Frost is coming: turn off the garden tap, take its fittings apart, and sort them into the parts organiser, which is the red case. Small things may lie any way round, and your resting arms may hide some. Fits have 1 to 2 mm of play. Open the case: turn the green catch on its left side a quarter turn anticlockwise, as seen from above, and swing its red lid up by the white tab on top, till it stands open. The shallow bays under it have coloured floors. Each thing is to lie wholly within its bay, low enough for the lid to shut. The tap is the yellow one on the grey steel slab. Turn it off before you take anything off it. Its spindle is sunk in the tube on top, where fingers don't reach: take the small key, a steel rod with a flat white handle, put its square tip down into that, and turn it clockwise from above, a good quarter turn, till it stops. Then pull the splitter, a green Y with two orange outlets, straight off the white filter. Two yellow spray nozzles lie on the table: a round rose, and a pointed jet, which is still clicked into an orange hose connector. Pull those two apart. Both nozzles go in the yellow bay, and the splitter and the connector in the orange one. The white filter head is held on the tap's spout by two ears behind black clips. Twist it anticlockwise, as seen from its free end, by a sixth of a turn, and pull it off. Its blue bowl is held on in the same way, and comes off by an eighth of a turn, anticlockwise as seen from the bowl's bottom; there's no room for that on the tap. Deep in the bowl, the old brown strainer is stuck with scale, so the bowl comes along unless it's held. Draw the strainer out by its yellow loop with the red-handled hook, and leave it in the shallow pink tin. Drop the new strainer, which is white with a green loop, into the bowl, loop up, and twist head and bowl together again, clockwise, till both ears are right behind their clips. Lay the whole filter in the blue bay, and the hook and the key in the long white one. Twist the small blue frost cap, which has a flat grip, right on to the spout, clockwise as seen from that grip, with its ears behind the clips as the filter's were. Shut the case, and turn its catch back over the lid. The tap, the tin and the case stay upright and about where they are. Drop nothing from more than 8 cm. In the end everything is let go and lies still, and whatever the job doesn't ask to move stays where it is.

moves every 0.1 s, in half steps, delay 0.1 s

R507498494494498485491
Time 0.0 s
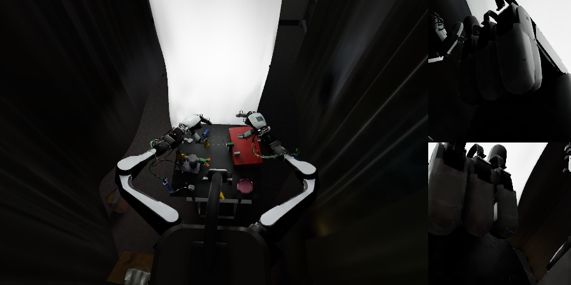C557 R528759447404527510503546411096 L482762438590540483529473592094

R519498487486496471491
R528494480483498465487
R544492480483502465491
R549498475483504465487
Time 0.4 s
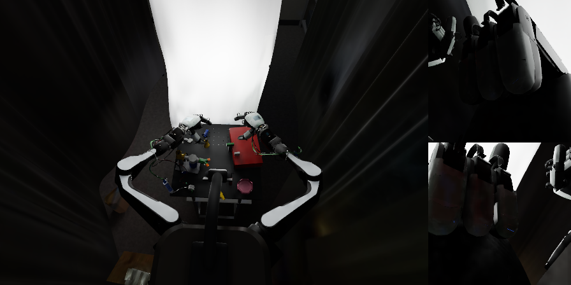C557 R528760443411545503515536408086 L482762438590540483529473592094

R548504471484506463491
R543508466484508463487
R538512463484508463491
R533518458484508463488
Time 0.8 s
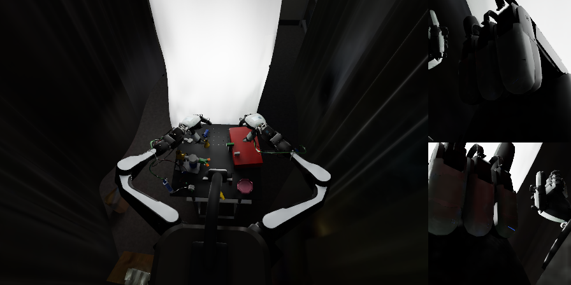C557 R534763437425566498520521404072 L482762438590540483529473592094

R530522457484508463492
R523526455487510464495
R519528454490510463500
R513528455494506462500
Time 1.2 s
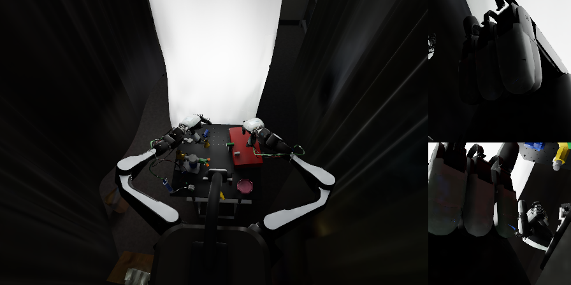C557 R538768430443582495519507402063 L482762438590540483529473592094

R503524458494506470500
R499520465494504477500
R499516473495502483500
R496512478498504486500
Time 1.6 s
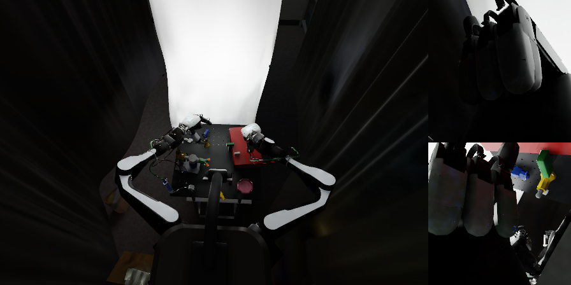C557 R540772423460591494516500401063 L482762438590540483529473592094

R495510481501506487500
R495508481501506487500
R495510481501504489500
R495510481501504489500
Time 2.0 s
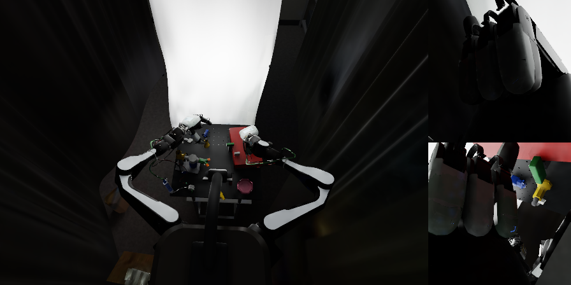C557 R539772420467594497512501401063 L482762438590540483529473592094

R497510480499504488500
R498508484500504492500
R497506490
R502506493
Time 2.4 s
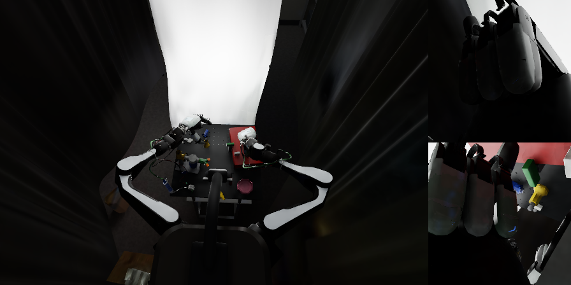C557 R538773418472596498510501400063 L482762438590540483529473592094

R505506495
R505504497
R506504498
R504502499
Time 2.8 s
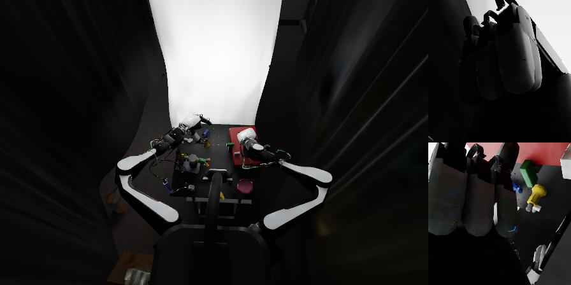C557 R538774417473596498510501401063 L482762438590540483529473592094

hold
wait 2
R479496522501496504492
R460494544504494509492
R464494536504494507494
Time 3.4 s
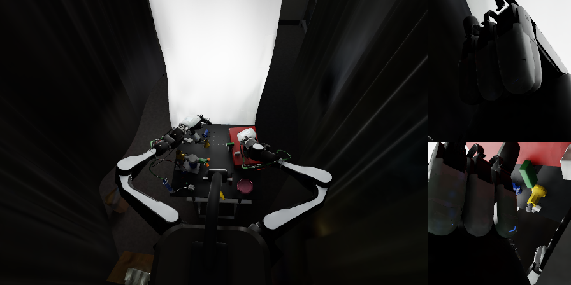C557 R538774418472596498510500400061 L482762438590540483529473592094

R449496536503496512491
R440502540500498516492
R434502546501498518495
R428508540499498519492
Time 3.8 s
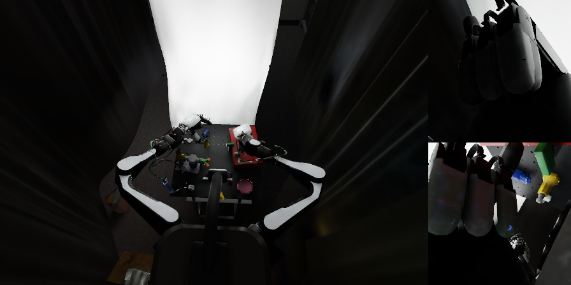C557 R529774426463593499511503401049 L482762438590540483529473592094

R428514531496500518493
R434516523496500516494
R454510514498498509500
R472520505499498504494
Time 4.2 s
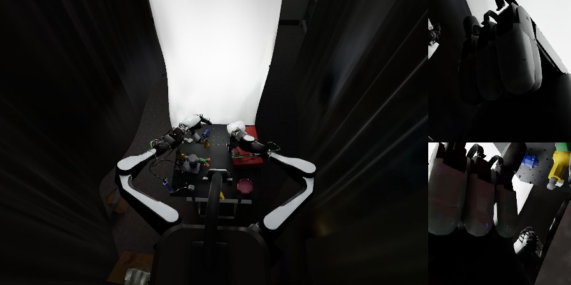C557 R518776432453588498509502400042 L482762438590540483529473592094

R484526502497500503495
R490530503
R490526503496500501500
R490518503
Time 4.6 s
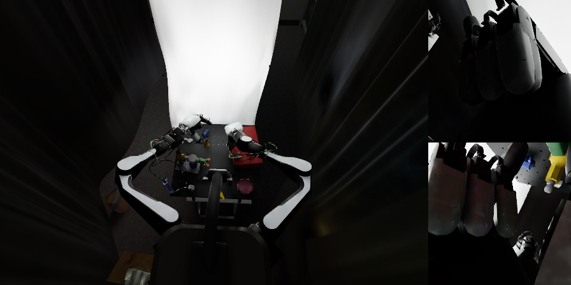C557 R516780432451587496508501400037 L482762438590540483529473592094

R494514500
R496514501
R498516501
R498518501
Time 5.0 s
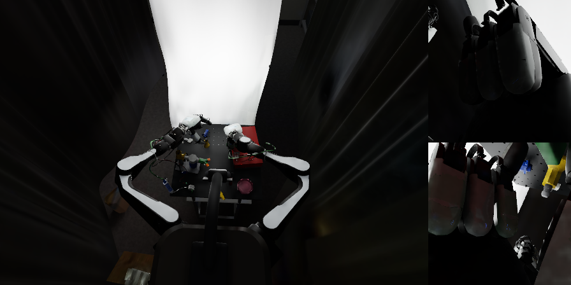C557 R515782432450587496508500400037 L482762438590540483529473592094

R498516501
R498510501500500500465
R498504501500500500465
R498500501500500500478
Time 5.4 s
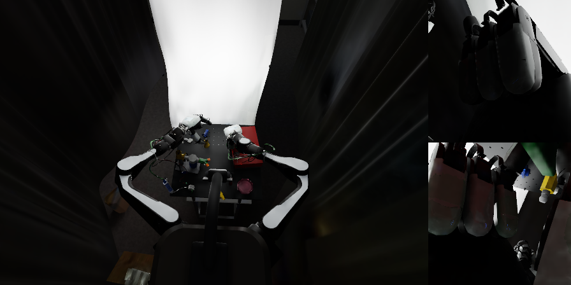C557 R515785432450587496508500400018 L482762438590540483529473592094

R499498502502500499493
R499498502502500499493
R501498502502498499493
hold
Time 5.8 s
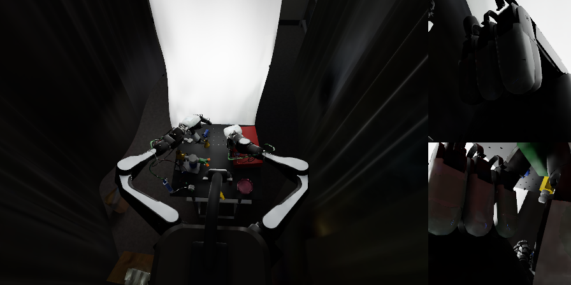C557 R515785432450587496508500400012 L482762438590540483529473592094

hold
hold
hold
R505498503501488510493
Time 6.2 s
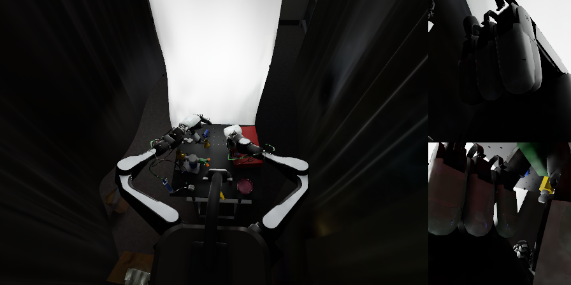C557 R515785432450587496509500400012 L482762438590540483529473592094

R509498502501476518493
R511500501499470519493
R513500501498468515493
R504500501498466509493
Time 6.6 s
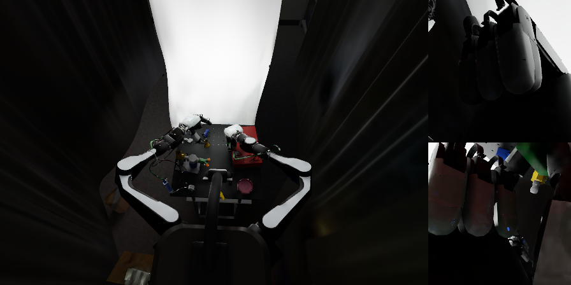C557 R514785432443581487524502403012 L482762438590540483529473592094

R500498500501462502493
R501498502504462493493
R501498504507462486494
R499498504512460482494
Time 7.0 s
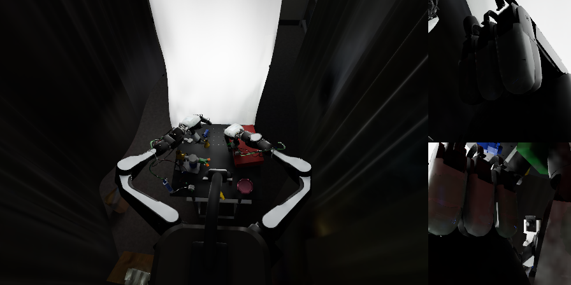C557 R515785431446580474545502411011 L482762438590540483529473592094

R497498505513460480494
R497498505515462479494
R498500507517464479494
R500500506518464481494
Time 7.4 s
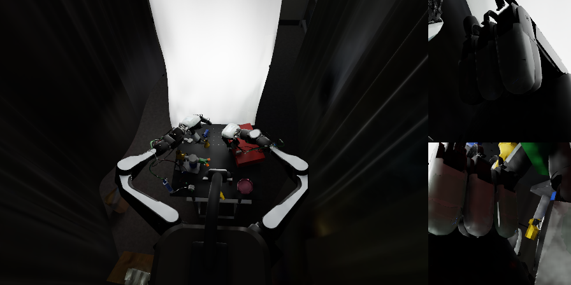C557 R515785431464588469567501425011 L482762438590540483529473592094

R498500507518464481494
R500500506518464483494
R498500507521464484495
R498500507520466489495
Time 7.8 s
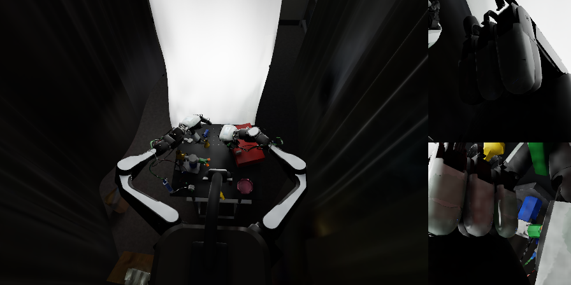C557 R515785431481594471583500444010 L482762438590540483529473592094

R498500507518466491495
R500502506516468492495
R500504506519466493495
R500504506519464493495
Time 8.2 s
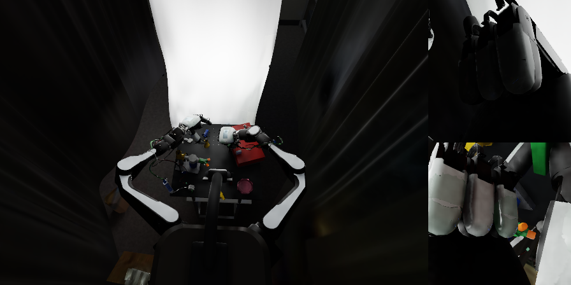C557 R515784431491597478593500464010 L482762438590540483529473592094

R502504506517464495495
R504502507519464495495
R504504507519466495495
R504504507520464497495
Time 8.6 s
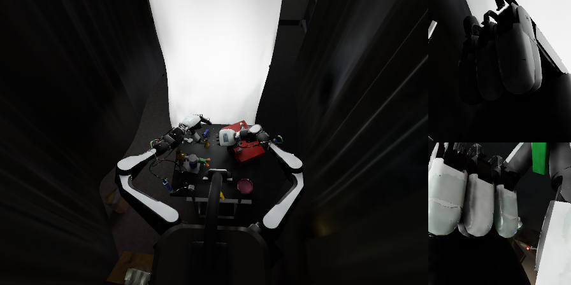C557 R514784431497599487599502487010 L482762438590540483529473592094

R504504507520464497495
R504504507518466499495
R504504507518464499495
R502504506512480499526
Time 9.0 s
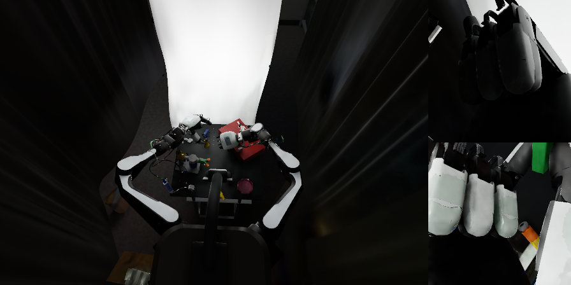C557 R514784431499600499599502513010 L482762438590540483529473592094

R502504506504496499526
R502504506502502499518
R506506509501504498513
R509506510503504497509
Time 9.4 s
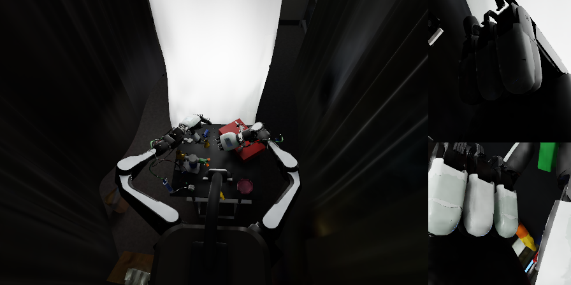C557 R513784430497600501598502520021 L482762438590540483529473592094

R511508512503504497507
R511508510503504497506
R508508508503504497505
R508506506501502498505
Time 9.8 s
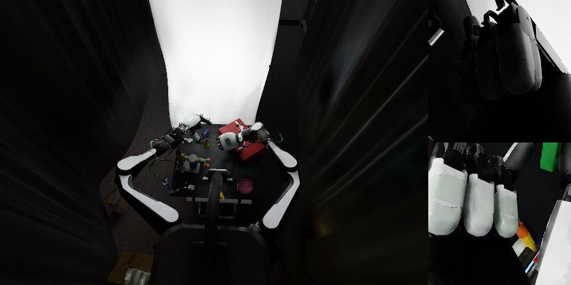C557 R513784431497600502598503520024 L482762438590540483529473592094

R505506505501502498505
R507506502501502498505
R507506502501502498505
R507506502501502498505
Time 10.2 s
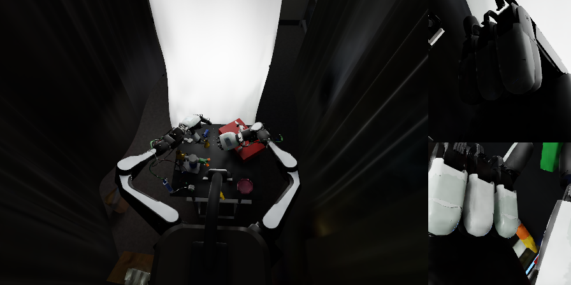C557 R513784431497600502598503519025 L482762438590540483529473592094

R507506502501500498505
R507508502501500498505
R507506502501500498505
R507506502
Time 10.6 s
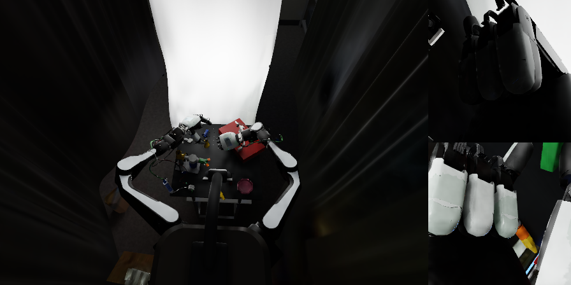C557 R513784431497600502598503519025 L482762438590540483529473592094

R506506500
R506506500
R507506502
R507506502
R506506500
R507476502499502498500 L505504503506510509493
R509446502498504501500 L509508504512520515493
R509444502 L508506508511514512495
R510436506493514514505 L513506511511516512491
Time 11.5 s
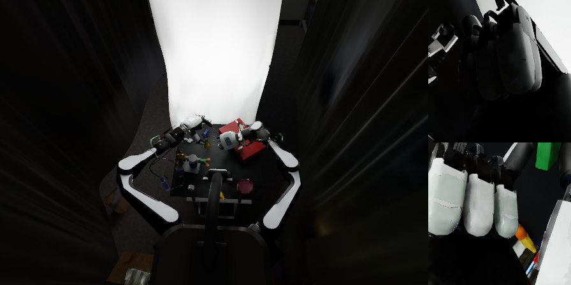C557 R515781433501600503599498517025 L483764438585547478538472588091

R507436502483522523500 L519514510513522519492
R516436504480526528505 L524516514516526521488
R527438509482530527505 L531514515516526521491
R534444505482530525505 L533514516514526521487
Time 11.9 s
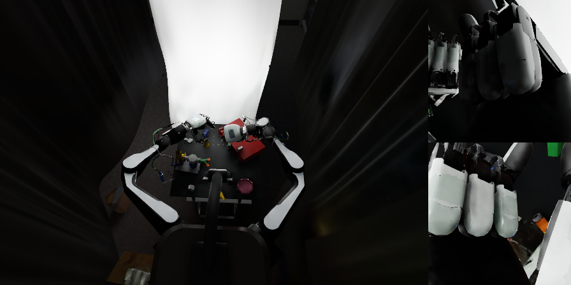C557 R518772435490599495600510499026 L485767439574561470555471578080

R538446503482528525505 L537514515512526522491
R541448498482526525505 L541514516512526524487
R542450495482528525505 L544512517512524524491
R546456494480528526505 L546510517510524524494
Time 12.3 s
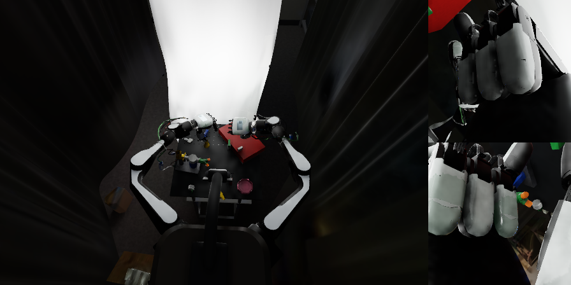C557 R527766437476596487595520476027 L489771442555575465572477565066

R549460491480528526505 L548510516509524527500
R553464490481530523505 L546508517509524527500
R555466488481530523505 L546506517509522527500
R554472484481528523505 L541504514508520529500
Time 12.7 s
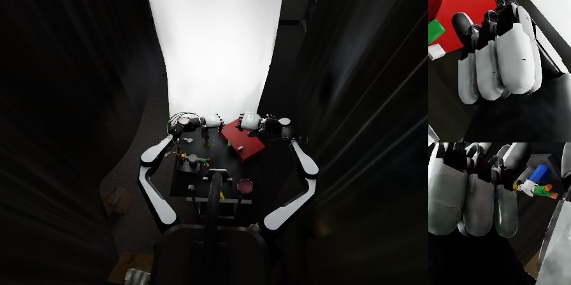C557 R537761438460590482583527452028 L493774445533587463585490552063

R556476483481528523500 L537502513506520530500
R555482481481530523500 L529498509506522530500
R555488480481530523500 L522496507506522530500
R554494478479530524500 L521494503504514515500
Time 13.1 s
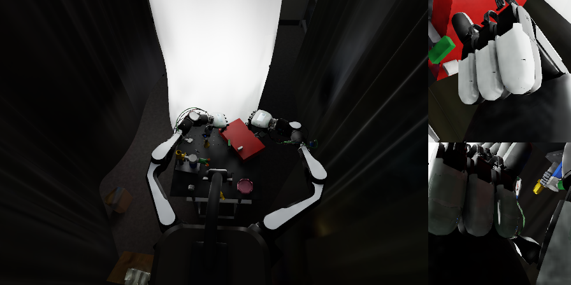C557 R547759437447583482569530434029 L495775448510593465591506542063

R554500476479528524500 L520494499501506504500
R549508475481528522500 L512498497
R547514475481528522500
R541524475479530522500
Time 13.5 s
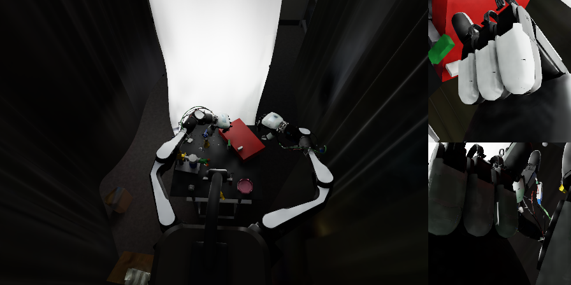C557 R559761434433573486546526415029 L498775448501594466592512536063

R537530476479530522500
R525544477479528522500
R515550478479526522500
R499534482484514517500
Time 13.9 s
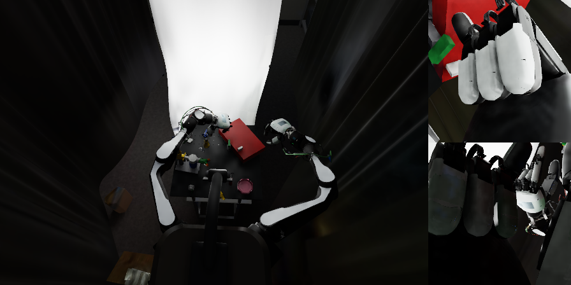C557 R568769432423563493523518404029 L498775448501594466592512536063

R490530486488510516500
R486524493490512517500
R486528493490512517500
R484524494491510515500
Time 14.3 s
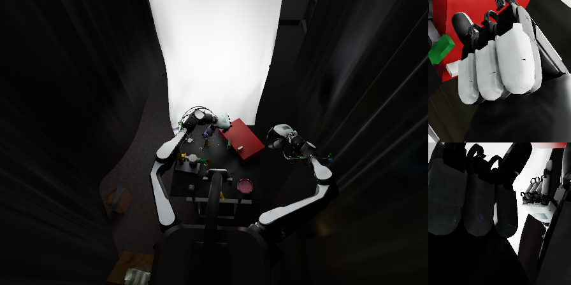C557 R572776430419558497511510401029 L498775448501594466592512536063

R479510497497504513500
R477504500497504513500
R478502502497506513500
R478504502495508514500
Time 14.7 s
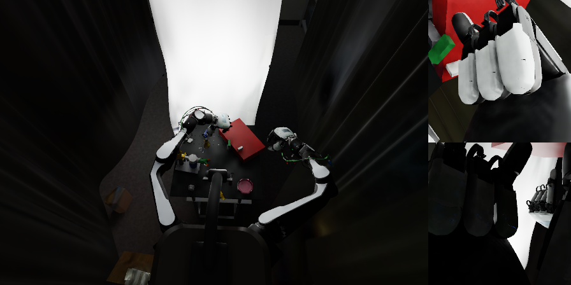C557 R573781430417556499504505400029 L498775448501594466592512536063

R475504500495508514500
R473504501496508516500
R473504501496508516500
R475500500497504513500
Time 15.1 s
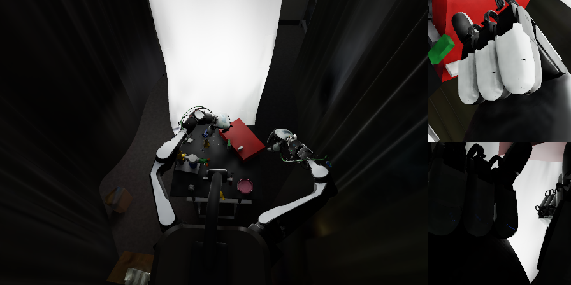C557 R573784430416554503497501400029 L498775448501594466592512536063

R476494502501500510500
R476488502504498509500
R476486504505498511500
R478484504503498512500
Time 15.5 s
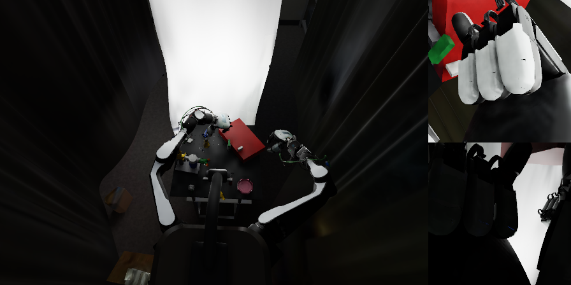C557 R572785429416554504495499400029 L498775448501594466592512536063

R478484504503498510500
R485488504504498507500
R490490503503498505500
R494496502
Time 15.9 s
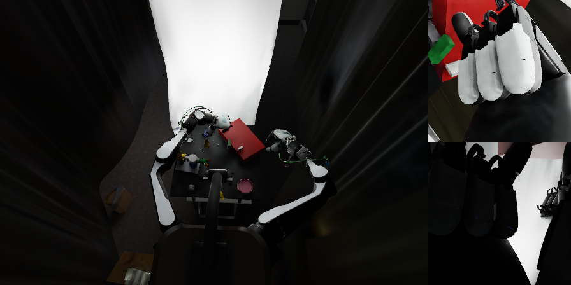C557 R571784429414551504495499400029 L498775448501594466592512536063

hold
hold
hold
hold
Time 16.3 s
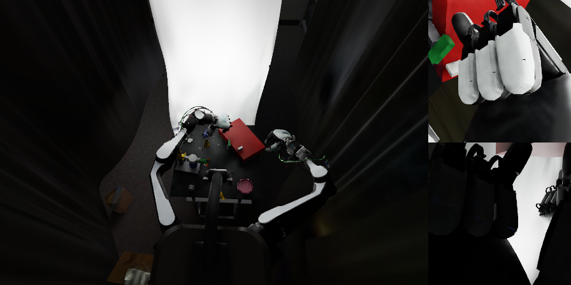C557 R570784429413550503496500400029 L498775448501594466592512536063

hold
R502514501 L517496485505514497492
R505528503 L534494471511530493492
R504540501 L550496456510536491487
R503548497 L559498449511536493490
R499536496 L540502463507524496494
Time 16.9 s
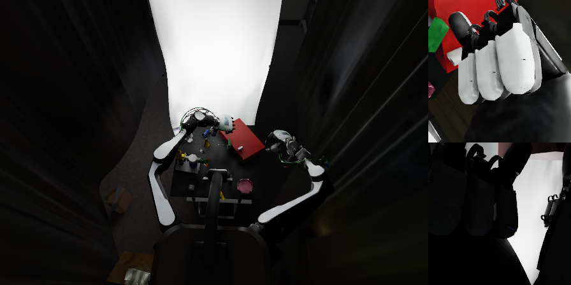C557 R570787430413549504496501400029 L505773444500596473598505521053

R497522497 L542508462505524497491
R498508499 L545512466507526496492
L541516467507524496494
L530528473503518497492
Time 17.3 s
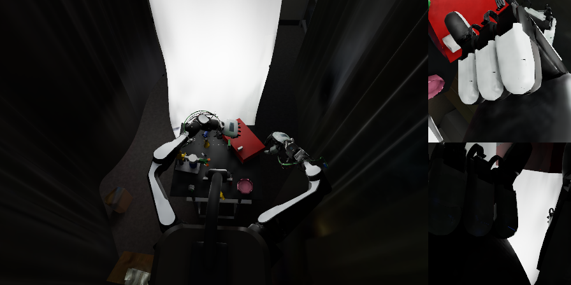C557 R570791430413549503497500400029 L512773438499598479600502505043

L520534482501514498493
L510538489502510499495
L504534493502506501500
L503522495
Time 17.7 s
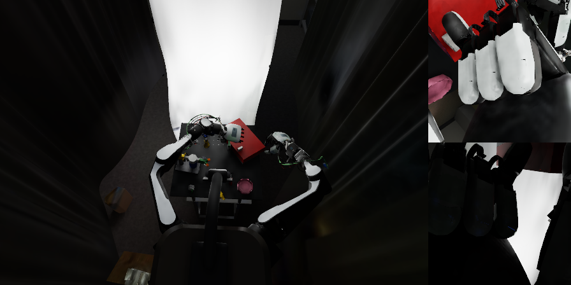C557 R570791430413549503497500400029 L517778435500598482600500495037

L501518498
L501516498
L501520498
L501520498
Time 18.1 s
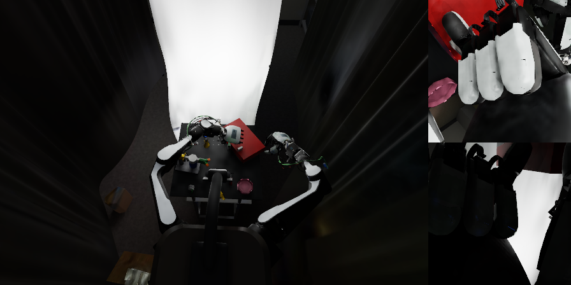C557 R570791430413549503497500400029 L516781435499598482600500495037

L501520498
L501514498500502500465
L501508498500502500465
L499506498498500501477
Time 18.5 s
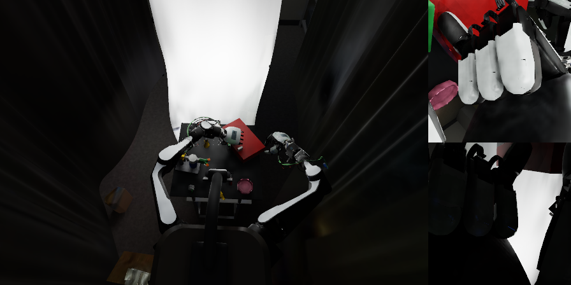C557 R570791430413549503497500400029 L516784435499598482600500494018

L503502497498500501493
L505502497500500500493
L505502497500500500493
hold
hold
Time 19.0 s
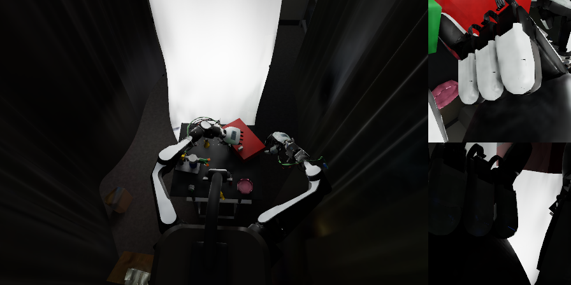C557 R570791430413549503497500400029 L516784435499598482600500494012

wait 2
R494496500502502499500
R489492497
R480490493
R478490493
R488492485 L499500498
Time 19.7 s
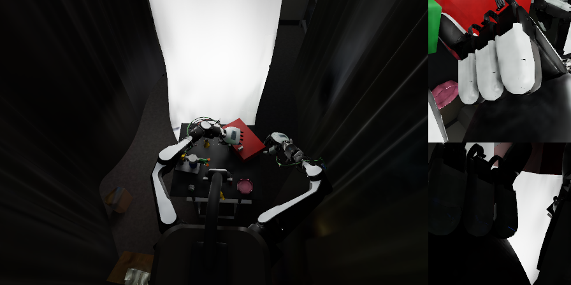C557 R568791429414550503496500400029 L516784435499598482600500495012

R497494474 L498500499500496500493
R497496466 L498500499
R496498460 L499500496500496500493
R496498460 L499500496500496500493
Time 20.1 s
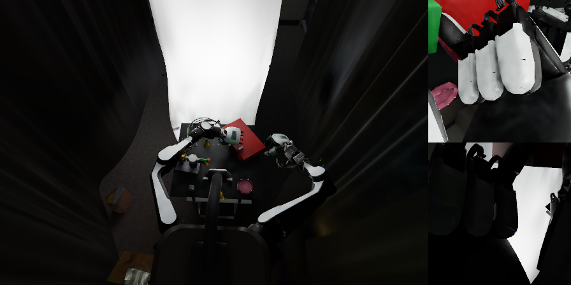C557 R569789426414551506494502400030 L516784435499598483600500497012

R493502458 L498500494500494500493
R489502457 L498500494
R486502456 L498500494498496501492
R484504455 L497500497
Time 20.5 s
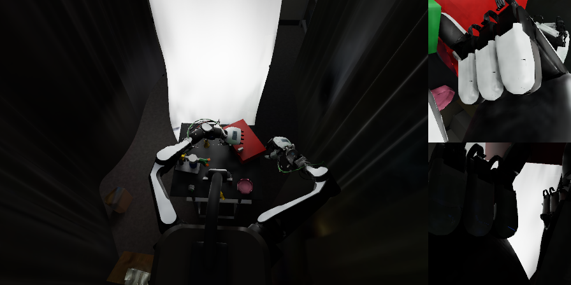C557 R569789420414551507494503400030 L517784435500599483600500501012

R482504455 L497500497500496500492
R482506455 L498500494500496500493
R480506456 L498500494498496501493
R478506454 L498500494498496501493
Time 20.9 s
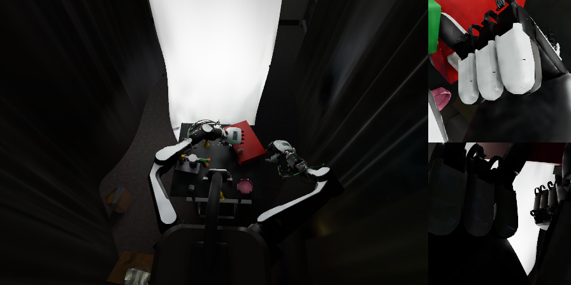C557 R569789415414551507493503400030 L517784434501599483600500505012

R476506455497496503500 L498500494500496500493
R478506464497496503500 L498500494
R477506469495496503500 L497500495
R475508469497496503500 L498500494498498501493
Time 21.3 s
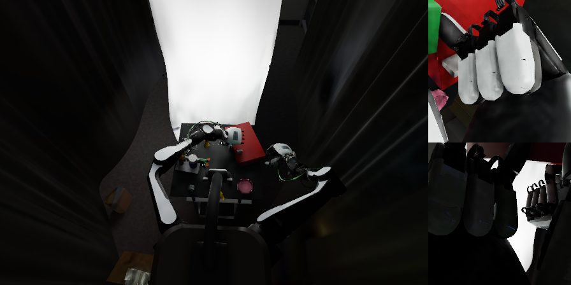C557 R568788410414551508493503400030 L517784434502599484600500508012

R475508467497496503500 L498500494
R476508473495496503500 L499500496
R476508473495494503500
R476508473497494503500 L501500496498498501493
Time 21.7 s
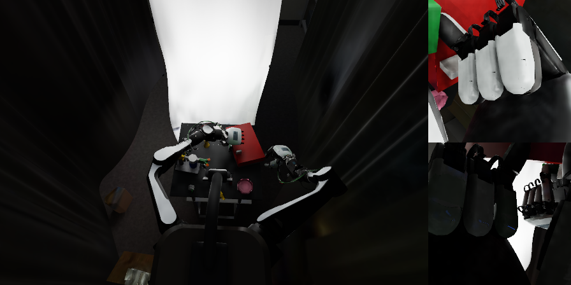C557 R567788407414551508493503400030 L517784434501599483600500509012

R476508471497496503500
R475508469497496503500 L503500497500496500493
R477508475495496503500
R478508479495496503500
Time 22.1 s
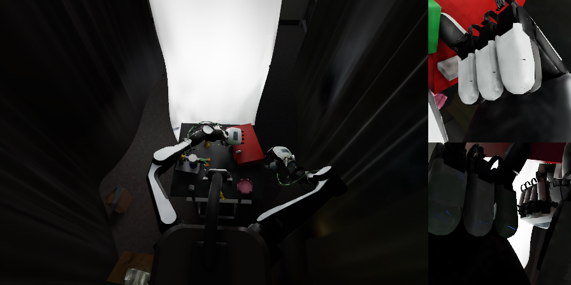C557 R566788405414551508493504400030 L517784433501599483599500510011

R479508485497496503500
R479508485497494503500
R479508485495494503500
R479508485495494503500
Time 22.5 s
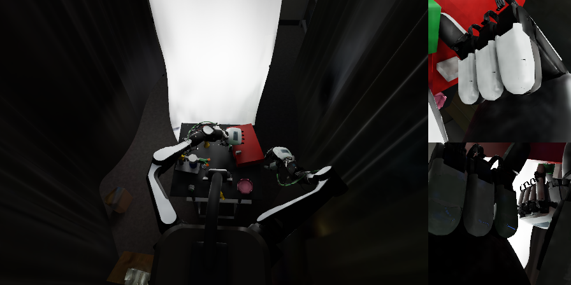C557 R566788404414551508492503400030 L517784433502599483599500511011

R482508488
R485508489
R485508489
R487508491
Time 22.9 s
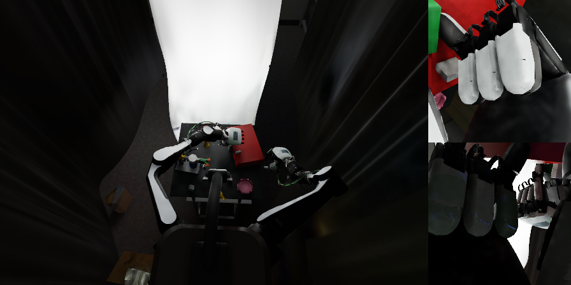C557 R566788404414551507493503400030 L517784434502599483599500511011

R490508492
R490506494
R490506494
R493506496
R493506496
R493506496
R493506496
R493506496
R493506496
R493506496
R493506496
R493506496
R502508501
R511510510
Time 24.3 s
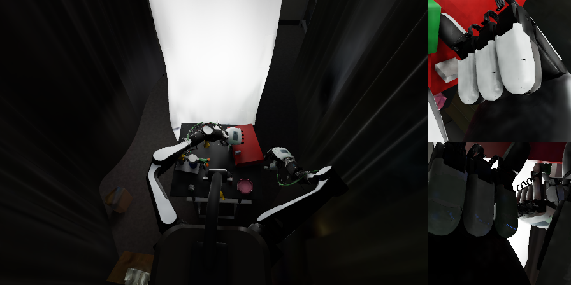C557 R565788403414551506494502400030 L517784434502599483599500512011

R519510516
R526506520
R519500534
R513494548505504497500
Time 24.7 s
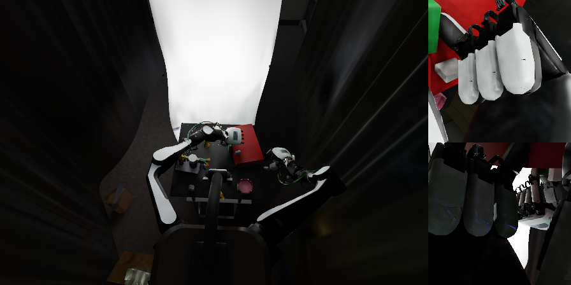C557 R566791404413549502497499400030 L517784434502599483599500512011

R507488560506506498500
R505482565508508500500
R503478543509508502500 L501500496
R501474520509506502500 L501500496500502500493
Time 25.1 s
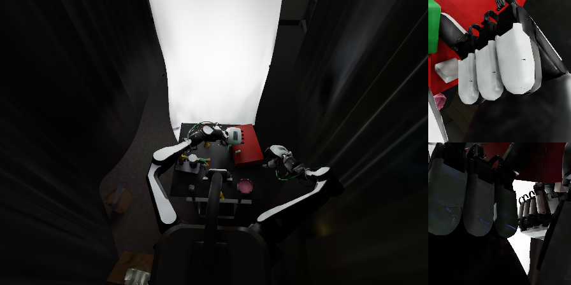C557 R565793409414552500498497400030 L517784434501599483599500512011

R500474506509506504500 L500500494
R495474503509506504500 L500500494
R495474505508504506500 L500500494
R497474505508504506500 L500500494498504499493
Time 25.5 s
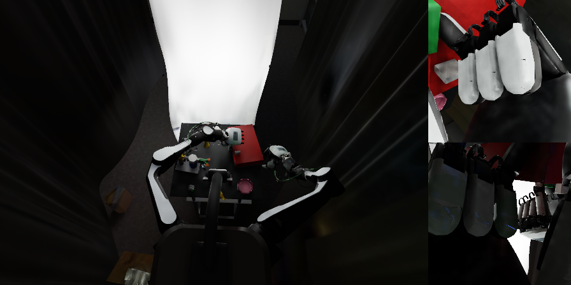C557 R564793408415553502496497400030 L517784434501599484599501511011

R497474503508504506500 L502500493
R500476506508504506500 L502500493
R500476506508504506500 L502500493
R499476504508504506500 L505500495
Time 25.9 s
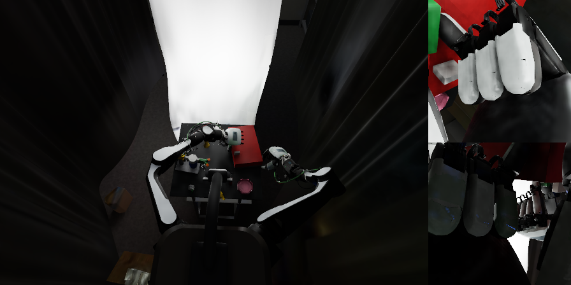C557 R563793406415553502496497400030 L516784433501599484600501510011

R500476506507504504500 L505500495
R501476510509504504500 L503500495
R502476514510504506500 L503500497
R502476516508502506500 L503500497
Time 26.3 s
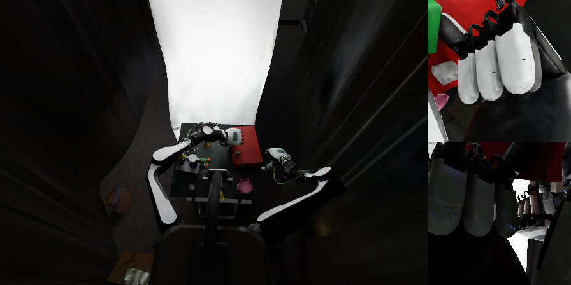C557 R563793404415553502496497400030 L516784433501599484600500510011

R503476518508502506500 L503500497
R503478518507504504500 L503500497
R505478517507504504500
R504480515507504504500
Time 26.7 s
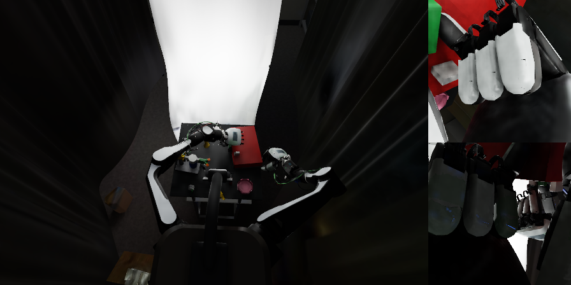C557 R563793404415553502496497400030 L516784433501599483600500510011

R504482515507502504500
R504484514507502502500
R503486512505502503500
R502492508 L503500497
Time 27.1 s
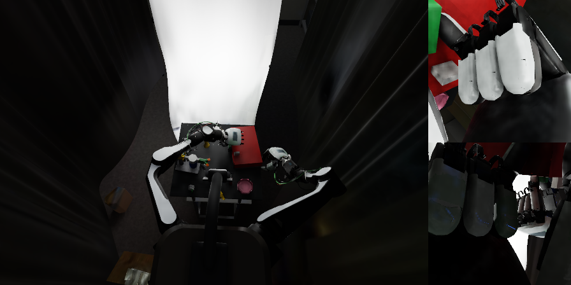C557 R562791405414551503496499400030 L516784433501599483600500510011

R503496505
R503498503
R503498503
hold
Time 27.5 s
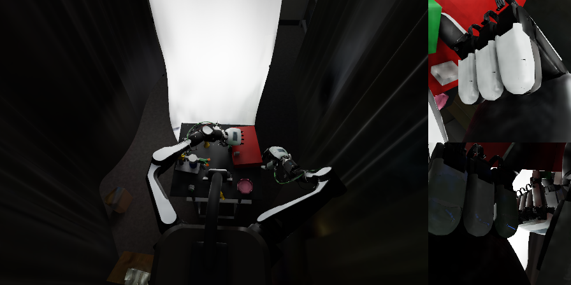C557 R562790405414551504496500400030 L516784433501599483600500510011

hold
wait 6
L501500498500502500529
L501500498500502500529
L501500498500502500521
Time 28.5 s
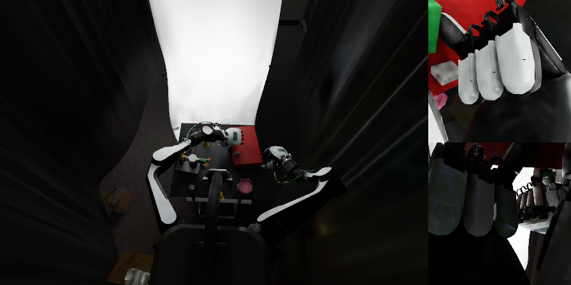C557 R562790406414550504495500400030 L517784433502598483600500510016

R501504498 L495500503502500501512
R501504498 L489500507502498501509
R501504498 L488502509502498501507
R501504498 L488502509501498502506
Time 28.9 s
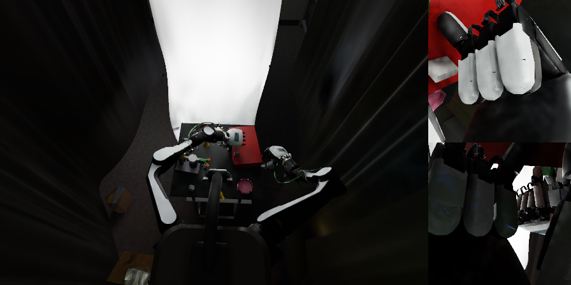C557 R562790406413550504495501400030 L519784431502598482600499508027

R501504498 L488502509501498502506
R501504498 L488502509502498501505
R501504498 L489500507502498501505
R501504498 L491500506501498502505
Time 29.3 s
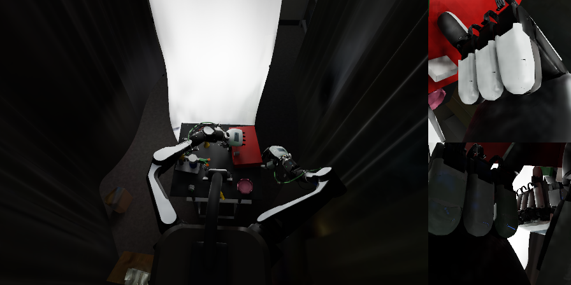C557 R562789406413550504495501400030 L519784431502598482600499508028

R501502498 L491472506502500501506
L492442508506504500505
L498446507508504498505
R517478502499498496500 L490444511519508493510
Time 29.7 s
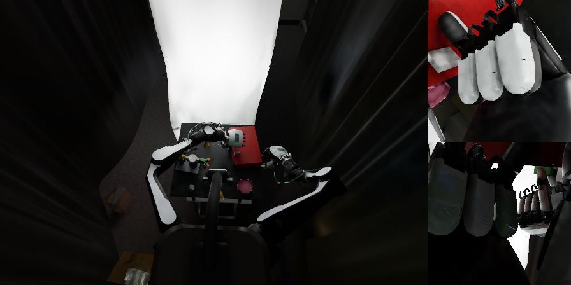C557 R562789406413550504495501400030 L519781429499598482600502504029

R532452504500496494500 L481450505529516492510
R533456506502498493500 L476466502519510495508
R522442515505496486508 L471470499517504494512
R504436515503490479508 L469468500523504494511
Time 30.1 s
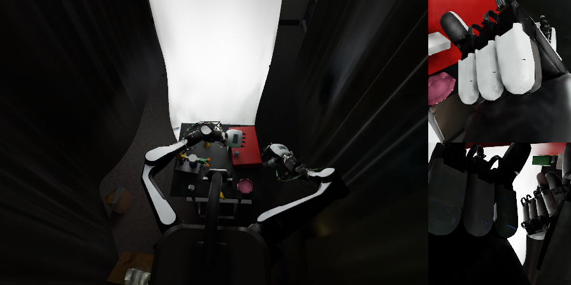C557 R563784406414550501499500400030 L518775428502600495600498494034

R495424520505486478507 L466468495525504493509
R495428528506492476511 L459464486531504494512
R497440530506494467510 L453458479538502494511
R492460525503498464514 L446454469540498496514
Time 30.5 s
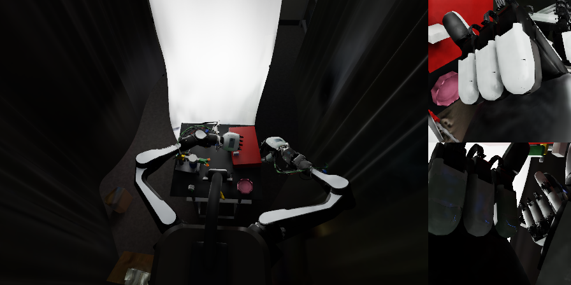C557 R559774408422562492510500400035 L515769424506599514599496486041

R488474524505498464512 L443454463541496498512
R482492519501500465514 L439456458540492502515
R481502513501500463512 L441458455539488506512
R474510511500500461513 L443462455536486511515
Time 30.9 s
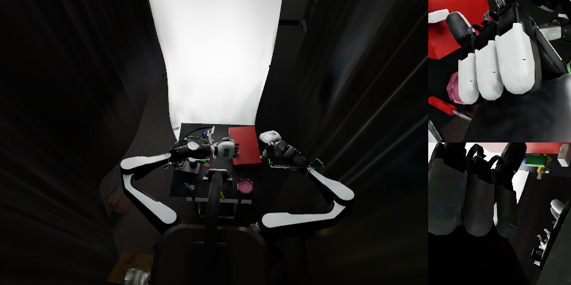C557 R556770412440579493512500401045 L508762416508591541599499484051

R471514510502498458511 L449466453532484512512
R467518509502498458509 L452470451529484517512
R463522508502496458507 L453478448524484521510
R460524504502496458506 L452484444524486527508
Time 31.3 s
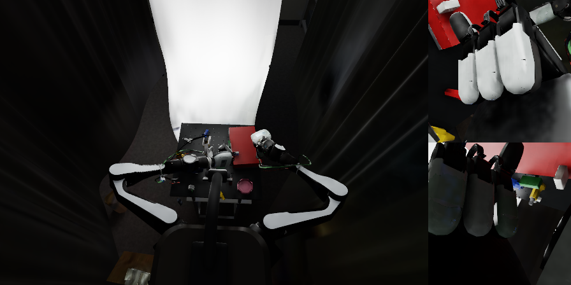C557 R551772414463593494513498401052 L501757406496581559599511491061

R457526501503498458505 L451488440521484532506
R461524500508500459505 L453504438513484536505
R461522500510500460500 L459510438510488539505
R476518496506500474500 L461520444506490540500
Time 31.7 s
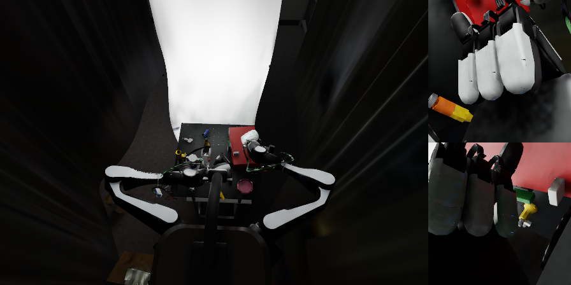C557 R545775415488599499513500401053 L493757395474570567594533502063

R488512495499500490500 L462526450502490541500
R501506496 L466530455500492541500
R516502500499504496500 L470530462500494539500
R519502501501506496500 L486518477500498525500
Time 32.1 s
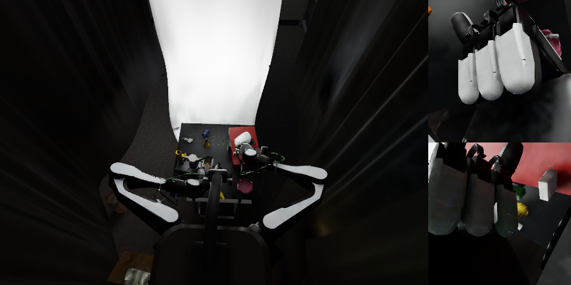C557 R539777414494600500516501401053 L486763386455560566583555507063

R519502501501506496500 L487516483500498525500
R516502500 L482514488503496526500
R510500499 L480518489501494527500
R506500500 L487516491500496525500
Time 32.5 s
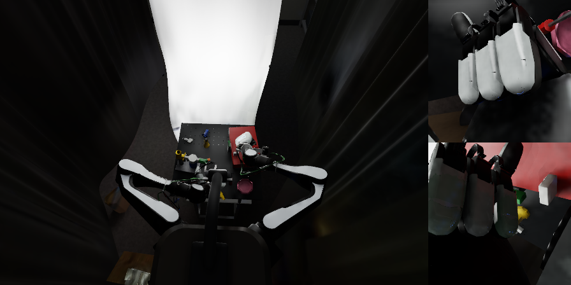C557 R540777414495600500514501401053 L482767382443551564572569508063

R504500501 L490510494502498522500
L493506498503498520500
L493506498503498518500
L496504499502498516500
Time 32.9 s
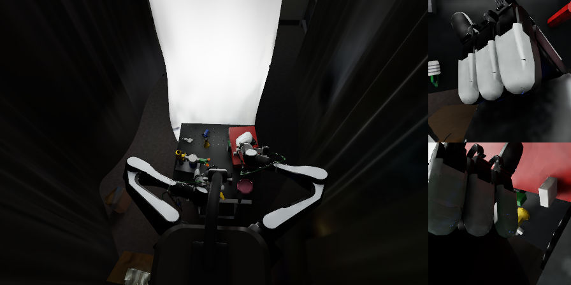C557 R541777414496600500513500401053 L480770379435543563561579509063

L494504500504498524500
L494504500507496533500
L498502501505496526500
L506500500503500512500
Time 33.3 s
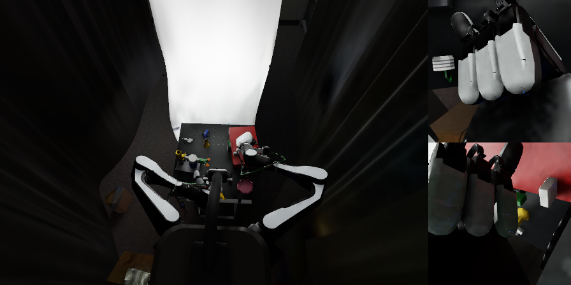C557 R541777414496600500513500401053 L477772378427530562545589511063

L507494504
L500494506
L496492507
L496492507
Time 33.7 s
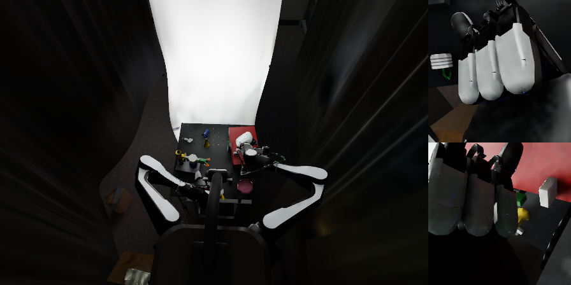C557 R541777414496600500513500401053 L479773377427528562543590510063

L498494507
L499496504
L499496502
hold
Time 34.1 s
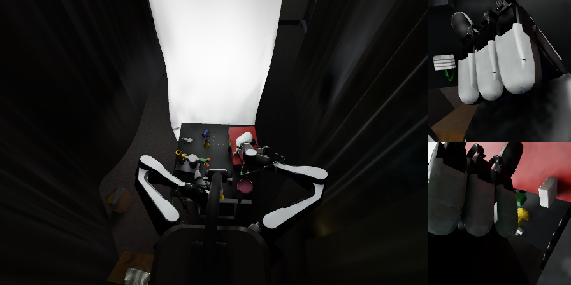C557 R541777414496600500513500401053 L478773378427527562543590511064

hold
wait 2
R493500506500502515496
R487502514498504532500
R475498517498504540494
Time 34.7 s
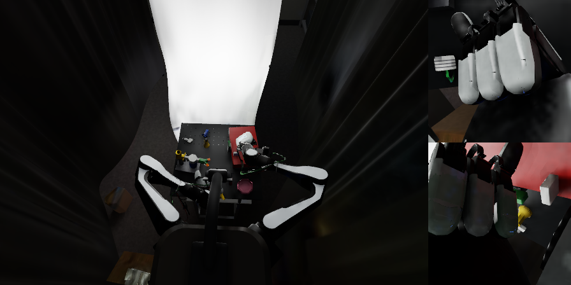C557 R540777415489599499512501401053 L478772378426527562543590512064

R470494518498504540495
R455492516498502540490
R446490514497500536492
R459492509498500523495
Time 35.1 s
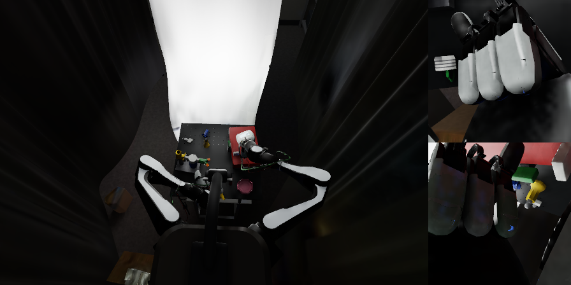C557 R533777417463593498509501400046 L478772378426527562543590512064

R469506506500500515494
R469518500499498511494
R470524495498496509500
R474522494498498507500
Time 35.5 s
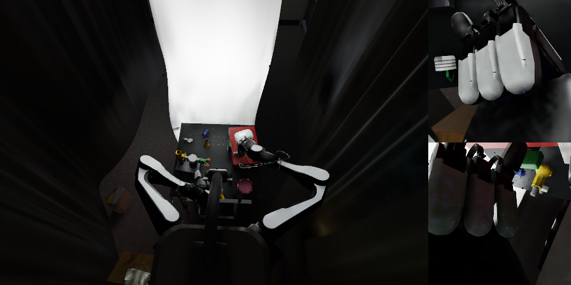C557 R528778419453588498507502400039 L478772378426527562543590512064

R481514497
R485512498
R485514498
R485516498
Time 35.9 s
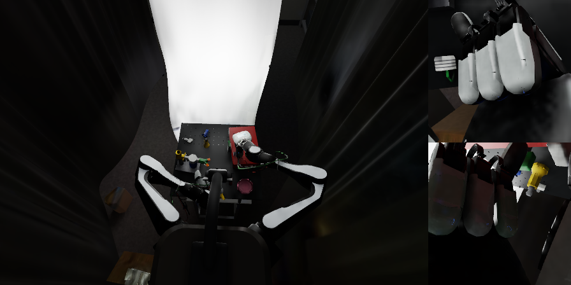C557 R526780419451587497507501400038 L478772378426527562543590512064

R485516498
R485516498
R489510497500498500464
R491506496500498500464
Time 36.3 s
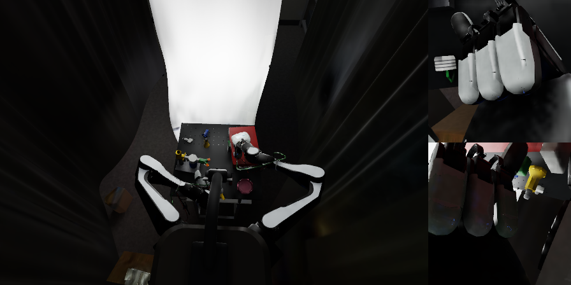C557 R525783418451587497507501400032 L478772378426527562543590512064

R493502498500500500478
R499498502502500499494
R499498502502500499494
R499498502502500499494
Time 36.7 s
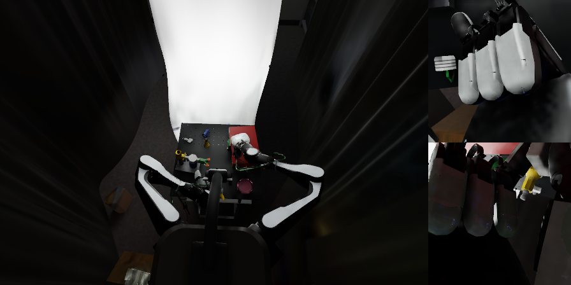C557 R524784418450586496507500400011 L478772378426527562543590512064

hold
hold
hold
hold
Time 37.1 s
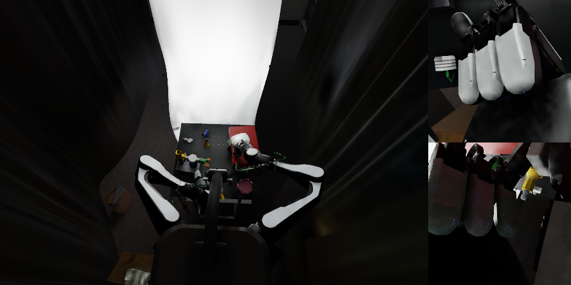C557 R524784418450587497507500400011 L478772378426527562543590512064

R509478502498500507494
R519456501498500515494
R536434503498500523494
R555422504502502524494
R574422507505506526494
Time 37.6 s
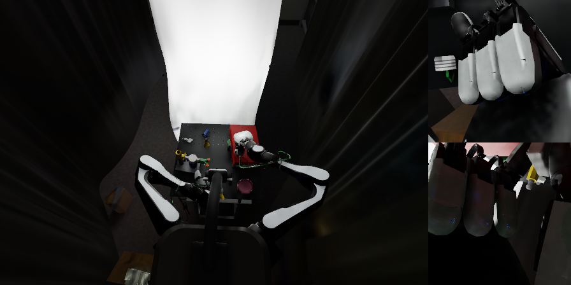C557 R526779418445583495508499400011 L478772378426527562543590512064

R589426510505508528494
R591440509503506528494
R588452506501506529494
R586464504501506527494
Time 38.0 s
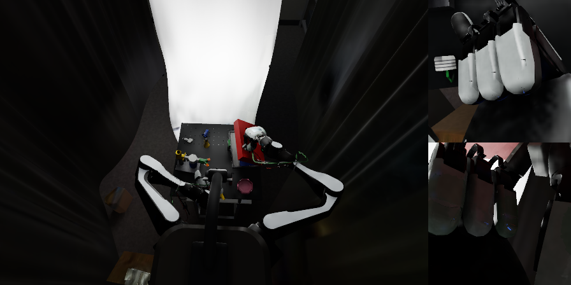C557 R538766418429571495508501400011 L478772378426527562543590512064

R582472505499504527494
R582480505499504527494
R580486506499504527494
R576492505498504525494
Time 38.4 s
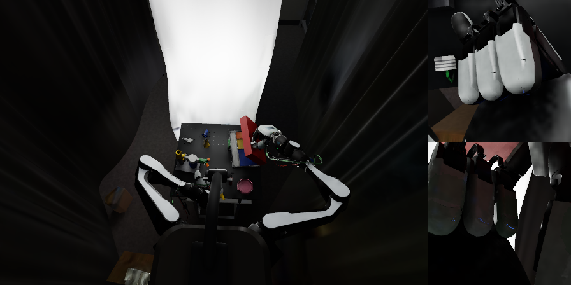C557 R548762419417555494508502400011 L478772378426527562543590512064

R573496504496502526494
R574502506498502523494
R574508506497502521494
R571514504497502519494
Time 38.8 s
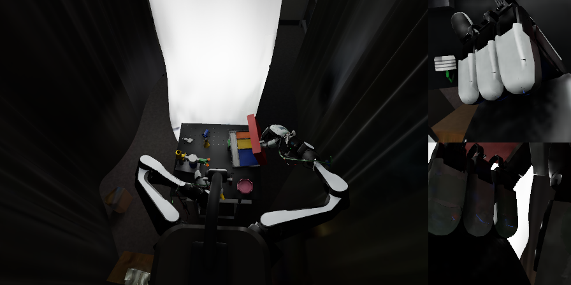C557 R559760419408538493508501400011 L478772378426527562543590512064

R567518503496502518494
R548518502498502509494
R540518502498502507494
R536518503498502509494
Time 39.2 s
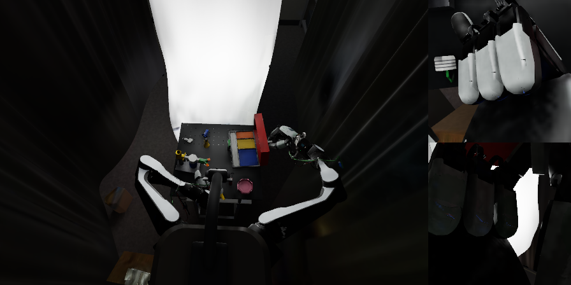C557 R568762420404527493508501400011 L478772378426527562543590512064

R534518504499502511494
R523516502500500506494
R519516501499500504494
R517512502500500506494
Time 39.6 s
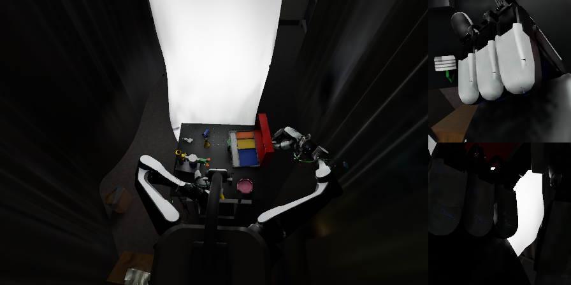C557 R574764420402521493507500400011 L478772378426527562543590512064

R517512502502502508494
R515512502502502508494
R515512500500500508494
R511510501500500508494
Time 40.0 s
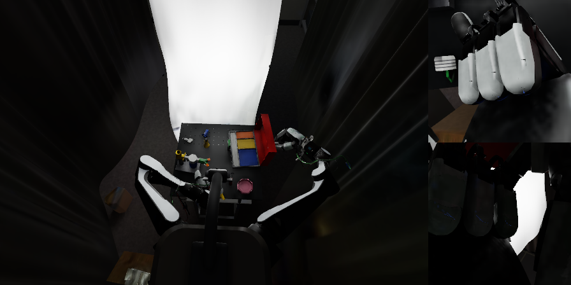C557 R577765420402516493507501400011 L478772378426527562543590512064

R506508500501500504528
R502504499502500501528
R501502502501502502520
R498498501501500502512
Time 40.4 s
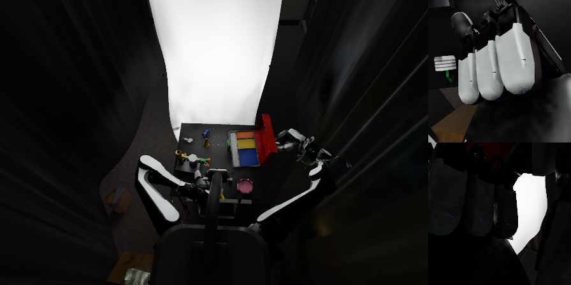C557 R578767420401515493507501400021 L478772378426527562543590512064

R501494502501500502508
R501494502502502501506
R501494502502502501505
R500496500501500502505
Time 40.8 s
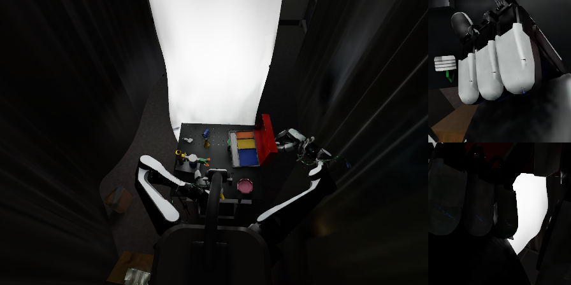C557 R578767421401515494506502400027 L478772378426527562543590512064

R499500498498498501505
R500500500500500500505
hold
hold
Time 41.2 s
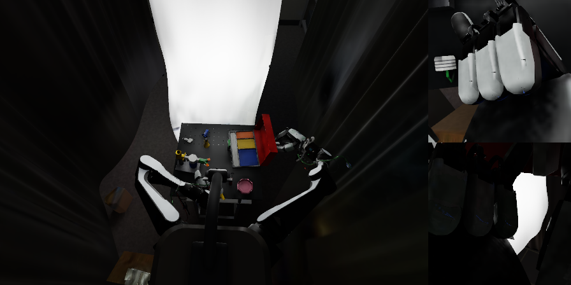C557 R578767421401514494506501400027 L478772378426527562543590512064

hold
hold
R521498501 L517476502503504487500
R544494501 L532450502507508473500
R540498502 L527454501506508476500
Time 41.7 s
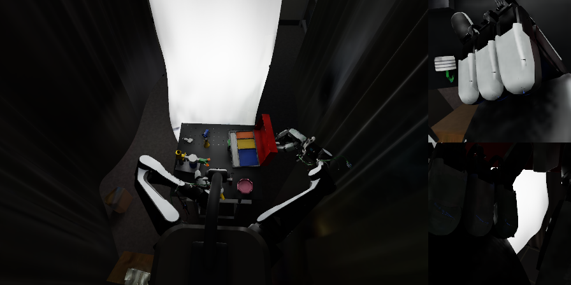C557 R580766420401513493507501400028 L480770378428529564546588512064

R538500503 L527454501505508478500
R537494501500498500500 L535450501505508478500
R545496499 L547438504507508473500
R528472497501498496500 L565434504508512467496
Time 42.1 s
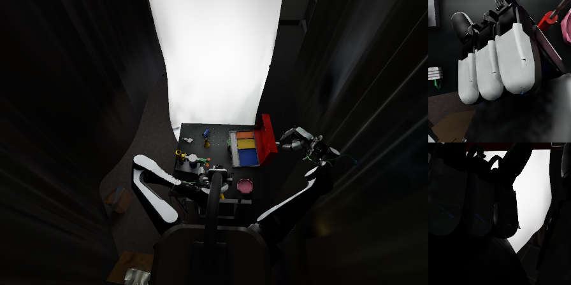C557 R588763421401513494506501400028 L486760379437537568560579513064

R506448490 L579432502509516463500
R491434488 L582442504508516461500
R497424495504504501500 L569458505507514465500
R504436501506506500500 L550478503504510476500
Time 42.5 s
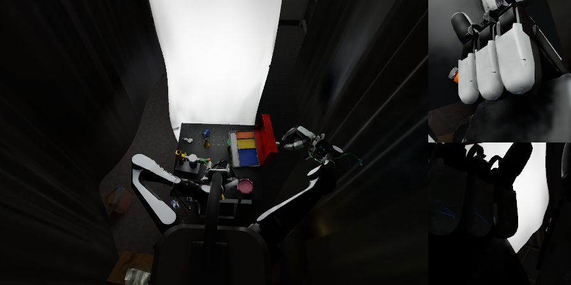C557 R588758419401513491509499400028 L500749380453545576578561511064

R506458500 L542494502503508481500
R506480500 L539500500503508481500
R504492501 L535506499502510483500
L528510497498508486500
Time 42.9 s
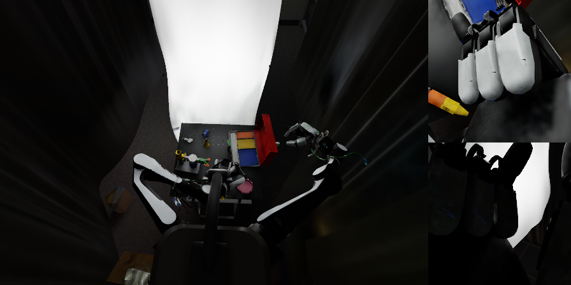C557 R589751419401514494506502400028 L508745381465549580587548509064

L516508498498506492500
L513510501500504492500
L513510501501506489500
L513514501501506489500
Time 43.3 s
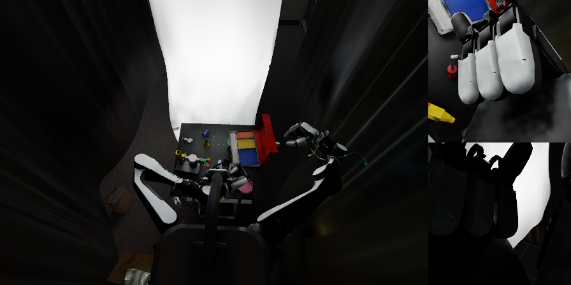C557 R589751419401514494506501400028 L512746381472551582591541506064

L511516501501506487500
L511516503501504487500
L506516500498504494500
L502512499
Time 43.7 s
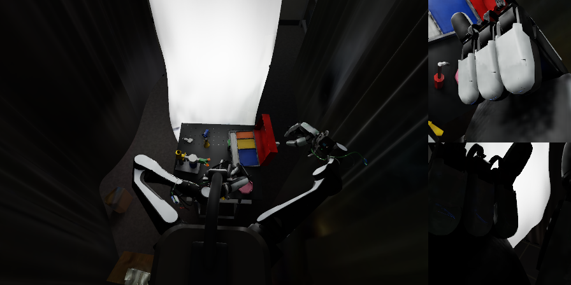C557 R589751419401514494506502400028 L514747381480551584595532503064

L500506500
hold
hold
hold
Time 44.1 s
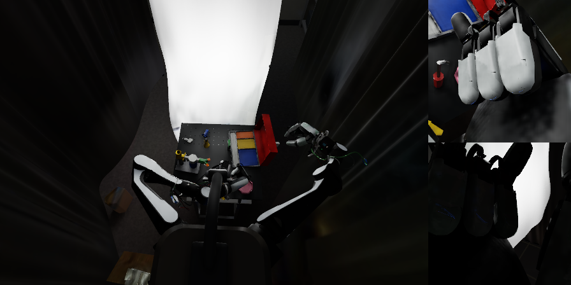C557 R589751419401514494506502400028 L514748381481552583595532502064

hold
L500494492494508510493
L500486485487518520493
L500480485482526511490
L500476492483528498493
L487506499477522490491
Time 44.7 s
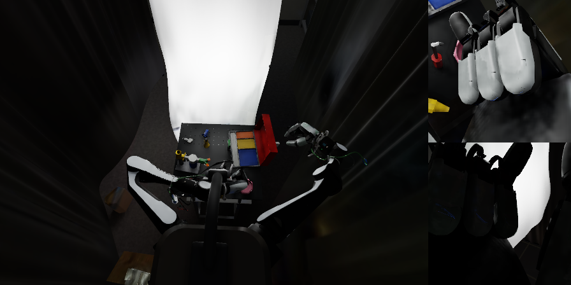C557 R589751419401514494506502400028 L516749377487559579589542483057

L481528505473514484494
L479552507473508482491
L481570507473504482493
L486578504477502481491
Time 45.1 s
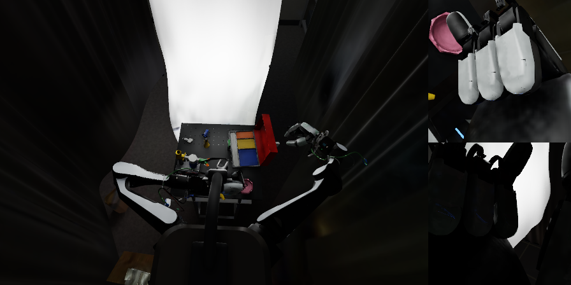C557 R589751419401514494506502400028 L515755374505573568589528464048

L493582498481500482494
L498570494486500485500
L501574496489496482500
L507576496492496477500
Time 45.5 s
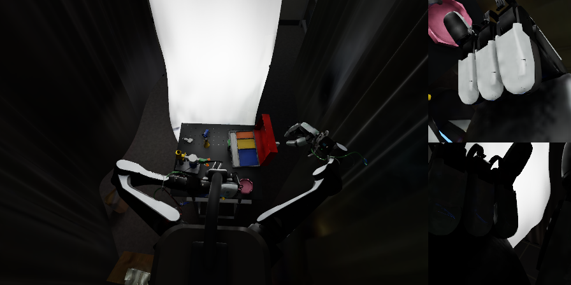C557 R589751419401514494506502400028 L514768375514579560591513462042

L507580494491496480500
L506556492493498487500
L509542496498500492500
L511534501500500494500
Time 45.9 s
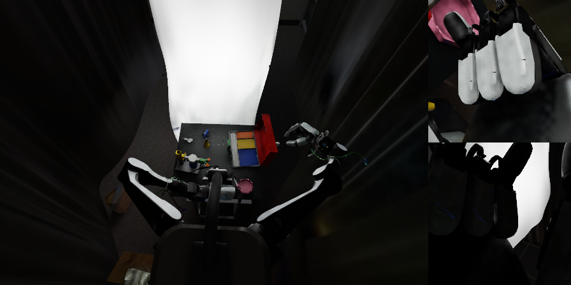C557 R589751419401514494506502400028 L514780375520579558593502464042

L509536504498500494500
L507532504
L507522502499500496500
L507516502
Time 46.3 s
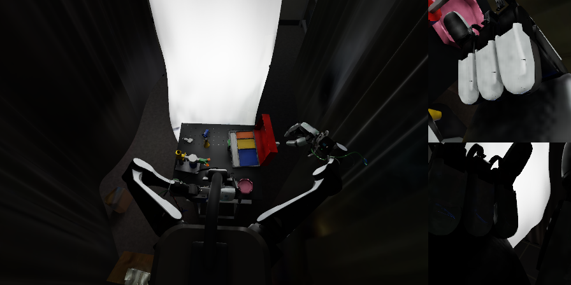C557 R589751419401514494506502400028 L515785377523578558593499464042

L506516500
L506518500
L504518501
L504516501
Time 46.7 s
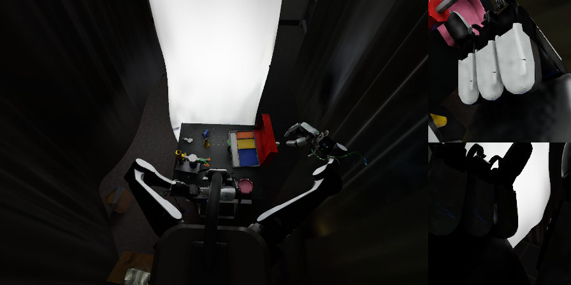C557 R589751419401514494506502400028 L515788377523578558593498464042

L504510501
L504504499500500500461
L503502497500502500461
L503500497500502500474
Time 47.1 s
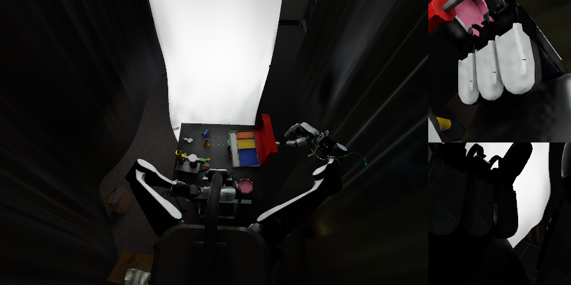C557 R589751419401514494506502400028 L516790378523578558593498464021

L502500499500500500489
L502500499500500500489
L501500498500500500489
hold
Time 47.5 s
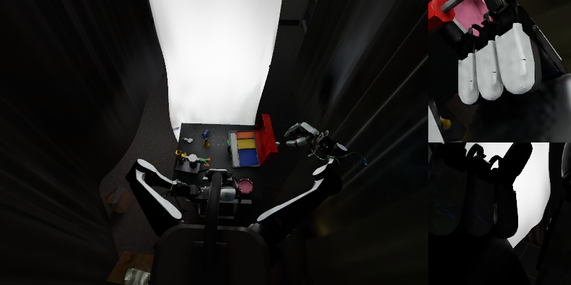C557 R589751419401514494506502400028 L516790378524578558593498464015

hold
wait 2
L500466500
L499432502498500499490
L497430511485500491490
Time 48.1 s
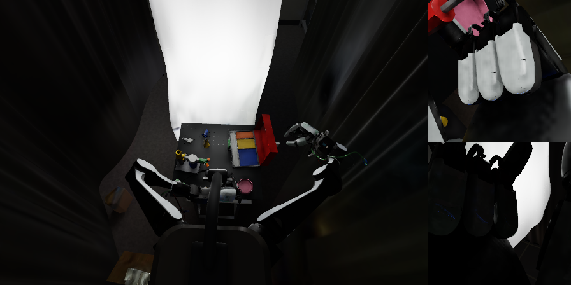C557 R589751419401514494506502400028 L516788376523579556593499464015

L494444524476498486490
L492468533470494487490
L495478534466494490490
L502482531467496492490
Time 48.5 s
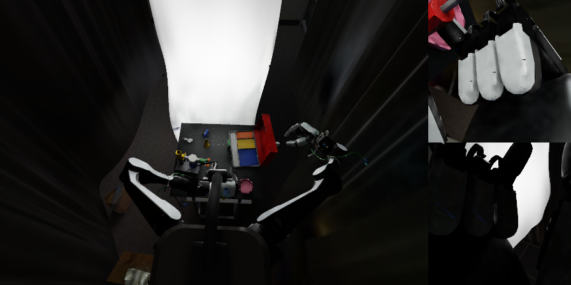C557 R589751419401514494506502400028 L516780377529588537593483466015

L508482529467496494490
L511486526467496498490
L514486521465498499490
L514488521465496501490
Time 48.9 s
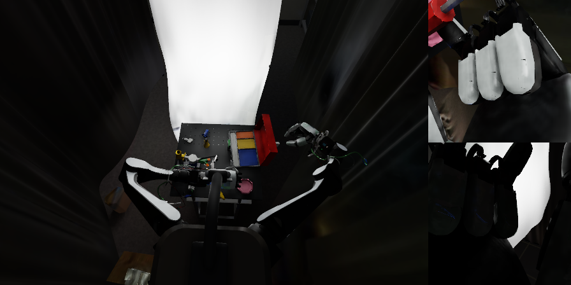C557 R589751419401514494506502400028 L518779380531594512593473474015

L510490524466496503490
L510490522466498505490
L509488525466498505490
L503490528467498507490
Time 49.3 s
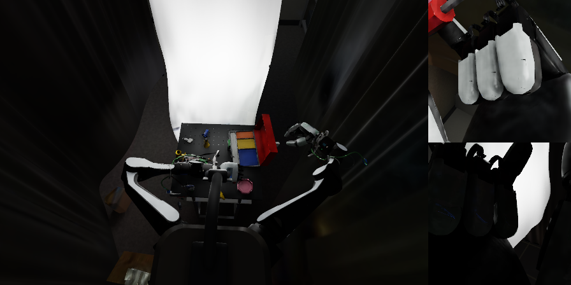C557 R589751419401514494506502400028 L519778381527595485594470483015

L499494529467498509490
L496496532468498511490
L493498535466500511490
L485502539466500513490
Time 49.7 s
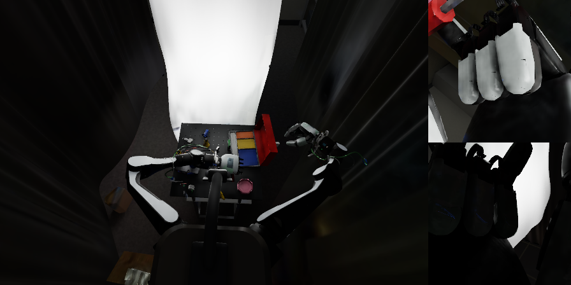C557 R589751419401514494506502400028 L517779385520590460597475492015

L480506542466500513490
L472512544469502514490
L469518547467502517490
L472522542471504516490
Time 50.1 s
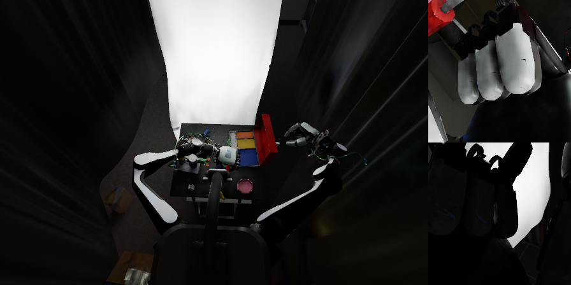C557 R589751419401514494506502400028 L512781391510578439599485496015

L479524537479504514490
L486522524482504511490
L492516517486504508490
L498516509491504506490
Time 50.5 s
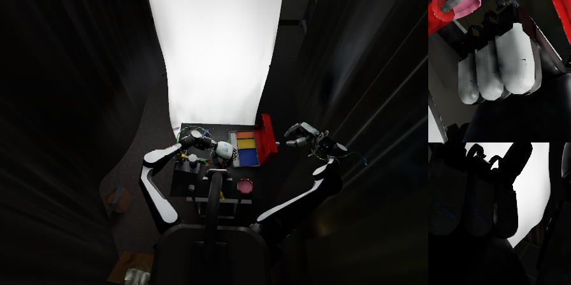C557 R589751419401514494506502400028 L506784397502570429600493496015

L501518504493502506490
L501518502493502504490
L501518502495502503490
L501516502495502503490
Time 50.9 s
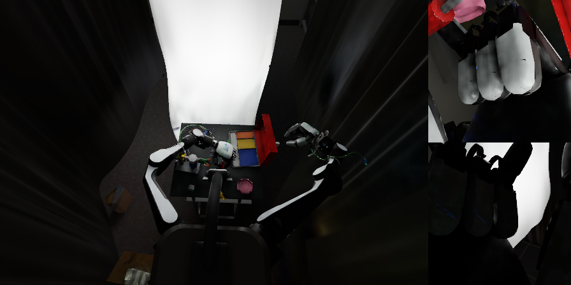C557 R589751419401514494506502400028 L505788398498566425600497495015

L500516500495502503490
L500512500
L502506499
hold
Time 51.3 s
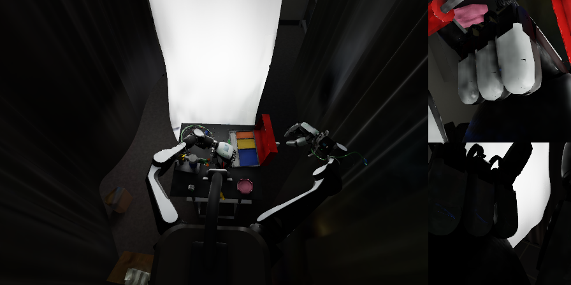C557 R589751419401514494506502400028 L505790399496564423600499494015

hold
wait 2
L500510500
L500518500
L499522498
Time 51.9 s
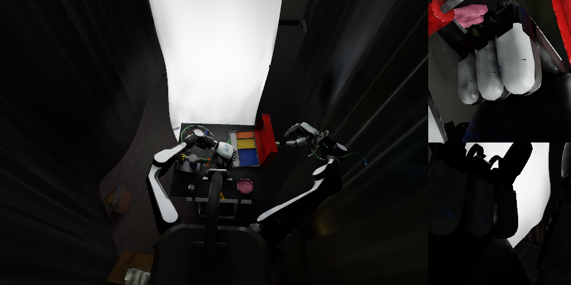C557 R589751419401514494506502400028 L505791399496564423600499494015

L499514498
L502512499
L502514499
L500518500
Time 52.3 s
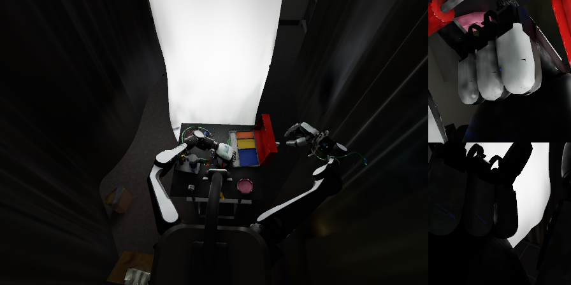C557 R589751419401514494506502400028 L505794398496564423600499494015

L499518498
L500512500
L501506498498500501521
L502502499500500500521
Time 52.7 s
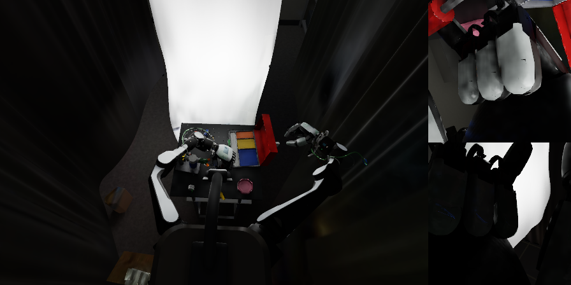C557 R589751419401514494506502400028 L505796398496564423600499494015

L502500499500500500517
L500500500500500500510
L500502500500500500507
L500502500500500500505
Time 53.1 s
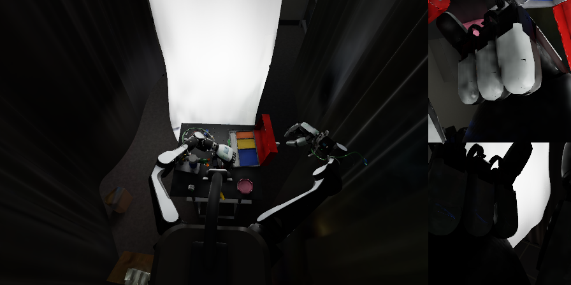C557 R589751419401514494506502400028 L505796398496563423600499494024

L500500500500500500505
L500500500500500500505
L500500500500500500505
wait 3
L498470515
L495438530
L515424527514496490507
L535424516525492483507
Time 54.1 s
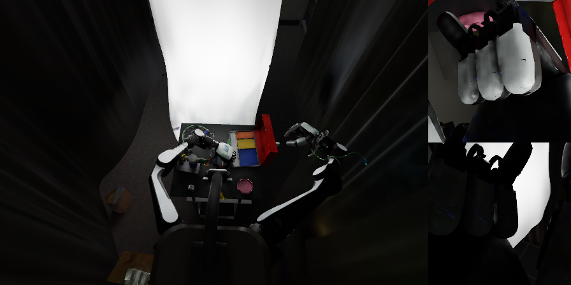C557 R589751419401514494506502400028 L505791400495563423600499494025

L544438486525492485512
L547450473526494487511
L552456468524496488509
L563448463528494487512
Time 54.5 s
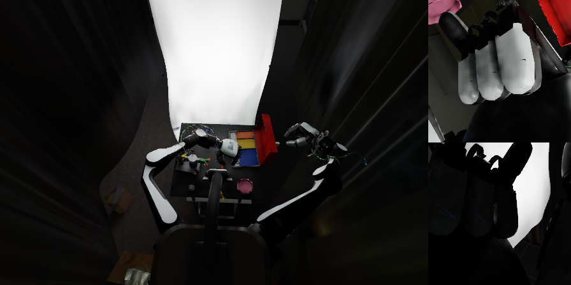C557 R589751419401514494506502400028 L515781399505575435600491497031

L574440460533490485511
L572438459534486487514
L562442459534484489512
L543448468533482493514
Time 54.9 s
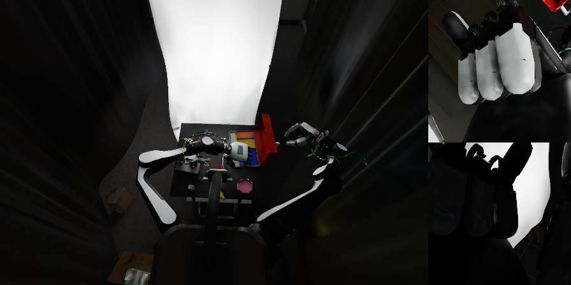C557 R589751419401514494506502400028 L528771393516587453598482502039

L528452472531480494512
L508462481530476496514
L490472484529472499512
L466482488527470501510
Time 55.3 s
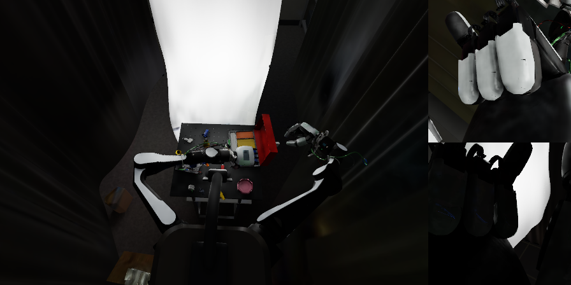C557 R589751419401514494506502400028 L533764389524594477597478511049

L452486490525468502507
L433500489520468505506
L421508490517468508505
L434510492510476508505
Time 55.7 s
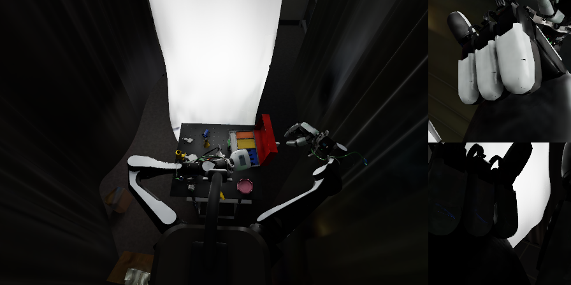C557 R589751419401514494506502400028 L525762388524597498594477527052

L434514494508480508505
L430518493508480508505
L421524490507476511500
L418528486505478513500
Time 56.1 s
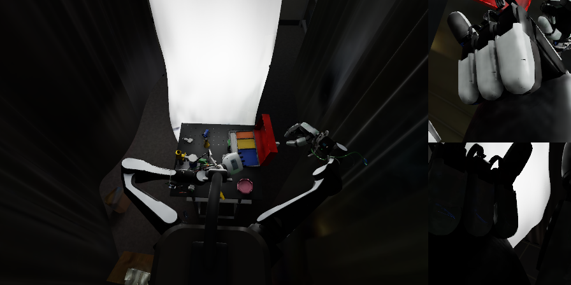C557 R589751419401514494506502400028 L513765386519598507590480538053

L420528486505480513500
L420530486504482514500
L446520491501488510500
L447520489501488512500
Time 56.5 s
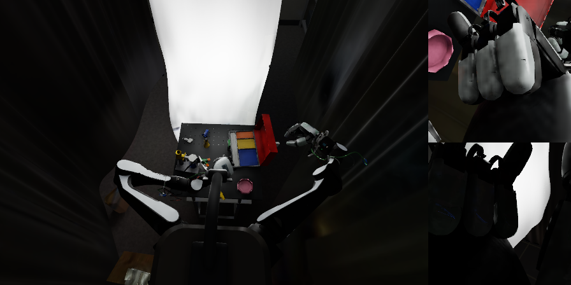C557 R589751419401514494506502400028 L499770384510599512587486548053

L439522487504488514500
L430532479502486514500
L449524486499490511500
L453522487499492511500
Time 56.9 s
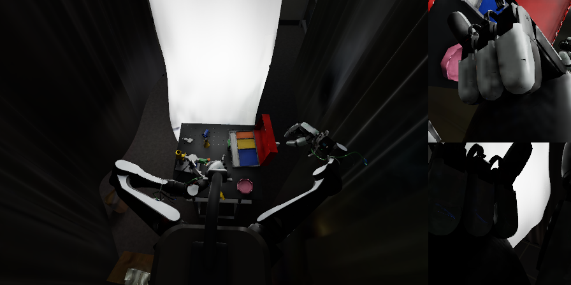C557 R589751419401514494506502400028 L489774381501599514584492554053

L456518489501492512500
L453524485501492512500
L459520486501494510500
L475512490500496506500
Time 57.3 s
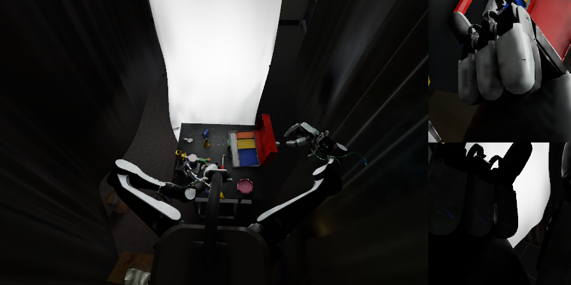C557 R589751419401514494506502400028 L482778380494599514582496557053

L479510491
L483510492501498504500
L479512491502498506500
L483510492
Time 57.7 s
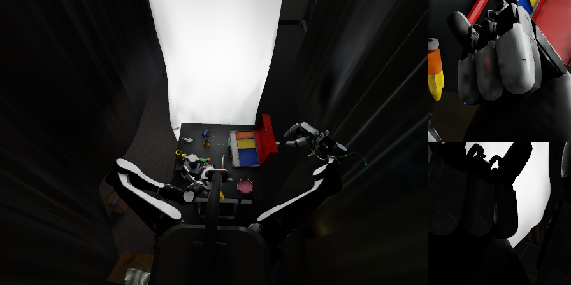C557 R589751419401514494506502400028 L477780378490598515581499559053

L488508493501498502500
L486510493
L488508493501498504500
L490506494
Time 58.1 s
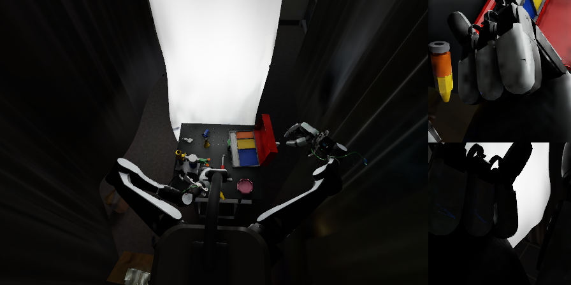C557 R589751419401514494506502400028 L475782377489598515581500559053

L495504497
hold
hold
hold
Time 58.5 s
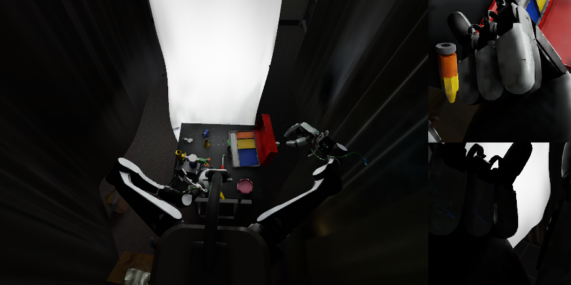C557 R589751419401514494506502400028 L474783376487598515580501559053

hold
L518508499487498489500
L537520501476498479500
L554522502473502476496
L558522501473502476500
L563520494471502477500
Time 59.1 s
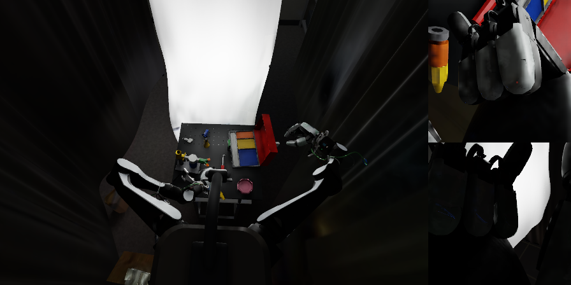C557 R589751419401514494506502400028 L481787375501600499579500561053

L563518490471504477500
L565516481471504475500
L558516477472506478500
L539510484482506486500
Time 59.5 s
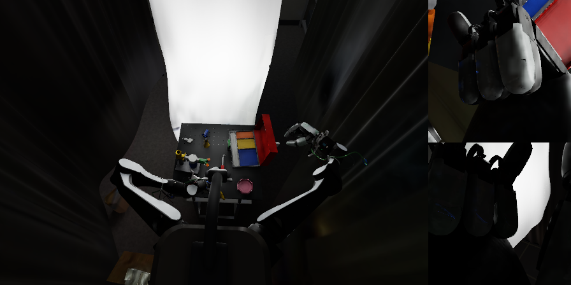C557 R589751419401514494506502400028 L492790371517596477580500560053

L525514483492504494500
L518520481
L516522475
L516520475
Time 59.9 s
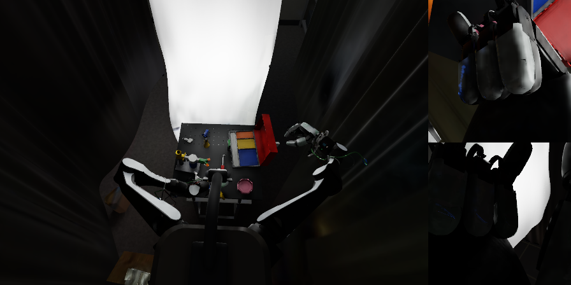C557 R589751419401514494506502400028 L497793368521594472581500559053

L514514482498500499500
L511512487
L510512489
L510512489
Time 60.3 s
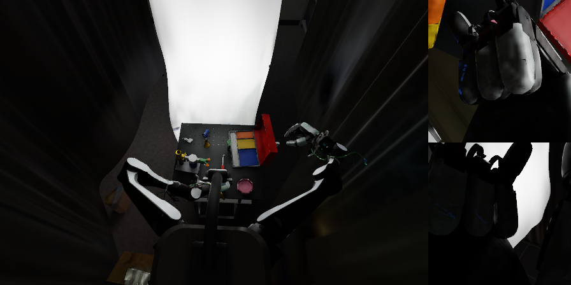C557 R589751419401514494506502400028 L499796365521593471581500559053

L509510487
L510510489
L506508492500502500460
L503504497500502500460
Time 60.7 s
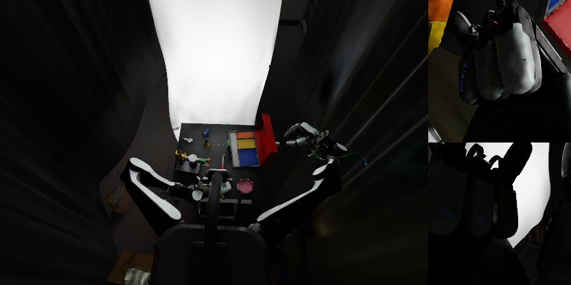C557 R589751419401514494506502400028 L500797363522593471581500559048

L499502498498500501460
L500500500500500500476
L501500502500500500479
L500500500500500500479
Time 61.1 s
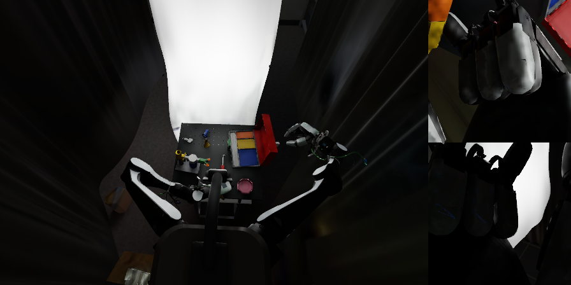C557 R589751419401514494506502400028 L500797363522593471581500559025

L500500500500500500479
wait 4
R489482488488494509507 L500466500
R480464478478488518507 L500430500
R478454471480488518510 L508410506501512496490
R477452469484492517509 L514406515502522493490
R478452462483492515508 L511412520503524495490
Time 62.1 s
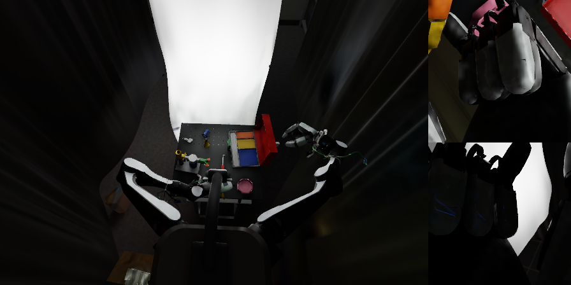C557 R585747415401503487512489401031 L501789362520592468583502556025

R488466476490496509506 L505440519503512495490
R485460465487494512509 L511434526505514488490
R477450444475492517509 L513424528504522484490
R471450429473488517512 L514422531507522480490
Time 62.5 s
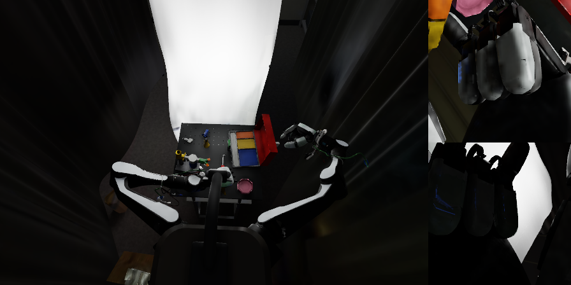C557 R580740407402490483519476405036 L504775364518591464591499542025

R474450432477488516510 L511432534507516480490
R481462445483492513508 L501454527505510486490
R481470443482492511510 L502456524504510482490
R475474436476490512509 L506454521503512479490
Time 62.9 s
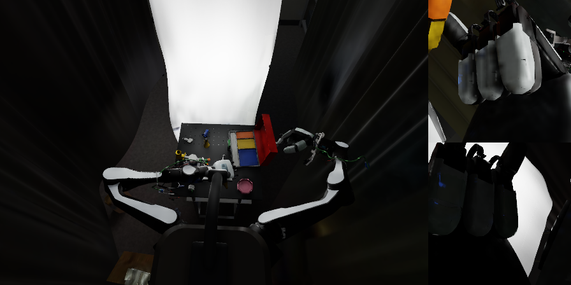C557 R575733396405476478529464411042 L506764368525590464594486530025

R479482443478490510508 L505462519503510481490
R475486444478492512510 L502464522504508476490
R470490440474492513510 L502460524505510472490
R475494444475490509508 L501470520503508479490
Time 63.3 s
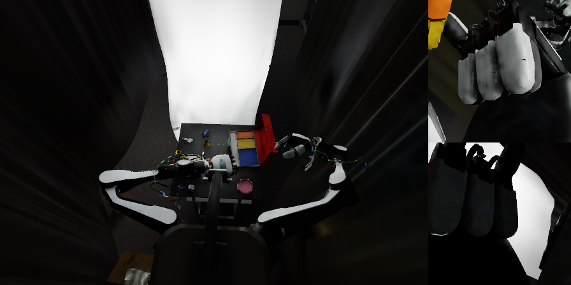C557 R570729386409464478538455419048 L508756371535586464593471522025

R471502445473490509508 L498474525506504476490
R463502444472490513507 L501470527506504469490
R469504452478490510507 L499478519504502476490
R463514454475490509506 L499486521507500478490
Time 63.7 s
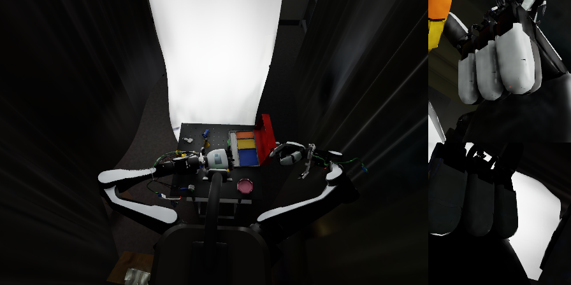C557 R565729377413455479545447429051 L509750374548581465588456517025

R455520456472490511505 L504486522507498471490
R461518463476492510505 L504490515504500476490
R454524467476490512500 L502502514504496476490
R444530467472490513500 L501504520507490473490
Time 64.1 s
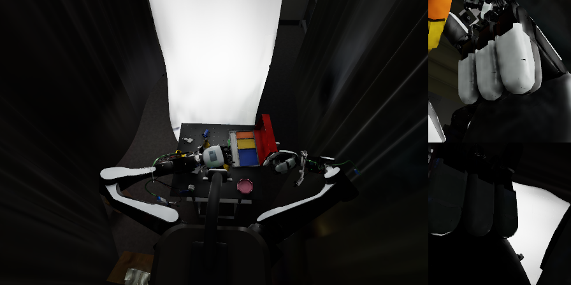C557 R558731369418447481553439441053 L509747379561573469579441517025

R449530472476490512500 L503508512503492479490
R447534479476490512500 L503516505503490481490
R440538485474490513500 L505516505507486478490
R441540487476490512500 L506516498503488479490
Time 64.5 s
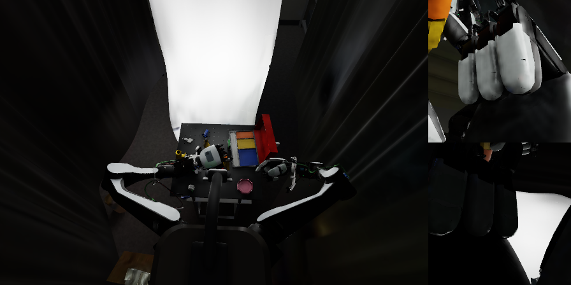C557 R548737364423438486561434456053 L508748384575564481566428519025

R438544491476488512500 L508514492499496488490
R434548501476488510500 L508506490
R431550504476488510500 L505498495
R434548507478490512500
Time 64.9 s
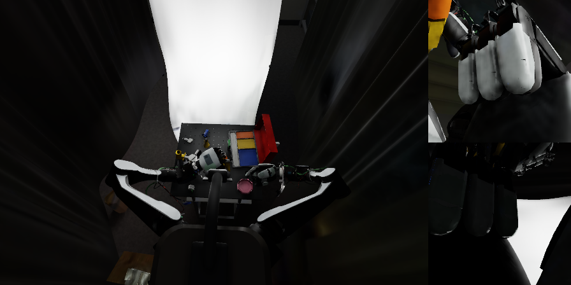C557 R537745364427432492567432471053 L509751384580558484560423522025

R442542509482490511500
R451536509484492508500
R460528506487494507500
R470520504491494504500
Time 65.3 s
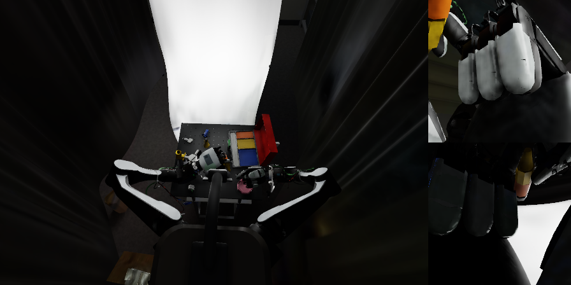C557 R528752365431428497571432482053 L509750384580558484560423522025

R476516504491494504500
R481514507491494504500
R481512507491496504500
R483510505491494504500
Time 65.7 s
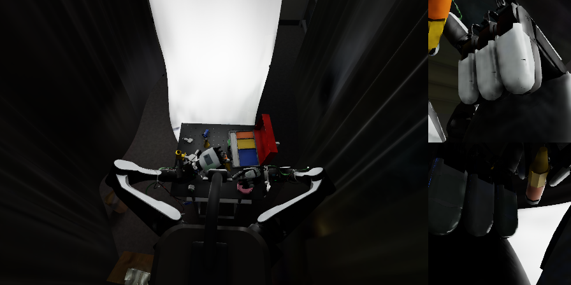C557 R525755367432426500573433488053 L509750384580558484560423522025

R484510502491494504500
R484510502493496504500
R486508504493496504500
R490504501495496503500
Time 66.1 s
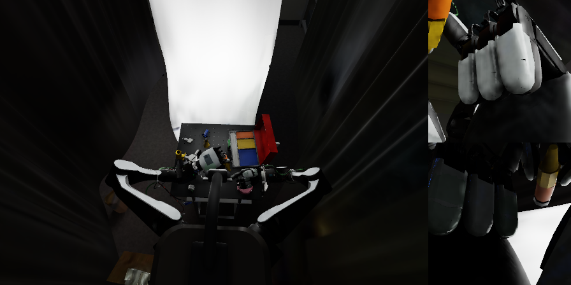C557 R523756368433425502574434493053 L509750384580558484560423522025

R496502499
hold
hold
hold
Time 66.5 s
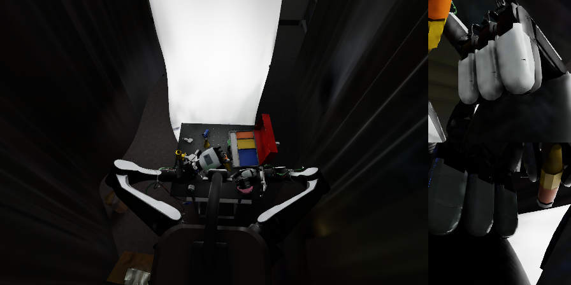C557 R521757368434425503575434496053 L509750384580558484560423522025

R497508519488510501500
R493516537477520500500
R487522553471524499496
R485526560469522500500
R478520566471524501500
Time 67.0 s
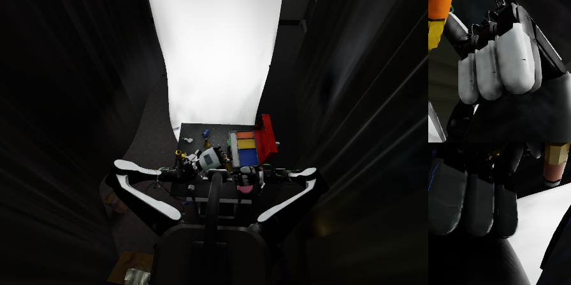C557 R520758376437426522575434497053 L509750384580558484560423522025

R474514567472524503500
R465498557472522503500
R462484545476520502500
R470480527484514502500
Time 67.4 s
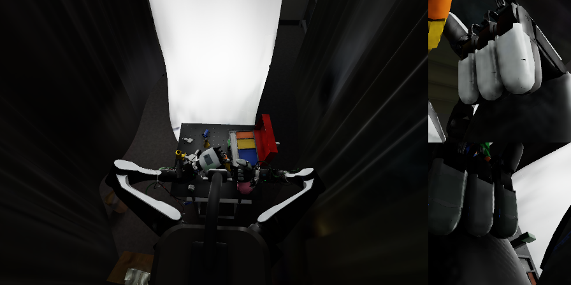C557 R515761389443433547576435498053 L509750384580558484560423522025

R471468510494506502500
R469458506
R470456504
R476460502
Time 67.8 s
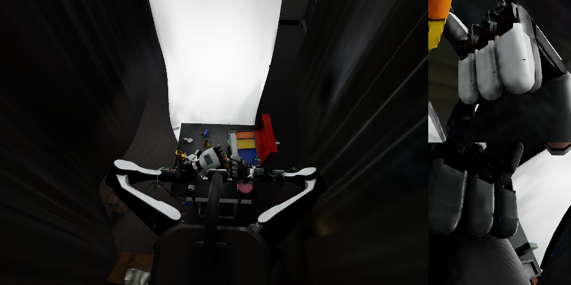C557 R509756391445435553576435498053 L509750384580558484560423522025

R488478501501500498460
R498488501501500498460
R502496501500502500461
R502500501500502500478
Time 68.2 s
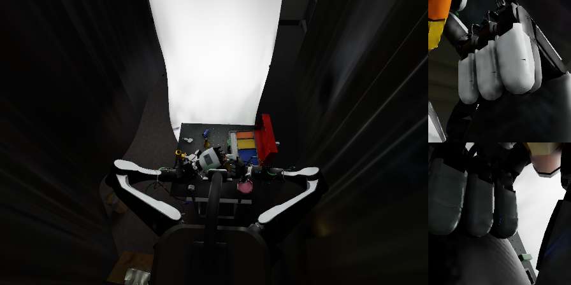C557 R506751391445435552576435498027 L509751384580558484560423522025

R500500500500500500478
R500500500500500500478
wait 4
R498500509 L502500491
R496502516 L502498485
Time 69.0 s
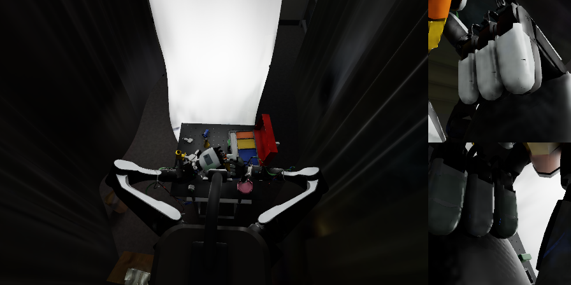C557 R506751391446435552576435498027 L509750384580558485560423522025

R494502518 L503498481
R495502520 L505496480
R498504523 L507496478
R499504529498506499490 L511496470
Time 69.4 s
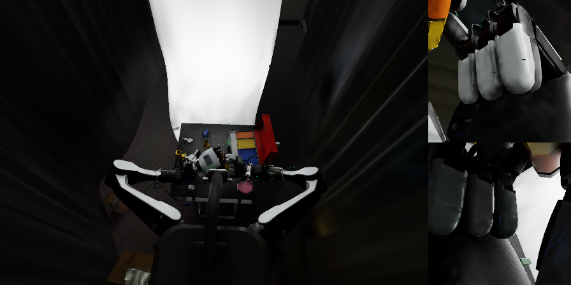C557 R505751391444433550576435499027 L508750384580559488560423523025

R498504533498506499490 L514496465499506498490
R499504535496508499490 L515494463498508499490
R498500517 L508496481
R499498504 L501502496
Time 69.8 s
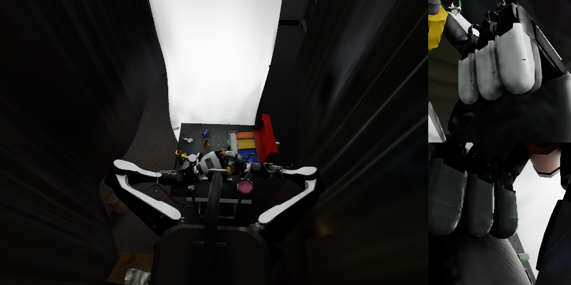C557 R505752396445435553576434498027 L511749379580558484560423521025

hold
hold
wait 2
R503496505507506513490
R507492511513512526490
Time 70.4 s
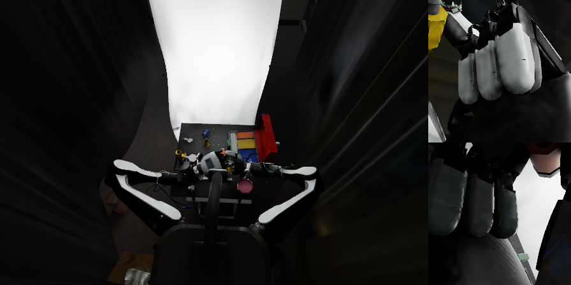C557 R505751397447434552576436496027 L511749378580558484560423521025

R514490523512516532490
R519492524512514532490
R533482524512514532490
R547474521514514531490
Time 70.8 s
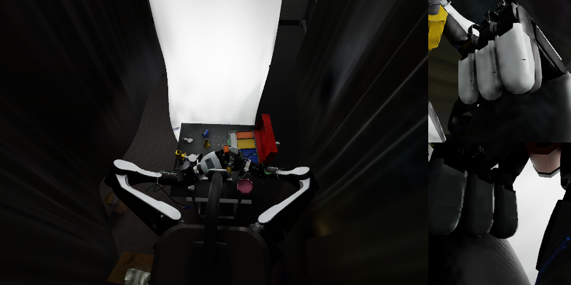C557 R510747402467419549587453482027 L511750378580558484560423521025

R556472502513512526490
R563470488510510522490
R563472479509508518490
R561476465507508513490
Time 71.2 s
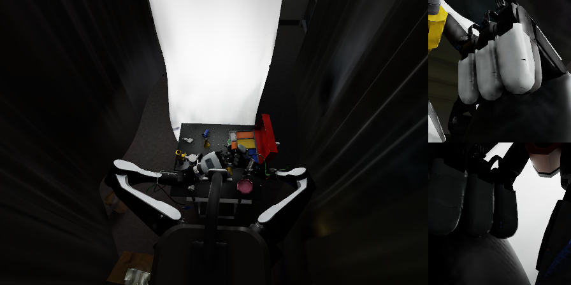C557 R519742402486411544592471472027 L511750378580558484560423521025

R560478453504506507490
R558482446503504505490
R553486441 L501504520495500505490
R547492436 L504510540488502511490
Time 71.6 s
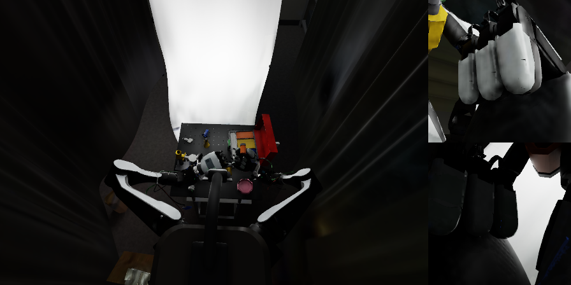C557 R529738393494409541592479467027 L511750378579558483561424522025

R542494431497500497490 L506510554487500514490
R531500428494498493490 L511510567490498517490
R523506428494496491490 L517510574490498519490
R518510425493496489490 L521510581490498519490
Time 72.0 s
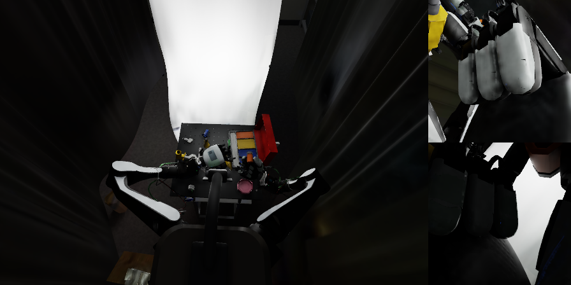C557 R535737381492409542592477468027 L512753388573564476569433529025

R513506453496496493490 L517504556497498511490
R504512453493494489490 L520506555495496512490
R496520443492494486490 L527512557488496516490
R490526428489492482490 L533514570487494520490
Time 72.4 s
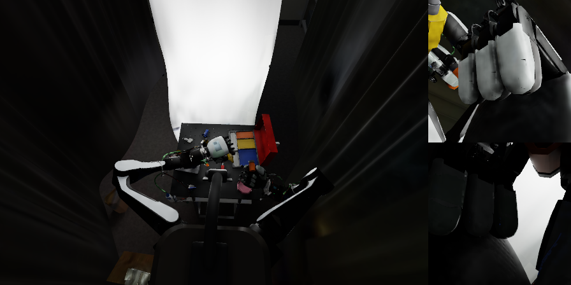C557 R537740370486411544591471471027 L514756398566570473575443534024

R480532433486490479490 L537516571487490522490
R472536439485488475490 L542518567485488522490
R475532453486488479490 L540514551486492516490
R471530462486488477490 L543514553486488518490
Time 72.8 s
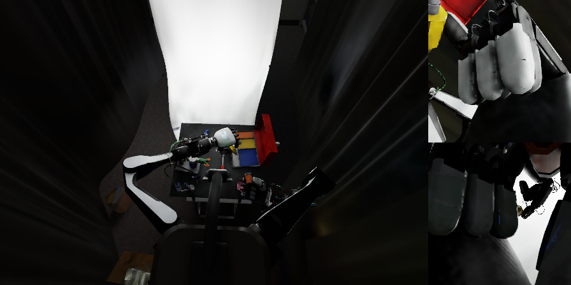C557 R532745358471417548588458480027 L519760411557576469580459545024

R467532469484486471490 L546520558485482522490
R476520479490490478490 L538512542489486515490
R484512488490490478490 L542514534491484515490
R486510493487488474490 L545522538488480518490
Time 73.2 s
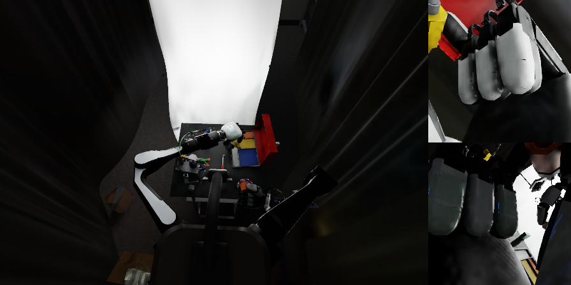C557 R527751353456427552582444491027 L524764421550580467578474557024

R490506494493490479490 L548530548487472522490
R498498501501496489490 L552530542487470522490
R503496503 L555530535491470521490
L555530529492468519490
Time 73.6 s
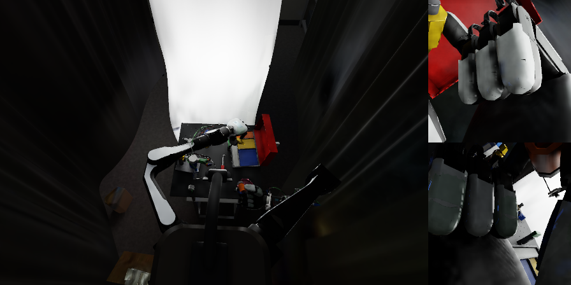C557 R525752352446434553577436498027 L529770430545584470568490573024

L552534524494468518490
L549536520496466518490
L545536515498466517490
L542536510500466515490
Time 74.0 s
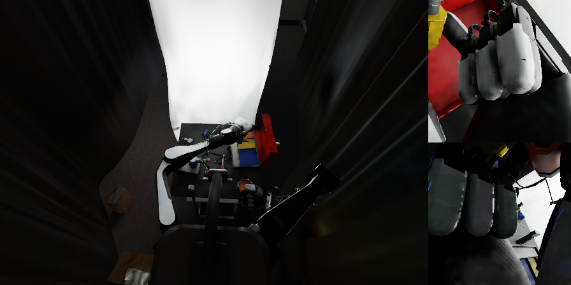C557 R525752352446434552576435498027 L534776437542588478548499588024

L535526499500480508490
L530524494503482510490
L524524498504478509490
L517522502504478509490
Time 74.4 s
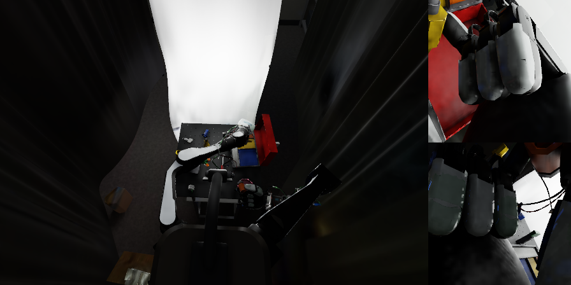C557 R525752352446434552576435498027 L538781439539591486532501595024

L517522495502486506490
L517518494501492504490
L511516495501494504490
L507516496503494503490
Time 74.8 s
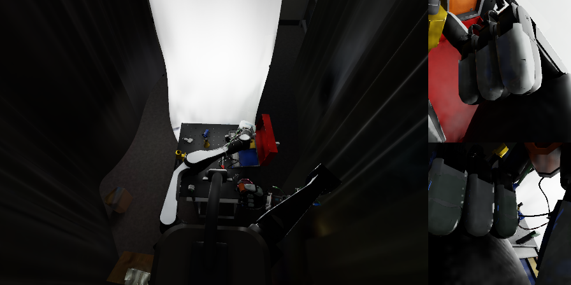C557 R525752352446434552576435498027 L540785439536593491522501597024

L506516498503494503490
L503514497
L503506497
hold
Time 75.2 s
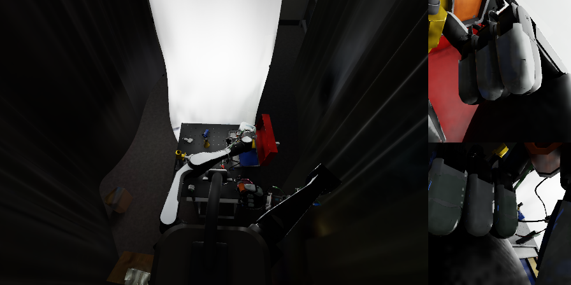C557 R525752352446434552576435498027 L540788439535593493519500598024

hold
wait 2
L502508501
L502516501
L504520499500498500490
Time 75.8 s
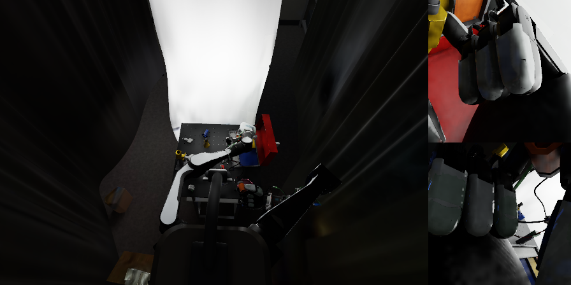C557 R525752352446434552576435498027 L540788439535594494519500598024

L503516497
L503514497
L504514499
L502516499
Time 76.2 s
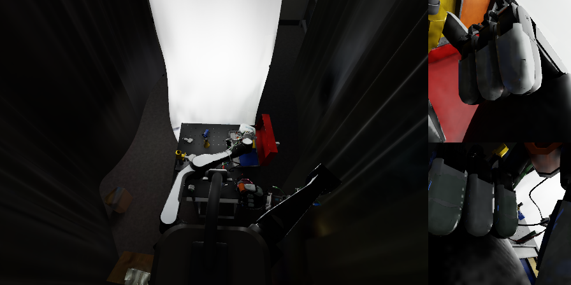C557 R525752352446434552576435498027 L540791439535594494517500598024

L502516499
L501514498
L501508498498500501517
L504502499500500500517
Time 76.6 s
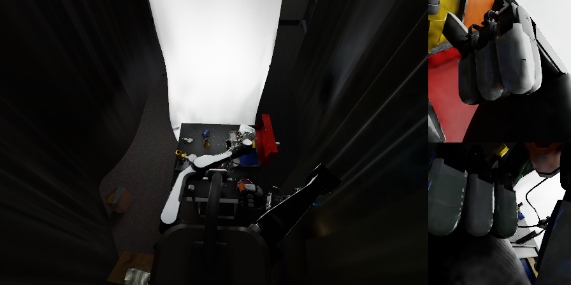C557 R525752352446434552576435498027 L540794439535594494517500598024

L502500499500502500514
L502500499500502500508
L502500499500500500506
L500500500500500500505
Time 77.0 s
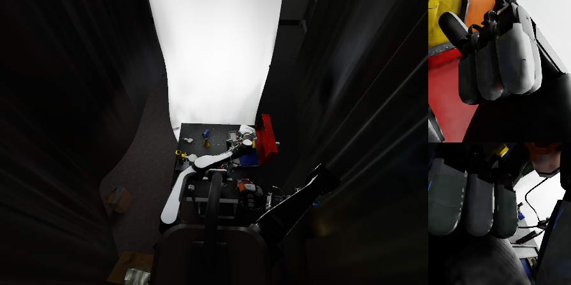C557 R525752352446434552576435498027 L540794439535594494518500598030

L500500500500500500505
L500500500500500500505
L500500500500500500505
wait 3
R491494506495502487490 L498470501
R481488515491506473490 L497440503
R488484516496506476490 L500440506
R479472532509506479490 L493444512504502491500
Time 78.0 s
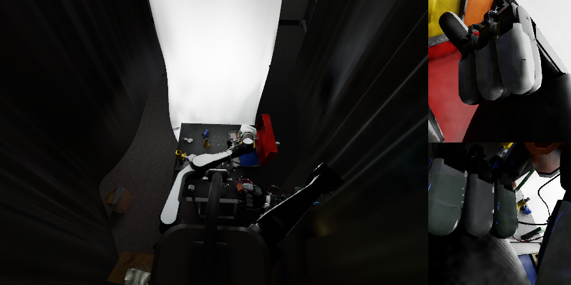C557 R523751353441442556570429500027 L541789438535594492519501598031

R467466548515508478490 L488454509504504484500
R462462553519508478490 L481460507504506482500
R463458557523508484490 L471466514504506482500
R463462563525508485490 L464470520503506481500
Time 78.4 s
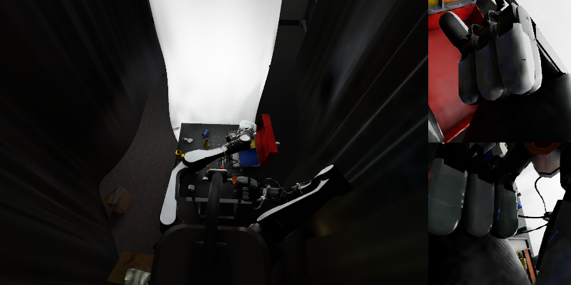C557 R517747360435447555559420492027 L541781439543590493522497598031

R459462566526510487490 L460476521505506478500
R472470544519506493490 L465486515503502487500
R475472548517506494490 L459488519503504487500
R471478557518508489490 L460486521502506483500
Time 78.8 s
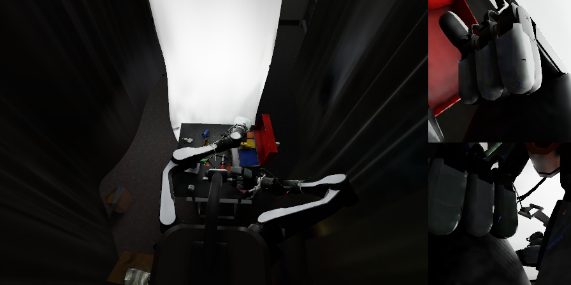C557 R511742370433446551551417479026 L537776442554584494525491596031

R465476573520510489490 L456484522503508481500
R472478553515508494490 L456490522503504487500
R477480554514508490490 L442492530501504487500
R477486564512510484490 L433490536500508484500
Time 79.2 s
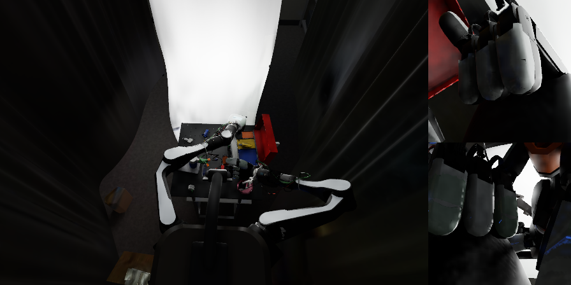C557 R506739381432446550542416467026 L532772445564577492528486595031

R477484572516512481490 L428490540500510484500
R485486578513514480490 L417490545497510490500
R492492579512514476490 L413492546497510495500
R494496564509512479490 L428490540497508495500
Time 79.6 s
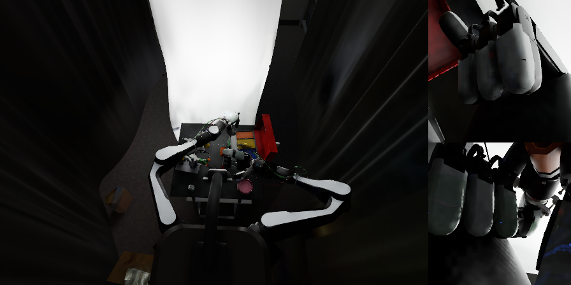C557 R504739394429453552527414457026 L522770450570570485536484592031

R500502564505512480490 L432494532494508500500
R503512567504512474490 L435496529490510503500
R505512561503512479490 L448494524490510503500
R507516560501510479490 L452494523487508507500
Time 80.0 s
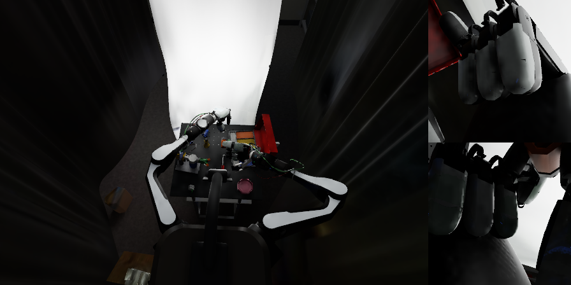C557 R506741406427463557508412453026 L510770456569568477542488590031

R509524560500508475490 L459494517484508510500
R510526562500510477490 L469494514484508510500
R512528561500510477490 L488494509491504504500
R510534562498508476490 L503496503
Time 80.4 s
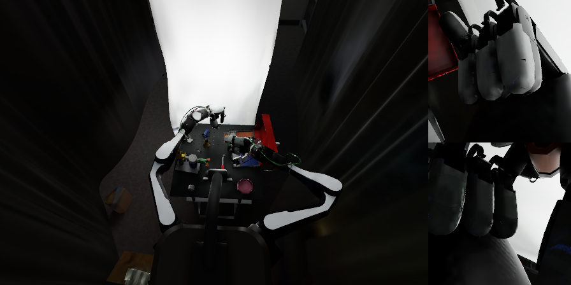C557 R510746417426475562490412453026 L501769459564570468546499589031

R510538562497508474490 L508500498
R512540561495508474490 L507500496
R511542559495506474490 L503500497
R514542560496506476490
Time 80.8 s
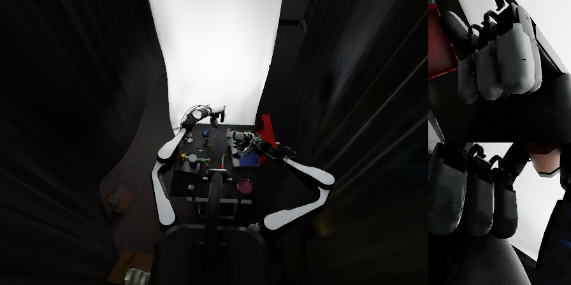C557 R514753428426490567472415456026 L502769459563570466547500588031

R504526538498504486490
R505530536496502485490
R514542540494502479490
R523550550493506475490
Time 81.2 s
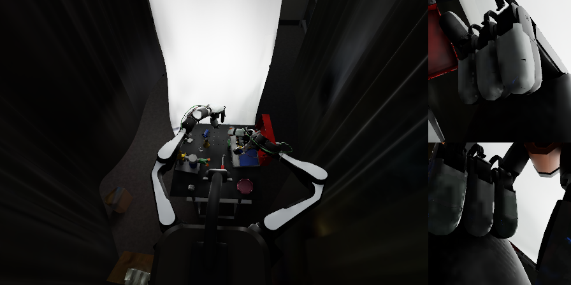C557 R518759436428500569460418458026 L502769459563570466547500588031

R527554549494504470490
R524556545492502469490
R519550541493502473490
R517550541493502473490
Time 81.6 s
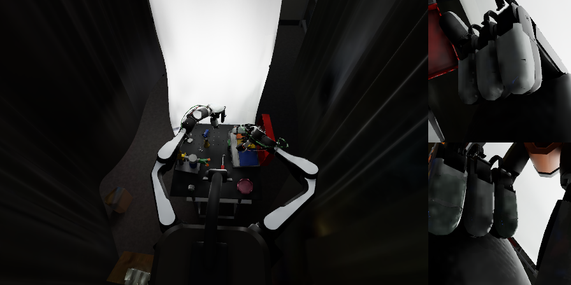C557 R525769445432517571443426463026 L503769459563570466547500588031

R517556541492500469490
R511546534491500475490
R504546530491498475490
R501544529491494473490
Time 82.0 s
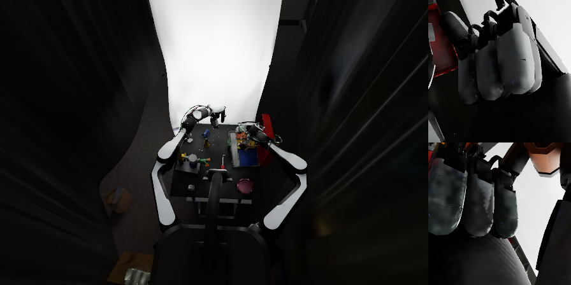C557 R531777452437533570430437467026 L503769459563570466547500588031

R498538525492496477490
R493534520492496477490
R489532515492494477490
R487530512493494479490
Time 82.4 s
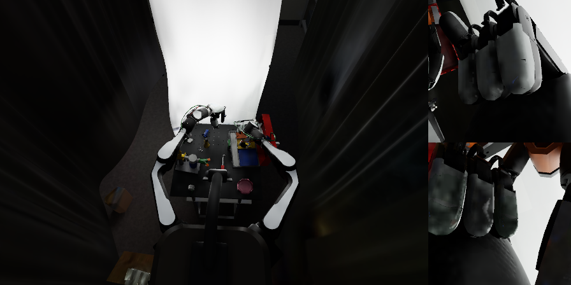C557 R534784457442547566421447468026 L503769459563570466547500588031

R484524508494496485490
R485520504496496491490
R486518502496496493490
R490518501496496493490
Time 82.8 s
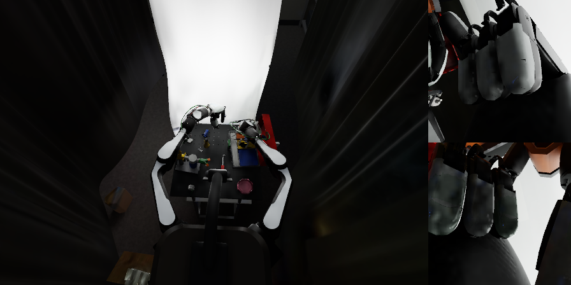C557 R534788458445555563417454468026 L503769459563570466547500588031

R492520502496496493490
R492520502497496495490
R490516501
R489510499
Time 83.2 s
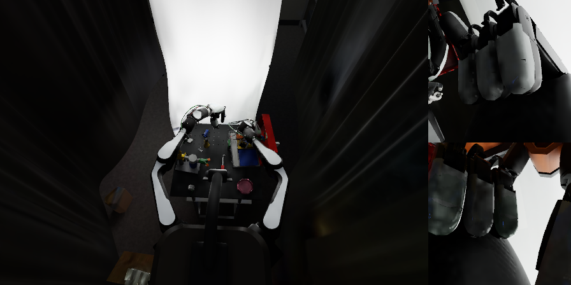C557 R534791459446558561416457467026 L503769459563570466547500588031

R492504500
R496502499
hold
hold
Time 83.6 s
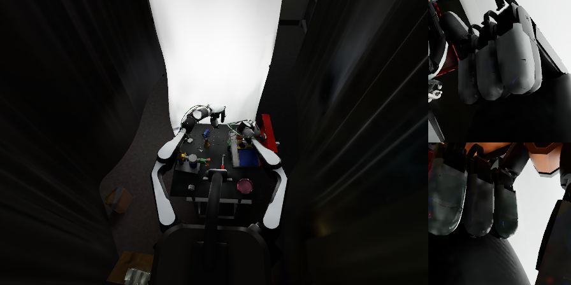C557 R533791459446559561416457467026 L503769459563570466547500588031

L499504502510510508510
L497506503520520513510
L501508502524524514516
L502510501524522514514
L501514504524520514517
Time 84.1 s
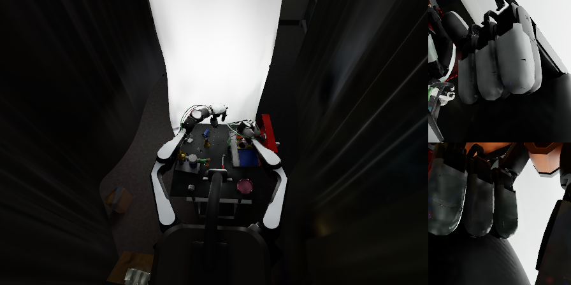C557 R533792459446559561416457467026 L502769461553580470558491581039

L502514506524520514514
L502514506526520514518
L503514505526520514514
L503516503526518514518
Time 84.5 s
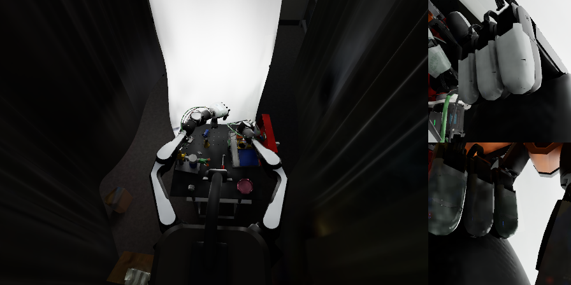C557 R533792459446559561416457467026 L503770463541589481570483569051

L501516504526518514514
L501516504527516516511
L502518506529514515508
L505516505528514513506
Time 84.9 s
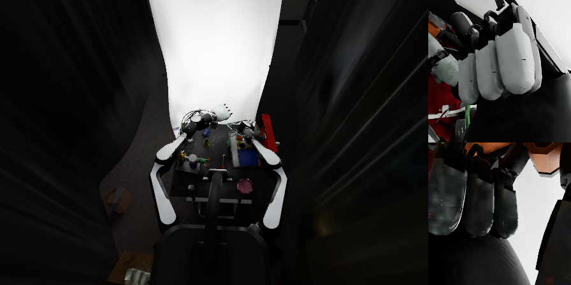C557 R533792459446559561416457467026 L503771465529596497580477556062

L505520503529512515505
L509518502526512514505
L512520499524510512505
L512516499519508510505
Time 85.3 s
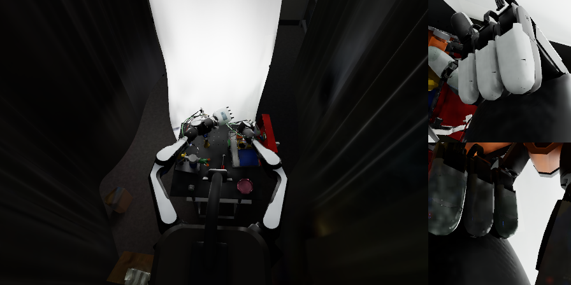C557 R533792459446559561416457467026 L504773467520597516586475545063

L512518499520506511500
L513516501526508514500
L514516498529506515500
L514518496529506517500
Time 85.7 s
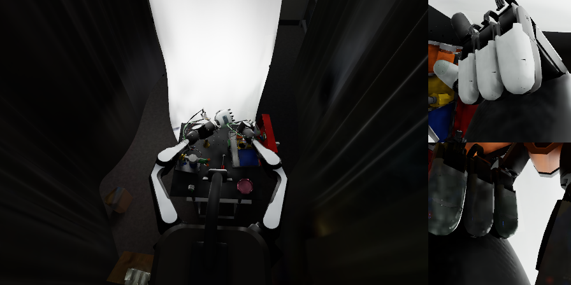C557 R533792459446559561416457467026 L504774469512593533590475537064

L513516493517504510500
L512514491
L507508494
L503504497
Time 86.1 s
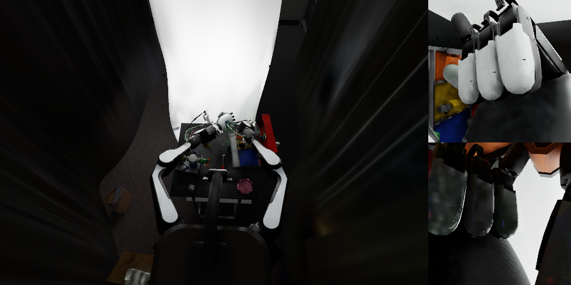C557 R533792459446559561416457467026 L506776469508590543592477533064

hold
hold
R499504496496500499490
R500510494494500500490
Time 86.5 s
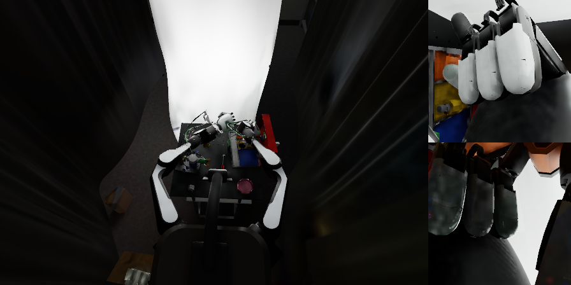C557 R533792458446559560416457467026 L506776469508590543592477533064

R498512492492500500490
R498510492492500500490
R497506497
hold
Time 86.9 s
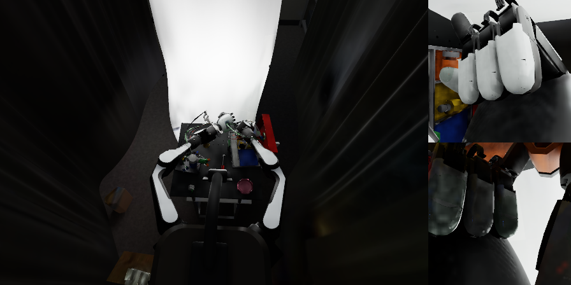C557 R533794457446562557416455469026 L506776468508590543592477532064

hold
hold
hold
hold
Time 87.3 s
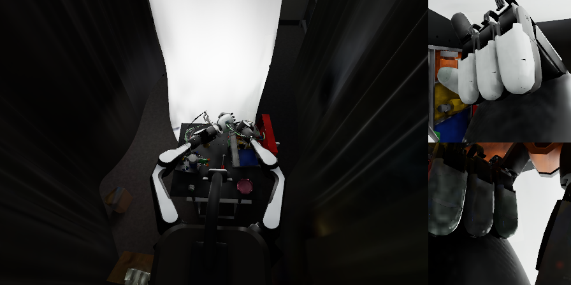C557 R532794457446562557416455469026 L506776468508590543592477532064

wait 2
R506500500
R512498499
R510498499500500500516
R508500500500500500516
R506500500500500500513
R504500501500500500507
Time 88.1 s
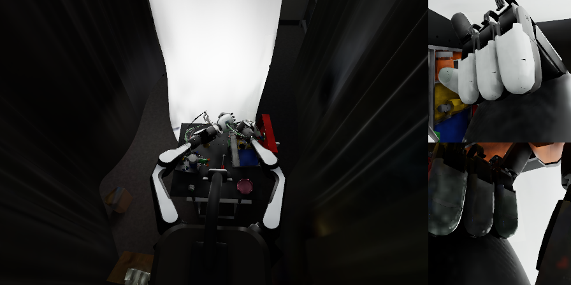C557 R533794457446562556416455469029 L506776468508590543592477532064

R502500501500500500506
R501500502500500500505
R502500499500500500505
R502500499500500500505
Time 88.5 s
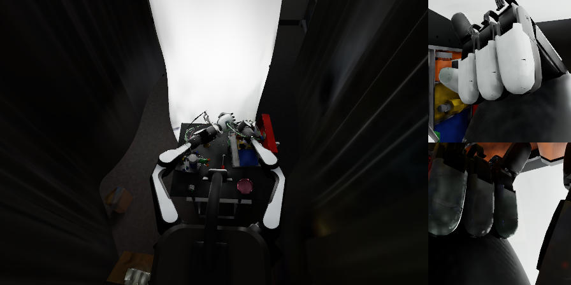C557 R533794457446562556416455469031 L506776468508590543592477532064

hold
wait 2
R513480486 L470498506491494496500
R528462472 L441496511483488492500
R536462472 L436492515488486495500
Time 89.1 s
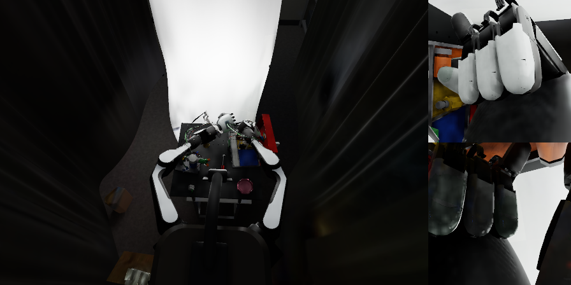C557 R533793455445563555417455468031 L506777467510592538591476534064

R538462480508508500500 L422492516491486498500
R529468478514514498500 L415500508489488497500
R517470469514514498500 L412502502486488495500
R510480477508508498500 L435500505493490498500
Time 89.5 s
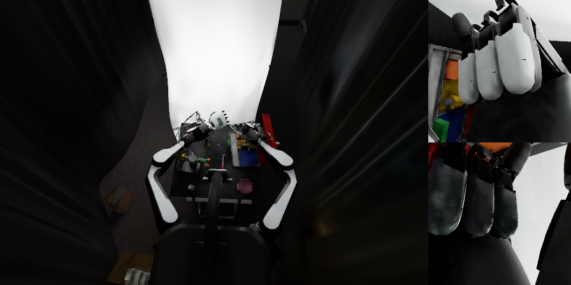C557 R537787451449559563415457471032 L494777469511595531587476543064

R497484472512504499500 L430502502494490500496
R483480467520506499500 L424504495489492497500
R475482453520506499500 L415508491488492495500
R486494460510502497500 L432502499493492498500
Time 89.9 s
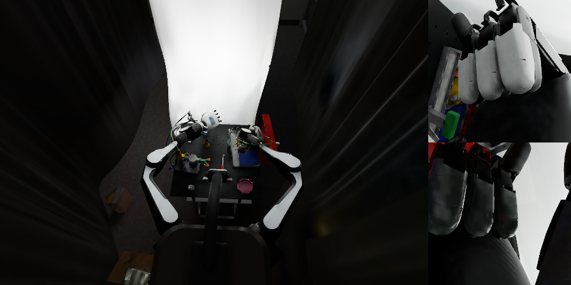C557 R534782446452550572413459471032 L483779467513596524585477548064

R492488461507494496500 L427502496494490500500
R494476460514490496500 L423504491491490498500
R492470454515488496500 L415510485489490497500
R497482466508492498500 L436504492493494498500
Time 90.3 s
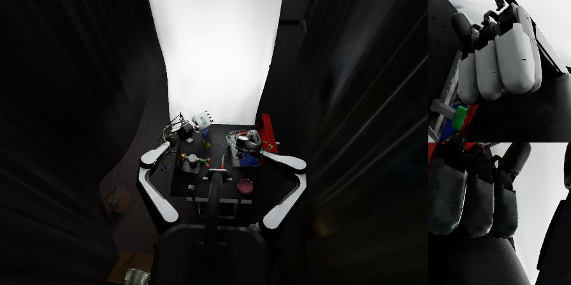C557 R530779439450544574414463464032 L471780466514597519581478554064

R495486487499488496500 L430504493494492500500
R486482504497482495500 L425506491491492498500
R476472510497478497500 L416510487491490496500
R476474512500484500500 L430506493494492500500
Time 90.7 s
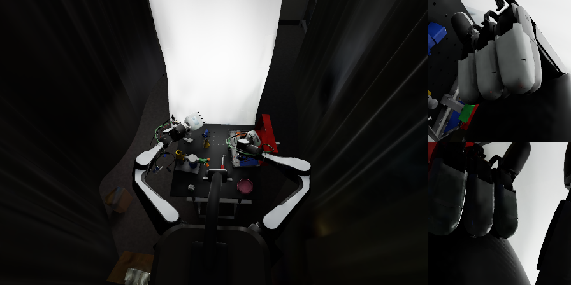C557 R528778435445547569417466457032 L462782464516598514579479558064

R477478514498486501500 L427506490494492500500
R472482513495482497500 L424508487491492498500
R467478517495478495500 L416512480489490497500
R470480512498484499500 L437506489494492500500
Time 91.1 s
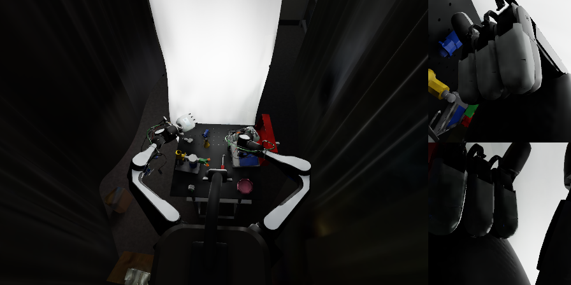C557 R526774437439550561421467448032 L450784461518598508576481562064

R468482511498484501500 L438504491496494499500
R470486510497482497500 L444508490493494498500
R472486511497484497500 L445510487491494498500
R474486511498486499500 L450508490494494500500
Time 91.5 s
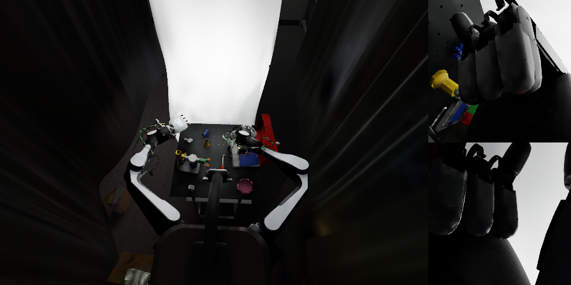C557 R521772439433555550428467439032 L439786458520598503572483567064

R477490508500490500500 L462502496
R481490507499490498500 L470504495496496499500
R486494504497488497500 L476506496494496500500
R487492505498488499500 L479506497496498499500
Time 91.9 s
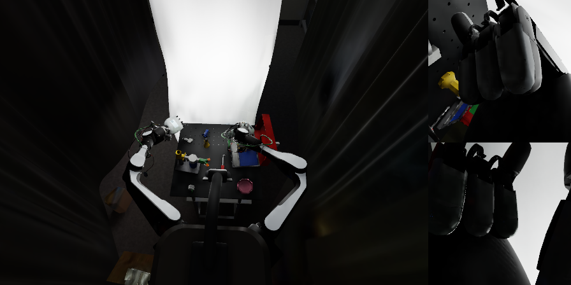C557 R518771440431557544432468434032 L432788456521598500570485570064

R487492507498490499500 L481506497496498499500
R489492507499492498500 L484506496496498499500
R487492505499492498500 L485506498496498499500
R486494504498490499500 L485506498496498499500
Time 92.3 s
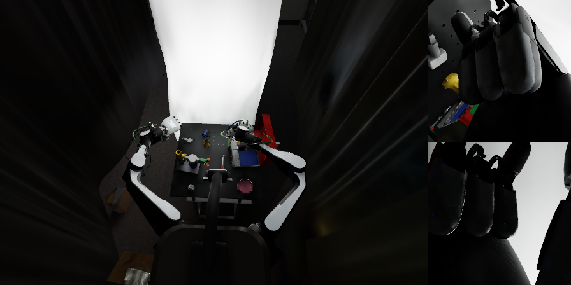C557 R517770440429559538436468430032 L429789456522598497569487571064

R488494503498494501500 L489504499
R493494504 L496502499
R497496503
R496496501
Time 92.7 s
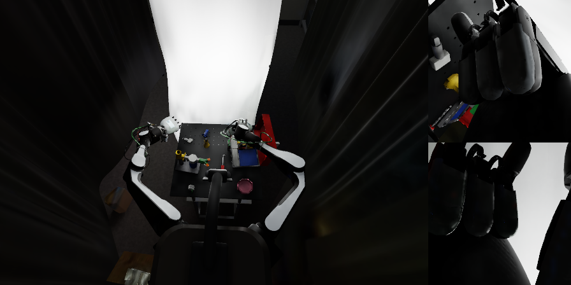C557 R516770441428560535438467429032 L427789455522597496569488572064

R496496501
hold
hold
hold
hold
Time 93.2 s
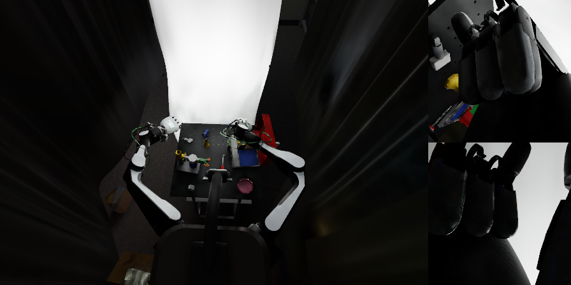C557 R515769441428560535438467429032 L427789455522597496569488572064

hold
L524500498489492490500
L548500496478484481500
L570494498475480476495
L584490499475482476495
L560492501486490485500
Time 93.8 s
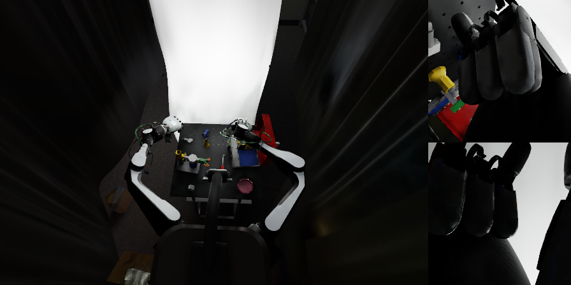C557 R515769441428560535438467429032 L435790453534592484559492580063

L560490501488490485500
L567490495478484479500
L571492494476482477500
L572494498477484475500
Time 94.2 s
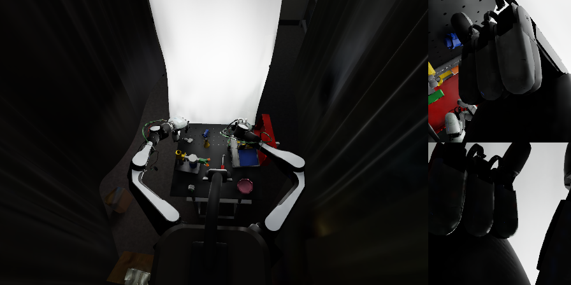C557 R515769441428560535438467429032 L446788452548584475549497587061

L549498498486492485500
L529516499495498495495
L518528497497498497495
L511536495
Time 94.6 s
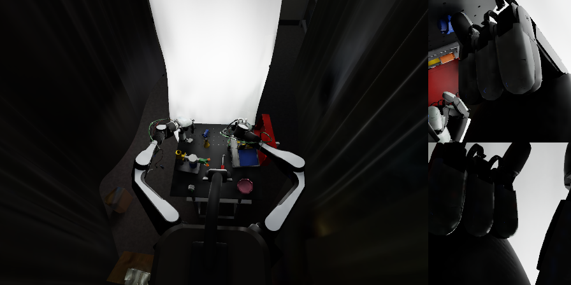C557 R515769441428560535438467429032 L455789451558576471545501589059

L508534492
L513526493498500499500
L511520495
L507518496
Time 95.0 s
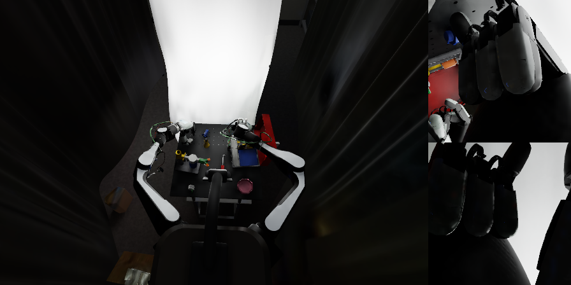C557 R515769441428560535438467429032 L456794450558576471544501590058

L505516497
L505518497
L505518497
L506512498
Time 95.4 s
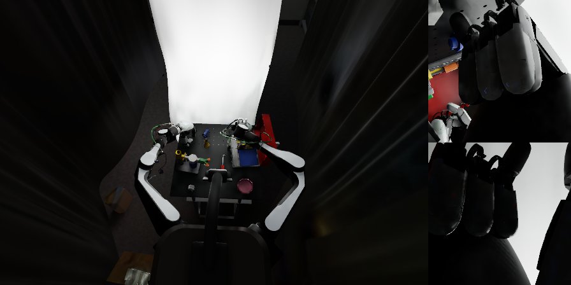C557 R515769441428560535438467429032 L457797450558576471543501590058

L504506499498500501460
L506506498498502501460
L508504498500502500460
L508502498500500500473
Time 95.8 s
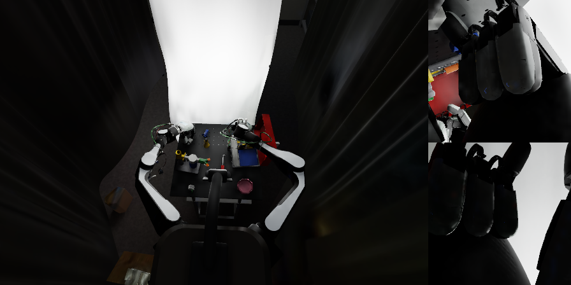C557 R515769441428560535438467429032 L456798450558576470543502590029

L506502498500500500475
L502502499500500500475
L502502499500502500475
hold
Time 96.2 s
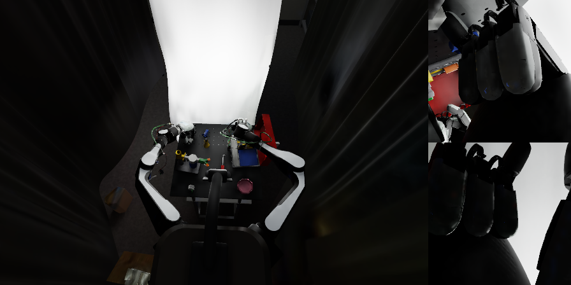C557 R515769441428560535438467429032 L457798450559575471543501590029

hold
hold
hold
R493494496497504513509 L500472500
R483488490494510526509 L498442501
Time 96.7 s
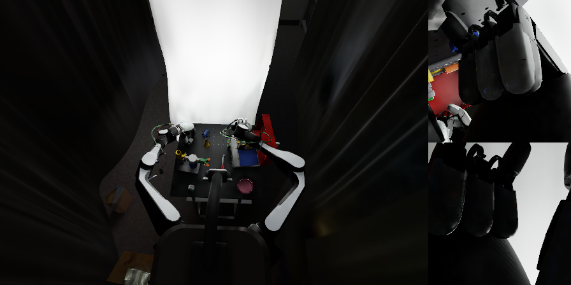C557 R515769441428560535438467429032 L457798450558576470544501590029

R485488491496508524507 L495440503501498498490
R482480488496508524510 L489438505501492479490
R471472483494510531510 L476446496494490469490
R454466475489512536513 L471454483489492466490
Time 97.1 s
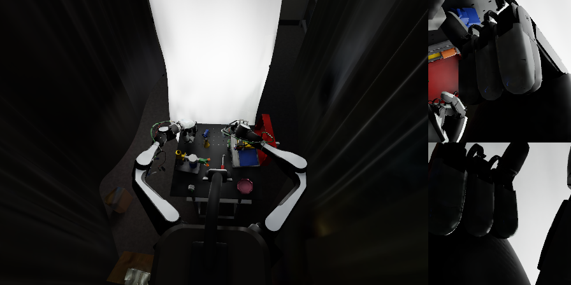C557 R511767439421549537440455433036 L460791449562572468544501590029

R449466470489512536511 L471456477491494465490
R448466466486510535514 L474458472491494465490
R449468464486510533512 L471458468489494466490
R449468464484512533515 L471458466489494466490
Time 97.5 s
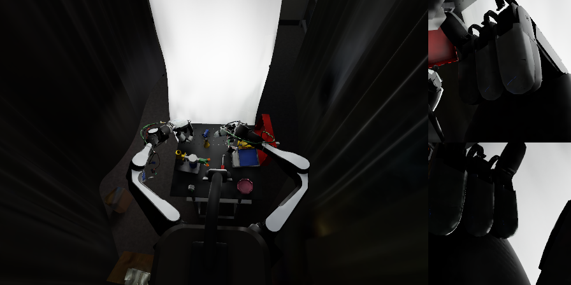C557 R499760433414530541451434444046 L457782443581548467539498592029

R446470460481512532512 L471458468491494465490
R443472457481510530514 L471458468489494468490
R441476455480508526512 L471462468490496470490
R454484465486504518509 L478470479494498479490
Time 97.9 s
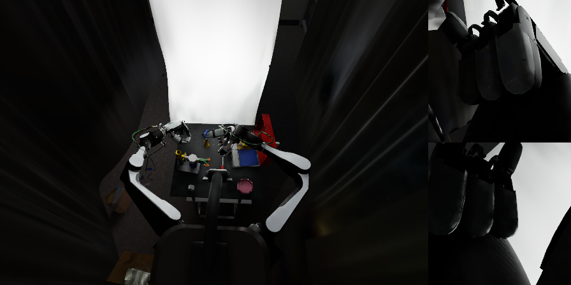C557 R489754426413516546462418457056 L455775437591524467535497594029

R454484465484504517509 L478468479494498477490
R446480458478506520508 L481458474492496471490
R454484465483504515506 L482468478494498479490
R451486461483504513505 L479468476495498481490
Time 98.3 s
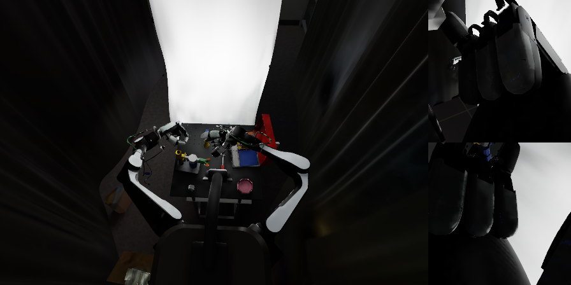C557 R481751420414511549472409470062 L452770432595505468532496595029

R445486456477506516505 L480458478493496473490
R450488459481504513500 L482464478494498477490
R445490454480502511500 L482466478494498479490
R440490454476504510500 L483458475493496475490
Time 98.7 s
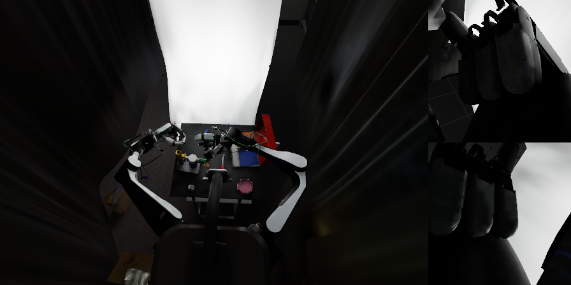C557 R474749414415509552479404483063 L450765429595490470530497595029

R445490454480504509500 L483460475494498479490
R438490454479504507500 L483458473494498479490
R434492451475504507500 L482450472493496473490
R438494454476502504500 L483456473494498477490
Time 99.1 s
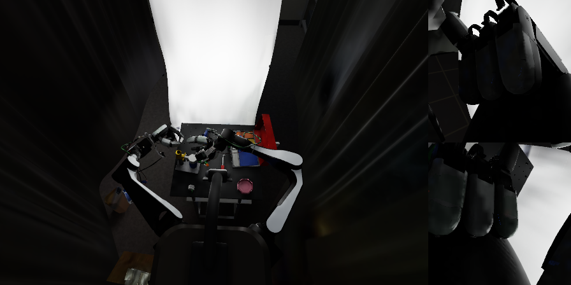C557 R463747406418512556486401501063 L447758424592471474526497596029

R435494455478502502500 L484460471494500479490
R433494456475506500500 L484456471494498477490
R430494454475504500500 L486454469494498477490
R430496452479502497500 L489462468494500477490
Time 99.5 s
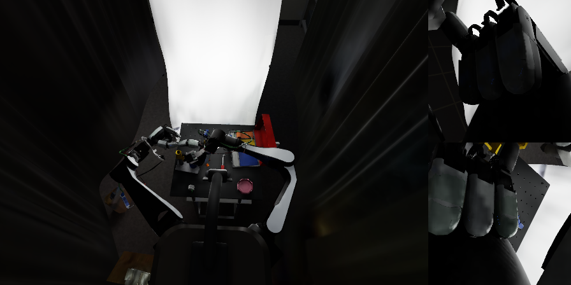C557 R453746399421520557489402518063 L445751418586454478524499597029

R438498460482504496500 L490468470494500479490
R445498465484504496500 L493476473495500483490
R455498470486502495500 L494480477496500486490
R467498476491500496500 L496482485499500488490
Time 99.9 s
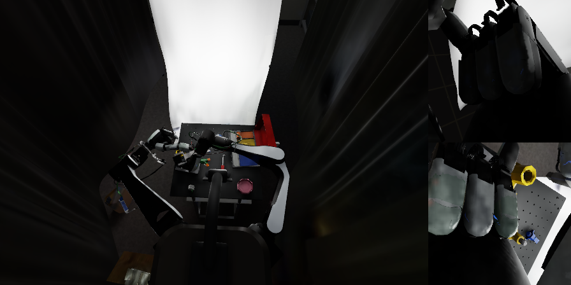C557 R443745393424529558488406531063 L444747413579442481524501597029

R473498482491504496500 L496492491500500492490
R478500487490506494500 L496502493500500494490
R480500489490506494500 L498508494500500494490
R480500489491504496500 L500512494500500492490
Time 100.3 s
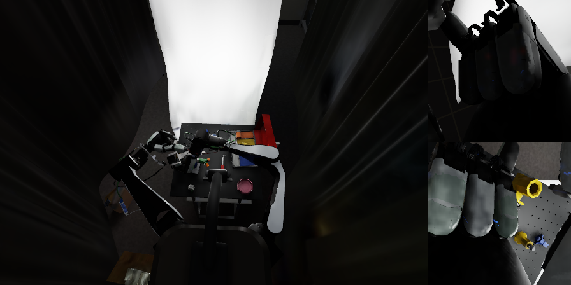C557 R439745391427535559487408538063 L443746411576438482524501597029

R480500487491504496500 L499510496500500492490
R482500488492506494500 L499510496500500494490
R485498491495504495500 L499506496
R490498492
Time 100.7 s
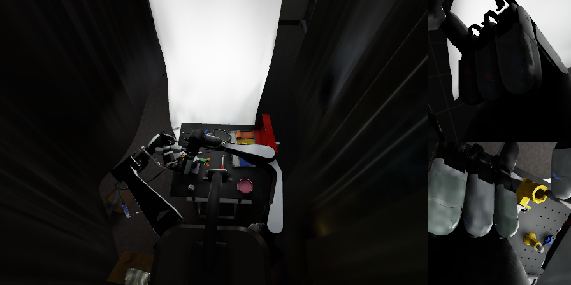C557 R436745389430540559486411544063 L443750410574435483524501597029

R495500495 L498494501
L497490503
L497490503
L499492502
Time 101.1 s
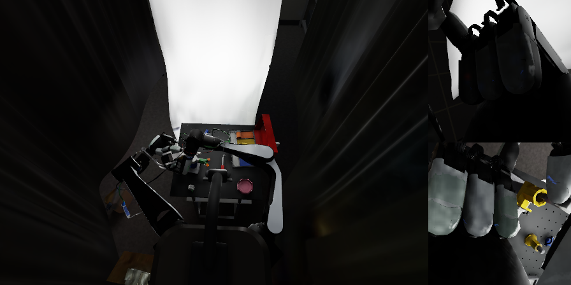C557 R435745389431541559486412544063 L444750409574434483524501597029

L499494502
hold
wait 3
L504500499497494497490
L508500498495488497490
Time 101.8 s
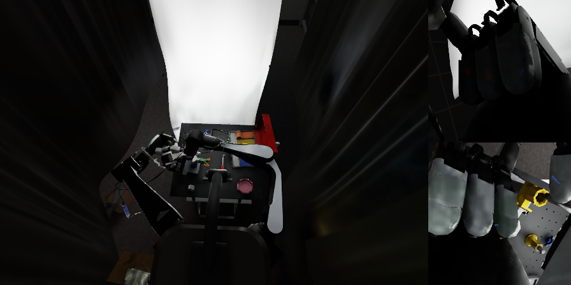C557 R435745388431541559486412545063 L443750409574435482524501597029

L507510494495492497490
L505516495
L501522498
L502524499
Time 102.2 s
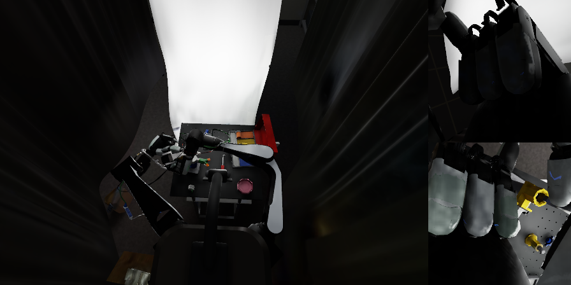C557 R435745388431541559486412545063 L444750409573433487519501598029

L501528498
L501528498
L501522498
L501520498
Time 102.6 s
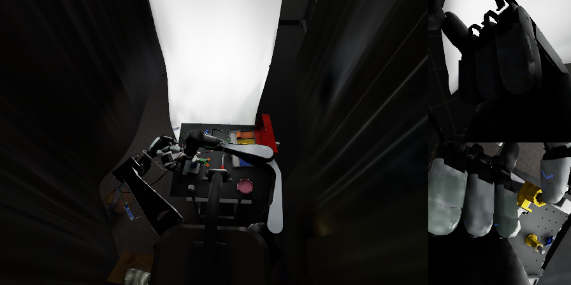C557 R435745388431541559486412545063 L444754409573433487519501598029

L501520498
L499518498
L501518498
L501520498
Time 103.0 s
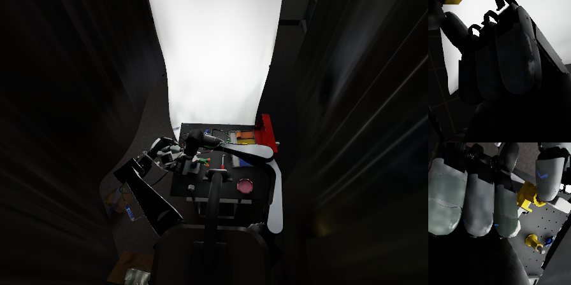C557 R435745388431541559486412545063 L444756409573433487519501598029

L501520498
L501516498
L502516499
L502516499
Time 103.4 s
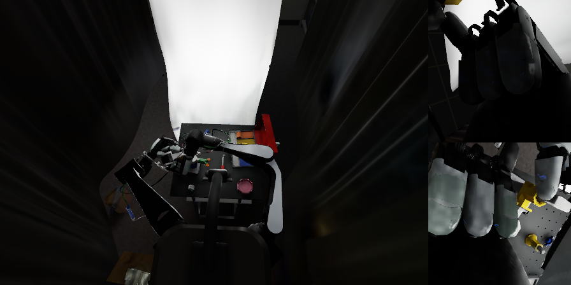C557 R435745388431541559486412545063 L444756409572432486519499598029

L502516499
L502516499
L502514499
L501514498
L502512499
L502512499
hold
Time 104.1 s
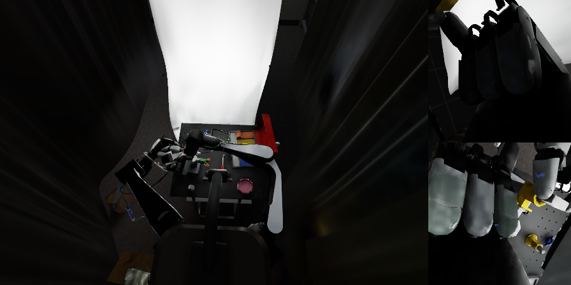C557 R435745388431541559486412545063 L444759410574433488518502598029

L499488496
L499490496
L499490498
L499490498
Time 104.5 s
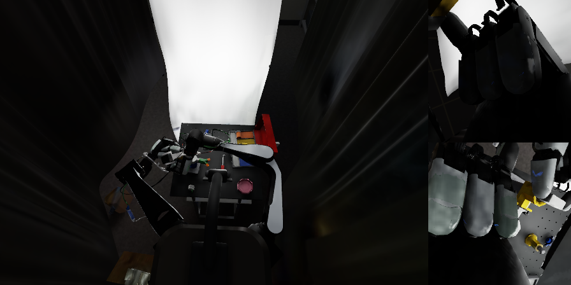C557 R435745388431541559486412545063 L444759410574434489517503598029

L499492498
L499494498
hold
hold
hold
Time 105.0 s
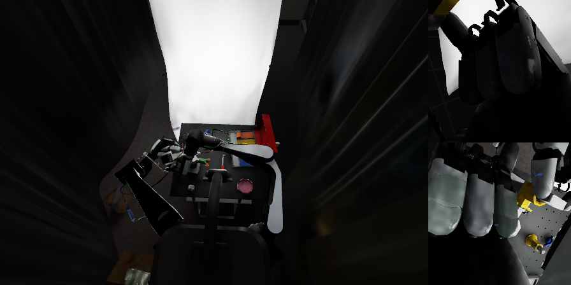C557 R435745388431541559486412545063 L444759410573433488518502598029

L501496502505508513490
L499494504509516527490
L498494507512520536490
L495496512512518536490
L491496513513516536490
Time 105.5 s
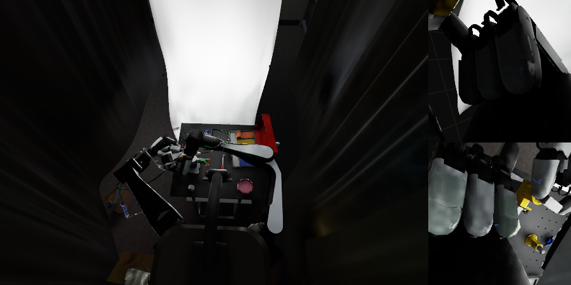C557 R435745388431541559486412545063 L445759408580446476530501595029

L491496515516516537490
L491496515516516537490
L491494515518514537490
L494494516519514534490
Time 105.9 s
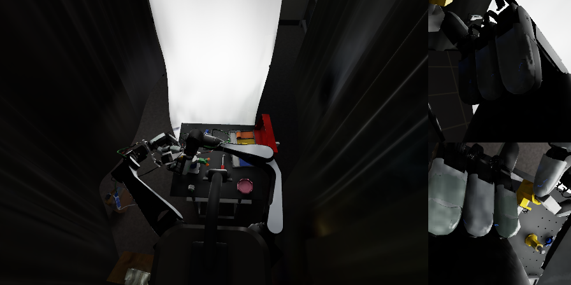C557 R435745388431541559486412545063 L445758408585467460543501590029

L494494516521514534490
L495494514523512533490
L497494513523512531490
L495494514523514531490
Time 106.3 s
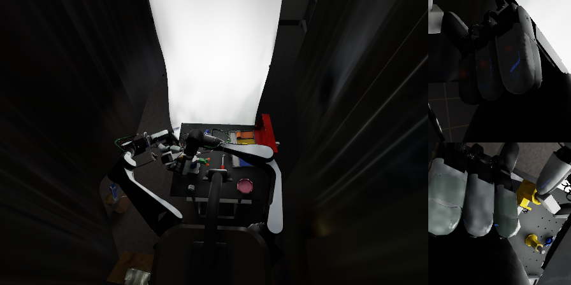C557 R435745388431541559486412545063 L445758408584491446554501584029

L492494517525516531490
L496494518525520524490
L502496514522526519490
L504496515521528517490
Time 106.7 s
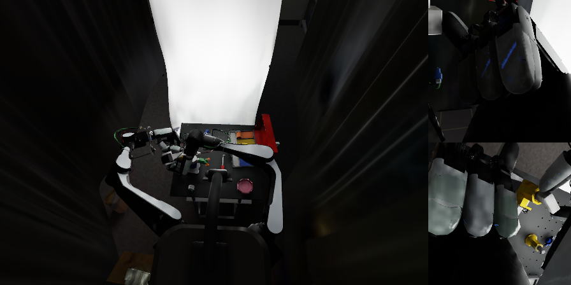C557 R435745388431541559486412545063 L445758409574513434566502575029

L504496515525528516490
L508496514527526516490
L509496512529524515490
L505494513531520515490
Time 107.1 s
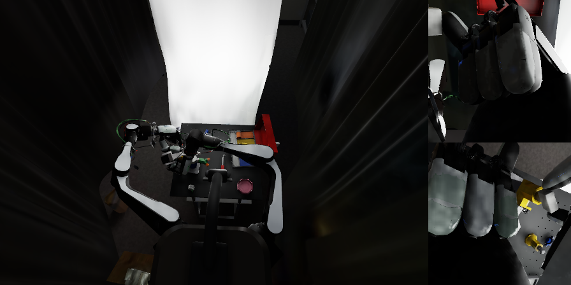C557 R435745388431541559486412545064 L445758409559529424579502562029

L502494514533518516490
L504492514533520514490
L505492511532522512490
L507494513529526507490
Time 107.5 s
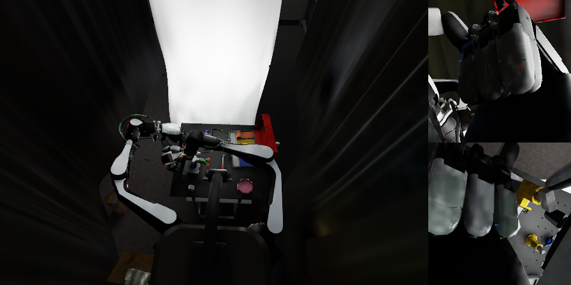C557 R435745388431541559486412545064 L445758409538552423589502546027

L508494514526528506490
L508496514515516502534
L507496513506504500535
L507496511503498497527
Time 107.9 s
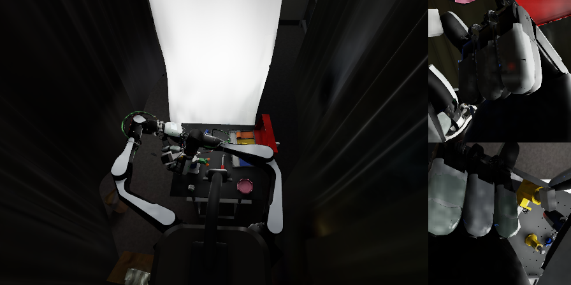C557 R435745388431541559486412545064 L445758409524563426595502532031

L507496511503498497517
L504496509503498497511
L505496511503496497508
L504498507502498499506
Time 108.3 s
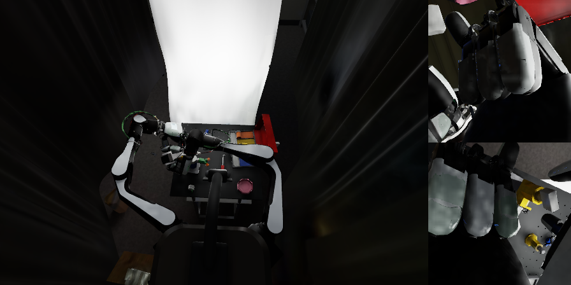C557 R435745388431541559486412545064 L445758409524563426595502531048

L502498506502498499505
L501498504502498499505
L501500502500500500505
L500500500500500500505
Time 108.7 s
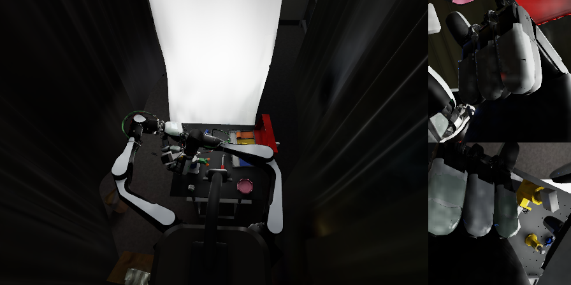C557 R435745388431541559486412545064 L445758410524563427595501532049

L500500500500500500505
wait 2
R507498502510488497500 L493480520
R514496505518478497500 L484462543
R512494507515484496500 L493462545
R515490511515484496500 L483464539503490497500
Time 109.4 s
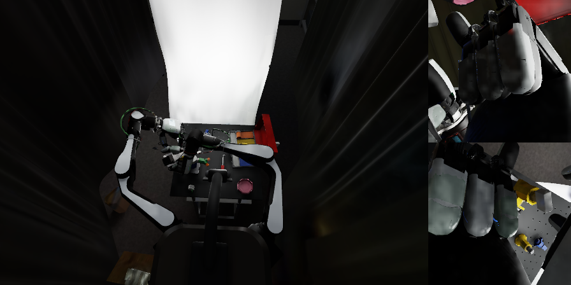C557 R436745388426538555481409537064 L442754414524564427594502533049

R519488510517478495500 L464466530502482501500
R520488513515484496500 L460468527504478501500
R523488517514486496500 L442480509502476501500
R525488516515482496500 L430494493501476504500
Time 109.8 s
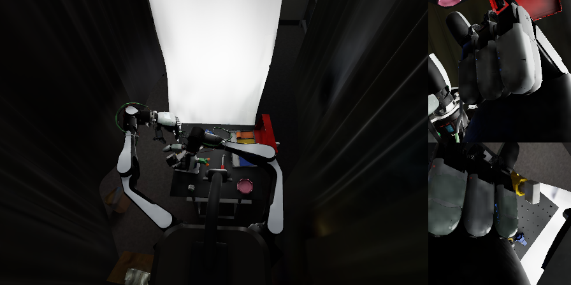C557 R438743390420535549474407524064 L437749419530565430591503542049

R528486520515482496500 L415502485500476506500
R519490518510492497500 L441502488501484502500
R519490518510492497496 L445504486502482499500
R522490515513484495500 L437508481500478500500
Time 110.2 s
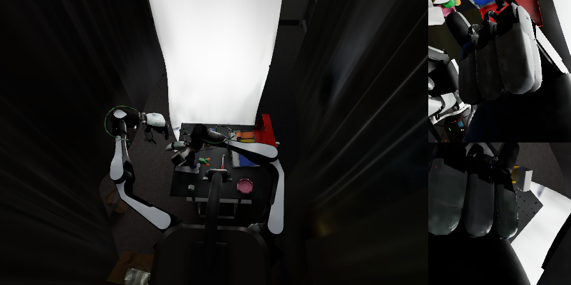C557 R442742391416533542469406513064 L424749418536566434584506553049

R528488520515480494500 L428508479500476500500
R534488526519478493500 L422514471505472495500
R541488531521474493500 L431516464513470488500
R542488534522472490500 L455512470510480491500
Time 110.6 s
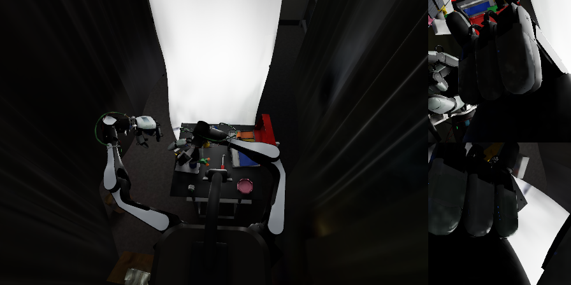C557 R447740393411533531464407496064 L413750415546568442576505565049

R543490536522474490500 L472510478503488497500
R540492535522474490500 L487504491
R537494532522472490500
R535498532520472491500
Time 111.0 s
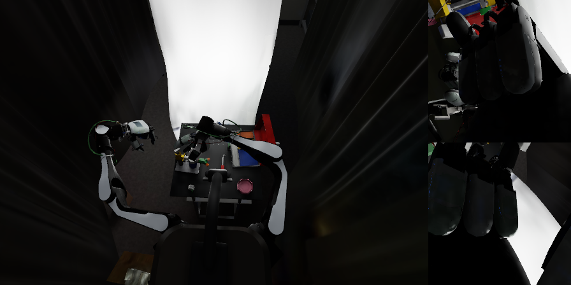C557 R454739398409537516460412473064 L408752411551568447571501570049

R533500533520472491500
R532506529520472491500
R529510525520472489500
R526512522520472489500
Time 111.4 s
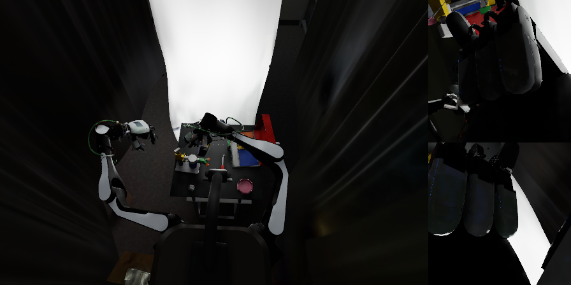C557 R460740403410543501461421453064 L408752411552568447571500570049

R524514523522472488500
R521518515522470488500
R517522510519468487500
R512526505519466485500
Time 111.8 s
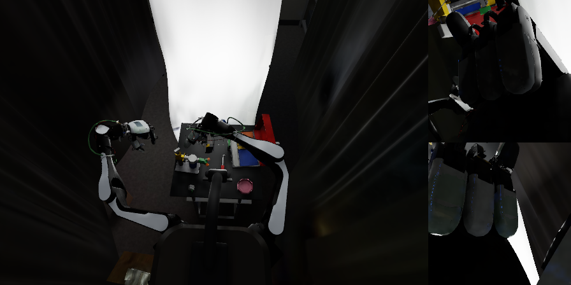C557 R465743406415552490467433434064 L408752411552568447571500570049

R505526503519466487500
R502530499519468487500
R498532494519468485500
R497536490518466483500
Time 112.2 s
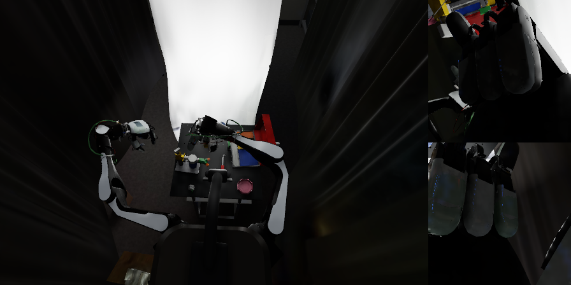C557 R467748408424562480476446420064 L408752411552568447571500570049

R493536487519466485500
R487538483519466485500
R486540479518466483500
R483538475516470483500
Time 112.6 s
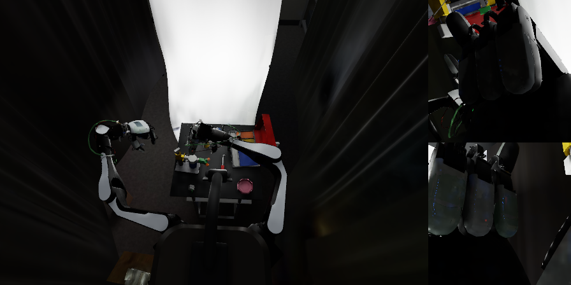C557 R467754407437574474489459409064 L408752411552568447571500570049

R483534473513474486500
R483526475510480489500
R487520483507484494500
R490516486506486492500
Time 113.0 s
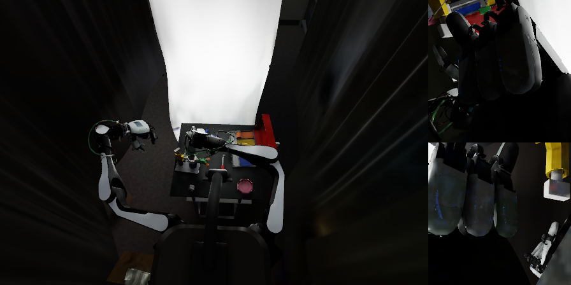C557 R465759404448581472500468405064 L408752411552568447571500570049

R493514487508488492500
R490514486508488490500
R489514482508486490500
R490514484508486490500
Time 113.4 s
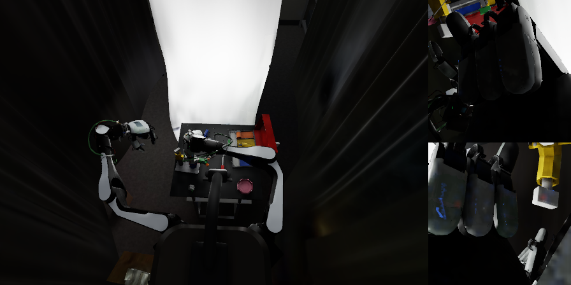C557 R464761402455585473505473404064 L408752411552568447571500570049

R493510487505490495500
R494506491
R497504497
hold
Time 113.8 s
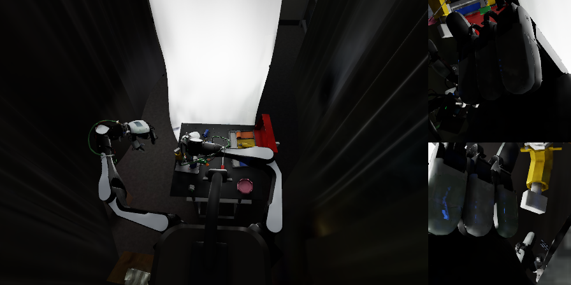C557 R463763401459587474509475404064 L408752411552568447571500570049

hold
R503502503505500513493 L500500500
R506500507511500528493
R513502509512498536490
R526504520511500534494
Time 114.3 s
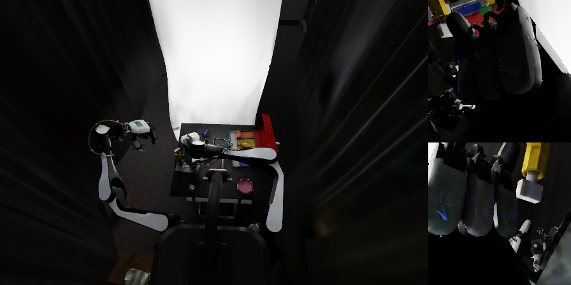C557 R460762400448582477514481403058 L409752412551568448571500570049

R529504525509502535492
R525502526509500535494
R521500525507498533492
R519498526507496533494
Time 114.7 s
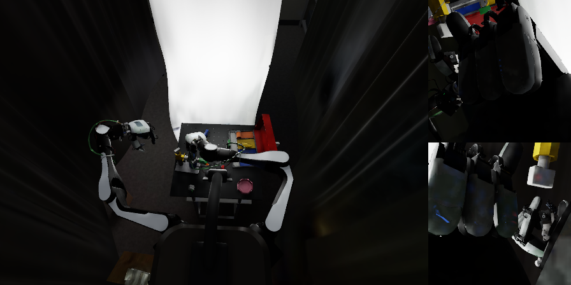C557 R460761403429567481518492402049 L409752412551568448571500570049

R514494531507492533492
R513492534506488531495
R504488532503482528493
R501484535505478526495
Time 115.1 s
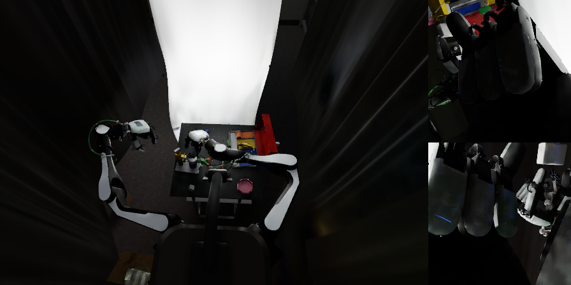C557 R459758407416549476527500404041 L409752412551568448571500570049

R487478528503474520500
R476480521501470512500
R467480515498468507500
R458484505496464501500
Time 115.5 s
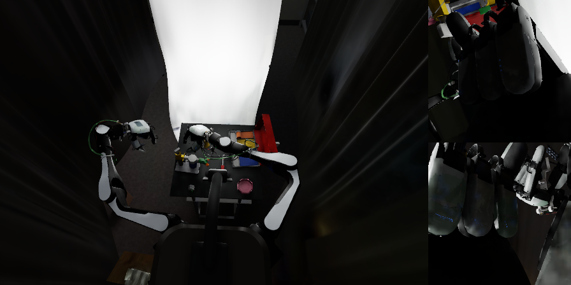C557 R457755412415537462542504410037 L409752412551568448571500570049

R459494494496474499500
R463508487498484499500
R468516481499492498500
R472516478
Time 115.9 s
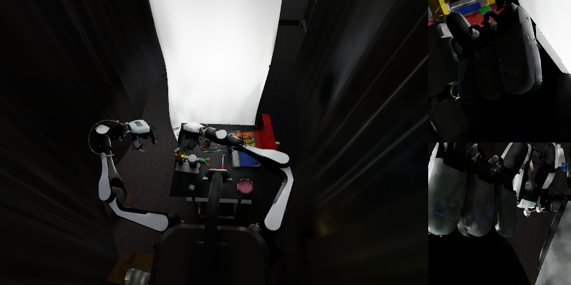C557 R451754411422537450555503416037 L409752412551568448571500570049

R482512486
R487512491
R490510492
R489512490
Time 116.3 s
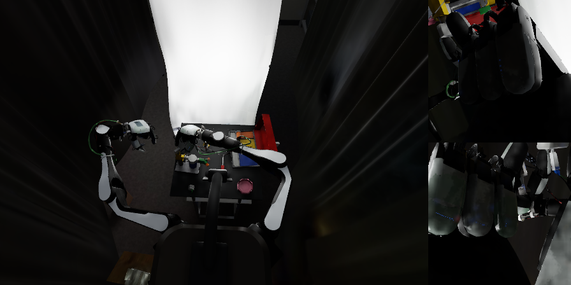C557 R448756409423537449556502417037 L409752412551568448571500570049

R489512490
R487512491498500501500
R487512489
R490508492
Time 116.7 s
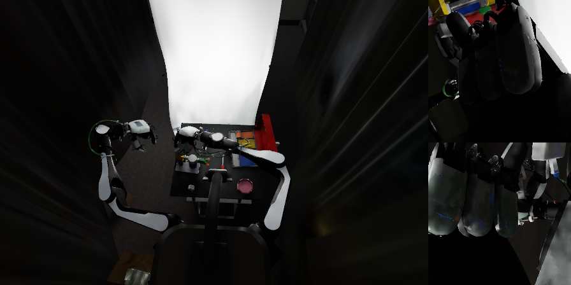C557 R446758408423537449556502417037 L409752412551568448571500570049

R495504495500500500465
R498502499500500500465
R500502500500500500478
R500502500500500500493
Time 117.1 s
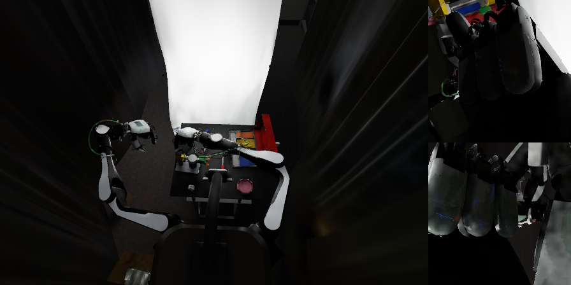C557 R445759407423537448556501417012 L409752412551568448571500570049

R500502500500500500493
R500500500500500500493
hold
hold
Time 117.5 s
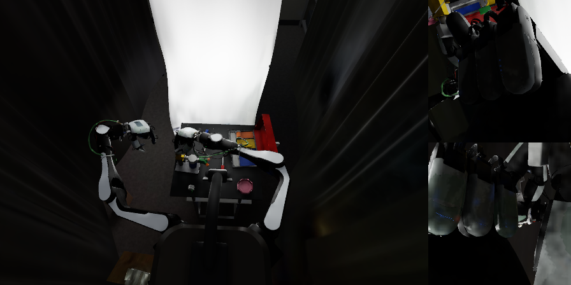C557 R445759407423537448556501417012 L409752412551568448571500570049

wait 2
R502500501500512500493
R505500505500524500493
R507502504504530499493
R509502504504532499493
R504500501502536499493
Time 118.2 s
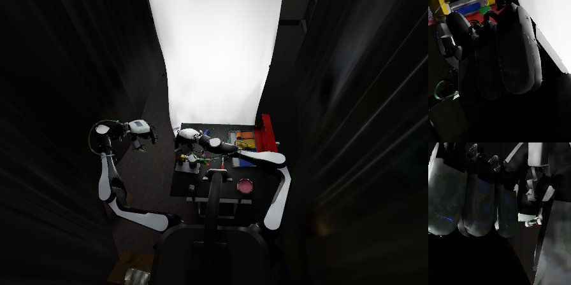C557 R445759407416537460544501410012 L409752412551568448571500570049

R501502498500538500493
R501500496500540500493
R501500496502540499493
R501500496502538499493
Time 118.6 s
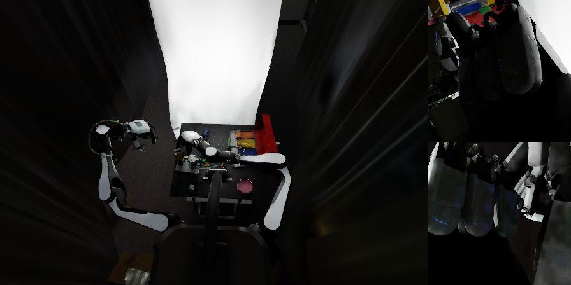C557 R445759407408536482519501402012 L409752412551568448571500570049

R498500494500538500493
R497500495500538500493
R497500495500538500493
R497500497501538504493
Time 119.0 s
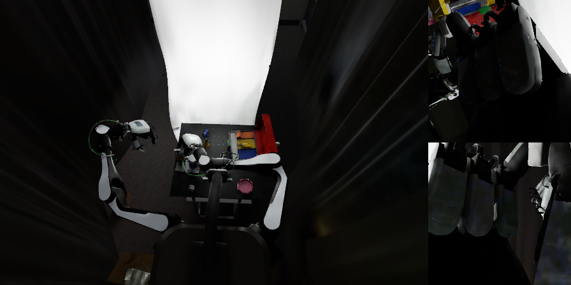C557 R445759407407536506494501400012 L409752412551568448571500570049

R498500499504538507493
R497500497505536511493
R497500495505534513493
R495500495508532516493
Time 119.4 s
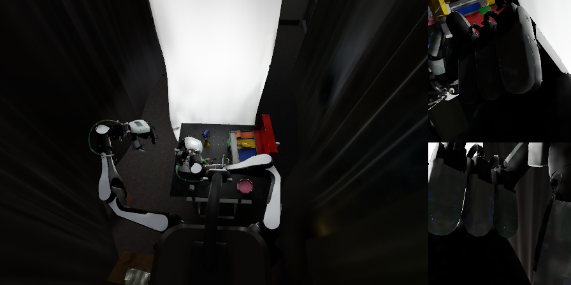C557 R446759407409530530469501405012 L409752412551568448571500570050

R495500497509532518493
R495500497505520511493
R498500499503508503493
hold
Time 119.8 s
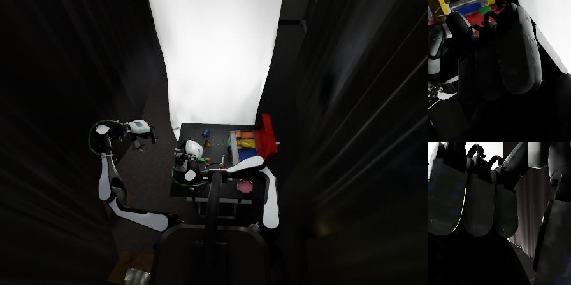C557 R446759407413520545454502411012 L409752412551568448571500570050

hold
hold
hold
R498498501501510502493
R498496501501518502493
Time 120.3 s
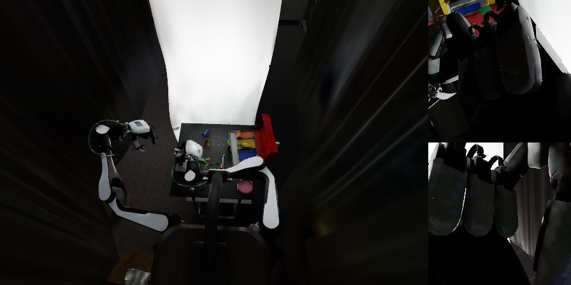C557 R446759407414520547453502412012 L409752412551568448571500570050

R498496499498514501493
R498496499496510501493
hold
hold
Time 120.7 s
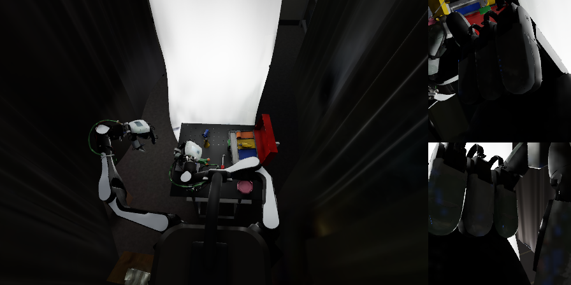C557 R446759407417520553446501416012 L409752412551568448571500570050

hold
hold
hold
R504500499500490500493
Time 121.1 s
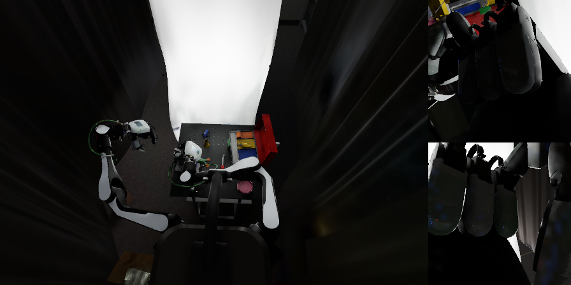C557 R446759407418520553446500416012 L409752412551568448571500570050

R504502501500480500493
R504502501500472500493
R507502504500472500493
R507482504502482499493
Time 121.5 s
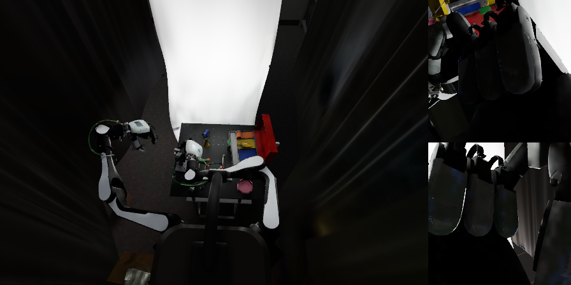C557 R446759407412520544455499411012 L409752412551568448571500570050

R507462504502492499493
R503448503
R501442504
R501460502
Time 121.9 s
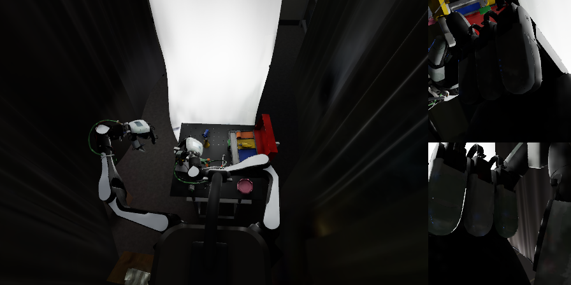C557 R446754406410520538461499408012 L409752412551568448571500570050

R501478504
R503494503
R503498503
R503498505
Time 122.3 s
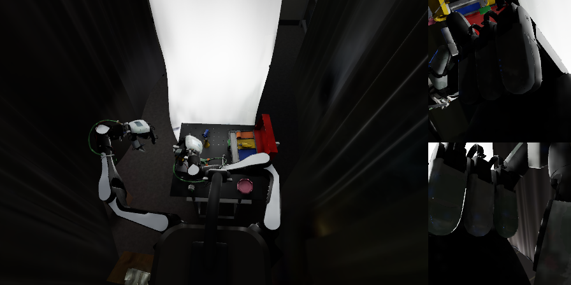C557 R445750406410519538461499408012 L409752412551568448571500570050

R503498503
hold
hold
hold
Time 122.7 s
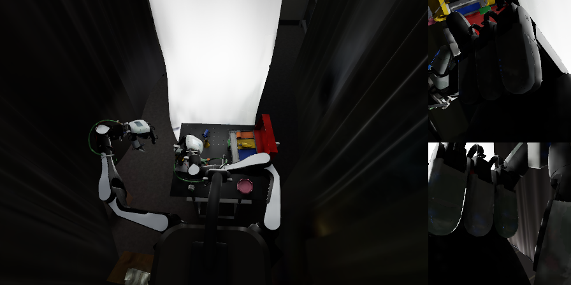C557 R446750407410519538461499408012 L409752412551568448571500570050

hold
R502486501503490495493
R505472503505478488493
R516466512511472485493
R528470522512472482493
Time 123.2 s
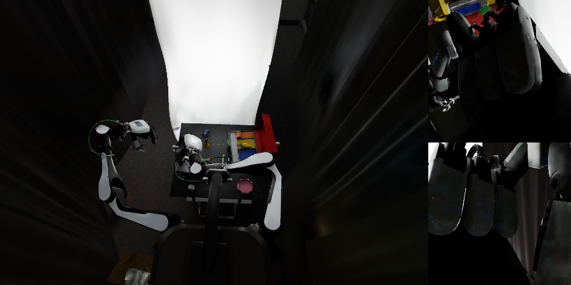C557 R445749406408524531469502405012 L409752412551568448571500570050

R541482529513474478493
R545488532513474478493
R549492537515476478493
R552496540514478476493
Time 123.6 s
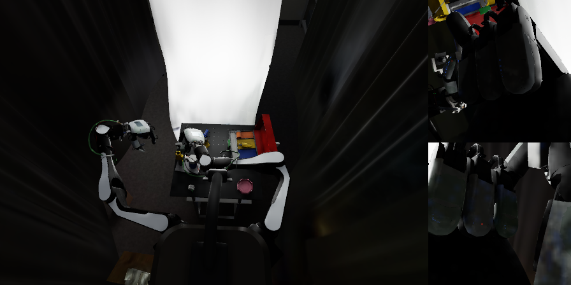C557 R449745408408536514491514401012 L409752412551568448571500570050

R554500540514478476493
R553502538515478478493
R556504539516478475493
R558506539518480475493
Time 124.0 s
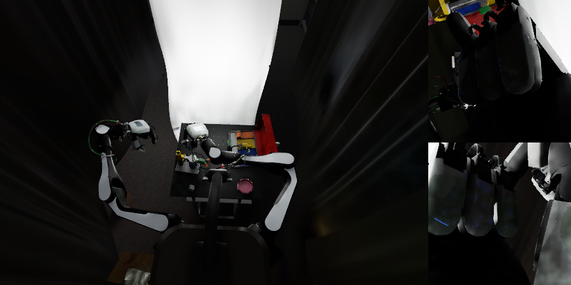C557 R458746413415553501515526405012 L409752412551568448571500570050

R558508539516480475493
R558510539516480475493
R558512539516480475493
R560512538518478475493
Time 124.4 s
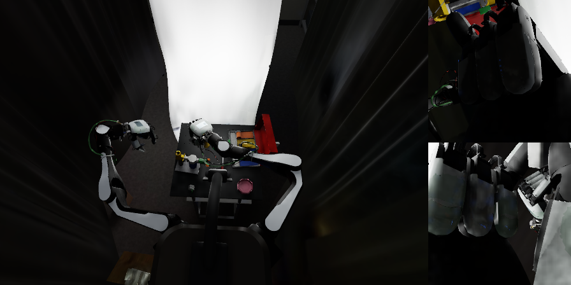C557 R467748419427568495536532412012 L409752412551568448571500570050

R562516538518478473493
R563522537516480473493
R564522539514480476493
R564524539516478473493
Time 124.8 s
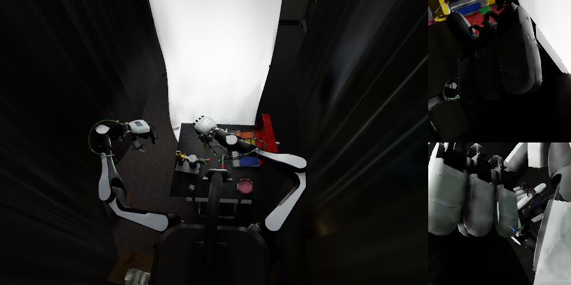C557 R476751424441581494556535425012 L409752412551568448571500570050

R566526541518478473493
R568528538516478473493
R568530538514478474493
R570532540514478476493
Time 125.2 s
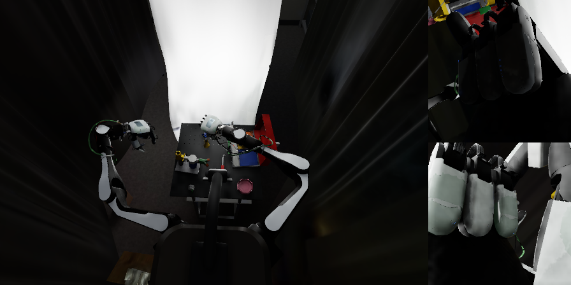C557 R487755431459591497574531440012 L409752412551568448571500570050

R549522529509488485493
R546526525505488486493
R551532528511480479493
R561540536512476474493
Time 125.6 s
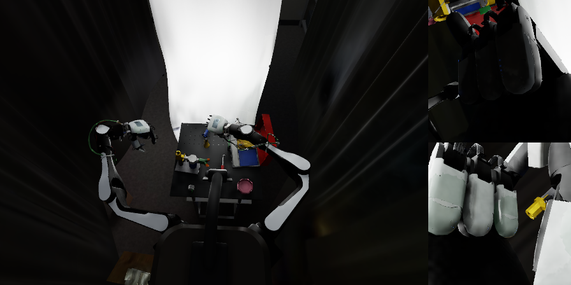C557 R498760437471596501584526452012 L409752412551568448571500570050

R563542537510480477493
R546532527506484484493
R543534524504484484493
R544540528508480481493
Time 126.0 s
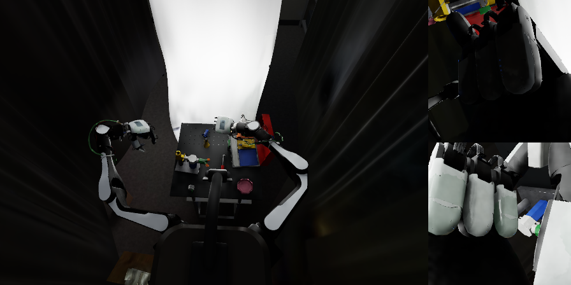C557 R509766443485599506593516466012 L409752412551568448571500570050

R542538526506484482493
R539542521502486483493
R529538517502484485493
R520536513503486489493
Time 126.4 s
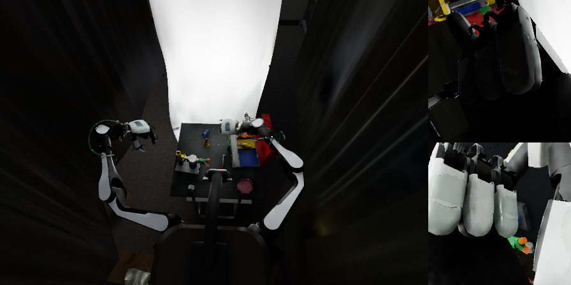C557 R518773448497599510597505477012 L409752412551568448571500570050

R513532511502488491493
R506522507498492494493
R499520504499496496493
R494520502499496498493
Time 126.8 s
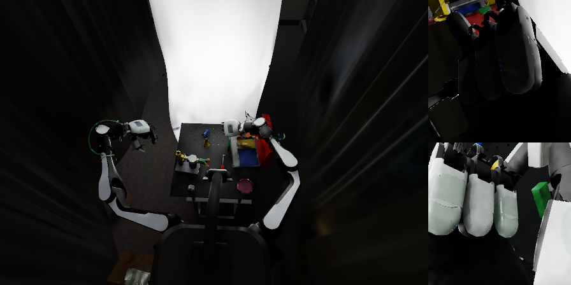C557 R522777450502599511599500484012 L409752412551568448571500570050

R494522500499496498493
R496522499499496498493
R498520501499496498493
R498518499499496498493
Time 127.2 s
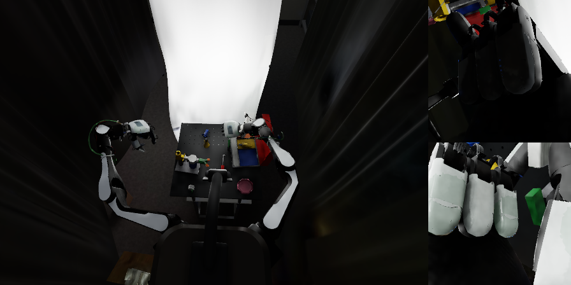C557 R522781451503599512599498486012 L409752412551568448571500570050

R496516499
R494510500
R494506500
R496502499
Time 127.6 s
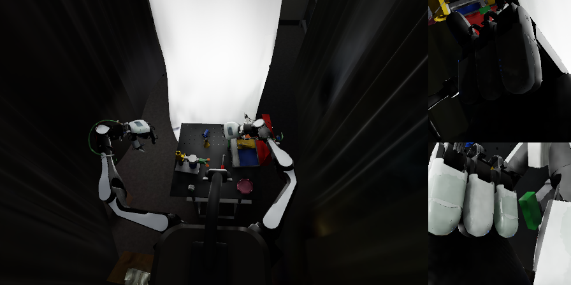C557 R522783451504599512599497488012 L409752412551568448571500570050

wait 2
R498512501
R498520501
R498524499
R498516499
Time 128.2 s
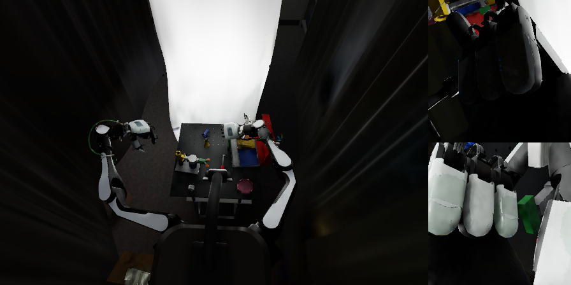C557 R522785451504599512599498488012 L409752412551568448571500570050

R498514499
R498514499
R498516499
R498518499
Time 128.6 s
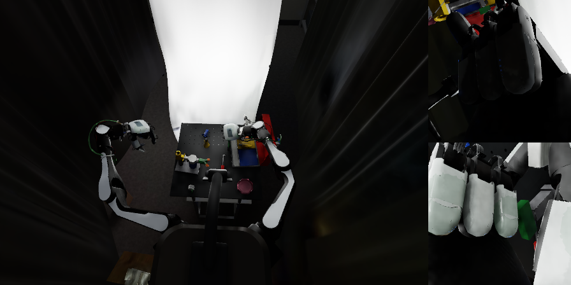C557 R522787451504599512599498488012 L409752412552568448571500570050

R498512499
R498508499499498498517
R498502499499498498517
R498500501500500500512
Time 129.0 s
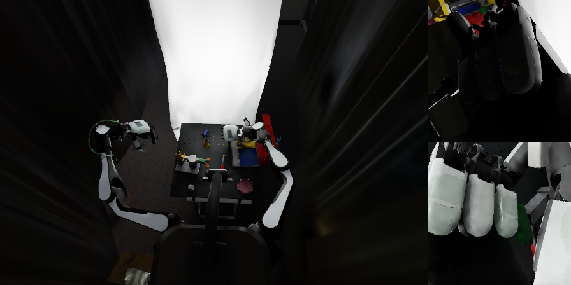C557 R522789451504599512599497488013 L409752412552568448571500570050

R498500501500500500507
R500500500500500500506
R498500501500500500505
hold
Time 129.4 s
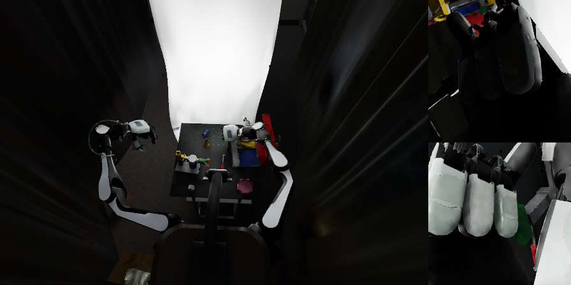C557 R522789451505599512599497488017 L409752412552568448571500570050

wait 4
R502468514
R501434529
R496418532506514507508
R486418526509528512508
R485434506510532516512
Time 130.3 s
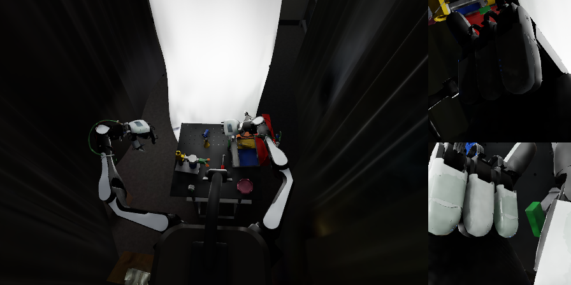C557 R523781455505599511599497484018 L409752412552568448571500570050

R493444498510534516511
R501450498508538516514
R508454500506540517512
R504456501507540519515
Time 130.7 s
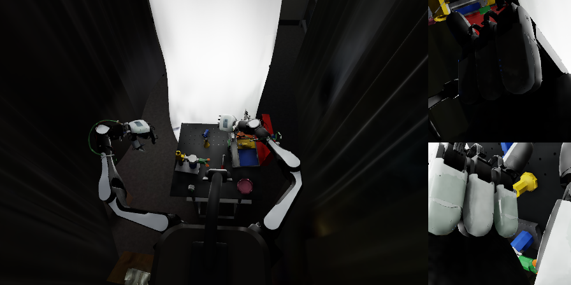C557 R517771455496599516591510461027 L409752412552568448571500570050

R500458500505540519512
R498464499503538520515
R494464502503538520513
R492468500501538518515
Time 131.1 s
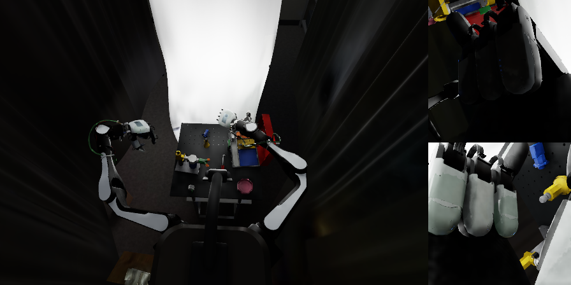C557 R516764455487597520576523439038 L409752412552568448571500570050

R488470501501536518512
R486474502501536518515
R486478504498538517513
R486482504498538515510
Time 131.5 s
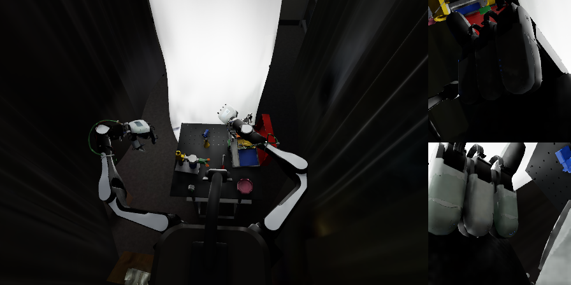C557 R516759456482595524556530423047 L409752412552568448571500570050

R480486503496536518507
R478494502494536516506
R477498500493536512505
R471508493488538509505
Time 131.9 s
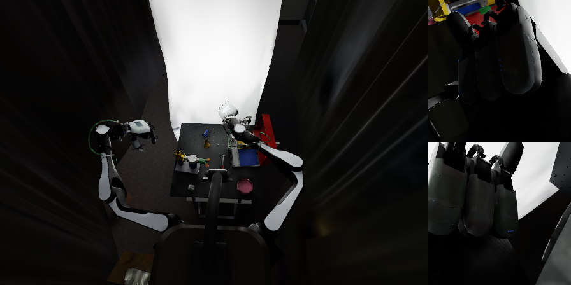C557 R515757457478594526528532409052 L409752412552568448571500570050

R468514488486538510505
R461528477483534506505
R455538470480532503500
R451550461477528498500
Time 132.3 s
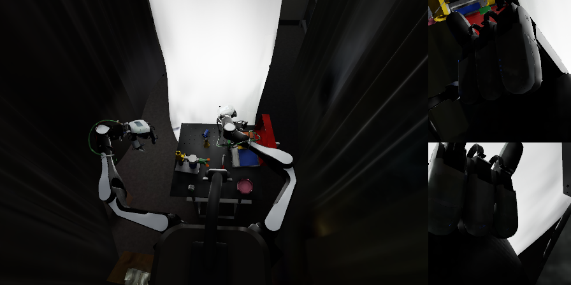C557 R512761454479595522501523403053 L409752412552568448571500570050

R449554455474524496500
R453544463481516497500
R456546460481510497500
R459550455480510493500
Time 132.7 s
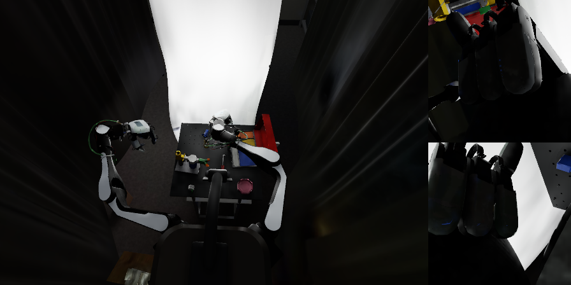C557 R506769448483598511486509401053 L409752412552568448571500570050

R460558449476512494500
R468540463484506496500
R466534465484502496500
R473532468484504494500
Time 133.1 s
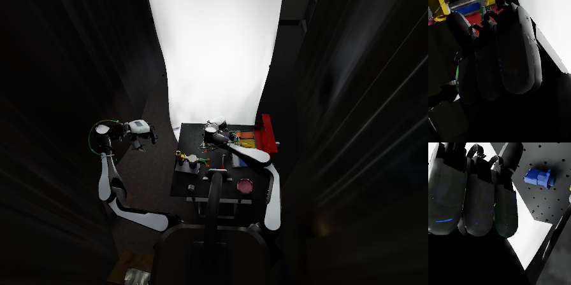C557 R501778441486599500480498402053 L409752412552568448571500570050

R477532469484506496500
R475532469487504497500
R479524476491502498500
R485518481491504496500
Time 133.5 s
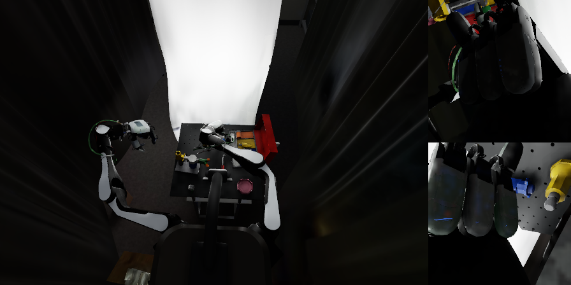C557 R498783435489599491476489404053 L409752412552568448571500570050

R487516483489506497500
R488514485491506498500
R488514485492506500500
R488512487491504498500
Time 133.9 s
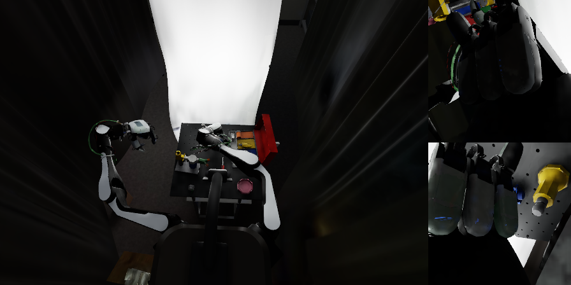C557 R496786433490598485472483405053 L409752412552568448571500570050

R491512488491506498500
R491512488493506498500
R491508490
R492506492
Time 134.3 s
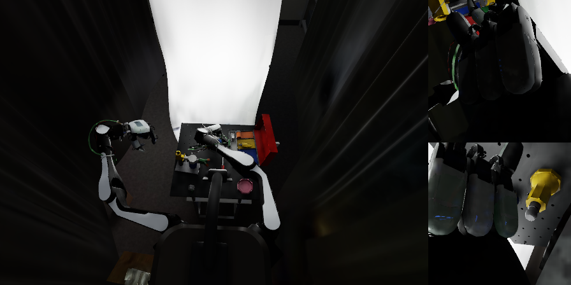C557 R495787431490598481469479407053 L409752412552568448571500570050

R495502495
hold
hold
hold
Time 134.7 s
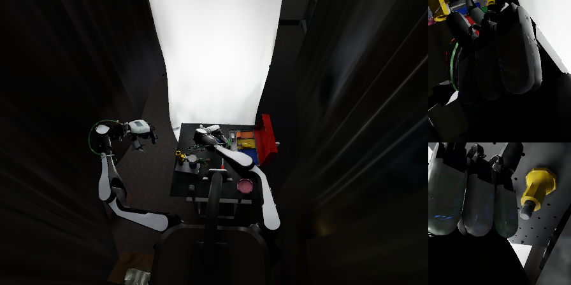C557 R494788430491598481469479407053 L409752412552568448571500570050

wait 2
R502498506506500517500
R503494512514500531500
R512492515516500537496
R533490522517504535500
R534488526517506535500
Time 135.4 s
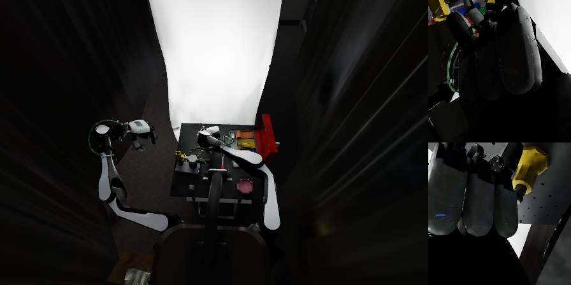C557 R489788430473595486474479406053 L409752412552568448571500570050

R528486528517504535500
R519488524518504537500
R514486521518504537500
R511486520515504535494
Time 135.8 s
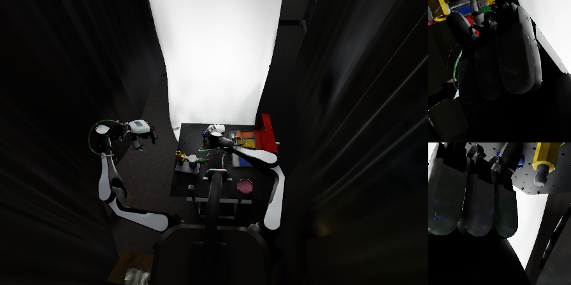C557 R490785435446584501475485404053 L409752412552568448571500570050

R509486520515504535494
R503486520517504535500
R500488516517502535500
R495496514515502535500
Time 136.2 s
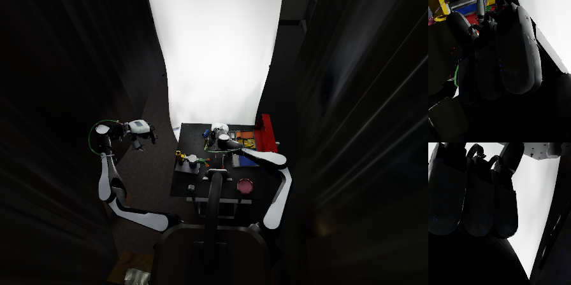C557 R487782439426566512475489404049 L409752412552568448571500570050

R493504512515502533500
R491524506511502520500
R490536501505500505500
R485536498501498502500
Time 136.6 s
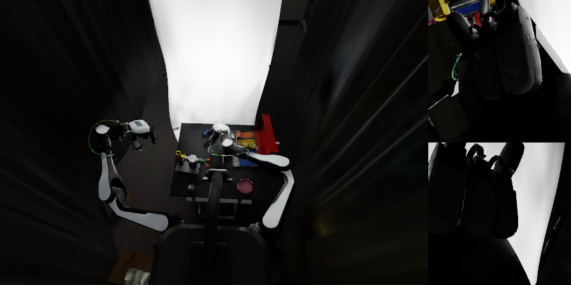C557 R485782441415549519474493404049 L409752412552568448571500570050

R479528497
R482518496
R484516496
R487514497
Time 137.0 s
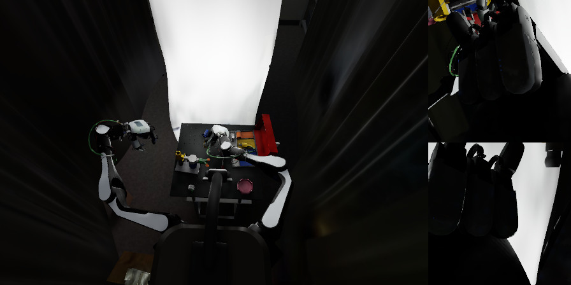C557 R484787441414548519475493403049 L409752412552568448571500570050

R487516499
R487516499
R487516497
R491510496
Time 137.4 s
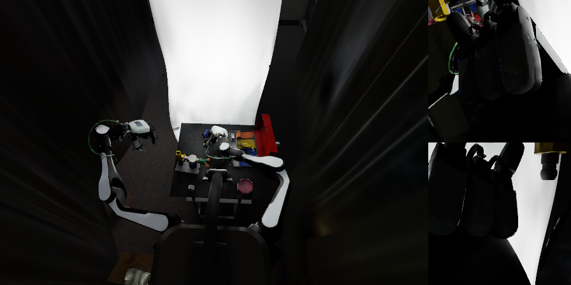C557 R482789442414548519475493403049 L409752412552568448571500570050

R493506496501500502460
R496500499501500502460
R498500499500498500467
R498500499500498500482
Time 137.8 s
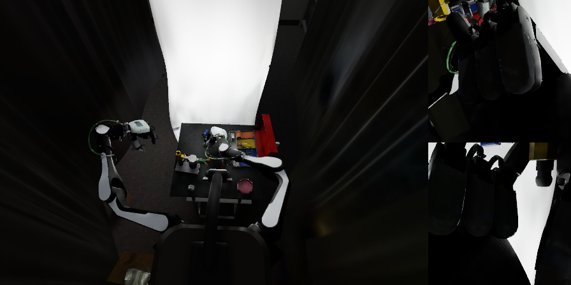C557 R481790441414547519475493403023 L409752412552568448571500570050

R498500501500500500482
R500500500500500500482
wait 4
R502464501
R503430503499500498490
R507416511498500484490
R518414528501502471490
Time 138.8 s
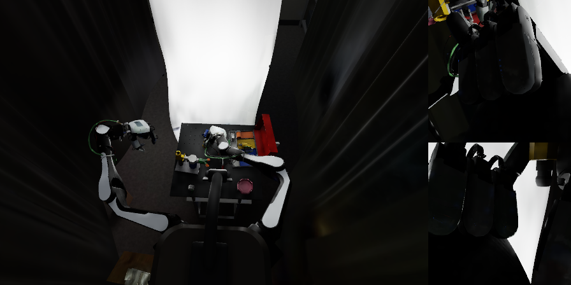C557 R481786440416552516477492403023 L409752412552568448571500570050

R523422533498504468490
R523432533495502466490
R520442528495500466490
R512448524495498466490
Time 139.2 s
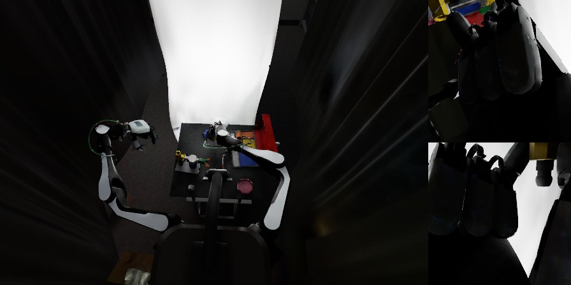C557 R489775445433573514475496403023 L409752412552568448571500570050

R511456518493498467490
R513460517493498465490
R516466512493496465490
R517472508493496465490
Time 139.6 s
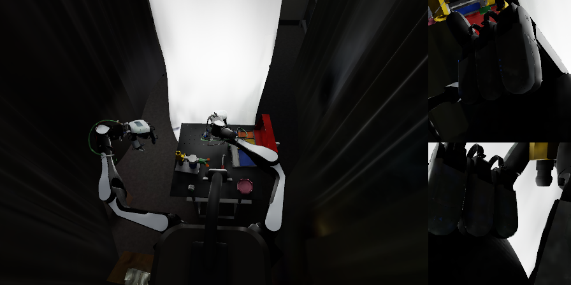C557 R495768448455589508477497403023 L409752412552568448571500570050

R521480503493496465490
R525484502492494463490
R534494497490494463490
R542500495490494463490
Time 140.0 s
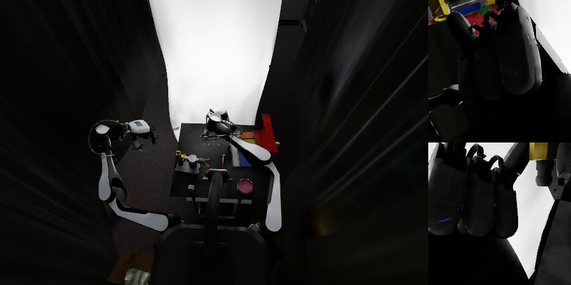C557 R501766449478597502480498402023 L409752412552568448571500570050

R556506494490496463490
R567512495491498465490
R552512495492500477490
R556516494492498477490
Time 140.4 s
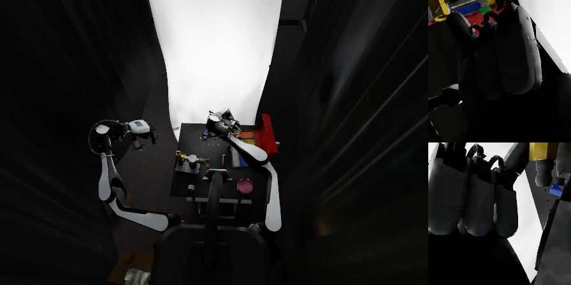C557 R512766448504600495483496401023 L409752412552568448571500570050

R566518493490494471490
R561516495493496475490
R568524493494498477490
R573528493491496475490
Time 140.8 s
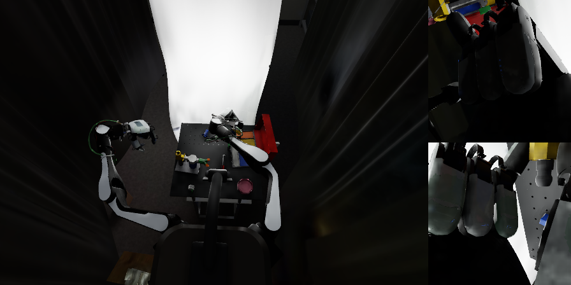C557 R522769447521597491486494401023 L409752412552568448571500570050

R581530495491496475490
R559522497494500485490
R553520498496500486490
R549520499496498485490
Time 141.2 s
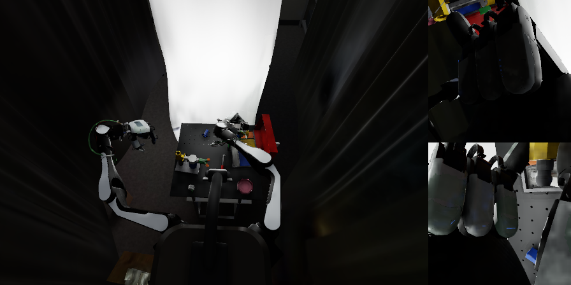C557 R533774446534593487487490401023 L409752412552568448571500570050

R548520500494498485490
R543522497495498487490
R535514499497500490490
R525514500498500492490
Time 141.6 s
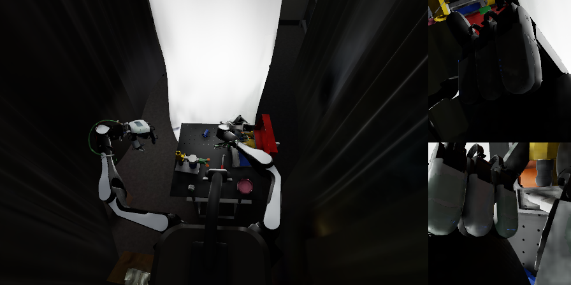C557 R539778446542590485489488401023 L409752412552568448571500570050

R515516500
R507516502498498494490
R504516501
R500516500497498497490
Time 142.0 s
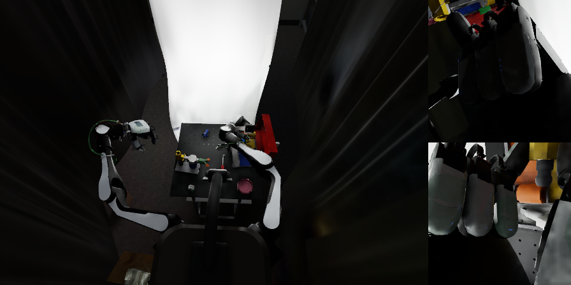C557 R543781446545588484488488401023 L409752412552568448571500570050

R498516499497498497490
R500514500
R500508500
hold
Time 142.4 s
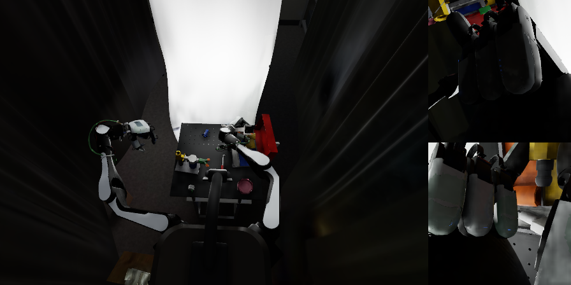C557 R543783446546587483489486402023 L409752412552568448571500570050

hold
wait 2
R496508501
R494516500
R492520500
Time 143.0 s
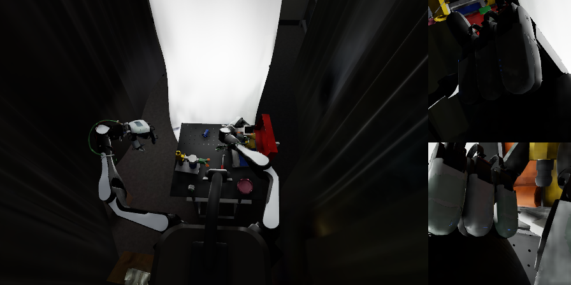C557 R543784446547587483489487402023 L409752412552568448571500570050

R491516498
R494514500
R496514499
R498516499
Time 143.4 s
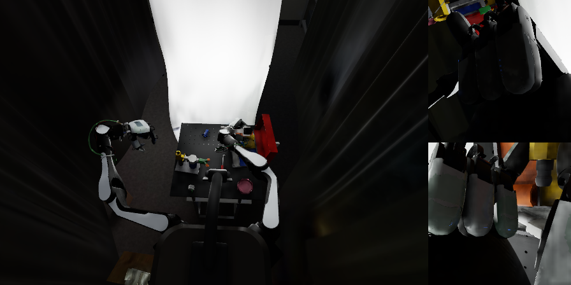C557 R542787446547587483489486402023 L409752412552568448571500570050

R498518499
R498512499499498498516
R496506499499498498516
R496502499500500500513
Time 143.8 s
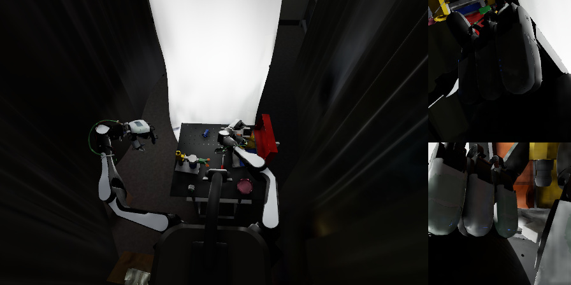C557 R542789446547586483489486401024 L409752412552568448571500570050

R496502499501500502507
R498500501501500502506
R500500500500500500505
R500500500500500500505
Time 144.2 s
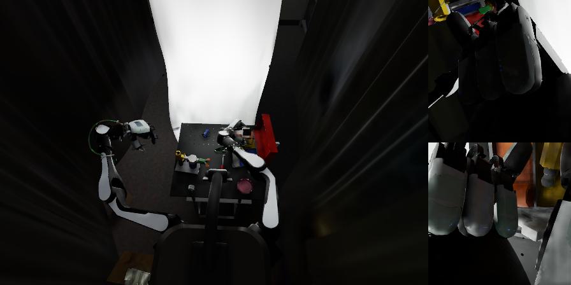C557 R542789446547586483490487401028 L409752412552568448571500570050

R500500500500500500505
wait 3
R503472503 L525498502502508501500
R506442507 L551496505505516505500
R504438509 L543510499499516513500
R498432501506498507508 L554508500500516508500
R486432485505492513508 L571502504502514499500
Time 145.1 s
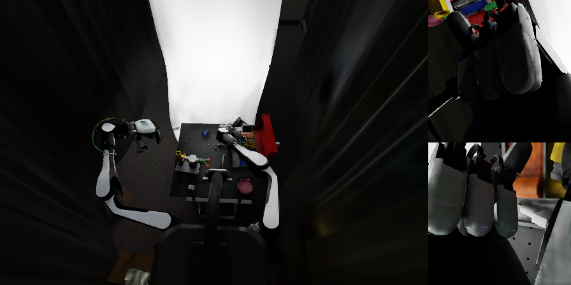C557 R540783447548586484491486401028 L415752412546570446576500565050

R480434478505488513507 L573506502502514499500
R475444469508488514511 L570512498498512499500
R472456458508490514510 L567514497497510497500
R466466449505488513509 L567518495495510497500
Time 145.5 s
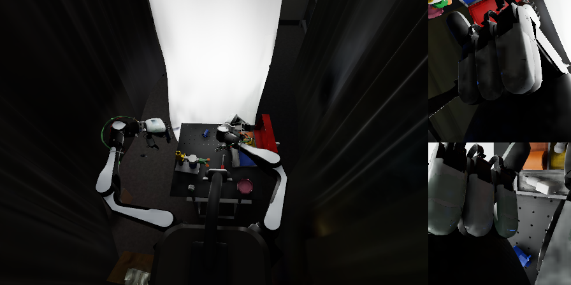C557 R533771442540591491500490400034 L429751413545569444580496559050

R478476464503492510507 L548516496496508499500
R474482463504492509511 L544524493494506500496
R466482455505492513510 L546530492491504498500
R456482443505488513508 L546540486488504501500
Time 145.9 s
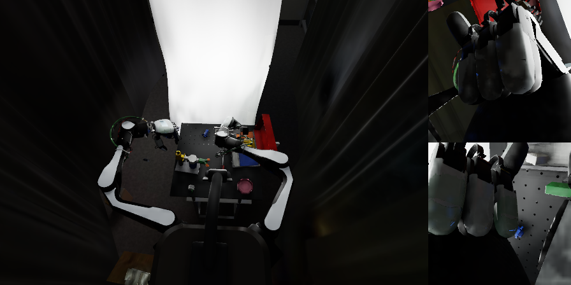C557 R527767434533594496507493400039 L439754412545566440583495556050

R469486461504490509506 L534532489490504503500
R469492459504490509511 L524532488494504502500
R465496451505490511510 L515536488
R458498441505488513509 L508544483495500503500
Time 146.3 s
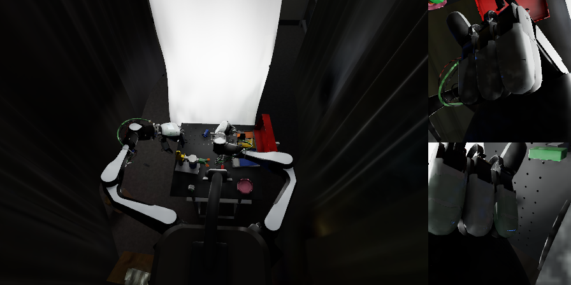C557 R520766426526596501514497401043 L445759411544564437584497555050

R468498457503490510507 L502534485495500505500
R468504457504490509511 L503528489
R465508451505492511510 L506524490
R458512441505488513508 L503528489
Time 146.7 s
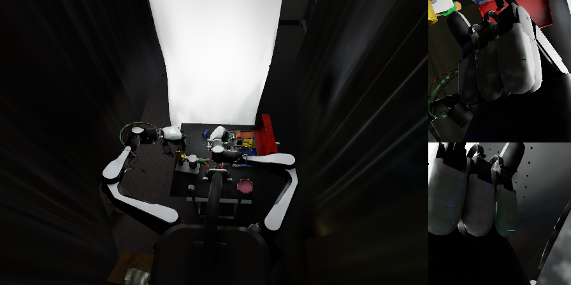C557 R511765417517598506520503402049 L446765409544563436583498555050

R468512455503490510506 L502520491
R468516457502488508506 L502510493496500501465
R471518460504490509505 L501504498498500501465
R469520459504490509505 L500502500500500500475
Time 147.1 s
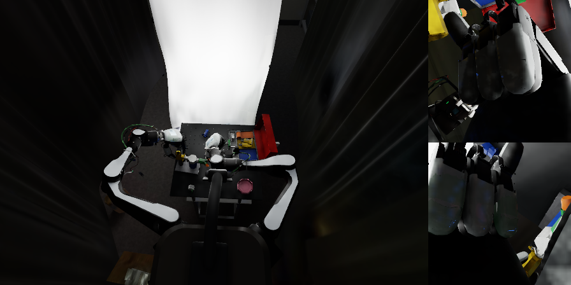C557 R504767408508599510526508404052 L446768408543563436584499555034

R473520461502492508505 L502502501500500500491
R480514472501494504500 L502502501500500500491
R484514477502494506500 L502500501500500500491
R485514481502494508500
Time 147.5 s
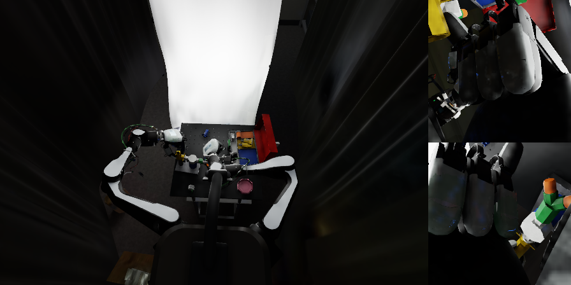C557 R500770403502599513530511405053 L446768407543563435584499555027

R492514484502494506500
R494514485501494504500
R495512487501496504500
R495512489502496506500
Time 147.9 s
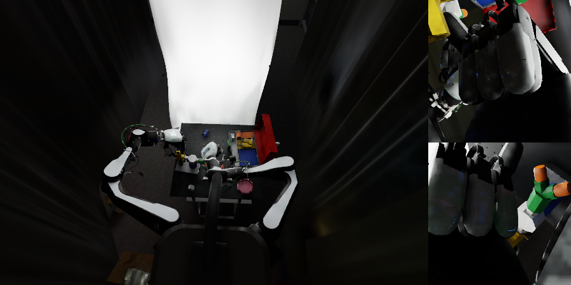C557 R497772400497599514533514407053 L446768407543563435584499555027

R495512489502496506500
R500508492
R503504495
hold
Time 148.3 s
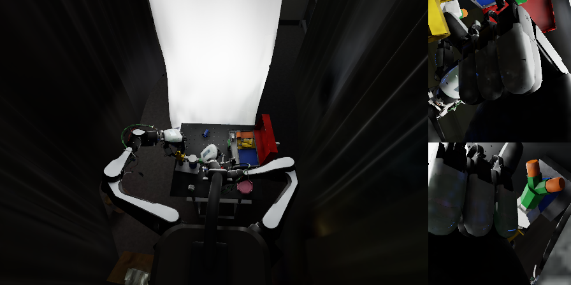C557 R496774398494599515534516407053 L446768407543563435584499555027

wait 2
R482494503497512511500
R462488506493522520500
R440474509492528525496
R420464509493526527500
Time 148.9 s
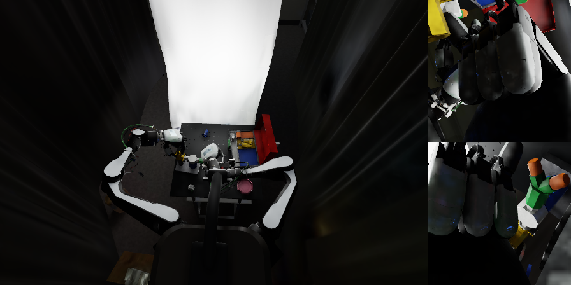C557 R494773398487598511523514404053 L446768407543563435584500555027

R411464509493526527500
R417470505493522522500
R438480502495514514500
R463504499498506507500
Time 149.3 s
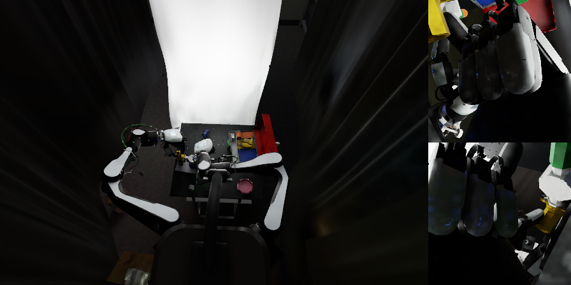C557 R481768400473596510503511401053 L446768407543563435584500555027

R479524499
R490534501
R493534498
R493526498
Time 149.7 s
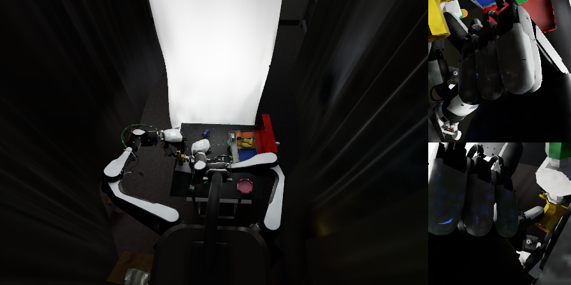C557 R478771401471595510501511401053 L446768407543563435584500555027

R494518500
R494516500
R494518500
R494520500
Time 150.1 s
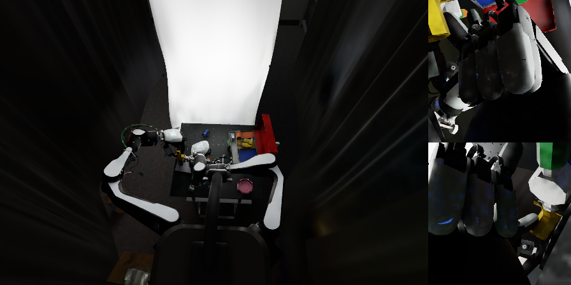C557 R477774401471595510501511401053 L446768407543563435584500555027

R494518500
R496512499498500501460
R498506499499500502460
R498502499501500502461
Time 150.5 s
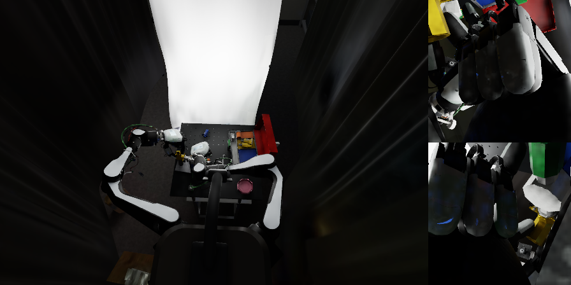C557 R477777401471595510501510401034 L446768407543563435584500555027

R499502498500500500480
R498500499500500500481
R498500501500500500481
R500500500
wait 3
R514502498
R526502495
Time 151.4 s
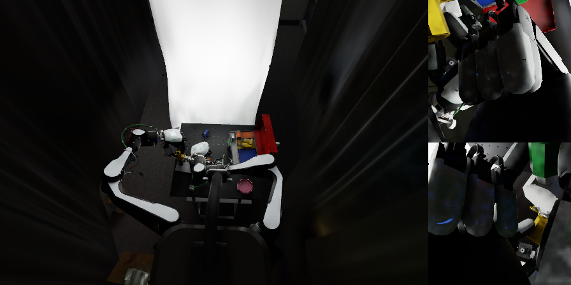C557 R477777401470595510501511401025 L446768407543563435584500555027

R521502494
R528504495
R531504494
R535506493 L496500501
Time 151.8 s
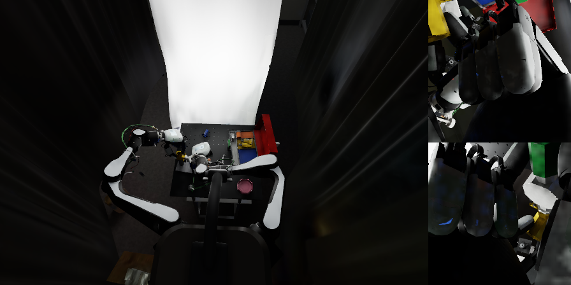C557 R477777401468594510502512401025 L447768407543563435584499555027

R532506496497504495490 L494500502
R532506498497504495490 L492500502
R534506497498504494490 L490500503
R538508496498506494490 L490500503
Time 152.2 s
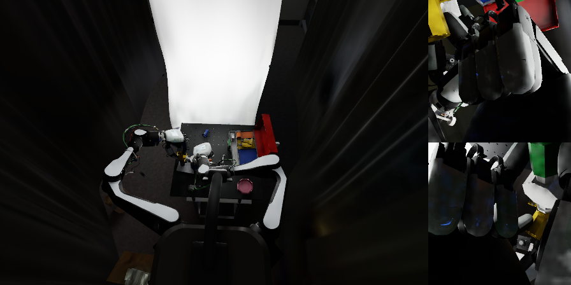C557 R479777400467594510504512401025 L449768407543562434584499554027

R542508495498506494490 L490500503
R541508498496506493490 L490500503
R539510498496508491490 L490500503501498502523
R535510499496508491490 L488500503501498502523
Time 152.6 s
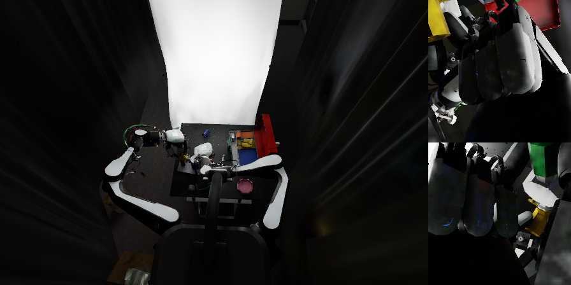C557 R480776399465593510505512401025 L449768407543561434585498553027

R535510499496508491490 L488500503501498502515
R530506503498508494490 L500498494499502498510
R513502503 L508498490497504497507
R506502500 L508498492497504497506
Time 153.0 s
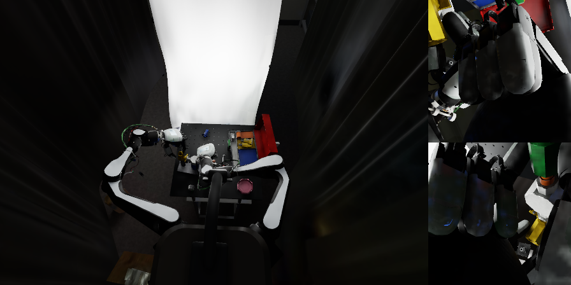C557 R485778399469595509501510400025 L446768409544564437583499556038

L511498493498504499505
R496498501 L509500494499502498505
R496498501 L509500494
L505500495
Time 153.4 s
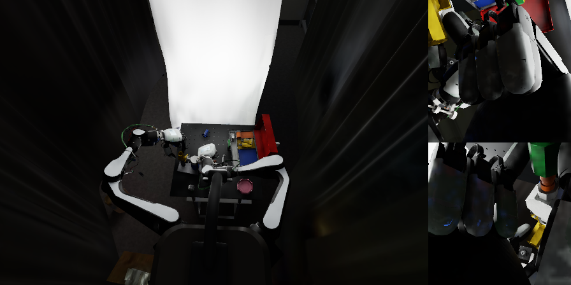C557 R485778399470595509501510400025 L446768409544564437583499556039

L505500497
L505500497
L503498497
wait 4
R526492514494500502490 L490494517
R551482528489500505490 L476490535
R552480532493504504490 L478492535
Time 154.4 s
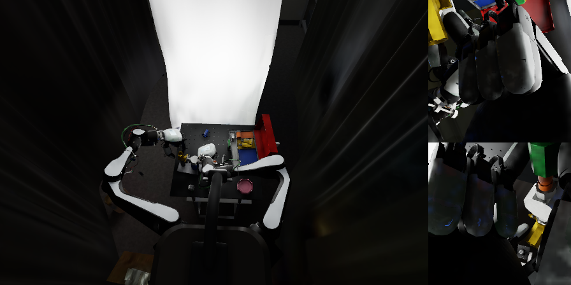C557 R486778399469595505503506400025 L446768409543562435584500555040

R560466540496508501490 L477492545504496501500
R559458536491504498490 L477490547
R558448539489502499490 L477486554504496499500
R542460533494504502490 L486490541504496499500
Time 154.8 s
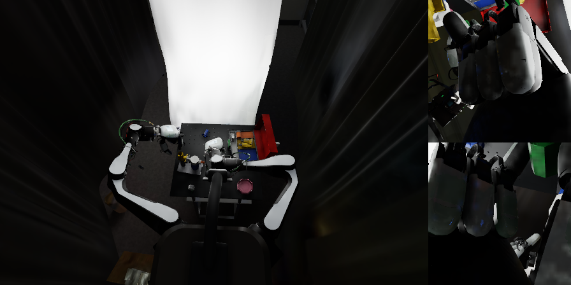C557 R496773404471596498503499400025 L441766414542562434584501554040

R532454537496506499490 L492484533504496499500
R524444537492502494490 L493474527
R517432543492500494490 L494466531506496498500
R520450559497500495490 L495476528506494498500
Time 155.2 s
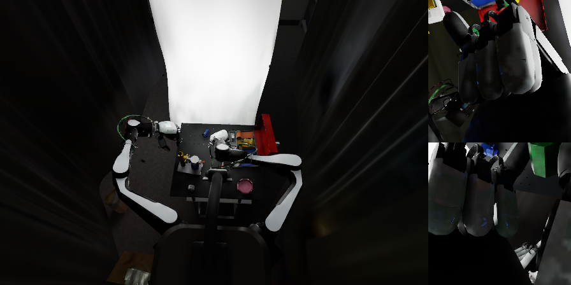C557 R503765410475597493502493400025 L439763417541562433585501553040

R524476570497500495490 L497488519506494498500
R529494573496500493490 L497498513
R534512568498502494490 L497498511
R535522563501500496490 L497500511
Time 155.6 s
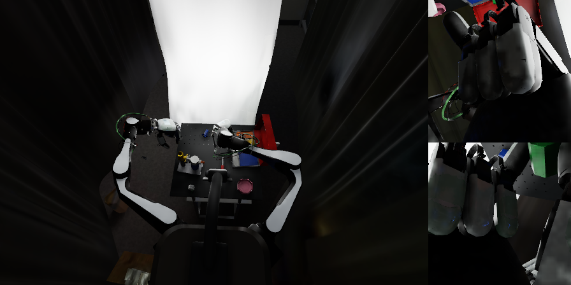C557 R508760422481598491502491400025 L438761419542563434584500554040

R538530560498500494490 L497500511
R528524536 L498500509
R528526536499502496490 L498500507
R532530543501498496490
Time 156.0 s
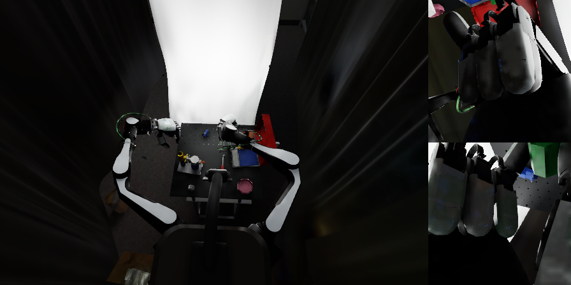C557 R515764432484598491501491400025 L438761420543563435584499555040

R539536554500498494490
R530526536
R530528536
R532532543499498496490
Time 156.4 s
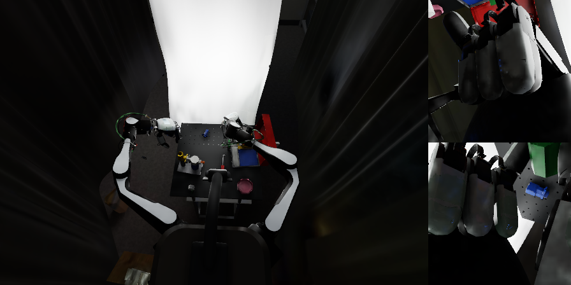C557 R522769440488599491502491400025 L438761420543563436583499555040

R536538553501498496490
R529528532
R529530532499500496490
R531536539500498494490
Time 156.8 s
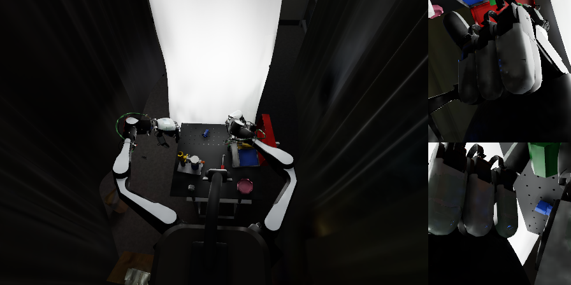C557 R529775448490599491502491400025 L438761420543563436583499555040

R533540549501498496490
R524532529
R519530524499500496490
R517530525
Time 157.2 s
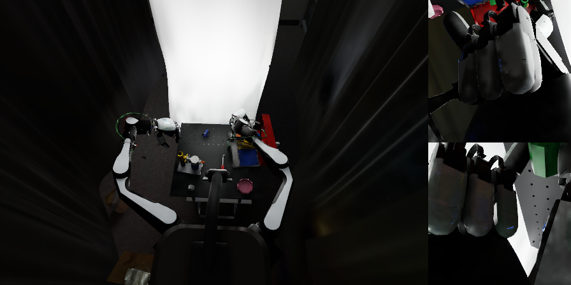C557 R536781455494599491503492400025 L438761420543563436583499555040

R511530526501498498490
R511528520501500496490
R505520513
R498520507
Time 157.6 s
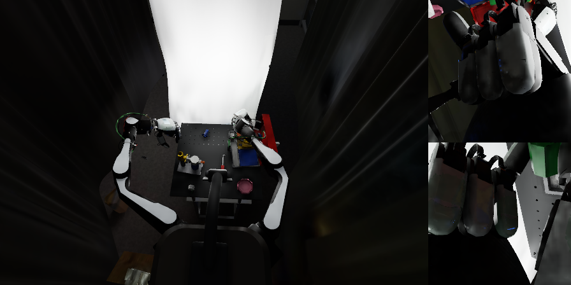C557 R539784459497600492504492400025 L438761420543563436583499555040

R493520504
R497520503499498498490
R499518502
R499518502501498498490
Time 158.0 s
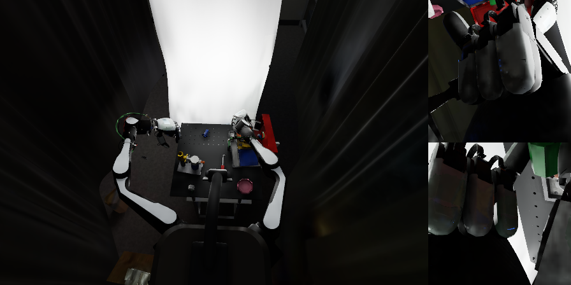C557 R540788460498600492504492400025 L438761420543563436583499555040

R499518502
R499516502
R498510501
R496504501
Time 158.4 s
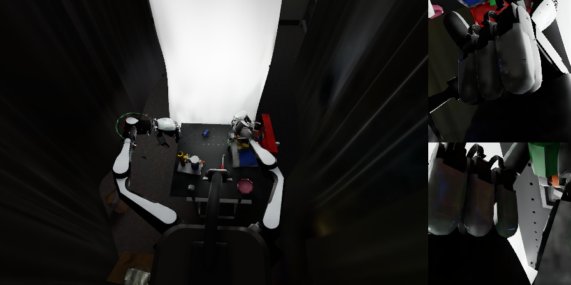C557 R540790461499600493504493400025 L438761420543563436583499555040

R496502499
R496500499
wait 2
R498506501
R498512499
R498518499
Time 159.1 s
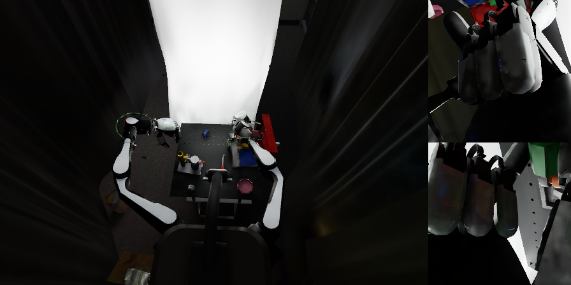C557 R540791461499600493505493400025 L438761420543563436583499555040

R498516499
R498510499
R498504499
hold
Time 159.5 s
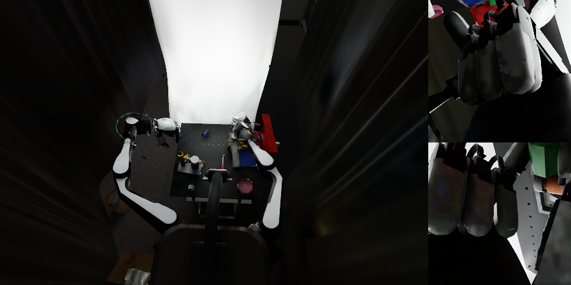C557 R540793461499600493504493400025 L438761420543563436583499555040

hold
hold
R498500501499500498516
R500500500499500498516
R496500501500500500513
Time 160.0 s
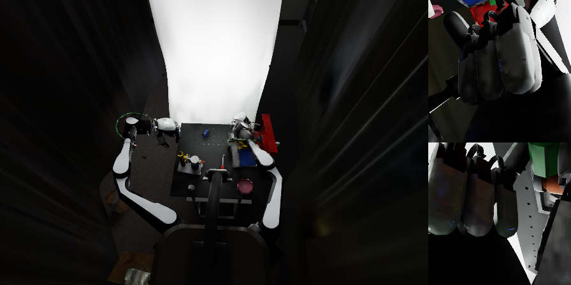C557 R540793461500600493504493400025 L438761420543563436583499555040

R498500501500500500507
R500500500500500500506
R500500500500500500505
R500500500500500500505
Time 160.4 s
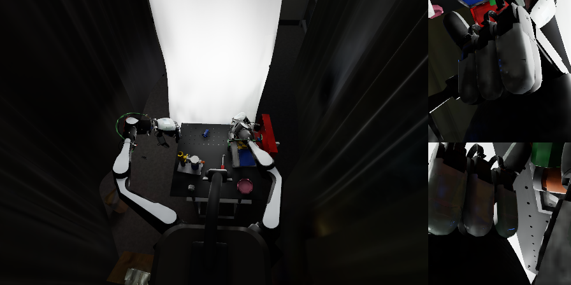C557 R539793461500600493505493400029 L438761420543563436583499555040

R500500500500500500505
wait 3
R488468503
R474436505
R462422497497496513508
R458424488495492528508
R466442472493486535513
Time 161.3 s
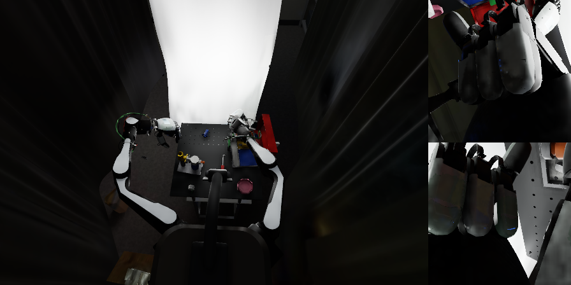C557 R532785460495599490508491401031 L438761420543563436583499555040

R488450462493484535512
R494460452495484534516
R492464446495484534513
R504474466497490521510
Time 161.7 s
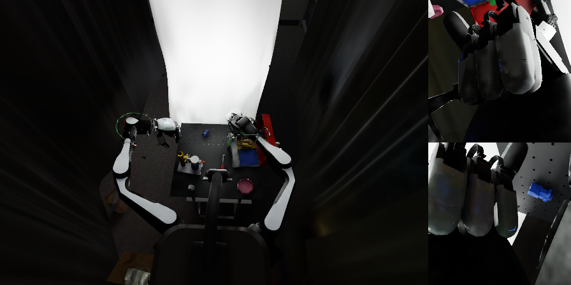C557 R523777451475595482524488404041 L438761420543563436583499555040

R497476466499492521513
R482478455500486525512
R483482459498488523510
R483486457498492523513
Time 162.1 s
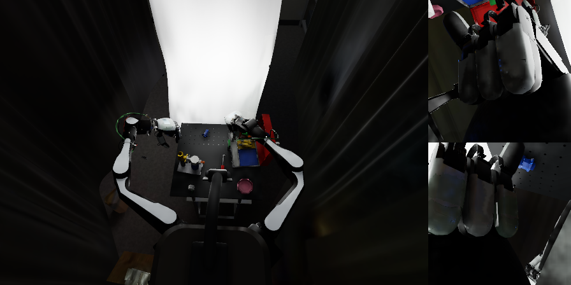C557 R519773443462590477535491407049 L438761420543563436583499555040

R476488448499490527511
R479490452500490525509
R478498448496494524508
R475502444498496523507
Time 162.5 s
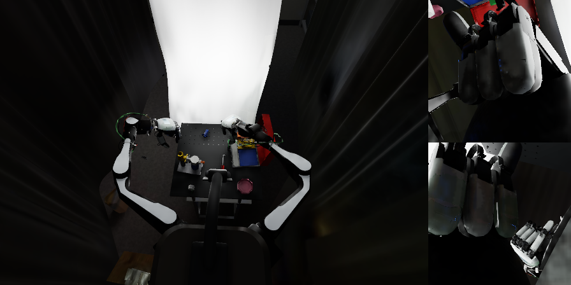C557 R512770434450582473543497410056 L438761420543563436583499555040

R477502450497496519506
R476510446497496519505
R471514444497500521505
R477514452496502516500
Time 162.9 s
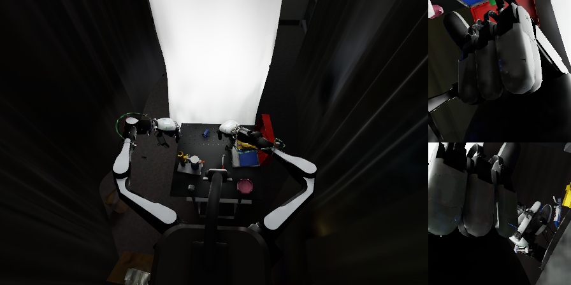C557 R506771425439574471546503411059 L438761420543563436583499555040

R479524450495502512500
R474528449495504514500
R476530448495504512500
R476538446494506508500
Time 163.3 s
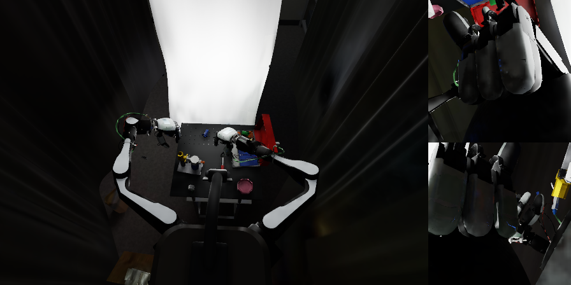C557 R500774416432566470544505411059 L438761420543563436583499555040

R478538454493510506500
R478534454490510509500
R479530460491506506500
R489522474497502503500
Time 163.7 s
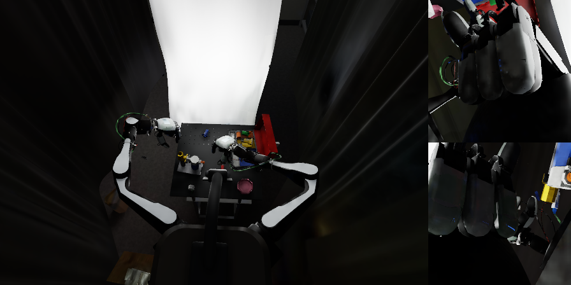C557 R497780409427562471539504408059 L438761420543563436583499555040

R491518480499506502500
R494518483500508500500
R493518481499508502500
R491516482499506502500
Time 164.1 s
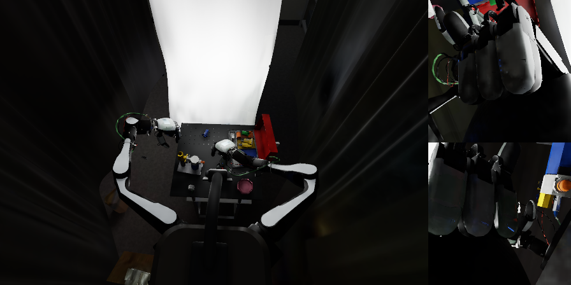C557 R495784405425561474535504406059 L438761420543563436583499555040

R494516485500506500500
R494514485498506501500
R494514483499506502500
R495510487
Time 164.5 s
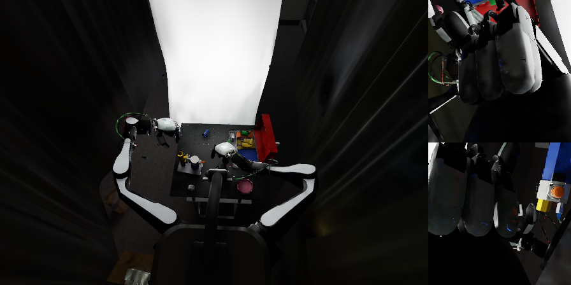C557 R494786403423560478531504405059 L438761420543563436583499555040

R496506493
R497502497
hold
hold
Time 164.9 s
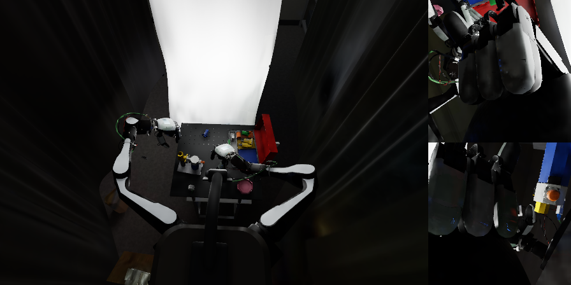C557 R494787402423560478530504405059 L438761420543563436583499555040

hold
R475478500502508501500
R451456502505516503500
R418424501503510510500
R398408498503500510500
R393406501501492510500
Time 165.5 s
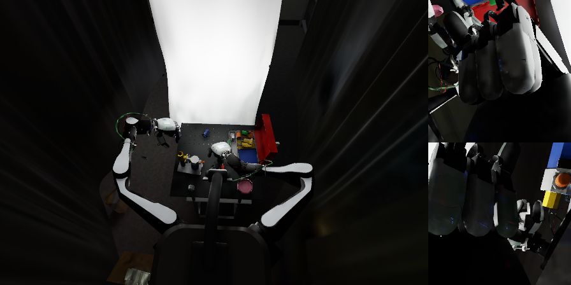C557 R487780403422561485522505403059 L438761420543563436583499555040

R395410501498486509500
R418456496498488507500
R448496499499494504500
R472526495498496501500
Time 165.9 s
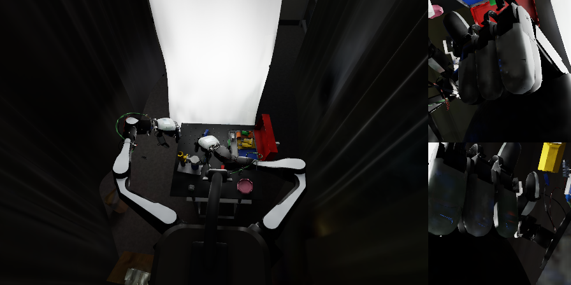C557 R471768403421558480528506404059 L438761420543563436583499555040

R482530494
R489524497498498499500
R491518498
R492516500
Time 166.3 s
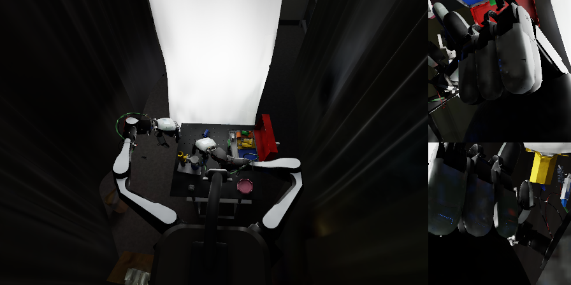C557 R468773402421558479529504404059 L438761420543563436583499555040

R494516500
R493518498
R493518498
R496512499
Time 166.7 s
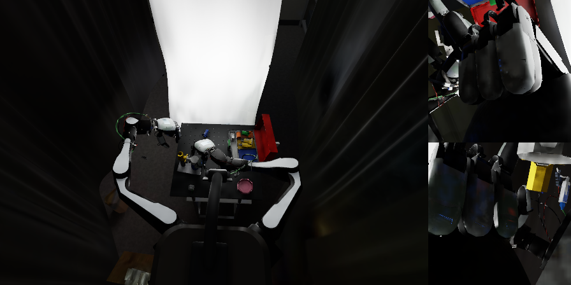C557 R467775402421557478530504405059 L438761420543563436583499555040

R498506501499500498460
R501502502499500498460
R501500504500502500460
R501500504500502500461
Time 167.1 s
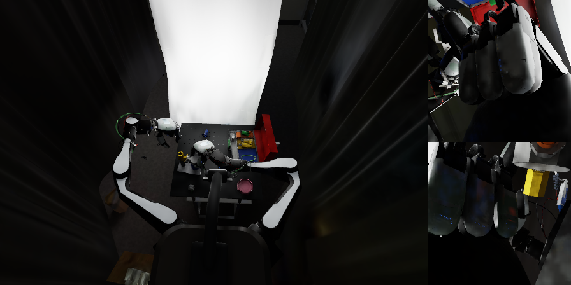C557 R466776402422558478530504405044 L438761420543563436583499555040

R501500504500500500461
R501500504500500500461
hold
hold
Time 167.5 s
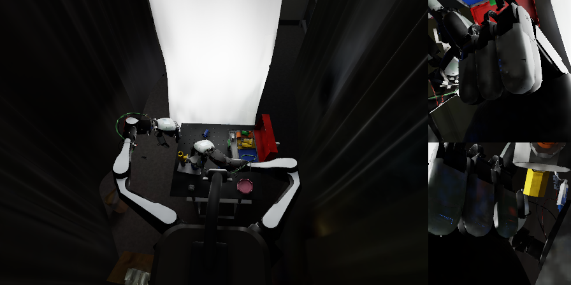C557 R466776402422558477530504405044 L438761420543563436583499555040

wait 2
R499500498515500496490
R499498496530500494490
R498500494537500492490
R498502494537500492490
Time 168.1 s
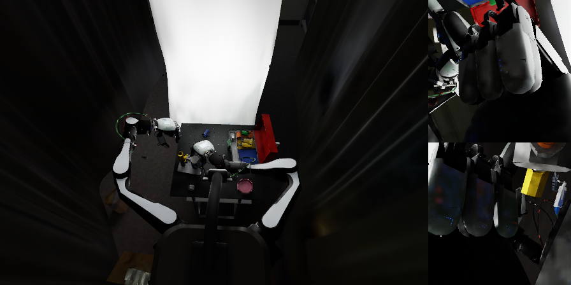C557 R466776402423562485530514406044 L438761420543563436583499555040

R498500494537500492490
R498500494537500490490
R498500494537500490490
R498500494537500492490
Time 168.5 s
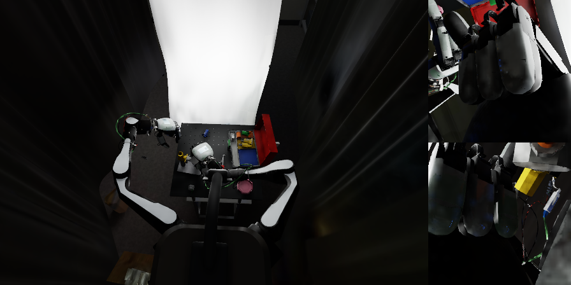C557 R467776402427568502531536412044 L438761420543563436583499555040

R499502496537500492490
R499502498537500492490
R499502498537500492490
R499502498537500492490
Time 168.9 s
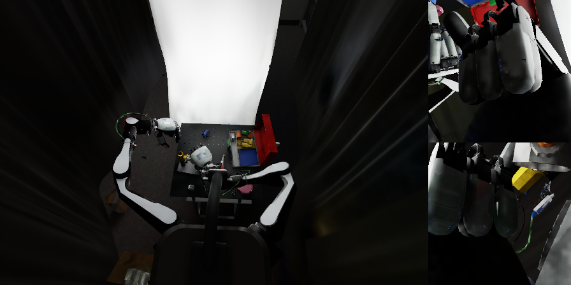C557 R467776402430569517533553422044 L438761420543563436583499555040

R499500498537500492490
R499500498537500492490
R497500497537500492490
R497500497537500492490
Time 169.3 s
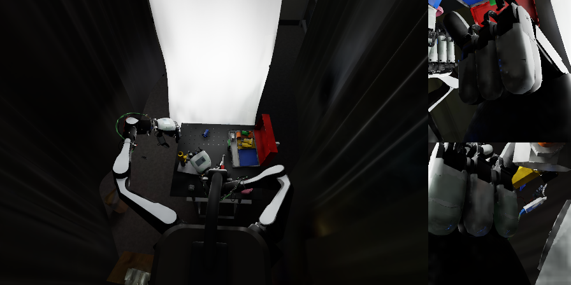C557 R467776402434566536537571440044 L438761420543563436583499555040

R497502497524500496490
R497502497508500498490
R509500494
R521498494
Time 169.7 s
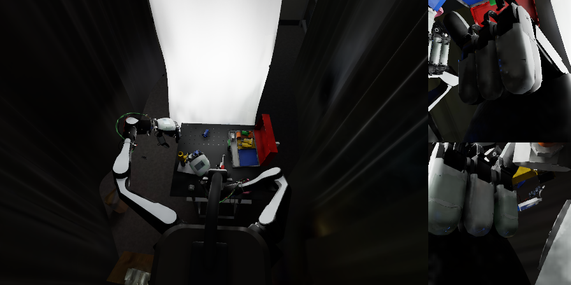C557 R467776402436562545539577450044 L438761420543563436583499555040

R525498493
R522496496
R517494495
R514490496
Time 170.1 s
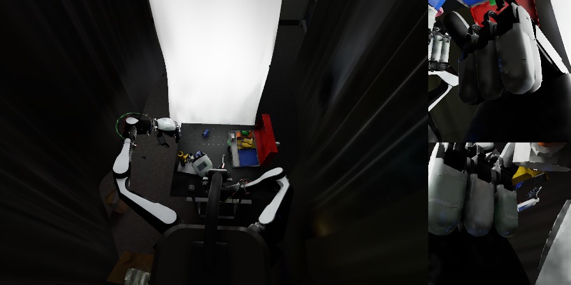C557 R470778401437563545540576448044 L438761420543563436583499555040

R515490496
R517490495
R517490495
R510490497
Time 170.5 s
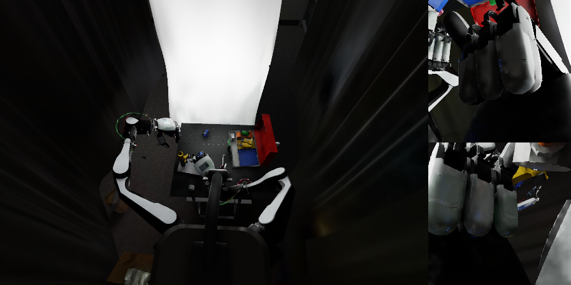C557 R473778401437563544540576448044 L438761420543563436583499555040

R504490499
R500488500
R499488498
R499488498
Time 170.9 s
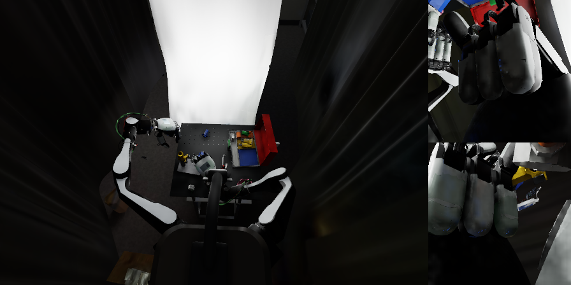C557 R474778401437563545540576448044 L438761420543563436583499555040

R499490498
R500494500
R501496502
hold
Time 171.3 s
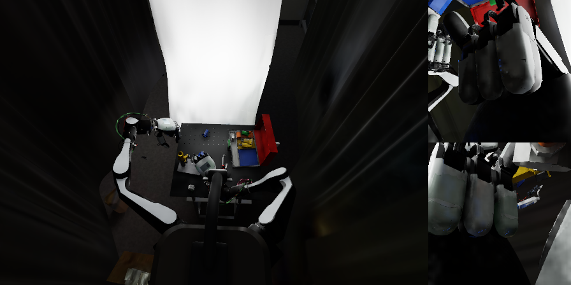C557 R474777400436563545540576449044 L438761420543563436583499555040

hold
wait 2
R517494495489496490490 L517488477490496494506
R535490493477490481490 L532476456480492487506
R551480499474490480490 L544466445480494487509
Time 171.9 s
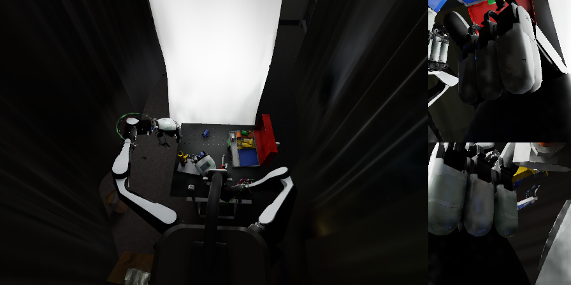C557 R474777399438567540544572446044 L440760418546559434582500558041

R565472510479492483490 L542466446483494492509
R568472513483494484490 L540466448488494493508
R572470514483496484490 L544464447490494492509
R576466513479496485490 L546466447488494493508
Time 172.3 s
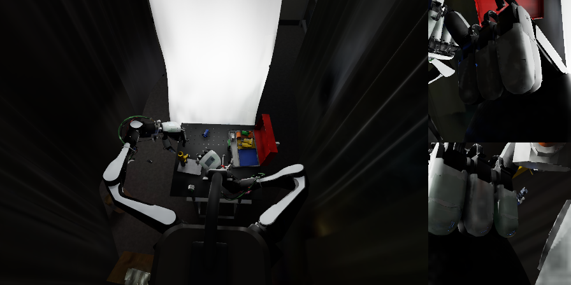C557 R482773398443579524555558440044 L449754408552547429580503561045

R576462515478496485490 L548464446488496493507
R579452519479498489490 L550468448486496495509
R580442521478500495490 L550474448488496495509
R582438520479502497490 L553476449488496495508
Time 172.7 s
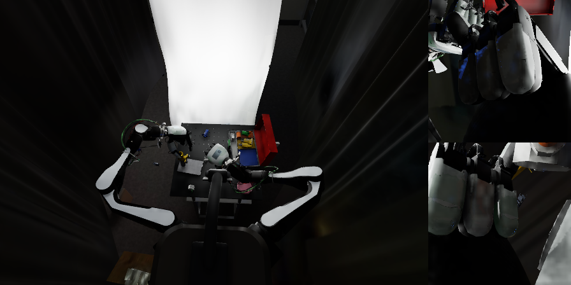C557 R492768398448585509562545436044 L457749400556539427577507563048

R561458519487504497490 L534484464493498498506
R553454511486502504490 L534494464494498500508
R548448500479498507490 L544500455487496499508
R551438499477496508490 L554504445485496498507
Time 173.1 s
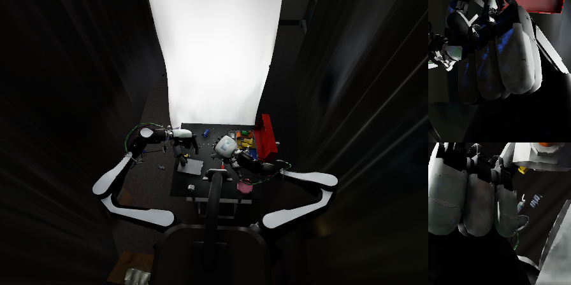C557 R502758399447585495563535431044 L466746392560532426575510565053

R546436492482496509490 L551522443484498500506
R536440480482496511490 L548536446484498502505
R524446465479492514490 L545548449485500504505
R514466476486494510490 L528534464491500504505
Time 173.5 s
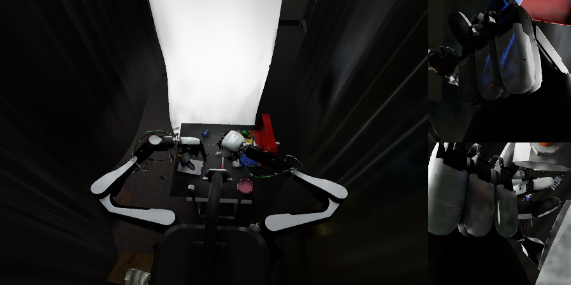C557 R508749397444582484565530430044 L475748383561524425574515565055

R505470464486490508490 L519540470491500504505
R498472445481484507490 L520550472489500505500
R493470434481480507490 L515562471487500507500
R495480458489488505490 L513542478491502504500
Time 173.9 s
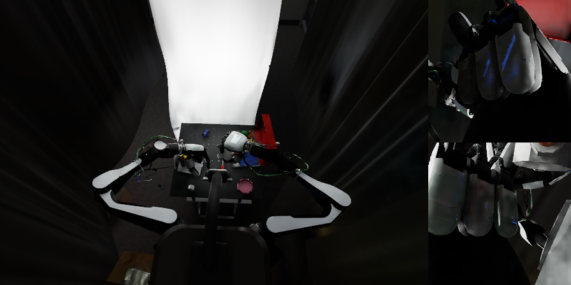C557 R509742388443576469570525433044 L480757377562520424573521565055

R495486464488488503490 L509532485491500504500
R494490462485486500490 L504528491493500506500
R491490459485486500490 L502530493495500505500
R491490467490488501490 L502524493495500503500
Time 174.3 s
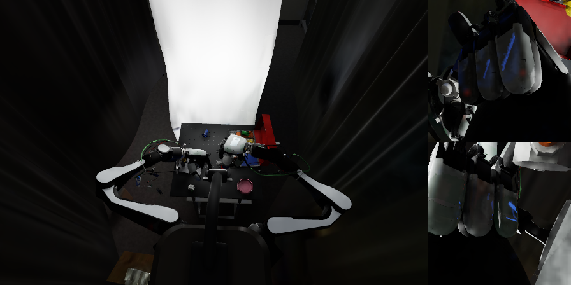C557 R508740380446573458575520437044 L482763375561518423572527564055

R491490473492490502490 L503520495495500503500
R494494477492492502490 L501516496
R494496479487490499490 L501510498
R494496477483488498490 L501504498
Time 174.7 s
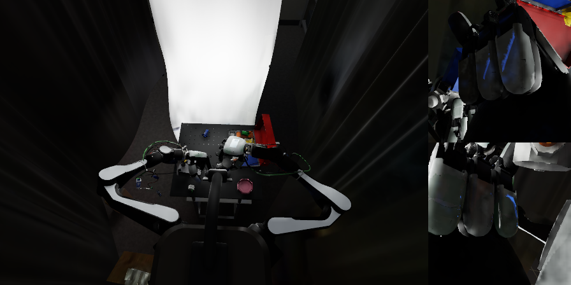C557 R508739377448571453578518440044 L482766374561517423572529563055

R493496479482486496490
R493494481484488496490
R494494483487490497490
R493496489492494500490
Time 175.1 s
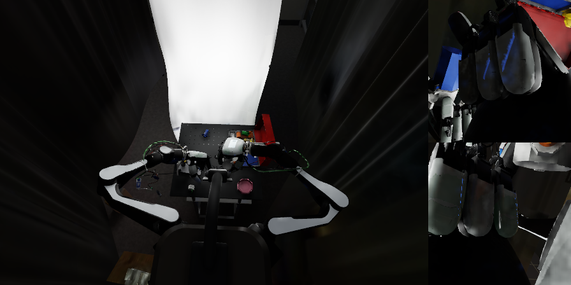C557 R508739374453569444582510444044 L482766374561517423572529563055

R494496493494496502490
R495498495
R497498495
R497498495
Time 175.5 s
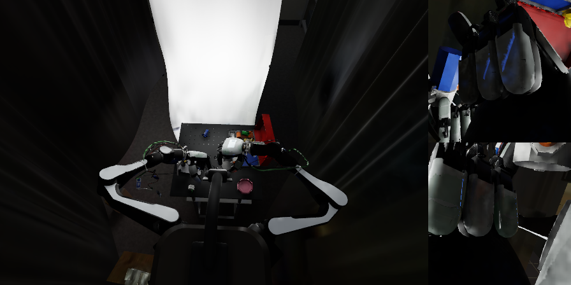C557 R507738373455568442584509446044 L482766374561517423572529563055

R497500495
hold
hold
hold
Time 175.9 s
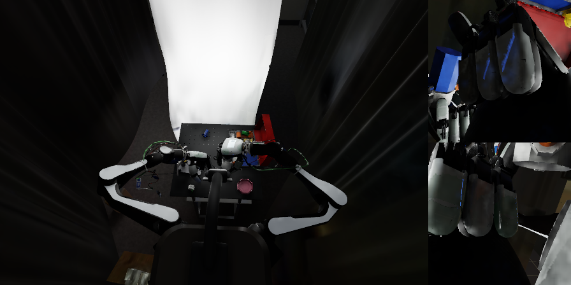C557 R507738372455567441584508446044 L482766374561517423572529563055

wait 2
L509476512497506490500
L517452527497512480500
L538432544498516469500
L552428550498518468500
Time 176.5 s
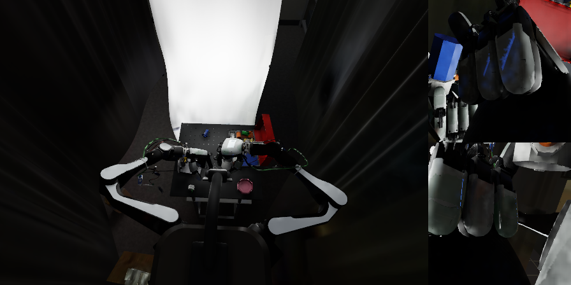C557 R507738372455567440584508446044 L484761377559512420576525559055

L567450544497520466500
L576472538497520466500
L554496517497516480500
L551518497495516483500
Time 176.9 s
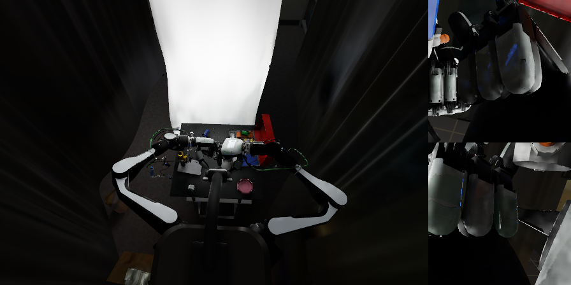C557 R507738372455567440584508446044 L494751386552498415585508552055

L550526487494514477500
L544526486493512481500
L532520473496510493500
L522506465499506498500
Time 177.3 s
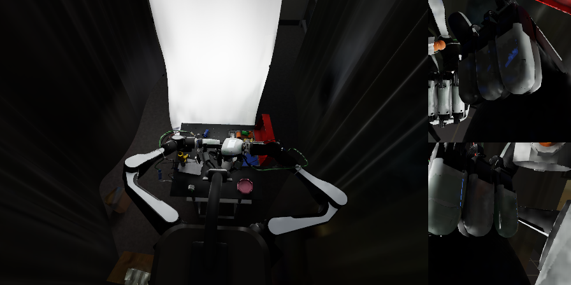C557 R507738372455567440584508446044 L502755384545490411589498546055

L515498469
L510496475
L504498482
L503498487
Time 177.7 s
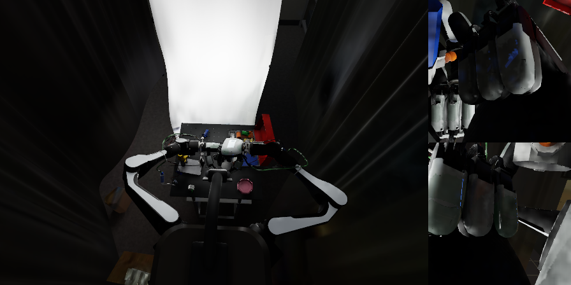C557 R507738372455567440584508446044 L505755379543490410590497543055

L503498487
L505498486
L506498484
L505500486
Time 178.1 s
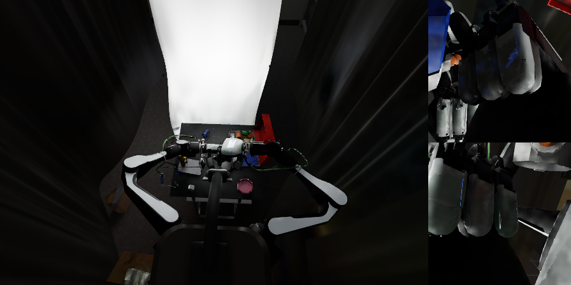C557 R507738372455567440584508446044 L506754377543490410590497544055

L500500494500500500460
L498500499500500500460
L498500501500498500460
L498500501500498500464
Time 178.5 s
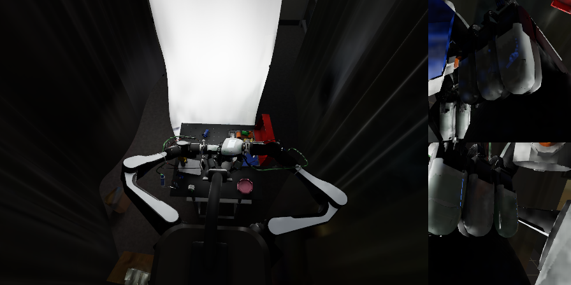C557 R507738372455566440584508446044 L507754375543490410590497543040

L498502501500500500464
L498502501500500500464
hold
hold
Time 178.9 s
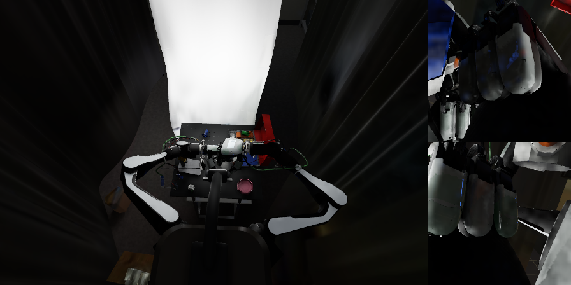C557 R507738372455566440584508446044 L507754375543489411590497544040

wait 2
R502500499501486498490
R502502499501474498490
R501502498499466496490
R499502498498464494490
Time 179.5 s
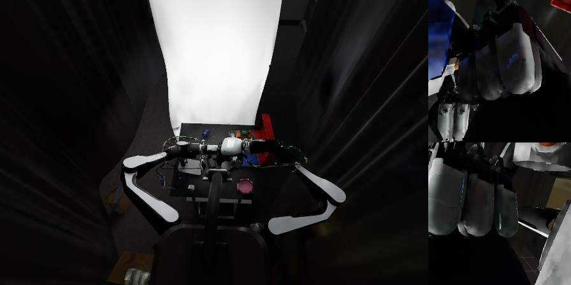C557 R507738372461567437589509455044 L507754375544489411590497544040

R499502498498462494490
R499502498499462496490
R498502499499462496490
R498502499499462496490
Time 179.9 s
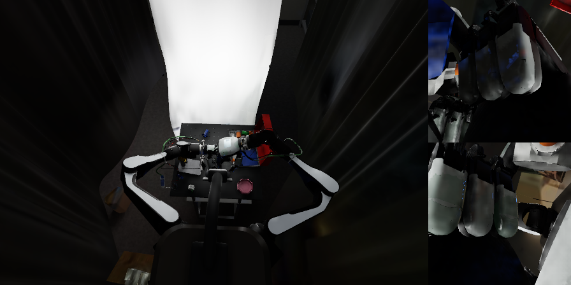C557 R507738372477568430597507475044 L507754375544489411590497544040

R498502499500462494490
R499502498498462494490
R498502499501462496490 L502496499
R498502499501462496490 L502496499
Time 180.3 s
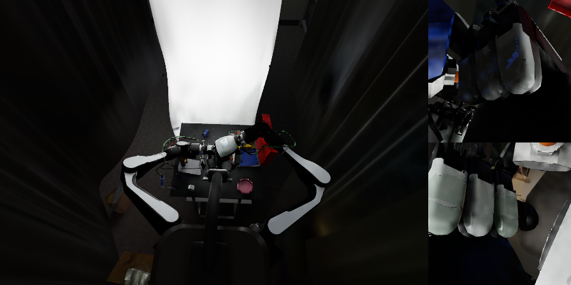C557 R507738372497568427600505501044 L506755376544490411590498544040

R498502499500462494490 L502496499
R498502499498462494490 L501496498
R496502499499474496490 L501496498
R496504499499488498490
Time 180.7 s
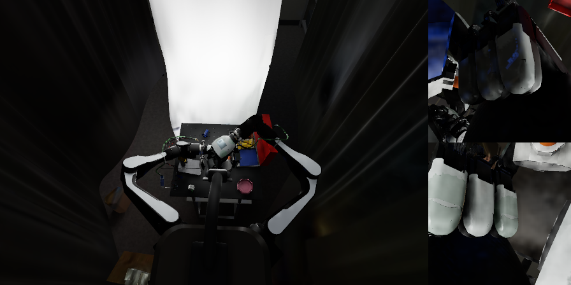C557 R508738372515568428597503523044 L506755376544490411590498544040

R498488499
R501472498
R503462497
R499460496
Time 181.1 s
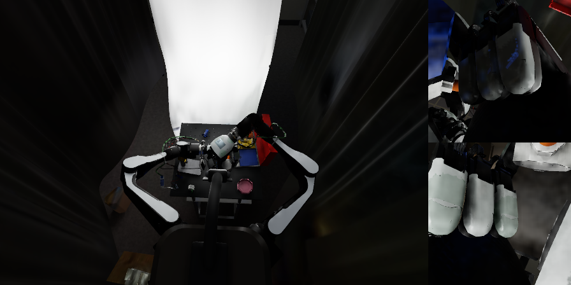C557 R508735372517568428597502525044 L506755375544490411590498544040

R499474498
R500488500
hold
hold
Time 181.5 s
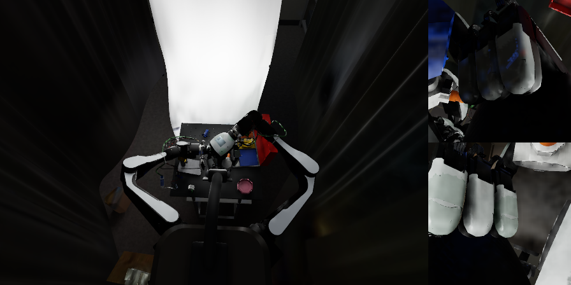C557 R507731372517568429597502526044 L506755375544490411590498544040

hold
L501504502498484499490
L501508504498468499490
L492518500496462501490
L487524497497462503490
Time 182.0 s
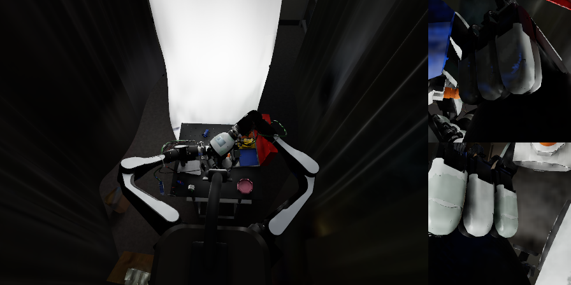C557 R508731372518568429597502526044 L508755377556488418582495557040

L485526500495462503490
L487526497495464503490
L485526498494464502490
L485522500496466499490
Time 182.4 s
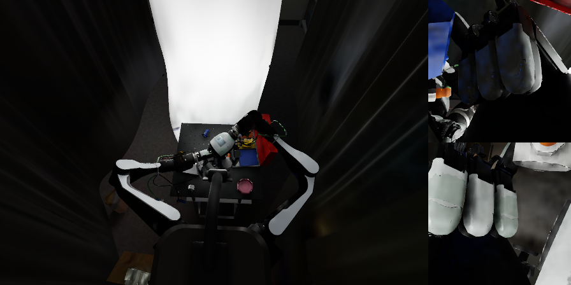C557 R508731372518568429597502526044 L507758379574488434566496575040

L484518502498466499490
L483514505497464497490
L477506508497464497490
L472504513498464499490
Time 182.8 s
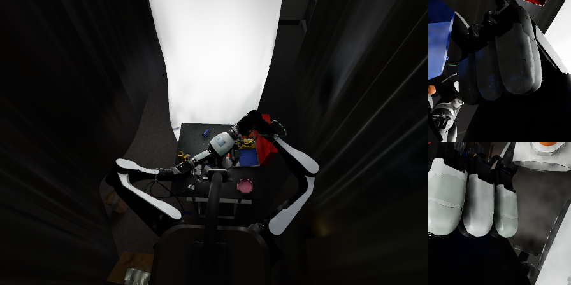C557 R508731372518568429597502526044 L503763383590486460540498592040

L460490523498464499490
L450480530499464498490
L440466532502472499490
L438460533502480501490
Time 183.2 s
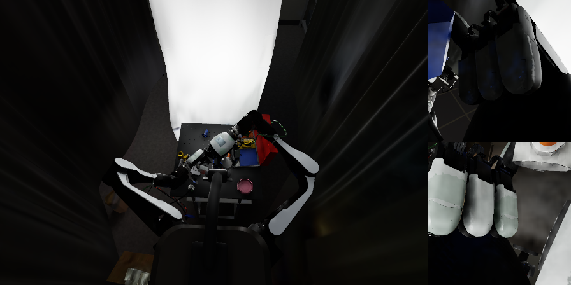C557 R508731372518568429597502526044 L495761388597483484517500599040

L437456537505482503490
L434454540505488503490
L435452538505494503490
L432454540505496505490
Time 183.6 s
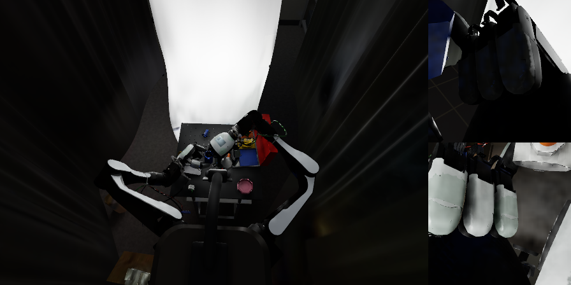C557 R508731372518568429597502526044 L485754393598482492508501600040

L446468533505496505490
R492518500499498496490 L446466533506500507490
R484536500496498493490 L444458529505506505490
R477550500491496490490 L435452536505508505490
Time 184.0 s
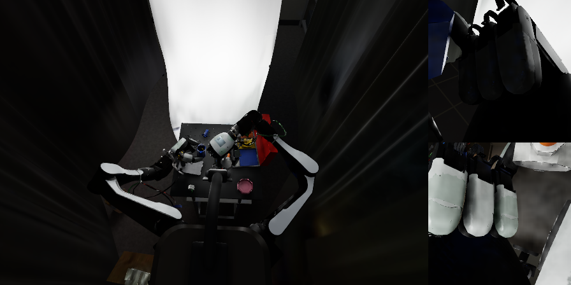C557 R507732372519568429596501526044 L477747397598483490510501599040

R481536499494498493490 L447466535505502505490
R477544498494496493490 L449470534506504507490
R473558499494492493490 L449466528503512505490
R468568498492492492490 L446464531505512505490
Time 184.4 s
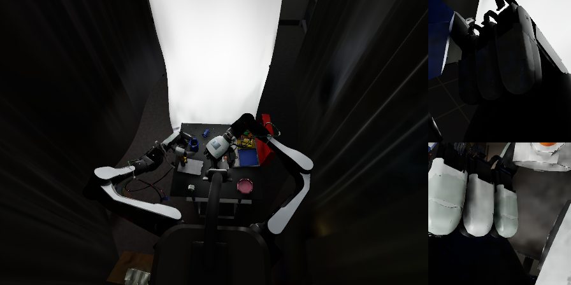C557 R504740372523564427596498528044 L469741401597485483518501598040

R466574496492490492490 L446466537507512502490
R464574495494490493490 L452472531507516502490
R466572495495490495490 L462476529507516502490
R465572493495490497490 L470478527506520500490
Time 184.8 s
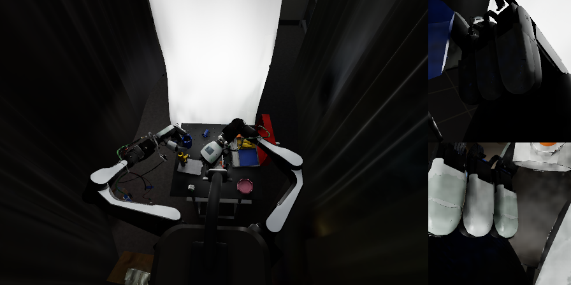C557 R498753373529561427594495533044 L460736405595487471529500596040

R464574495496492499490 L473480524506524500490
R463572493496492499490 L476482525506522498490
R461572494498492501490 L485486521506524498490
R461572494498492501490 L491490515506528500490
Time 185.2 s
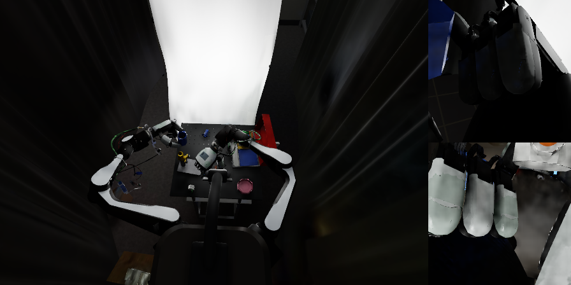C557 R492766373533561427592496538044 L454733407589488456544500590040

R463566493499492502490 L497492513506526498490
R469560492499494502490 L504492514503514497490
R475552490 L504498509501506498490
R481542492500496500490 L505500503
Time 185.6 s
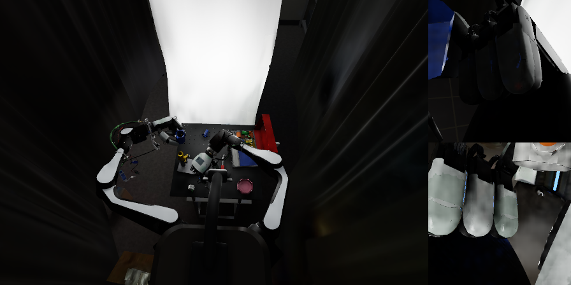C557 R487777373534562429591497541044 L453732409583490445555499583040

R486534493
R490522494501498502490
R495520495
R497520497
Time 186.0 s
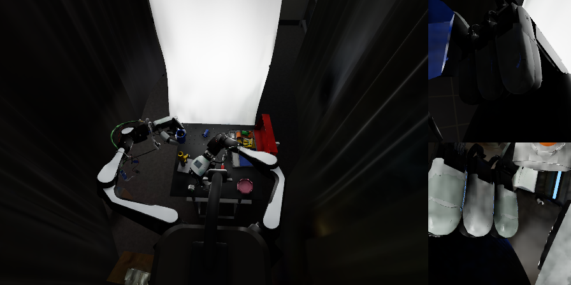C557 R485783373535562430590498543044 L454732409582489444556498583040

R499520498
R499518498
R499518496
R499518496499498502490
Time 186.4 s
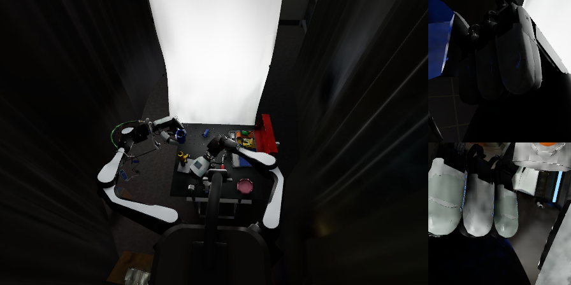C557 R484786373534563430591498542044 L454732409582489444556498583040

R499514496
R499508496
R501504496
hold
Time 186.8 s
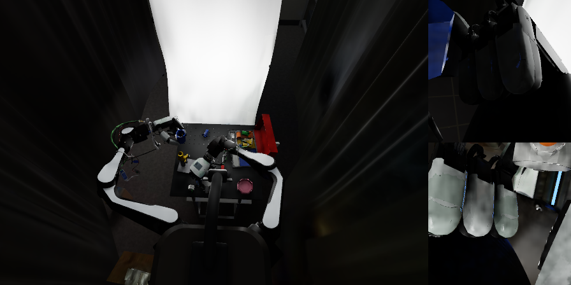C557 R484788373534563430590499543044 L454732409582489444556498583040

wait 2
R501510498
R501518498
R501522498
R501514498
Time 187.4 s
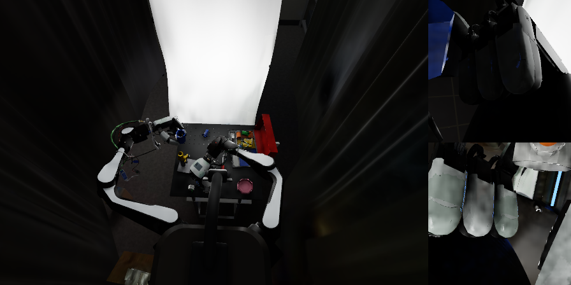C557 R484789373534563430590499543044 L454732409582489444556498583040

R499512498
R500514500
R500516500
R499518498
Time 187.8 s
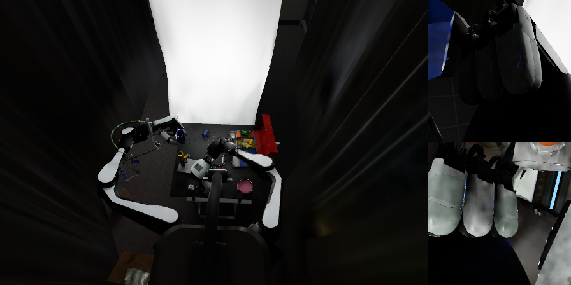C557 R484792373534563430590499543044 L454732409582489444556498583040

R499512498
R499506498499498498520
R499502498500498500520
R498500499500500500516
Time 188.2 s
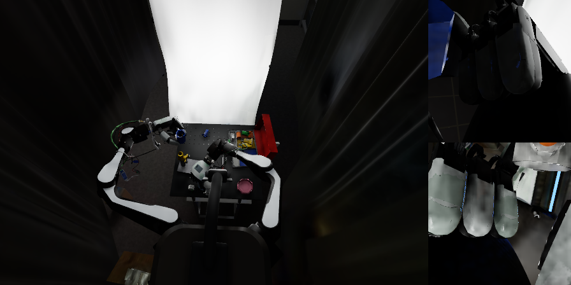C557 R484794372535563430590499543044 L454732409582489444556498583040

R500500500500500500510
R501502502500500500507
R501502502500500500506
R500502500500500500505
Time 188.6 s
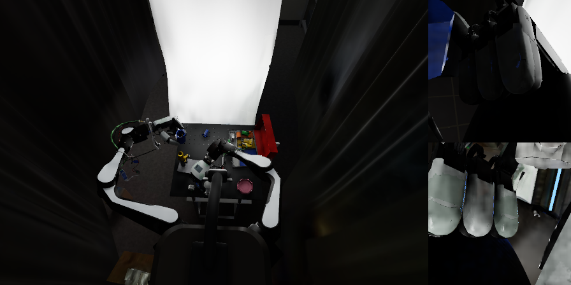C557 R484794372535562430590499544052 L454732409582489444556498583040

R500500500500500500505
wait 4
R501470502 L505518517495496512490
R501440502 L511538534487494522490
R499444504 L513526534492494517490
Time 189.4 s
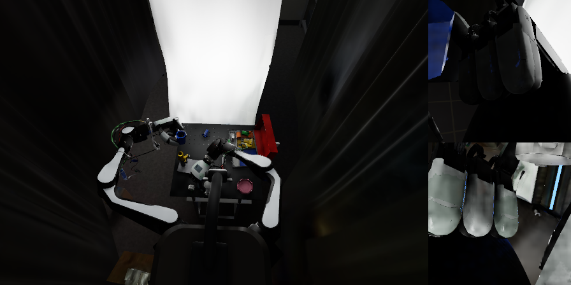C557 R484793372535562430590498544052 L453733409582491444556502583040

R503446518508510500500 L521524540495494512490
R509444527513518495500 L522540544490494517490
R511448526514516496500 L518544545490494519490
R511448543514520498500 L525542547492496517490
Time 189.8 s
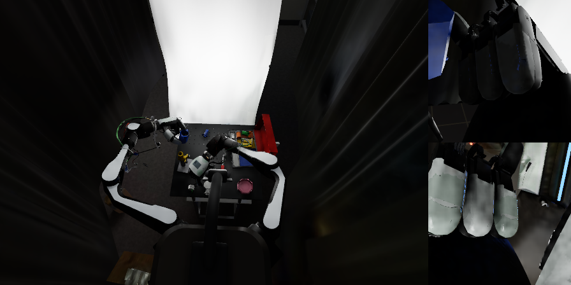C557 R483781373533563430592495539052 L455743417586500449550518585040

R514452552515524496500 L530544550490494517490
R514458554515524494500 L529548548490494519490
R513454559515524494500 L533548549492494519490
R512454561517526494500 L534550551492494519490
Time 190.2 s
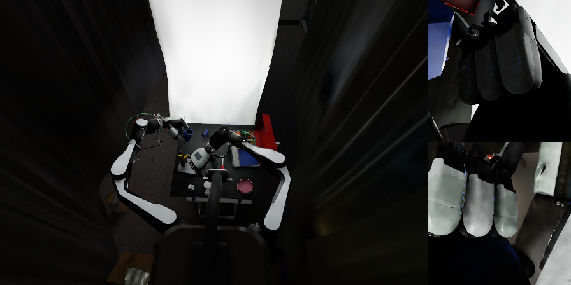C557 R485773381526568431596489525052 L457752425588509453543530585040

R508458556515522496500 L533544547494496518490
R509458560515524496500 L534538543494496516490
R511456565515528494500 L535534540494496516490
R509462558513524495500 L531528533495498514490
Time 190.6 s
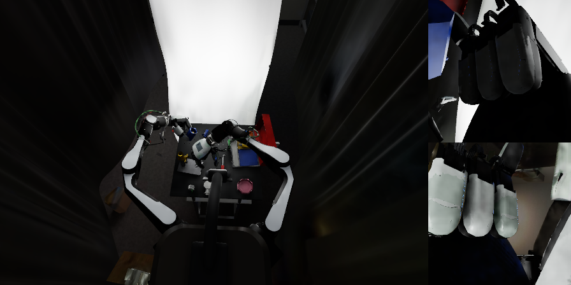C557 R486766391519573434598482509052 L460761433588518456534541585040

R507460560515524494500 L525512518
R506458564516526492500 L520500507
R501466549514520496500 L509498504
R501464551515522496500 L503498503
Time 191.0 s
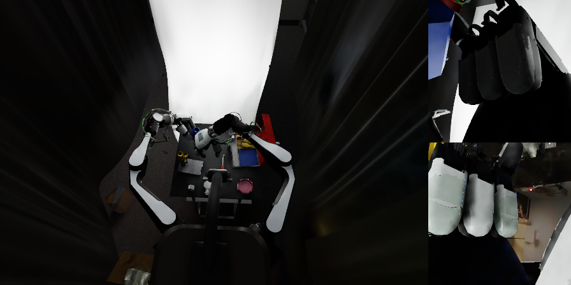C557 R488759402512578438597477491052 L464764436587521456532543584040

R505462559514528492500
R504472547513518495500
R501468549514520496500
R503468557514528492500
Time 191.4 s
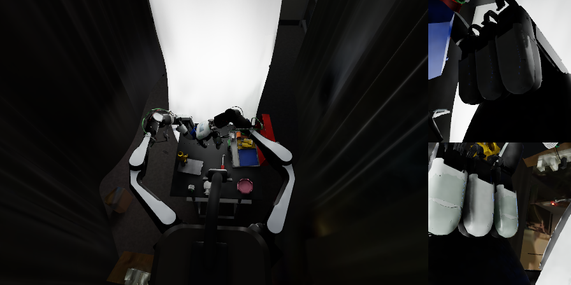C557 R490754411507582443593474474052 L464764436587521456532543584040

R506468569520532489500
R502466572520532491500
R501470566518532491500
R500474564518532489500
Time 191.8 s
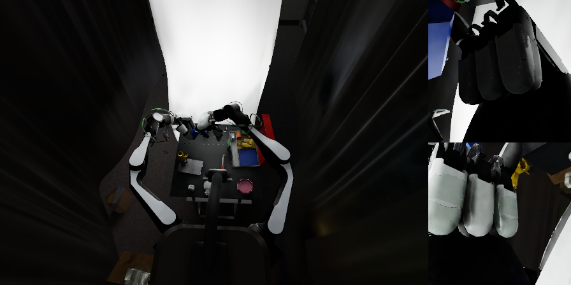C557 R492749423501587451583471452052 L464764436587521456532543584040

R499480560518530489500
R497486552516526490500
R495490534513518493500
R494496526511516493500
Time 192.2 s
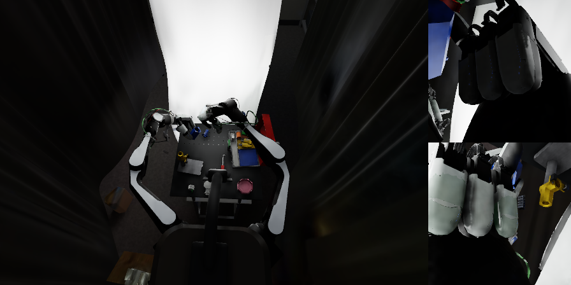C557 R493746434499592460569472433052 L464764436587521456532543584040

R496500524509516494500
R498502525509514494500
R497502521507512496500
R497502513503508497500
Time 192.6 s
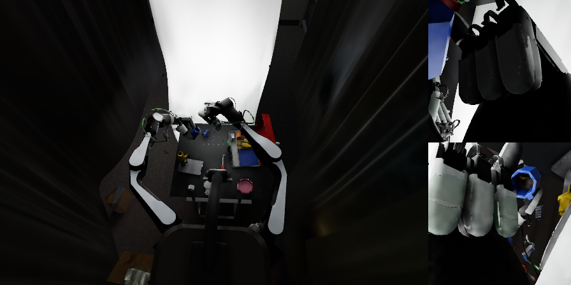C557 R493745439498594466560474424052 L464764436587521456532543584040

R499504511505510495500
R499504513507514494500
R500506515507514494500
R497506513507514494500
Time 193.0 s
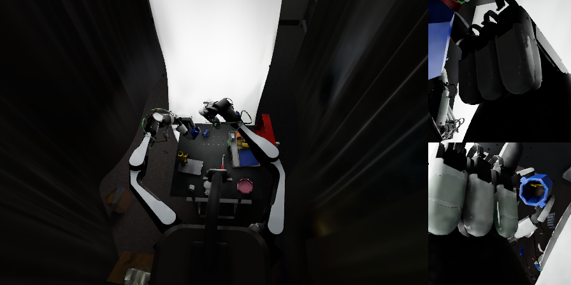C557 R494746441498595469552475419052 L464764436587521456532543584040

R498504509505510497500
R497502503
hold
hold
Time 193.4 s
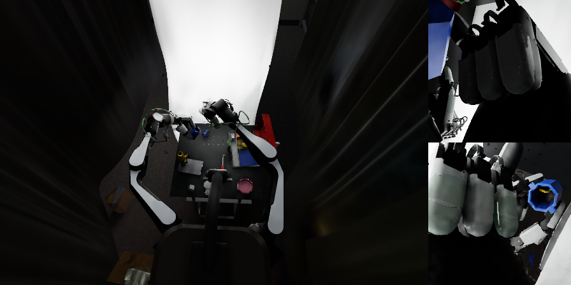C557 R494746443498596472547476415052 L464764436587521456532543584040

hold
R502502499511494493500 L472506489
R504502499522488488500 L444514477
R503504495520488491500 L439516479
R506504492519488493500 L426520478497496505490
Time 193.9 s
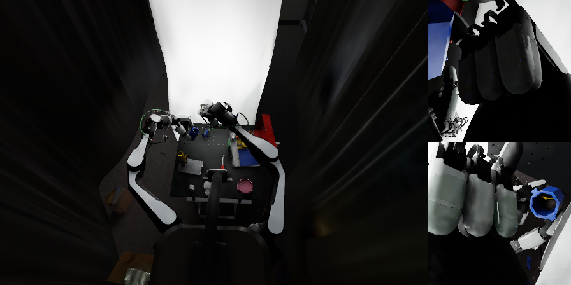C557 R493745443503598479549480415052 L463763435587519455534541584040

R516502498523490494500 L424516478
R520502499523490494500 L419518476
R517502495528484495500 L411522476
R517502494532482498500 L410522474
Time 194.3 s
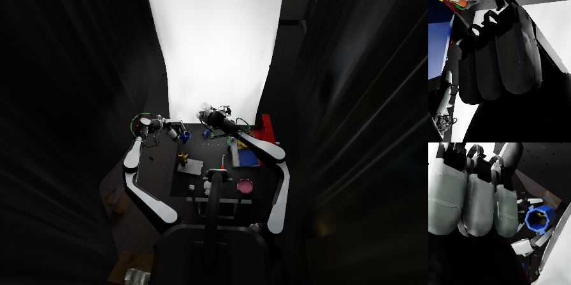C557 R493745442508600497556493417052 L449767430587520455534542584040

R517504495520488499500 L439516481
R523506494520488499500 L468510490
R522504496529484501500 L489502497
R523506494533478500500
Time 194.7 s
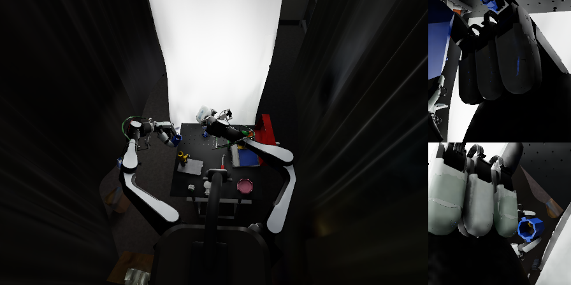C557 R493745441508598516564507424053 L438769428588522457531543585040

R527514491531474498500
R533518491528474495500
R537522492527472493500
R537528492522472490500
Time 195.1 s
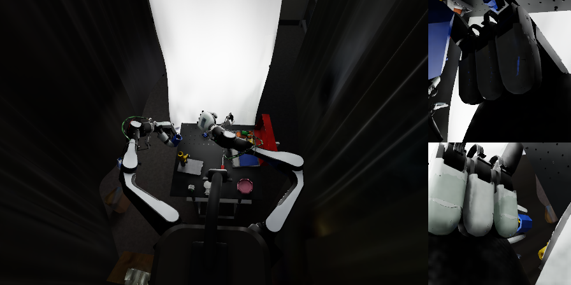C557 R494746439503593538577522440053 L438769428588521457531543585040

R538532494519472487500
R541536498512474484500
R541538500511476479500
R537542499507476478500
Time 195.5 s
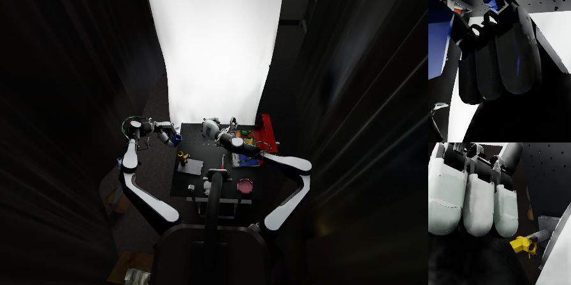C557 R497751438501587549589521460053 L438769428588521457531543585040

R532544498506474476500
R532548496501474473500
R534552497499474471500
R531550498501472465500
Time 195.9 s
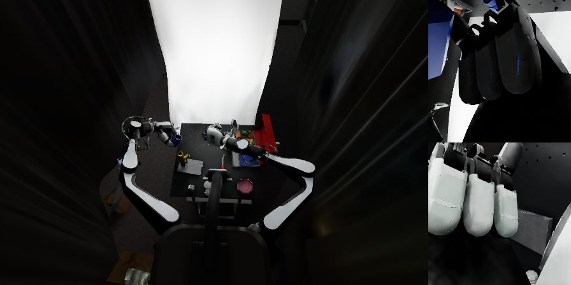C557 R501759436504585552597508479053 L438769428588521457531543585040

R524550496498476469500
R514534498498484478500
R512528499497488482500
R508524500498488484500
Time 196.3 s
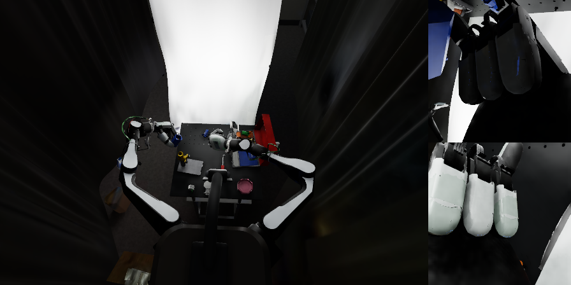C557 R505767435513584553599490492053 L438769428588521457531543585040

R506524498496490485500
R506520498496492486500
R504514499497492490500
R502514499497490488500
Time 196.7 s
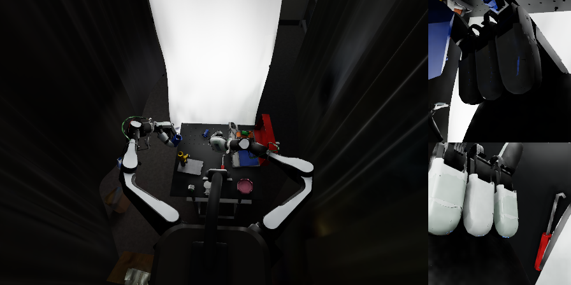C557 R507771435517583552598480499053 L438769428588521457531543585040

R504514499498488484500
R502514501497486482500
R500510500496490486500
R499502502498494492500
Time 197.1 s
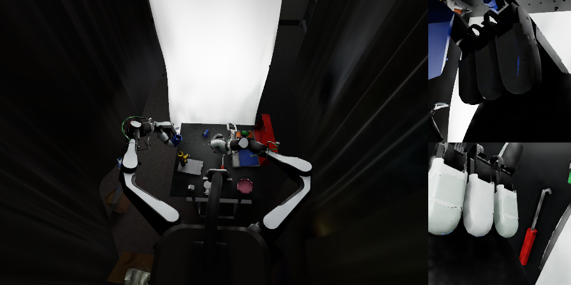C557 R508775434522583552595470507053 L438769428588521457531543585040

R497498503
R497496503
R499496502
hold
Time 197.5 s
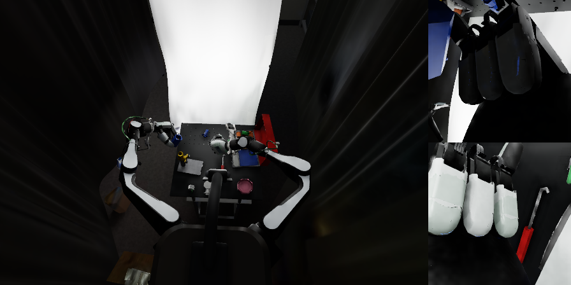C557 R508775434523582552594468509053 L438769428588521457531543585040

hold
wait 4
R505510472492500508500
R508520444483500515500
R511520447484502510500
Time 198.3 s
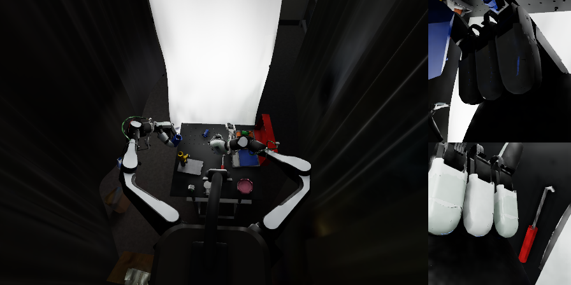C557 R506775432519584550595472510053 L438769428588521457531543585040

R519522445487504507495
R512518437486504510495
R509522423483502513500
R510516450489500507500
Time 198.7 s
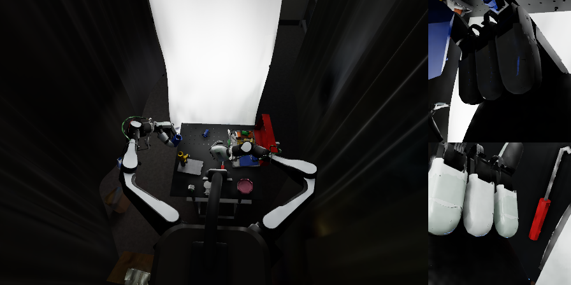C557 R506778421513590541597481512053 L438769428588521457531543585040

R512516451489502507494
R505514441488504509494
R503518423483504513500
R504516443487502507500
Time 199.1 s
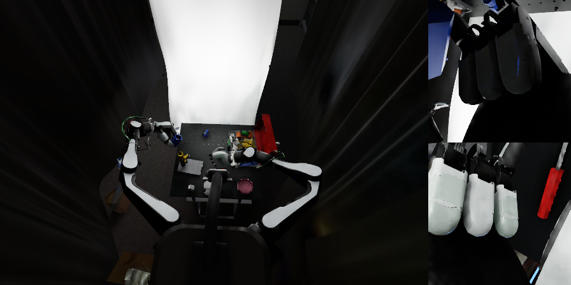C557 R506780410506594534598489513048 L438769428588521457531543585040

R506528451487504507495
R501536450487504512495
R503540448482506511500
R503548464485504506500
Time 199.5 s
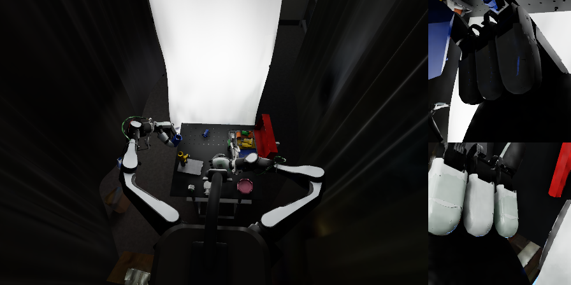C557 R504784401499596527599497513044 L438769428588521457531543585040

R503548487494502502500
R503548497
R499540496
R498526494
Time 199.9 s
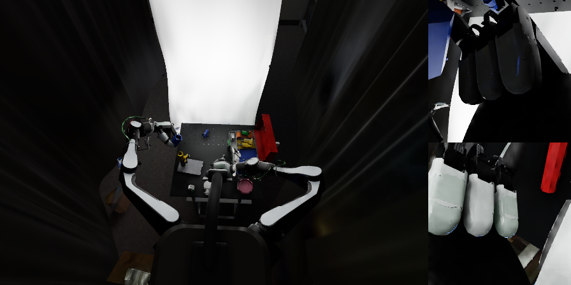C557 R505791399497597524599500512044 L438769428588521457531543585040

R499520496
R499520498
R500522500
R499522498
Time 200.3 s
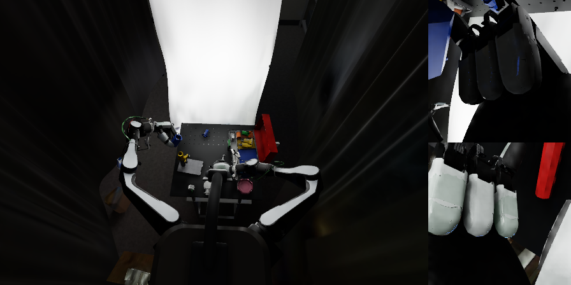C557 R505795399497597524599500512044 L438769428588521457531543585040

R501518496
R501516496496500501481
R501516496496500501481
R501512498498500499465
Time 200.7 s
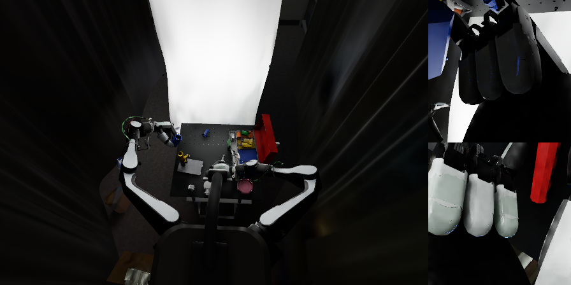C557 R505797399497597523599500512033 L438769428588521457531543585040

R501508496499500498475
R499506496500498500487
R499506496498500501490
R501506496498500499490
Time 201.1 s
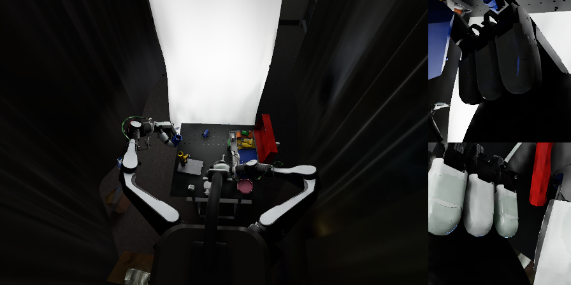C557 R505798399497597523599500512015 L438769428588521457531543585040

R501506496499500498490
R499504496
R501504496
R501504498
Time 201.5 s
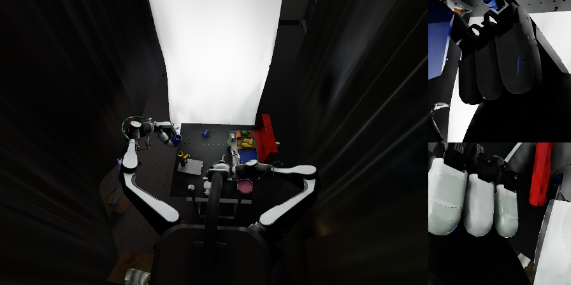C557 R505798399497597523599500512015 L438769428588521457531543585040

R502504499
R502504499
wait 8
R499470498 L524482498515504500490
R501436498 L548464494527510499490
R500412500489502505490 L554438476530518488490
R497396511482500509490 L536430464529522484490
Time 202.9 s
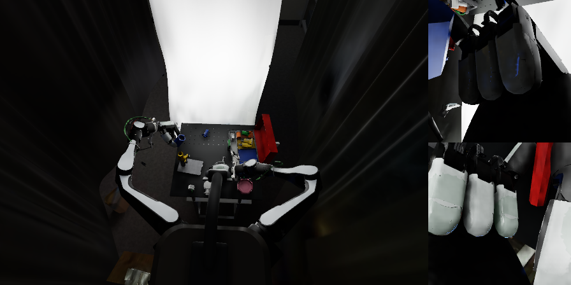C557 R504795395499599516599499512015 L445766427585526454537534587040

R493394514480500509490 L512444460523520484490
R491396513482500509490 L502456460519516485490
R488410509486498508490 L499472465512514489490
R485412504486496508490 L505484464510516489490
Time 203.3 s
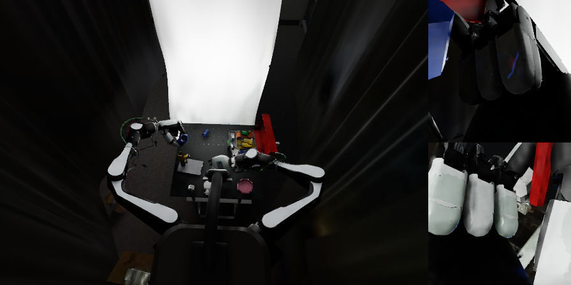C557 R503780394496600497599504510015 L449756420581525447551515585040

R481410499481498507490 L513488463511518485490
R477412498483496506490 L517492462509518485490
R474410503484496508490 L523504463507518488490
R470408497482496509490 L532508465509518485490
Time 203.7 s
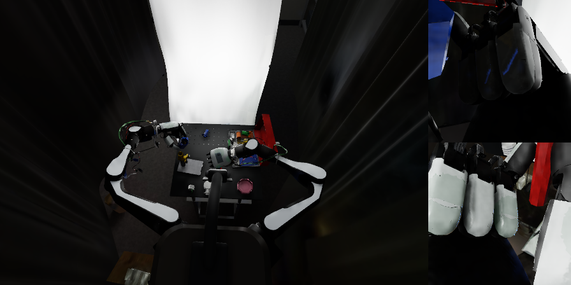C557 R501768392495598481599507508015 L452754414577522440561502579040

R470410497482496509490 L536512464506520484490
R470410497482496509491 L537518468505522486490
R468410498481496507491 L540522473507522486490
R466410496482496509491 L544522478506520484490
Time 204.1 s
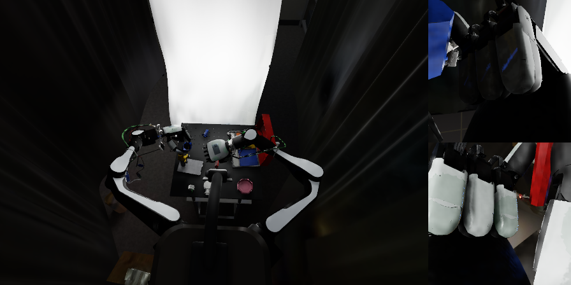C557 R497756390492594466599511507015 L457755409572519433569492572040

R464410497482496509491 L539522482504520482490
R464412495481496507491 L533522485504520482490
R462412497481496507491 L532522488506522482490
R458412497482496509491 L523516492503514489490
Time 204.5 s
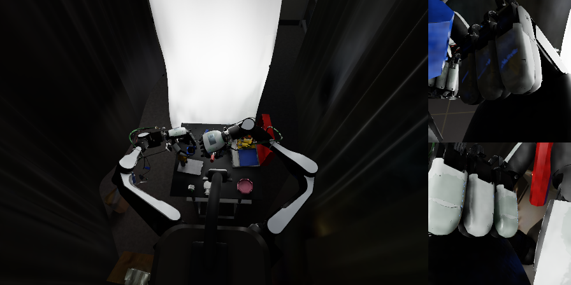C557 R491741388489585449599515504015 L464758406564514425576478561040

R456412497482494509491 L515510496499506496490
R458414497482494509491 L508504498
R454416498481496507491
R450420497481496507491
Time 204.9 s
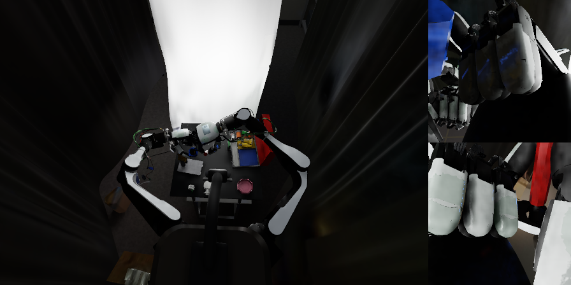C557 R483727387487575435598518501014 L467760405561513422578476557040

R450424499484494508491
R467446498491494506491
R467460500489496505491
R465466501487496505491
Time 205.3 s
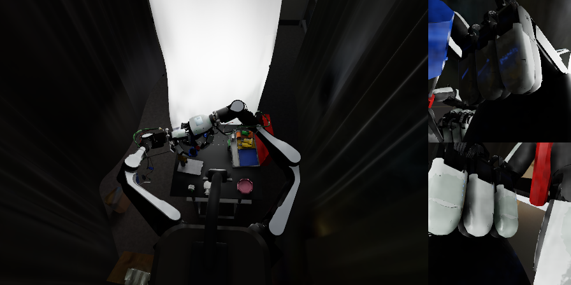C557 R476718387486566426598521500014 L467760405561513422578476558040

R464468503487496507491
R469474502489496505491
R481480499493496504491
R490492503
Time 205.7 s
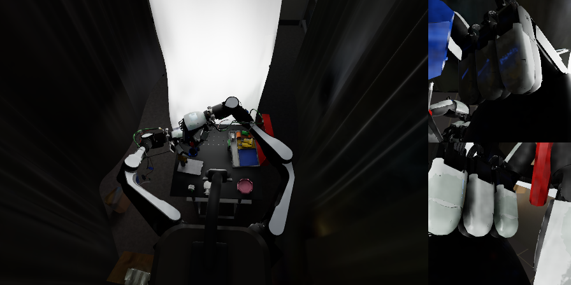C557 R470714387485559421597523498014 L467760405561513422578476558040

R497500505499498502491
R500504506
R500502508499498504491
R502500508
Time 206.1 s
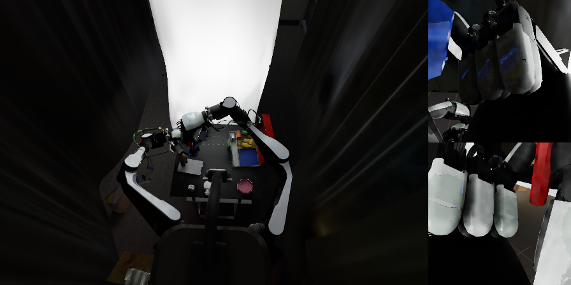C557 R468716388485557419597523498014 L467760405561513422578476558040

R502500508499498504491
R502498506
R503494503
R504488501
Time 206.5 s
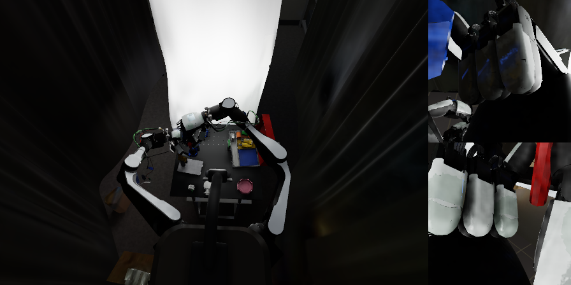C557 R467718389485555418597523498014 L467760405561513422578476558040

R506486500
R506486500
R506486500
R507490502
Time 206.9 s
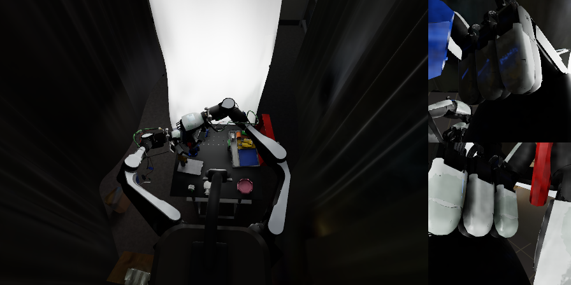C557 R467718389485555418597524498014 L467760405561512422578476558040

R505492503
R502494501
hold
hold
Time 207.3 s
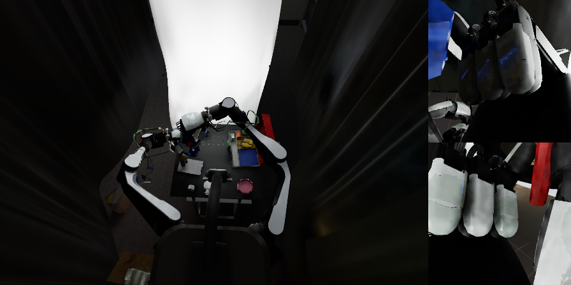C557 R467717389485556418597524499014 L467760405561512422578476558040

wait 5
R505512497503500503491
R509526494506500507491
R508532498
R505540505
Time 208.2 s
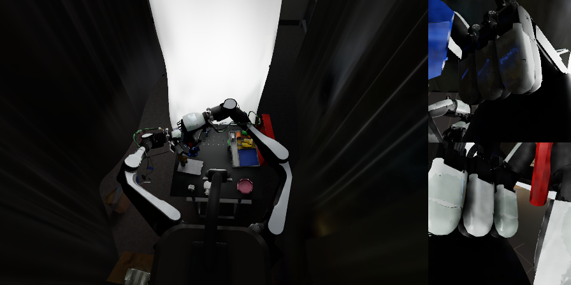C557 R468718389484558420596528501014 L467760405561512422578476558040

R499538513
R497536513
R490524509
R483512498
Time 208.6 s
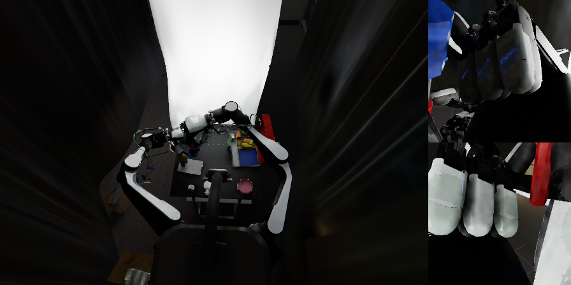C557 R469725392482558421596528499014 L467760405561512422578476558040

R478506495
R477502498
R484512500
R490518501
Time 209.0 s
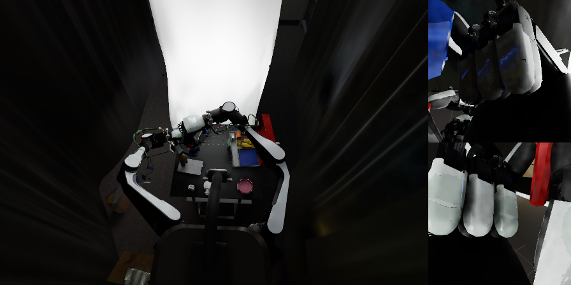C557 R466725392482558420596528499014 L467760405561512422578476558040

R494526502
R495528505
R493528506
R493526506
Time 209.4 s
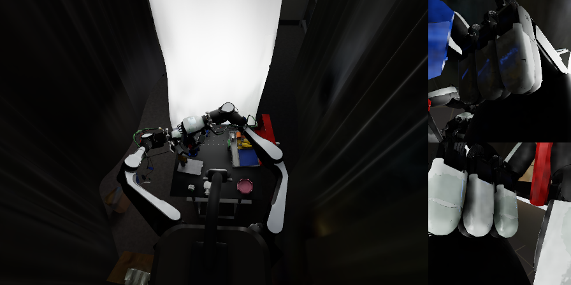C557 R466729394482558420596528499014 L467760405561512422578476558040

R494518500
R495510495
R507506494
R517506494
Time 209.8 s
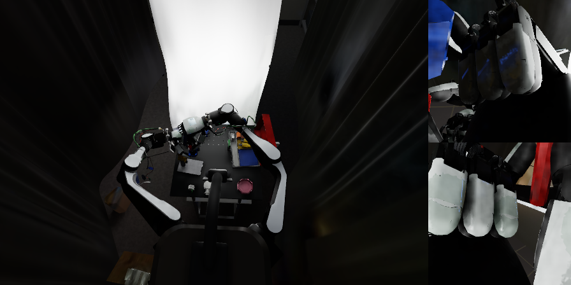C557 R465731395482558420596528499014 L467760405561512422578476558040

R523506494
R528508497
R529506499
R528508497
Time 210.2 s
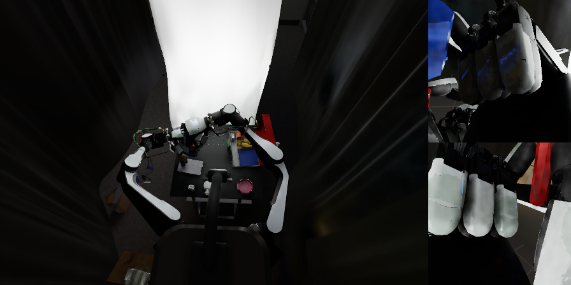C557 R468732394483558420596528500014 L467760405561512422578476558040

R520506499
R510506499
R507496496
R505486495
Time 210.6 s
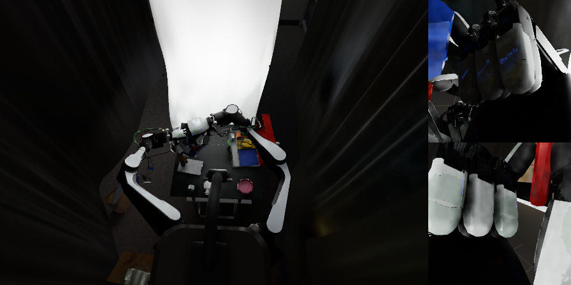C557 R470732393482558420596529500014 L467759405561512422578476558040

R506482490
R507478488
R508476490 L496502501
R506474490 L496504501
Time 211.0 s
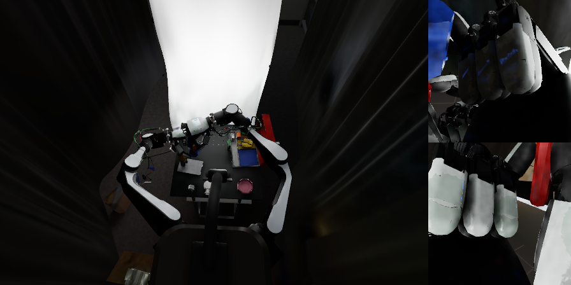C557 R471729392483558421596528500014 L467758405561511421578474557040

R506460484 L496504501
R504448476 L497506503
R505438472 L499504502
R503436470
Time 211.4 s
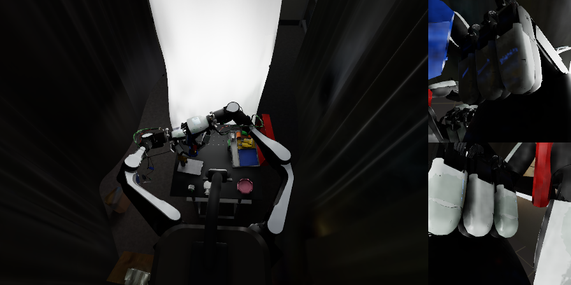C557 R471725390483558421597526499014 L467758405561511421578474557040

R503436470
R501438473
R500464485 L503494497
R499486496 L503494497
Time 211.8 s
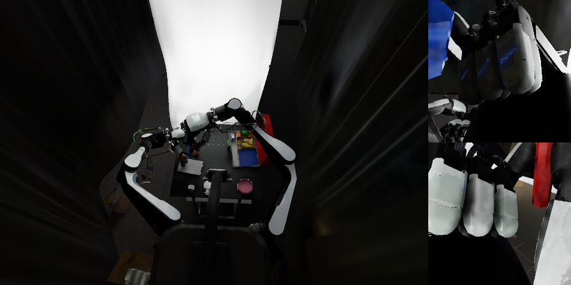C557 R472713385484557420596527500014 L466760406562513422578477558040

L503496497
hold
hold
hold
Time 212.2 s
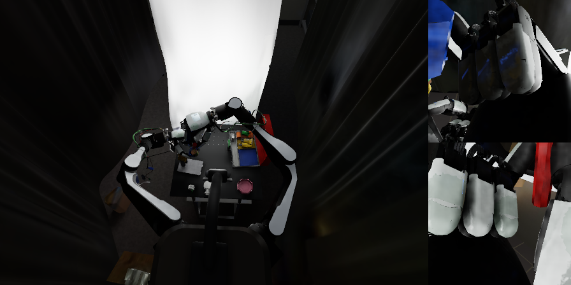C557 R472711385483558420596528500014 L466760405562513422578476558040

hold
hold
hold
hold
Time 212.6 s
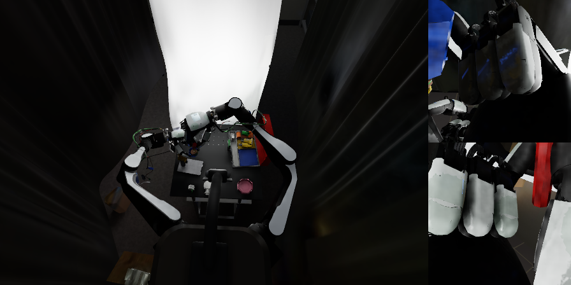C557 R472711385483558420596528500014 L466760405561513422578476558040

hold
hold
R530494494495504497491
R557488487488506495491
R556490494491506496491
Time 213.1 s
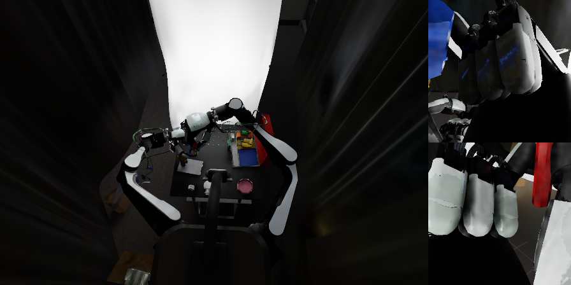C557 R474711383484555418597526498014 L466759405561513422578476558040

R564490498492512500491
R571492494489516499491
R572492491489514499491
R575502495490518501491
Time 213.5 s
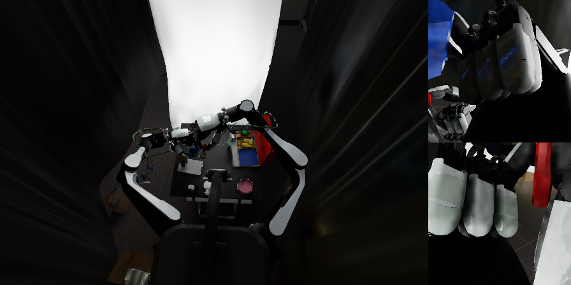C557 R485710381480549415597523491014 L466759405561513422578476558040

R579514492488522501491
R574518491488522501491
R575530493486526502491
R573542493486528502491
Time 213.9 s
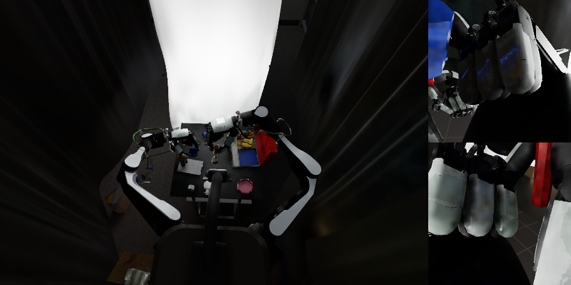C557 R496712378471543415595522478014 L466759405561513422578476558040

R566542493485526500491
R564548494488526501491
R561554495488526501491
R556552494490524501491
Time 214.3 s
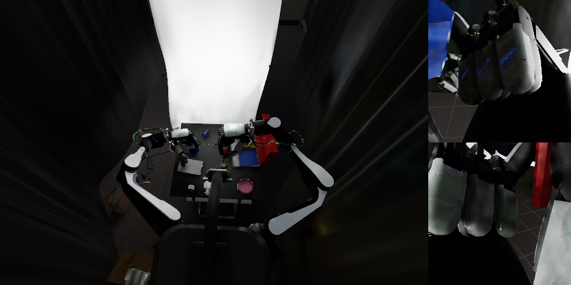C557 R506720377458536417591520463014 L466759405561513422578476558040

R556556494490524501491
R558558491490524501491
R554556492490522501491
R556558492490520501491
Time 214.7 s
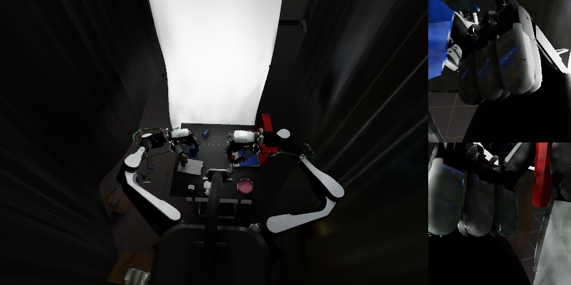C557 R515730375446531422584519450014 L466759405561513422578476558040

R558558491490522501491
R553556490489518499491
R556556492489520499491
R558558491491520498491
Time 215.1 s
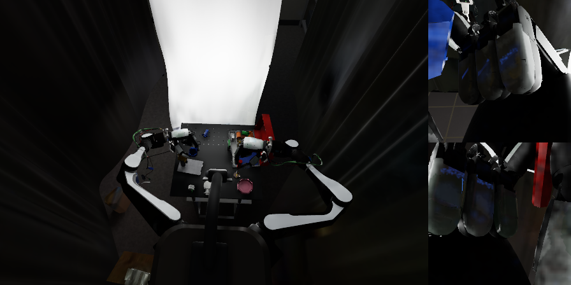C557 R523739375437527428577519439014 L466759405561513422578476558040

R555558490489518499491
R551554489489516499491
R543548489491514498491
R537544490491512498491
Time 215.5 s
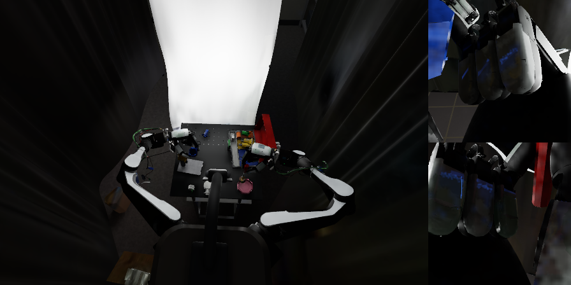C557 R531749374428524435570518431014 L466759405561513422578476558040

R531536492494510500491
R519524493496506499491
R511522493496504499491
R505520495
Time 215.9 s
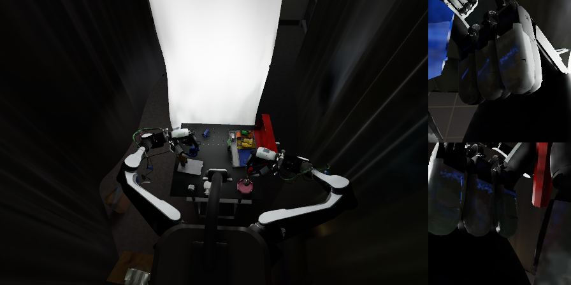C557 R536755373424523439565516425014 L466759405561513422578476558040

R501518496499502502491
R501518496499502502491
R501518496
R501518496498502501491
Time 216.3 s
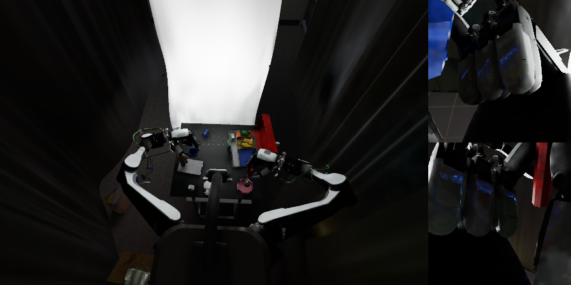C557 R537757373423523441563516424014 L466759405561513422578476558040

R499516498
R499510498
R497504497
hold
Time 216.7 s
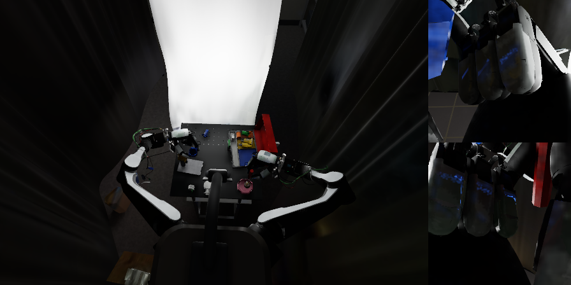C557 R538760373422523442562515423014 L466759405561513422578476558040

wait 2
R498514499
R498528501
R498538499
R497540497
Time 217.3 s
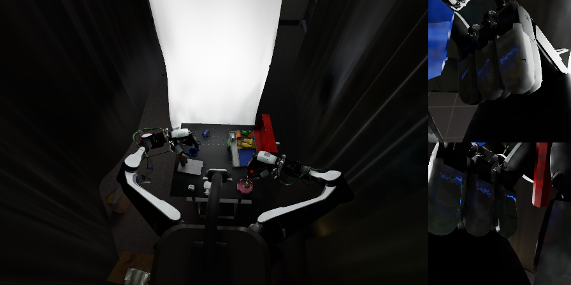C557 R538763373422523442562516423014 L466759405561513422578476558040

R497532495
R497524495
R497518497
R498516499
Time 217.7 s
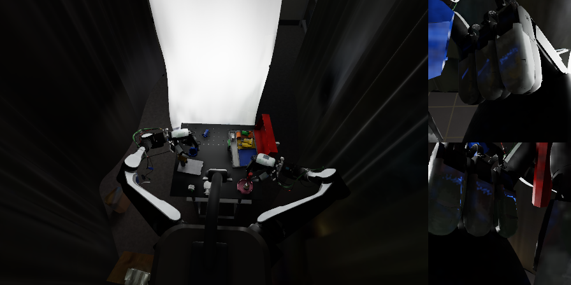C557 R537768372422522442562515423014 L466759405561513422578476558040

R500510500
R499504498
R494502508
R488500518
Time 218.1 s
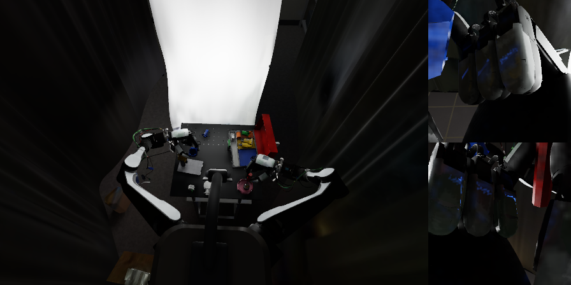C557 R537769372422522441562515423014 L466759405561513422578476558040

R483500523
R481500523
R484484519
R487470514
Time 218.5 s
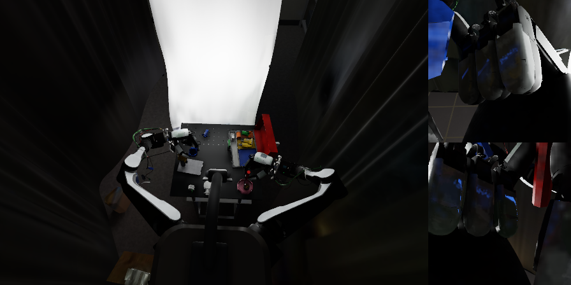C557 R535769376422522441562515423014 L466759405561513422578476558040

R489458513
R492456517
R497470513
R500486508
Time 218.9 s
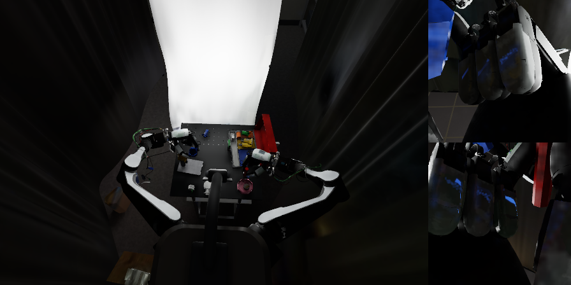C557 R532763378422521441563515424014 L466759405561513422578476558040

R502496501
hold
hold
R479502499505490488491
R456504497509480479491
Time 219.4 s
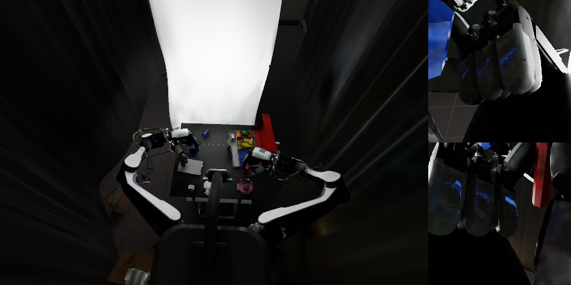C557 R532763378423523440563514424014 L466759405561513422578476558040

R436494502517476477491
R429486506523474477491
R431480506526474481491
R436474506528474482491
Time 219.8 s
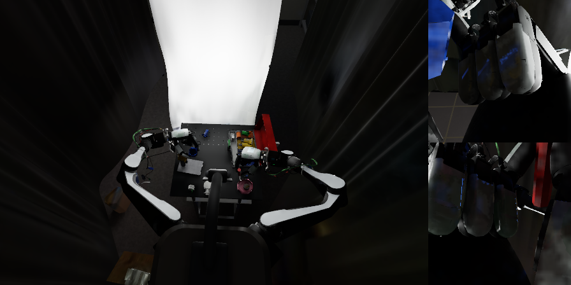C557 R524764377439542433576507436014 L466759405561513422578476558040

R448470505528476482491
R454468506530474482491
R465466507530474482491
R471464508530472482491
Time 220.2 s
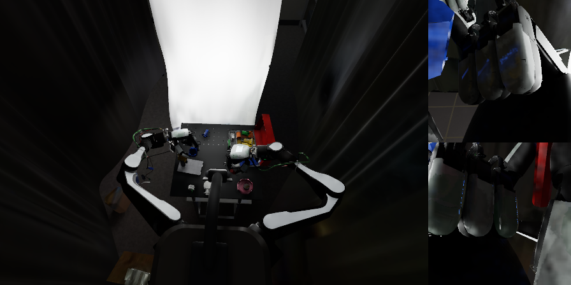C557 R517760378458560433586504450014 L466759405561513422578476558040

R482462509531472484491
R488462509531472484491
R498464515529474484491
R506466521531474484491
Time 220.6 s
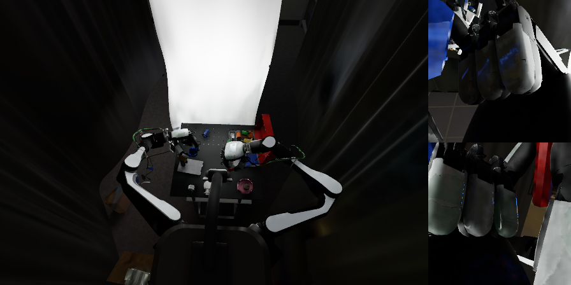C557 R516755379478577440594500465014 L466759405561513422578476558040

R513470526531476484491
R517474527529476484491
R523482533529474484491
R527490540529474484491
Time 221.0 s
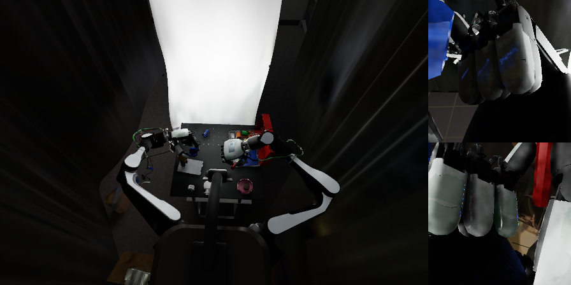C557 R519751384496589454598494481014 L466759405561513422578476558040

R529504548529476486491
R528516553528478487491
R523530556526480487491
R519542557524480488491
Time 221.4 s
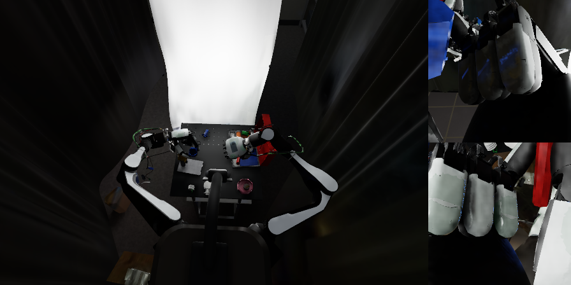C557 R525752394511596475599488495014 L466759405561513422578476558040

R512538545516486492491
R507544542513488493491
R502552547515486494491
R501560551517486494491
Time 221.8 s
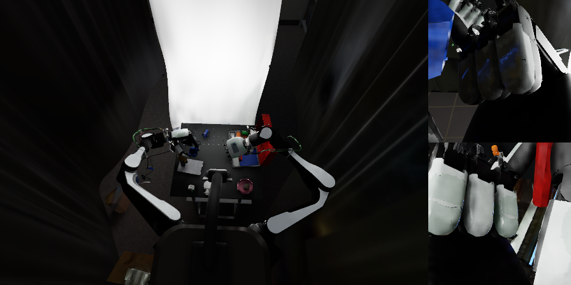C557 R527759403518598491598482505014 L466759405561513422578476558040

R496566549515488494491
R491568544515488494491
R488570542515488494491
R490548523507492496491
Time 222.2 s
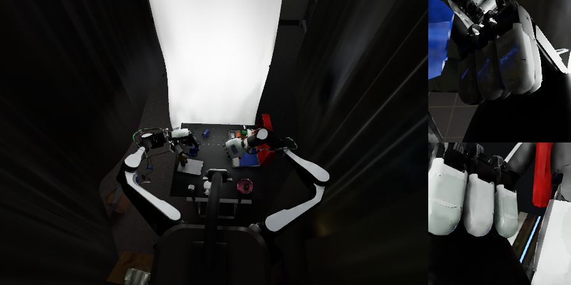C557 R527769413521598507597478511014 L466759405561513422578476558040

R489544520505492497491
R487542520510490497491
R489546520510492497491
R491542515508494498491
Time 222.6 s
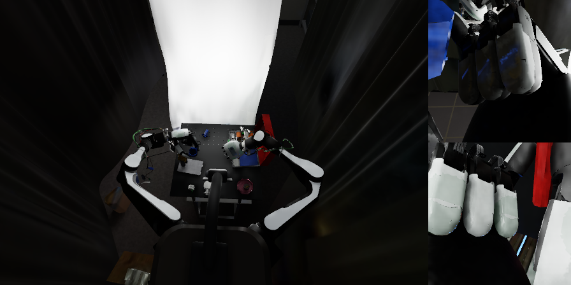C557 R525777418522596515596476516014 L466759405561513422578476558040

R492528510
R493524506502496499491
R495522503504496499491
R496522501503496497491
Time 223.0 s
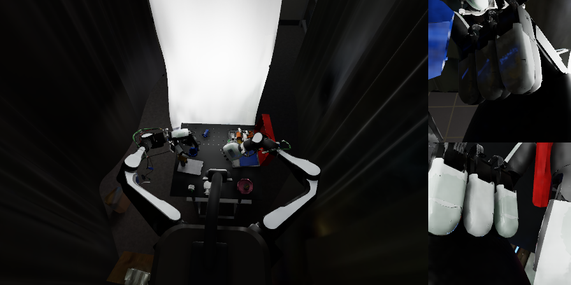C557 R524782420522596519595475518014 L466759405561513422578476558040

R498520501
R496520501504496499491
R497520503
R499518502
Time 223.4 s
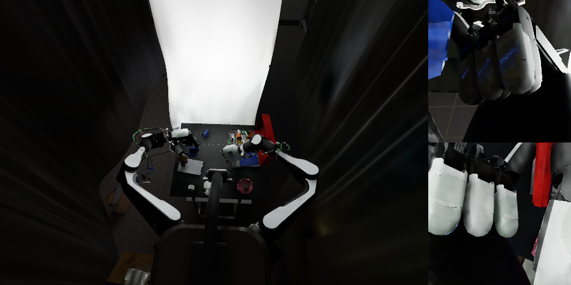C557 R524785420522595522594473520014 L466759405561513422578476558040

R499512502
R499506502
hold
hold
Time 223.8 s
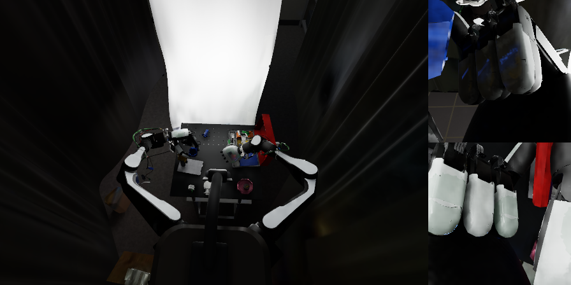C557 R524787421522595522594473520014 L466759405561513422578476558040

hold
R499510496504500501491
R500518492507502502491
R503522487507504502491
R505516486
R507514494
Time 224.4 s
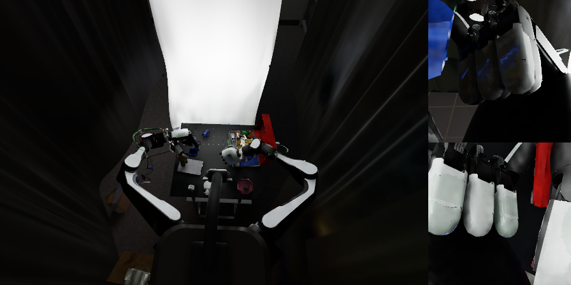C557 R522790420521594526595474518014 L466759405561513422578476558040

R506514498
R502516499
R499516498501500502491
R500514500
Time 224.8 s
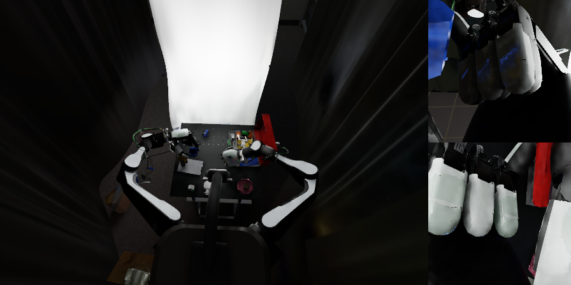C557 R523792419521594527595474517014 L466759405561513422578476558040

R501510498500502500516
R501506498500502500516
R500500500500500500512
R500500500500500500508
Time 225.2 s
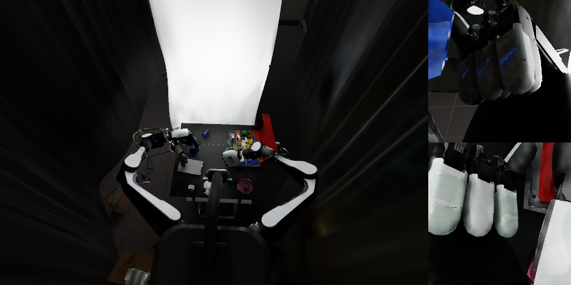C557 R523793419520594527595475516017 L466759405561513422578476558040

R499500498500500500506
R499500498500500500505
R502500499500500500505
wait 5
R500470500 L501494510497496511490
R500440500 L501486520492492523490
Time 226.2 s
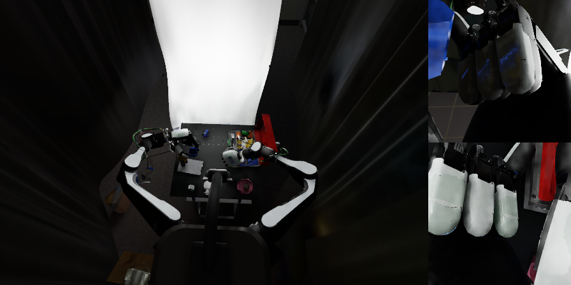C557 R523793419521594527595474516020 L466760405561513422579478558040

R499436502 L502480524496492518490
R484438500514498507509 L505470542501486512490
R466442488521496509509 L507476550500482516490
R462450481519494508508 L509478551502482516490
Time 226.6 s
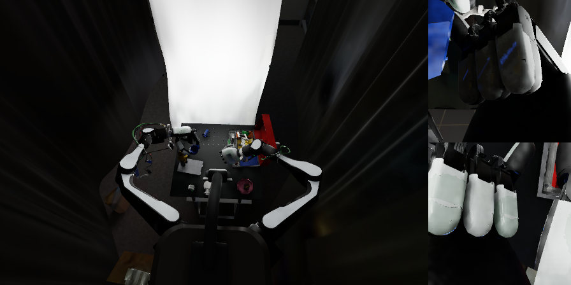C557 R521783418519593531596475516022 L467758409563518424578492562040

R452470473515494509513 L513480548503484512490
R444486469515494509512 L515490543503484512490
R437496463515492509510 L518494545502484514490
R450502466508492506507 L517494533503488510490
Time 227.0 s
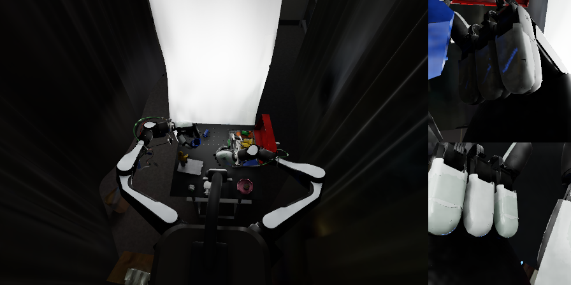C557 R512778415513590541596478517029 L468756417568524431572499570040

R450506466508494506513 L520502530503490510490
R440506462512494507512 L520514530500490515490
R430508452513494509510 L521524534501488518490
R448508460506494507508 L521510524501492510490
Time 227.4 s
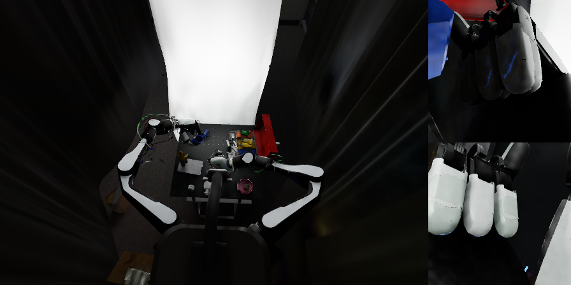C557 R502778408507586550596481519036 L470759423570532437565507576040

R449510462506496507513 L511506510503500503490
R442510461510498508512 L504506499504506501490
R432512454511498510510 L497512495502508501490
R446512458504496507507 L495510497
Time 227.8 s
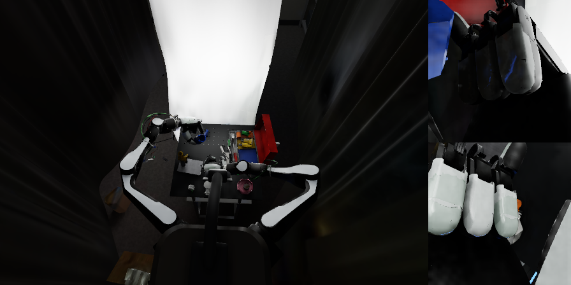C557 R493779402502582557597484519043 L472760425569536437565508576040

R445512456504498507513 L492490500504506493490
R440508460510500508512 L488472503509508485490
R430508452513502509510 L482464503510508483490
R441508457506498507507 L485478504506504490490
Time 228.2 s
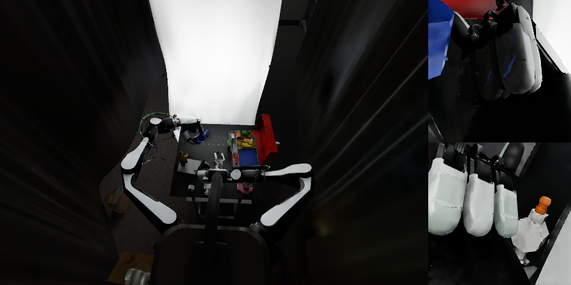C557 R484780396499578562598487518050 L471757425568534435569501572040

R441508457505498505506 L491484504506504490490
R448504468507502504505 L497486503510506489490
R451504469505504505505 L499486502509506487490
R453504469505502505505 L500490500506506490490
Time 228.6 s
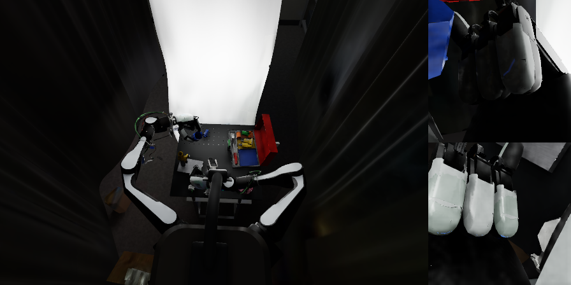C557 R475781391498574567598489516052 L469753426569532435571490570040

R460502473503500505505 L500496500505506495490
R468502479505502503505
R474500486506504500500
R477502490506506498500
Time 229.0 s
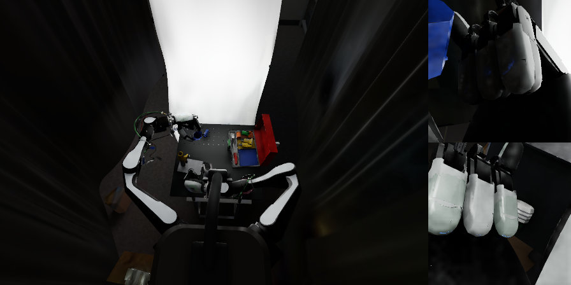C557 R469781387497572570598490514053 L469752426568531434572486567040

R476502488504504499500
R477502490504504501500
R479502491506504500500
R481502492506504498500
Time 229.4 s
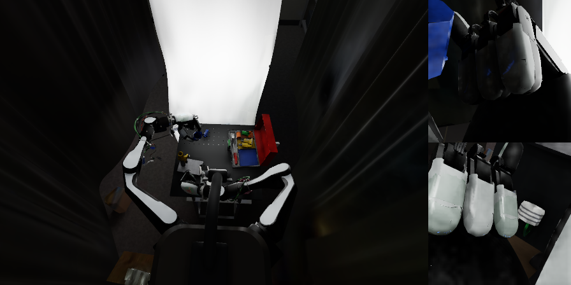C557 R466780386500569572599489510053 L470752426568531433573486567040

R488502493
R491502496
hold
hold
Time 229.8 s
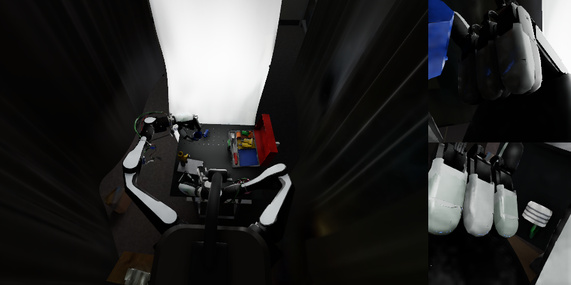C557 R464780384501567574599488509053 L469752426568531433573486567040

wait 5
R499508473489508507500
R498516447478516512500
R490520422475520515500
R478518409475518515500
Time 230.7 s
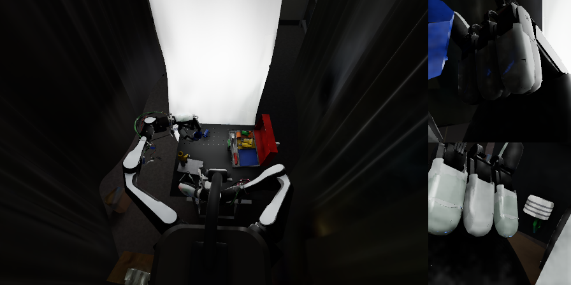C557 R465782383505571570600491501053 L470752426568531433573486567040

R480512431482510511500
R477516444482510511496
R481524451479518514500
R485516467486514510500
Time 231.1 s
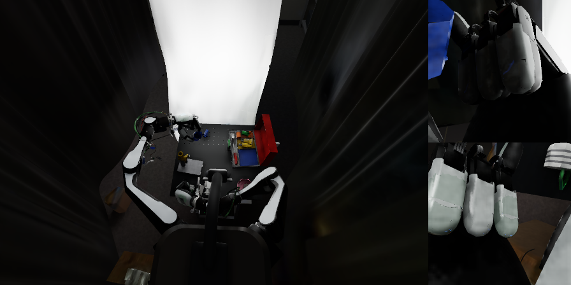C557 R462786370506582557599500490053 L470752426568531433573486567040

R487522483495502503500
R491528496
R499534504
R501532504
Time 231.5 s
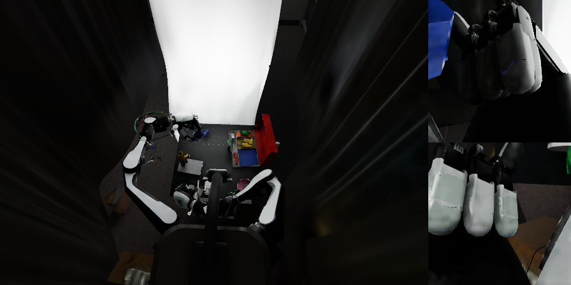C557 R460789367505584554599503486053 L470752426568531433573486567040

R501518502
R498514501
R498514501
R501518502
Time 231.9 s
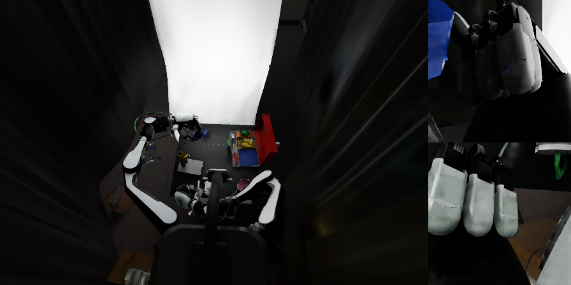C557 R461794368506584554599503486053 L470752426568531433573486567040

R501518502
R500514500
R499510498498500501484
R499508498498500501484
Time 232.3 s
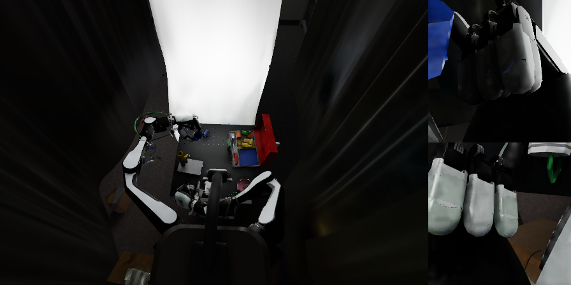C557 R461796369506584554599502485053 L470752426568531433573486567040

R499504498500500500460
R499502498500500500462
R499502498500498500474
R499502498500498500477
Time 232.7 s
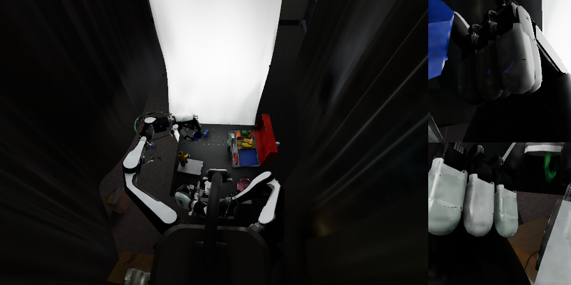C557 R461797369506585553599503485029 L470752426568531433573486567040

R500502500500500500477
R500500500500500500477
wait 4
R501470502498502501490 L519506495490502494490
R503440503 L539510490480504489490
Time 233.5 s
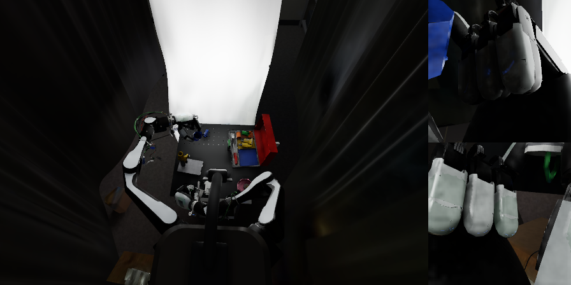C557 R461797368506585553599502486029 L470752426568530433572486568040

R499438502 L539516490481504492490
R502438514496512509490 L554522486481506492490
R511446518488522511490 L570520482479506489490
R511450518490522511490 L566522483481506490490
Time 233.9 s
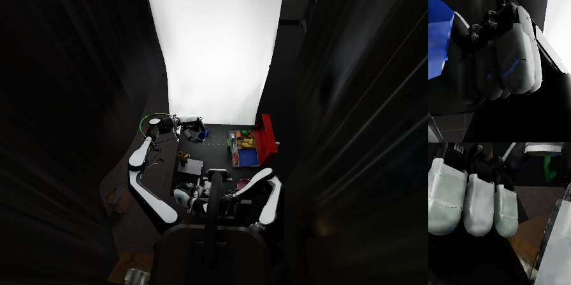C557 R462788368507588548598503480029 L477753424569517429573489568040

R510446522491520513490 L571526479481506490490
R512448524487522514490 L577524478478506487490
R515450527490520511490 L569524480479506489490
R522442538491524513490 L573526477479508491490
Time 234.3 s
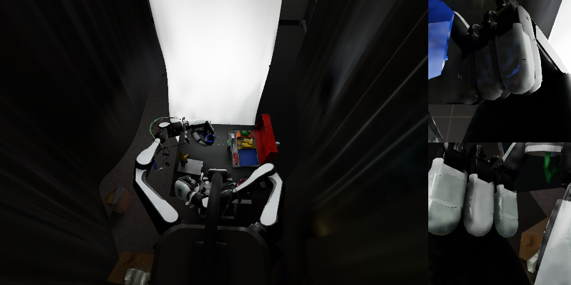C557 R464782370506592538594507468029 L488756421568503427573491567040

R527438539486528518490 L579524477477508490490
R521450534493520512490 L559518482483506492490
R523444541493522512490 L551518482483506492490
R530442544486528516490 L549516483479506489490
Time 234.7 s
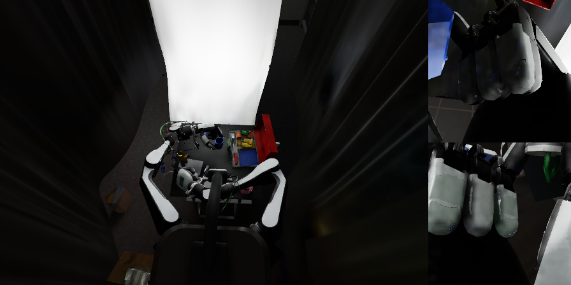C557 R468773376503596528587512452029 L500760418565488425576496565040

R524452535493520512490 L535512491485504491490
R526446545495520514490 L521512493495502497490
R532448543488524518490 L511504495
R526456535491520513490
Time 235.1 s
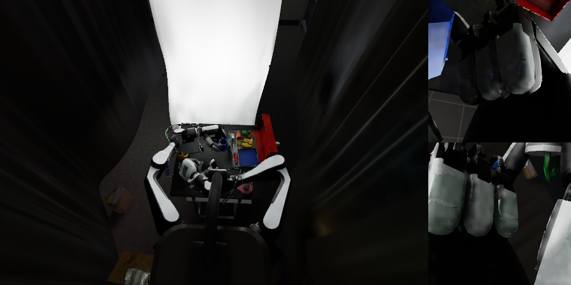C557 R472765381497598518578513439029 L505762416563479425577498564040

R531448548495522514490
R533450549488526518490
R528456542491522515490
R537450554493524514490
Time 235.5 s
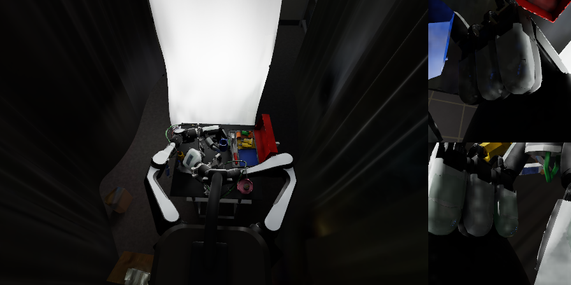C557 R476758387490599510568515428029 L505762416562479425577498564040

R540448551488526518490
R532456543491522515490
R536450551494524516490
R540452550489526520490
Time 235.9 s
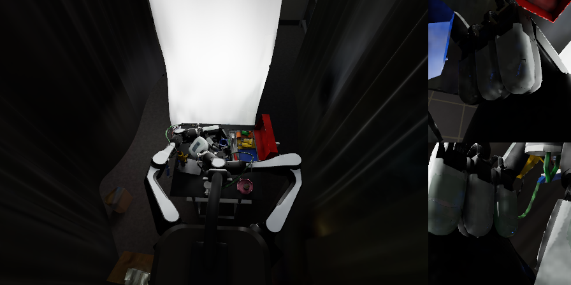C557 R482751395482598505555515418029 L505762416562479425577498564040

R534458543489522515490
R538456550492524517490
R540454550489526520490
R533462541492522517490
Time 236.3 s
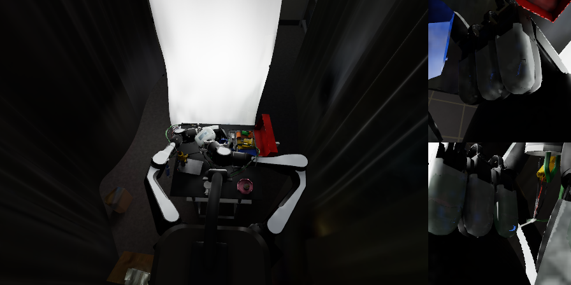C557 R487744401472596500542512410029 L506762416562479425577498564040

R539460548492524519490
R542458549487528522490
R533466539492520517490
R536468542494522516490
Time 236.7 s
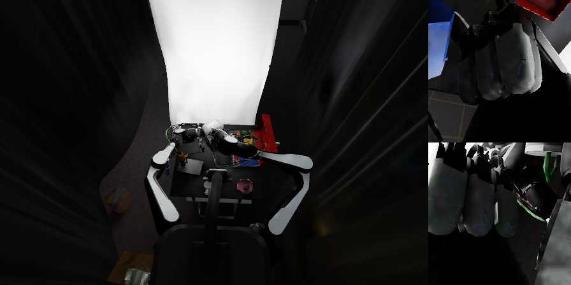C557 R492739408462592497529508405029 L506762416562479425577498564040

R535476538490524519490
R531478533492520517490
R531484533494522516490
R526490528492522519490
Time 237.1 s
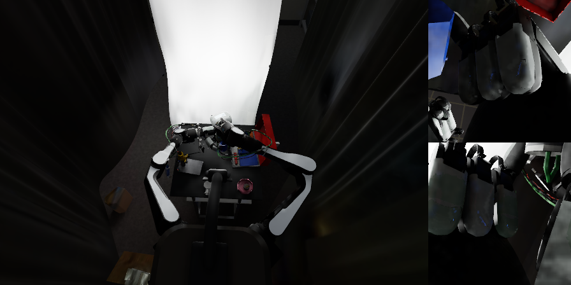C557 R498734415451587498513506401029 L506762416562479425577498564040

R525496526492520517490
R521496517496512509490
R513504511498508507490
R505510505498508507490
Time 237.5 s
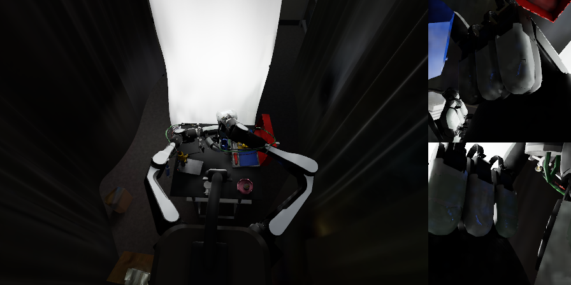C557 R502734419443582500503502400029 L506762416562479425577498564040

R503514503497508505490
R505516503499506504490
R505516503499506504490
R507516502499506504490
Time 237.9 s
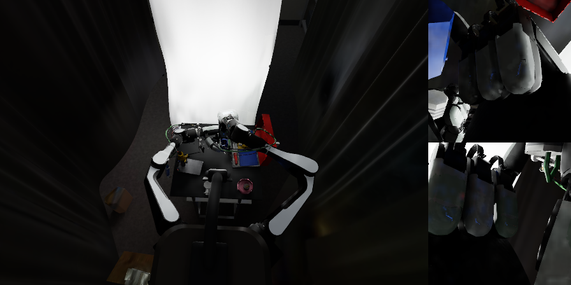C557 R502736420440580502498501400029 L506762416562479425577498564040

R504510501
R504504499
R502500499
hold
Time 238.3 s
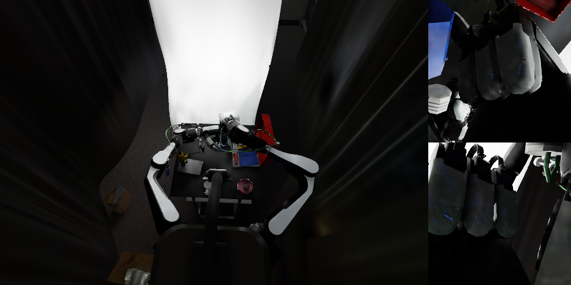C557 R503738420439579503495500400029 L506762416562479425577498564040

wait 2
R505506488499502498490
R513512478499504496490
R517518471499504496490
R522518472501506496490
R516520483
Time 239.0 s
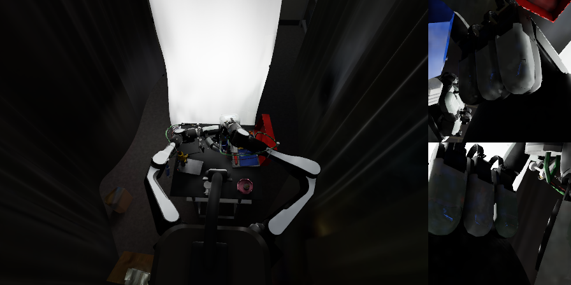C557 R504739416440580504494500400028 L506762416562479425577498564040

R509520494
R503522497
R499522498
R499516498
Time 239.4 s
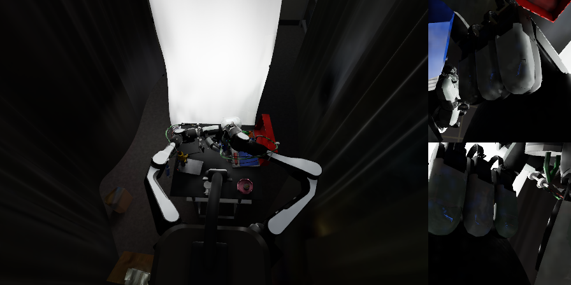C557 R505743415441580506492501400028 L506762416562479425577498564040

R502508499
R496500501
R490498503
R486498504
R484498502
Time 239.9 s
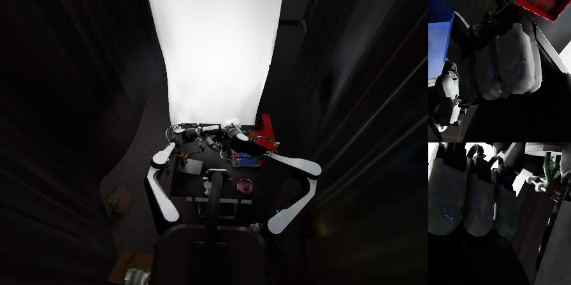C557 R505744415441580505492501400028 L506762416562479425577498564040

R492500500501498512490
R499502498502498524490
R510504499501500529490
R523508502501504527490
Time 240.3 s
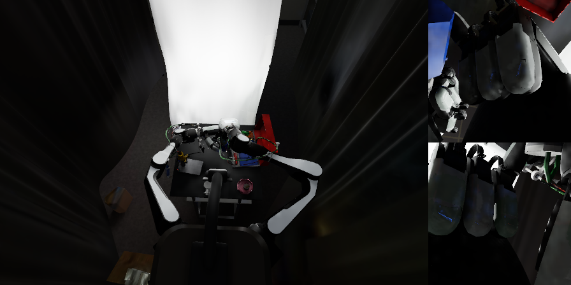C557 R501744414432573505494501400028 L506762416562479425577498564040

R523508502501504527490
R521508501501502529490
R523512500501500529490
R527516501501500527490
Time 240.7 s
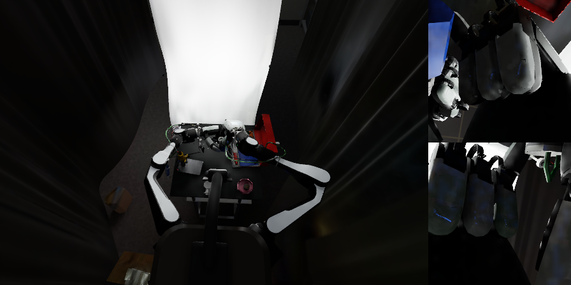C557 R503744414418557506493500400028 L506762416562479425577498564040

R525516502500502515490
R521512501
R508506500
R499500498
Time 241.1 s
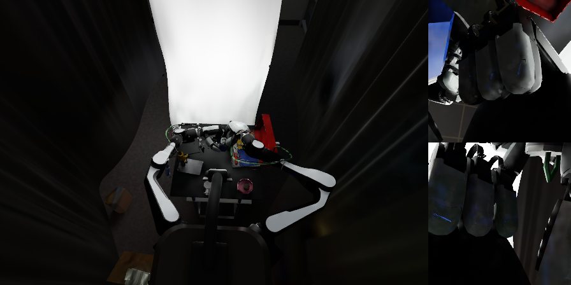C557 R506746415413549506492499400028 L506762416563479425577498564040

hold
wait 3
R500500500500500500521
R502500499500500500521
R502500499500500500517
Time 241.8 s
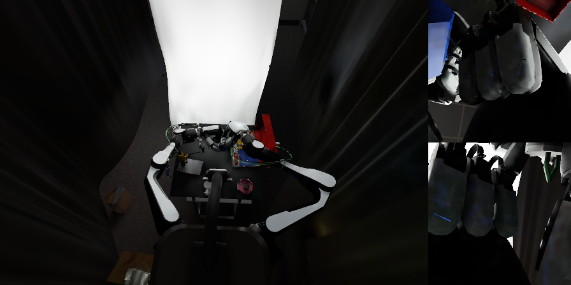C557 R506746415413549506493499400030 L506762416563479425576498564040

R501500502500500500510
R501500502500500500507
R500500500500500500506
R500500500500500500505
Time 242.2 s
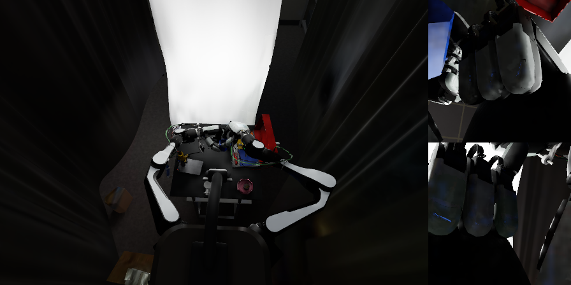C557 R506746414413549506493499400038 L506762416563479425576498565040

R500500500500500500505
R500500500500500500505
R500500500500500500505
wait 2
R500470500 L509502510509490504490
R500440500 L520504522519480508490
R497436505 L517498518514482507490
R495450503511494501505 L526504528512480507490
R496468499517484495505 L538514542515478511490
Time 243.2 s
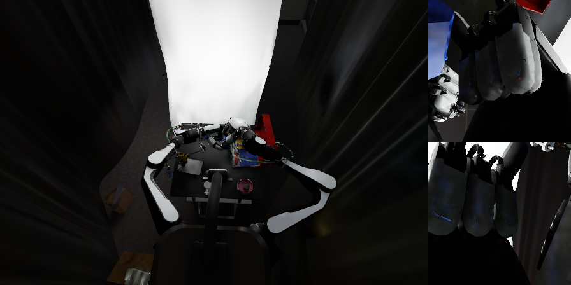C557 R506738414414550506494500400038 L509763420571489431569494572040

R497480497514484496505 L534516537509482510490
R497502495513482495509 L529518540507482513490
R498524494513480488509 L526522553512478515490
R501530496511482487508 L521518548510480514490
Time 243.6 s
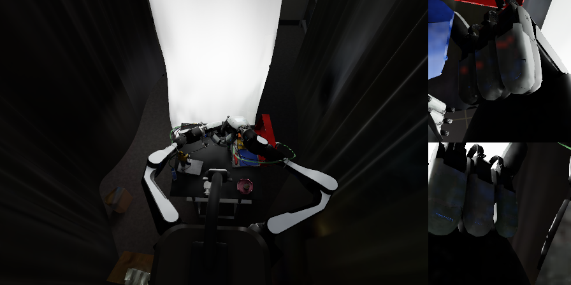C557 R505736414415553501506511401041 L514766429581501441559492580040

R496536491507480488510 L500514548505480513490
R491540488509476485509 L479516555505476517490
R491540490509480485508 L475514554504476515490
R489540490507480486510 L453500543503480512490
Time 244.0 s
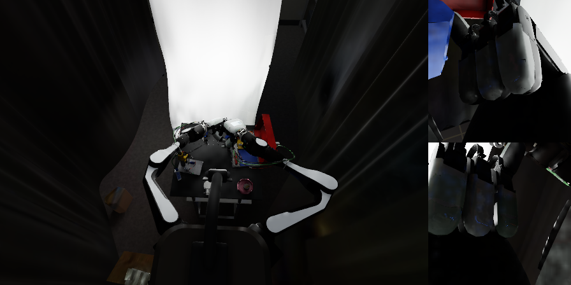C557 R504741412420560494520516403045 L515769437587511451550493587040

R489542488507478486509 L436490533500484506490
R486544487507476488508 L426484532500484506490
R487544489507476488510 L420474525501486504490
R489546488507476486510 L420464517500490500490
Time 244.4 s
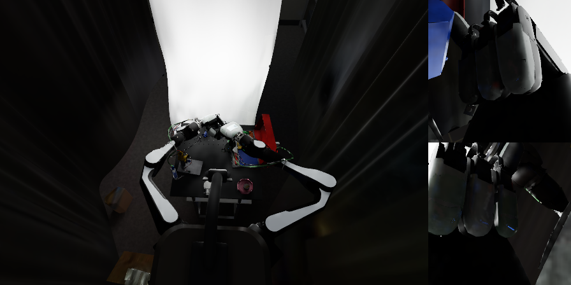C557 R502749410428568486536519409051 L504769444591516463538496592040

R489544488507478486508 L420458511501492496490
R490530492504486491506 L442470509501494498490
R490530492504484491508 L445466504501496496490
R489536490506480490508 L442456501500496492490
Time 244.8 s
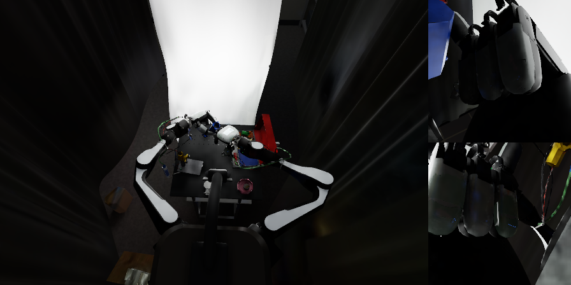C557 R501756409436574481548520415055 L492763446593514467534496594040

R489542488505476488507 L437446498499498490490
R489530490502484491505 L449462503500498494490
R489530490502484493505 L448458505502496493490
R489532490504480491500 L449450501499498490490
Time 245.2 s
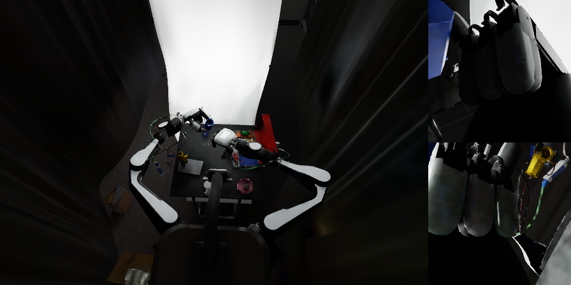C557 R499761407443579476560520422058 L483755445594508467533495594040

R489540488506476490500 L446438498498500486490
R490530492504482493500 L457454501501500489490
R487530491502482493500 L459452500499502488490
R487536489506476490500 L462442496494506485490
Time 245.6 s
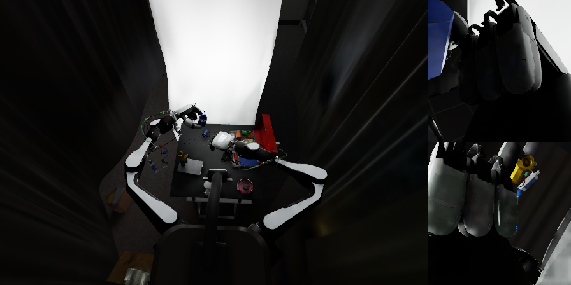C557 R498767406451583473570519431059 L476745445594499466533494594040

R489538488505476488500 L466436496495506483490
R485544483507470488500 L477440498491510480490
R483548484509464485500 L483448498482516480490
R486534485504476491500 L492470502491512488490
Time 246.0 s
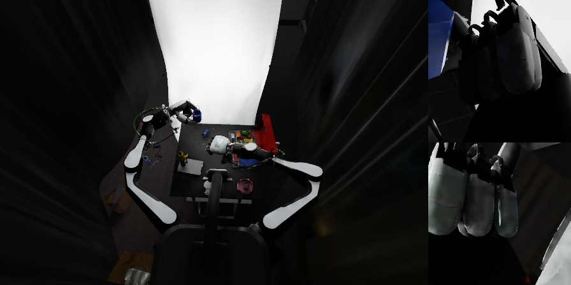C557 R497774404463588470582516446059 L470734443591484461539498592040

R486532487504478491500 L507490504499506496490
R488530487506474490500 L511502501
R491530490506476490500 L508502500
R491526488504478491500
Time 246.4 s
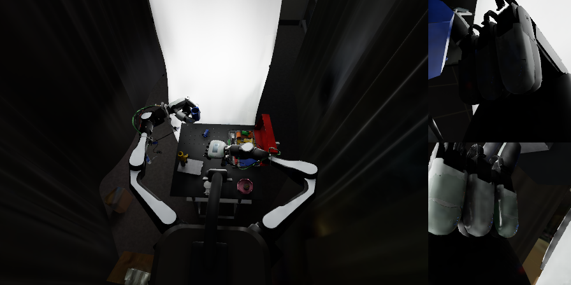C557 R495779402474591469591512460059 L470732443588479458542499591040

R493522489504480491500
R493520489504482493500
R493518489504484493500
R494514493503488495500
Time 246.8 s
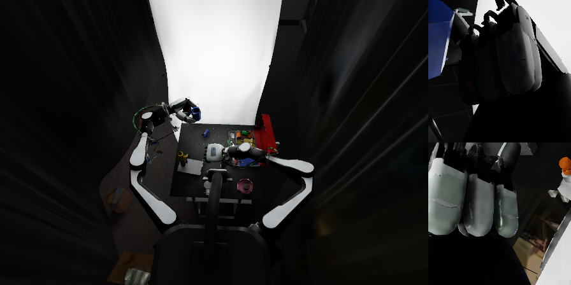C557 R495783401483594469596508472059 L471732443588479458543499590040

R496512493504482493500
R498512492509476487500
R496510493509478487500
R490504494505488495500
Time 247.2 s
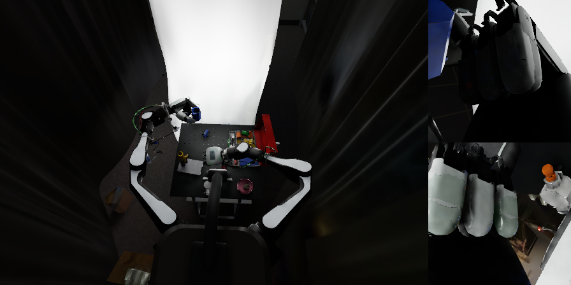C557 R496786399494596472599502484059 L471732443588479458543499590040

R491500498
R496498501
hold
hold
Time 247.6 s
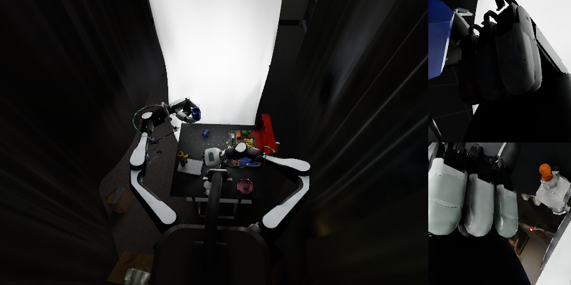C557 R495786399496596473599501487059 L471732443588479458543499590040

R490500484486496495500
R481500468473490491500
R465496451471486491500
R451494440471484491500
R447490433469484492500
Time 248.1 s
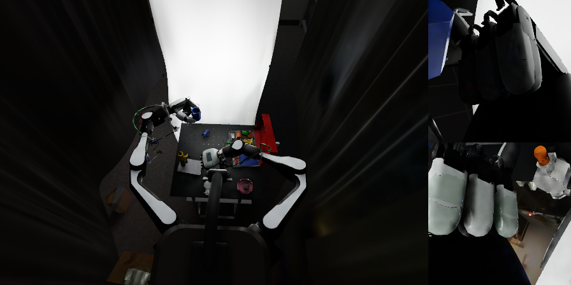C557 R493786392503590456599493491059 L471732443588479458543499590040

R445488432468484490500
R460492457482490494500
R467504459484490494500
R475514453477492492500
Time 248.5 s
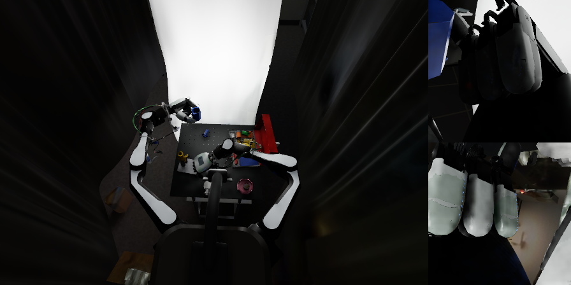C557 R485785381511580441599486500059 L471732443588479458543499590040

R482516461481492492500
R490524471491494496500
R499528480
R507530486
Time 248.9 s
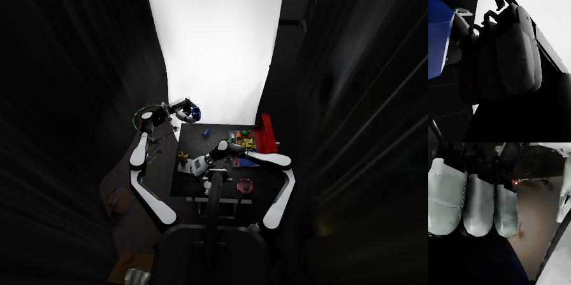C557 R483787376516574434598483505059 L471732443588479458543499590040

R505528488
R504520493
R504516493
R502516493
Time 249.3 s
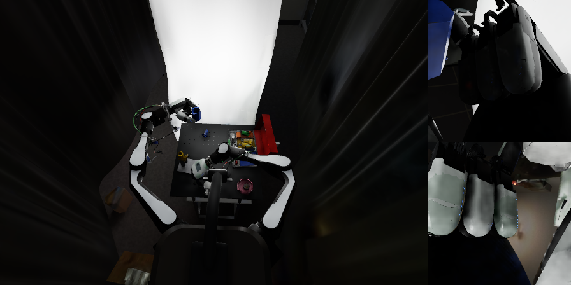C557 R484792375516574434598482505059 L471732443588479458543499590040

R504518493
R504518493
R504514493
R501508496500502500460
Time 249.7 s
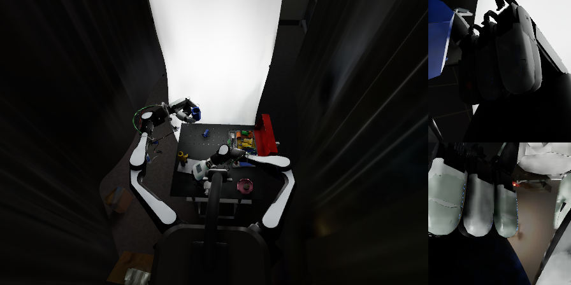C557 R484794374516574434598482505059 L471732443588479458543499590040

R501504496500502500460
R501502496500500500460
R501502498498500501460
R499502498498500501460
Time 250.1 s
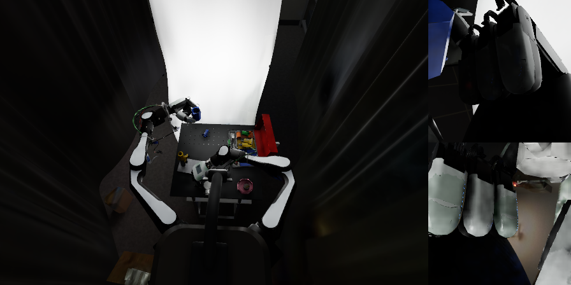C557 R484795373516574434598483504045 L471732443588479458543499590040

R501502498500500500460
hold
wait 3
R500470500 L501528489512502505490
R500440500 L503554481523506508490
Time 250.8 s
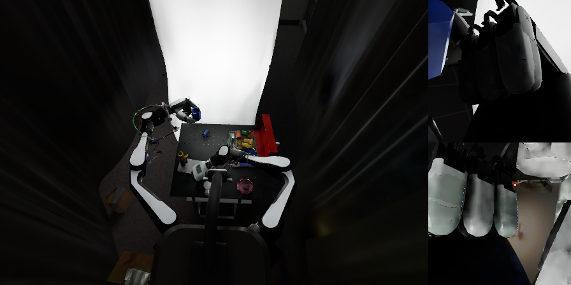C557 R484795373516574434598483504045 L471732443588479458543499590040

R497446503 L503550479513506509490
R498446525509494510490 L506560476509506510490
R505444536512490513490 L512560476514506507490
R509434543512488515490 L515576469515508509490
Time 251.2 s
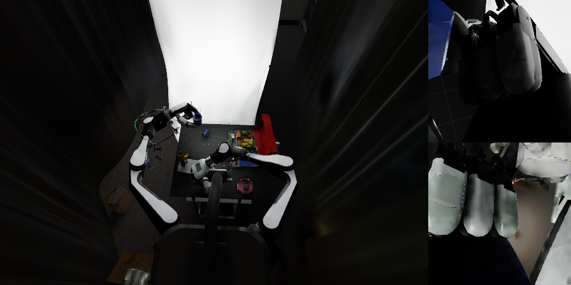C557 R484787373517575436598484508045 L472740441588490454545486588040

R505432552514490515490 L514586467514508513490
R503436559514490515490 L514582467515508511490
R499440560514488515490 L514580465515508509490
R495438561516490514490 L514576465514508507490
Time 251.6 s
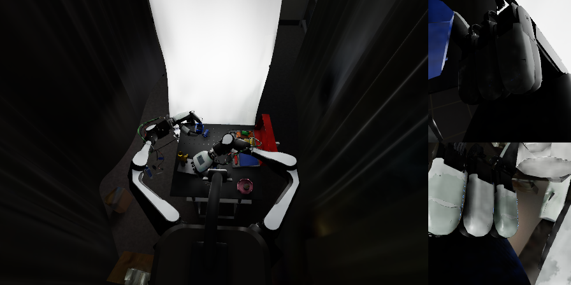C557 R486776382515582445598493516045 L473754437587503451549478585040

R491438562518490514490 L514574467513508509490
R486438557516490514490 L513568470513508509490
R484438556516490514490 L512556474512508507490
R480438557518492514490 L510548477514508507490
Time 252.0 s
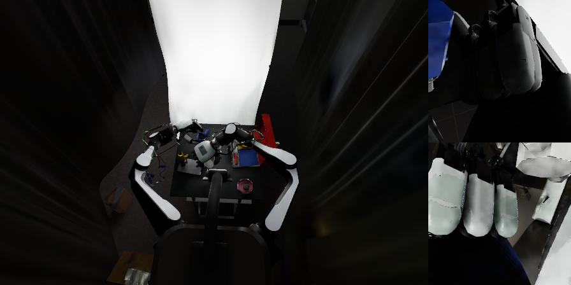C557 R486767393512588455597499523045 L475767432585514449553472580040

R479438555518492514490 L509542479514508507490
R477438556518492514490 L507526486507504502490
R476438558520494511490 L504510491
R477444554519496510490 L501504496
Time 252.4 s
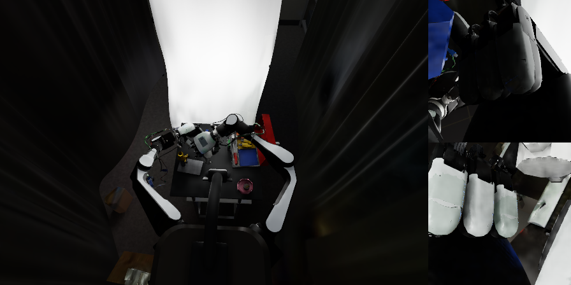C557 R484758402507593465596503528045 L476773429582520447557468576040

R478454549517498510490
R483466544515498509490
R485474539514500505490
R488478532511500503490
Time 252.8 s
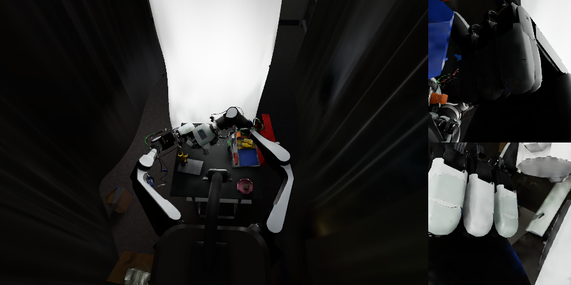C557 R481751412503597477595504530045 L476773429582520447557468576040

R488482518507500504490
R488492511
R490500511
R491504513504500501490
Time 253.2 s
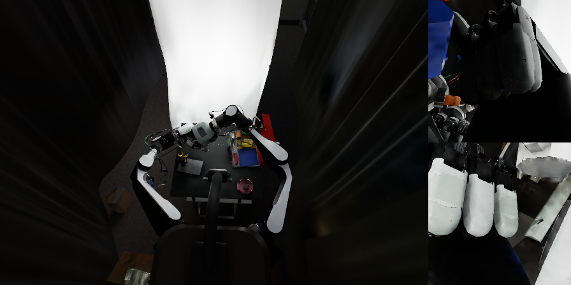C557 R480750416501598481595505530045 L476773429582520447557468576040

R493506512
R492506510502502501490
R492506510
R492502508
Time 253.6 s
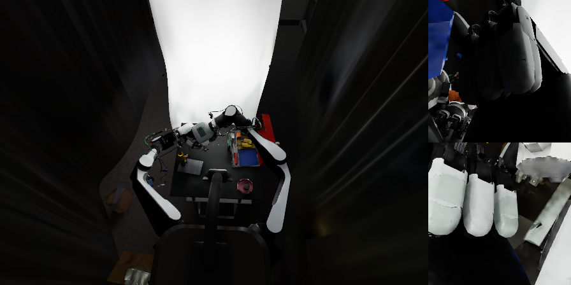C557 R480752418502598482595504530045 L476773429582520447557468576040

R493498506
R493494504
R494492502
R494492502
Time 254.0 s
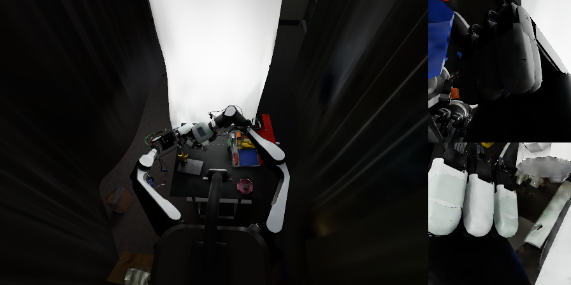C557 R479753418501598482596504529045 L476773429582520447557468576040

R496492501
R496492501
R496494501
R496494501
R498496501
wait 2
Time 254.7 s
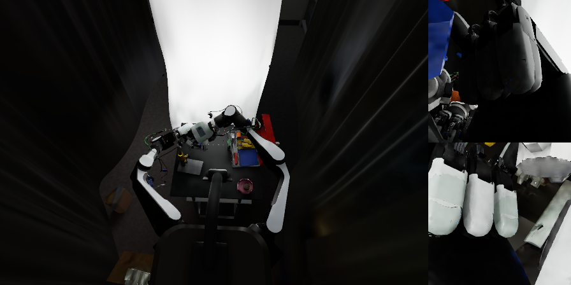C557 R479752418501598482596504529045 L476773429582520447557468576040

hold
R507510504504502484490
R514518507506504474490
R505514505505502478490
R494508500500500492490
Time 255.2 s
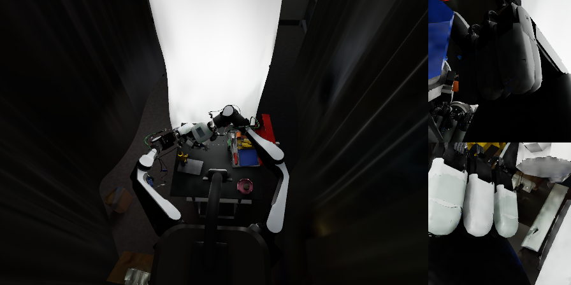C557 R481755420511598484596494527045 L476773429582520447557468576040

R492510500
R497514503
R499516504
R499516504
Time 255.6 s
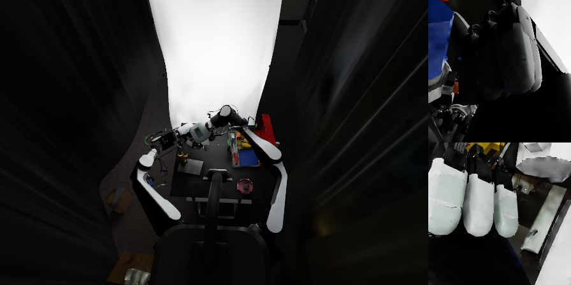C557 R480755420512598485596492527045 L476773429582520447557468576040

R497516503
R497516503
R497514503
R498512501
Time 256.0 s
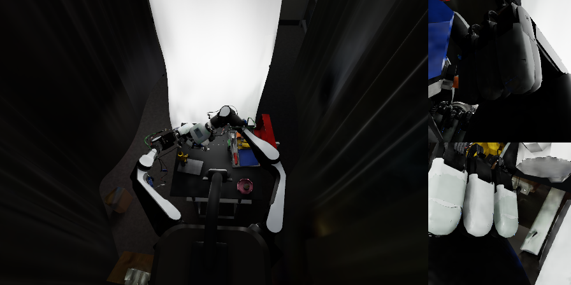C557 R479758421513598484596492527045 L476773429582520447557468576040

R500508500
R502506499
R502504501
R502504501
R502504499
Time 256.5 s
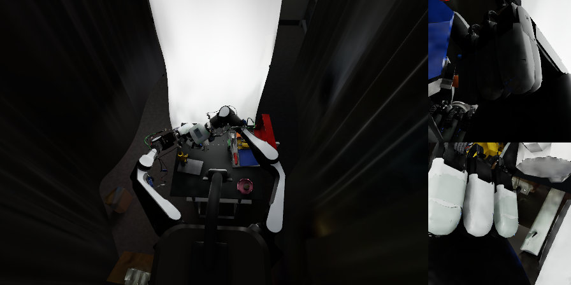C557 R479758421513598484596492527045 L476773429582520447557468576040

R502504501
R502504501
hold
R501506502
R499508504
R498510507501500502490
R496510507
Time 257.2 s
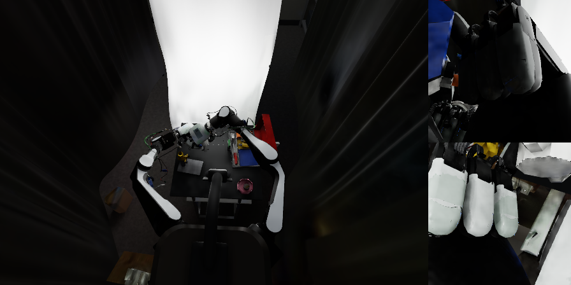C557 R479759421512598484596492527045 L476773429582520447557468576040

R500508506498512509490
R502504506495526514490
R505504505492534519490 L503496497
R512502505492534519490 L506494498
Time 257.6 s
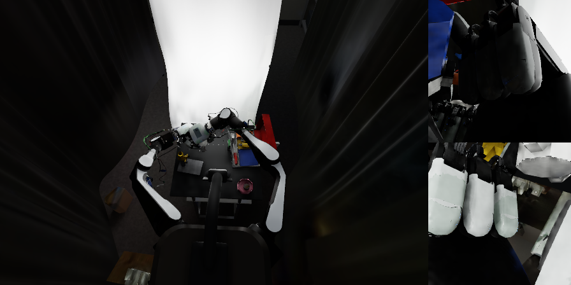C557 R477760422505598480598499518045 L475774429582522448557469577040

R512504505490536519490 L506496498
R514504505492536519490 L506496498
R514504505492536517490 L504496499
R512504505492536517490 L504496499
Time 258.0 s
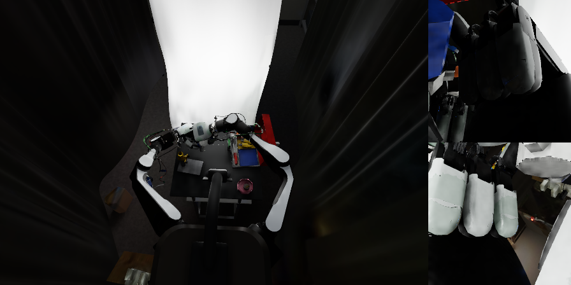C557 R478760422488596475599512496045 L475774429582522448557469576040

R510502508490536519490 L504496499
R512504505490536519490
R512506505492536517490
R512506505491536515490
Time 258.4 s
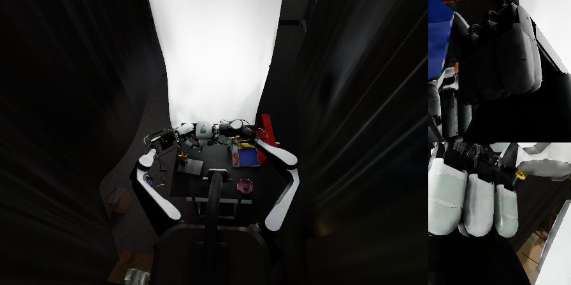C557 R478760422471592473595522476044 L475774429583521448556469576040

R511506503491536515490
R511506503492536517490
R511506503494524510490
R510506499493514504490
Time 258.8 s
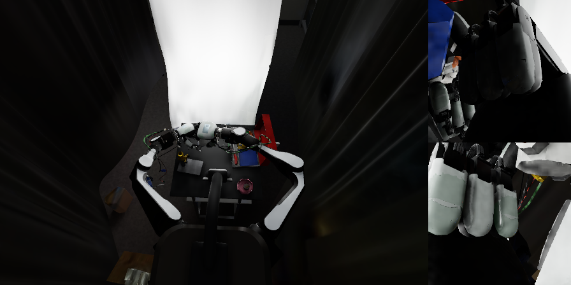C557 R478760422456586476584531456044 L475774429582522448557469576040

R510492499499502498490
R509478496503496495490
R511472493505494495490 L497500505
R507468488505492497490 L493504506
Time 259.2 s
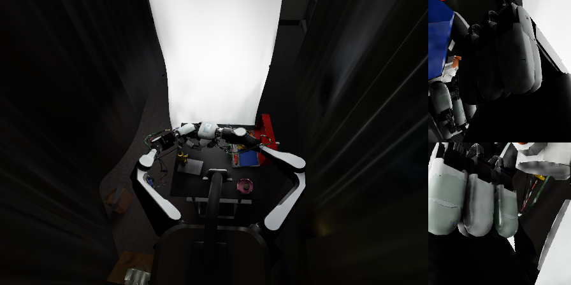C557 R480759421455586475583530453043 L477773428582519446557468576040

R506476490502494499490 L489510505502498506490
R503484495 L489512505500498508490
R499490498 L489514507500498508490
R499490498 L489514507500496506490
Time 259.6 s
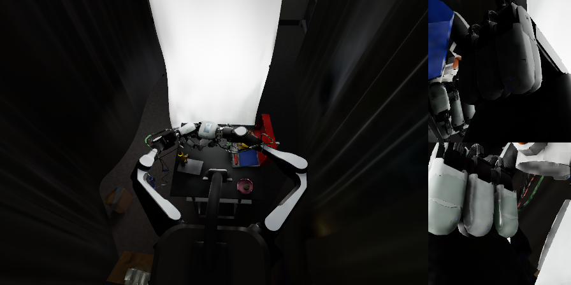C557 R481757420458587476585529455043 L478771428582517445557466574040

R499490496 L489512505500496506490
R497490497 L489512505500498506490
R497490497 L491510504
R498492499 L491510504
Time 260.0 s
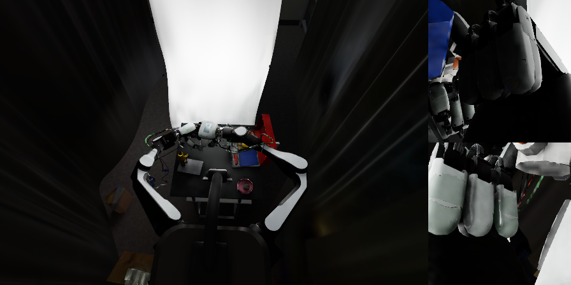C557 R481757420458587476585529455043 L478771428582517445557466574040

R499492498 L491508504
R499492498 L493508504
R499494498 L493510504
R498496499 L491512504502498506490
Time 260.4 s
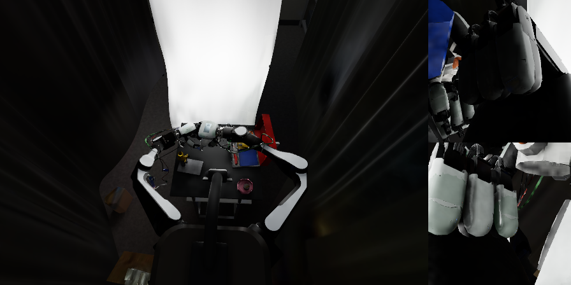C557 R481757420458588476585529456043 L479771428582516445557466574040

R498496499 L491512504502498506490
L490512503500498506490
L490514503500496506490
L490514503500496506490
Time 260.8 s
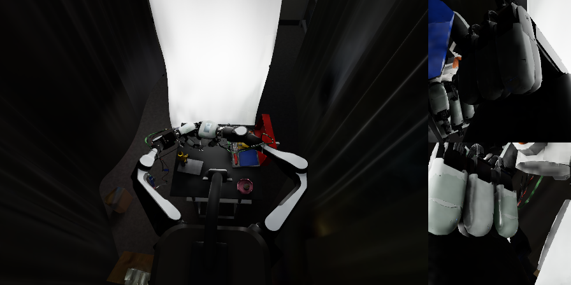C557 R481756420458587476585529456043 L478770428582516445557465574040

L492514502500498506490
L493516504500498508490
L493516504500498508490
R501506502501504502490 L493516504500498508490
R501512504499510504490 L493516504500498506490
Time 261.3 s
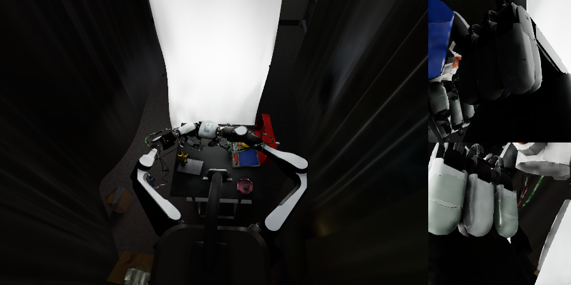C557 R481756420457587476585530456043 L478770428582516445557465575040

R501518504497514505490 L492516502500498506490
R503522505497514503490 L496516501500498506490
R503520505497512503490 L498512501
R505512505498510501519 L499504502
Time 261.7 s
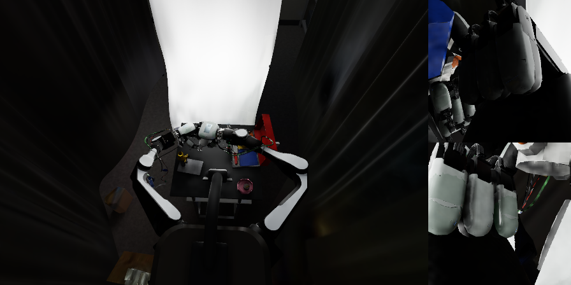C557 R480758420452585478581533451043 L477772428582519445558467575040

R505508505498506499519
R505508505499504498516
R508514506505502495509 L511482493500504492490
R510524506502502491507 L520464491502508485490
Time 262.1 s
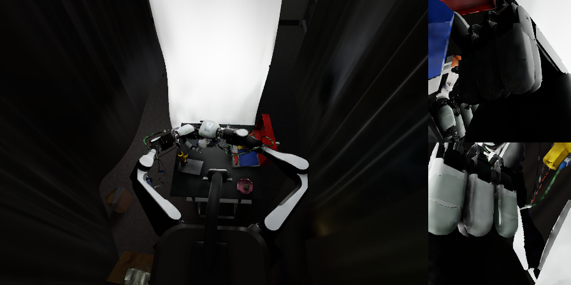C557 R479755420448582477578535448048 L473778430582526449557474578040

R507522502500502494506 L517474494503506489490
R505514503501500496505 L507488496502502493490
R502508499499500498505 L503496497
R501504502
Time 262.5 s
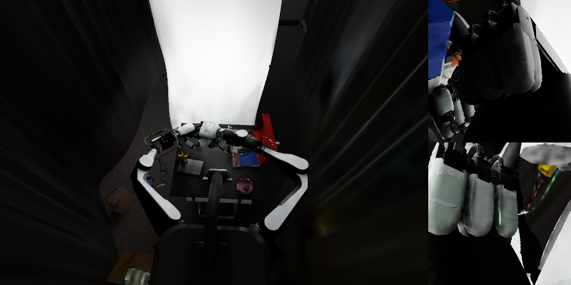C557 R480758420451584478579533448050 L476774429582521447557468576040

hold
hold
hold
hold
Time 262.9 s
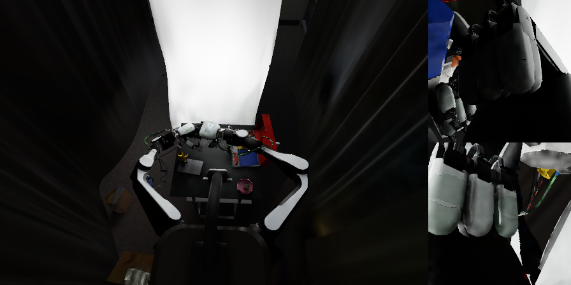C557 R481758421451584478579533448050 L476774429582520447557468576040

hold
R517484516
R534466535
R532470537
R535452530509502502500
R537440515509500504500
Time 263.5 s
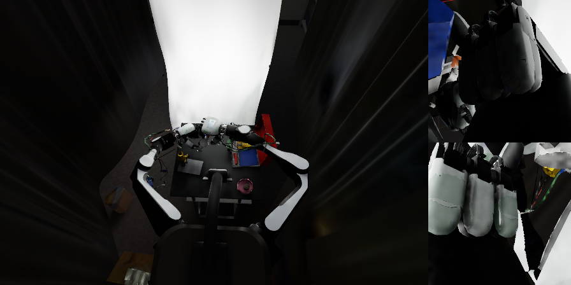C557 R484755425451584478579532448050 L476774429582520447557468576040

R536440509509500504500
R538434503509502504500 L504498499501502512490
R542430495509502504500 L510498497502504524490
R541426491512500505500 L512488499503504526490
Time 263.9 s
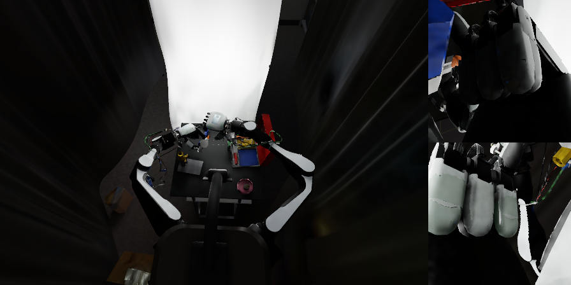C557 R489746426450585481579535450050 L476775428581523446559470575040

R547428506508504506500 L518480497506502523490
R553432519503508505500 L521484494508502523490
R553434528503510503500 L524486488506502523490
R538456552492514502500 L531488484511504526490
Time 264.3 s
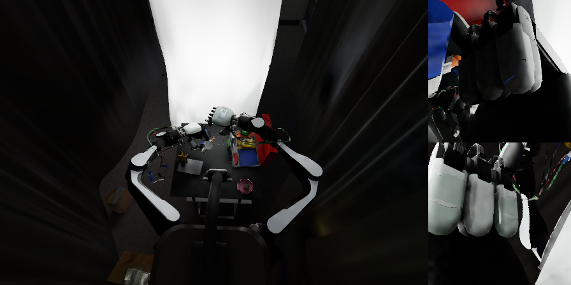C557 R497733425448584484577539450050 L480775426572542444567481572040

R523478573483516498500 L539486482515504527490
R511492565487514497500 L533484485511502518490
R485504547482510496500 L535486485515502519490
R471516541473508499500 L539492482522502527490
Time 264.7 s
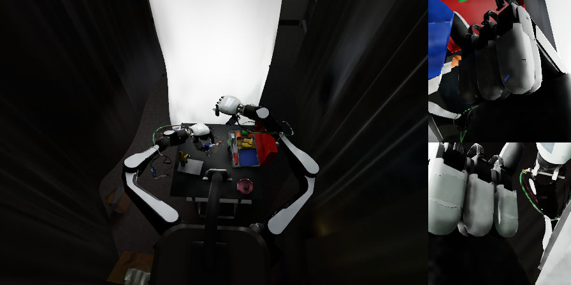C557 R504730437446582481571532437050 L486774423561557446572487568040

R475514531484504496500 L544490478527500530490
R481504515 L553486472527502526490
R483500498 L550488470531502525490
R491498496 L546490469533502524490
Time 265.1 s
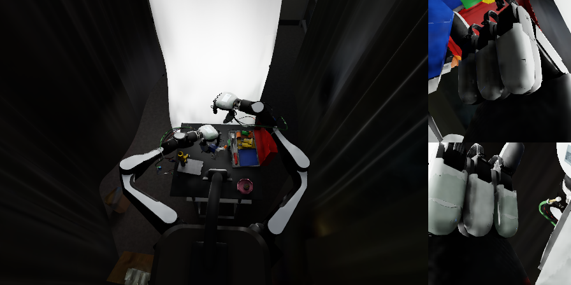C557 R501732442446581476569526432050 L493773420547578458575490566040

L538488465533500522490
L534486462534500520490
L514486476534494520490
L497488490536488518490
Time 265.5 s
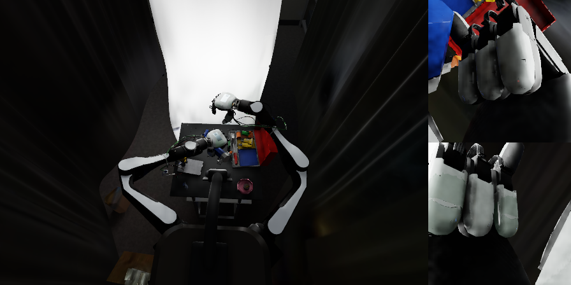C557 R500731441446581475569525433050 L499772415534591477577488563040

L483494515533482516490
L476496533533478516490
L481496538533476514490
L492496531535478514490
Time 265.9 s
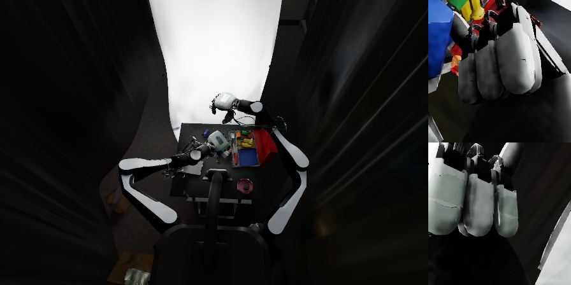C557 R500731441446581475569525433051 L495770418525597501570481569040

L528498505535482507490
L561500482533484502490
L584504459522494496490
L594508447508502492490
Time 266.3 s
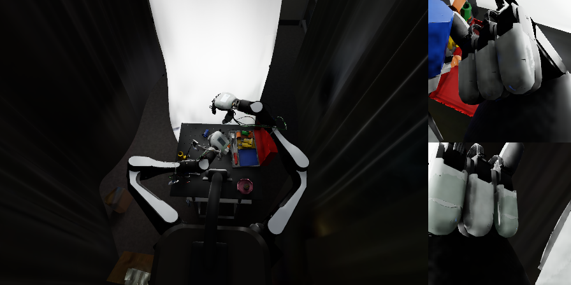C557 R500731441446581475569525433051 L497770421518595525561469573040

L592506447504506491490
L563500465504504493490
L562504486504494493490
L570510500504484493490
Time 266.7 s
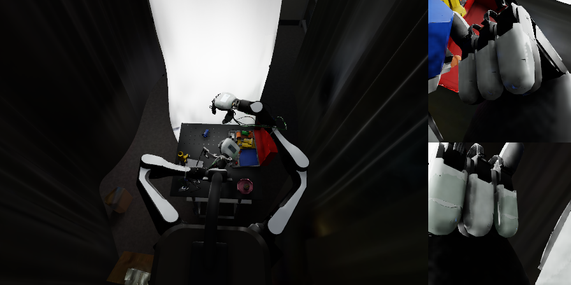C557 R500731441446581475569525433051 L511772413523594526560466572040

L567510503504484493490
L576512507500480492490
L575516518494470491490
L570514521488466493490
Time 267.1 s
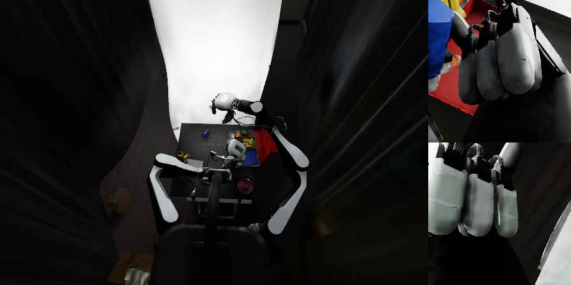C557 R500731441446581475569525433051 L519777415522594526547466582040

L568508515486468493490
L563504511486470493490
L560504507484470496490
L551504505482468496490
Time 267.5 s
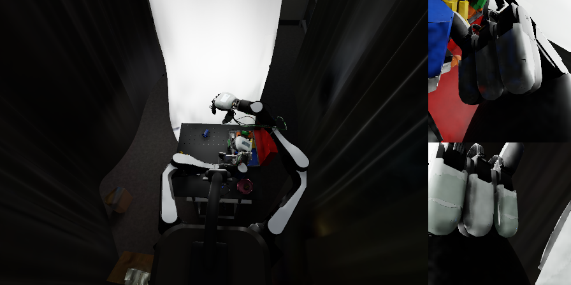C557 R500731441446581475569525433051 L528782417520596517525478594040

L545504505482468496490
L536502505484468496490
L530502505485468498490
L520496505494480500490
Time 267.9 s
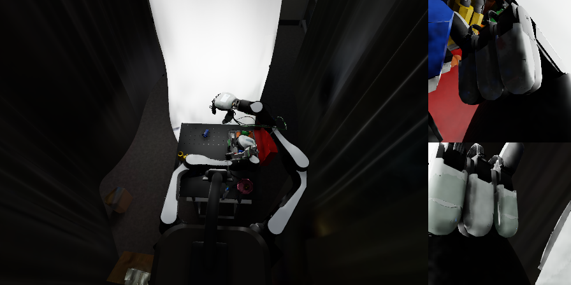C557 R500731441446581475569525433051 L533785417520598507505492600040

L516496504500490500490
L511502501500494500490
L504508501498492501490
L501508502501492502490
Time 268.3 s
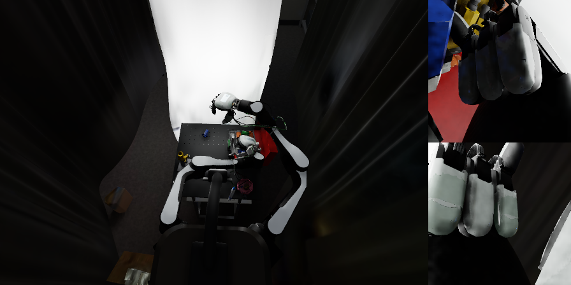C557 R500731441446581475569525433051 L535787418521598503494498600040

L502508501501494502490
L502506501
hold
L501496502
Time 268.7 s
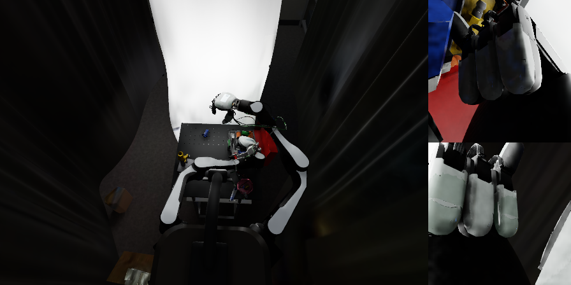C557 R500731441446581475569525433051 L535789417521598502490500600040

L501494504
L501494504
L501496502
hold
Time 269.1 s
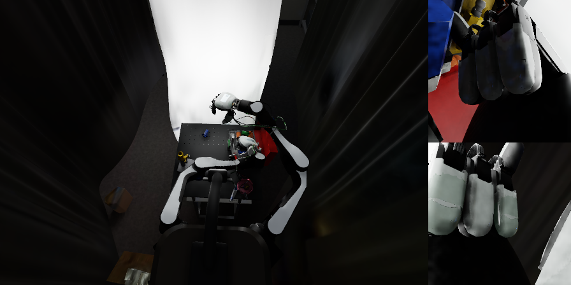C557 R500731441446581475569525433051 L536789418521598503490499600040

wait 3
L499506502
L499512502498500499490
L499516502
L498520501
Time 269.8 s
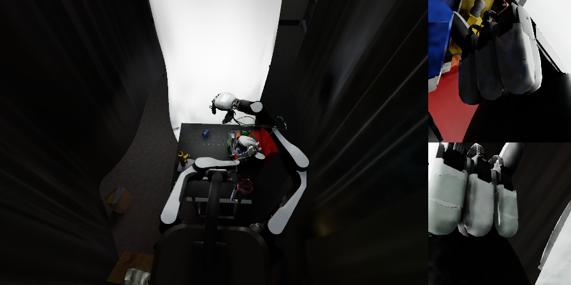C557 R500731441446581475569525433051 L535790418521598503490499600040

L498520501
L499520498
L499514498
L499508498
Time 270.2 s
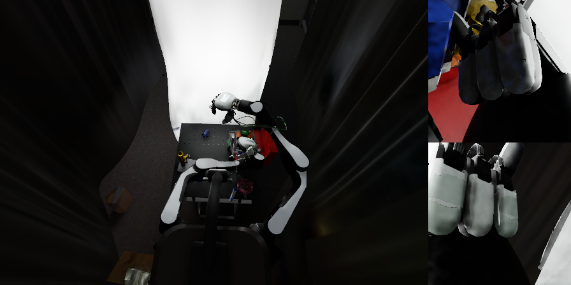C557 R500731441446581475569525433051 L535792418521598503490499599040

L500504500
L499504498
L499504498
L499504498
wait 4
L501502498
L503504495
L503504495500500500517
L503502497500500500517
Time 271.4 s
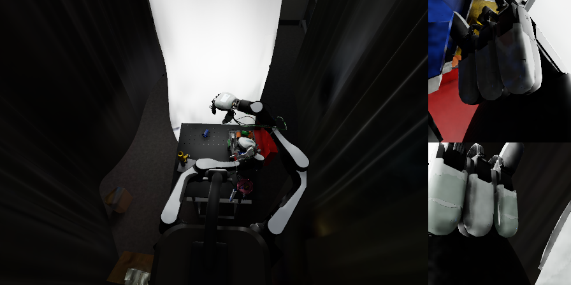C557 R500731441446581475569525433051 L535793418521598503490499600040

L501500498500500500514
L499500498500498500508
L499500498500498500506
L500502500500500500506
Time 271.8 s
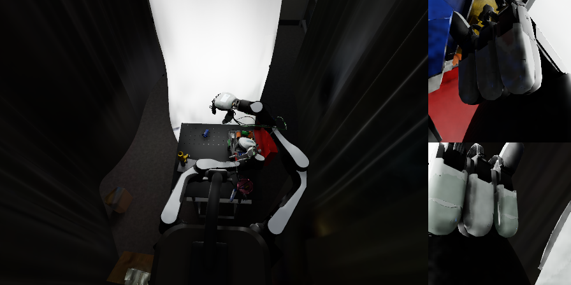C557 R500731441446581475569525433051 L536793418521598503490499600044

L500502500500500500505
L498500501500500500505
L498500501500500500505
L500500500500500500505
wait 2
R529500492
R558498483498498499500
R562498484
R571496488
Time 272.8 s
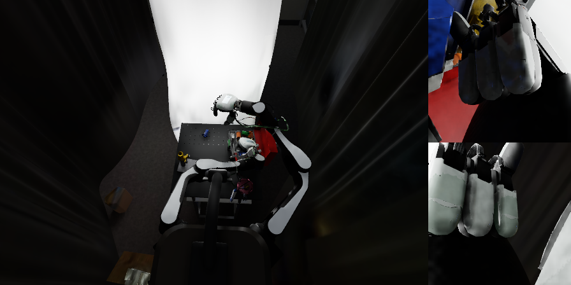C557 R504732439448581473571524434051 L536793418521598503490499600046

R579498486
R585498476
R564498485
R566498485
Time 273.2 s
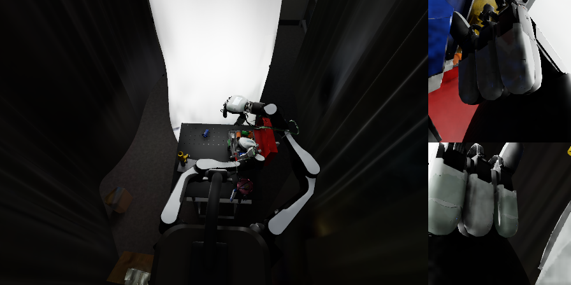C557 R516732435448581473571523434051 L536793418521598503490499600046

R571500479
R579498471500500500500
R563500481
R568500482
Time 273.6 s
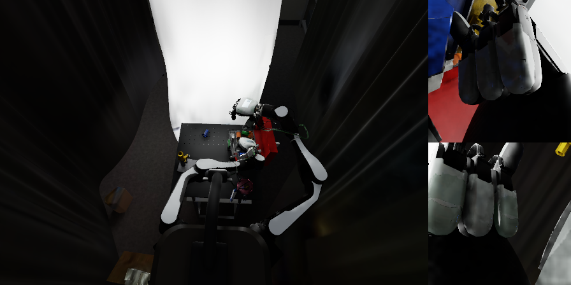C557 R525731432448581472572523434051 L536793418521598503490499600046

R573500477
R579498469
R561498482
R564500483
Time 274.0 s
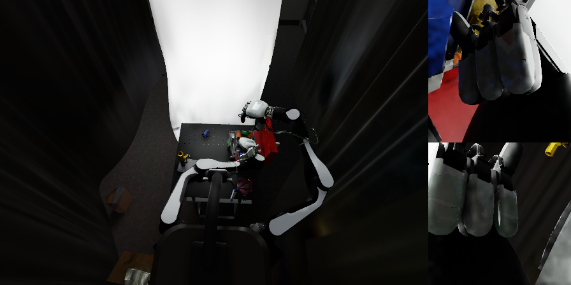C557 R536731428448581472572523434051 L536793418521598503490499600046

R571502479
R580500475501504502500
R560500484501506502500
R564502485501506504500 L498470501
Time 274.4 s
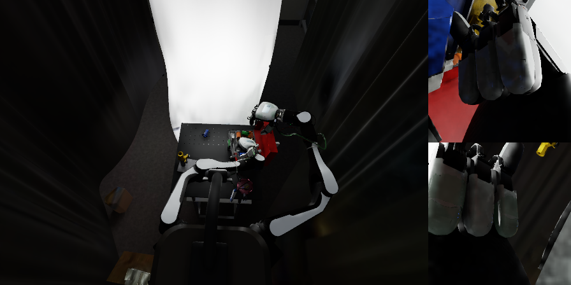C557 R547731423448581472572523435051 L536793418521598503490499600046

R570502482503504503500 L499440502
R554500484 L500442506
R533502493 L489436515501490498505
R514502498 L475434515498482499505
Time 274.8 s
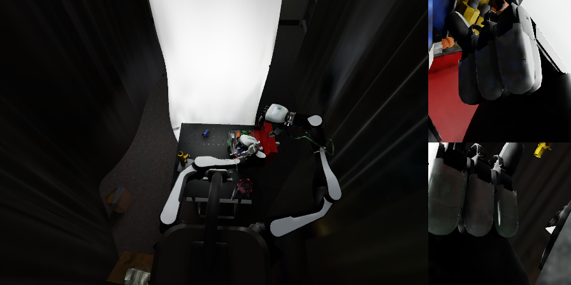C557 R558732421446581475570525433051 L536785418522598503490499600046

R504500501 L471438514496480499505
L459442525495476497506
L446448533493472498506
L444460531494474500506
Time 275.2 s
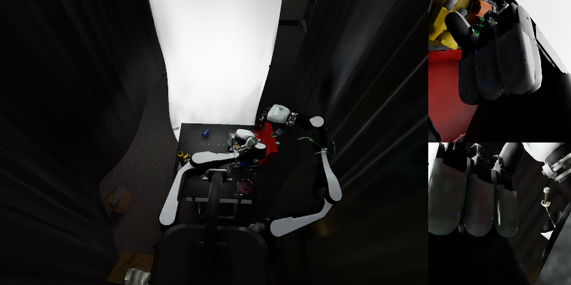C557 R560732421446581475569525432051 L531775420522597501478504597047

L435474536496474499507
L429484535495476497507
L426490534494478500506
L416500534494480500507
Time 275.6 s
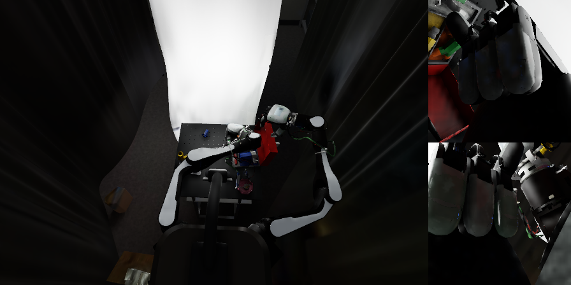C557 R560732421446581475569525432051 L521771425523597500464509593049

L416508534496482499506
L419512529496486499506
L418516528496488501506
L420520525496488499506
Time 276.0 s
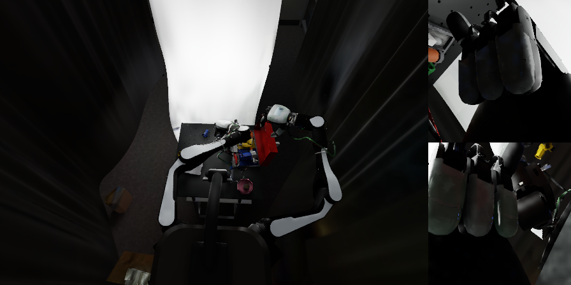C557 R560732421446581475569525432051 L508771430524597500454511588051

L420522525496490499506
L415524524498490501506
L415524524498492501505
L417526522496492501505
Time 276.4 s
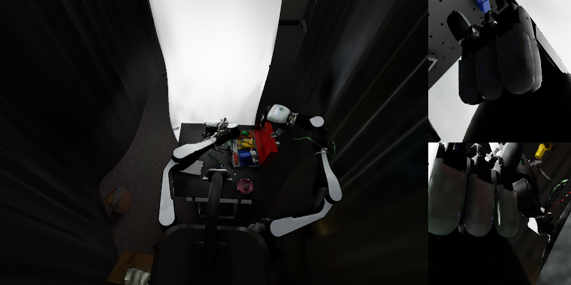C557 R560732421446581475569525432051 L494775435524597499449514585053

L421524521498492501505
L428522519498494501505
L438520514
L451514511498496501500
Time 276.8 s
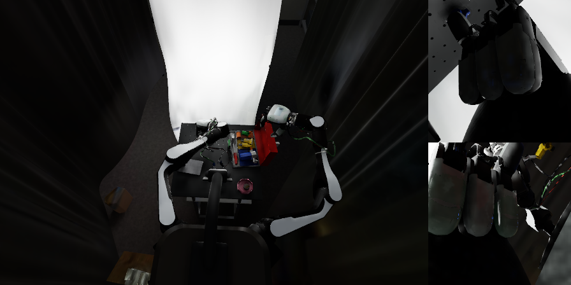C557 R560732421446581475569525432051 L481779438524597499446515583053

L461512508
L469510508
L475508507500498500500
L478508504
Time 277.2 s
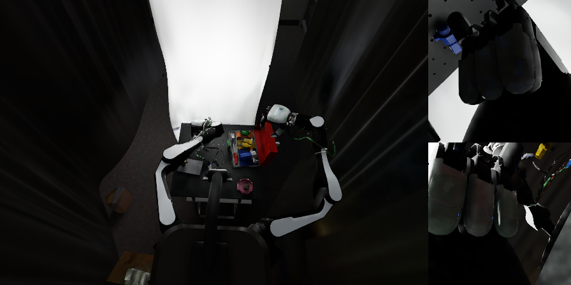C557 R560732421446581475569525432051 L475781440524597498445515582053

L480506503
L480506503
L480506503500498500500
L484506502
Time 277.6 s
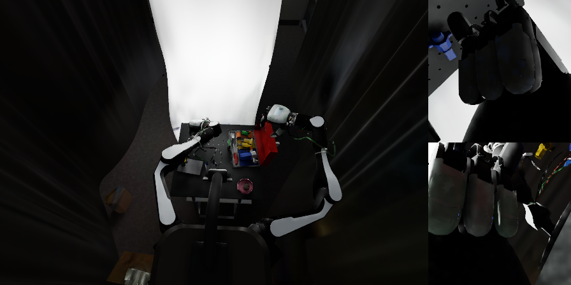C557 R560732421446581475569525432051 L473782440524597499445515582053

L490504503
L496502501
hold
hold
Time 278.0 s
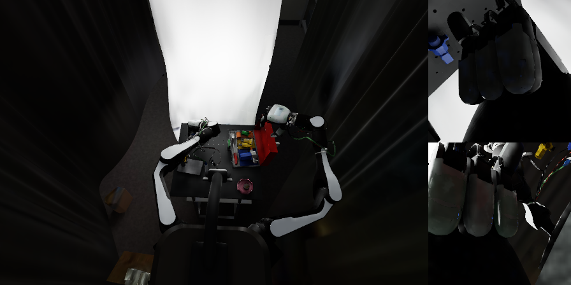C557 R560732421446581475569525432051 L471783441524597499444515582053

L504504509508490492500
L509508518519478485500
L513510528523476484496
L520510530523478484500
L522508536525476483500
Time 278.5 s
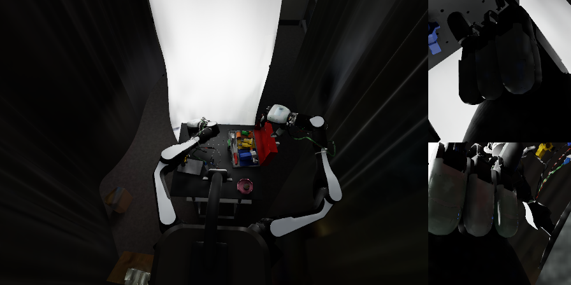C557 R560732421446581475569525432051 L473784445534593515435512575053

L524508537525476483500
L520508538523478484495
L518508537523478484495
L518506537525476483493
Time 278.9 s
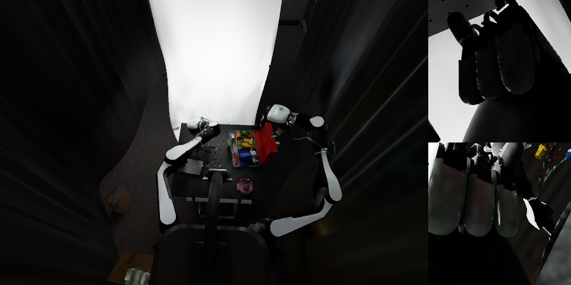C557 R560732421446581475569525432051 L476785453541583538424508564053

L518506537525476483495
L516512531525478483500
L515518527525478483500
L511532512514488490500
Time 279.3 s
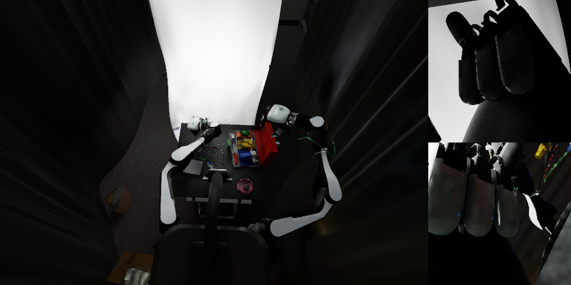C557 R560732421446581475569525432051 L479786461542568560415508551048

L508540500505496497500
L510538497
L508530498
L506520498500498500500
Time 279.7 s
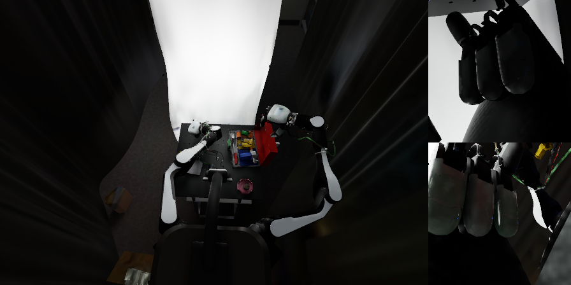C557 R560732421446581475569525432051 L479791462542564564413509548048

L508516498
L506516498
L508518498
L505518497
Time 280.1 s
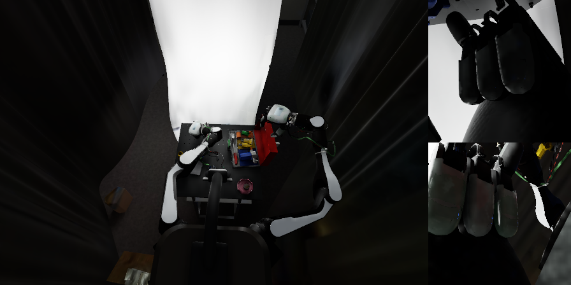C557 R560732421446581475569525432051 L480795462541564565412508547048

L505518497
L506512498
L504506499500500500460
L504502499500502500460
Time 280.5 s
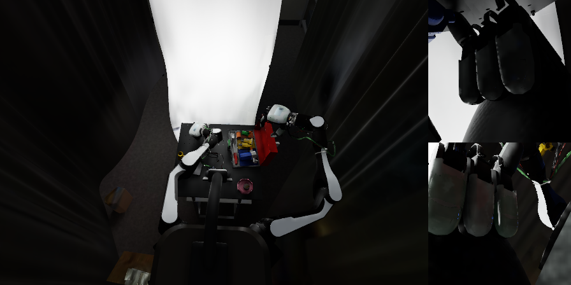C557 R560732421446581475569525432051 L480797461541564565412509547042

L502500499500502500466
L500500500500500500478
L502502499500500500479
L502502499500500500479
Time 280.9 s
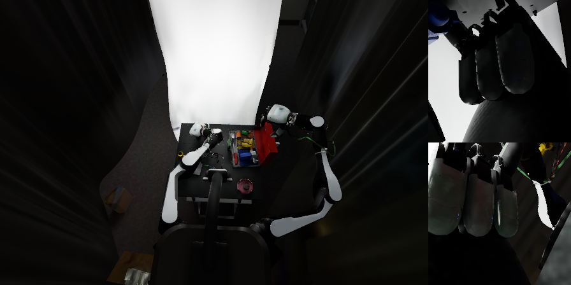C557 R560732421446581475569525432051 L481797461542564565413509548023

L500500500500500500483
L500500500500500500483
L500500500500500500483
hold
L498470501
L496440501
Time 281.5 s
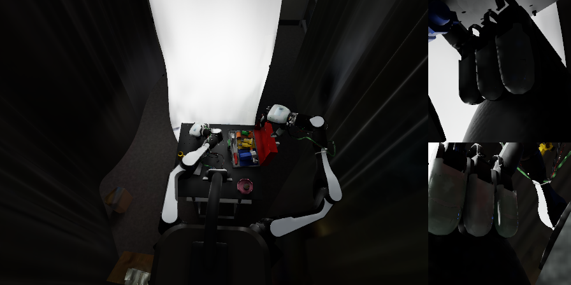C557 R560732421446581475569525432051 L481797461542564564413509548021

L497440503501500498490
L496442501494504485490
L499454488481508474490
L500460477477510469490
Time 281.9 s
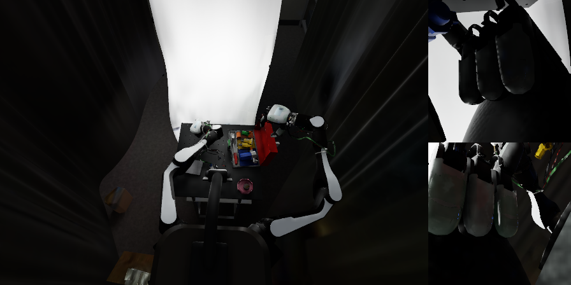C557 R560732421446581475569525432051 L484789459548565559415517550021

L502458475481510468490
L504462462481510468490
L506466453481510468490
L507466447482510470490
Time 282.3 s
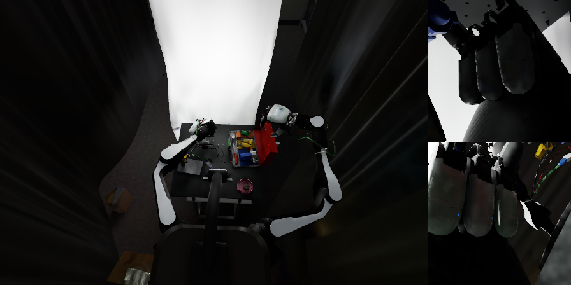C557 R560732421446581475569525432051 L488784451566561544426543551021

L506464443482510470490
L499474465489506482490
L499474465491504482490
L508472450488506476490
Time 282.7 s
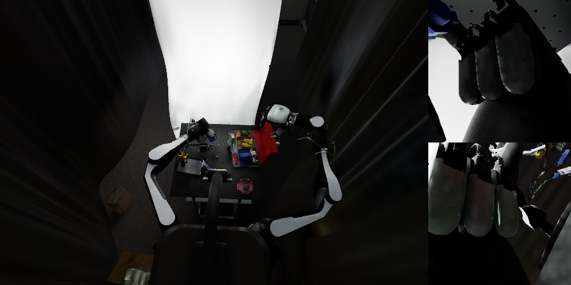C557 R560732421446581475569525432051 L491780441577554533437560550021

L509476454489508480490
L505474455489508482490
L509470448486508477490
L508472452488506478490
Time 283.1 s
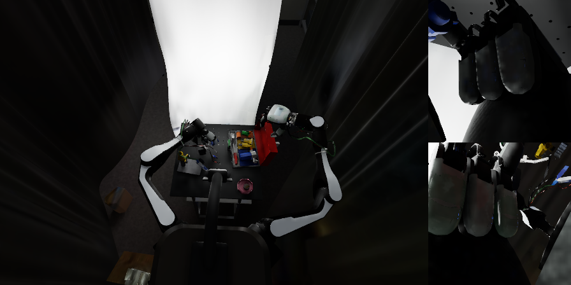C557 R560732421446581475569525432051 L494776431587544523450573546021

L507472455491506480490
L509468446488508476490
L510470450488506478490
R484510486492500502500 L508472450489506480490
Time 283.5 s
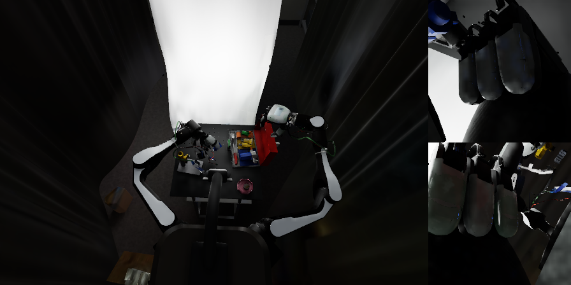C557 R560732421446581475569525432051 L498771420594532515465584540021

R466520474485498504500 L510470442486508479490
R466524472486498502500 L509474446486508479490
R460532465483496498505 L510474450489506480490
R453536461481494499505 L510472450488506478490
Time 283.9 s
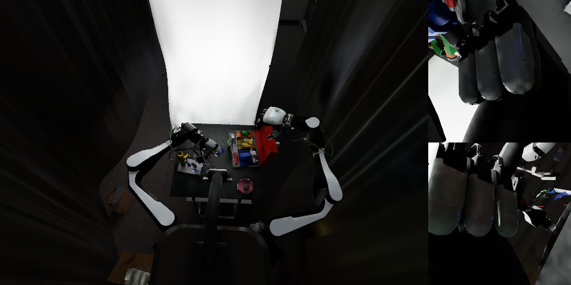C557 R555734418445578470569522432051 L501766410598521507478592534021

R452538459481492497500 L509472448488508478490
R450540457481492497505 L510474450488506478490
R446540458481492497505 L510474450489506480490
R443540455481490497500 L509474448488506478490
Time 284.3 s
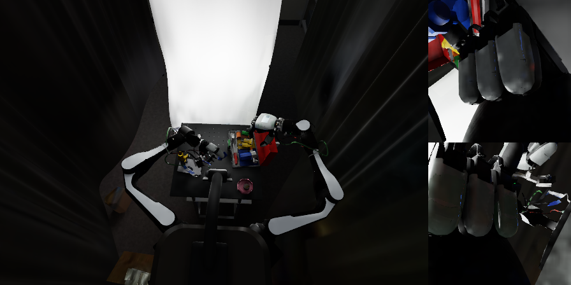C557 R545741410447573457572513432052 L504760399600505500495597526021

R443540455481490497505 L510474452488508478490
R440540454479490497505 L509476454486508479490
R443540455479492497505 L510480458486506479490
R448536458479494497505 L510484468488506478490
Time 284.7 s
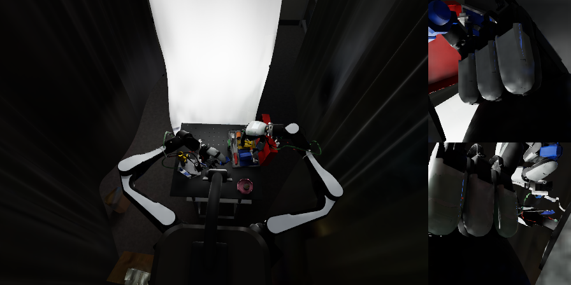C557 R535747402450567445575503434052 L507755389599489495512598516021

R455532464481494499505 L507490478489506482490
R463526470485494500500 L505494486490504486490
R469522475487496499500 L504496491493502487490
R479516483491498498500 L503498495496502493490
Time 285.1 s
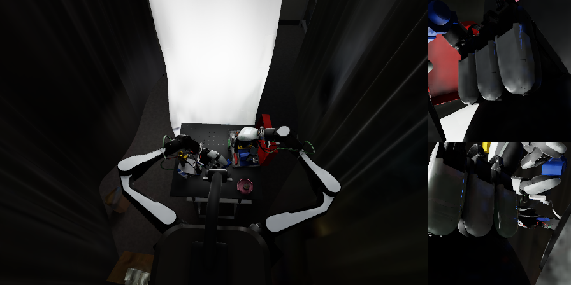C557 R528752396452560437577496437053 L508752384597476492525597508021

R484514486492500500500
R484512488492500500500
R486512487492500500500
R484510488492500500500
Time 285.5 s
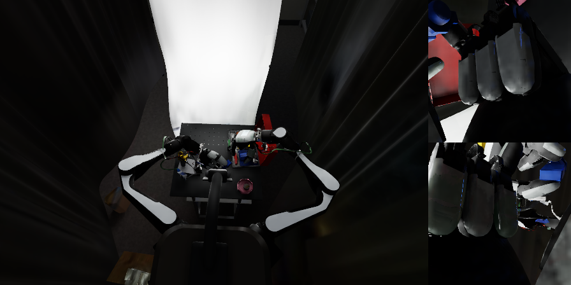C557 R525754394451557434577492437053 L508752384596474492527596507021

R486510487492502500500
R487510489492502500500
R487510489494500500500
R492506492
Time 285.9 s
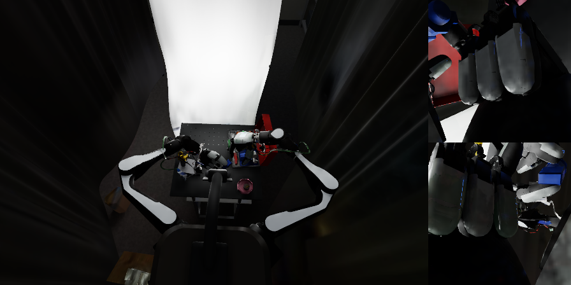C557 R523756392450554432577490436053 L509752384596474492527596507021

R495504495
R497502497
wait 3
R498478499500516506500
R494456502501530512500
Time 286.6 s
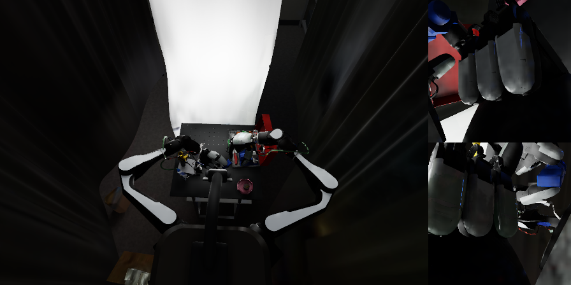C557 R521756391450552431576489436053 L509752384596474492527596507021

R488446495504536514496
R486448493505538513500
R483476484506524509494
R485500481505510505495
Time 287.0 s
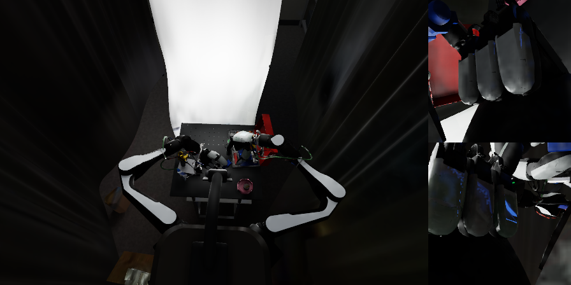C557 R517747390432547443562494422053 L509752384596474492527596507021

R487512483
R488516485
R493510489
R494508491
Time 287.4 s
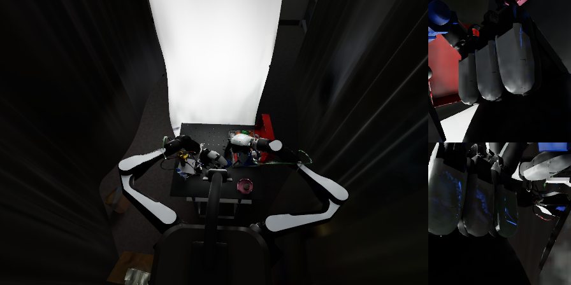C557 R513749387430547446560497420051 L509752384596474492527596507021

R494506493
R492508492
R489508490
R489508490499498498500
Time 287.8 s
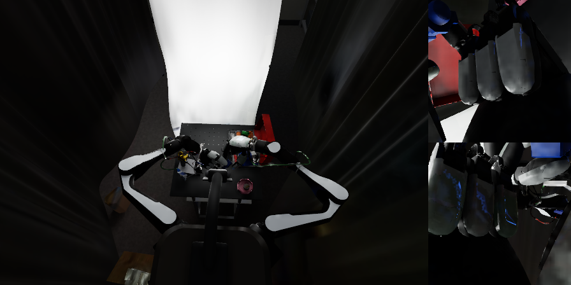C557 R512750386430547446560497420051 L509752384596474492527596507021

R492504494
R497502497500500500460
R498500499500500500460
R500500500500500500465
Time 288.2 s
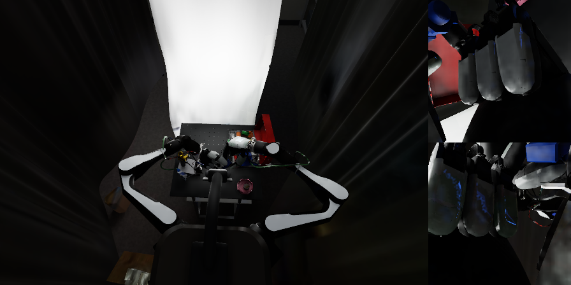C557 R511751385430547446560496420031 L509752384596474492527596507021

R501500502500500500481
R501500502500500500481
R500500500500500500481
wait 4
L500500500500500500520
L500500500500500500520
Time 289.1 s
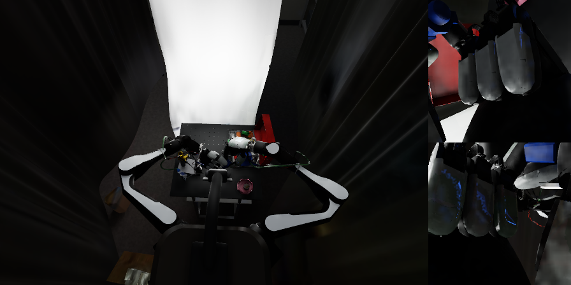C557 R511751385430547446560496420024 L509752384596474492527596507021

L500500500500500500516
L500500500500500500509
L500502500500500500507
L500500500500500500506
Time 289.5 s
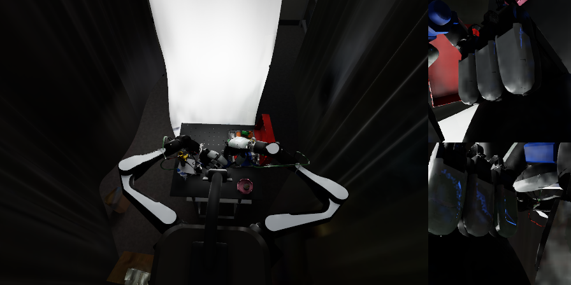C557 R511751385430547446560496420024 L509752384596474492527596507029

L500500500500500500505
L500500500500500500505
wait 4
L475506515
L450512532
L449514536
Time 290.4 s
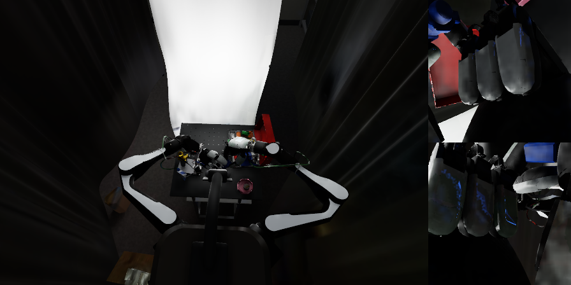C557 R511751385430547446560496420024 L507752384595472490529596506030

L446492537497486505510
L444466531493482504510
L443454525494484502508
R497508505497508503490 L447444520495484497513
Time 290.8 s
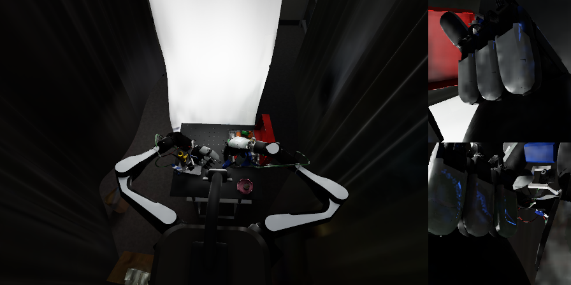C557 R511751385430547446560496420024 L498750390597474497526597505034

R492514508493518504490 L454434512496484493512
R492520508489524505490 L458426505496486491510
R494514502495514503490 L469450502498490492507
R485520504491514504490 L461454502494486493513
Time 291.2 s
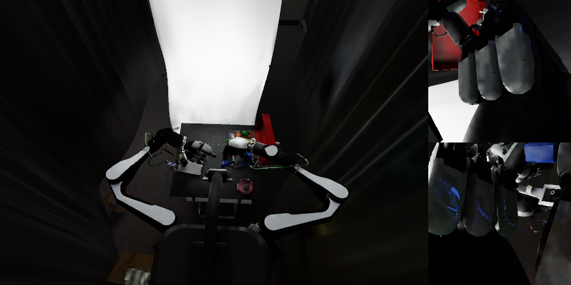C557 R509753386424543451552494414024 L491739392595471507529596504040

R473526507485518506490 L451452501488480493512
R471532510485520504490 L448444499487480491510
R459538511481522505490 L439472497481478497514
R452544515479526507490 L433496495471476501513
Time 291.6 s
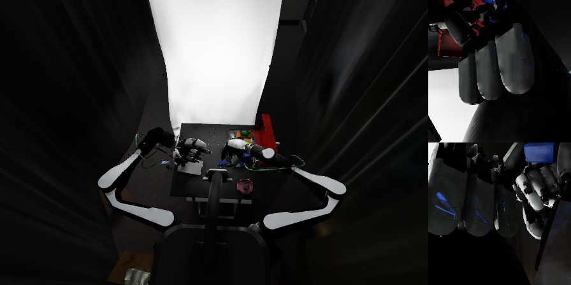C557 R506757389416536459540489409024 L484730392592467520534594499048

R445548519477528506490 L430526492467478509517
R440550514475526507490 L432544491466478513514
R435546513473528509490 L436556494467480517512
R435544513477526508490 L441562495468480521509
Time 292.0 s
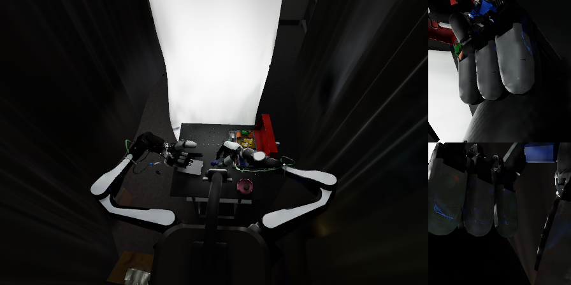C557 R497765393408526472522476405024 L473734391590478539530594484059

R454530506486514504490 L458544498479488516507
R454526506485514504490 L462544497481490513506
R447528512481522505490 L460552496475486515505
R460524513486518504490 L466548495479490516505
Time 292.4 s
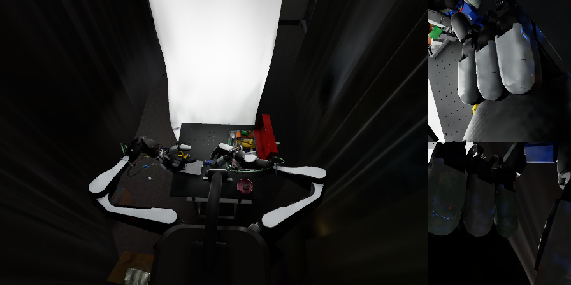C557 R489770396403520483509466406024 L465743390587493549524593470063

R448520507485518504490 L466550495479488516500
R445518512483522505490 L468550498477486514500
R455514510486516504490 L474546496483490513500
R452508506489512505490 L485524498491496506500
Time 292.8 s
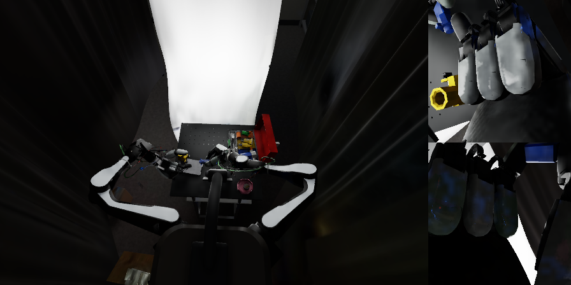C557 R482775399402517496496456410024 L459752389583509555518589459063

R455504510489516505490 L496508501
R457504511488516503490
R464502505490510503490
R468498504495504503490
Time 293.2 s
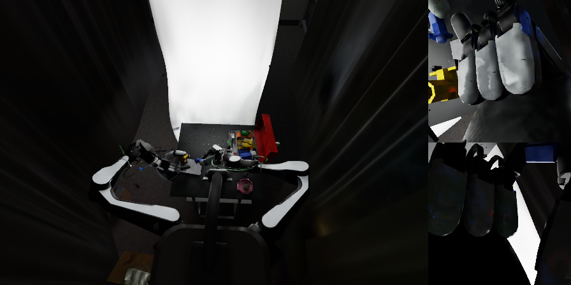C557 R476776401401515505488449415024 L458754389582512556517589457063

R472498505497504503490
R477498506
R478498504498502501490
R478496504499502502490
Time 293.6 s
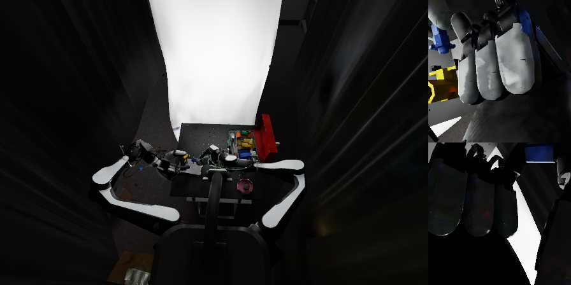C557 R472776401401514507486446417024 L458754389582512556517589457064

R479496506499504502490
R483496505
R490496501
R494496502
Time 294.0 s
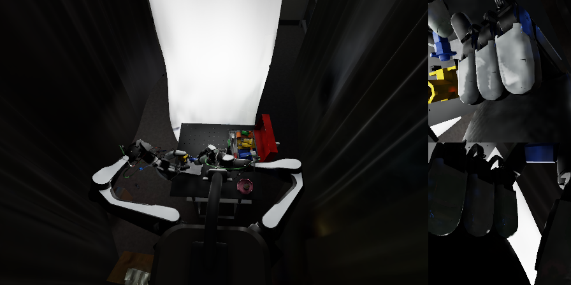C557 R469777402401514509485445418024 L458754389582512556517589457064

R497496503
R499496502
R499496502
hold
hold
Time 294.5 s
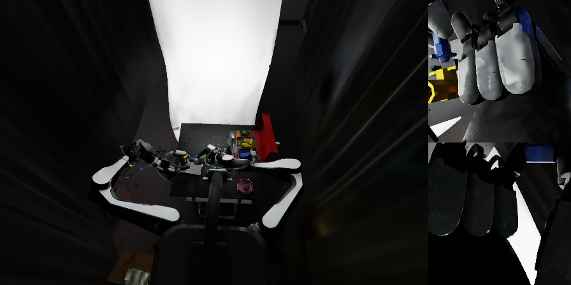C557 R469776402401513509485445417024 L458754389582512556517589457064

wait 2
R493500496499502502490
R485500489497502505490
R484500494
R485500500500500500490
R486500502
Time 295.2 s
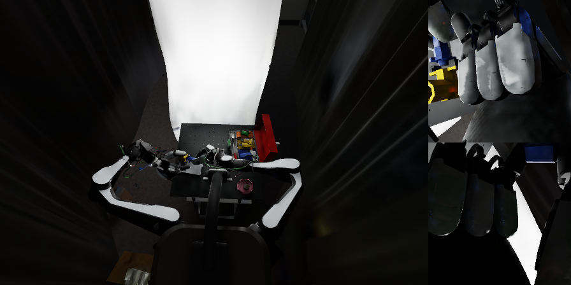C557 R467775402401511510485444418024 L458754389582512556517589457064

R486500502
R486500502
R486500502
R484500500
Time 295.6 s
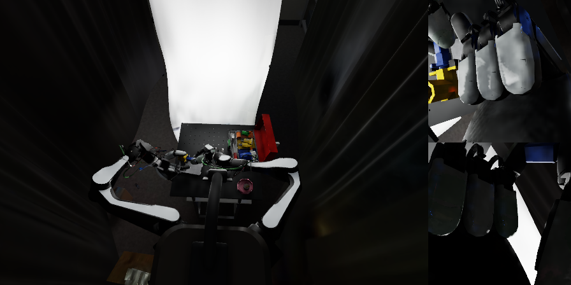C557 R465776402401512511485445418024 L458754389582512556517589457064

R484500500
R487498499
R491498498
R493498498
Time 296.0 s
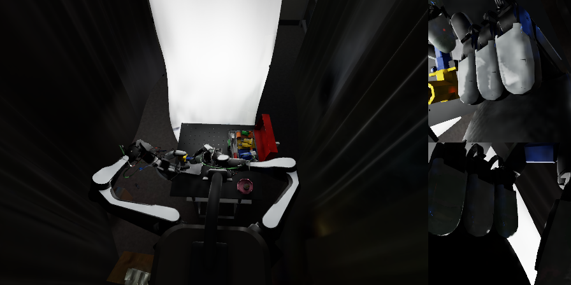C557 R463776403401512511484444418024 L458754389582512556517589457064

R493498498
R493498498
R495498497
R495498497
R498498499
R497498497
R497498497
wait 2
R498500501486500504490
R498500501473500507490
R498500501465500509490
R498500501463500508490
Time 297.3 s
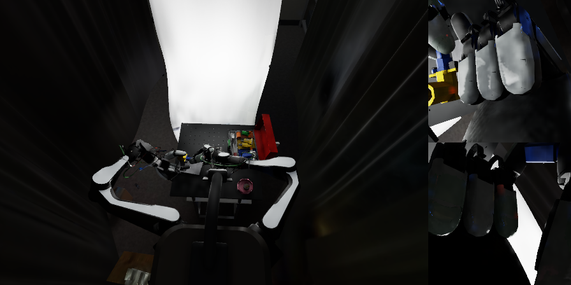C557 R463776403401511510485435425024 L458754389582512556517589457064

R499500502463500508490
R499500504465502507490
R499502504465502507490
R501504502463502508490
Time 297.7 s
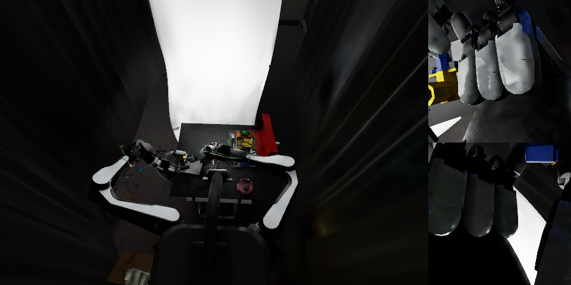C557 R463776403401509507489420440024 L458754389582512556517589457064

R499502502463502508490
R499502504463502508490
R501504502462502506490
R501508502462504506490
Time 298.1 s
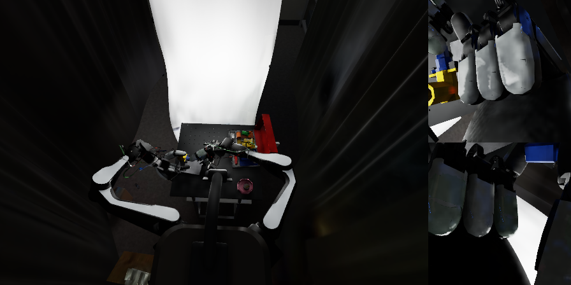C557 R463776403400505504494407464024 L458754389582512556517589457064

R500508500462502506490
R499506498462502506490
R499506498460502506490
R499506498460500506490
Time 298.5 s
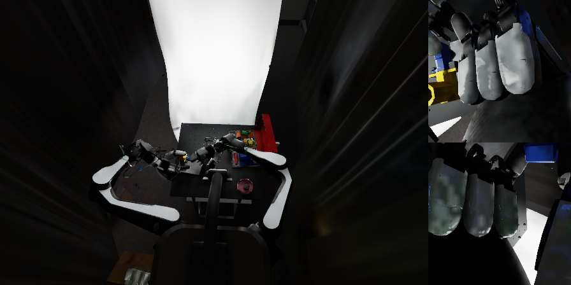C557 R463776403400501504498401487024 L458754389582512556517589457064

R497506497461500508490
R497506497461500508490
R497506497460500506490
R497504497458502505490
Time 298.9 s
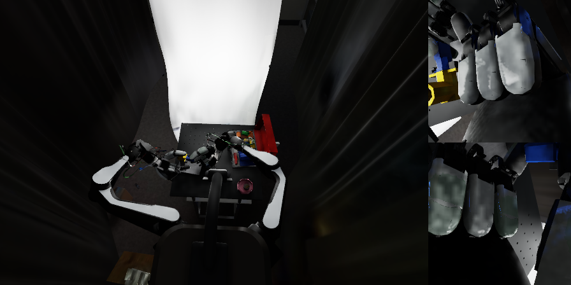C557 R463776403400497502503400509024 L458754389582512556517589457064

R495504495470502504490
R496504491484502502490
R502504491490502503490
R511502493492504502490
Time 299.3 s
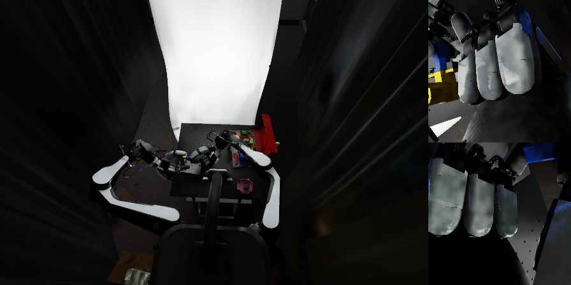C557 R463776404400496503504402521024 L458754389582512556517589457064

R515502494492504502490
R515502494492504500490
R514502496492502500490
R511502495492502500490
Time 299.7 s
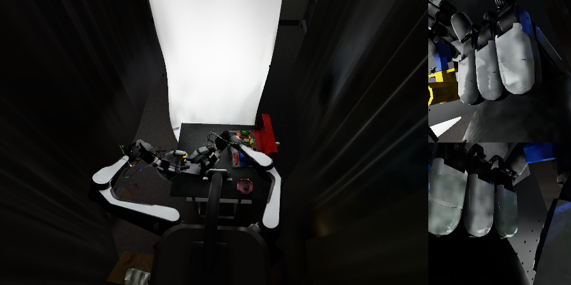C557 R463776403400495504505402521024 L458754389582512556517589457064

R511502493492502500490
R513500495492502500490
R511500495492502500490
R509500494494500500490
R509502494
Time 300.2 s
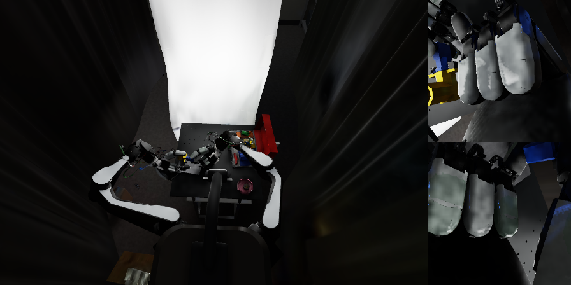C557 R463776403400495505506403522024 L458754389582512556517589457064

R507502494
R507500494
R505500495
R505502497
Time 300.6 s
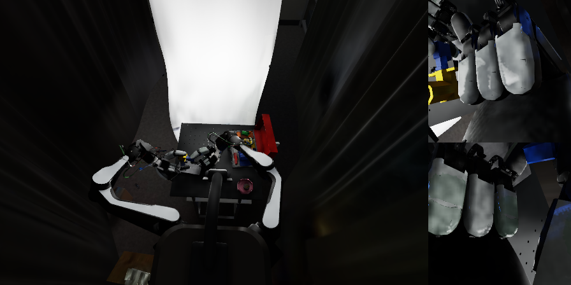C557 R463776403400495506506403523024 L458754389582512556517589457064

hold
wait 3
R494500500
R488498501
R482498503
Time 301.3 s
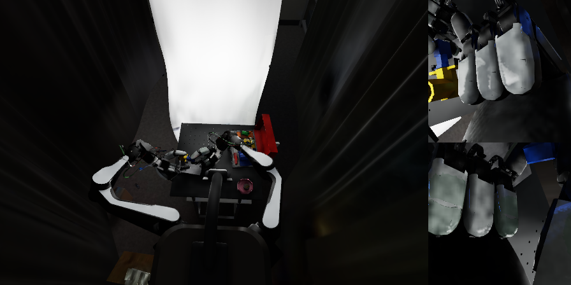C557 R464776403400495505506403524024 L458754389582512556517589457064

R482498503
R484498502501500502519
R484498502502500501519
R486498502502500501516
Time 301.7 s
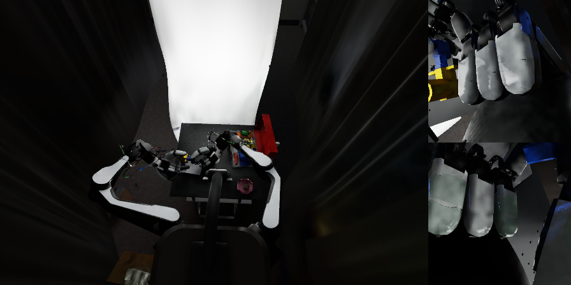C557 R464776402400496504505404527026 L458754389582512556517589457064

R486500510509502502508
R489500515511504501506
R489500515511504501505
R492500510506502500505
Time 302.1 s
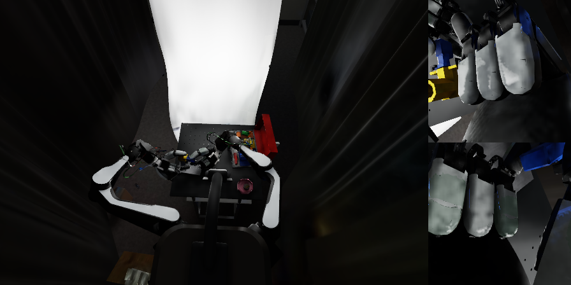C557 R463776402400496504505404527032 L458754389582512556517589457064

R495498505504500501505
R497498503
R499498504
R499500502
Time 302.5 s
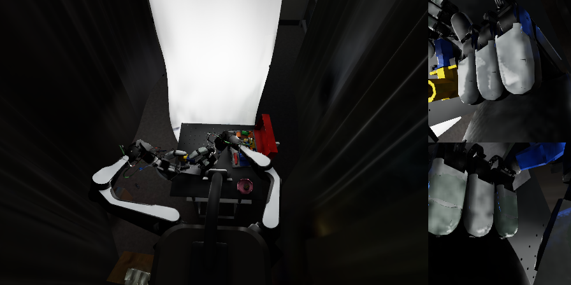C557 R462776402400495505506404526032 L458754389582512556517589457064

hold
hold
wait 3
R522508519
R542518541
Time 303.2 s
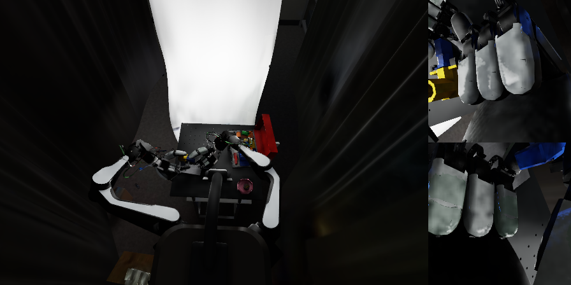C557 R462776403400495504506403525032 L458754389582512556517589457064

R532518537
R519508534507504494505
R513492526515498496505
R504464524527492499507
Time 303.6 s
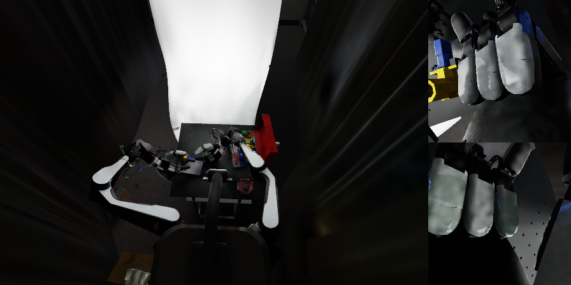C557 R469778410400497504504402521033 L458754389582512556517589457064

R503442526537492501506
R505426526542492503508
R513420528543494505507
R524422529541498506508
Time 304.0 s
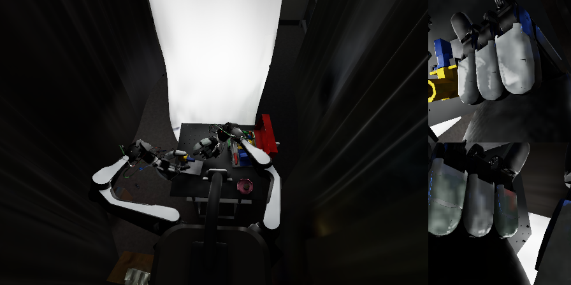C557 R467768413400496496504400498036 L458754389582512556517589457064

R525424526541498506507
R528426522541500506509
R530426521543500507508
R536426518542500510509
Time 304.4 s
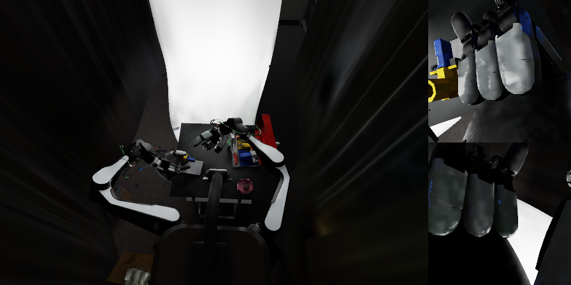C557 R469755417400494492508405471039 L458754389582512556517589457064

R539428517542502510508
R547432513542504510508 L525490510493488496506
R551432507542504510507 L551480520483478492506
R558442501536506509508 L570472523486478485509
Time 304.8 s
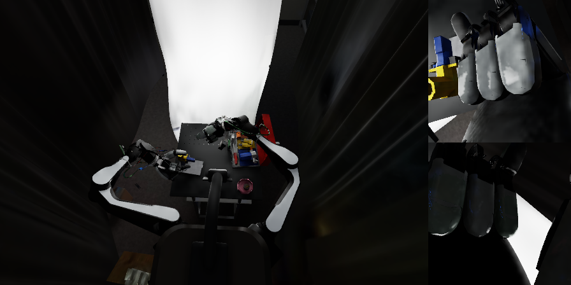C557 R474743419401491489514417446044 L460754391578515561520587454064

R562450498531508508508 L577472525490480484508
R562460498527506507507 L571480525493480487507
R567462497527508507508 L571482527493480487508
R572460498529510509507 L572484529488478487508
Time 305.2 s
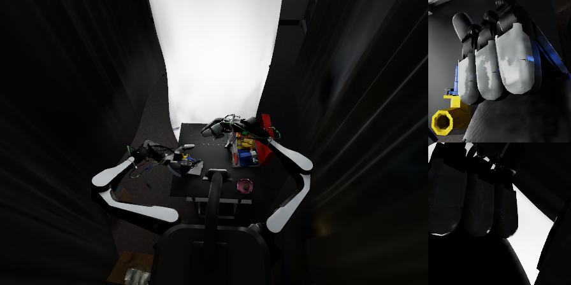C557 R482734418401488489516431429047 L472750397568514572535580451068

R565466497524510506506 L562486523491482490507
R572468498526512506507 L561488521491482490508
R578468496531512506507 L560490526489478488507
R569472496524512506506 L551492522491482490506
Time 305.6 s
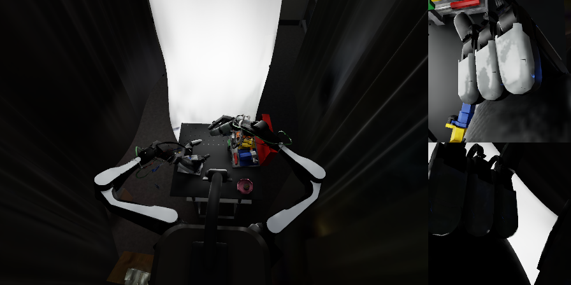C557 R492727417401486491515446417050 L482748403556517581548574452072

R575476501522514507506 L550494518491482490508
R581476502526516506506 L552494524489478488507
R573478502524514504506 L544494519491482490506
R578484506523516500505 L543494516491484490508
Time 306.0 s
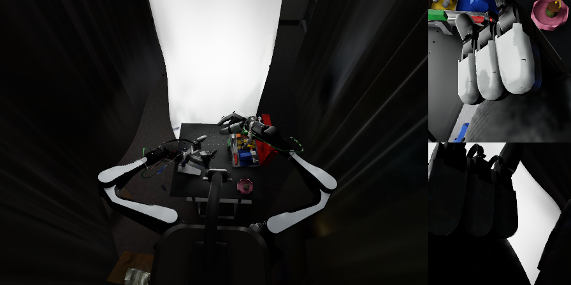C557 R503722417402483495511462408052 L490747409544520588560567455076

R583484509525516500505 L542496520487480489507
R577486509523516500505 L538496519489480490506
R580490512521516501500 L539494515491484490508
R583496516520516497500 L537496513489484488507
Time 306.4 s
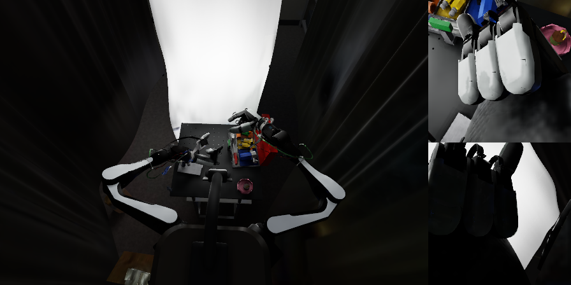C557 R515718419401483501503477403053 L496747413532525591569559459079

R588496519518518497500 L535496516489482488506
R566500514512514497500 L527496509494488493505
R567504511511514495500 L525494508494488491506
R575508511514514492500 L526496512491484490506
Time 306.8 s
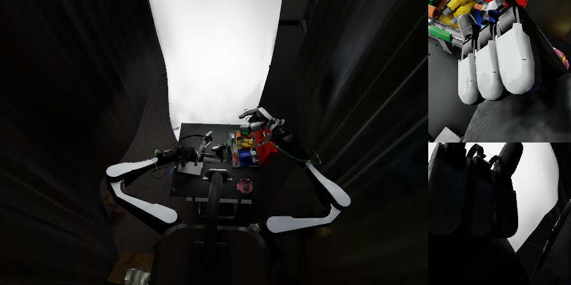C557 R527717421401484507495488401053 L500747416523530592577552464082

R586510513516516492500 L527496518489480488505
R569510511509514494500 L525496508494490491505
R568516507506512490500 L524494506494490491500
R571520504509512487500 L521496511491484490500
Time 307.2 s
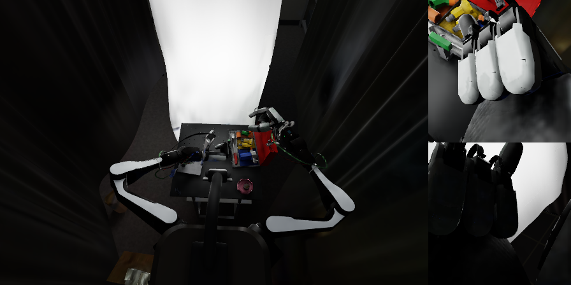C557 R539718423402488513487497401053 L504747419515535592584545469084

R582524505511512485500 L523494517491480488500
R565518504505510488500 L523494508494490491500
R566524501503510487500 L522494507494490491500
R569528496502510485500 L520494511491484488500
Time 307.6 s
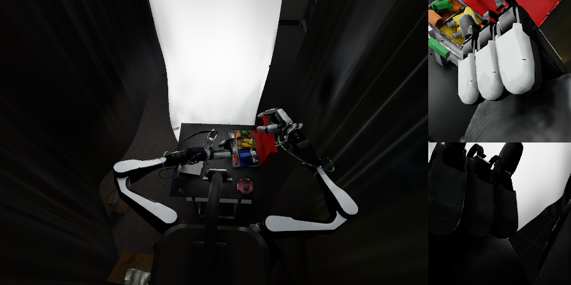C557 R550722424402495519481504402053 L506747422507540591589538476084

R580536496503512481500 L522494515490480486500
R563526496500510485500 L519494508494488491500
R561528495498508486500 L519494508494490491500
R564536494499506480500 L516494514493484487500
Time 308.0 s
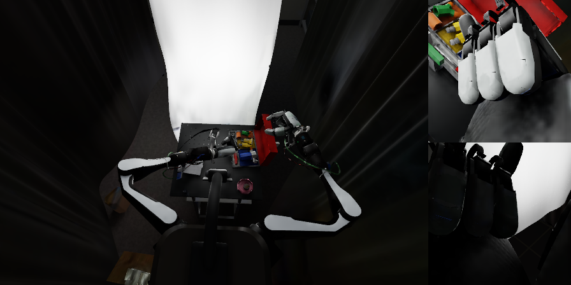C557 R561727424403504523477508403053 L509746424500546589594531484084

R573544495498506476500 L515494519490480486500
R557532496497506482500 L515494511496488491500
R550538495495504481500 L517494508496488491500
R550548495494500477500 L515494511493482487500
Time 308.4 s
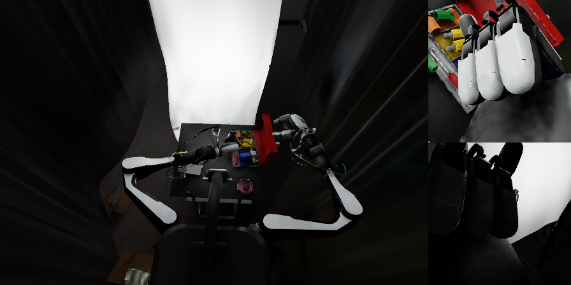C557 R571733423405516526476511404053 L510746427494551586597523493084

R555556496491500473500 L518492514490480484500
R555564496489498472500 L520490511492480484500
R546568494489494472500 L520490511492480484500
R538566494489494474500 L519490510494482485500
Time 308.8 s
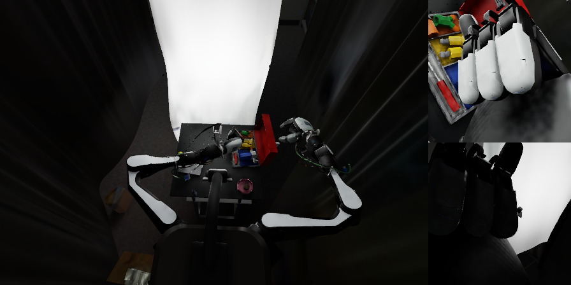C557 R581742422409533524478510403053 L512745430487558581599514506084

R530572496487492474500 L519490510494482485500
R524576496486488477500 L517492508492480486500
R520576497486488477500 L514492507492480486500
R507576496487486481500 L514492505494480485500
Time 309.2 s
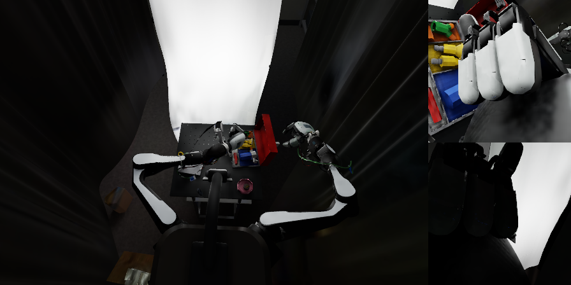C557 R588754422415549517484507401053 L513745432482564575598505520084

R497570497490484486500 L513492503495482487500
R491564498491484490500 L511494501495484489500
R491556498492488492500 L512494499496488491500
R491538498494492493500 L508494500498492494500
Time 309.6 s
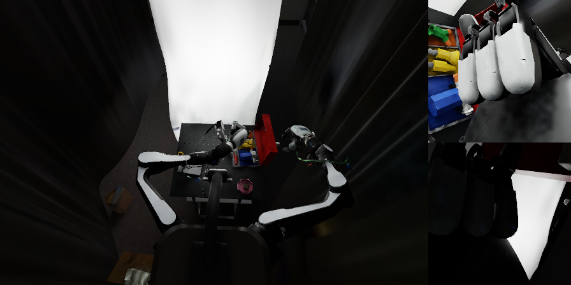C557 R588765421418557507493503400053 L514744433478568570595498531084

R489530497495492497500 L508496500
R489524499497492497500 L504498499
R492522500499492496500
R489520499499492498500
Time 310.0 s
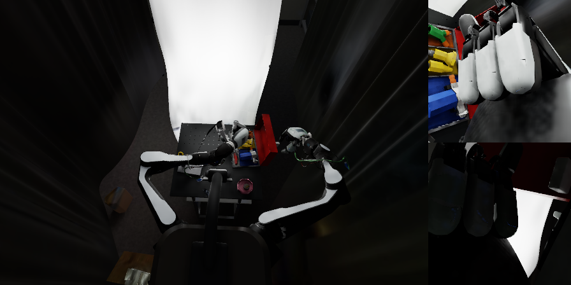C557 R587770421420560502499501400053 L515744433478569569594497534084

R491520498499492498500
R491520498498492499500
R491520498498492499500
R494514500
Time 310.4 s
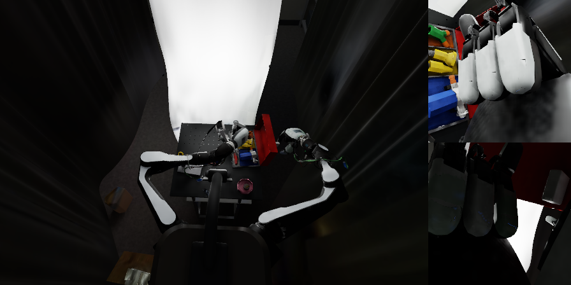C557 R586773421421561498503501400053 L515744433478569569594497534084

R496510499
R499506498
hold
hold
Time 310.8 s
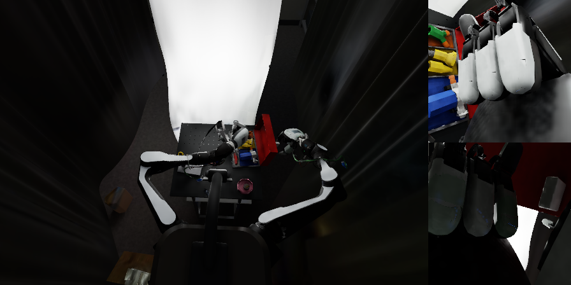C557 R585775421421561496506500400053 L515744433478569569594497534084

hold
hold
L504510499486494495500
L509520496473488491500
L519526493468486488500
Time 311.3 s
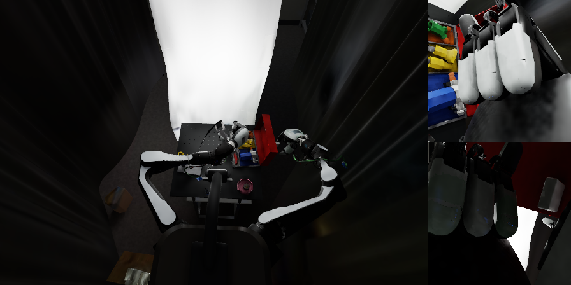C557 R585775421421561496506500400053 L515746432477575563593497537084

L525530493470486489500
L530538490468486490500
L532544489468486490500
L534546489468486490500
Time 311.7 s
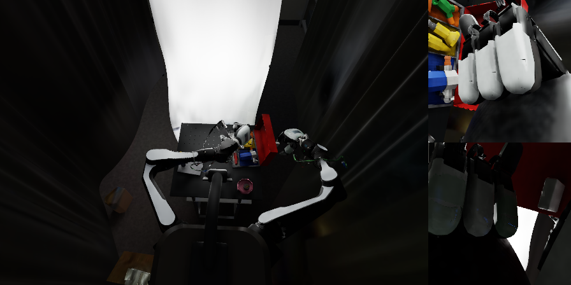C557 R585775421421561496506500400053 L518753431478588541588500547084

L534548489468486490500
L534550489468488488496
L534548489468488488500
L530552490468486490500
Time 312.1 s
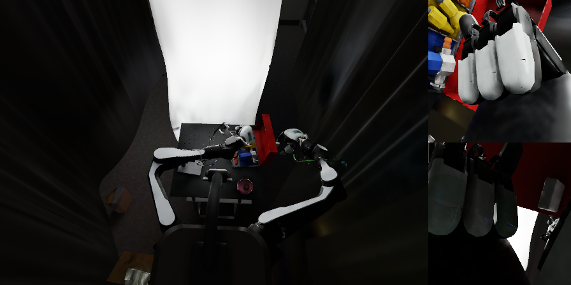C557 R585775421421561496506500400053 L522763428482597517583505556084

L530554490468486490500
L532552488468486490500
L528546489471488491500
L521534494480492495500
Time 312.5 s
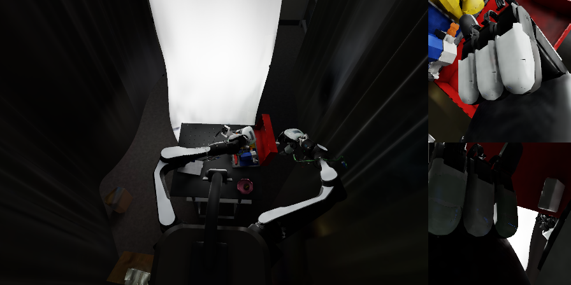C557 R585775421421561496506500400053 L527772426489599493577513562084

L518526497484494496500
L515524496484494494500
L513524495484494494500
L510520497489494497500
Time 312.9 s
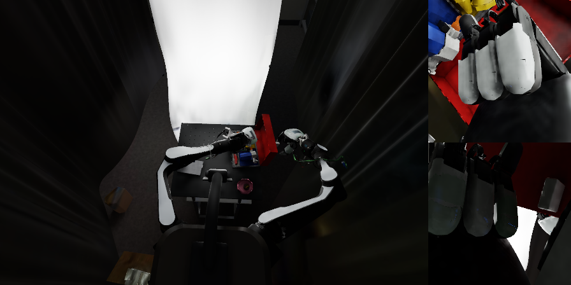C557 R585775421421561496506500400053 L530777425494598480574517565084

L506516498491496498500
L510516497487496497500
L510516497482492494500
L511514501481490492500
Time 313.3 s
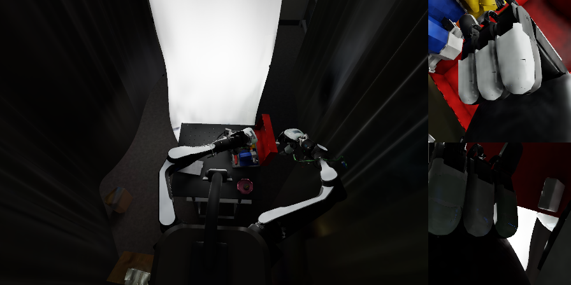C557 R585775421421561496506500400053 L531780424498596471572522565084

L507510502488494495500
L505506505495496497500
L502502501
hold
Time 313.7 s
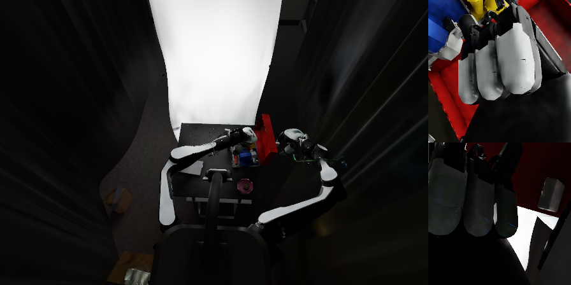C557 R585775421421561496506500400053 L532782424502593464570525567084

hold
hold
L499516498
L499528498
L497526497
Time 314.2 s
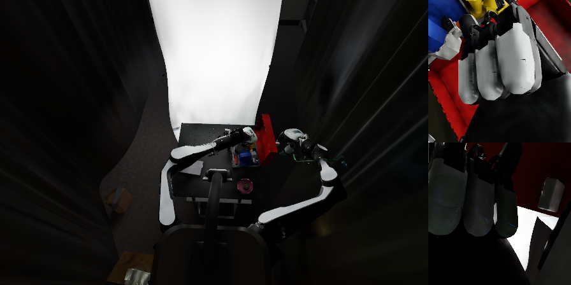C557 R585775421421561496506500400053 L532782424502593464570524567084

L497526497
L499520498
L502518499
L501514498
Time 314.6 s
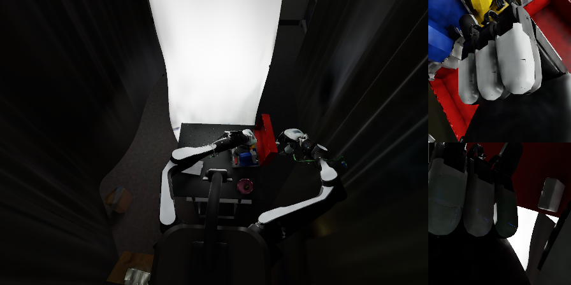C557 R585775421421561496506500400053 L532787424502593464570524567084

L501512498
L501512498
L499510496499500502500
L494508493
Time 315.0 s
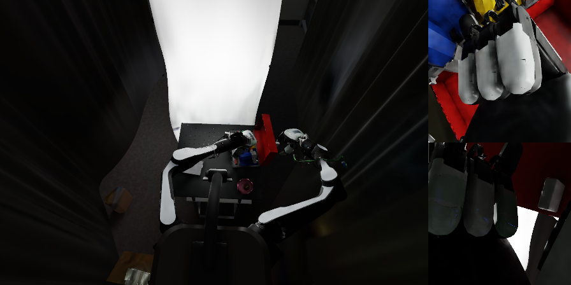C557 R585775421421561496506500400053 L533788424502593464570524567084

L496504493
L496502493
L498502492
L497502497
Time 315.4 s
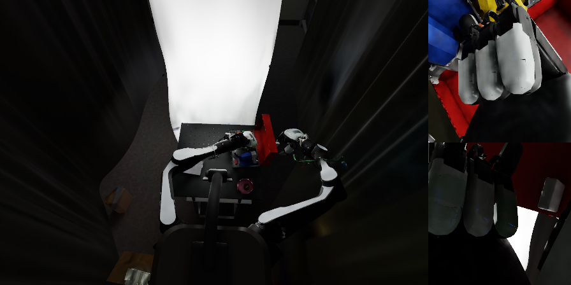C557 R585775421421561496506500400053 L533789423502593464571524566084

L496502499
L496502501
L496502501
L496502499
L498502499
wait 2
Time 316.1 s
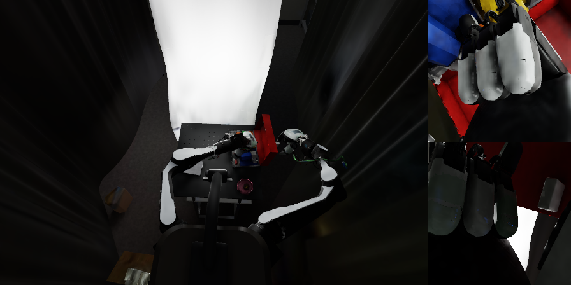C557 R585775421421561496506500400053 L533789422501593464571525566084

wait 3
L499500498
L499500496
L500500494
hold
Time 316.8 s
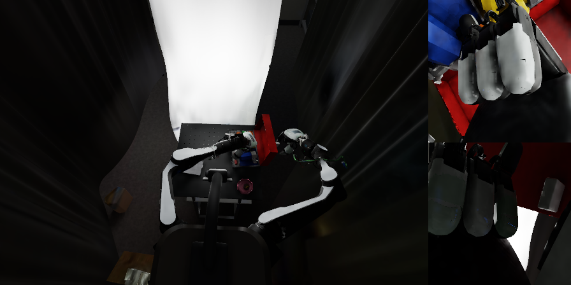C557 R585775421421561496506500400053 L533789422501593464570525566084

hold
hold
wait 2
L501500498
L501500496
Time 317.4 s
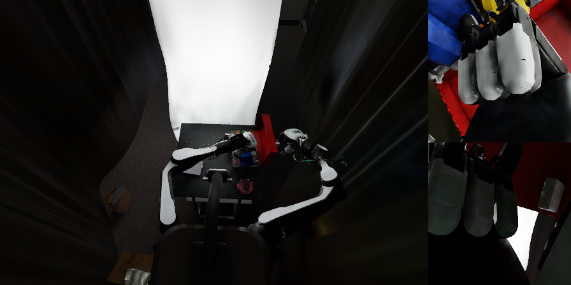C557 R585775421421561496506500400053 L532789422501593464570525567084

L500500494
L499500496
hold
hold
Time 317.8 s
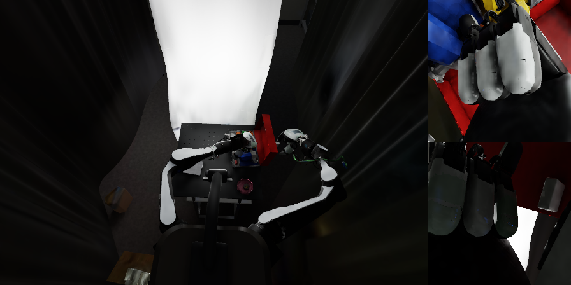C557 R585775421421561496506500400053 L532789422501593464570525567084

hold
R504474499509502485505 L499466504
R508452500515502471505 L499432511
R506414498524506473506 L481408523501486502500
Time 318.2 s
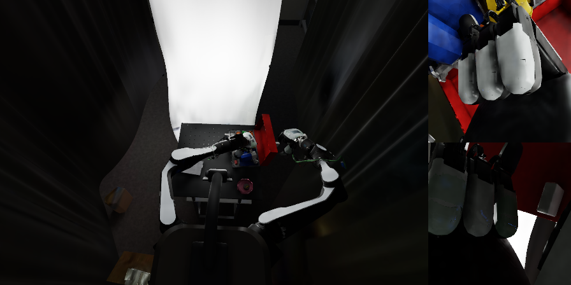C557 R585775421426567496506501400053 L531787420500592462570527566084

R515388502531512477506 L461398539502472506500
R516390498531516486507 L439422537499468511500
R515402496528516489507 L429444531494470510500
R509416494525516493506 L427458527494472508500
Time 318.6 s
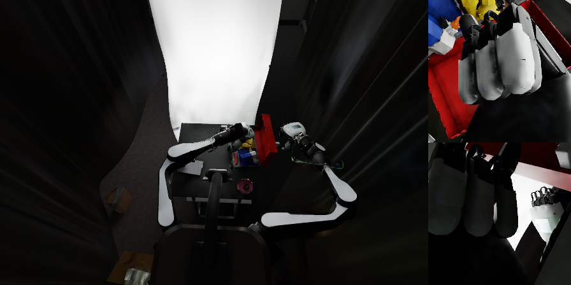C557 R585761422438578510505516401055 L527772424502592462561529574084

R501418496527516491507 L423468528492470508500
R490418494525516493506 L421476529491468506500
R486424493524514496505 L428480527493472506500
R474426494522512490506 L432496526491472504500
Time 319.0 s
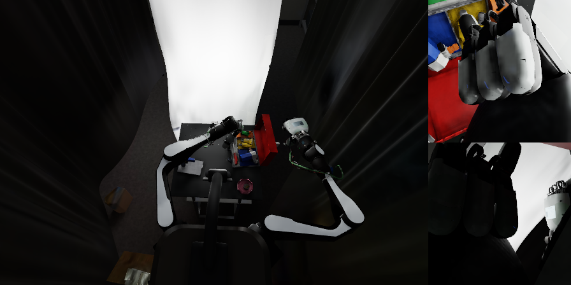C557 R585745421446579529497533405058 L512767429504590456542538582084

R467428494521512484506 L438510522486470504500
R462438496517510487505 L447512520488474503500
R443454496512504482506 L454528520486474504500
R433468497507500471506 L460546521484472500500
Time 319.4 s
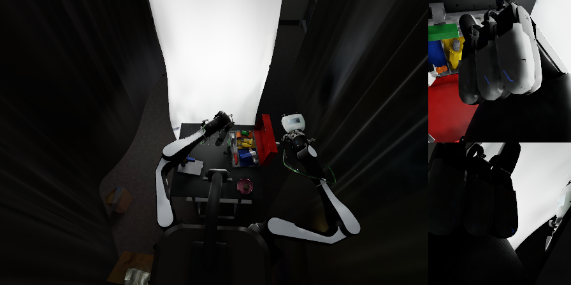C557 R580734421458581542494544410060 L501768432511586450527546585084

R441480497502498477506 L475538515487480499500
R427500498498492478506 L488518509496490501500
R427520496492492471505 L501502504
R445522496491494475500 L507496504
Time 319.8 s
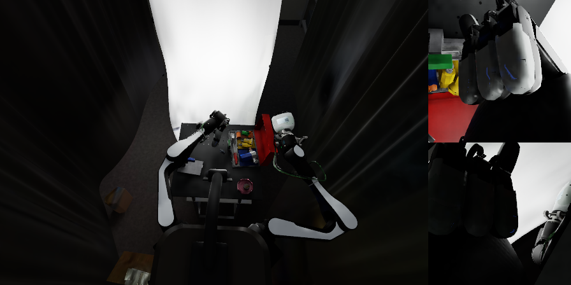C557 R572731420470585543500546411062 L495775434516582445516553583084

R437530496489490480500 L505496503
R437542498486490479500 L503496503
R439548497486490479500 L501496504
R437554496485488481500 L501498504
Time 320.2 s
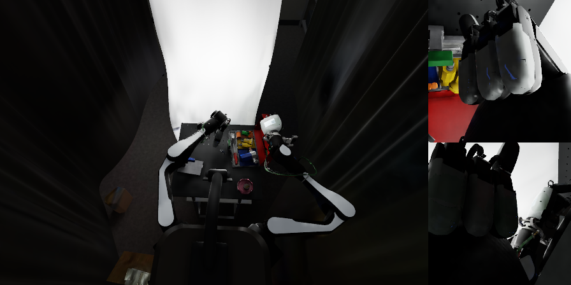C557 R562738419484592535510537408063 L497774434517582445517552584084

R441562497485488481500
R446566498483490484500
R448570497484492486500
R451572496482494488500
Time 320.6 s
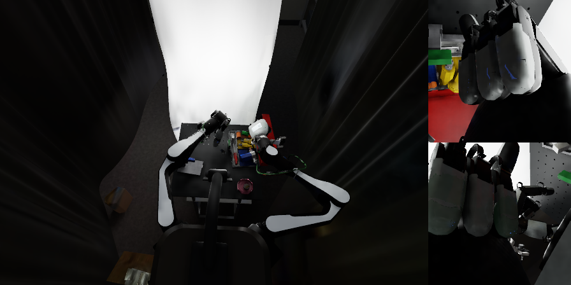C557 R554747419492596527519528406063 L497774434517582446517552584084

R451576496482494488500
R464548497490496492500
R466550496490496492500
R468560498488498493500
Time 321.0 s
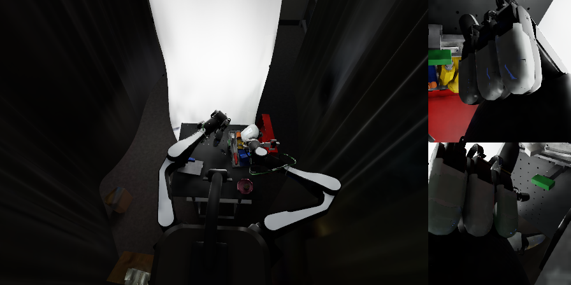C557 R547759418497599517523517404063 L497774434517582446517552584084

R468576496484500494500
R472552495489498497500
R472546497491500496500
R479546497491504498500
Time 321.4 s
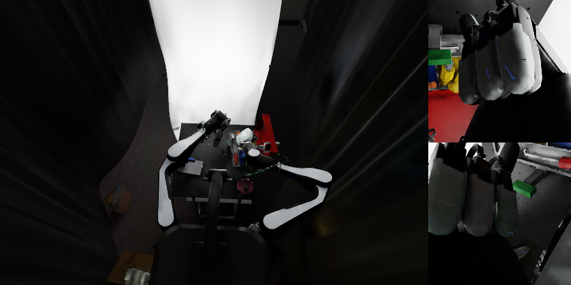C557 R543770418501600509523509403063 L497774434517582446517552584084

R483548498491504496500
R481542497491502498500
R485530498
R489524499496504501500
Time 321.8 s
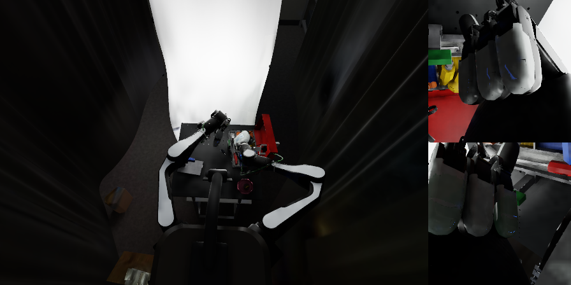C557 R540777418502600504520504402063 L497774434517582446517552584084

R493522498498506501500
R494518500498506501500
R493518498498506501500
R494516500498506501500
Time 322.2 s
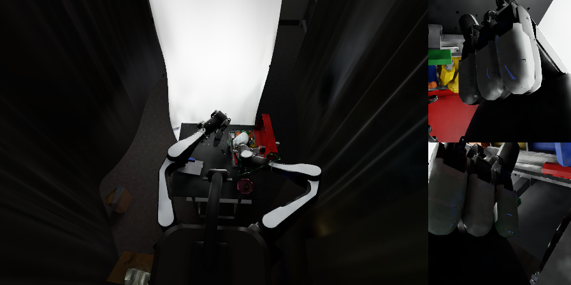C557 R539781417501600502517502401063 L497774434517582446517552584084

R496518499496506501500
R496516499
R496510499
R498504499
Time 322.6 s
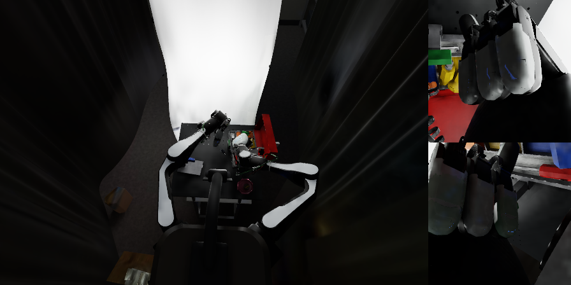C557 R538784417500600501514501401063 L497774434517582446517552584084

hold
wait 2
R503508497500494500500
R506516492500484500500
R510524489500478500500
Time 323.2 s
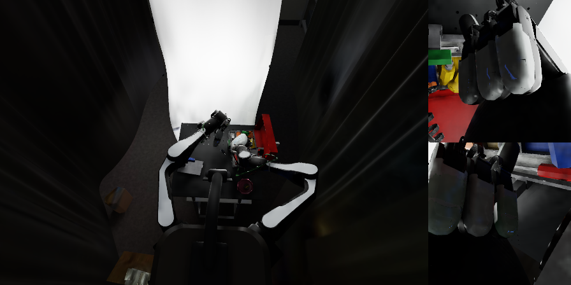C557 R537785417500600501517501401063 L497774434517582446517552584084

R516524490499482498500
R516518492499488498500
R511514495
R506514498
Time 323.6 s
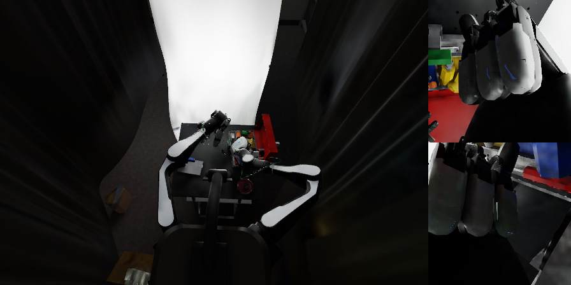C557 R538789416500600501527501404063 L497774434517582446517552584084

R502516499
R500512500
R501512502
R498514501
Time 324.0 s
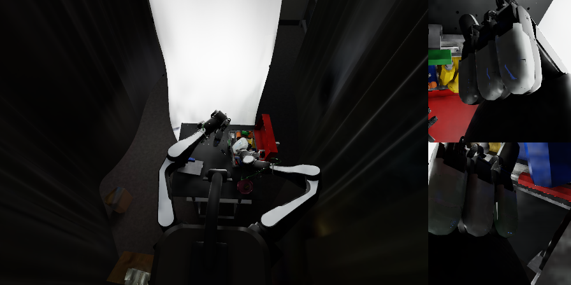C557 R539791416500600501527501404063 L497774434517582446517552584084

R500512500
R499506498498500501493
R498502499498500501493
R498500501500500500487
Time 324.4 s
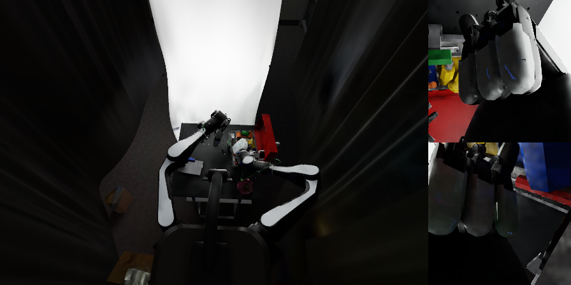C557 R539793416500600501527501404063 L497774434517582446517552584084

R498500501500500500487
R498500501500500500487
R500500500500500500487
R500500500500500500487
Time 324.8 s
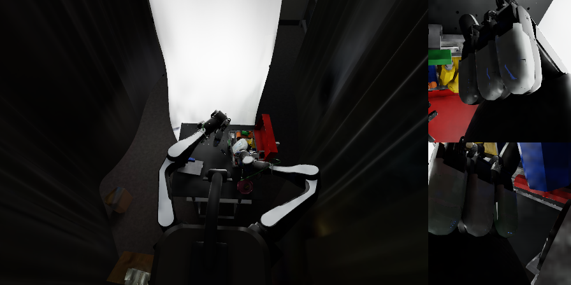C557 R539793416500600500527500404047 L497774434517582446517552584084

R500500500500500500487
R500500500500500500487
R500500500500500500487
R500500500500500500493
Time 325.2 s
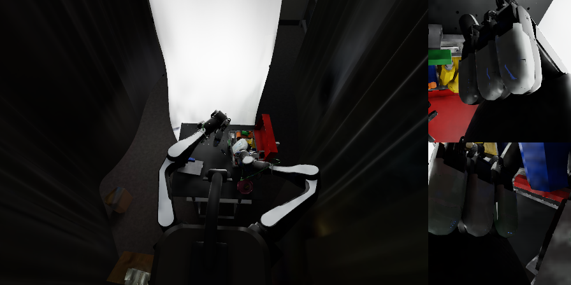C557 R539793416500600500527500404040 L497774434517582446517552584084

R500500500500500500493
R501500502500500500493
R500500500
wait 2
R501496504500504500490
R500494506502510499490
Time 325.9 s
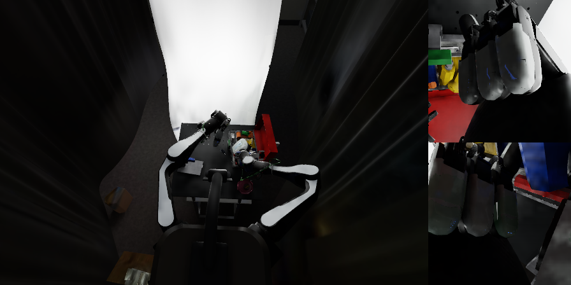C557 R539793416500600500527500404040 L497774434517582446517552584084

R500494508502518499490
R498494509502524499490
R494496510500522500490
R490498511501520502490
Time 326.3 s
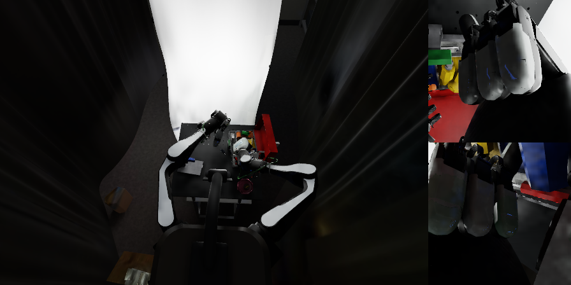C557 R540793416500600500515500401040 L497774434517582446517552584084

R492500508502514501490
R493500506502508499490
R493500504
R494498502
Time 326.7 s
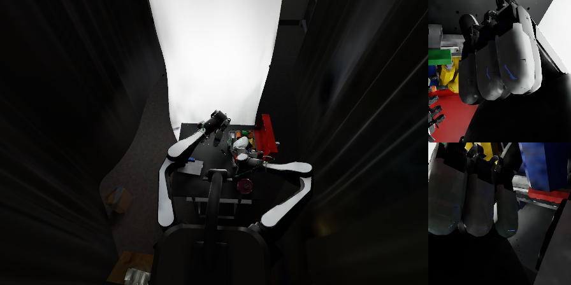C557 R539793418500600500506500400040 L497774434517582446517552584084

R494498502
R496498501
R496498501
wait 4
R498500501
R497500503
hold
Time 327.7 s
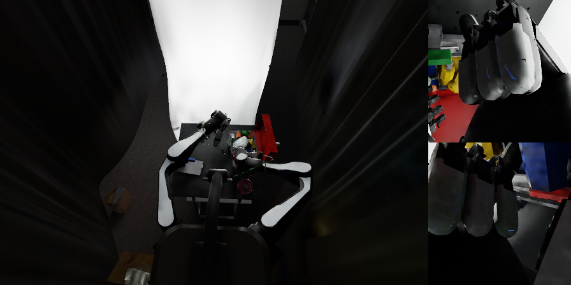C557 R539793418500600500506500400040 L497774434517582446517552584084

hold
R500500500500500500528
R502500499500500500528
R502500499500500500519
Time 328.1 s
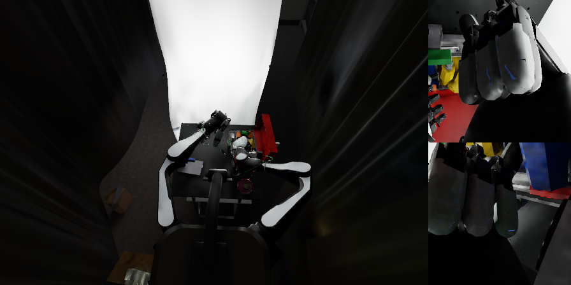C557 R538793418500600501506501400045 L497774434517582446517552584084

R502502499500500500512
R502502499500500500508
R501502498500500500506
R502502499500500500505
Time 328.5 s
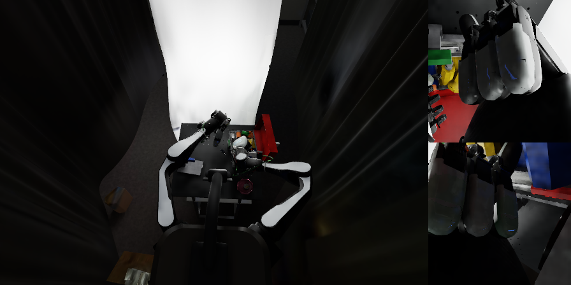C557 R538793418500600501506501400056 L497774434517582446517552584084

R502500499500500500505
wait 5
R501468498
R501434498
R507404502505496511500
R514390507512492522500
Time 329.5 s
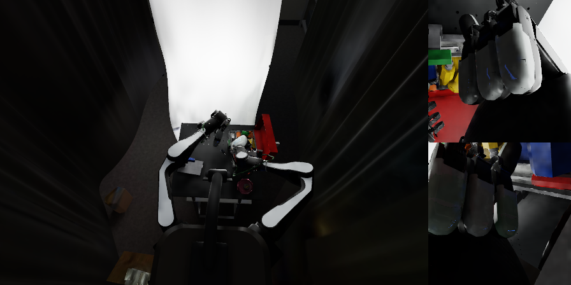C557 R537787417500600499508500400057 L497774434517582446517552584084

R537388507516492531496
R557390506518498537500
R571396504518504539493
R578402505516508539494
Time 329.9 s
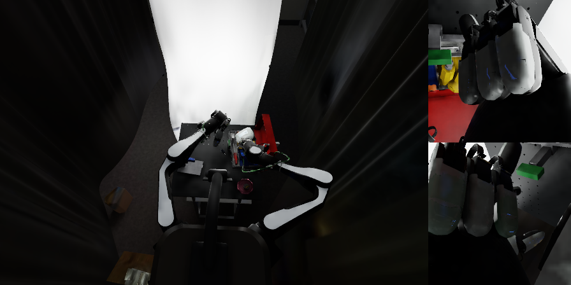C557 R539768418478597507515510402057 L497774434517582446517552584084

R580412504516510539491
R580418506515510542493
R580426504514510540491
R578432505513510540494
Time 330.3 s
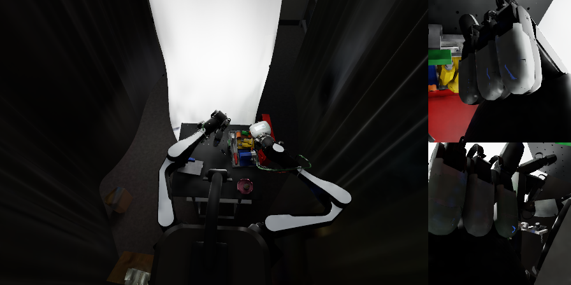C557 R548753418453587515509522403048 L497774434517582446517552584084

R580442504513508540491
R578448505511508543494
R584460505508506537500
R586468506504504538500
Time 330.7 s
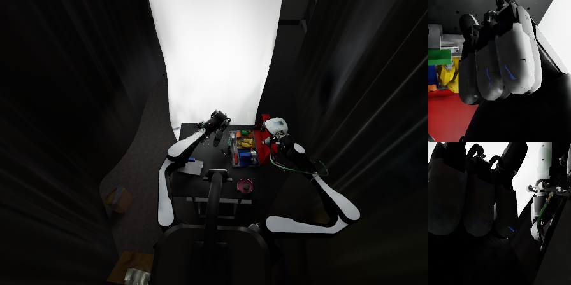C557 R558742419431569521500529404039 L497774434517582446517552584084

R586484506497500538500
R587498508493496537500
R587524508487494528500
R583544509481494522500
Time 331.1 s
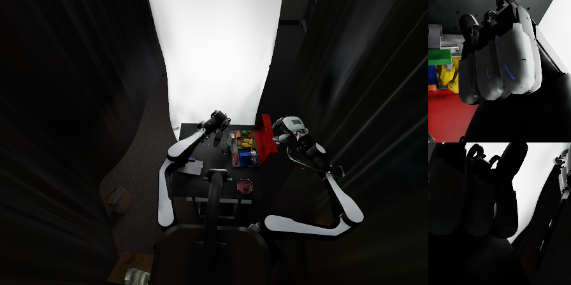C557 R572738420414547518494526404039 L497774434517582446517552584084

R557548506481492513500
R538562504479490507500
R532574504477488508500
R530586505475486509500
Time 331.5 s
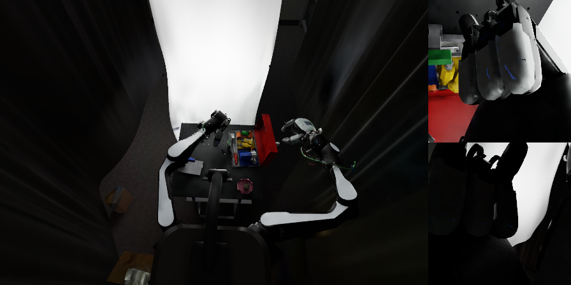C557 R584744421408537510495514401039 L497774434517582446517552584084

R519596503478486512500
R504596501482486517500
R493594496484488517500
R488576495488490509500
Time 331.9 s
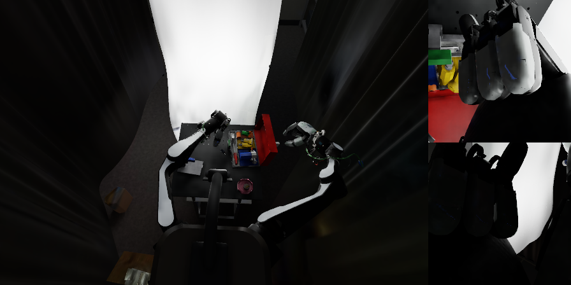C557 R589756422404527500501504400039 L497774434517582446517552584084

R476554494494494508500
R467532494499496511500
R467520494499496511500
R474514494498496509500
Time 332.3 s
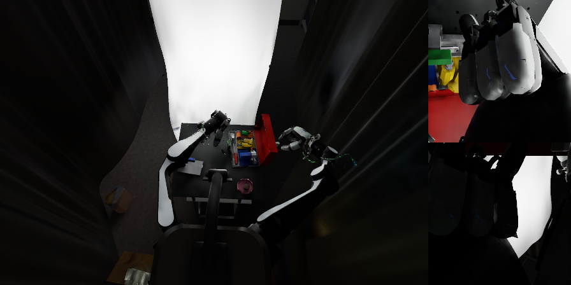C557 R585764421402521496504500400039 L497774434517582446517552584084

R481512499500498506500
R481508499
R481506499
R481502499
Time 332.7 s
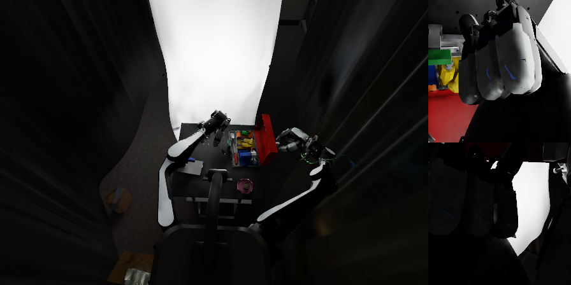C557 R582765421402518495505500400039 L497774434517582446517552584084

R482498501
R488496501
R497494503502502499464
R501496502502502499464
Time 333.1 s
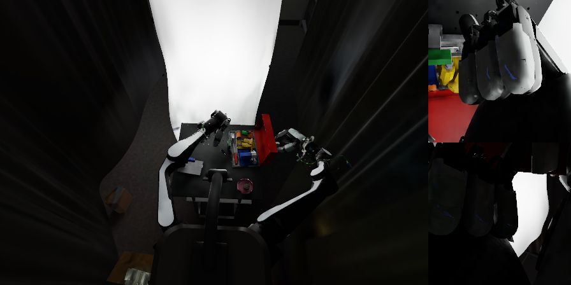C557 R578766420402517494506500400032 L497774434517582446517552584084

R502496501500502500477
R501496502500500500494
R502498501500500500494
R501498502500500500494
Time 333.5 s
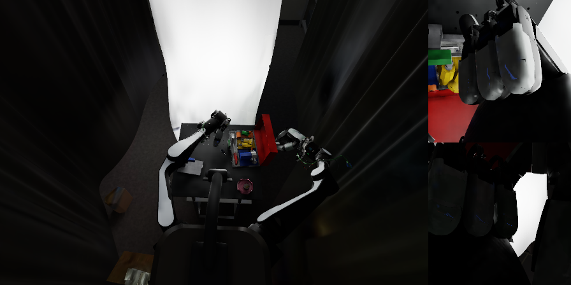C557 R578766420402518494506500400011 L497774434517582446517552584084

hold
hold
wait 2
R481488499500500494494
R465480499500500485494
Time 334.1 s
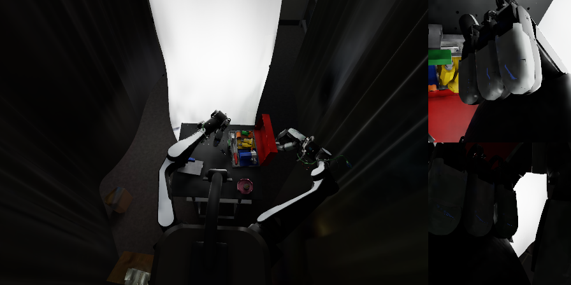C557 R578766420402519494506500400011 L497774434517582446517552584084

R454470499502502483494
R450466499502502483494
R441470497504502484494
R435472498505502486494
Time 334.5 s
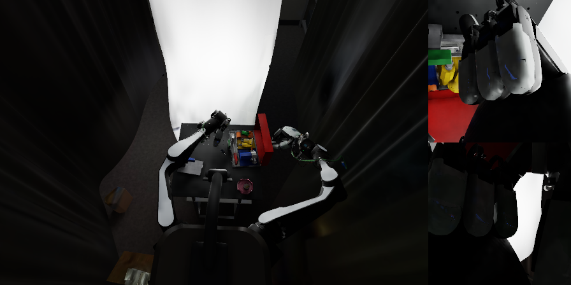C557 R572763420406534495505499400011 L497774434517582446517552584084

R431476495505500486494
R427480496504500484494
R422486495504500484494
R420492496504500482494
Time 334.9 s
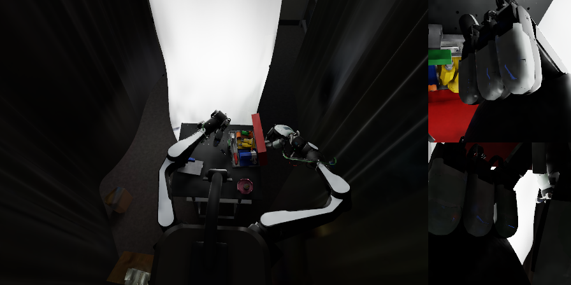C557 R563761420412548498503502400012 L497774434517582446517552584084

R416500495501498479493
R416506495500498475493
R418512495501498473493
R422516495500498469493
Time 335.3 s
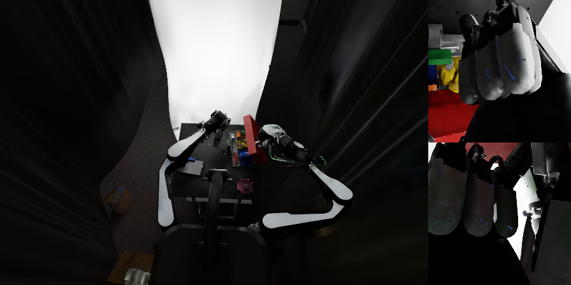C557 R553761419419559500502503400012 L497774434517582446517552584084

R422524495500496467493
R417530493500496467493
R419542492498494468493
R421550492496492468493
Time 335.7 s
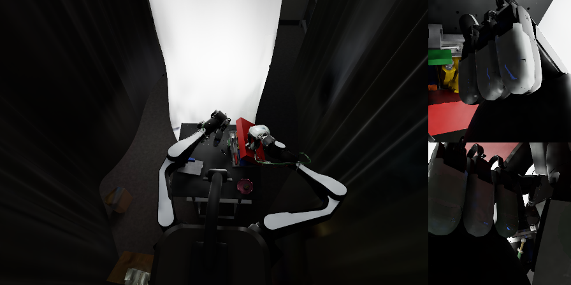C557 R540765418435576500503502400012 L497774434517582446517552584084

R432544493495492474493
R445544496498494476493
R454542498499496480493
R462540497499496482493
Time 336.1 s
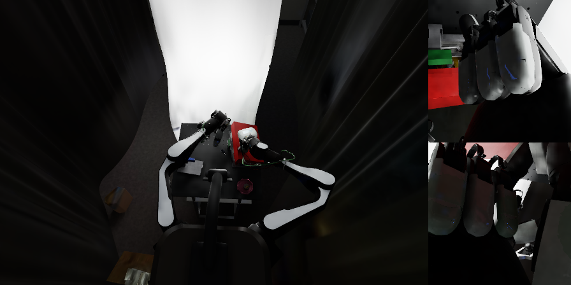C557 R530772418449586498505500400012 L497774434517582446517552584084

R468534498498498484493
R479522497499498488493
R483518498501498489493
R485518498501498489493
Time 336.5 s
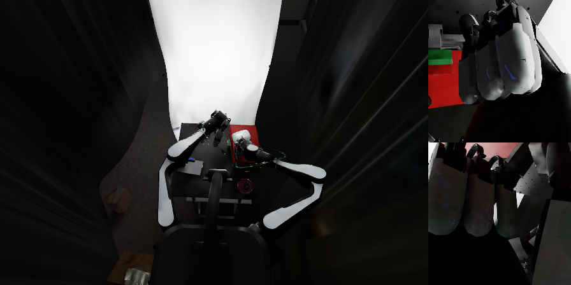C557 R527777418457590497505499400012 L497774434517582446517552584084

R485518500501500487494
R485518500501500487494
R487518497501500487494
R487516499503498489494
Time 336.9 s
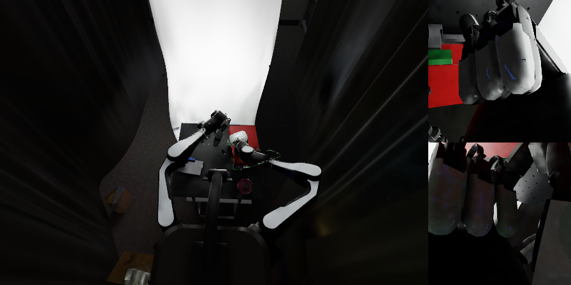C557 R525780418464593498504500400011 L497774434517582446517552584084

R489510499502498493527
R493506498501498496527
R496502499499498498519
R498502499499498498512
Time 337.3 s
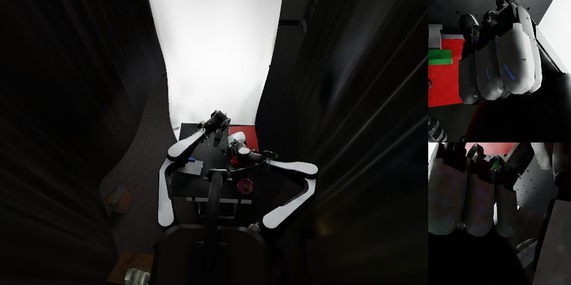C557 R524782418468595499504501400021 L497774434517582446517552584084

R498502501500500500508
R498502501500500500506
R500502500499498498505
R499502498499498498505
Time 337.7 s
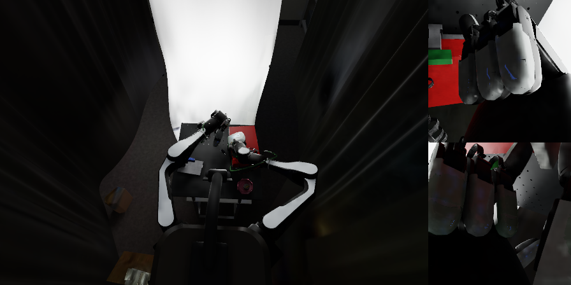C557 R523782418467595499504501400026 L497774434517582446517552584084

R499500498500500500505
R500500500500500500505
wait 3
R508472500 L471488501
R518444499 L443478503502500501500
R519440503 L439476505
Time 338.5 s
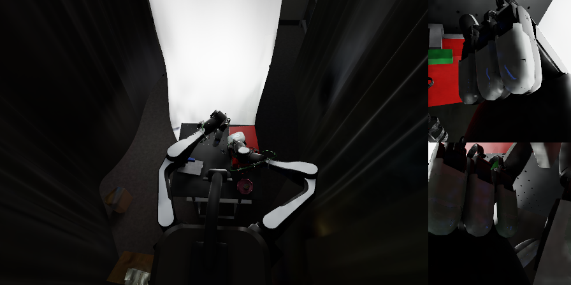C557 R524780417469595497506499400028 L496773434516582446518551584084

R519452508507496504500 L426496511509498502500
R516466506509488504500 L421516512513500503500
R511470503509482504500 L416528512515502502500
R511478501507488502500 L435524505509500502500
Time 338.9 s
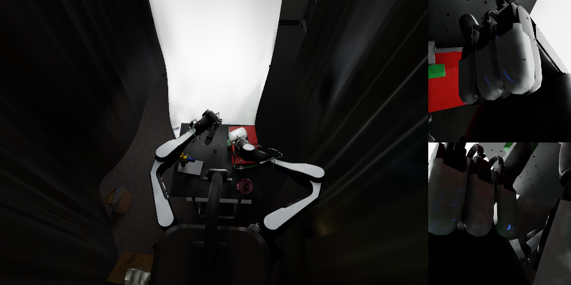C557 R525772418468595499512503401028 L485772436515586452518545587084

R510486506506488500500 L435520511510500499500
R506492509508482498500 L426520519514502498500
R504494509508476498500 L421522523516504500500
R505498505506484498500 L435518513509500502500
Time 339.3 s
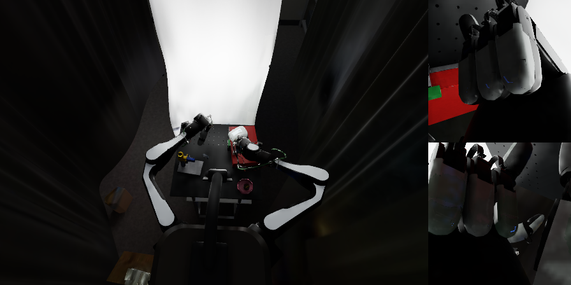C557 R525769419467595500524509403028 L474776440514590460521537590084

R506500507506486498505 L431514512508500500500
R504502509507480496505 L424510518510504497500
R501502510507476496500 L421510521512506497500
R499502511509472496505 L409512517511506495500
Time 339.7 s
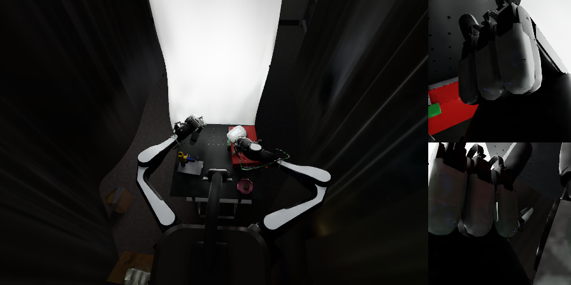C557 R524769420469595500538513408028 L464778442514593465525531592084

R498504515511466493500 L404516513511508495500
R496506516512462491505 L429510506507502496500
R493508514513462493500 L457504503
R494508516512462491500 L484500500
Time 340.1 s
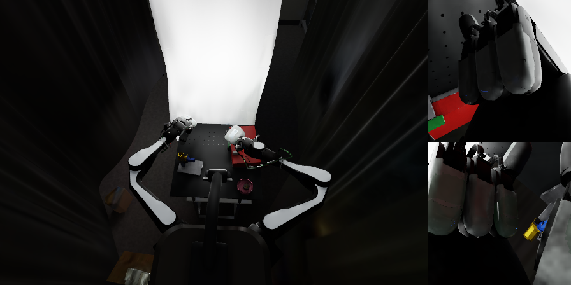C557 R522769422473596501556517419029 L451781445515594469530526592084

R498510515512462489500
R501510518512464489500
R496508518512464489500
R494506518512462489500
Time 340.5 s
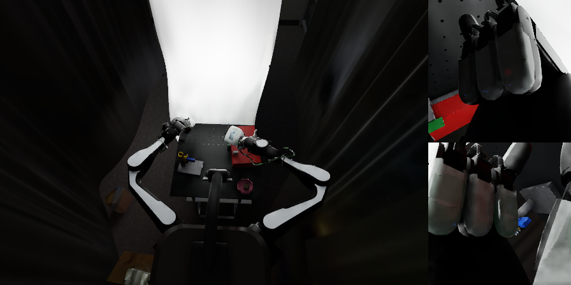C557 R522770426480598504578519440029 L449781445515594470529525592084

R494506518513462488500
R492504519513462488500
R490504519512464489500
R487504520512462489500
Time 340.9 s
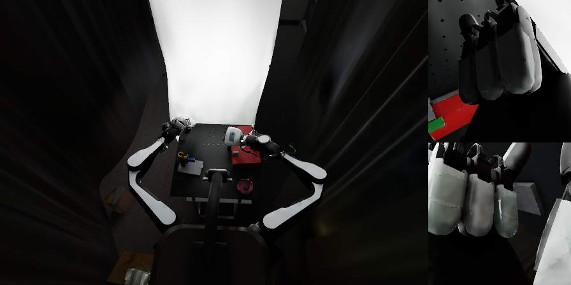C557 R521771429487599509592516463029 L449781445515594470529525592084

R482502519512462489500
R476504519511462487500
R472506520511462487500
R471518514509468487500
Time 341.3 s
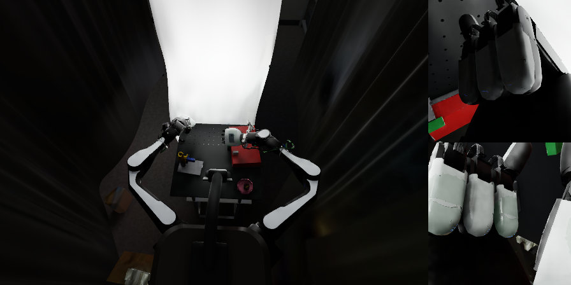C557 R520772432492599514598510485029 L449781445515594470529525592084

R473526509505474488500
R476528504501480489500
R484522500500486492500
R490520501499494496500
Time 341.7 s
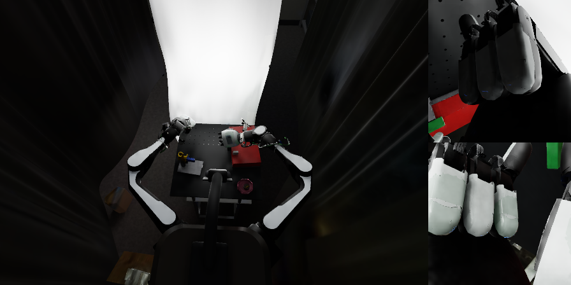C557 R516775435498598518600502503029 L449781445515594470529525592084

R494518500
R498520501
R500520500
R502520499
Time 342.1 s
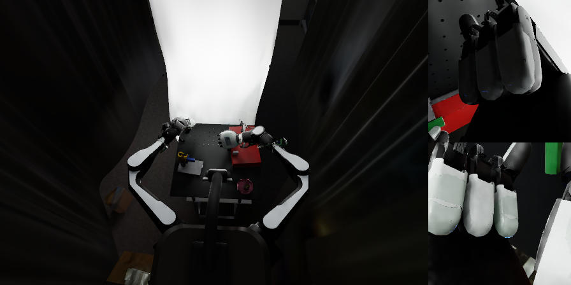C557 R515778435499598518600500506029 L449781445515594470529525592084

R502518499
R502512499
R500506500
hold
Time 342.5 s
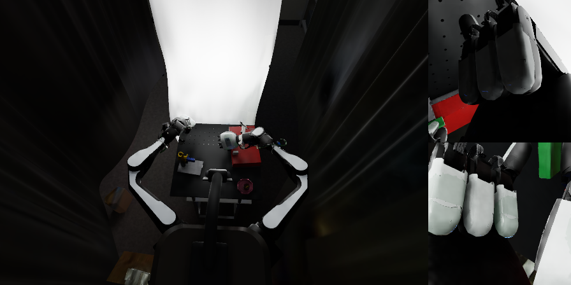C557 R515781435499598518600500506029 L449781445515594470529525592084

hold
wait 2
R502502499502500506492
R499504498501498512492
R503510497497498513491
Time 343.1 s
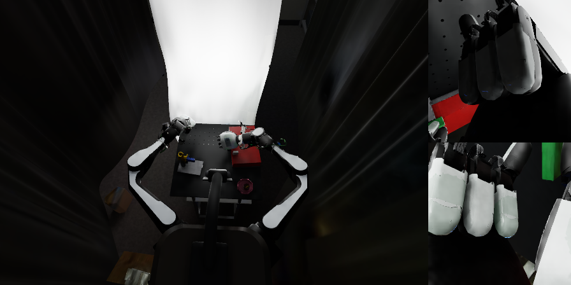C557 R514781435496598519600503506029 L449781445515594470529525592084

R508514498496498509493
R506510498497500505477
R501506496498500501480
R499502496500498500489
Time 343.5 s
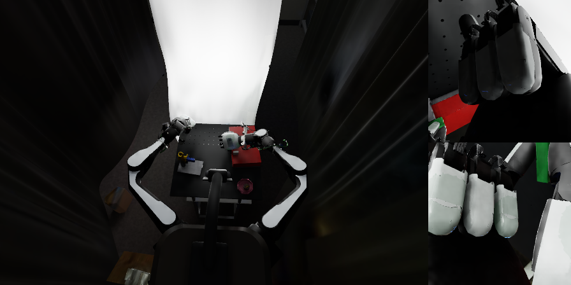C557 R515782435490598517599509506014 L449781445515594470529525592084

R499500498500498500494
R502500499500500500494
R501502498500500500494
R503500497498516501494
R506500498496532499494
R506500498496540499494
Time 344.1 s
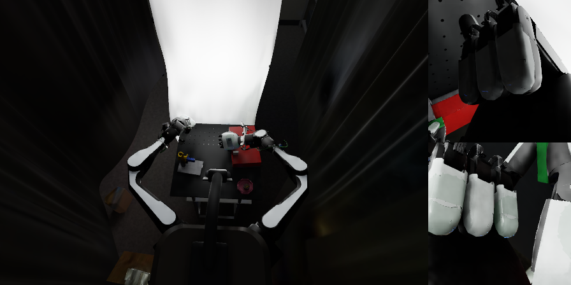C557 R515782435491598518600509501011 L449781445515594470529525592084

R506498498496542499494
R504498501496542501494
R504496501496542501494
R504496501496542501494
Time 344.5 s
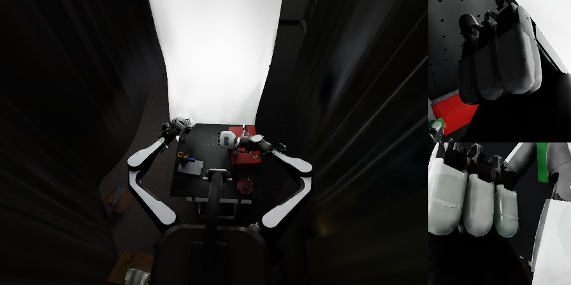C557 R515782435495599516596509474011 L449781445515594470529525592084

R502496501498542501494
R498496499498542501494
R491498498498540501494
R491498498500524500494
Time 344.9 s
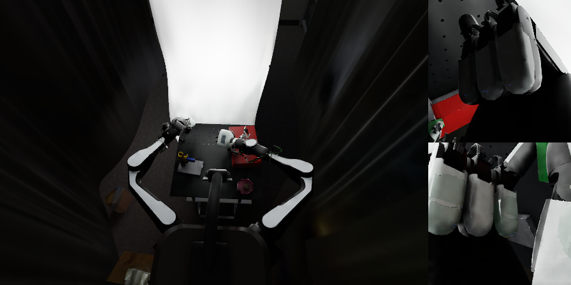C557 R516782435499599515587508451011 L449781445515594470529525592084

R494498500502510499494
R492498500
R494498500
R494498500
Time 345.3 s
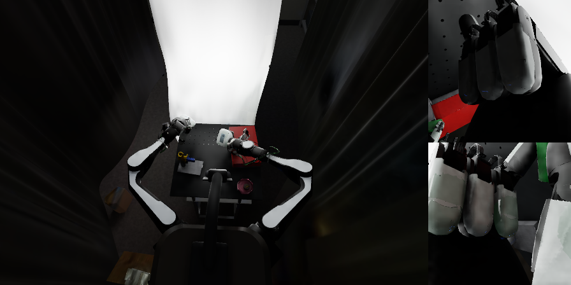C557 R516782435500599514581508442011 L449781445515594470529525592084

R494498500
R494498500
R496498499
R496500499
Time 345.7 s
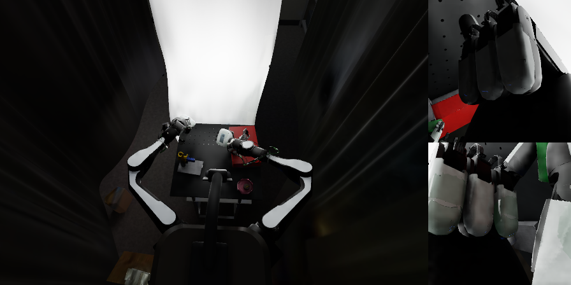C557 R516782435500599514580508441011 L449781445515594470529525592084

R496500499
hold
R498500499500514500494
R498500499500530500494
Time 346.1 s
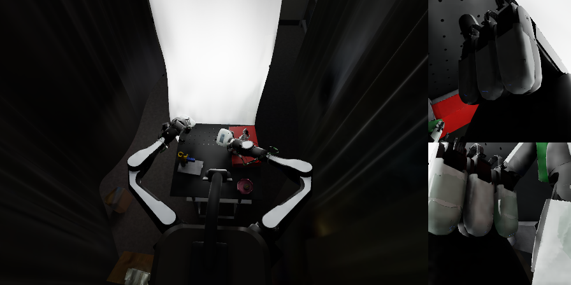C557 R516782435501599515580508440011 L449781445515594470529525592084

R496500499500538500494
R495500497502540499494
R496500499502540499494
R496500501504540499494
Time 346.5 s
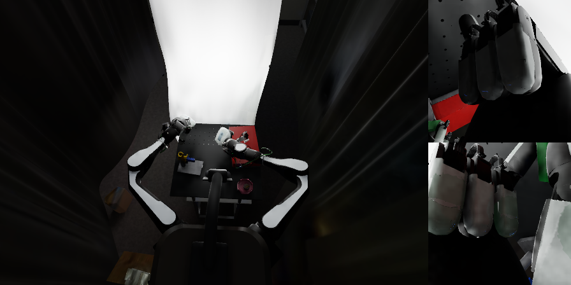C557 R516782434505599514562508422011 L449781445515594470529525592084

R496500501502540499494
R496500501501540498494
R494500502501542498494
R494500502501542498494
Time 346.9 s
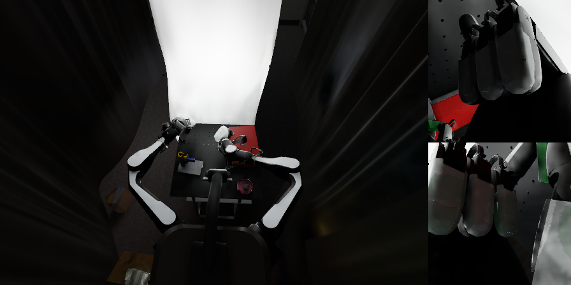C557 R516782434509599513539509408011 L449781445515594470529525592084

R494500502501540496494
R492500502501540496494
R493500504503538495494
R493500504503534495494
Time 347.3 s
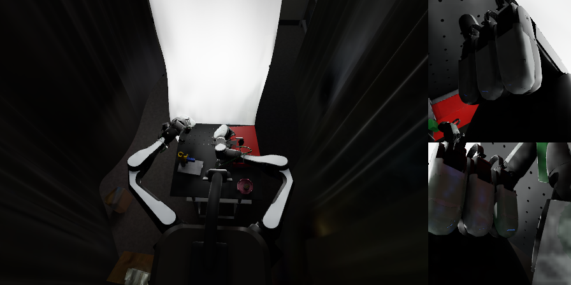C557 R516782434515598510512508401011 L449781445515594470529525592084

R493500504501520498527
R495500503502506499527
R497500503501502502519
R505500503501502502512
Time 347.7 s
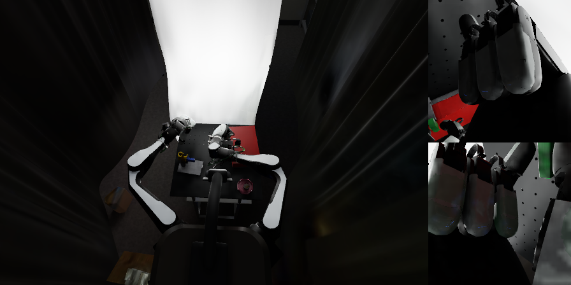C557 R515782434519598509502509400019 L449781445515594470529525592084

R509500502500502500508
R511498503500504500506
R509498504500502500506
R507500502500502500505
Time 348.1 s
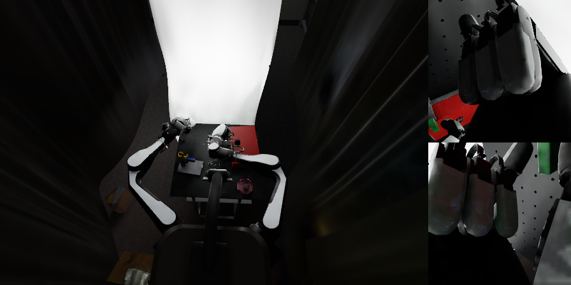C557 R514782434518598509502509400027 L449781445515594470529525592084

R504500501500502500505
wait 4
R502468499
R504436499
R514424529495492514500
R522428560491484527500
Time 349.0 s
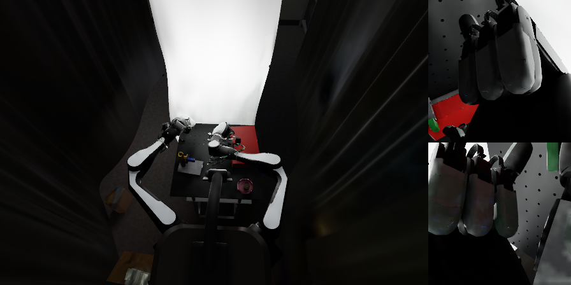C557 R514776434518598507503507400028 L449781445515594470529525592084

R518452578493488529500
R518470576497496521500
R504486563498498515500
R489496546496496516500
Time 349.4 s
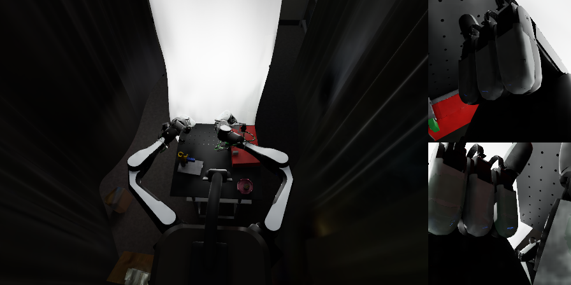C557 R517768445504600504510504401028 L449781445515594470529525592084

R482496525498496509500
R485496521500496508500
R489500521500498508500
R495502522500500508500
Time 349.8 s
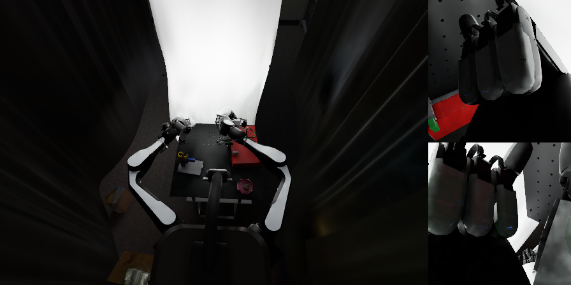C557 R516768452496600502511502401028 L449781445515594470529525592084

R499500521
R496502518499500504500
R494502516500498506500
R491502515500498506500
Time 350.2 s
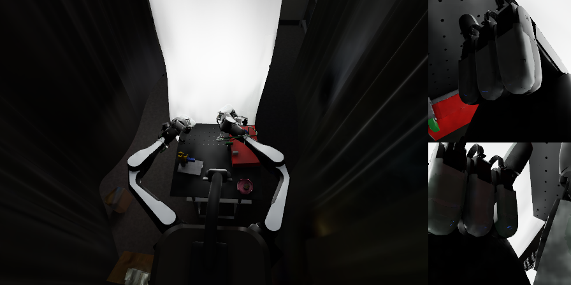C557 R517768455493600501511502401028 L449781445515594470529525592084

R495500514502500506500
R496500507
R495500503
R494500500
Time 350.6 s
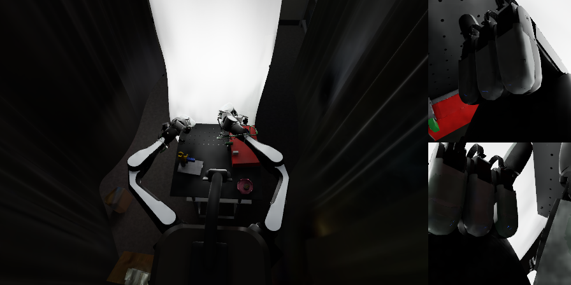C557 R516768458489599502510503401028 L449781445515594470529525592084

R496500499
R496500499
R496500499
hold
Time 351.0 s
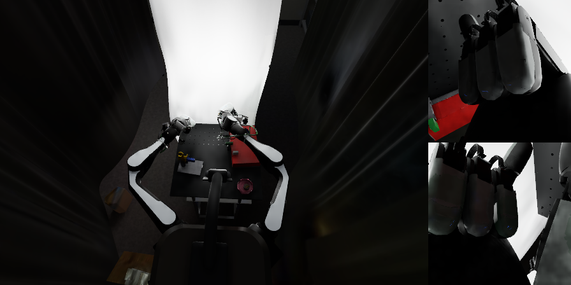C557 R516768458489599502510503401028 L449781445515594470529525592084

hold
hold
hold
hold
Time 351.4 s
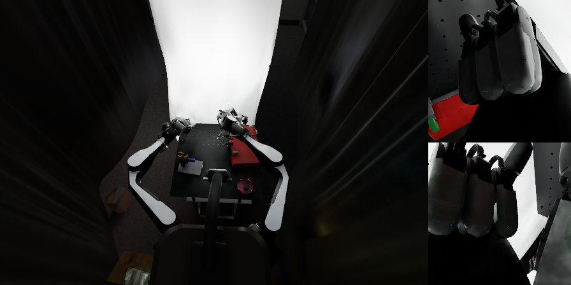C557 R516768458489599502511503401028 L449781445515594470529525592084

hold
hold
hold
hold
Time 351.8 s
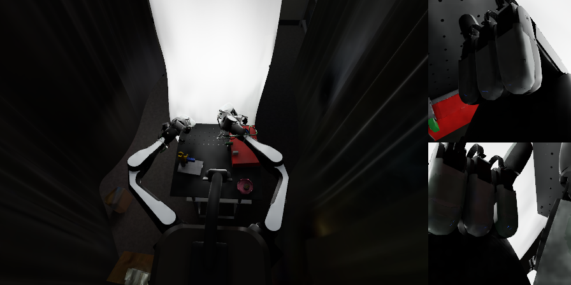C557 R516768458489599502511503401028 L449781445515594470529525592084

done
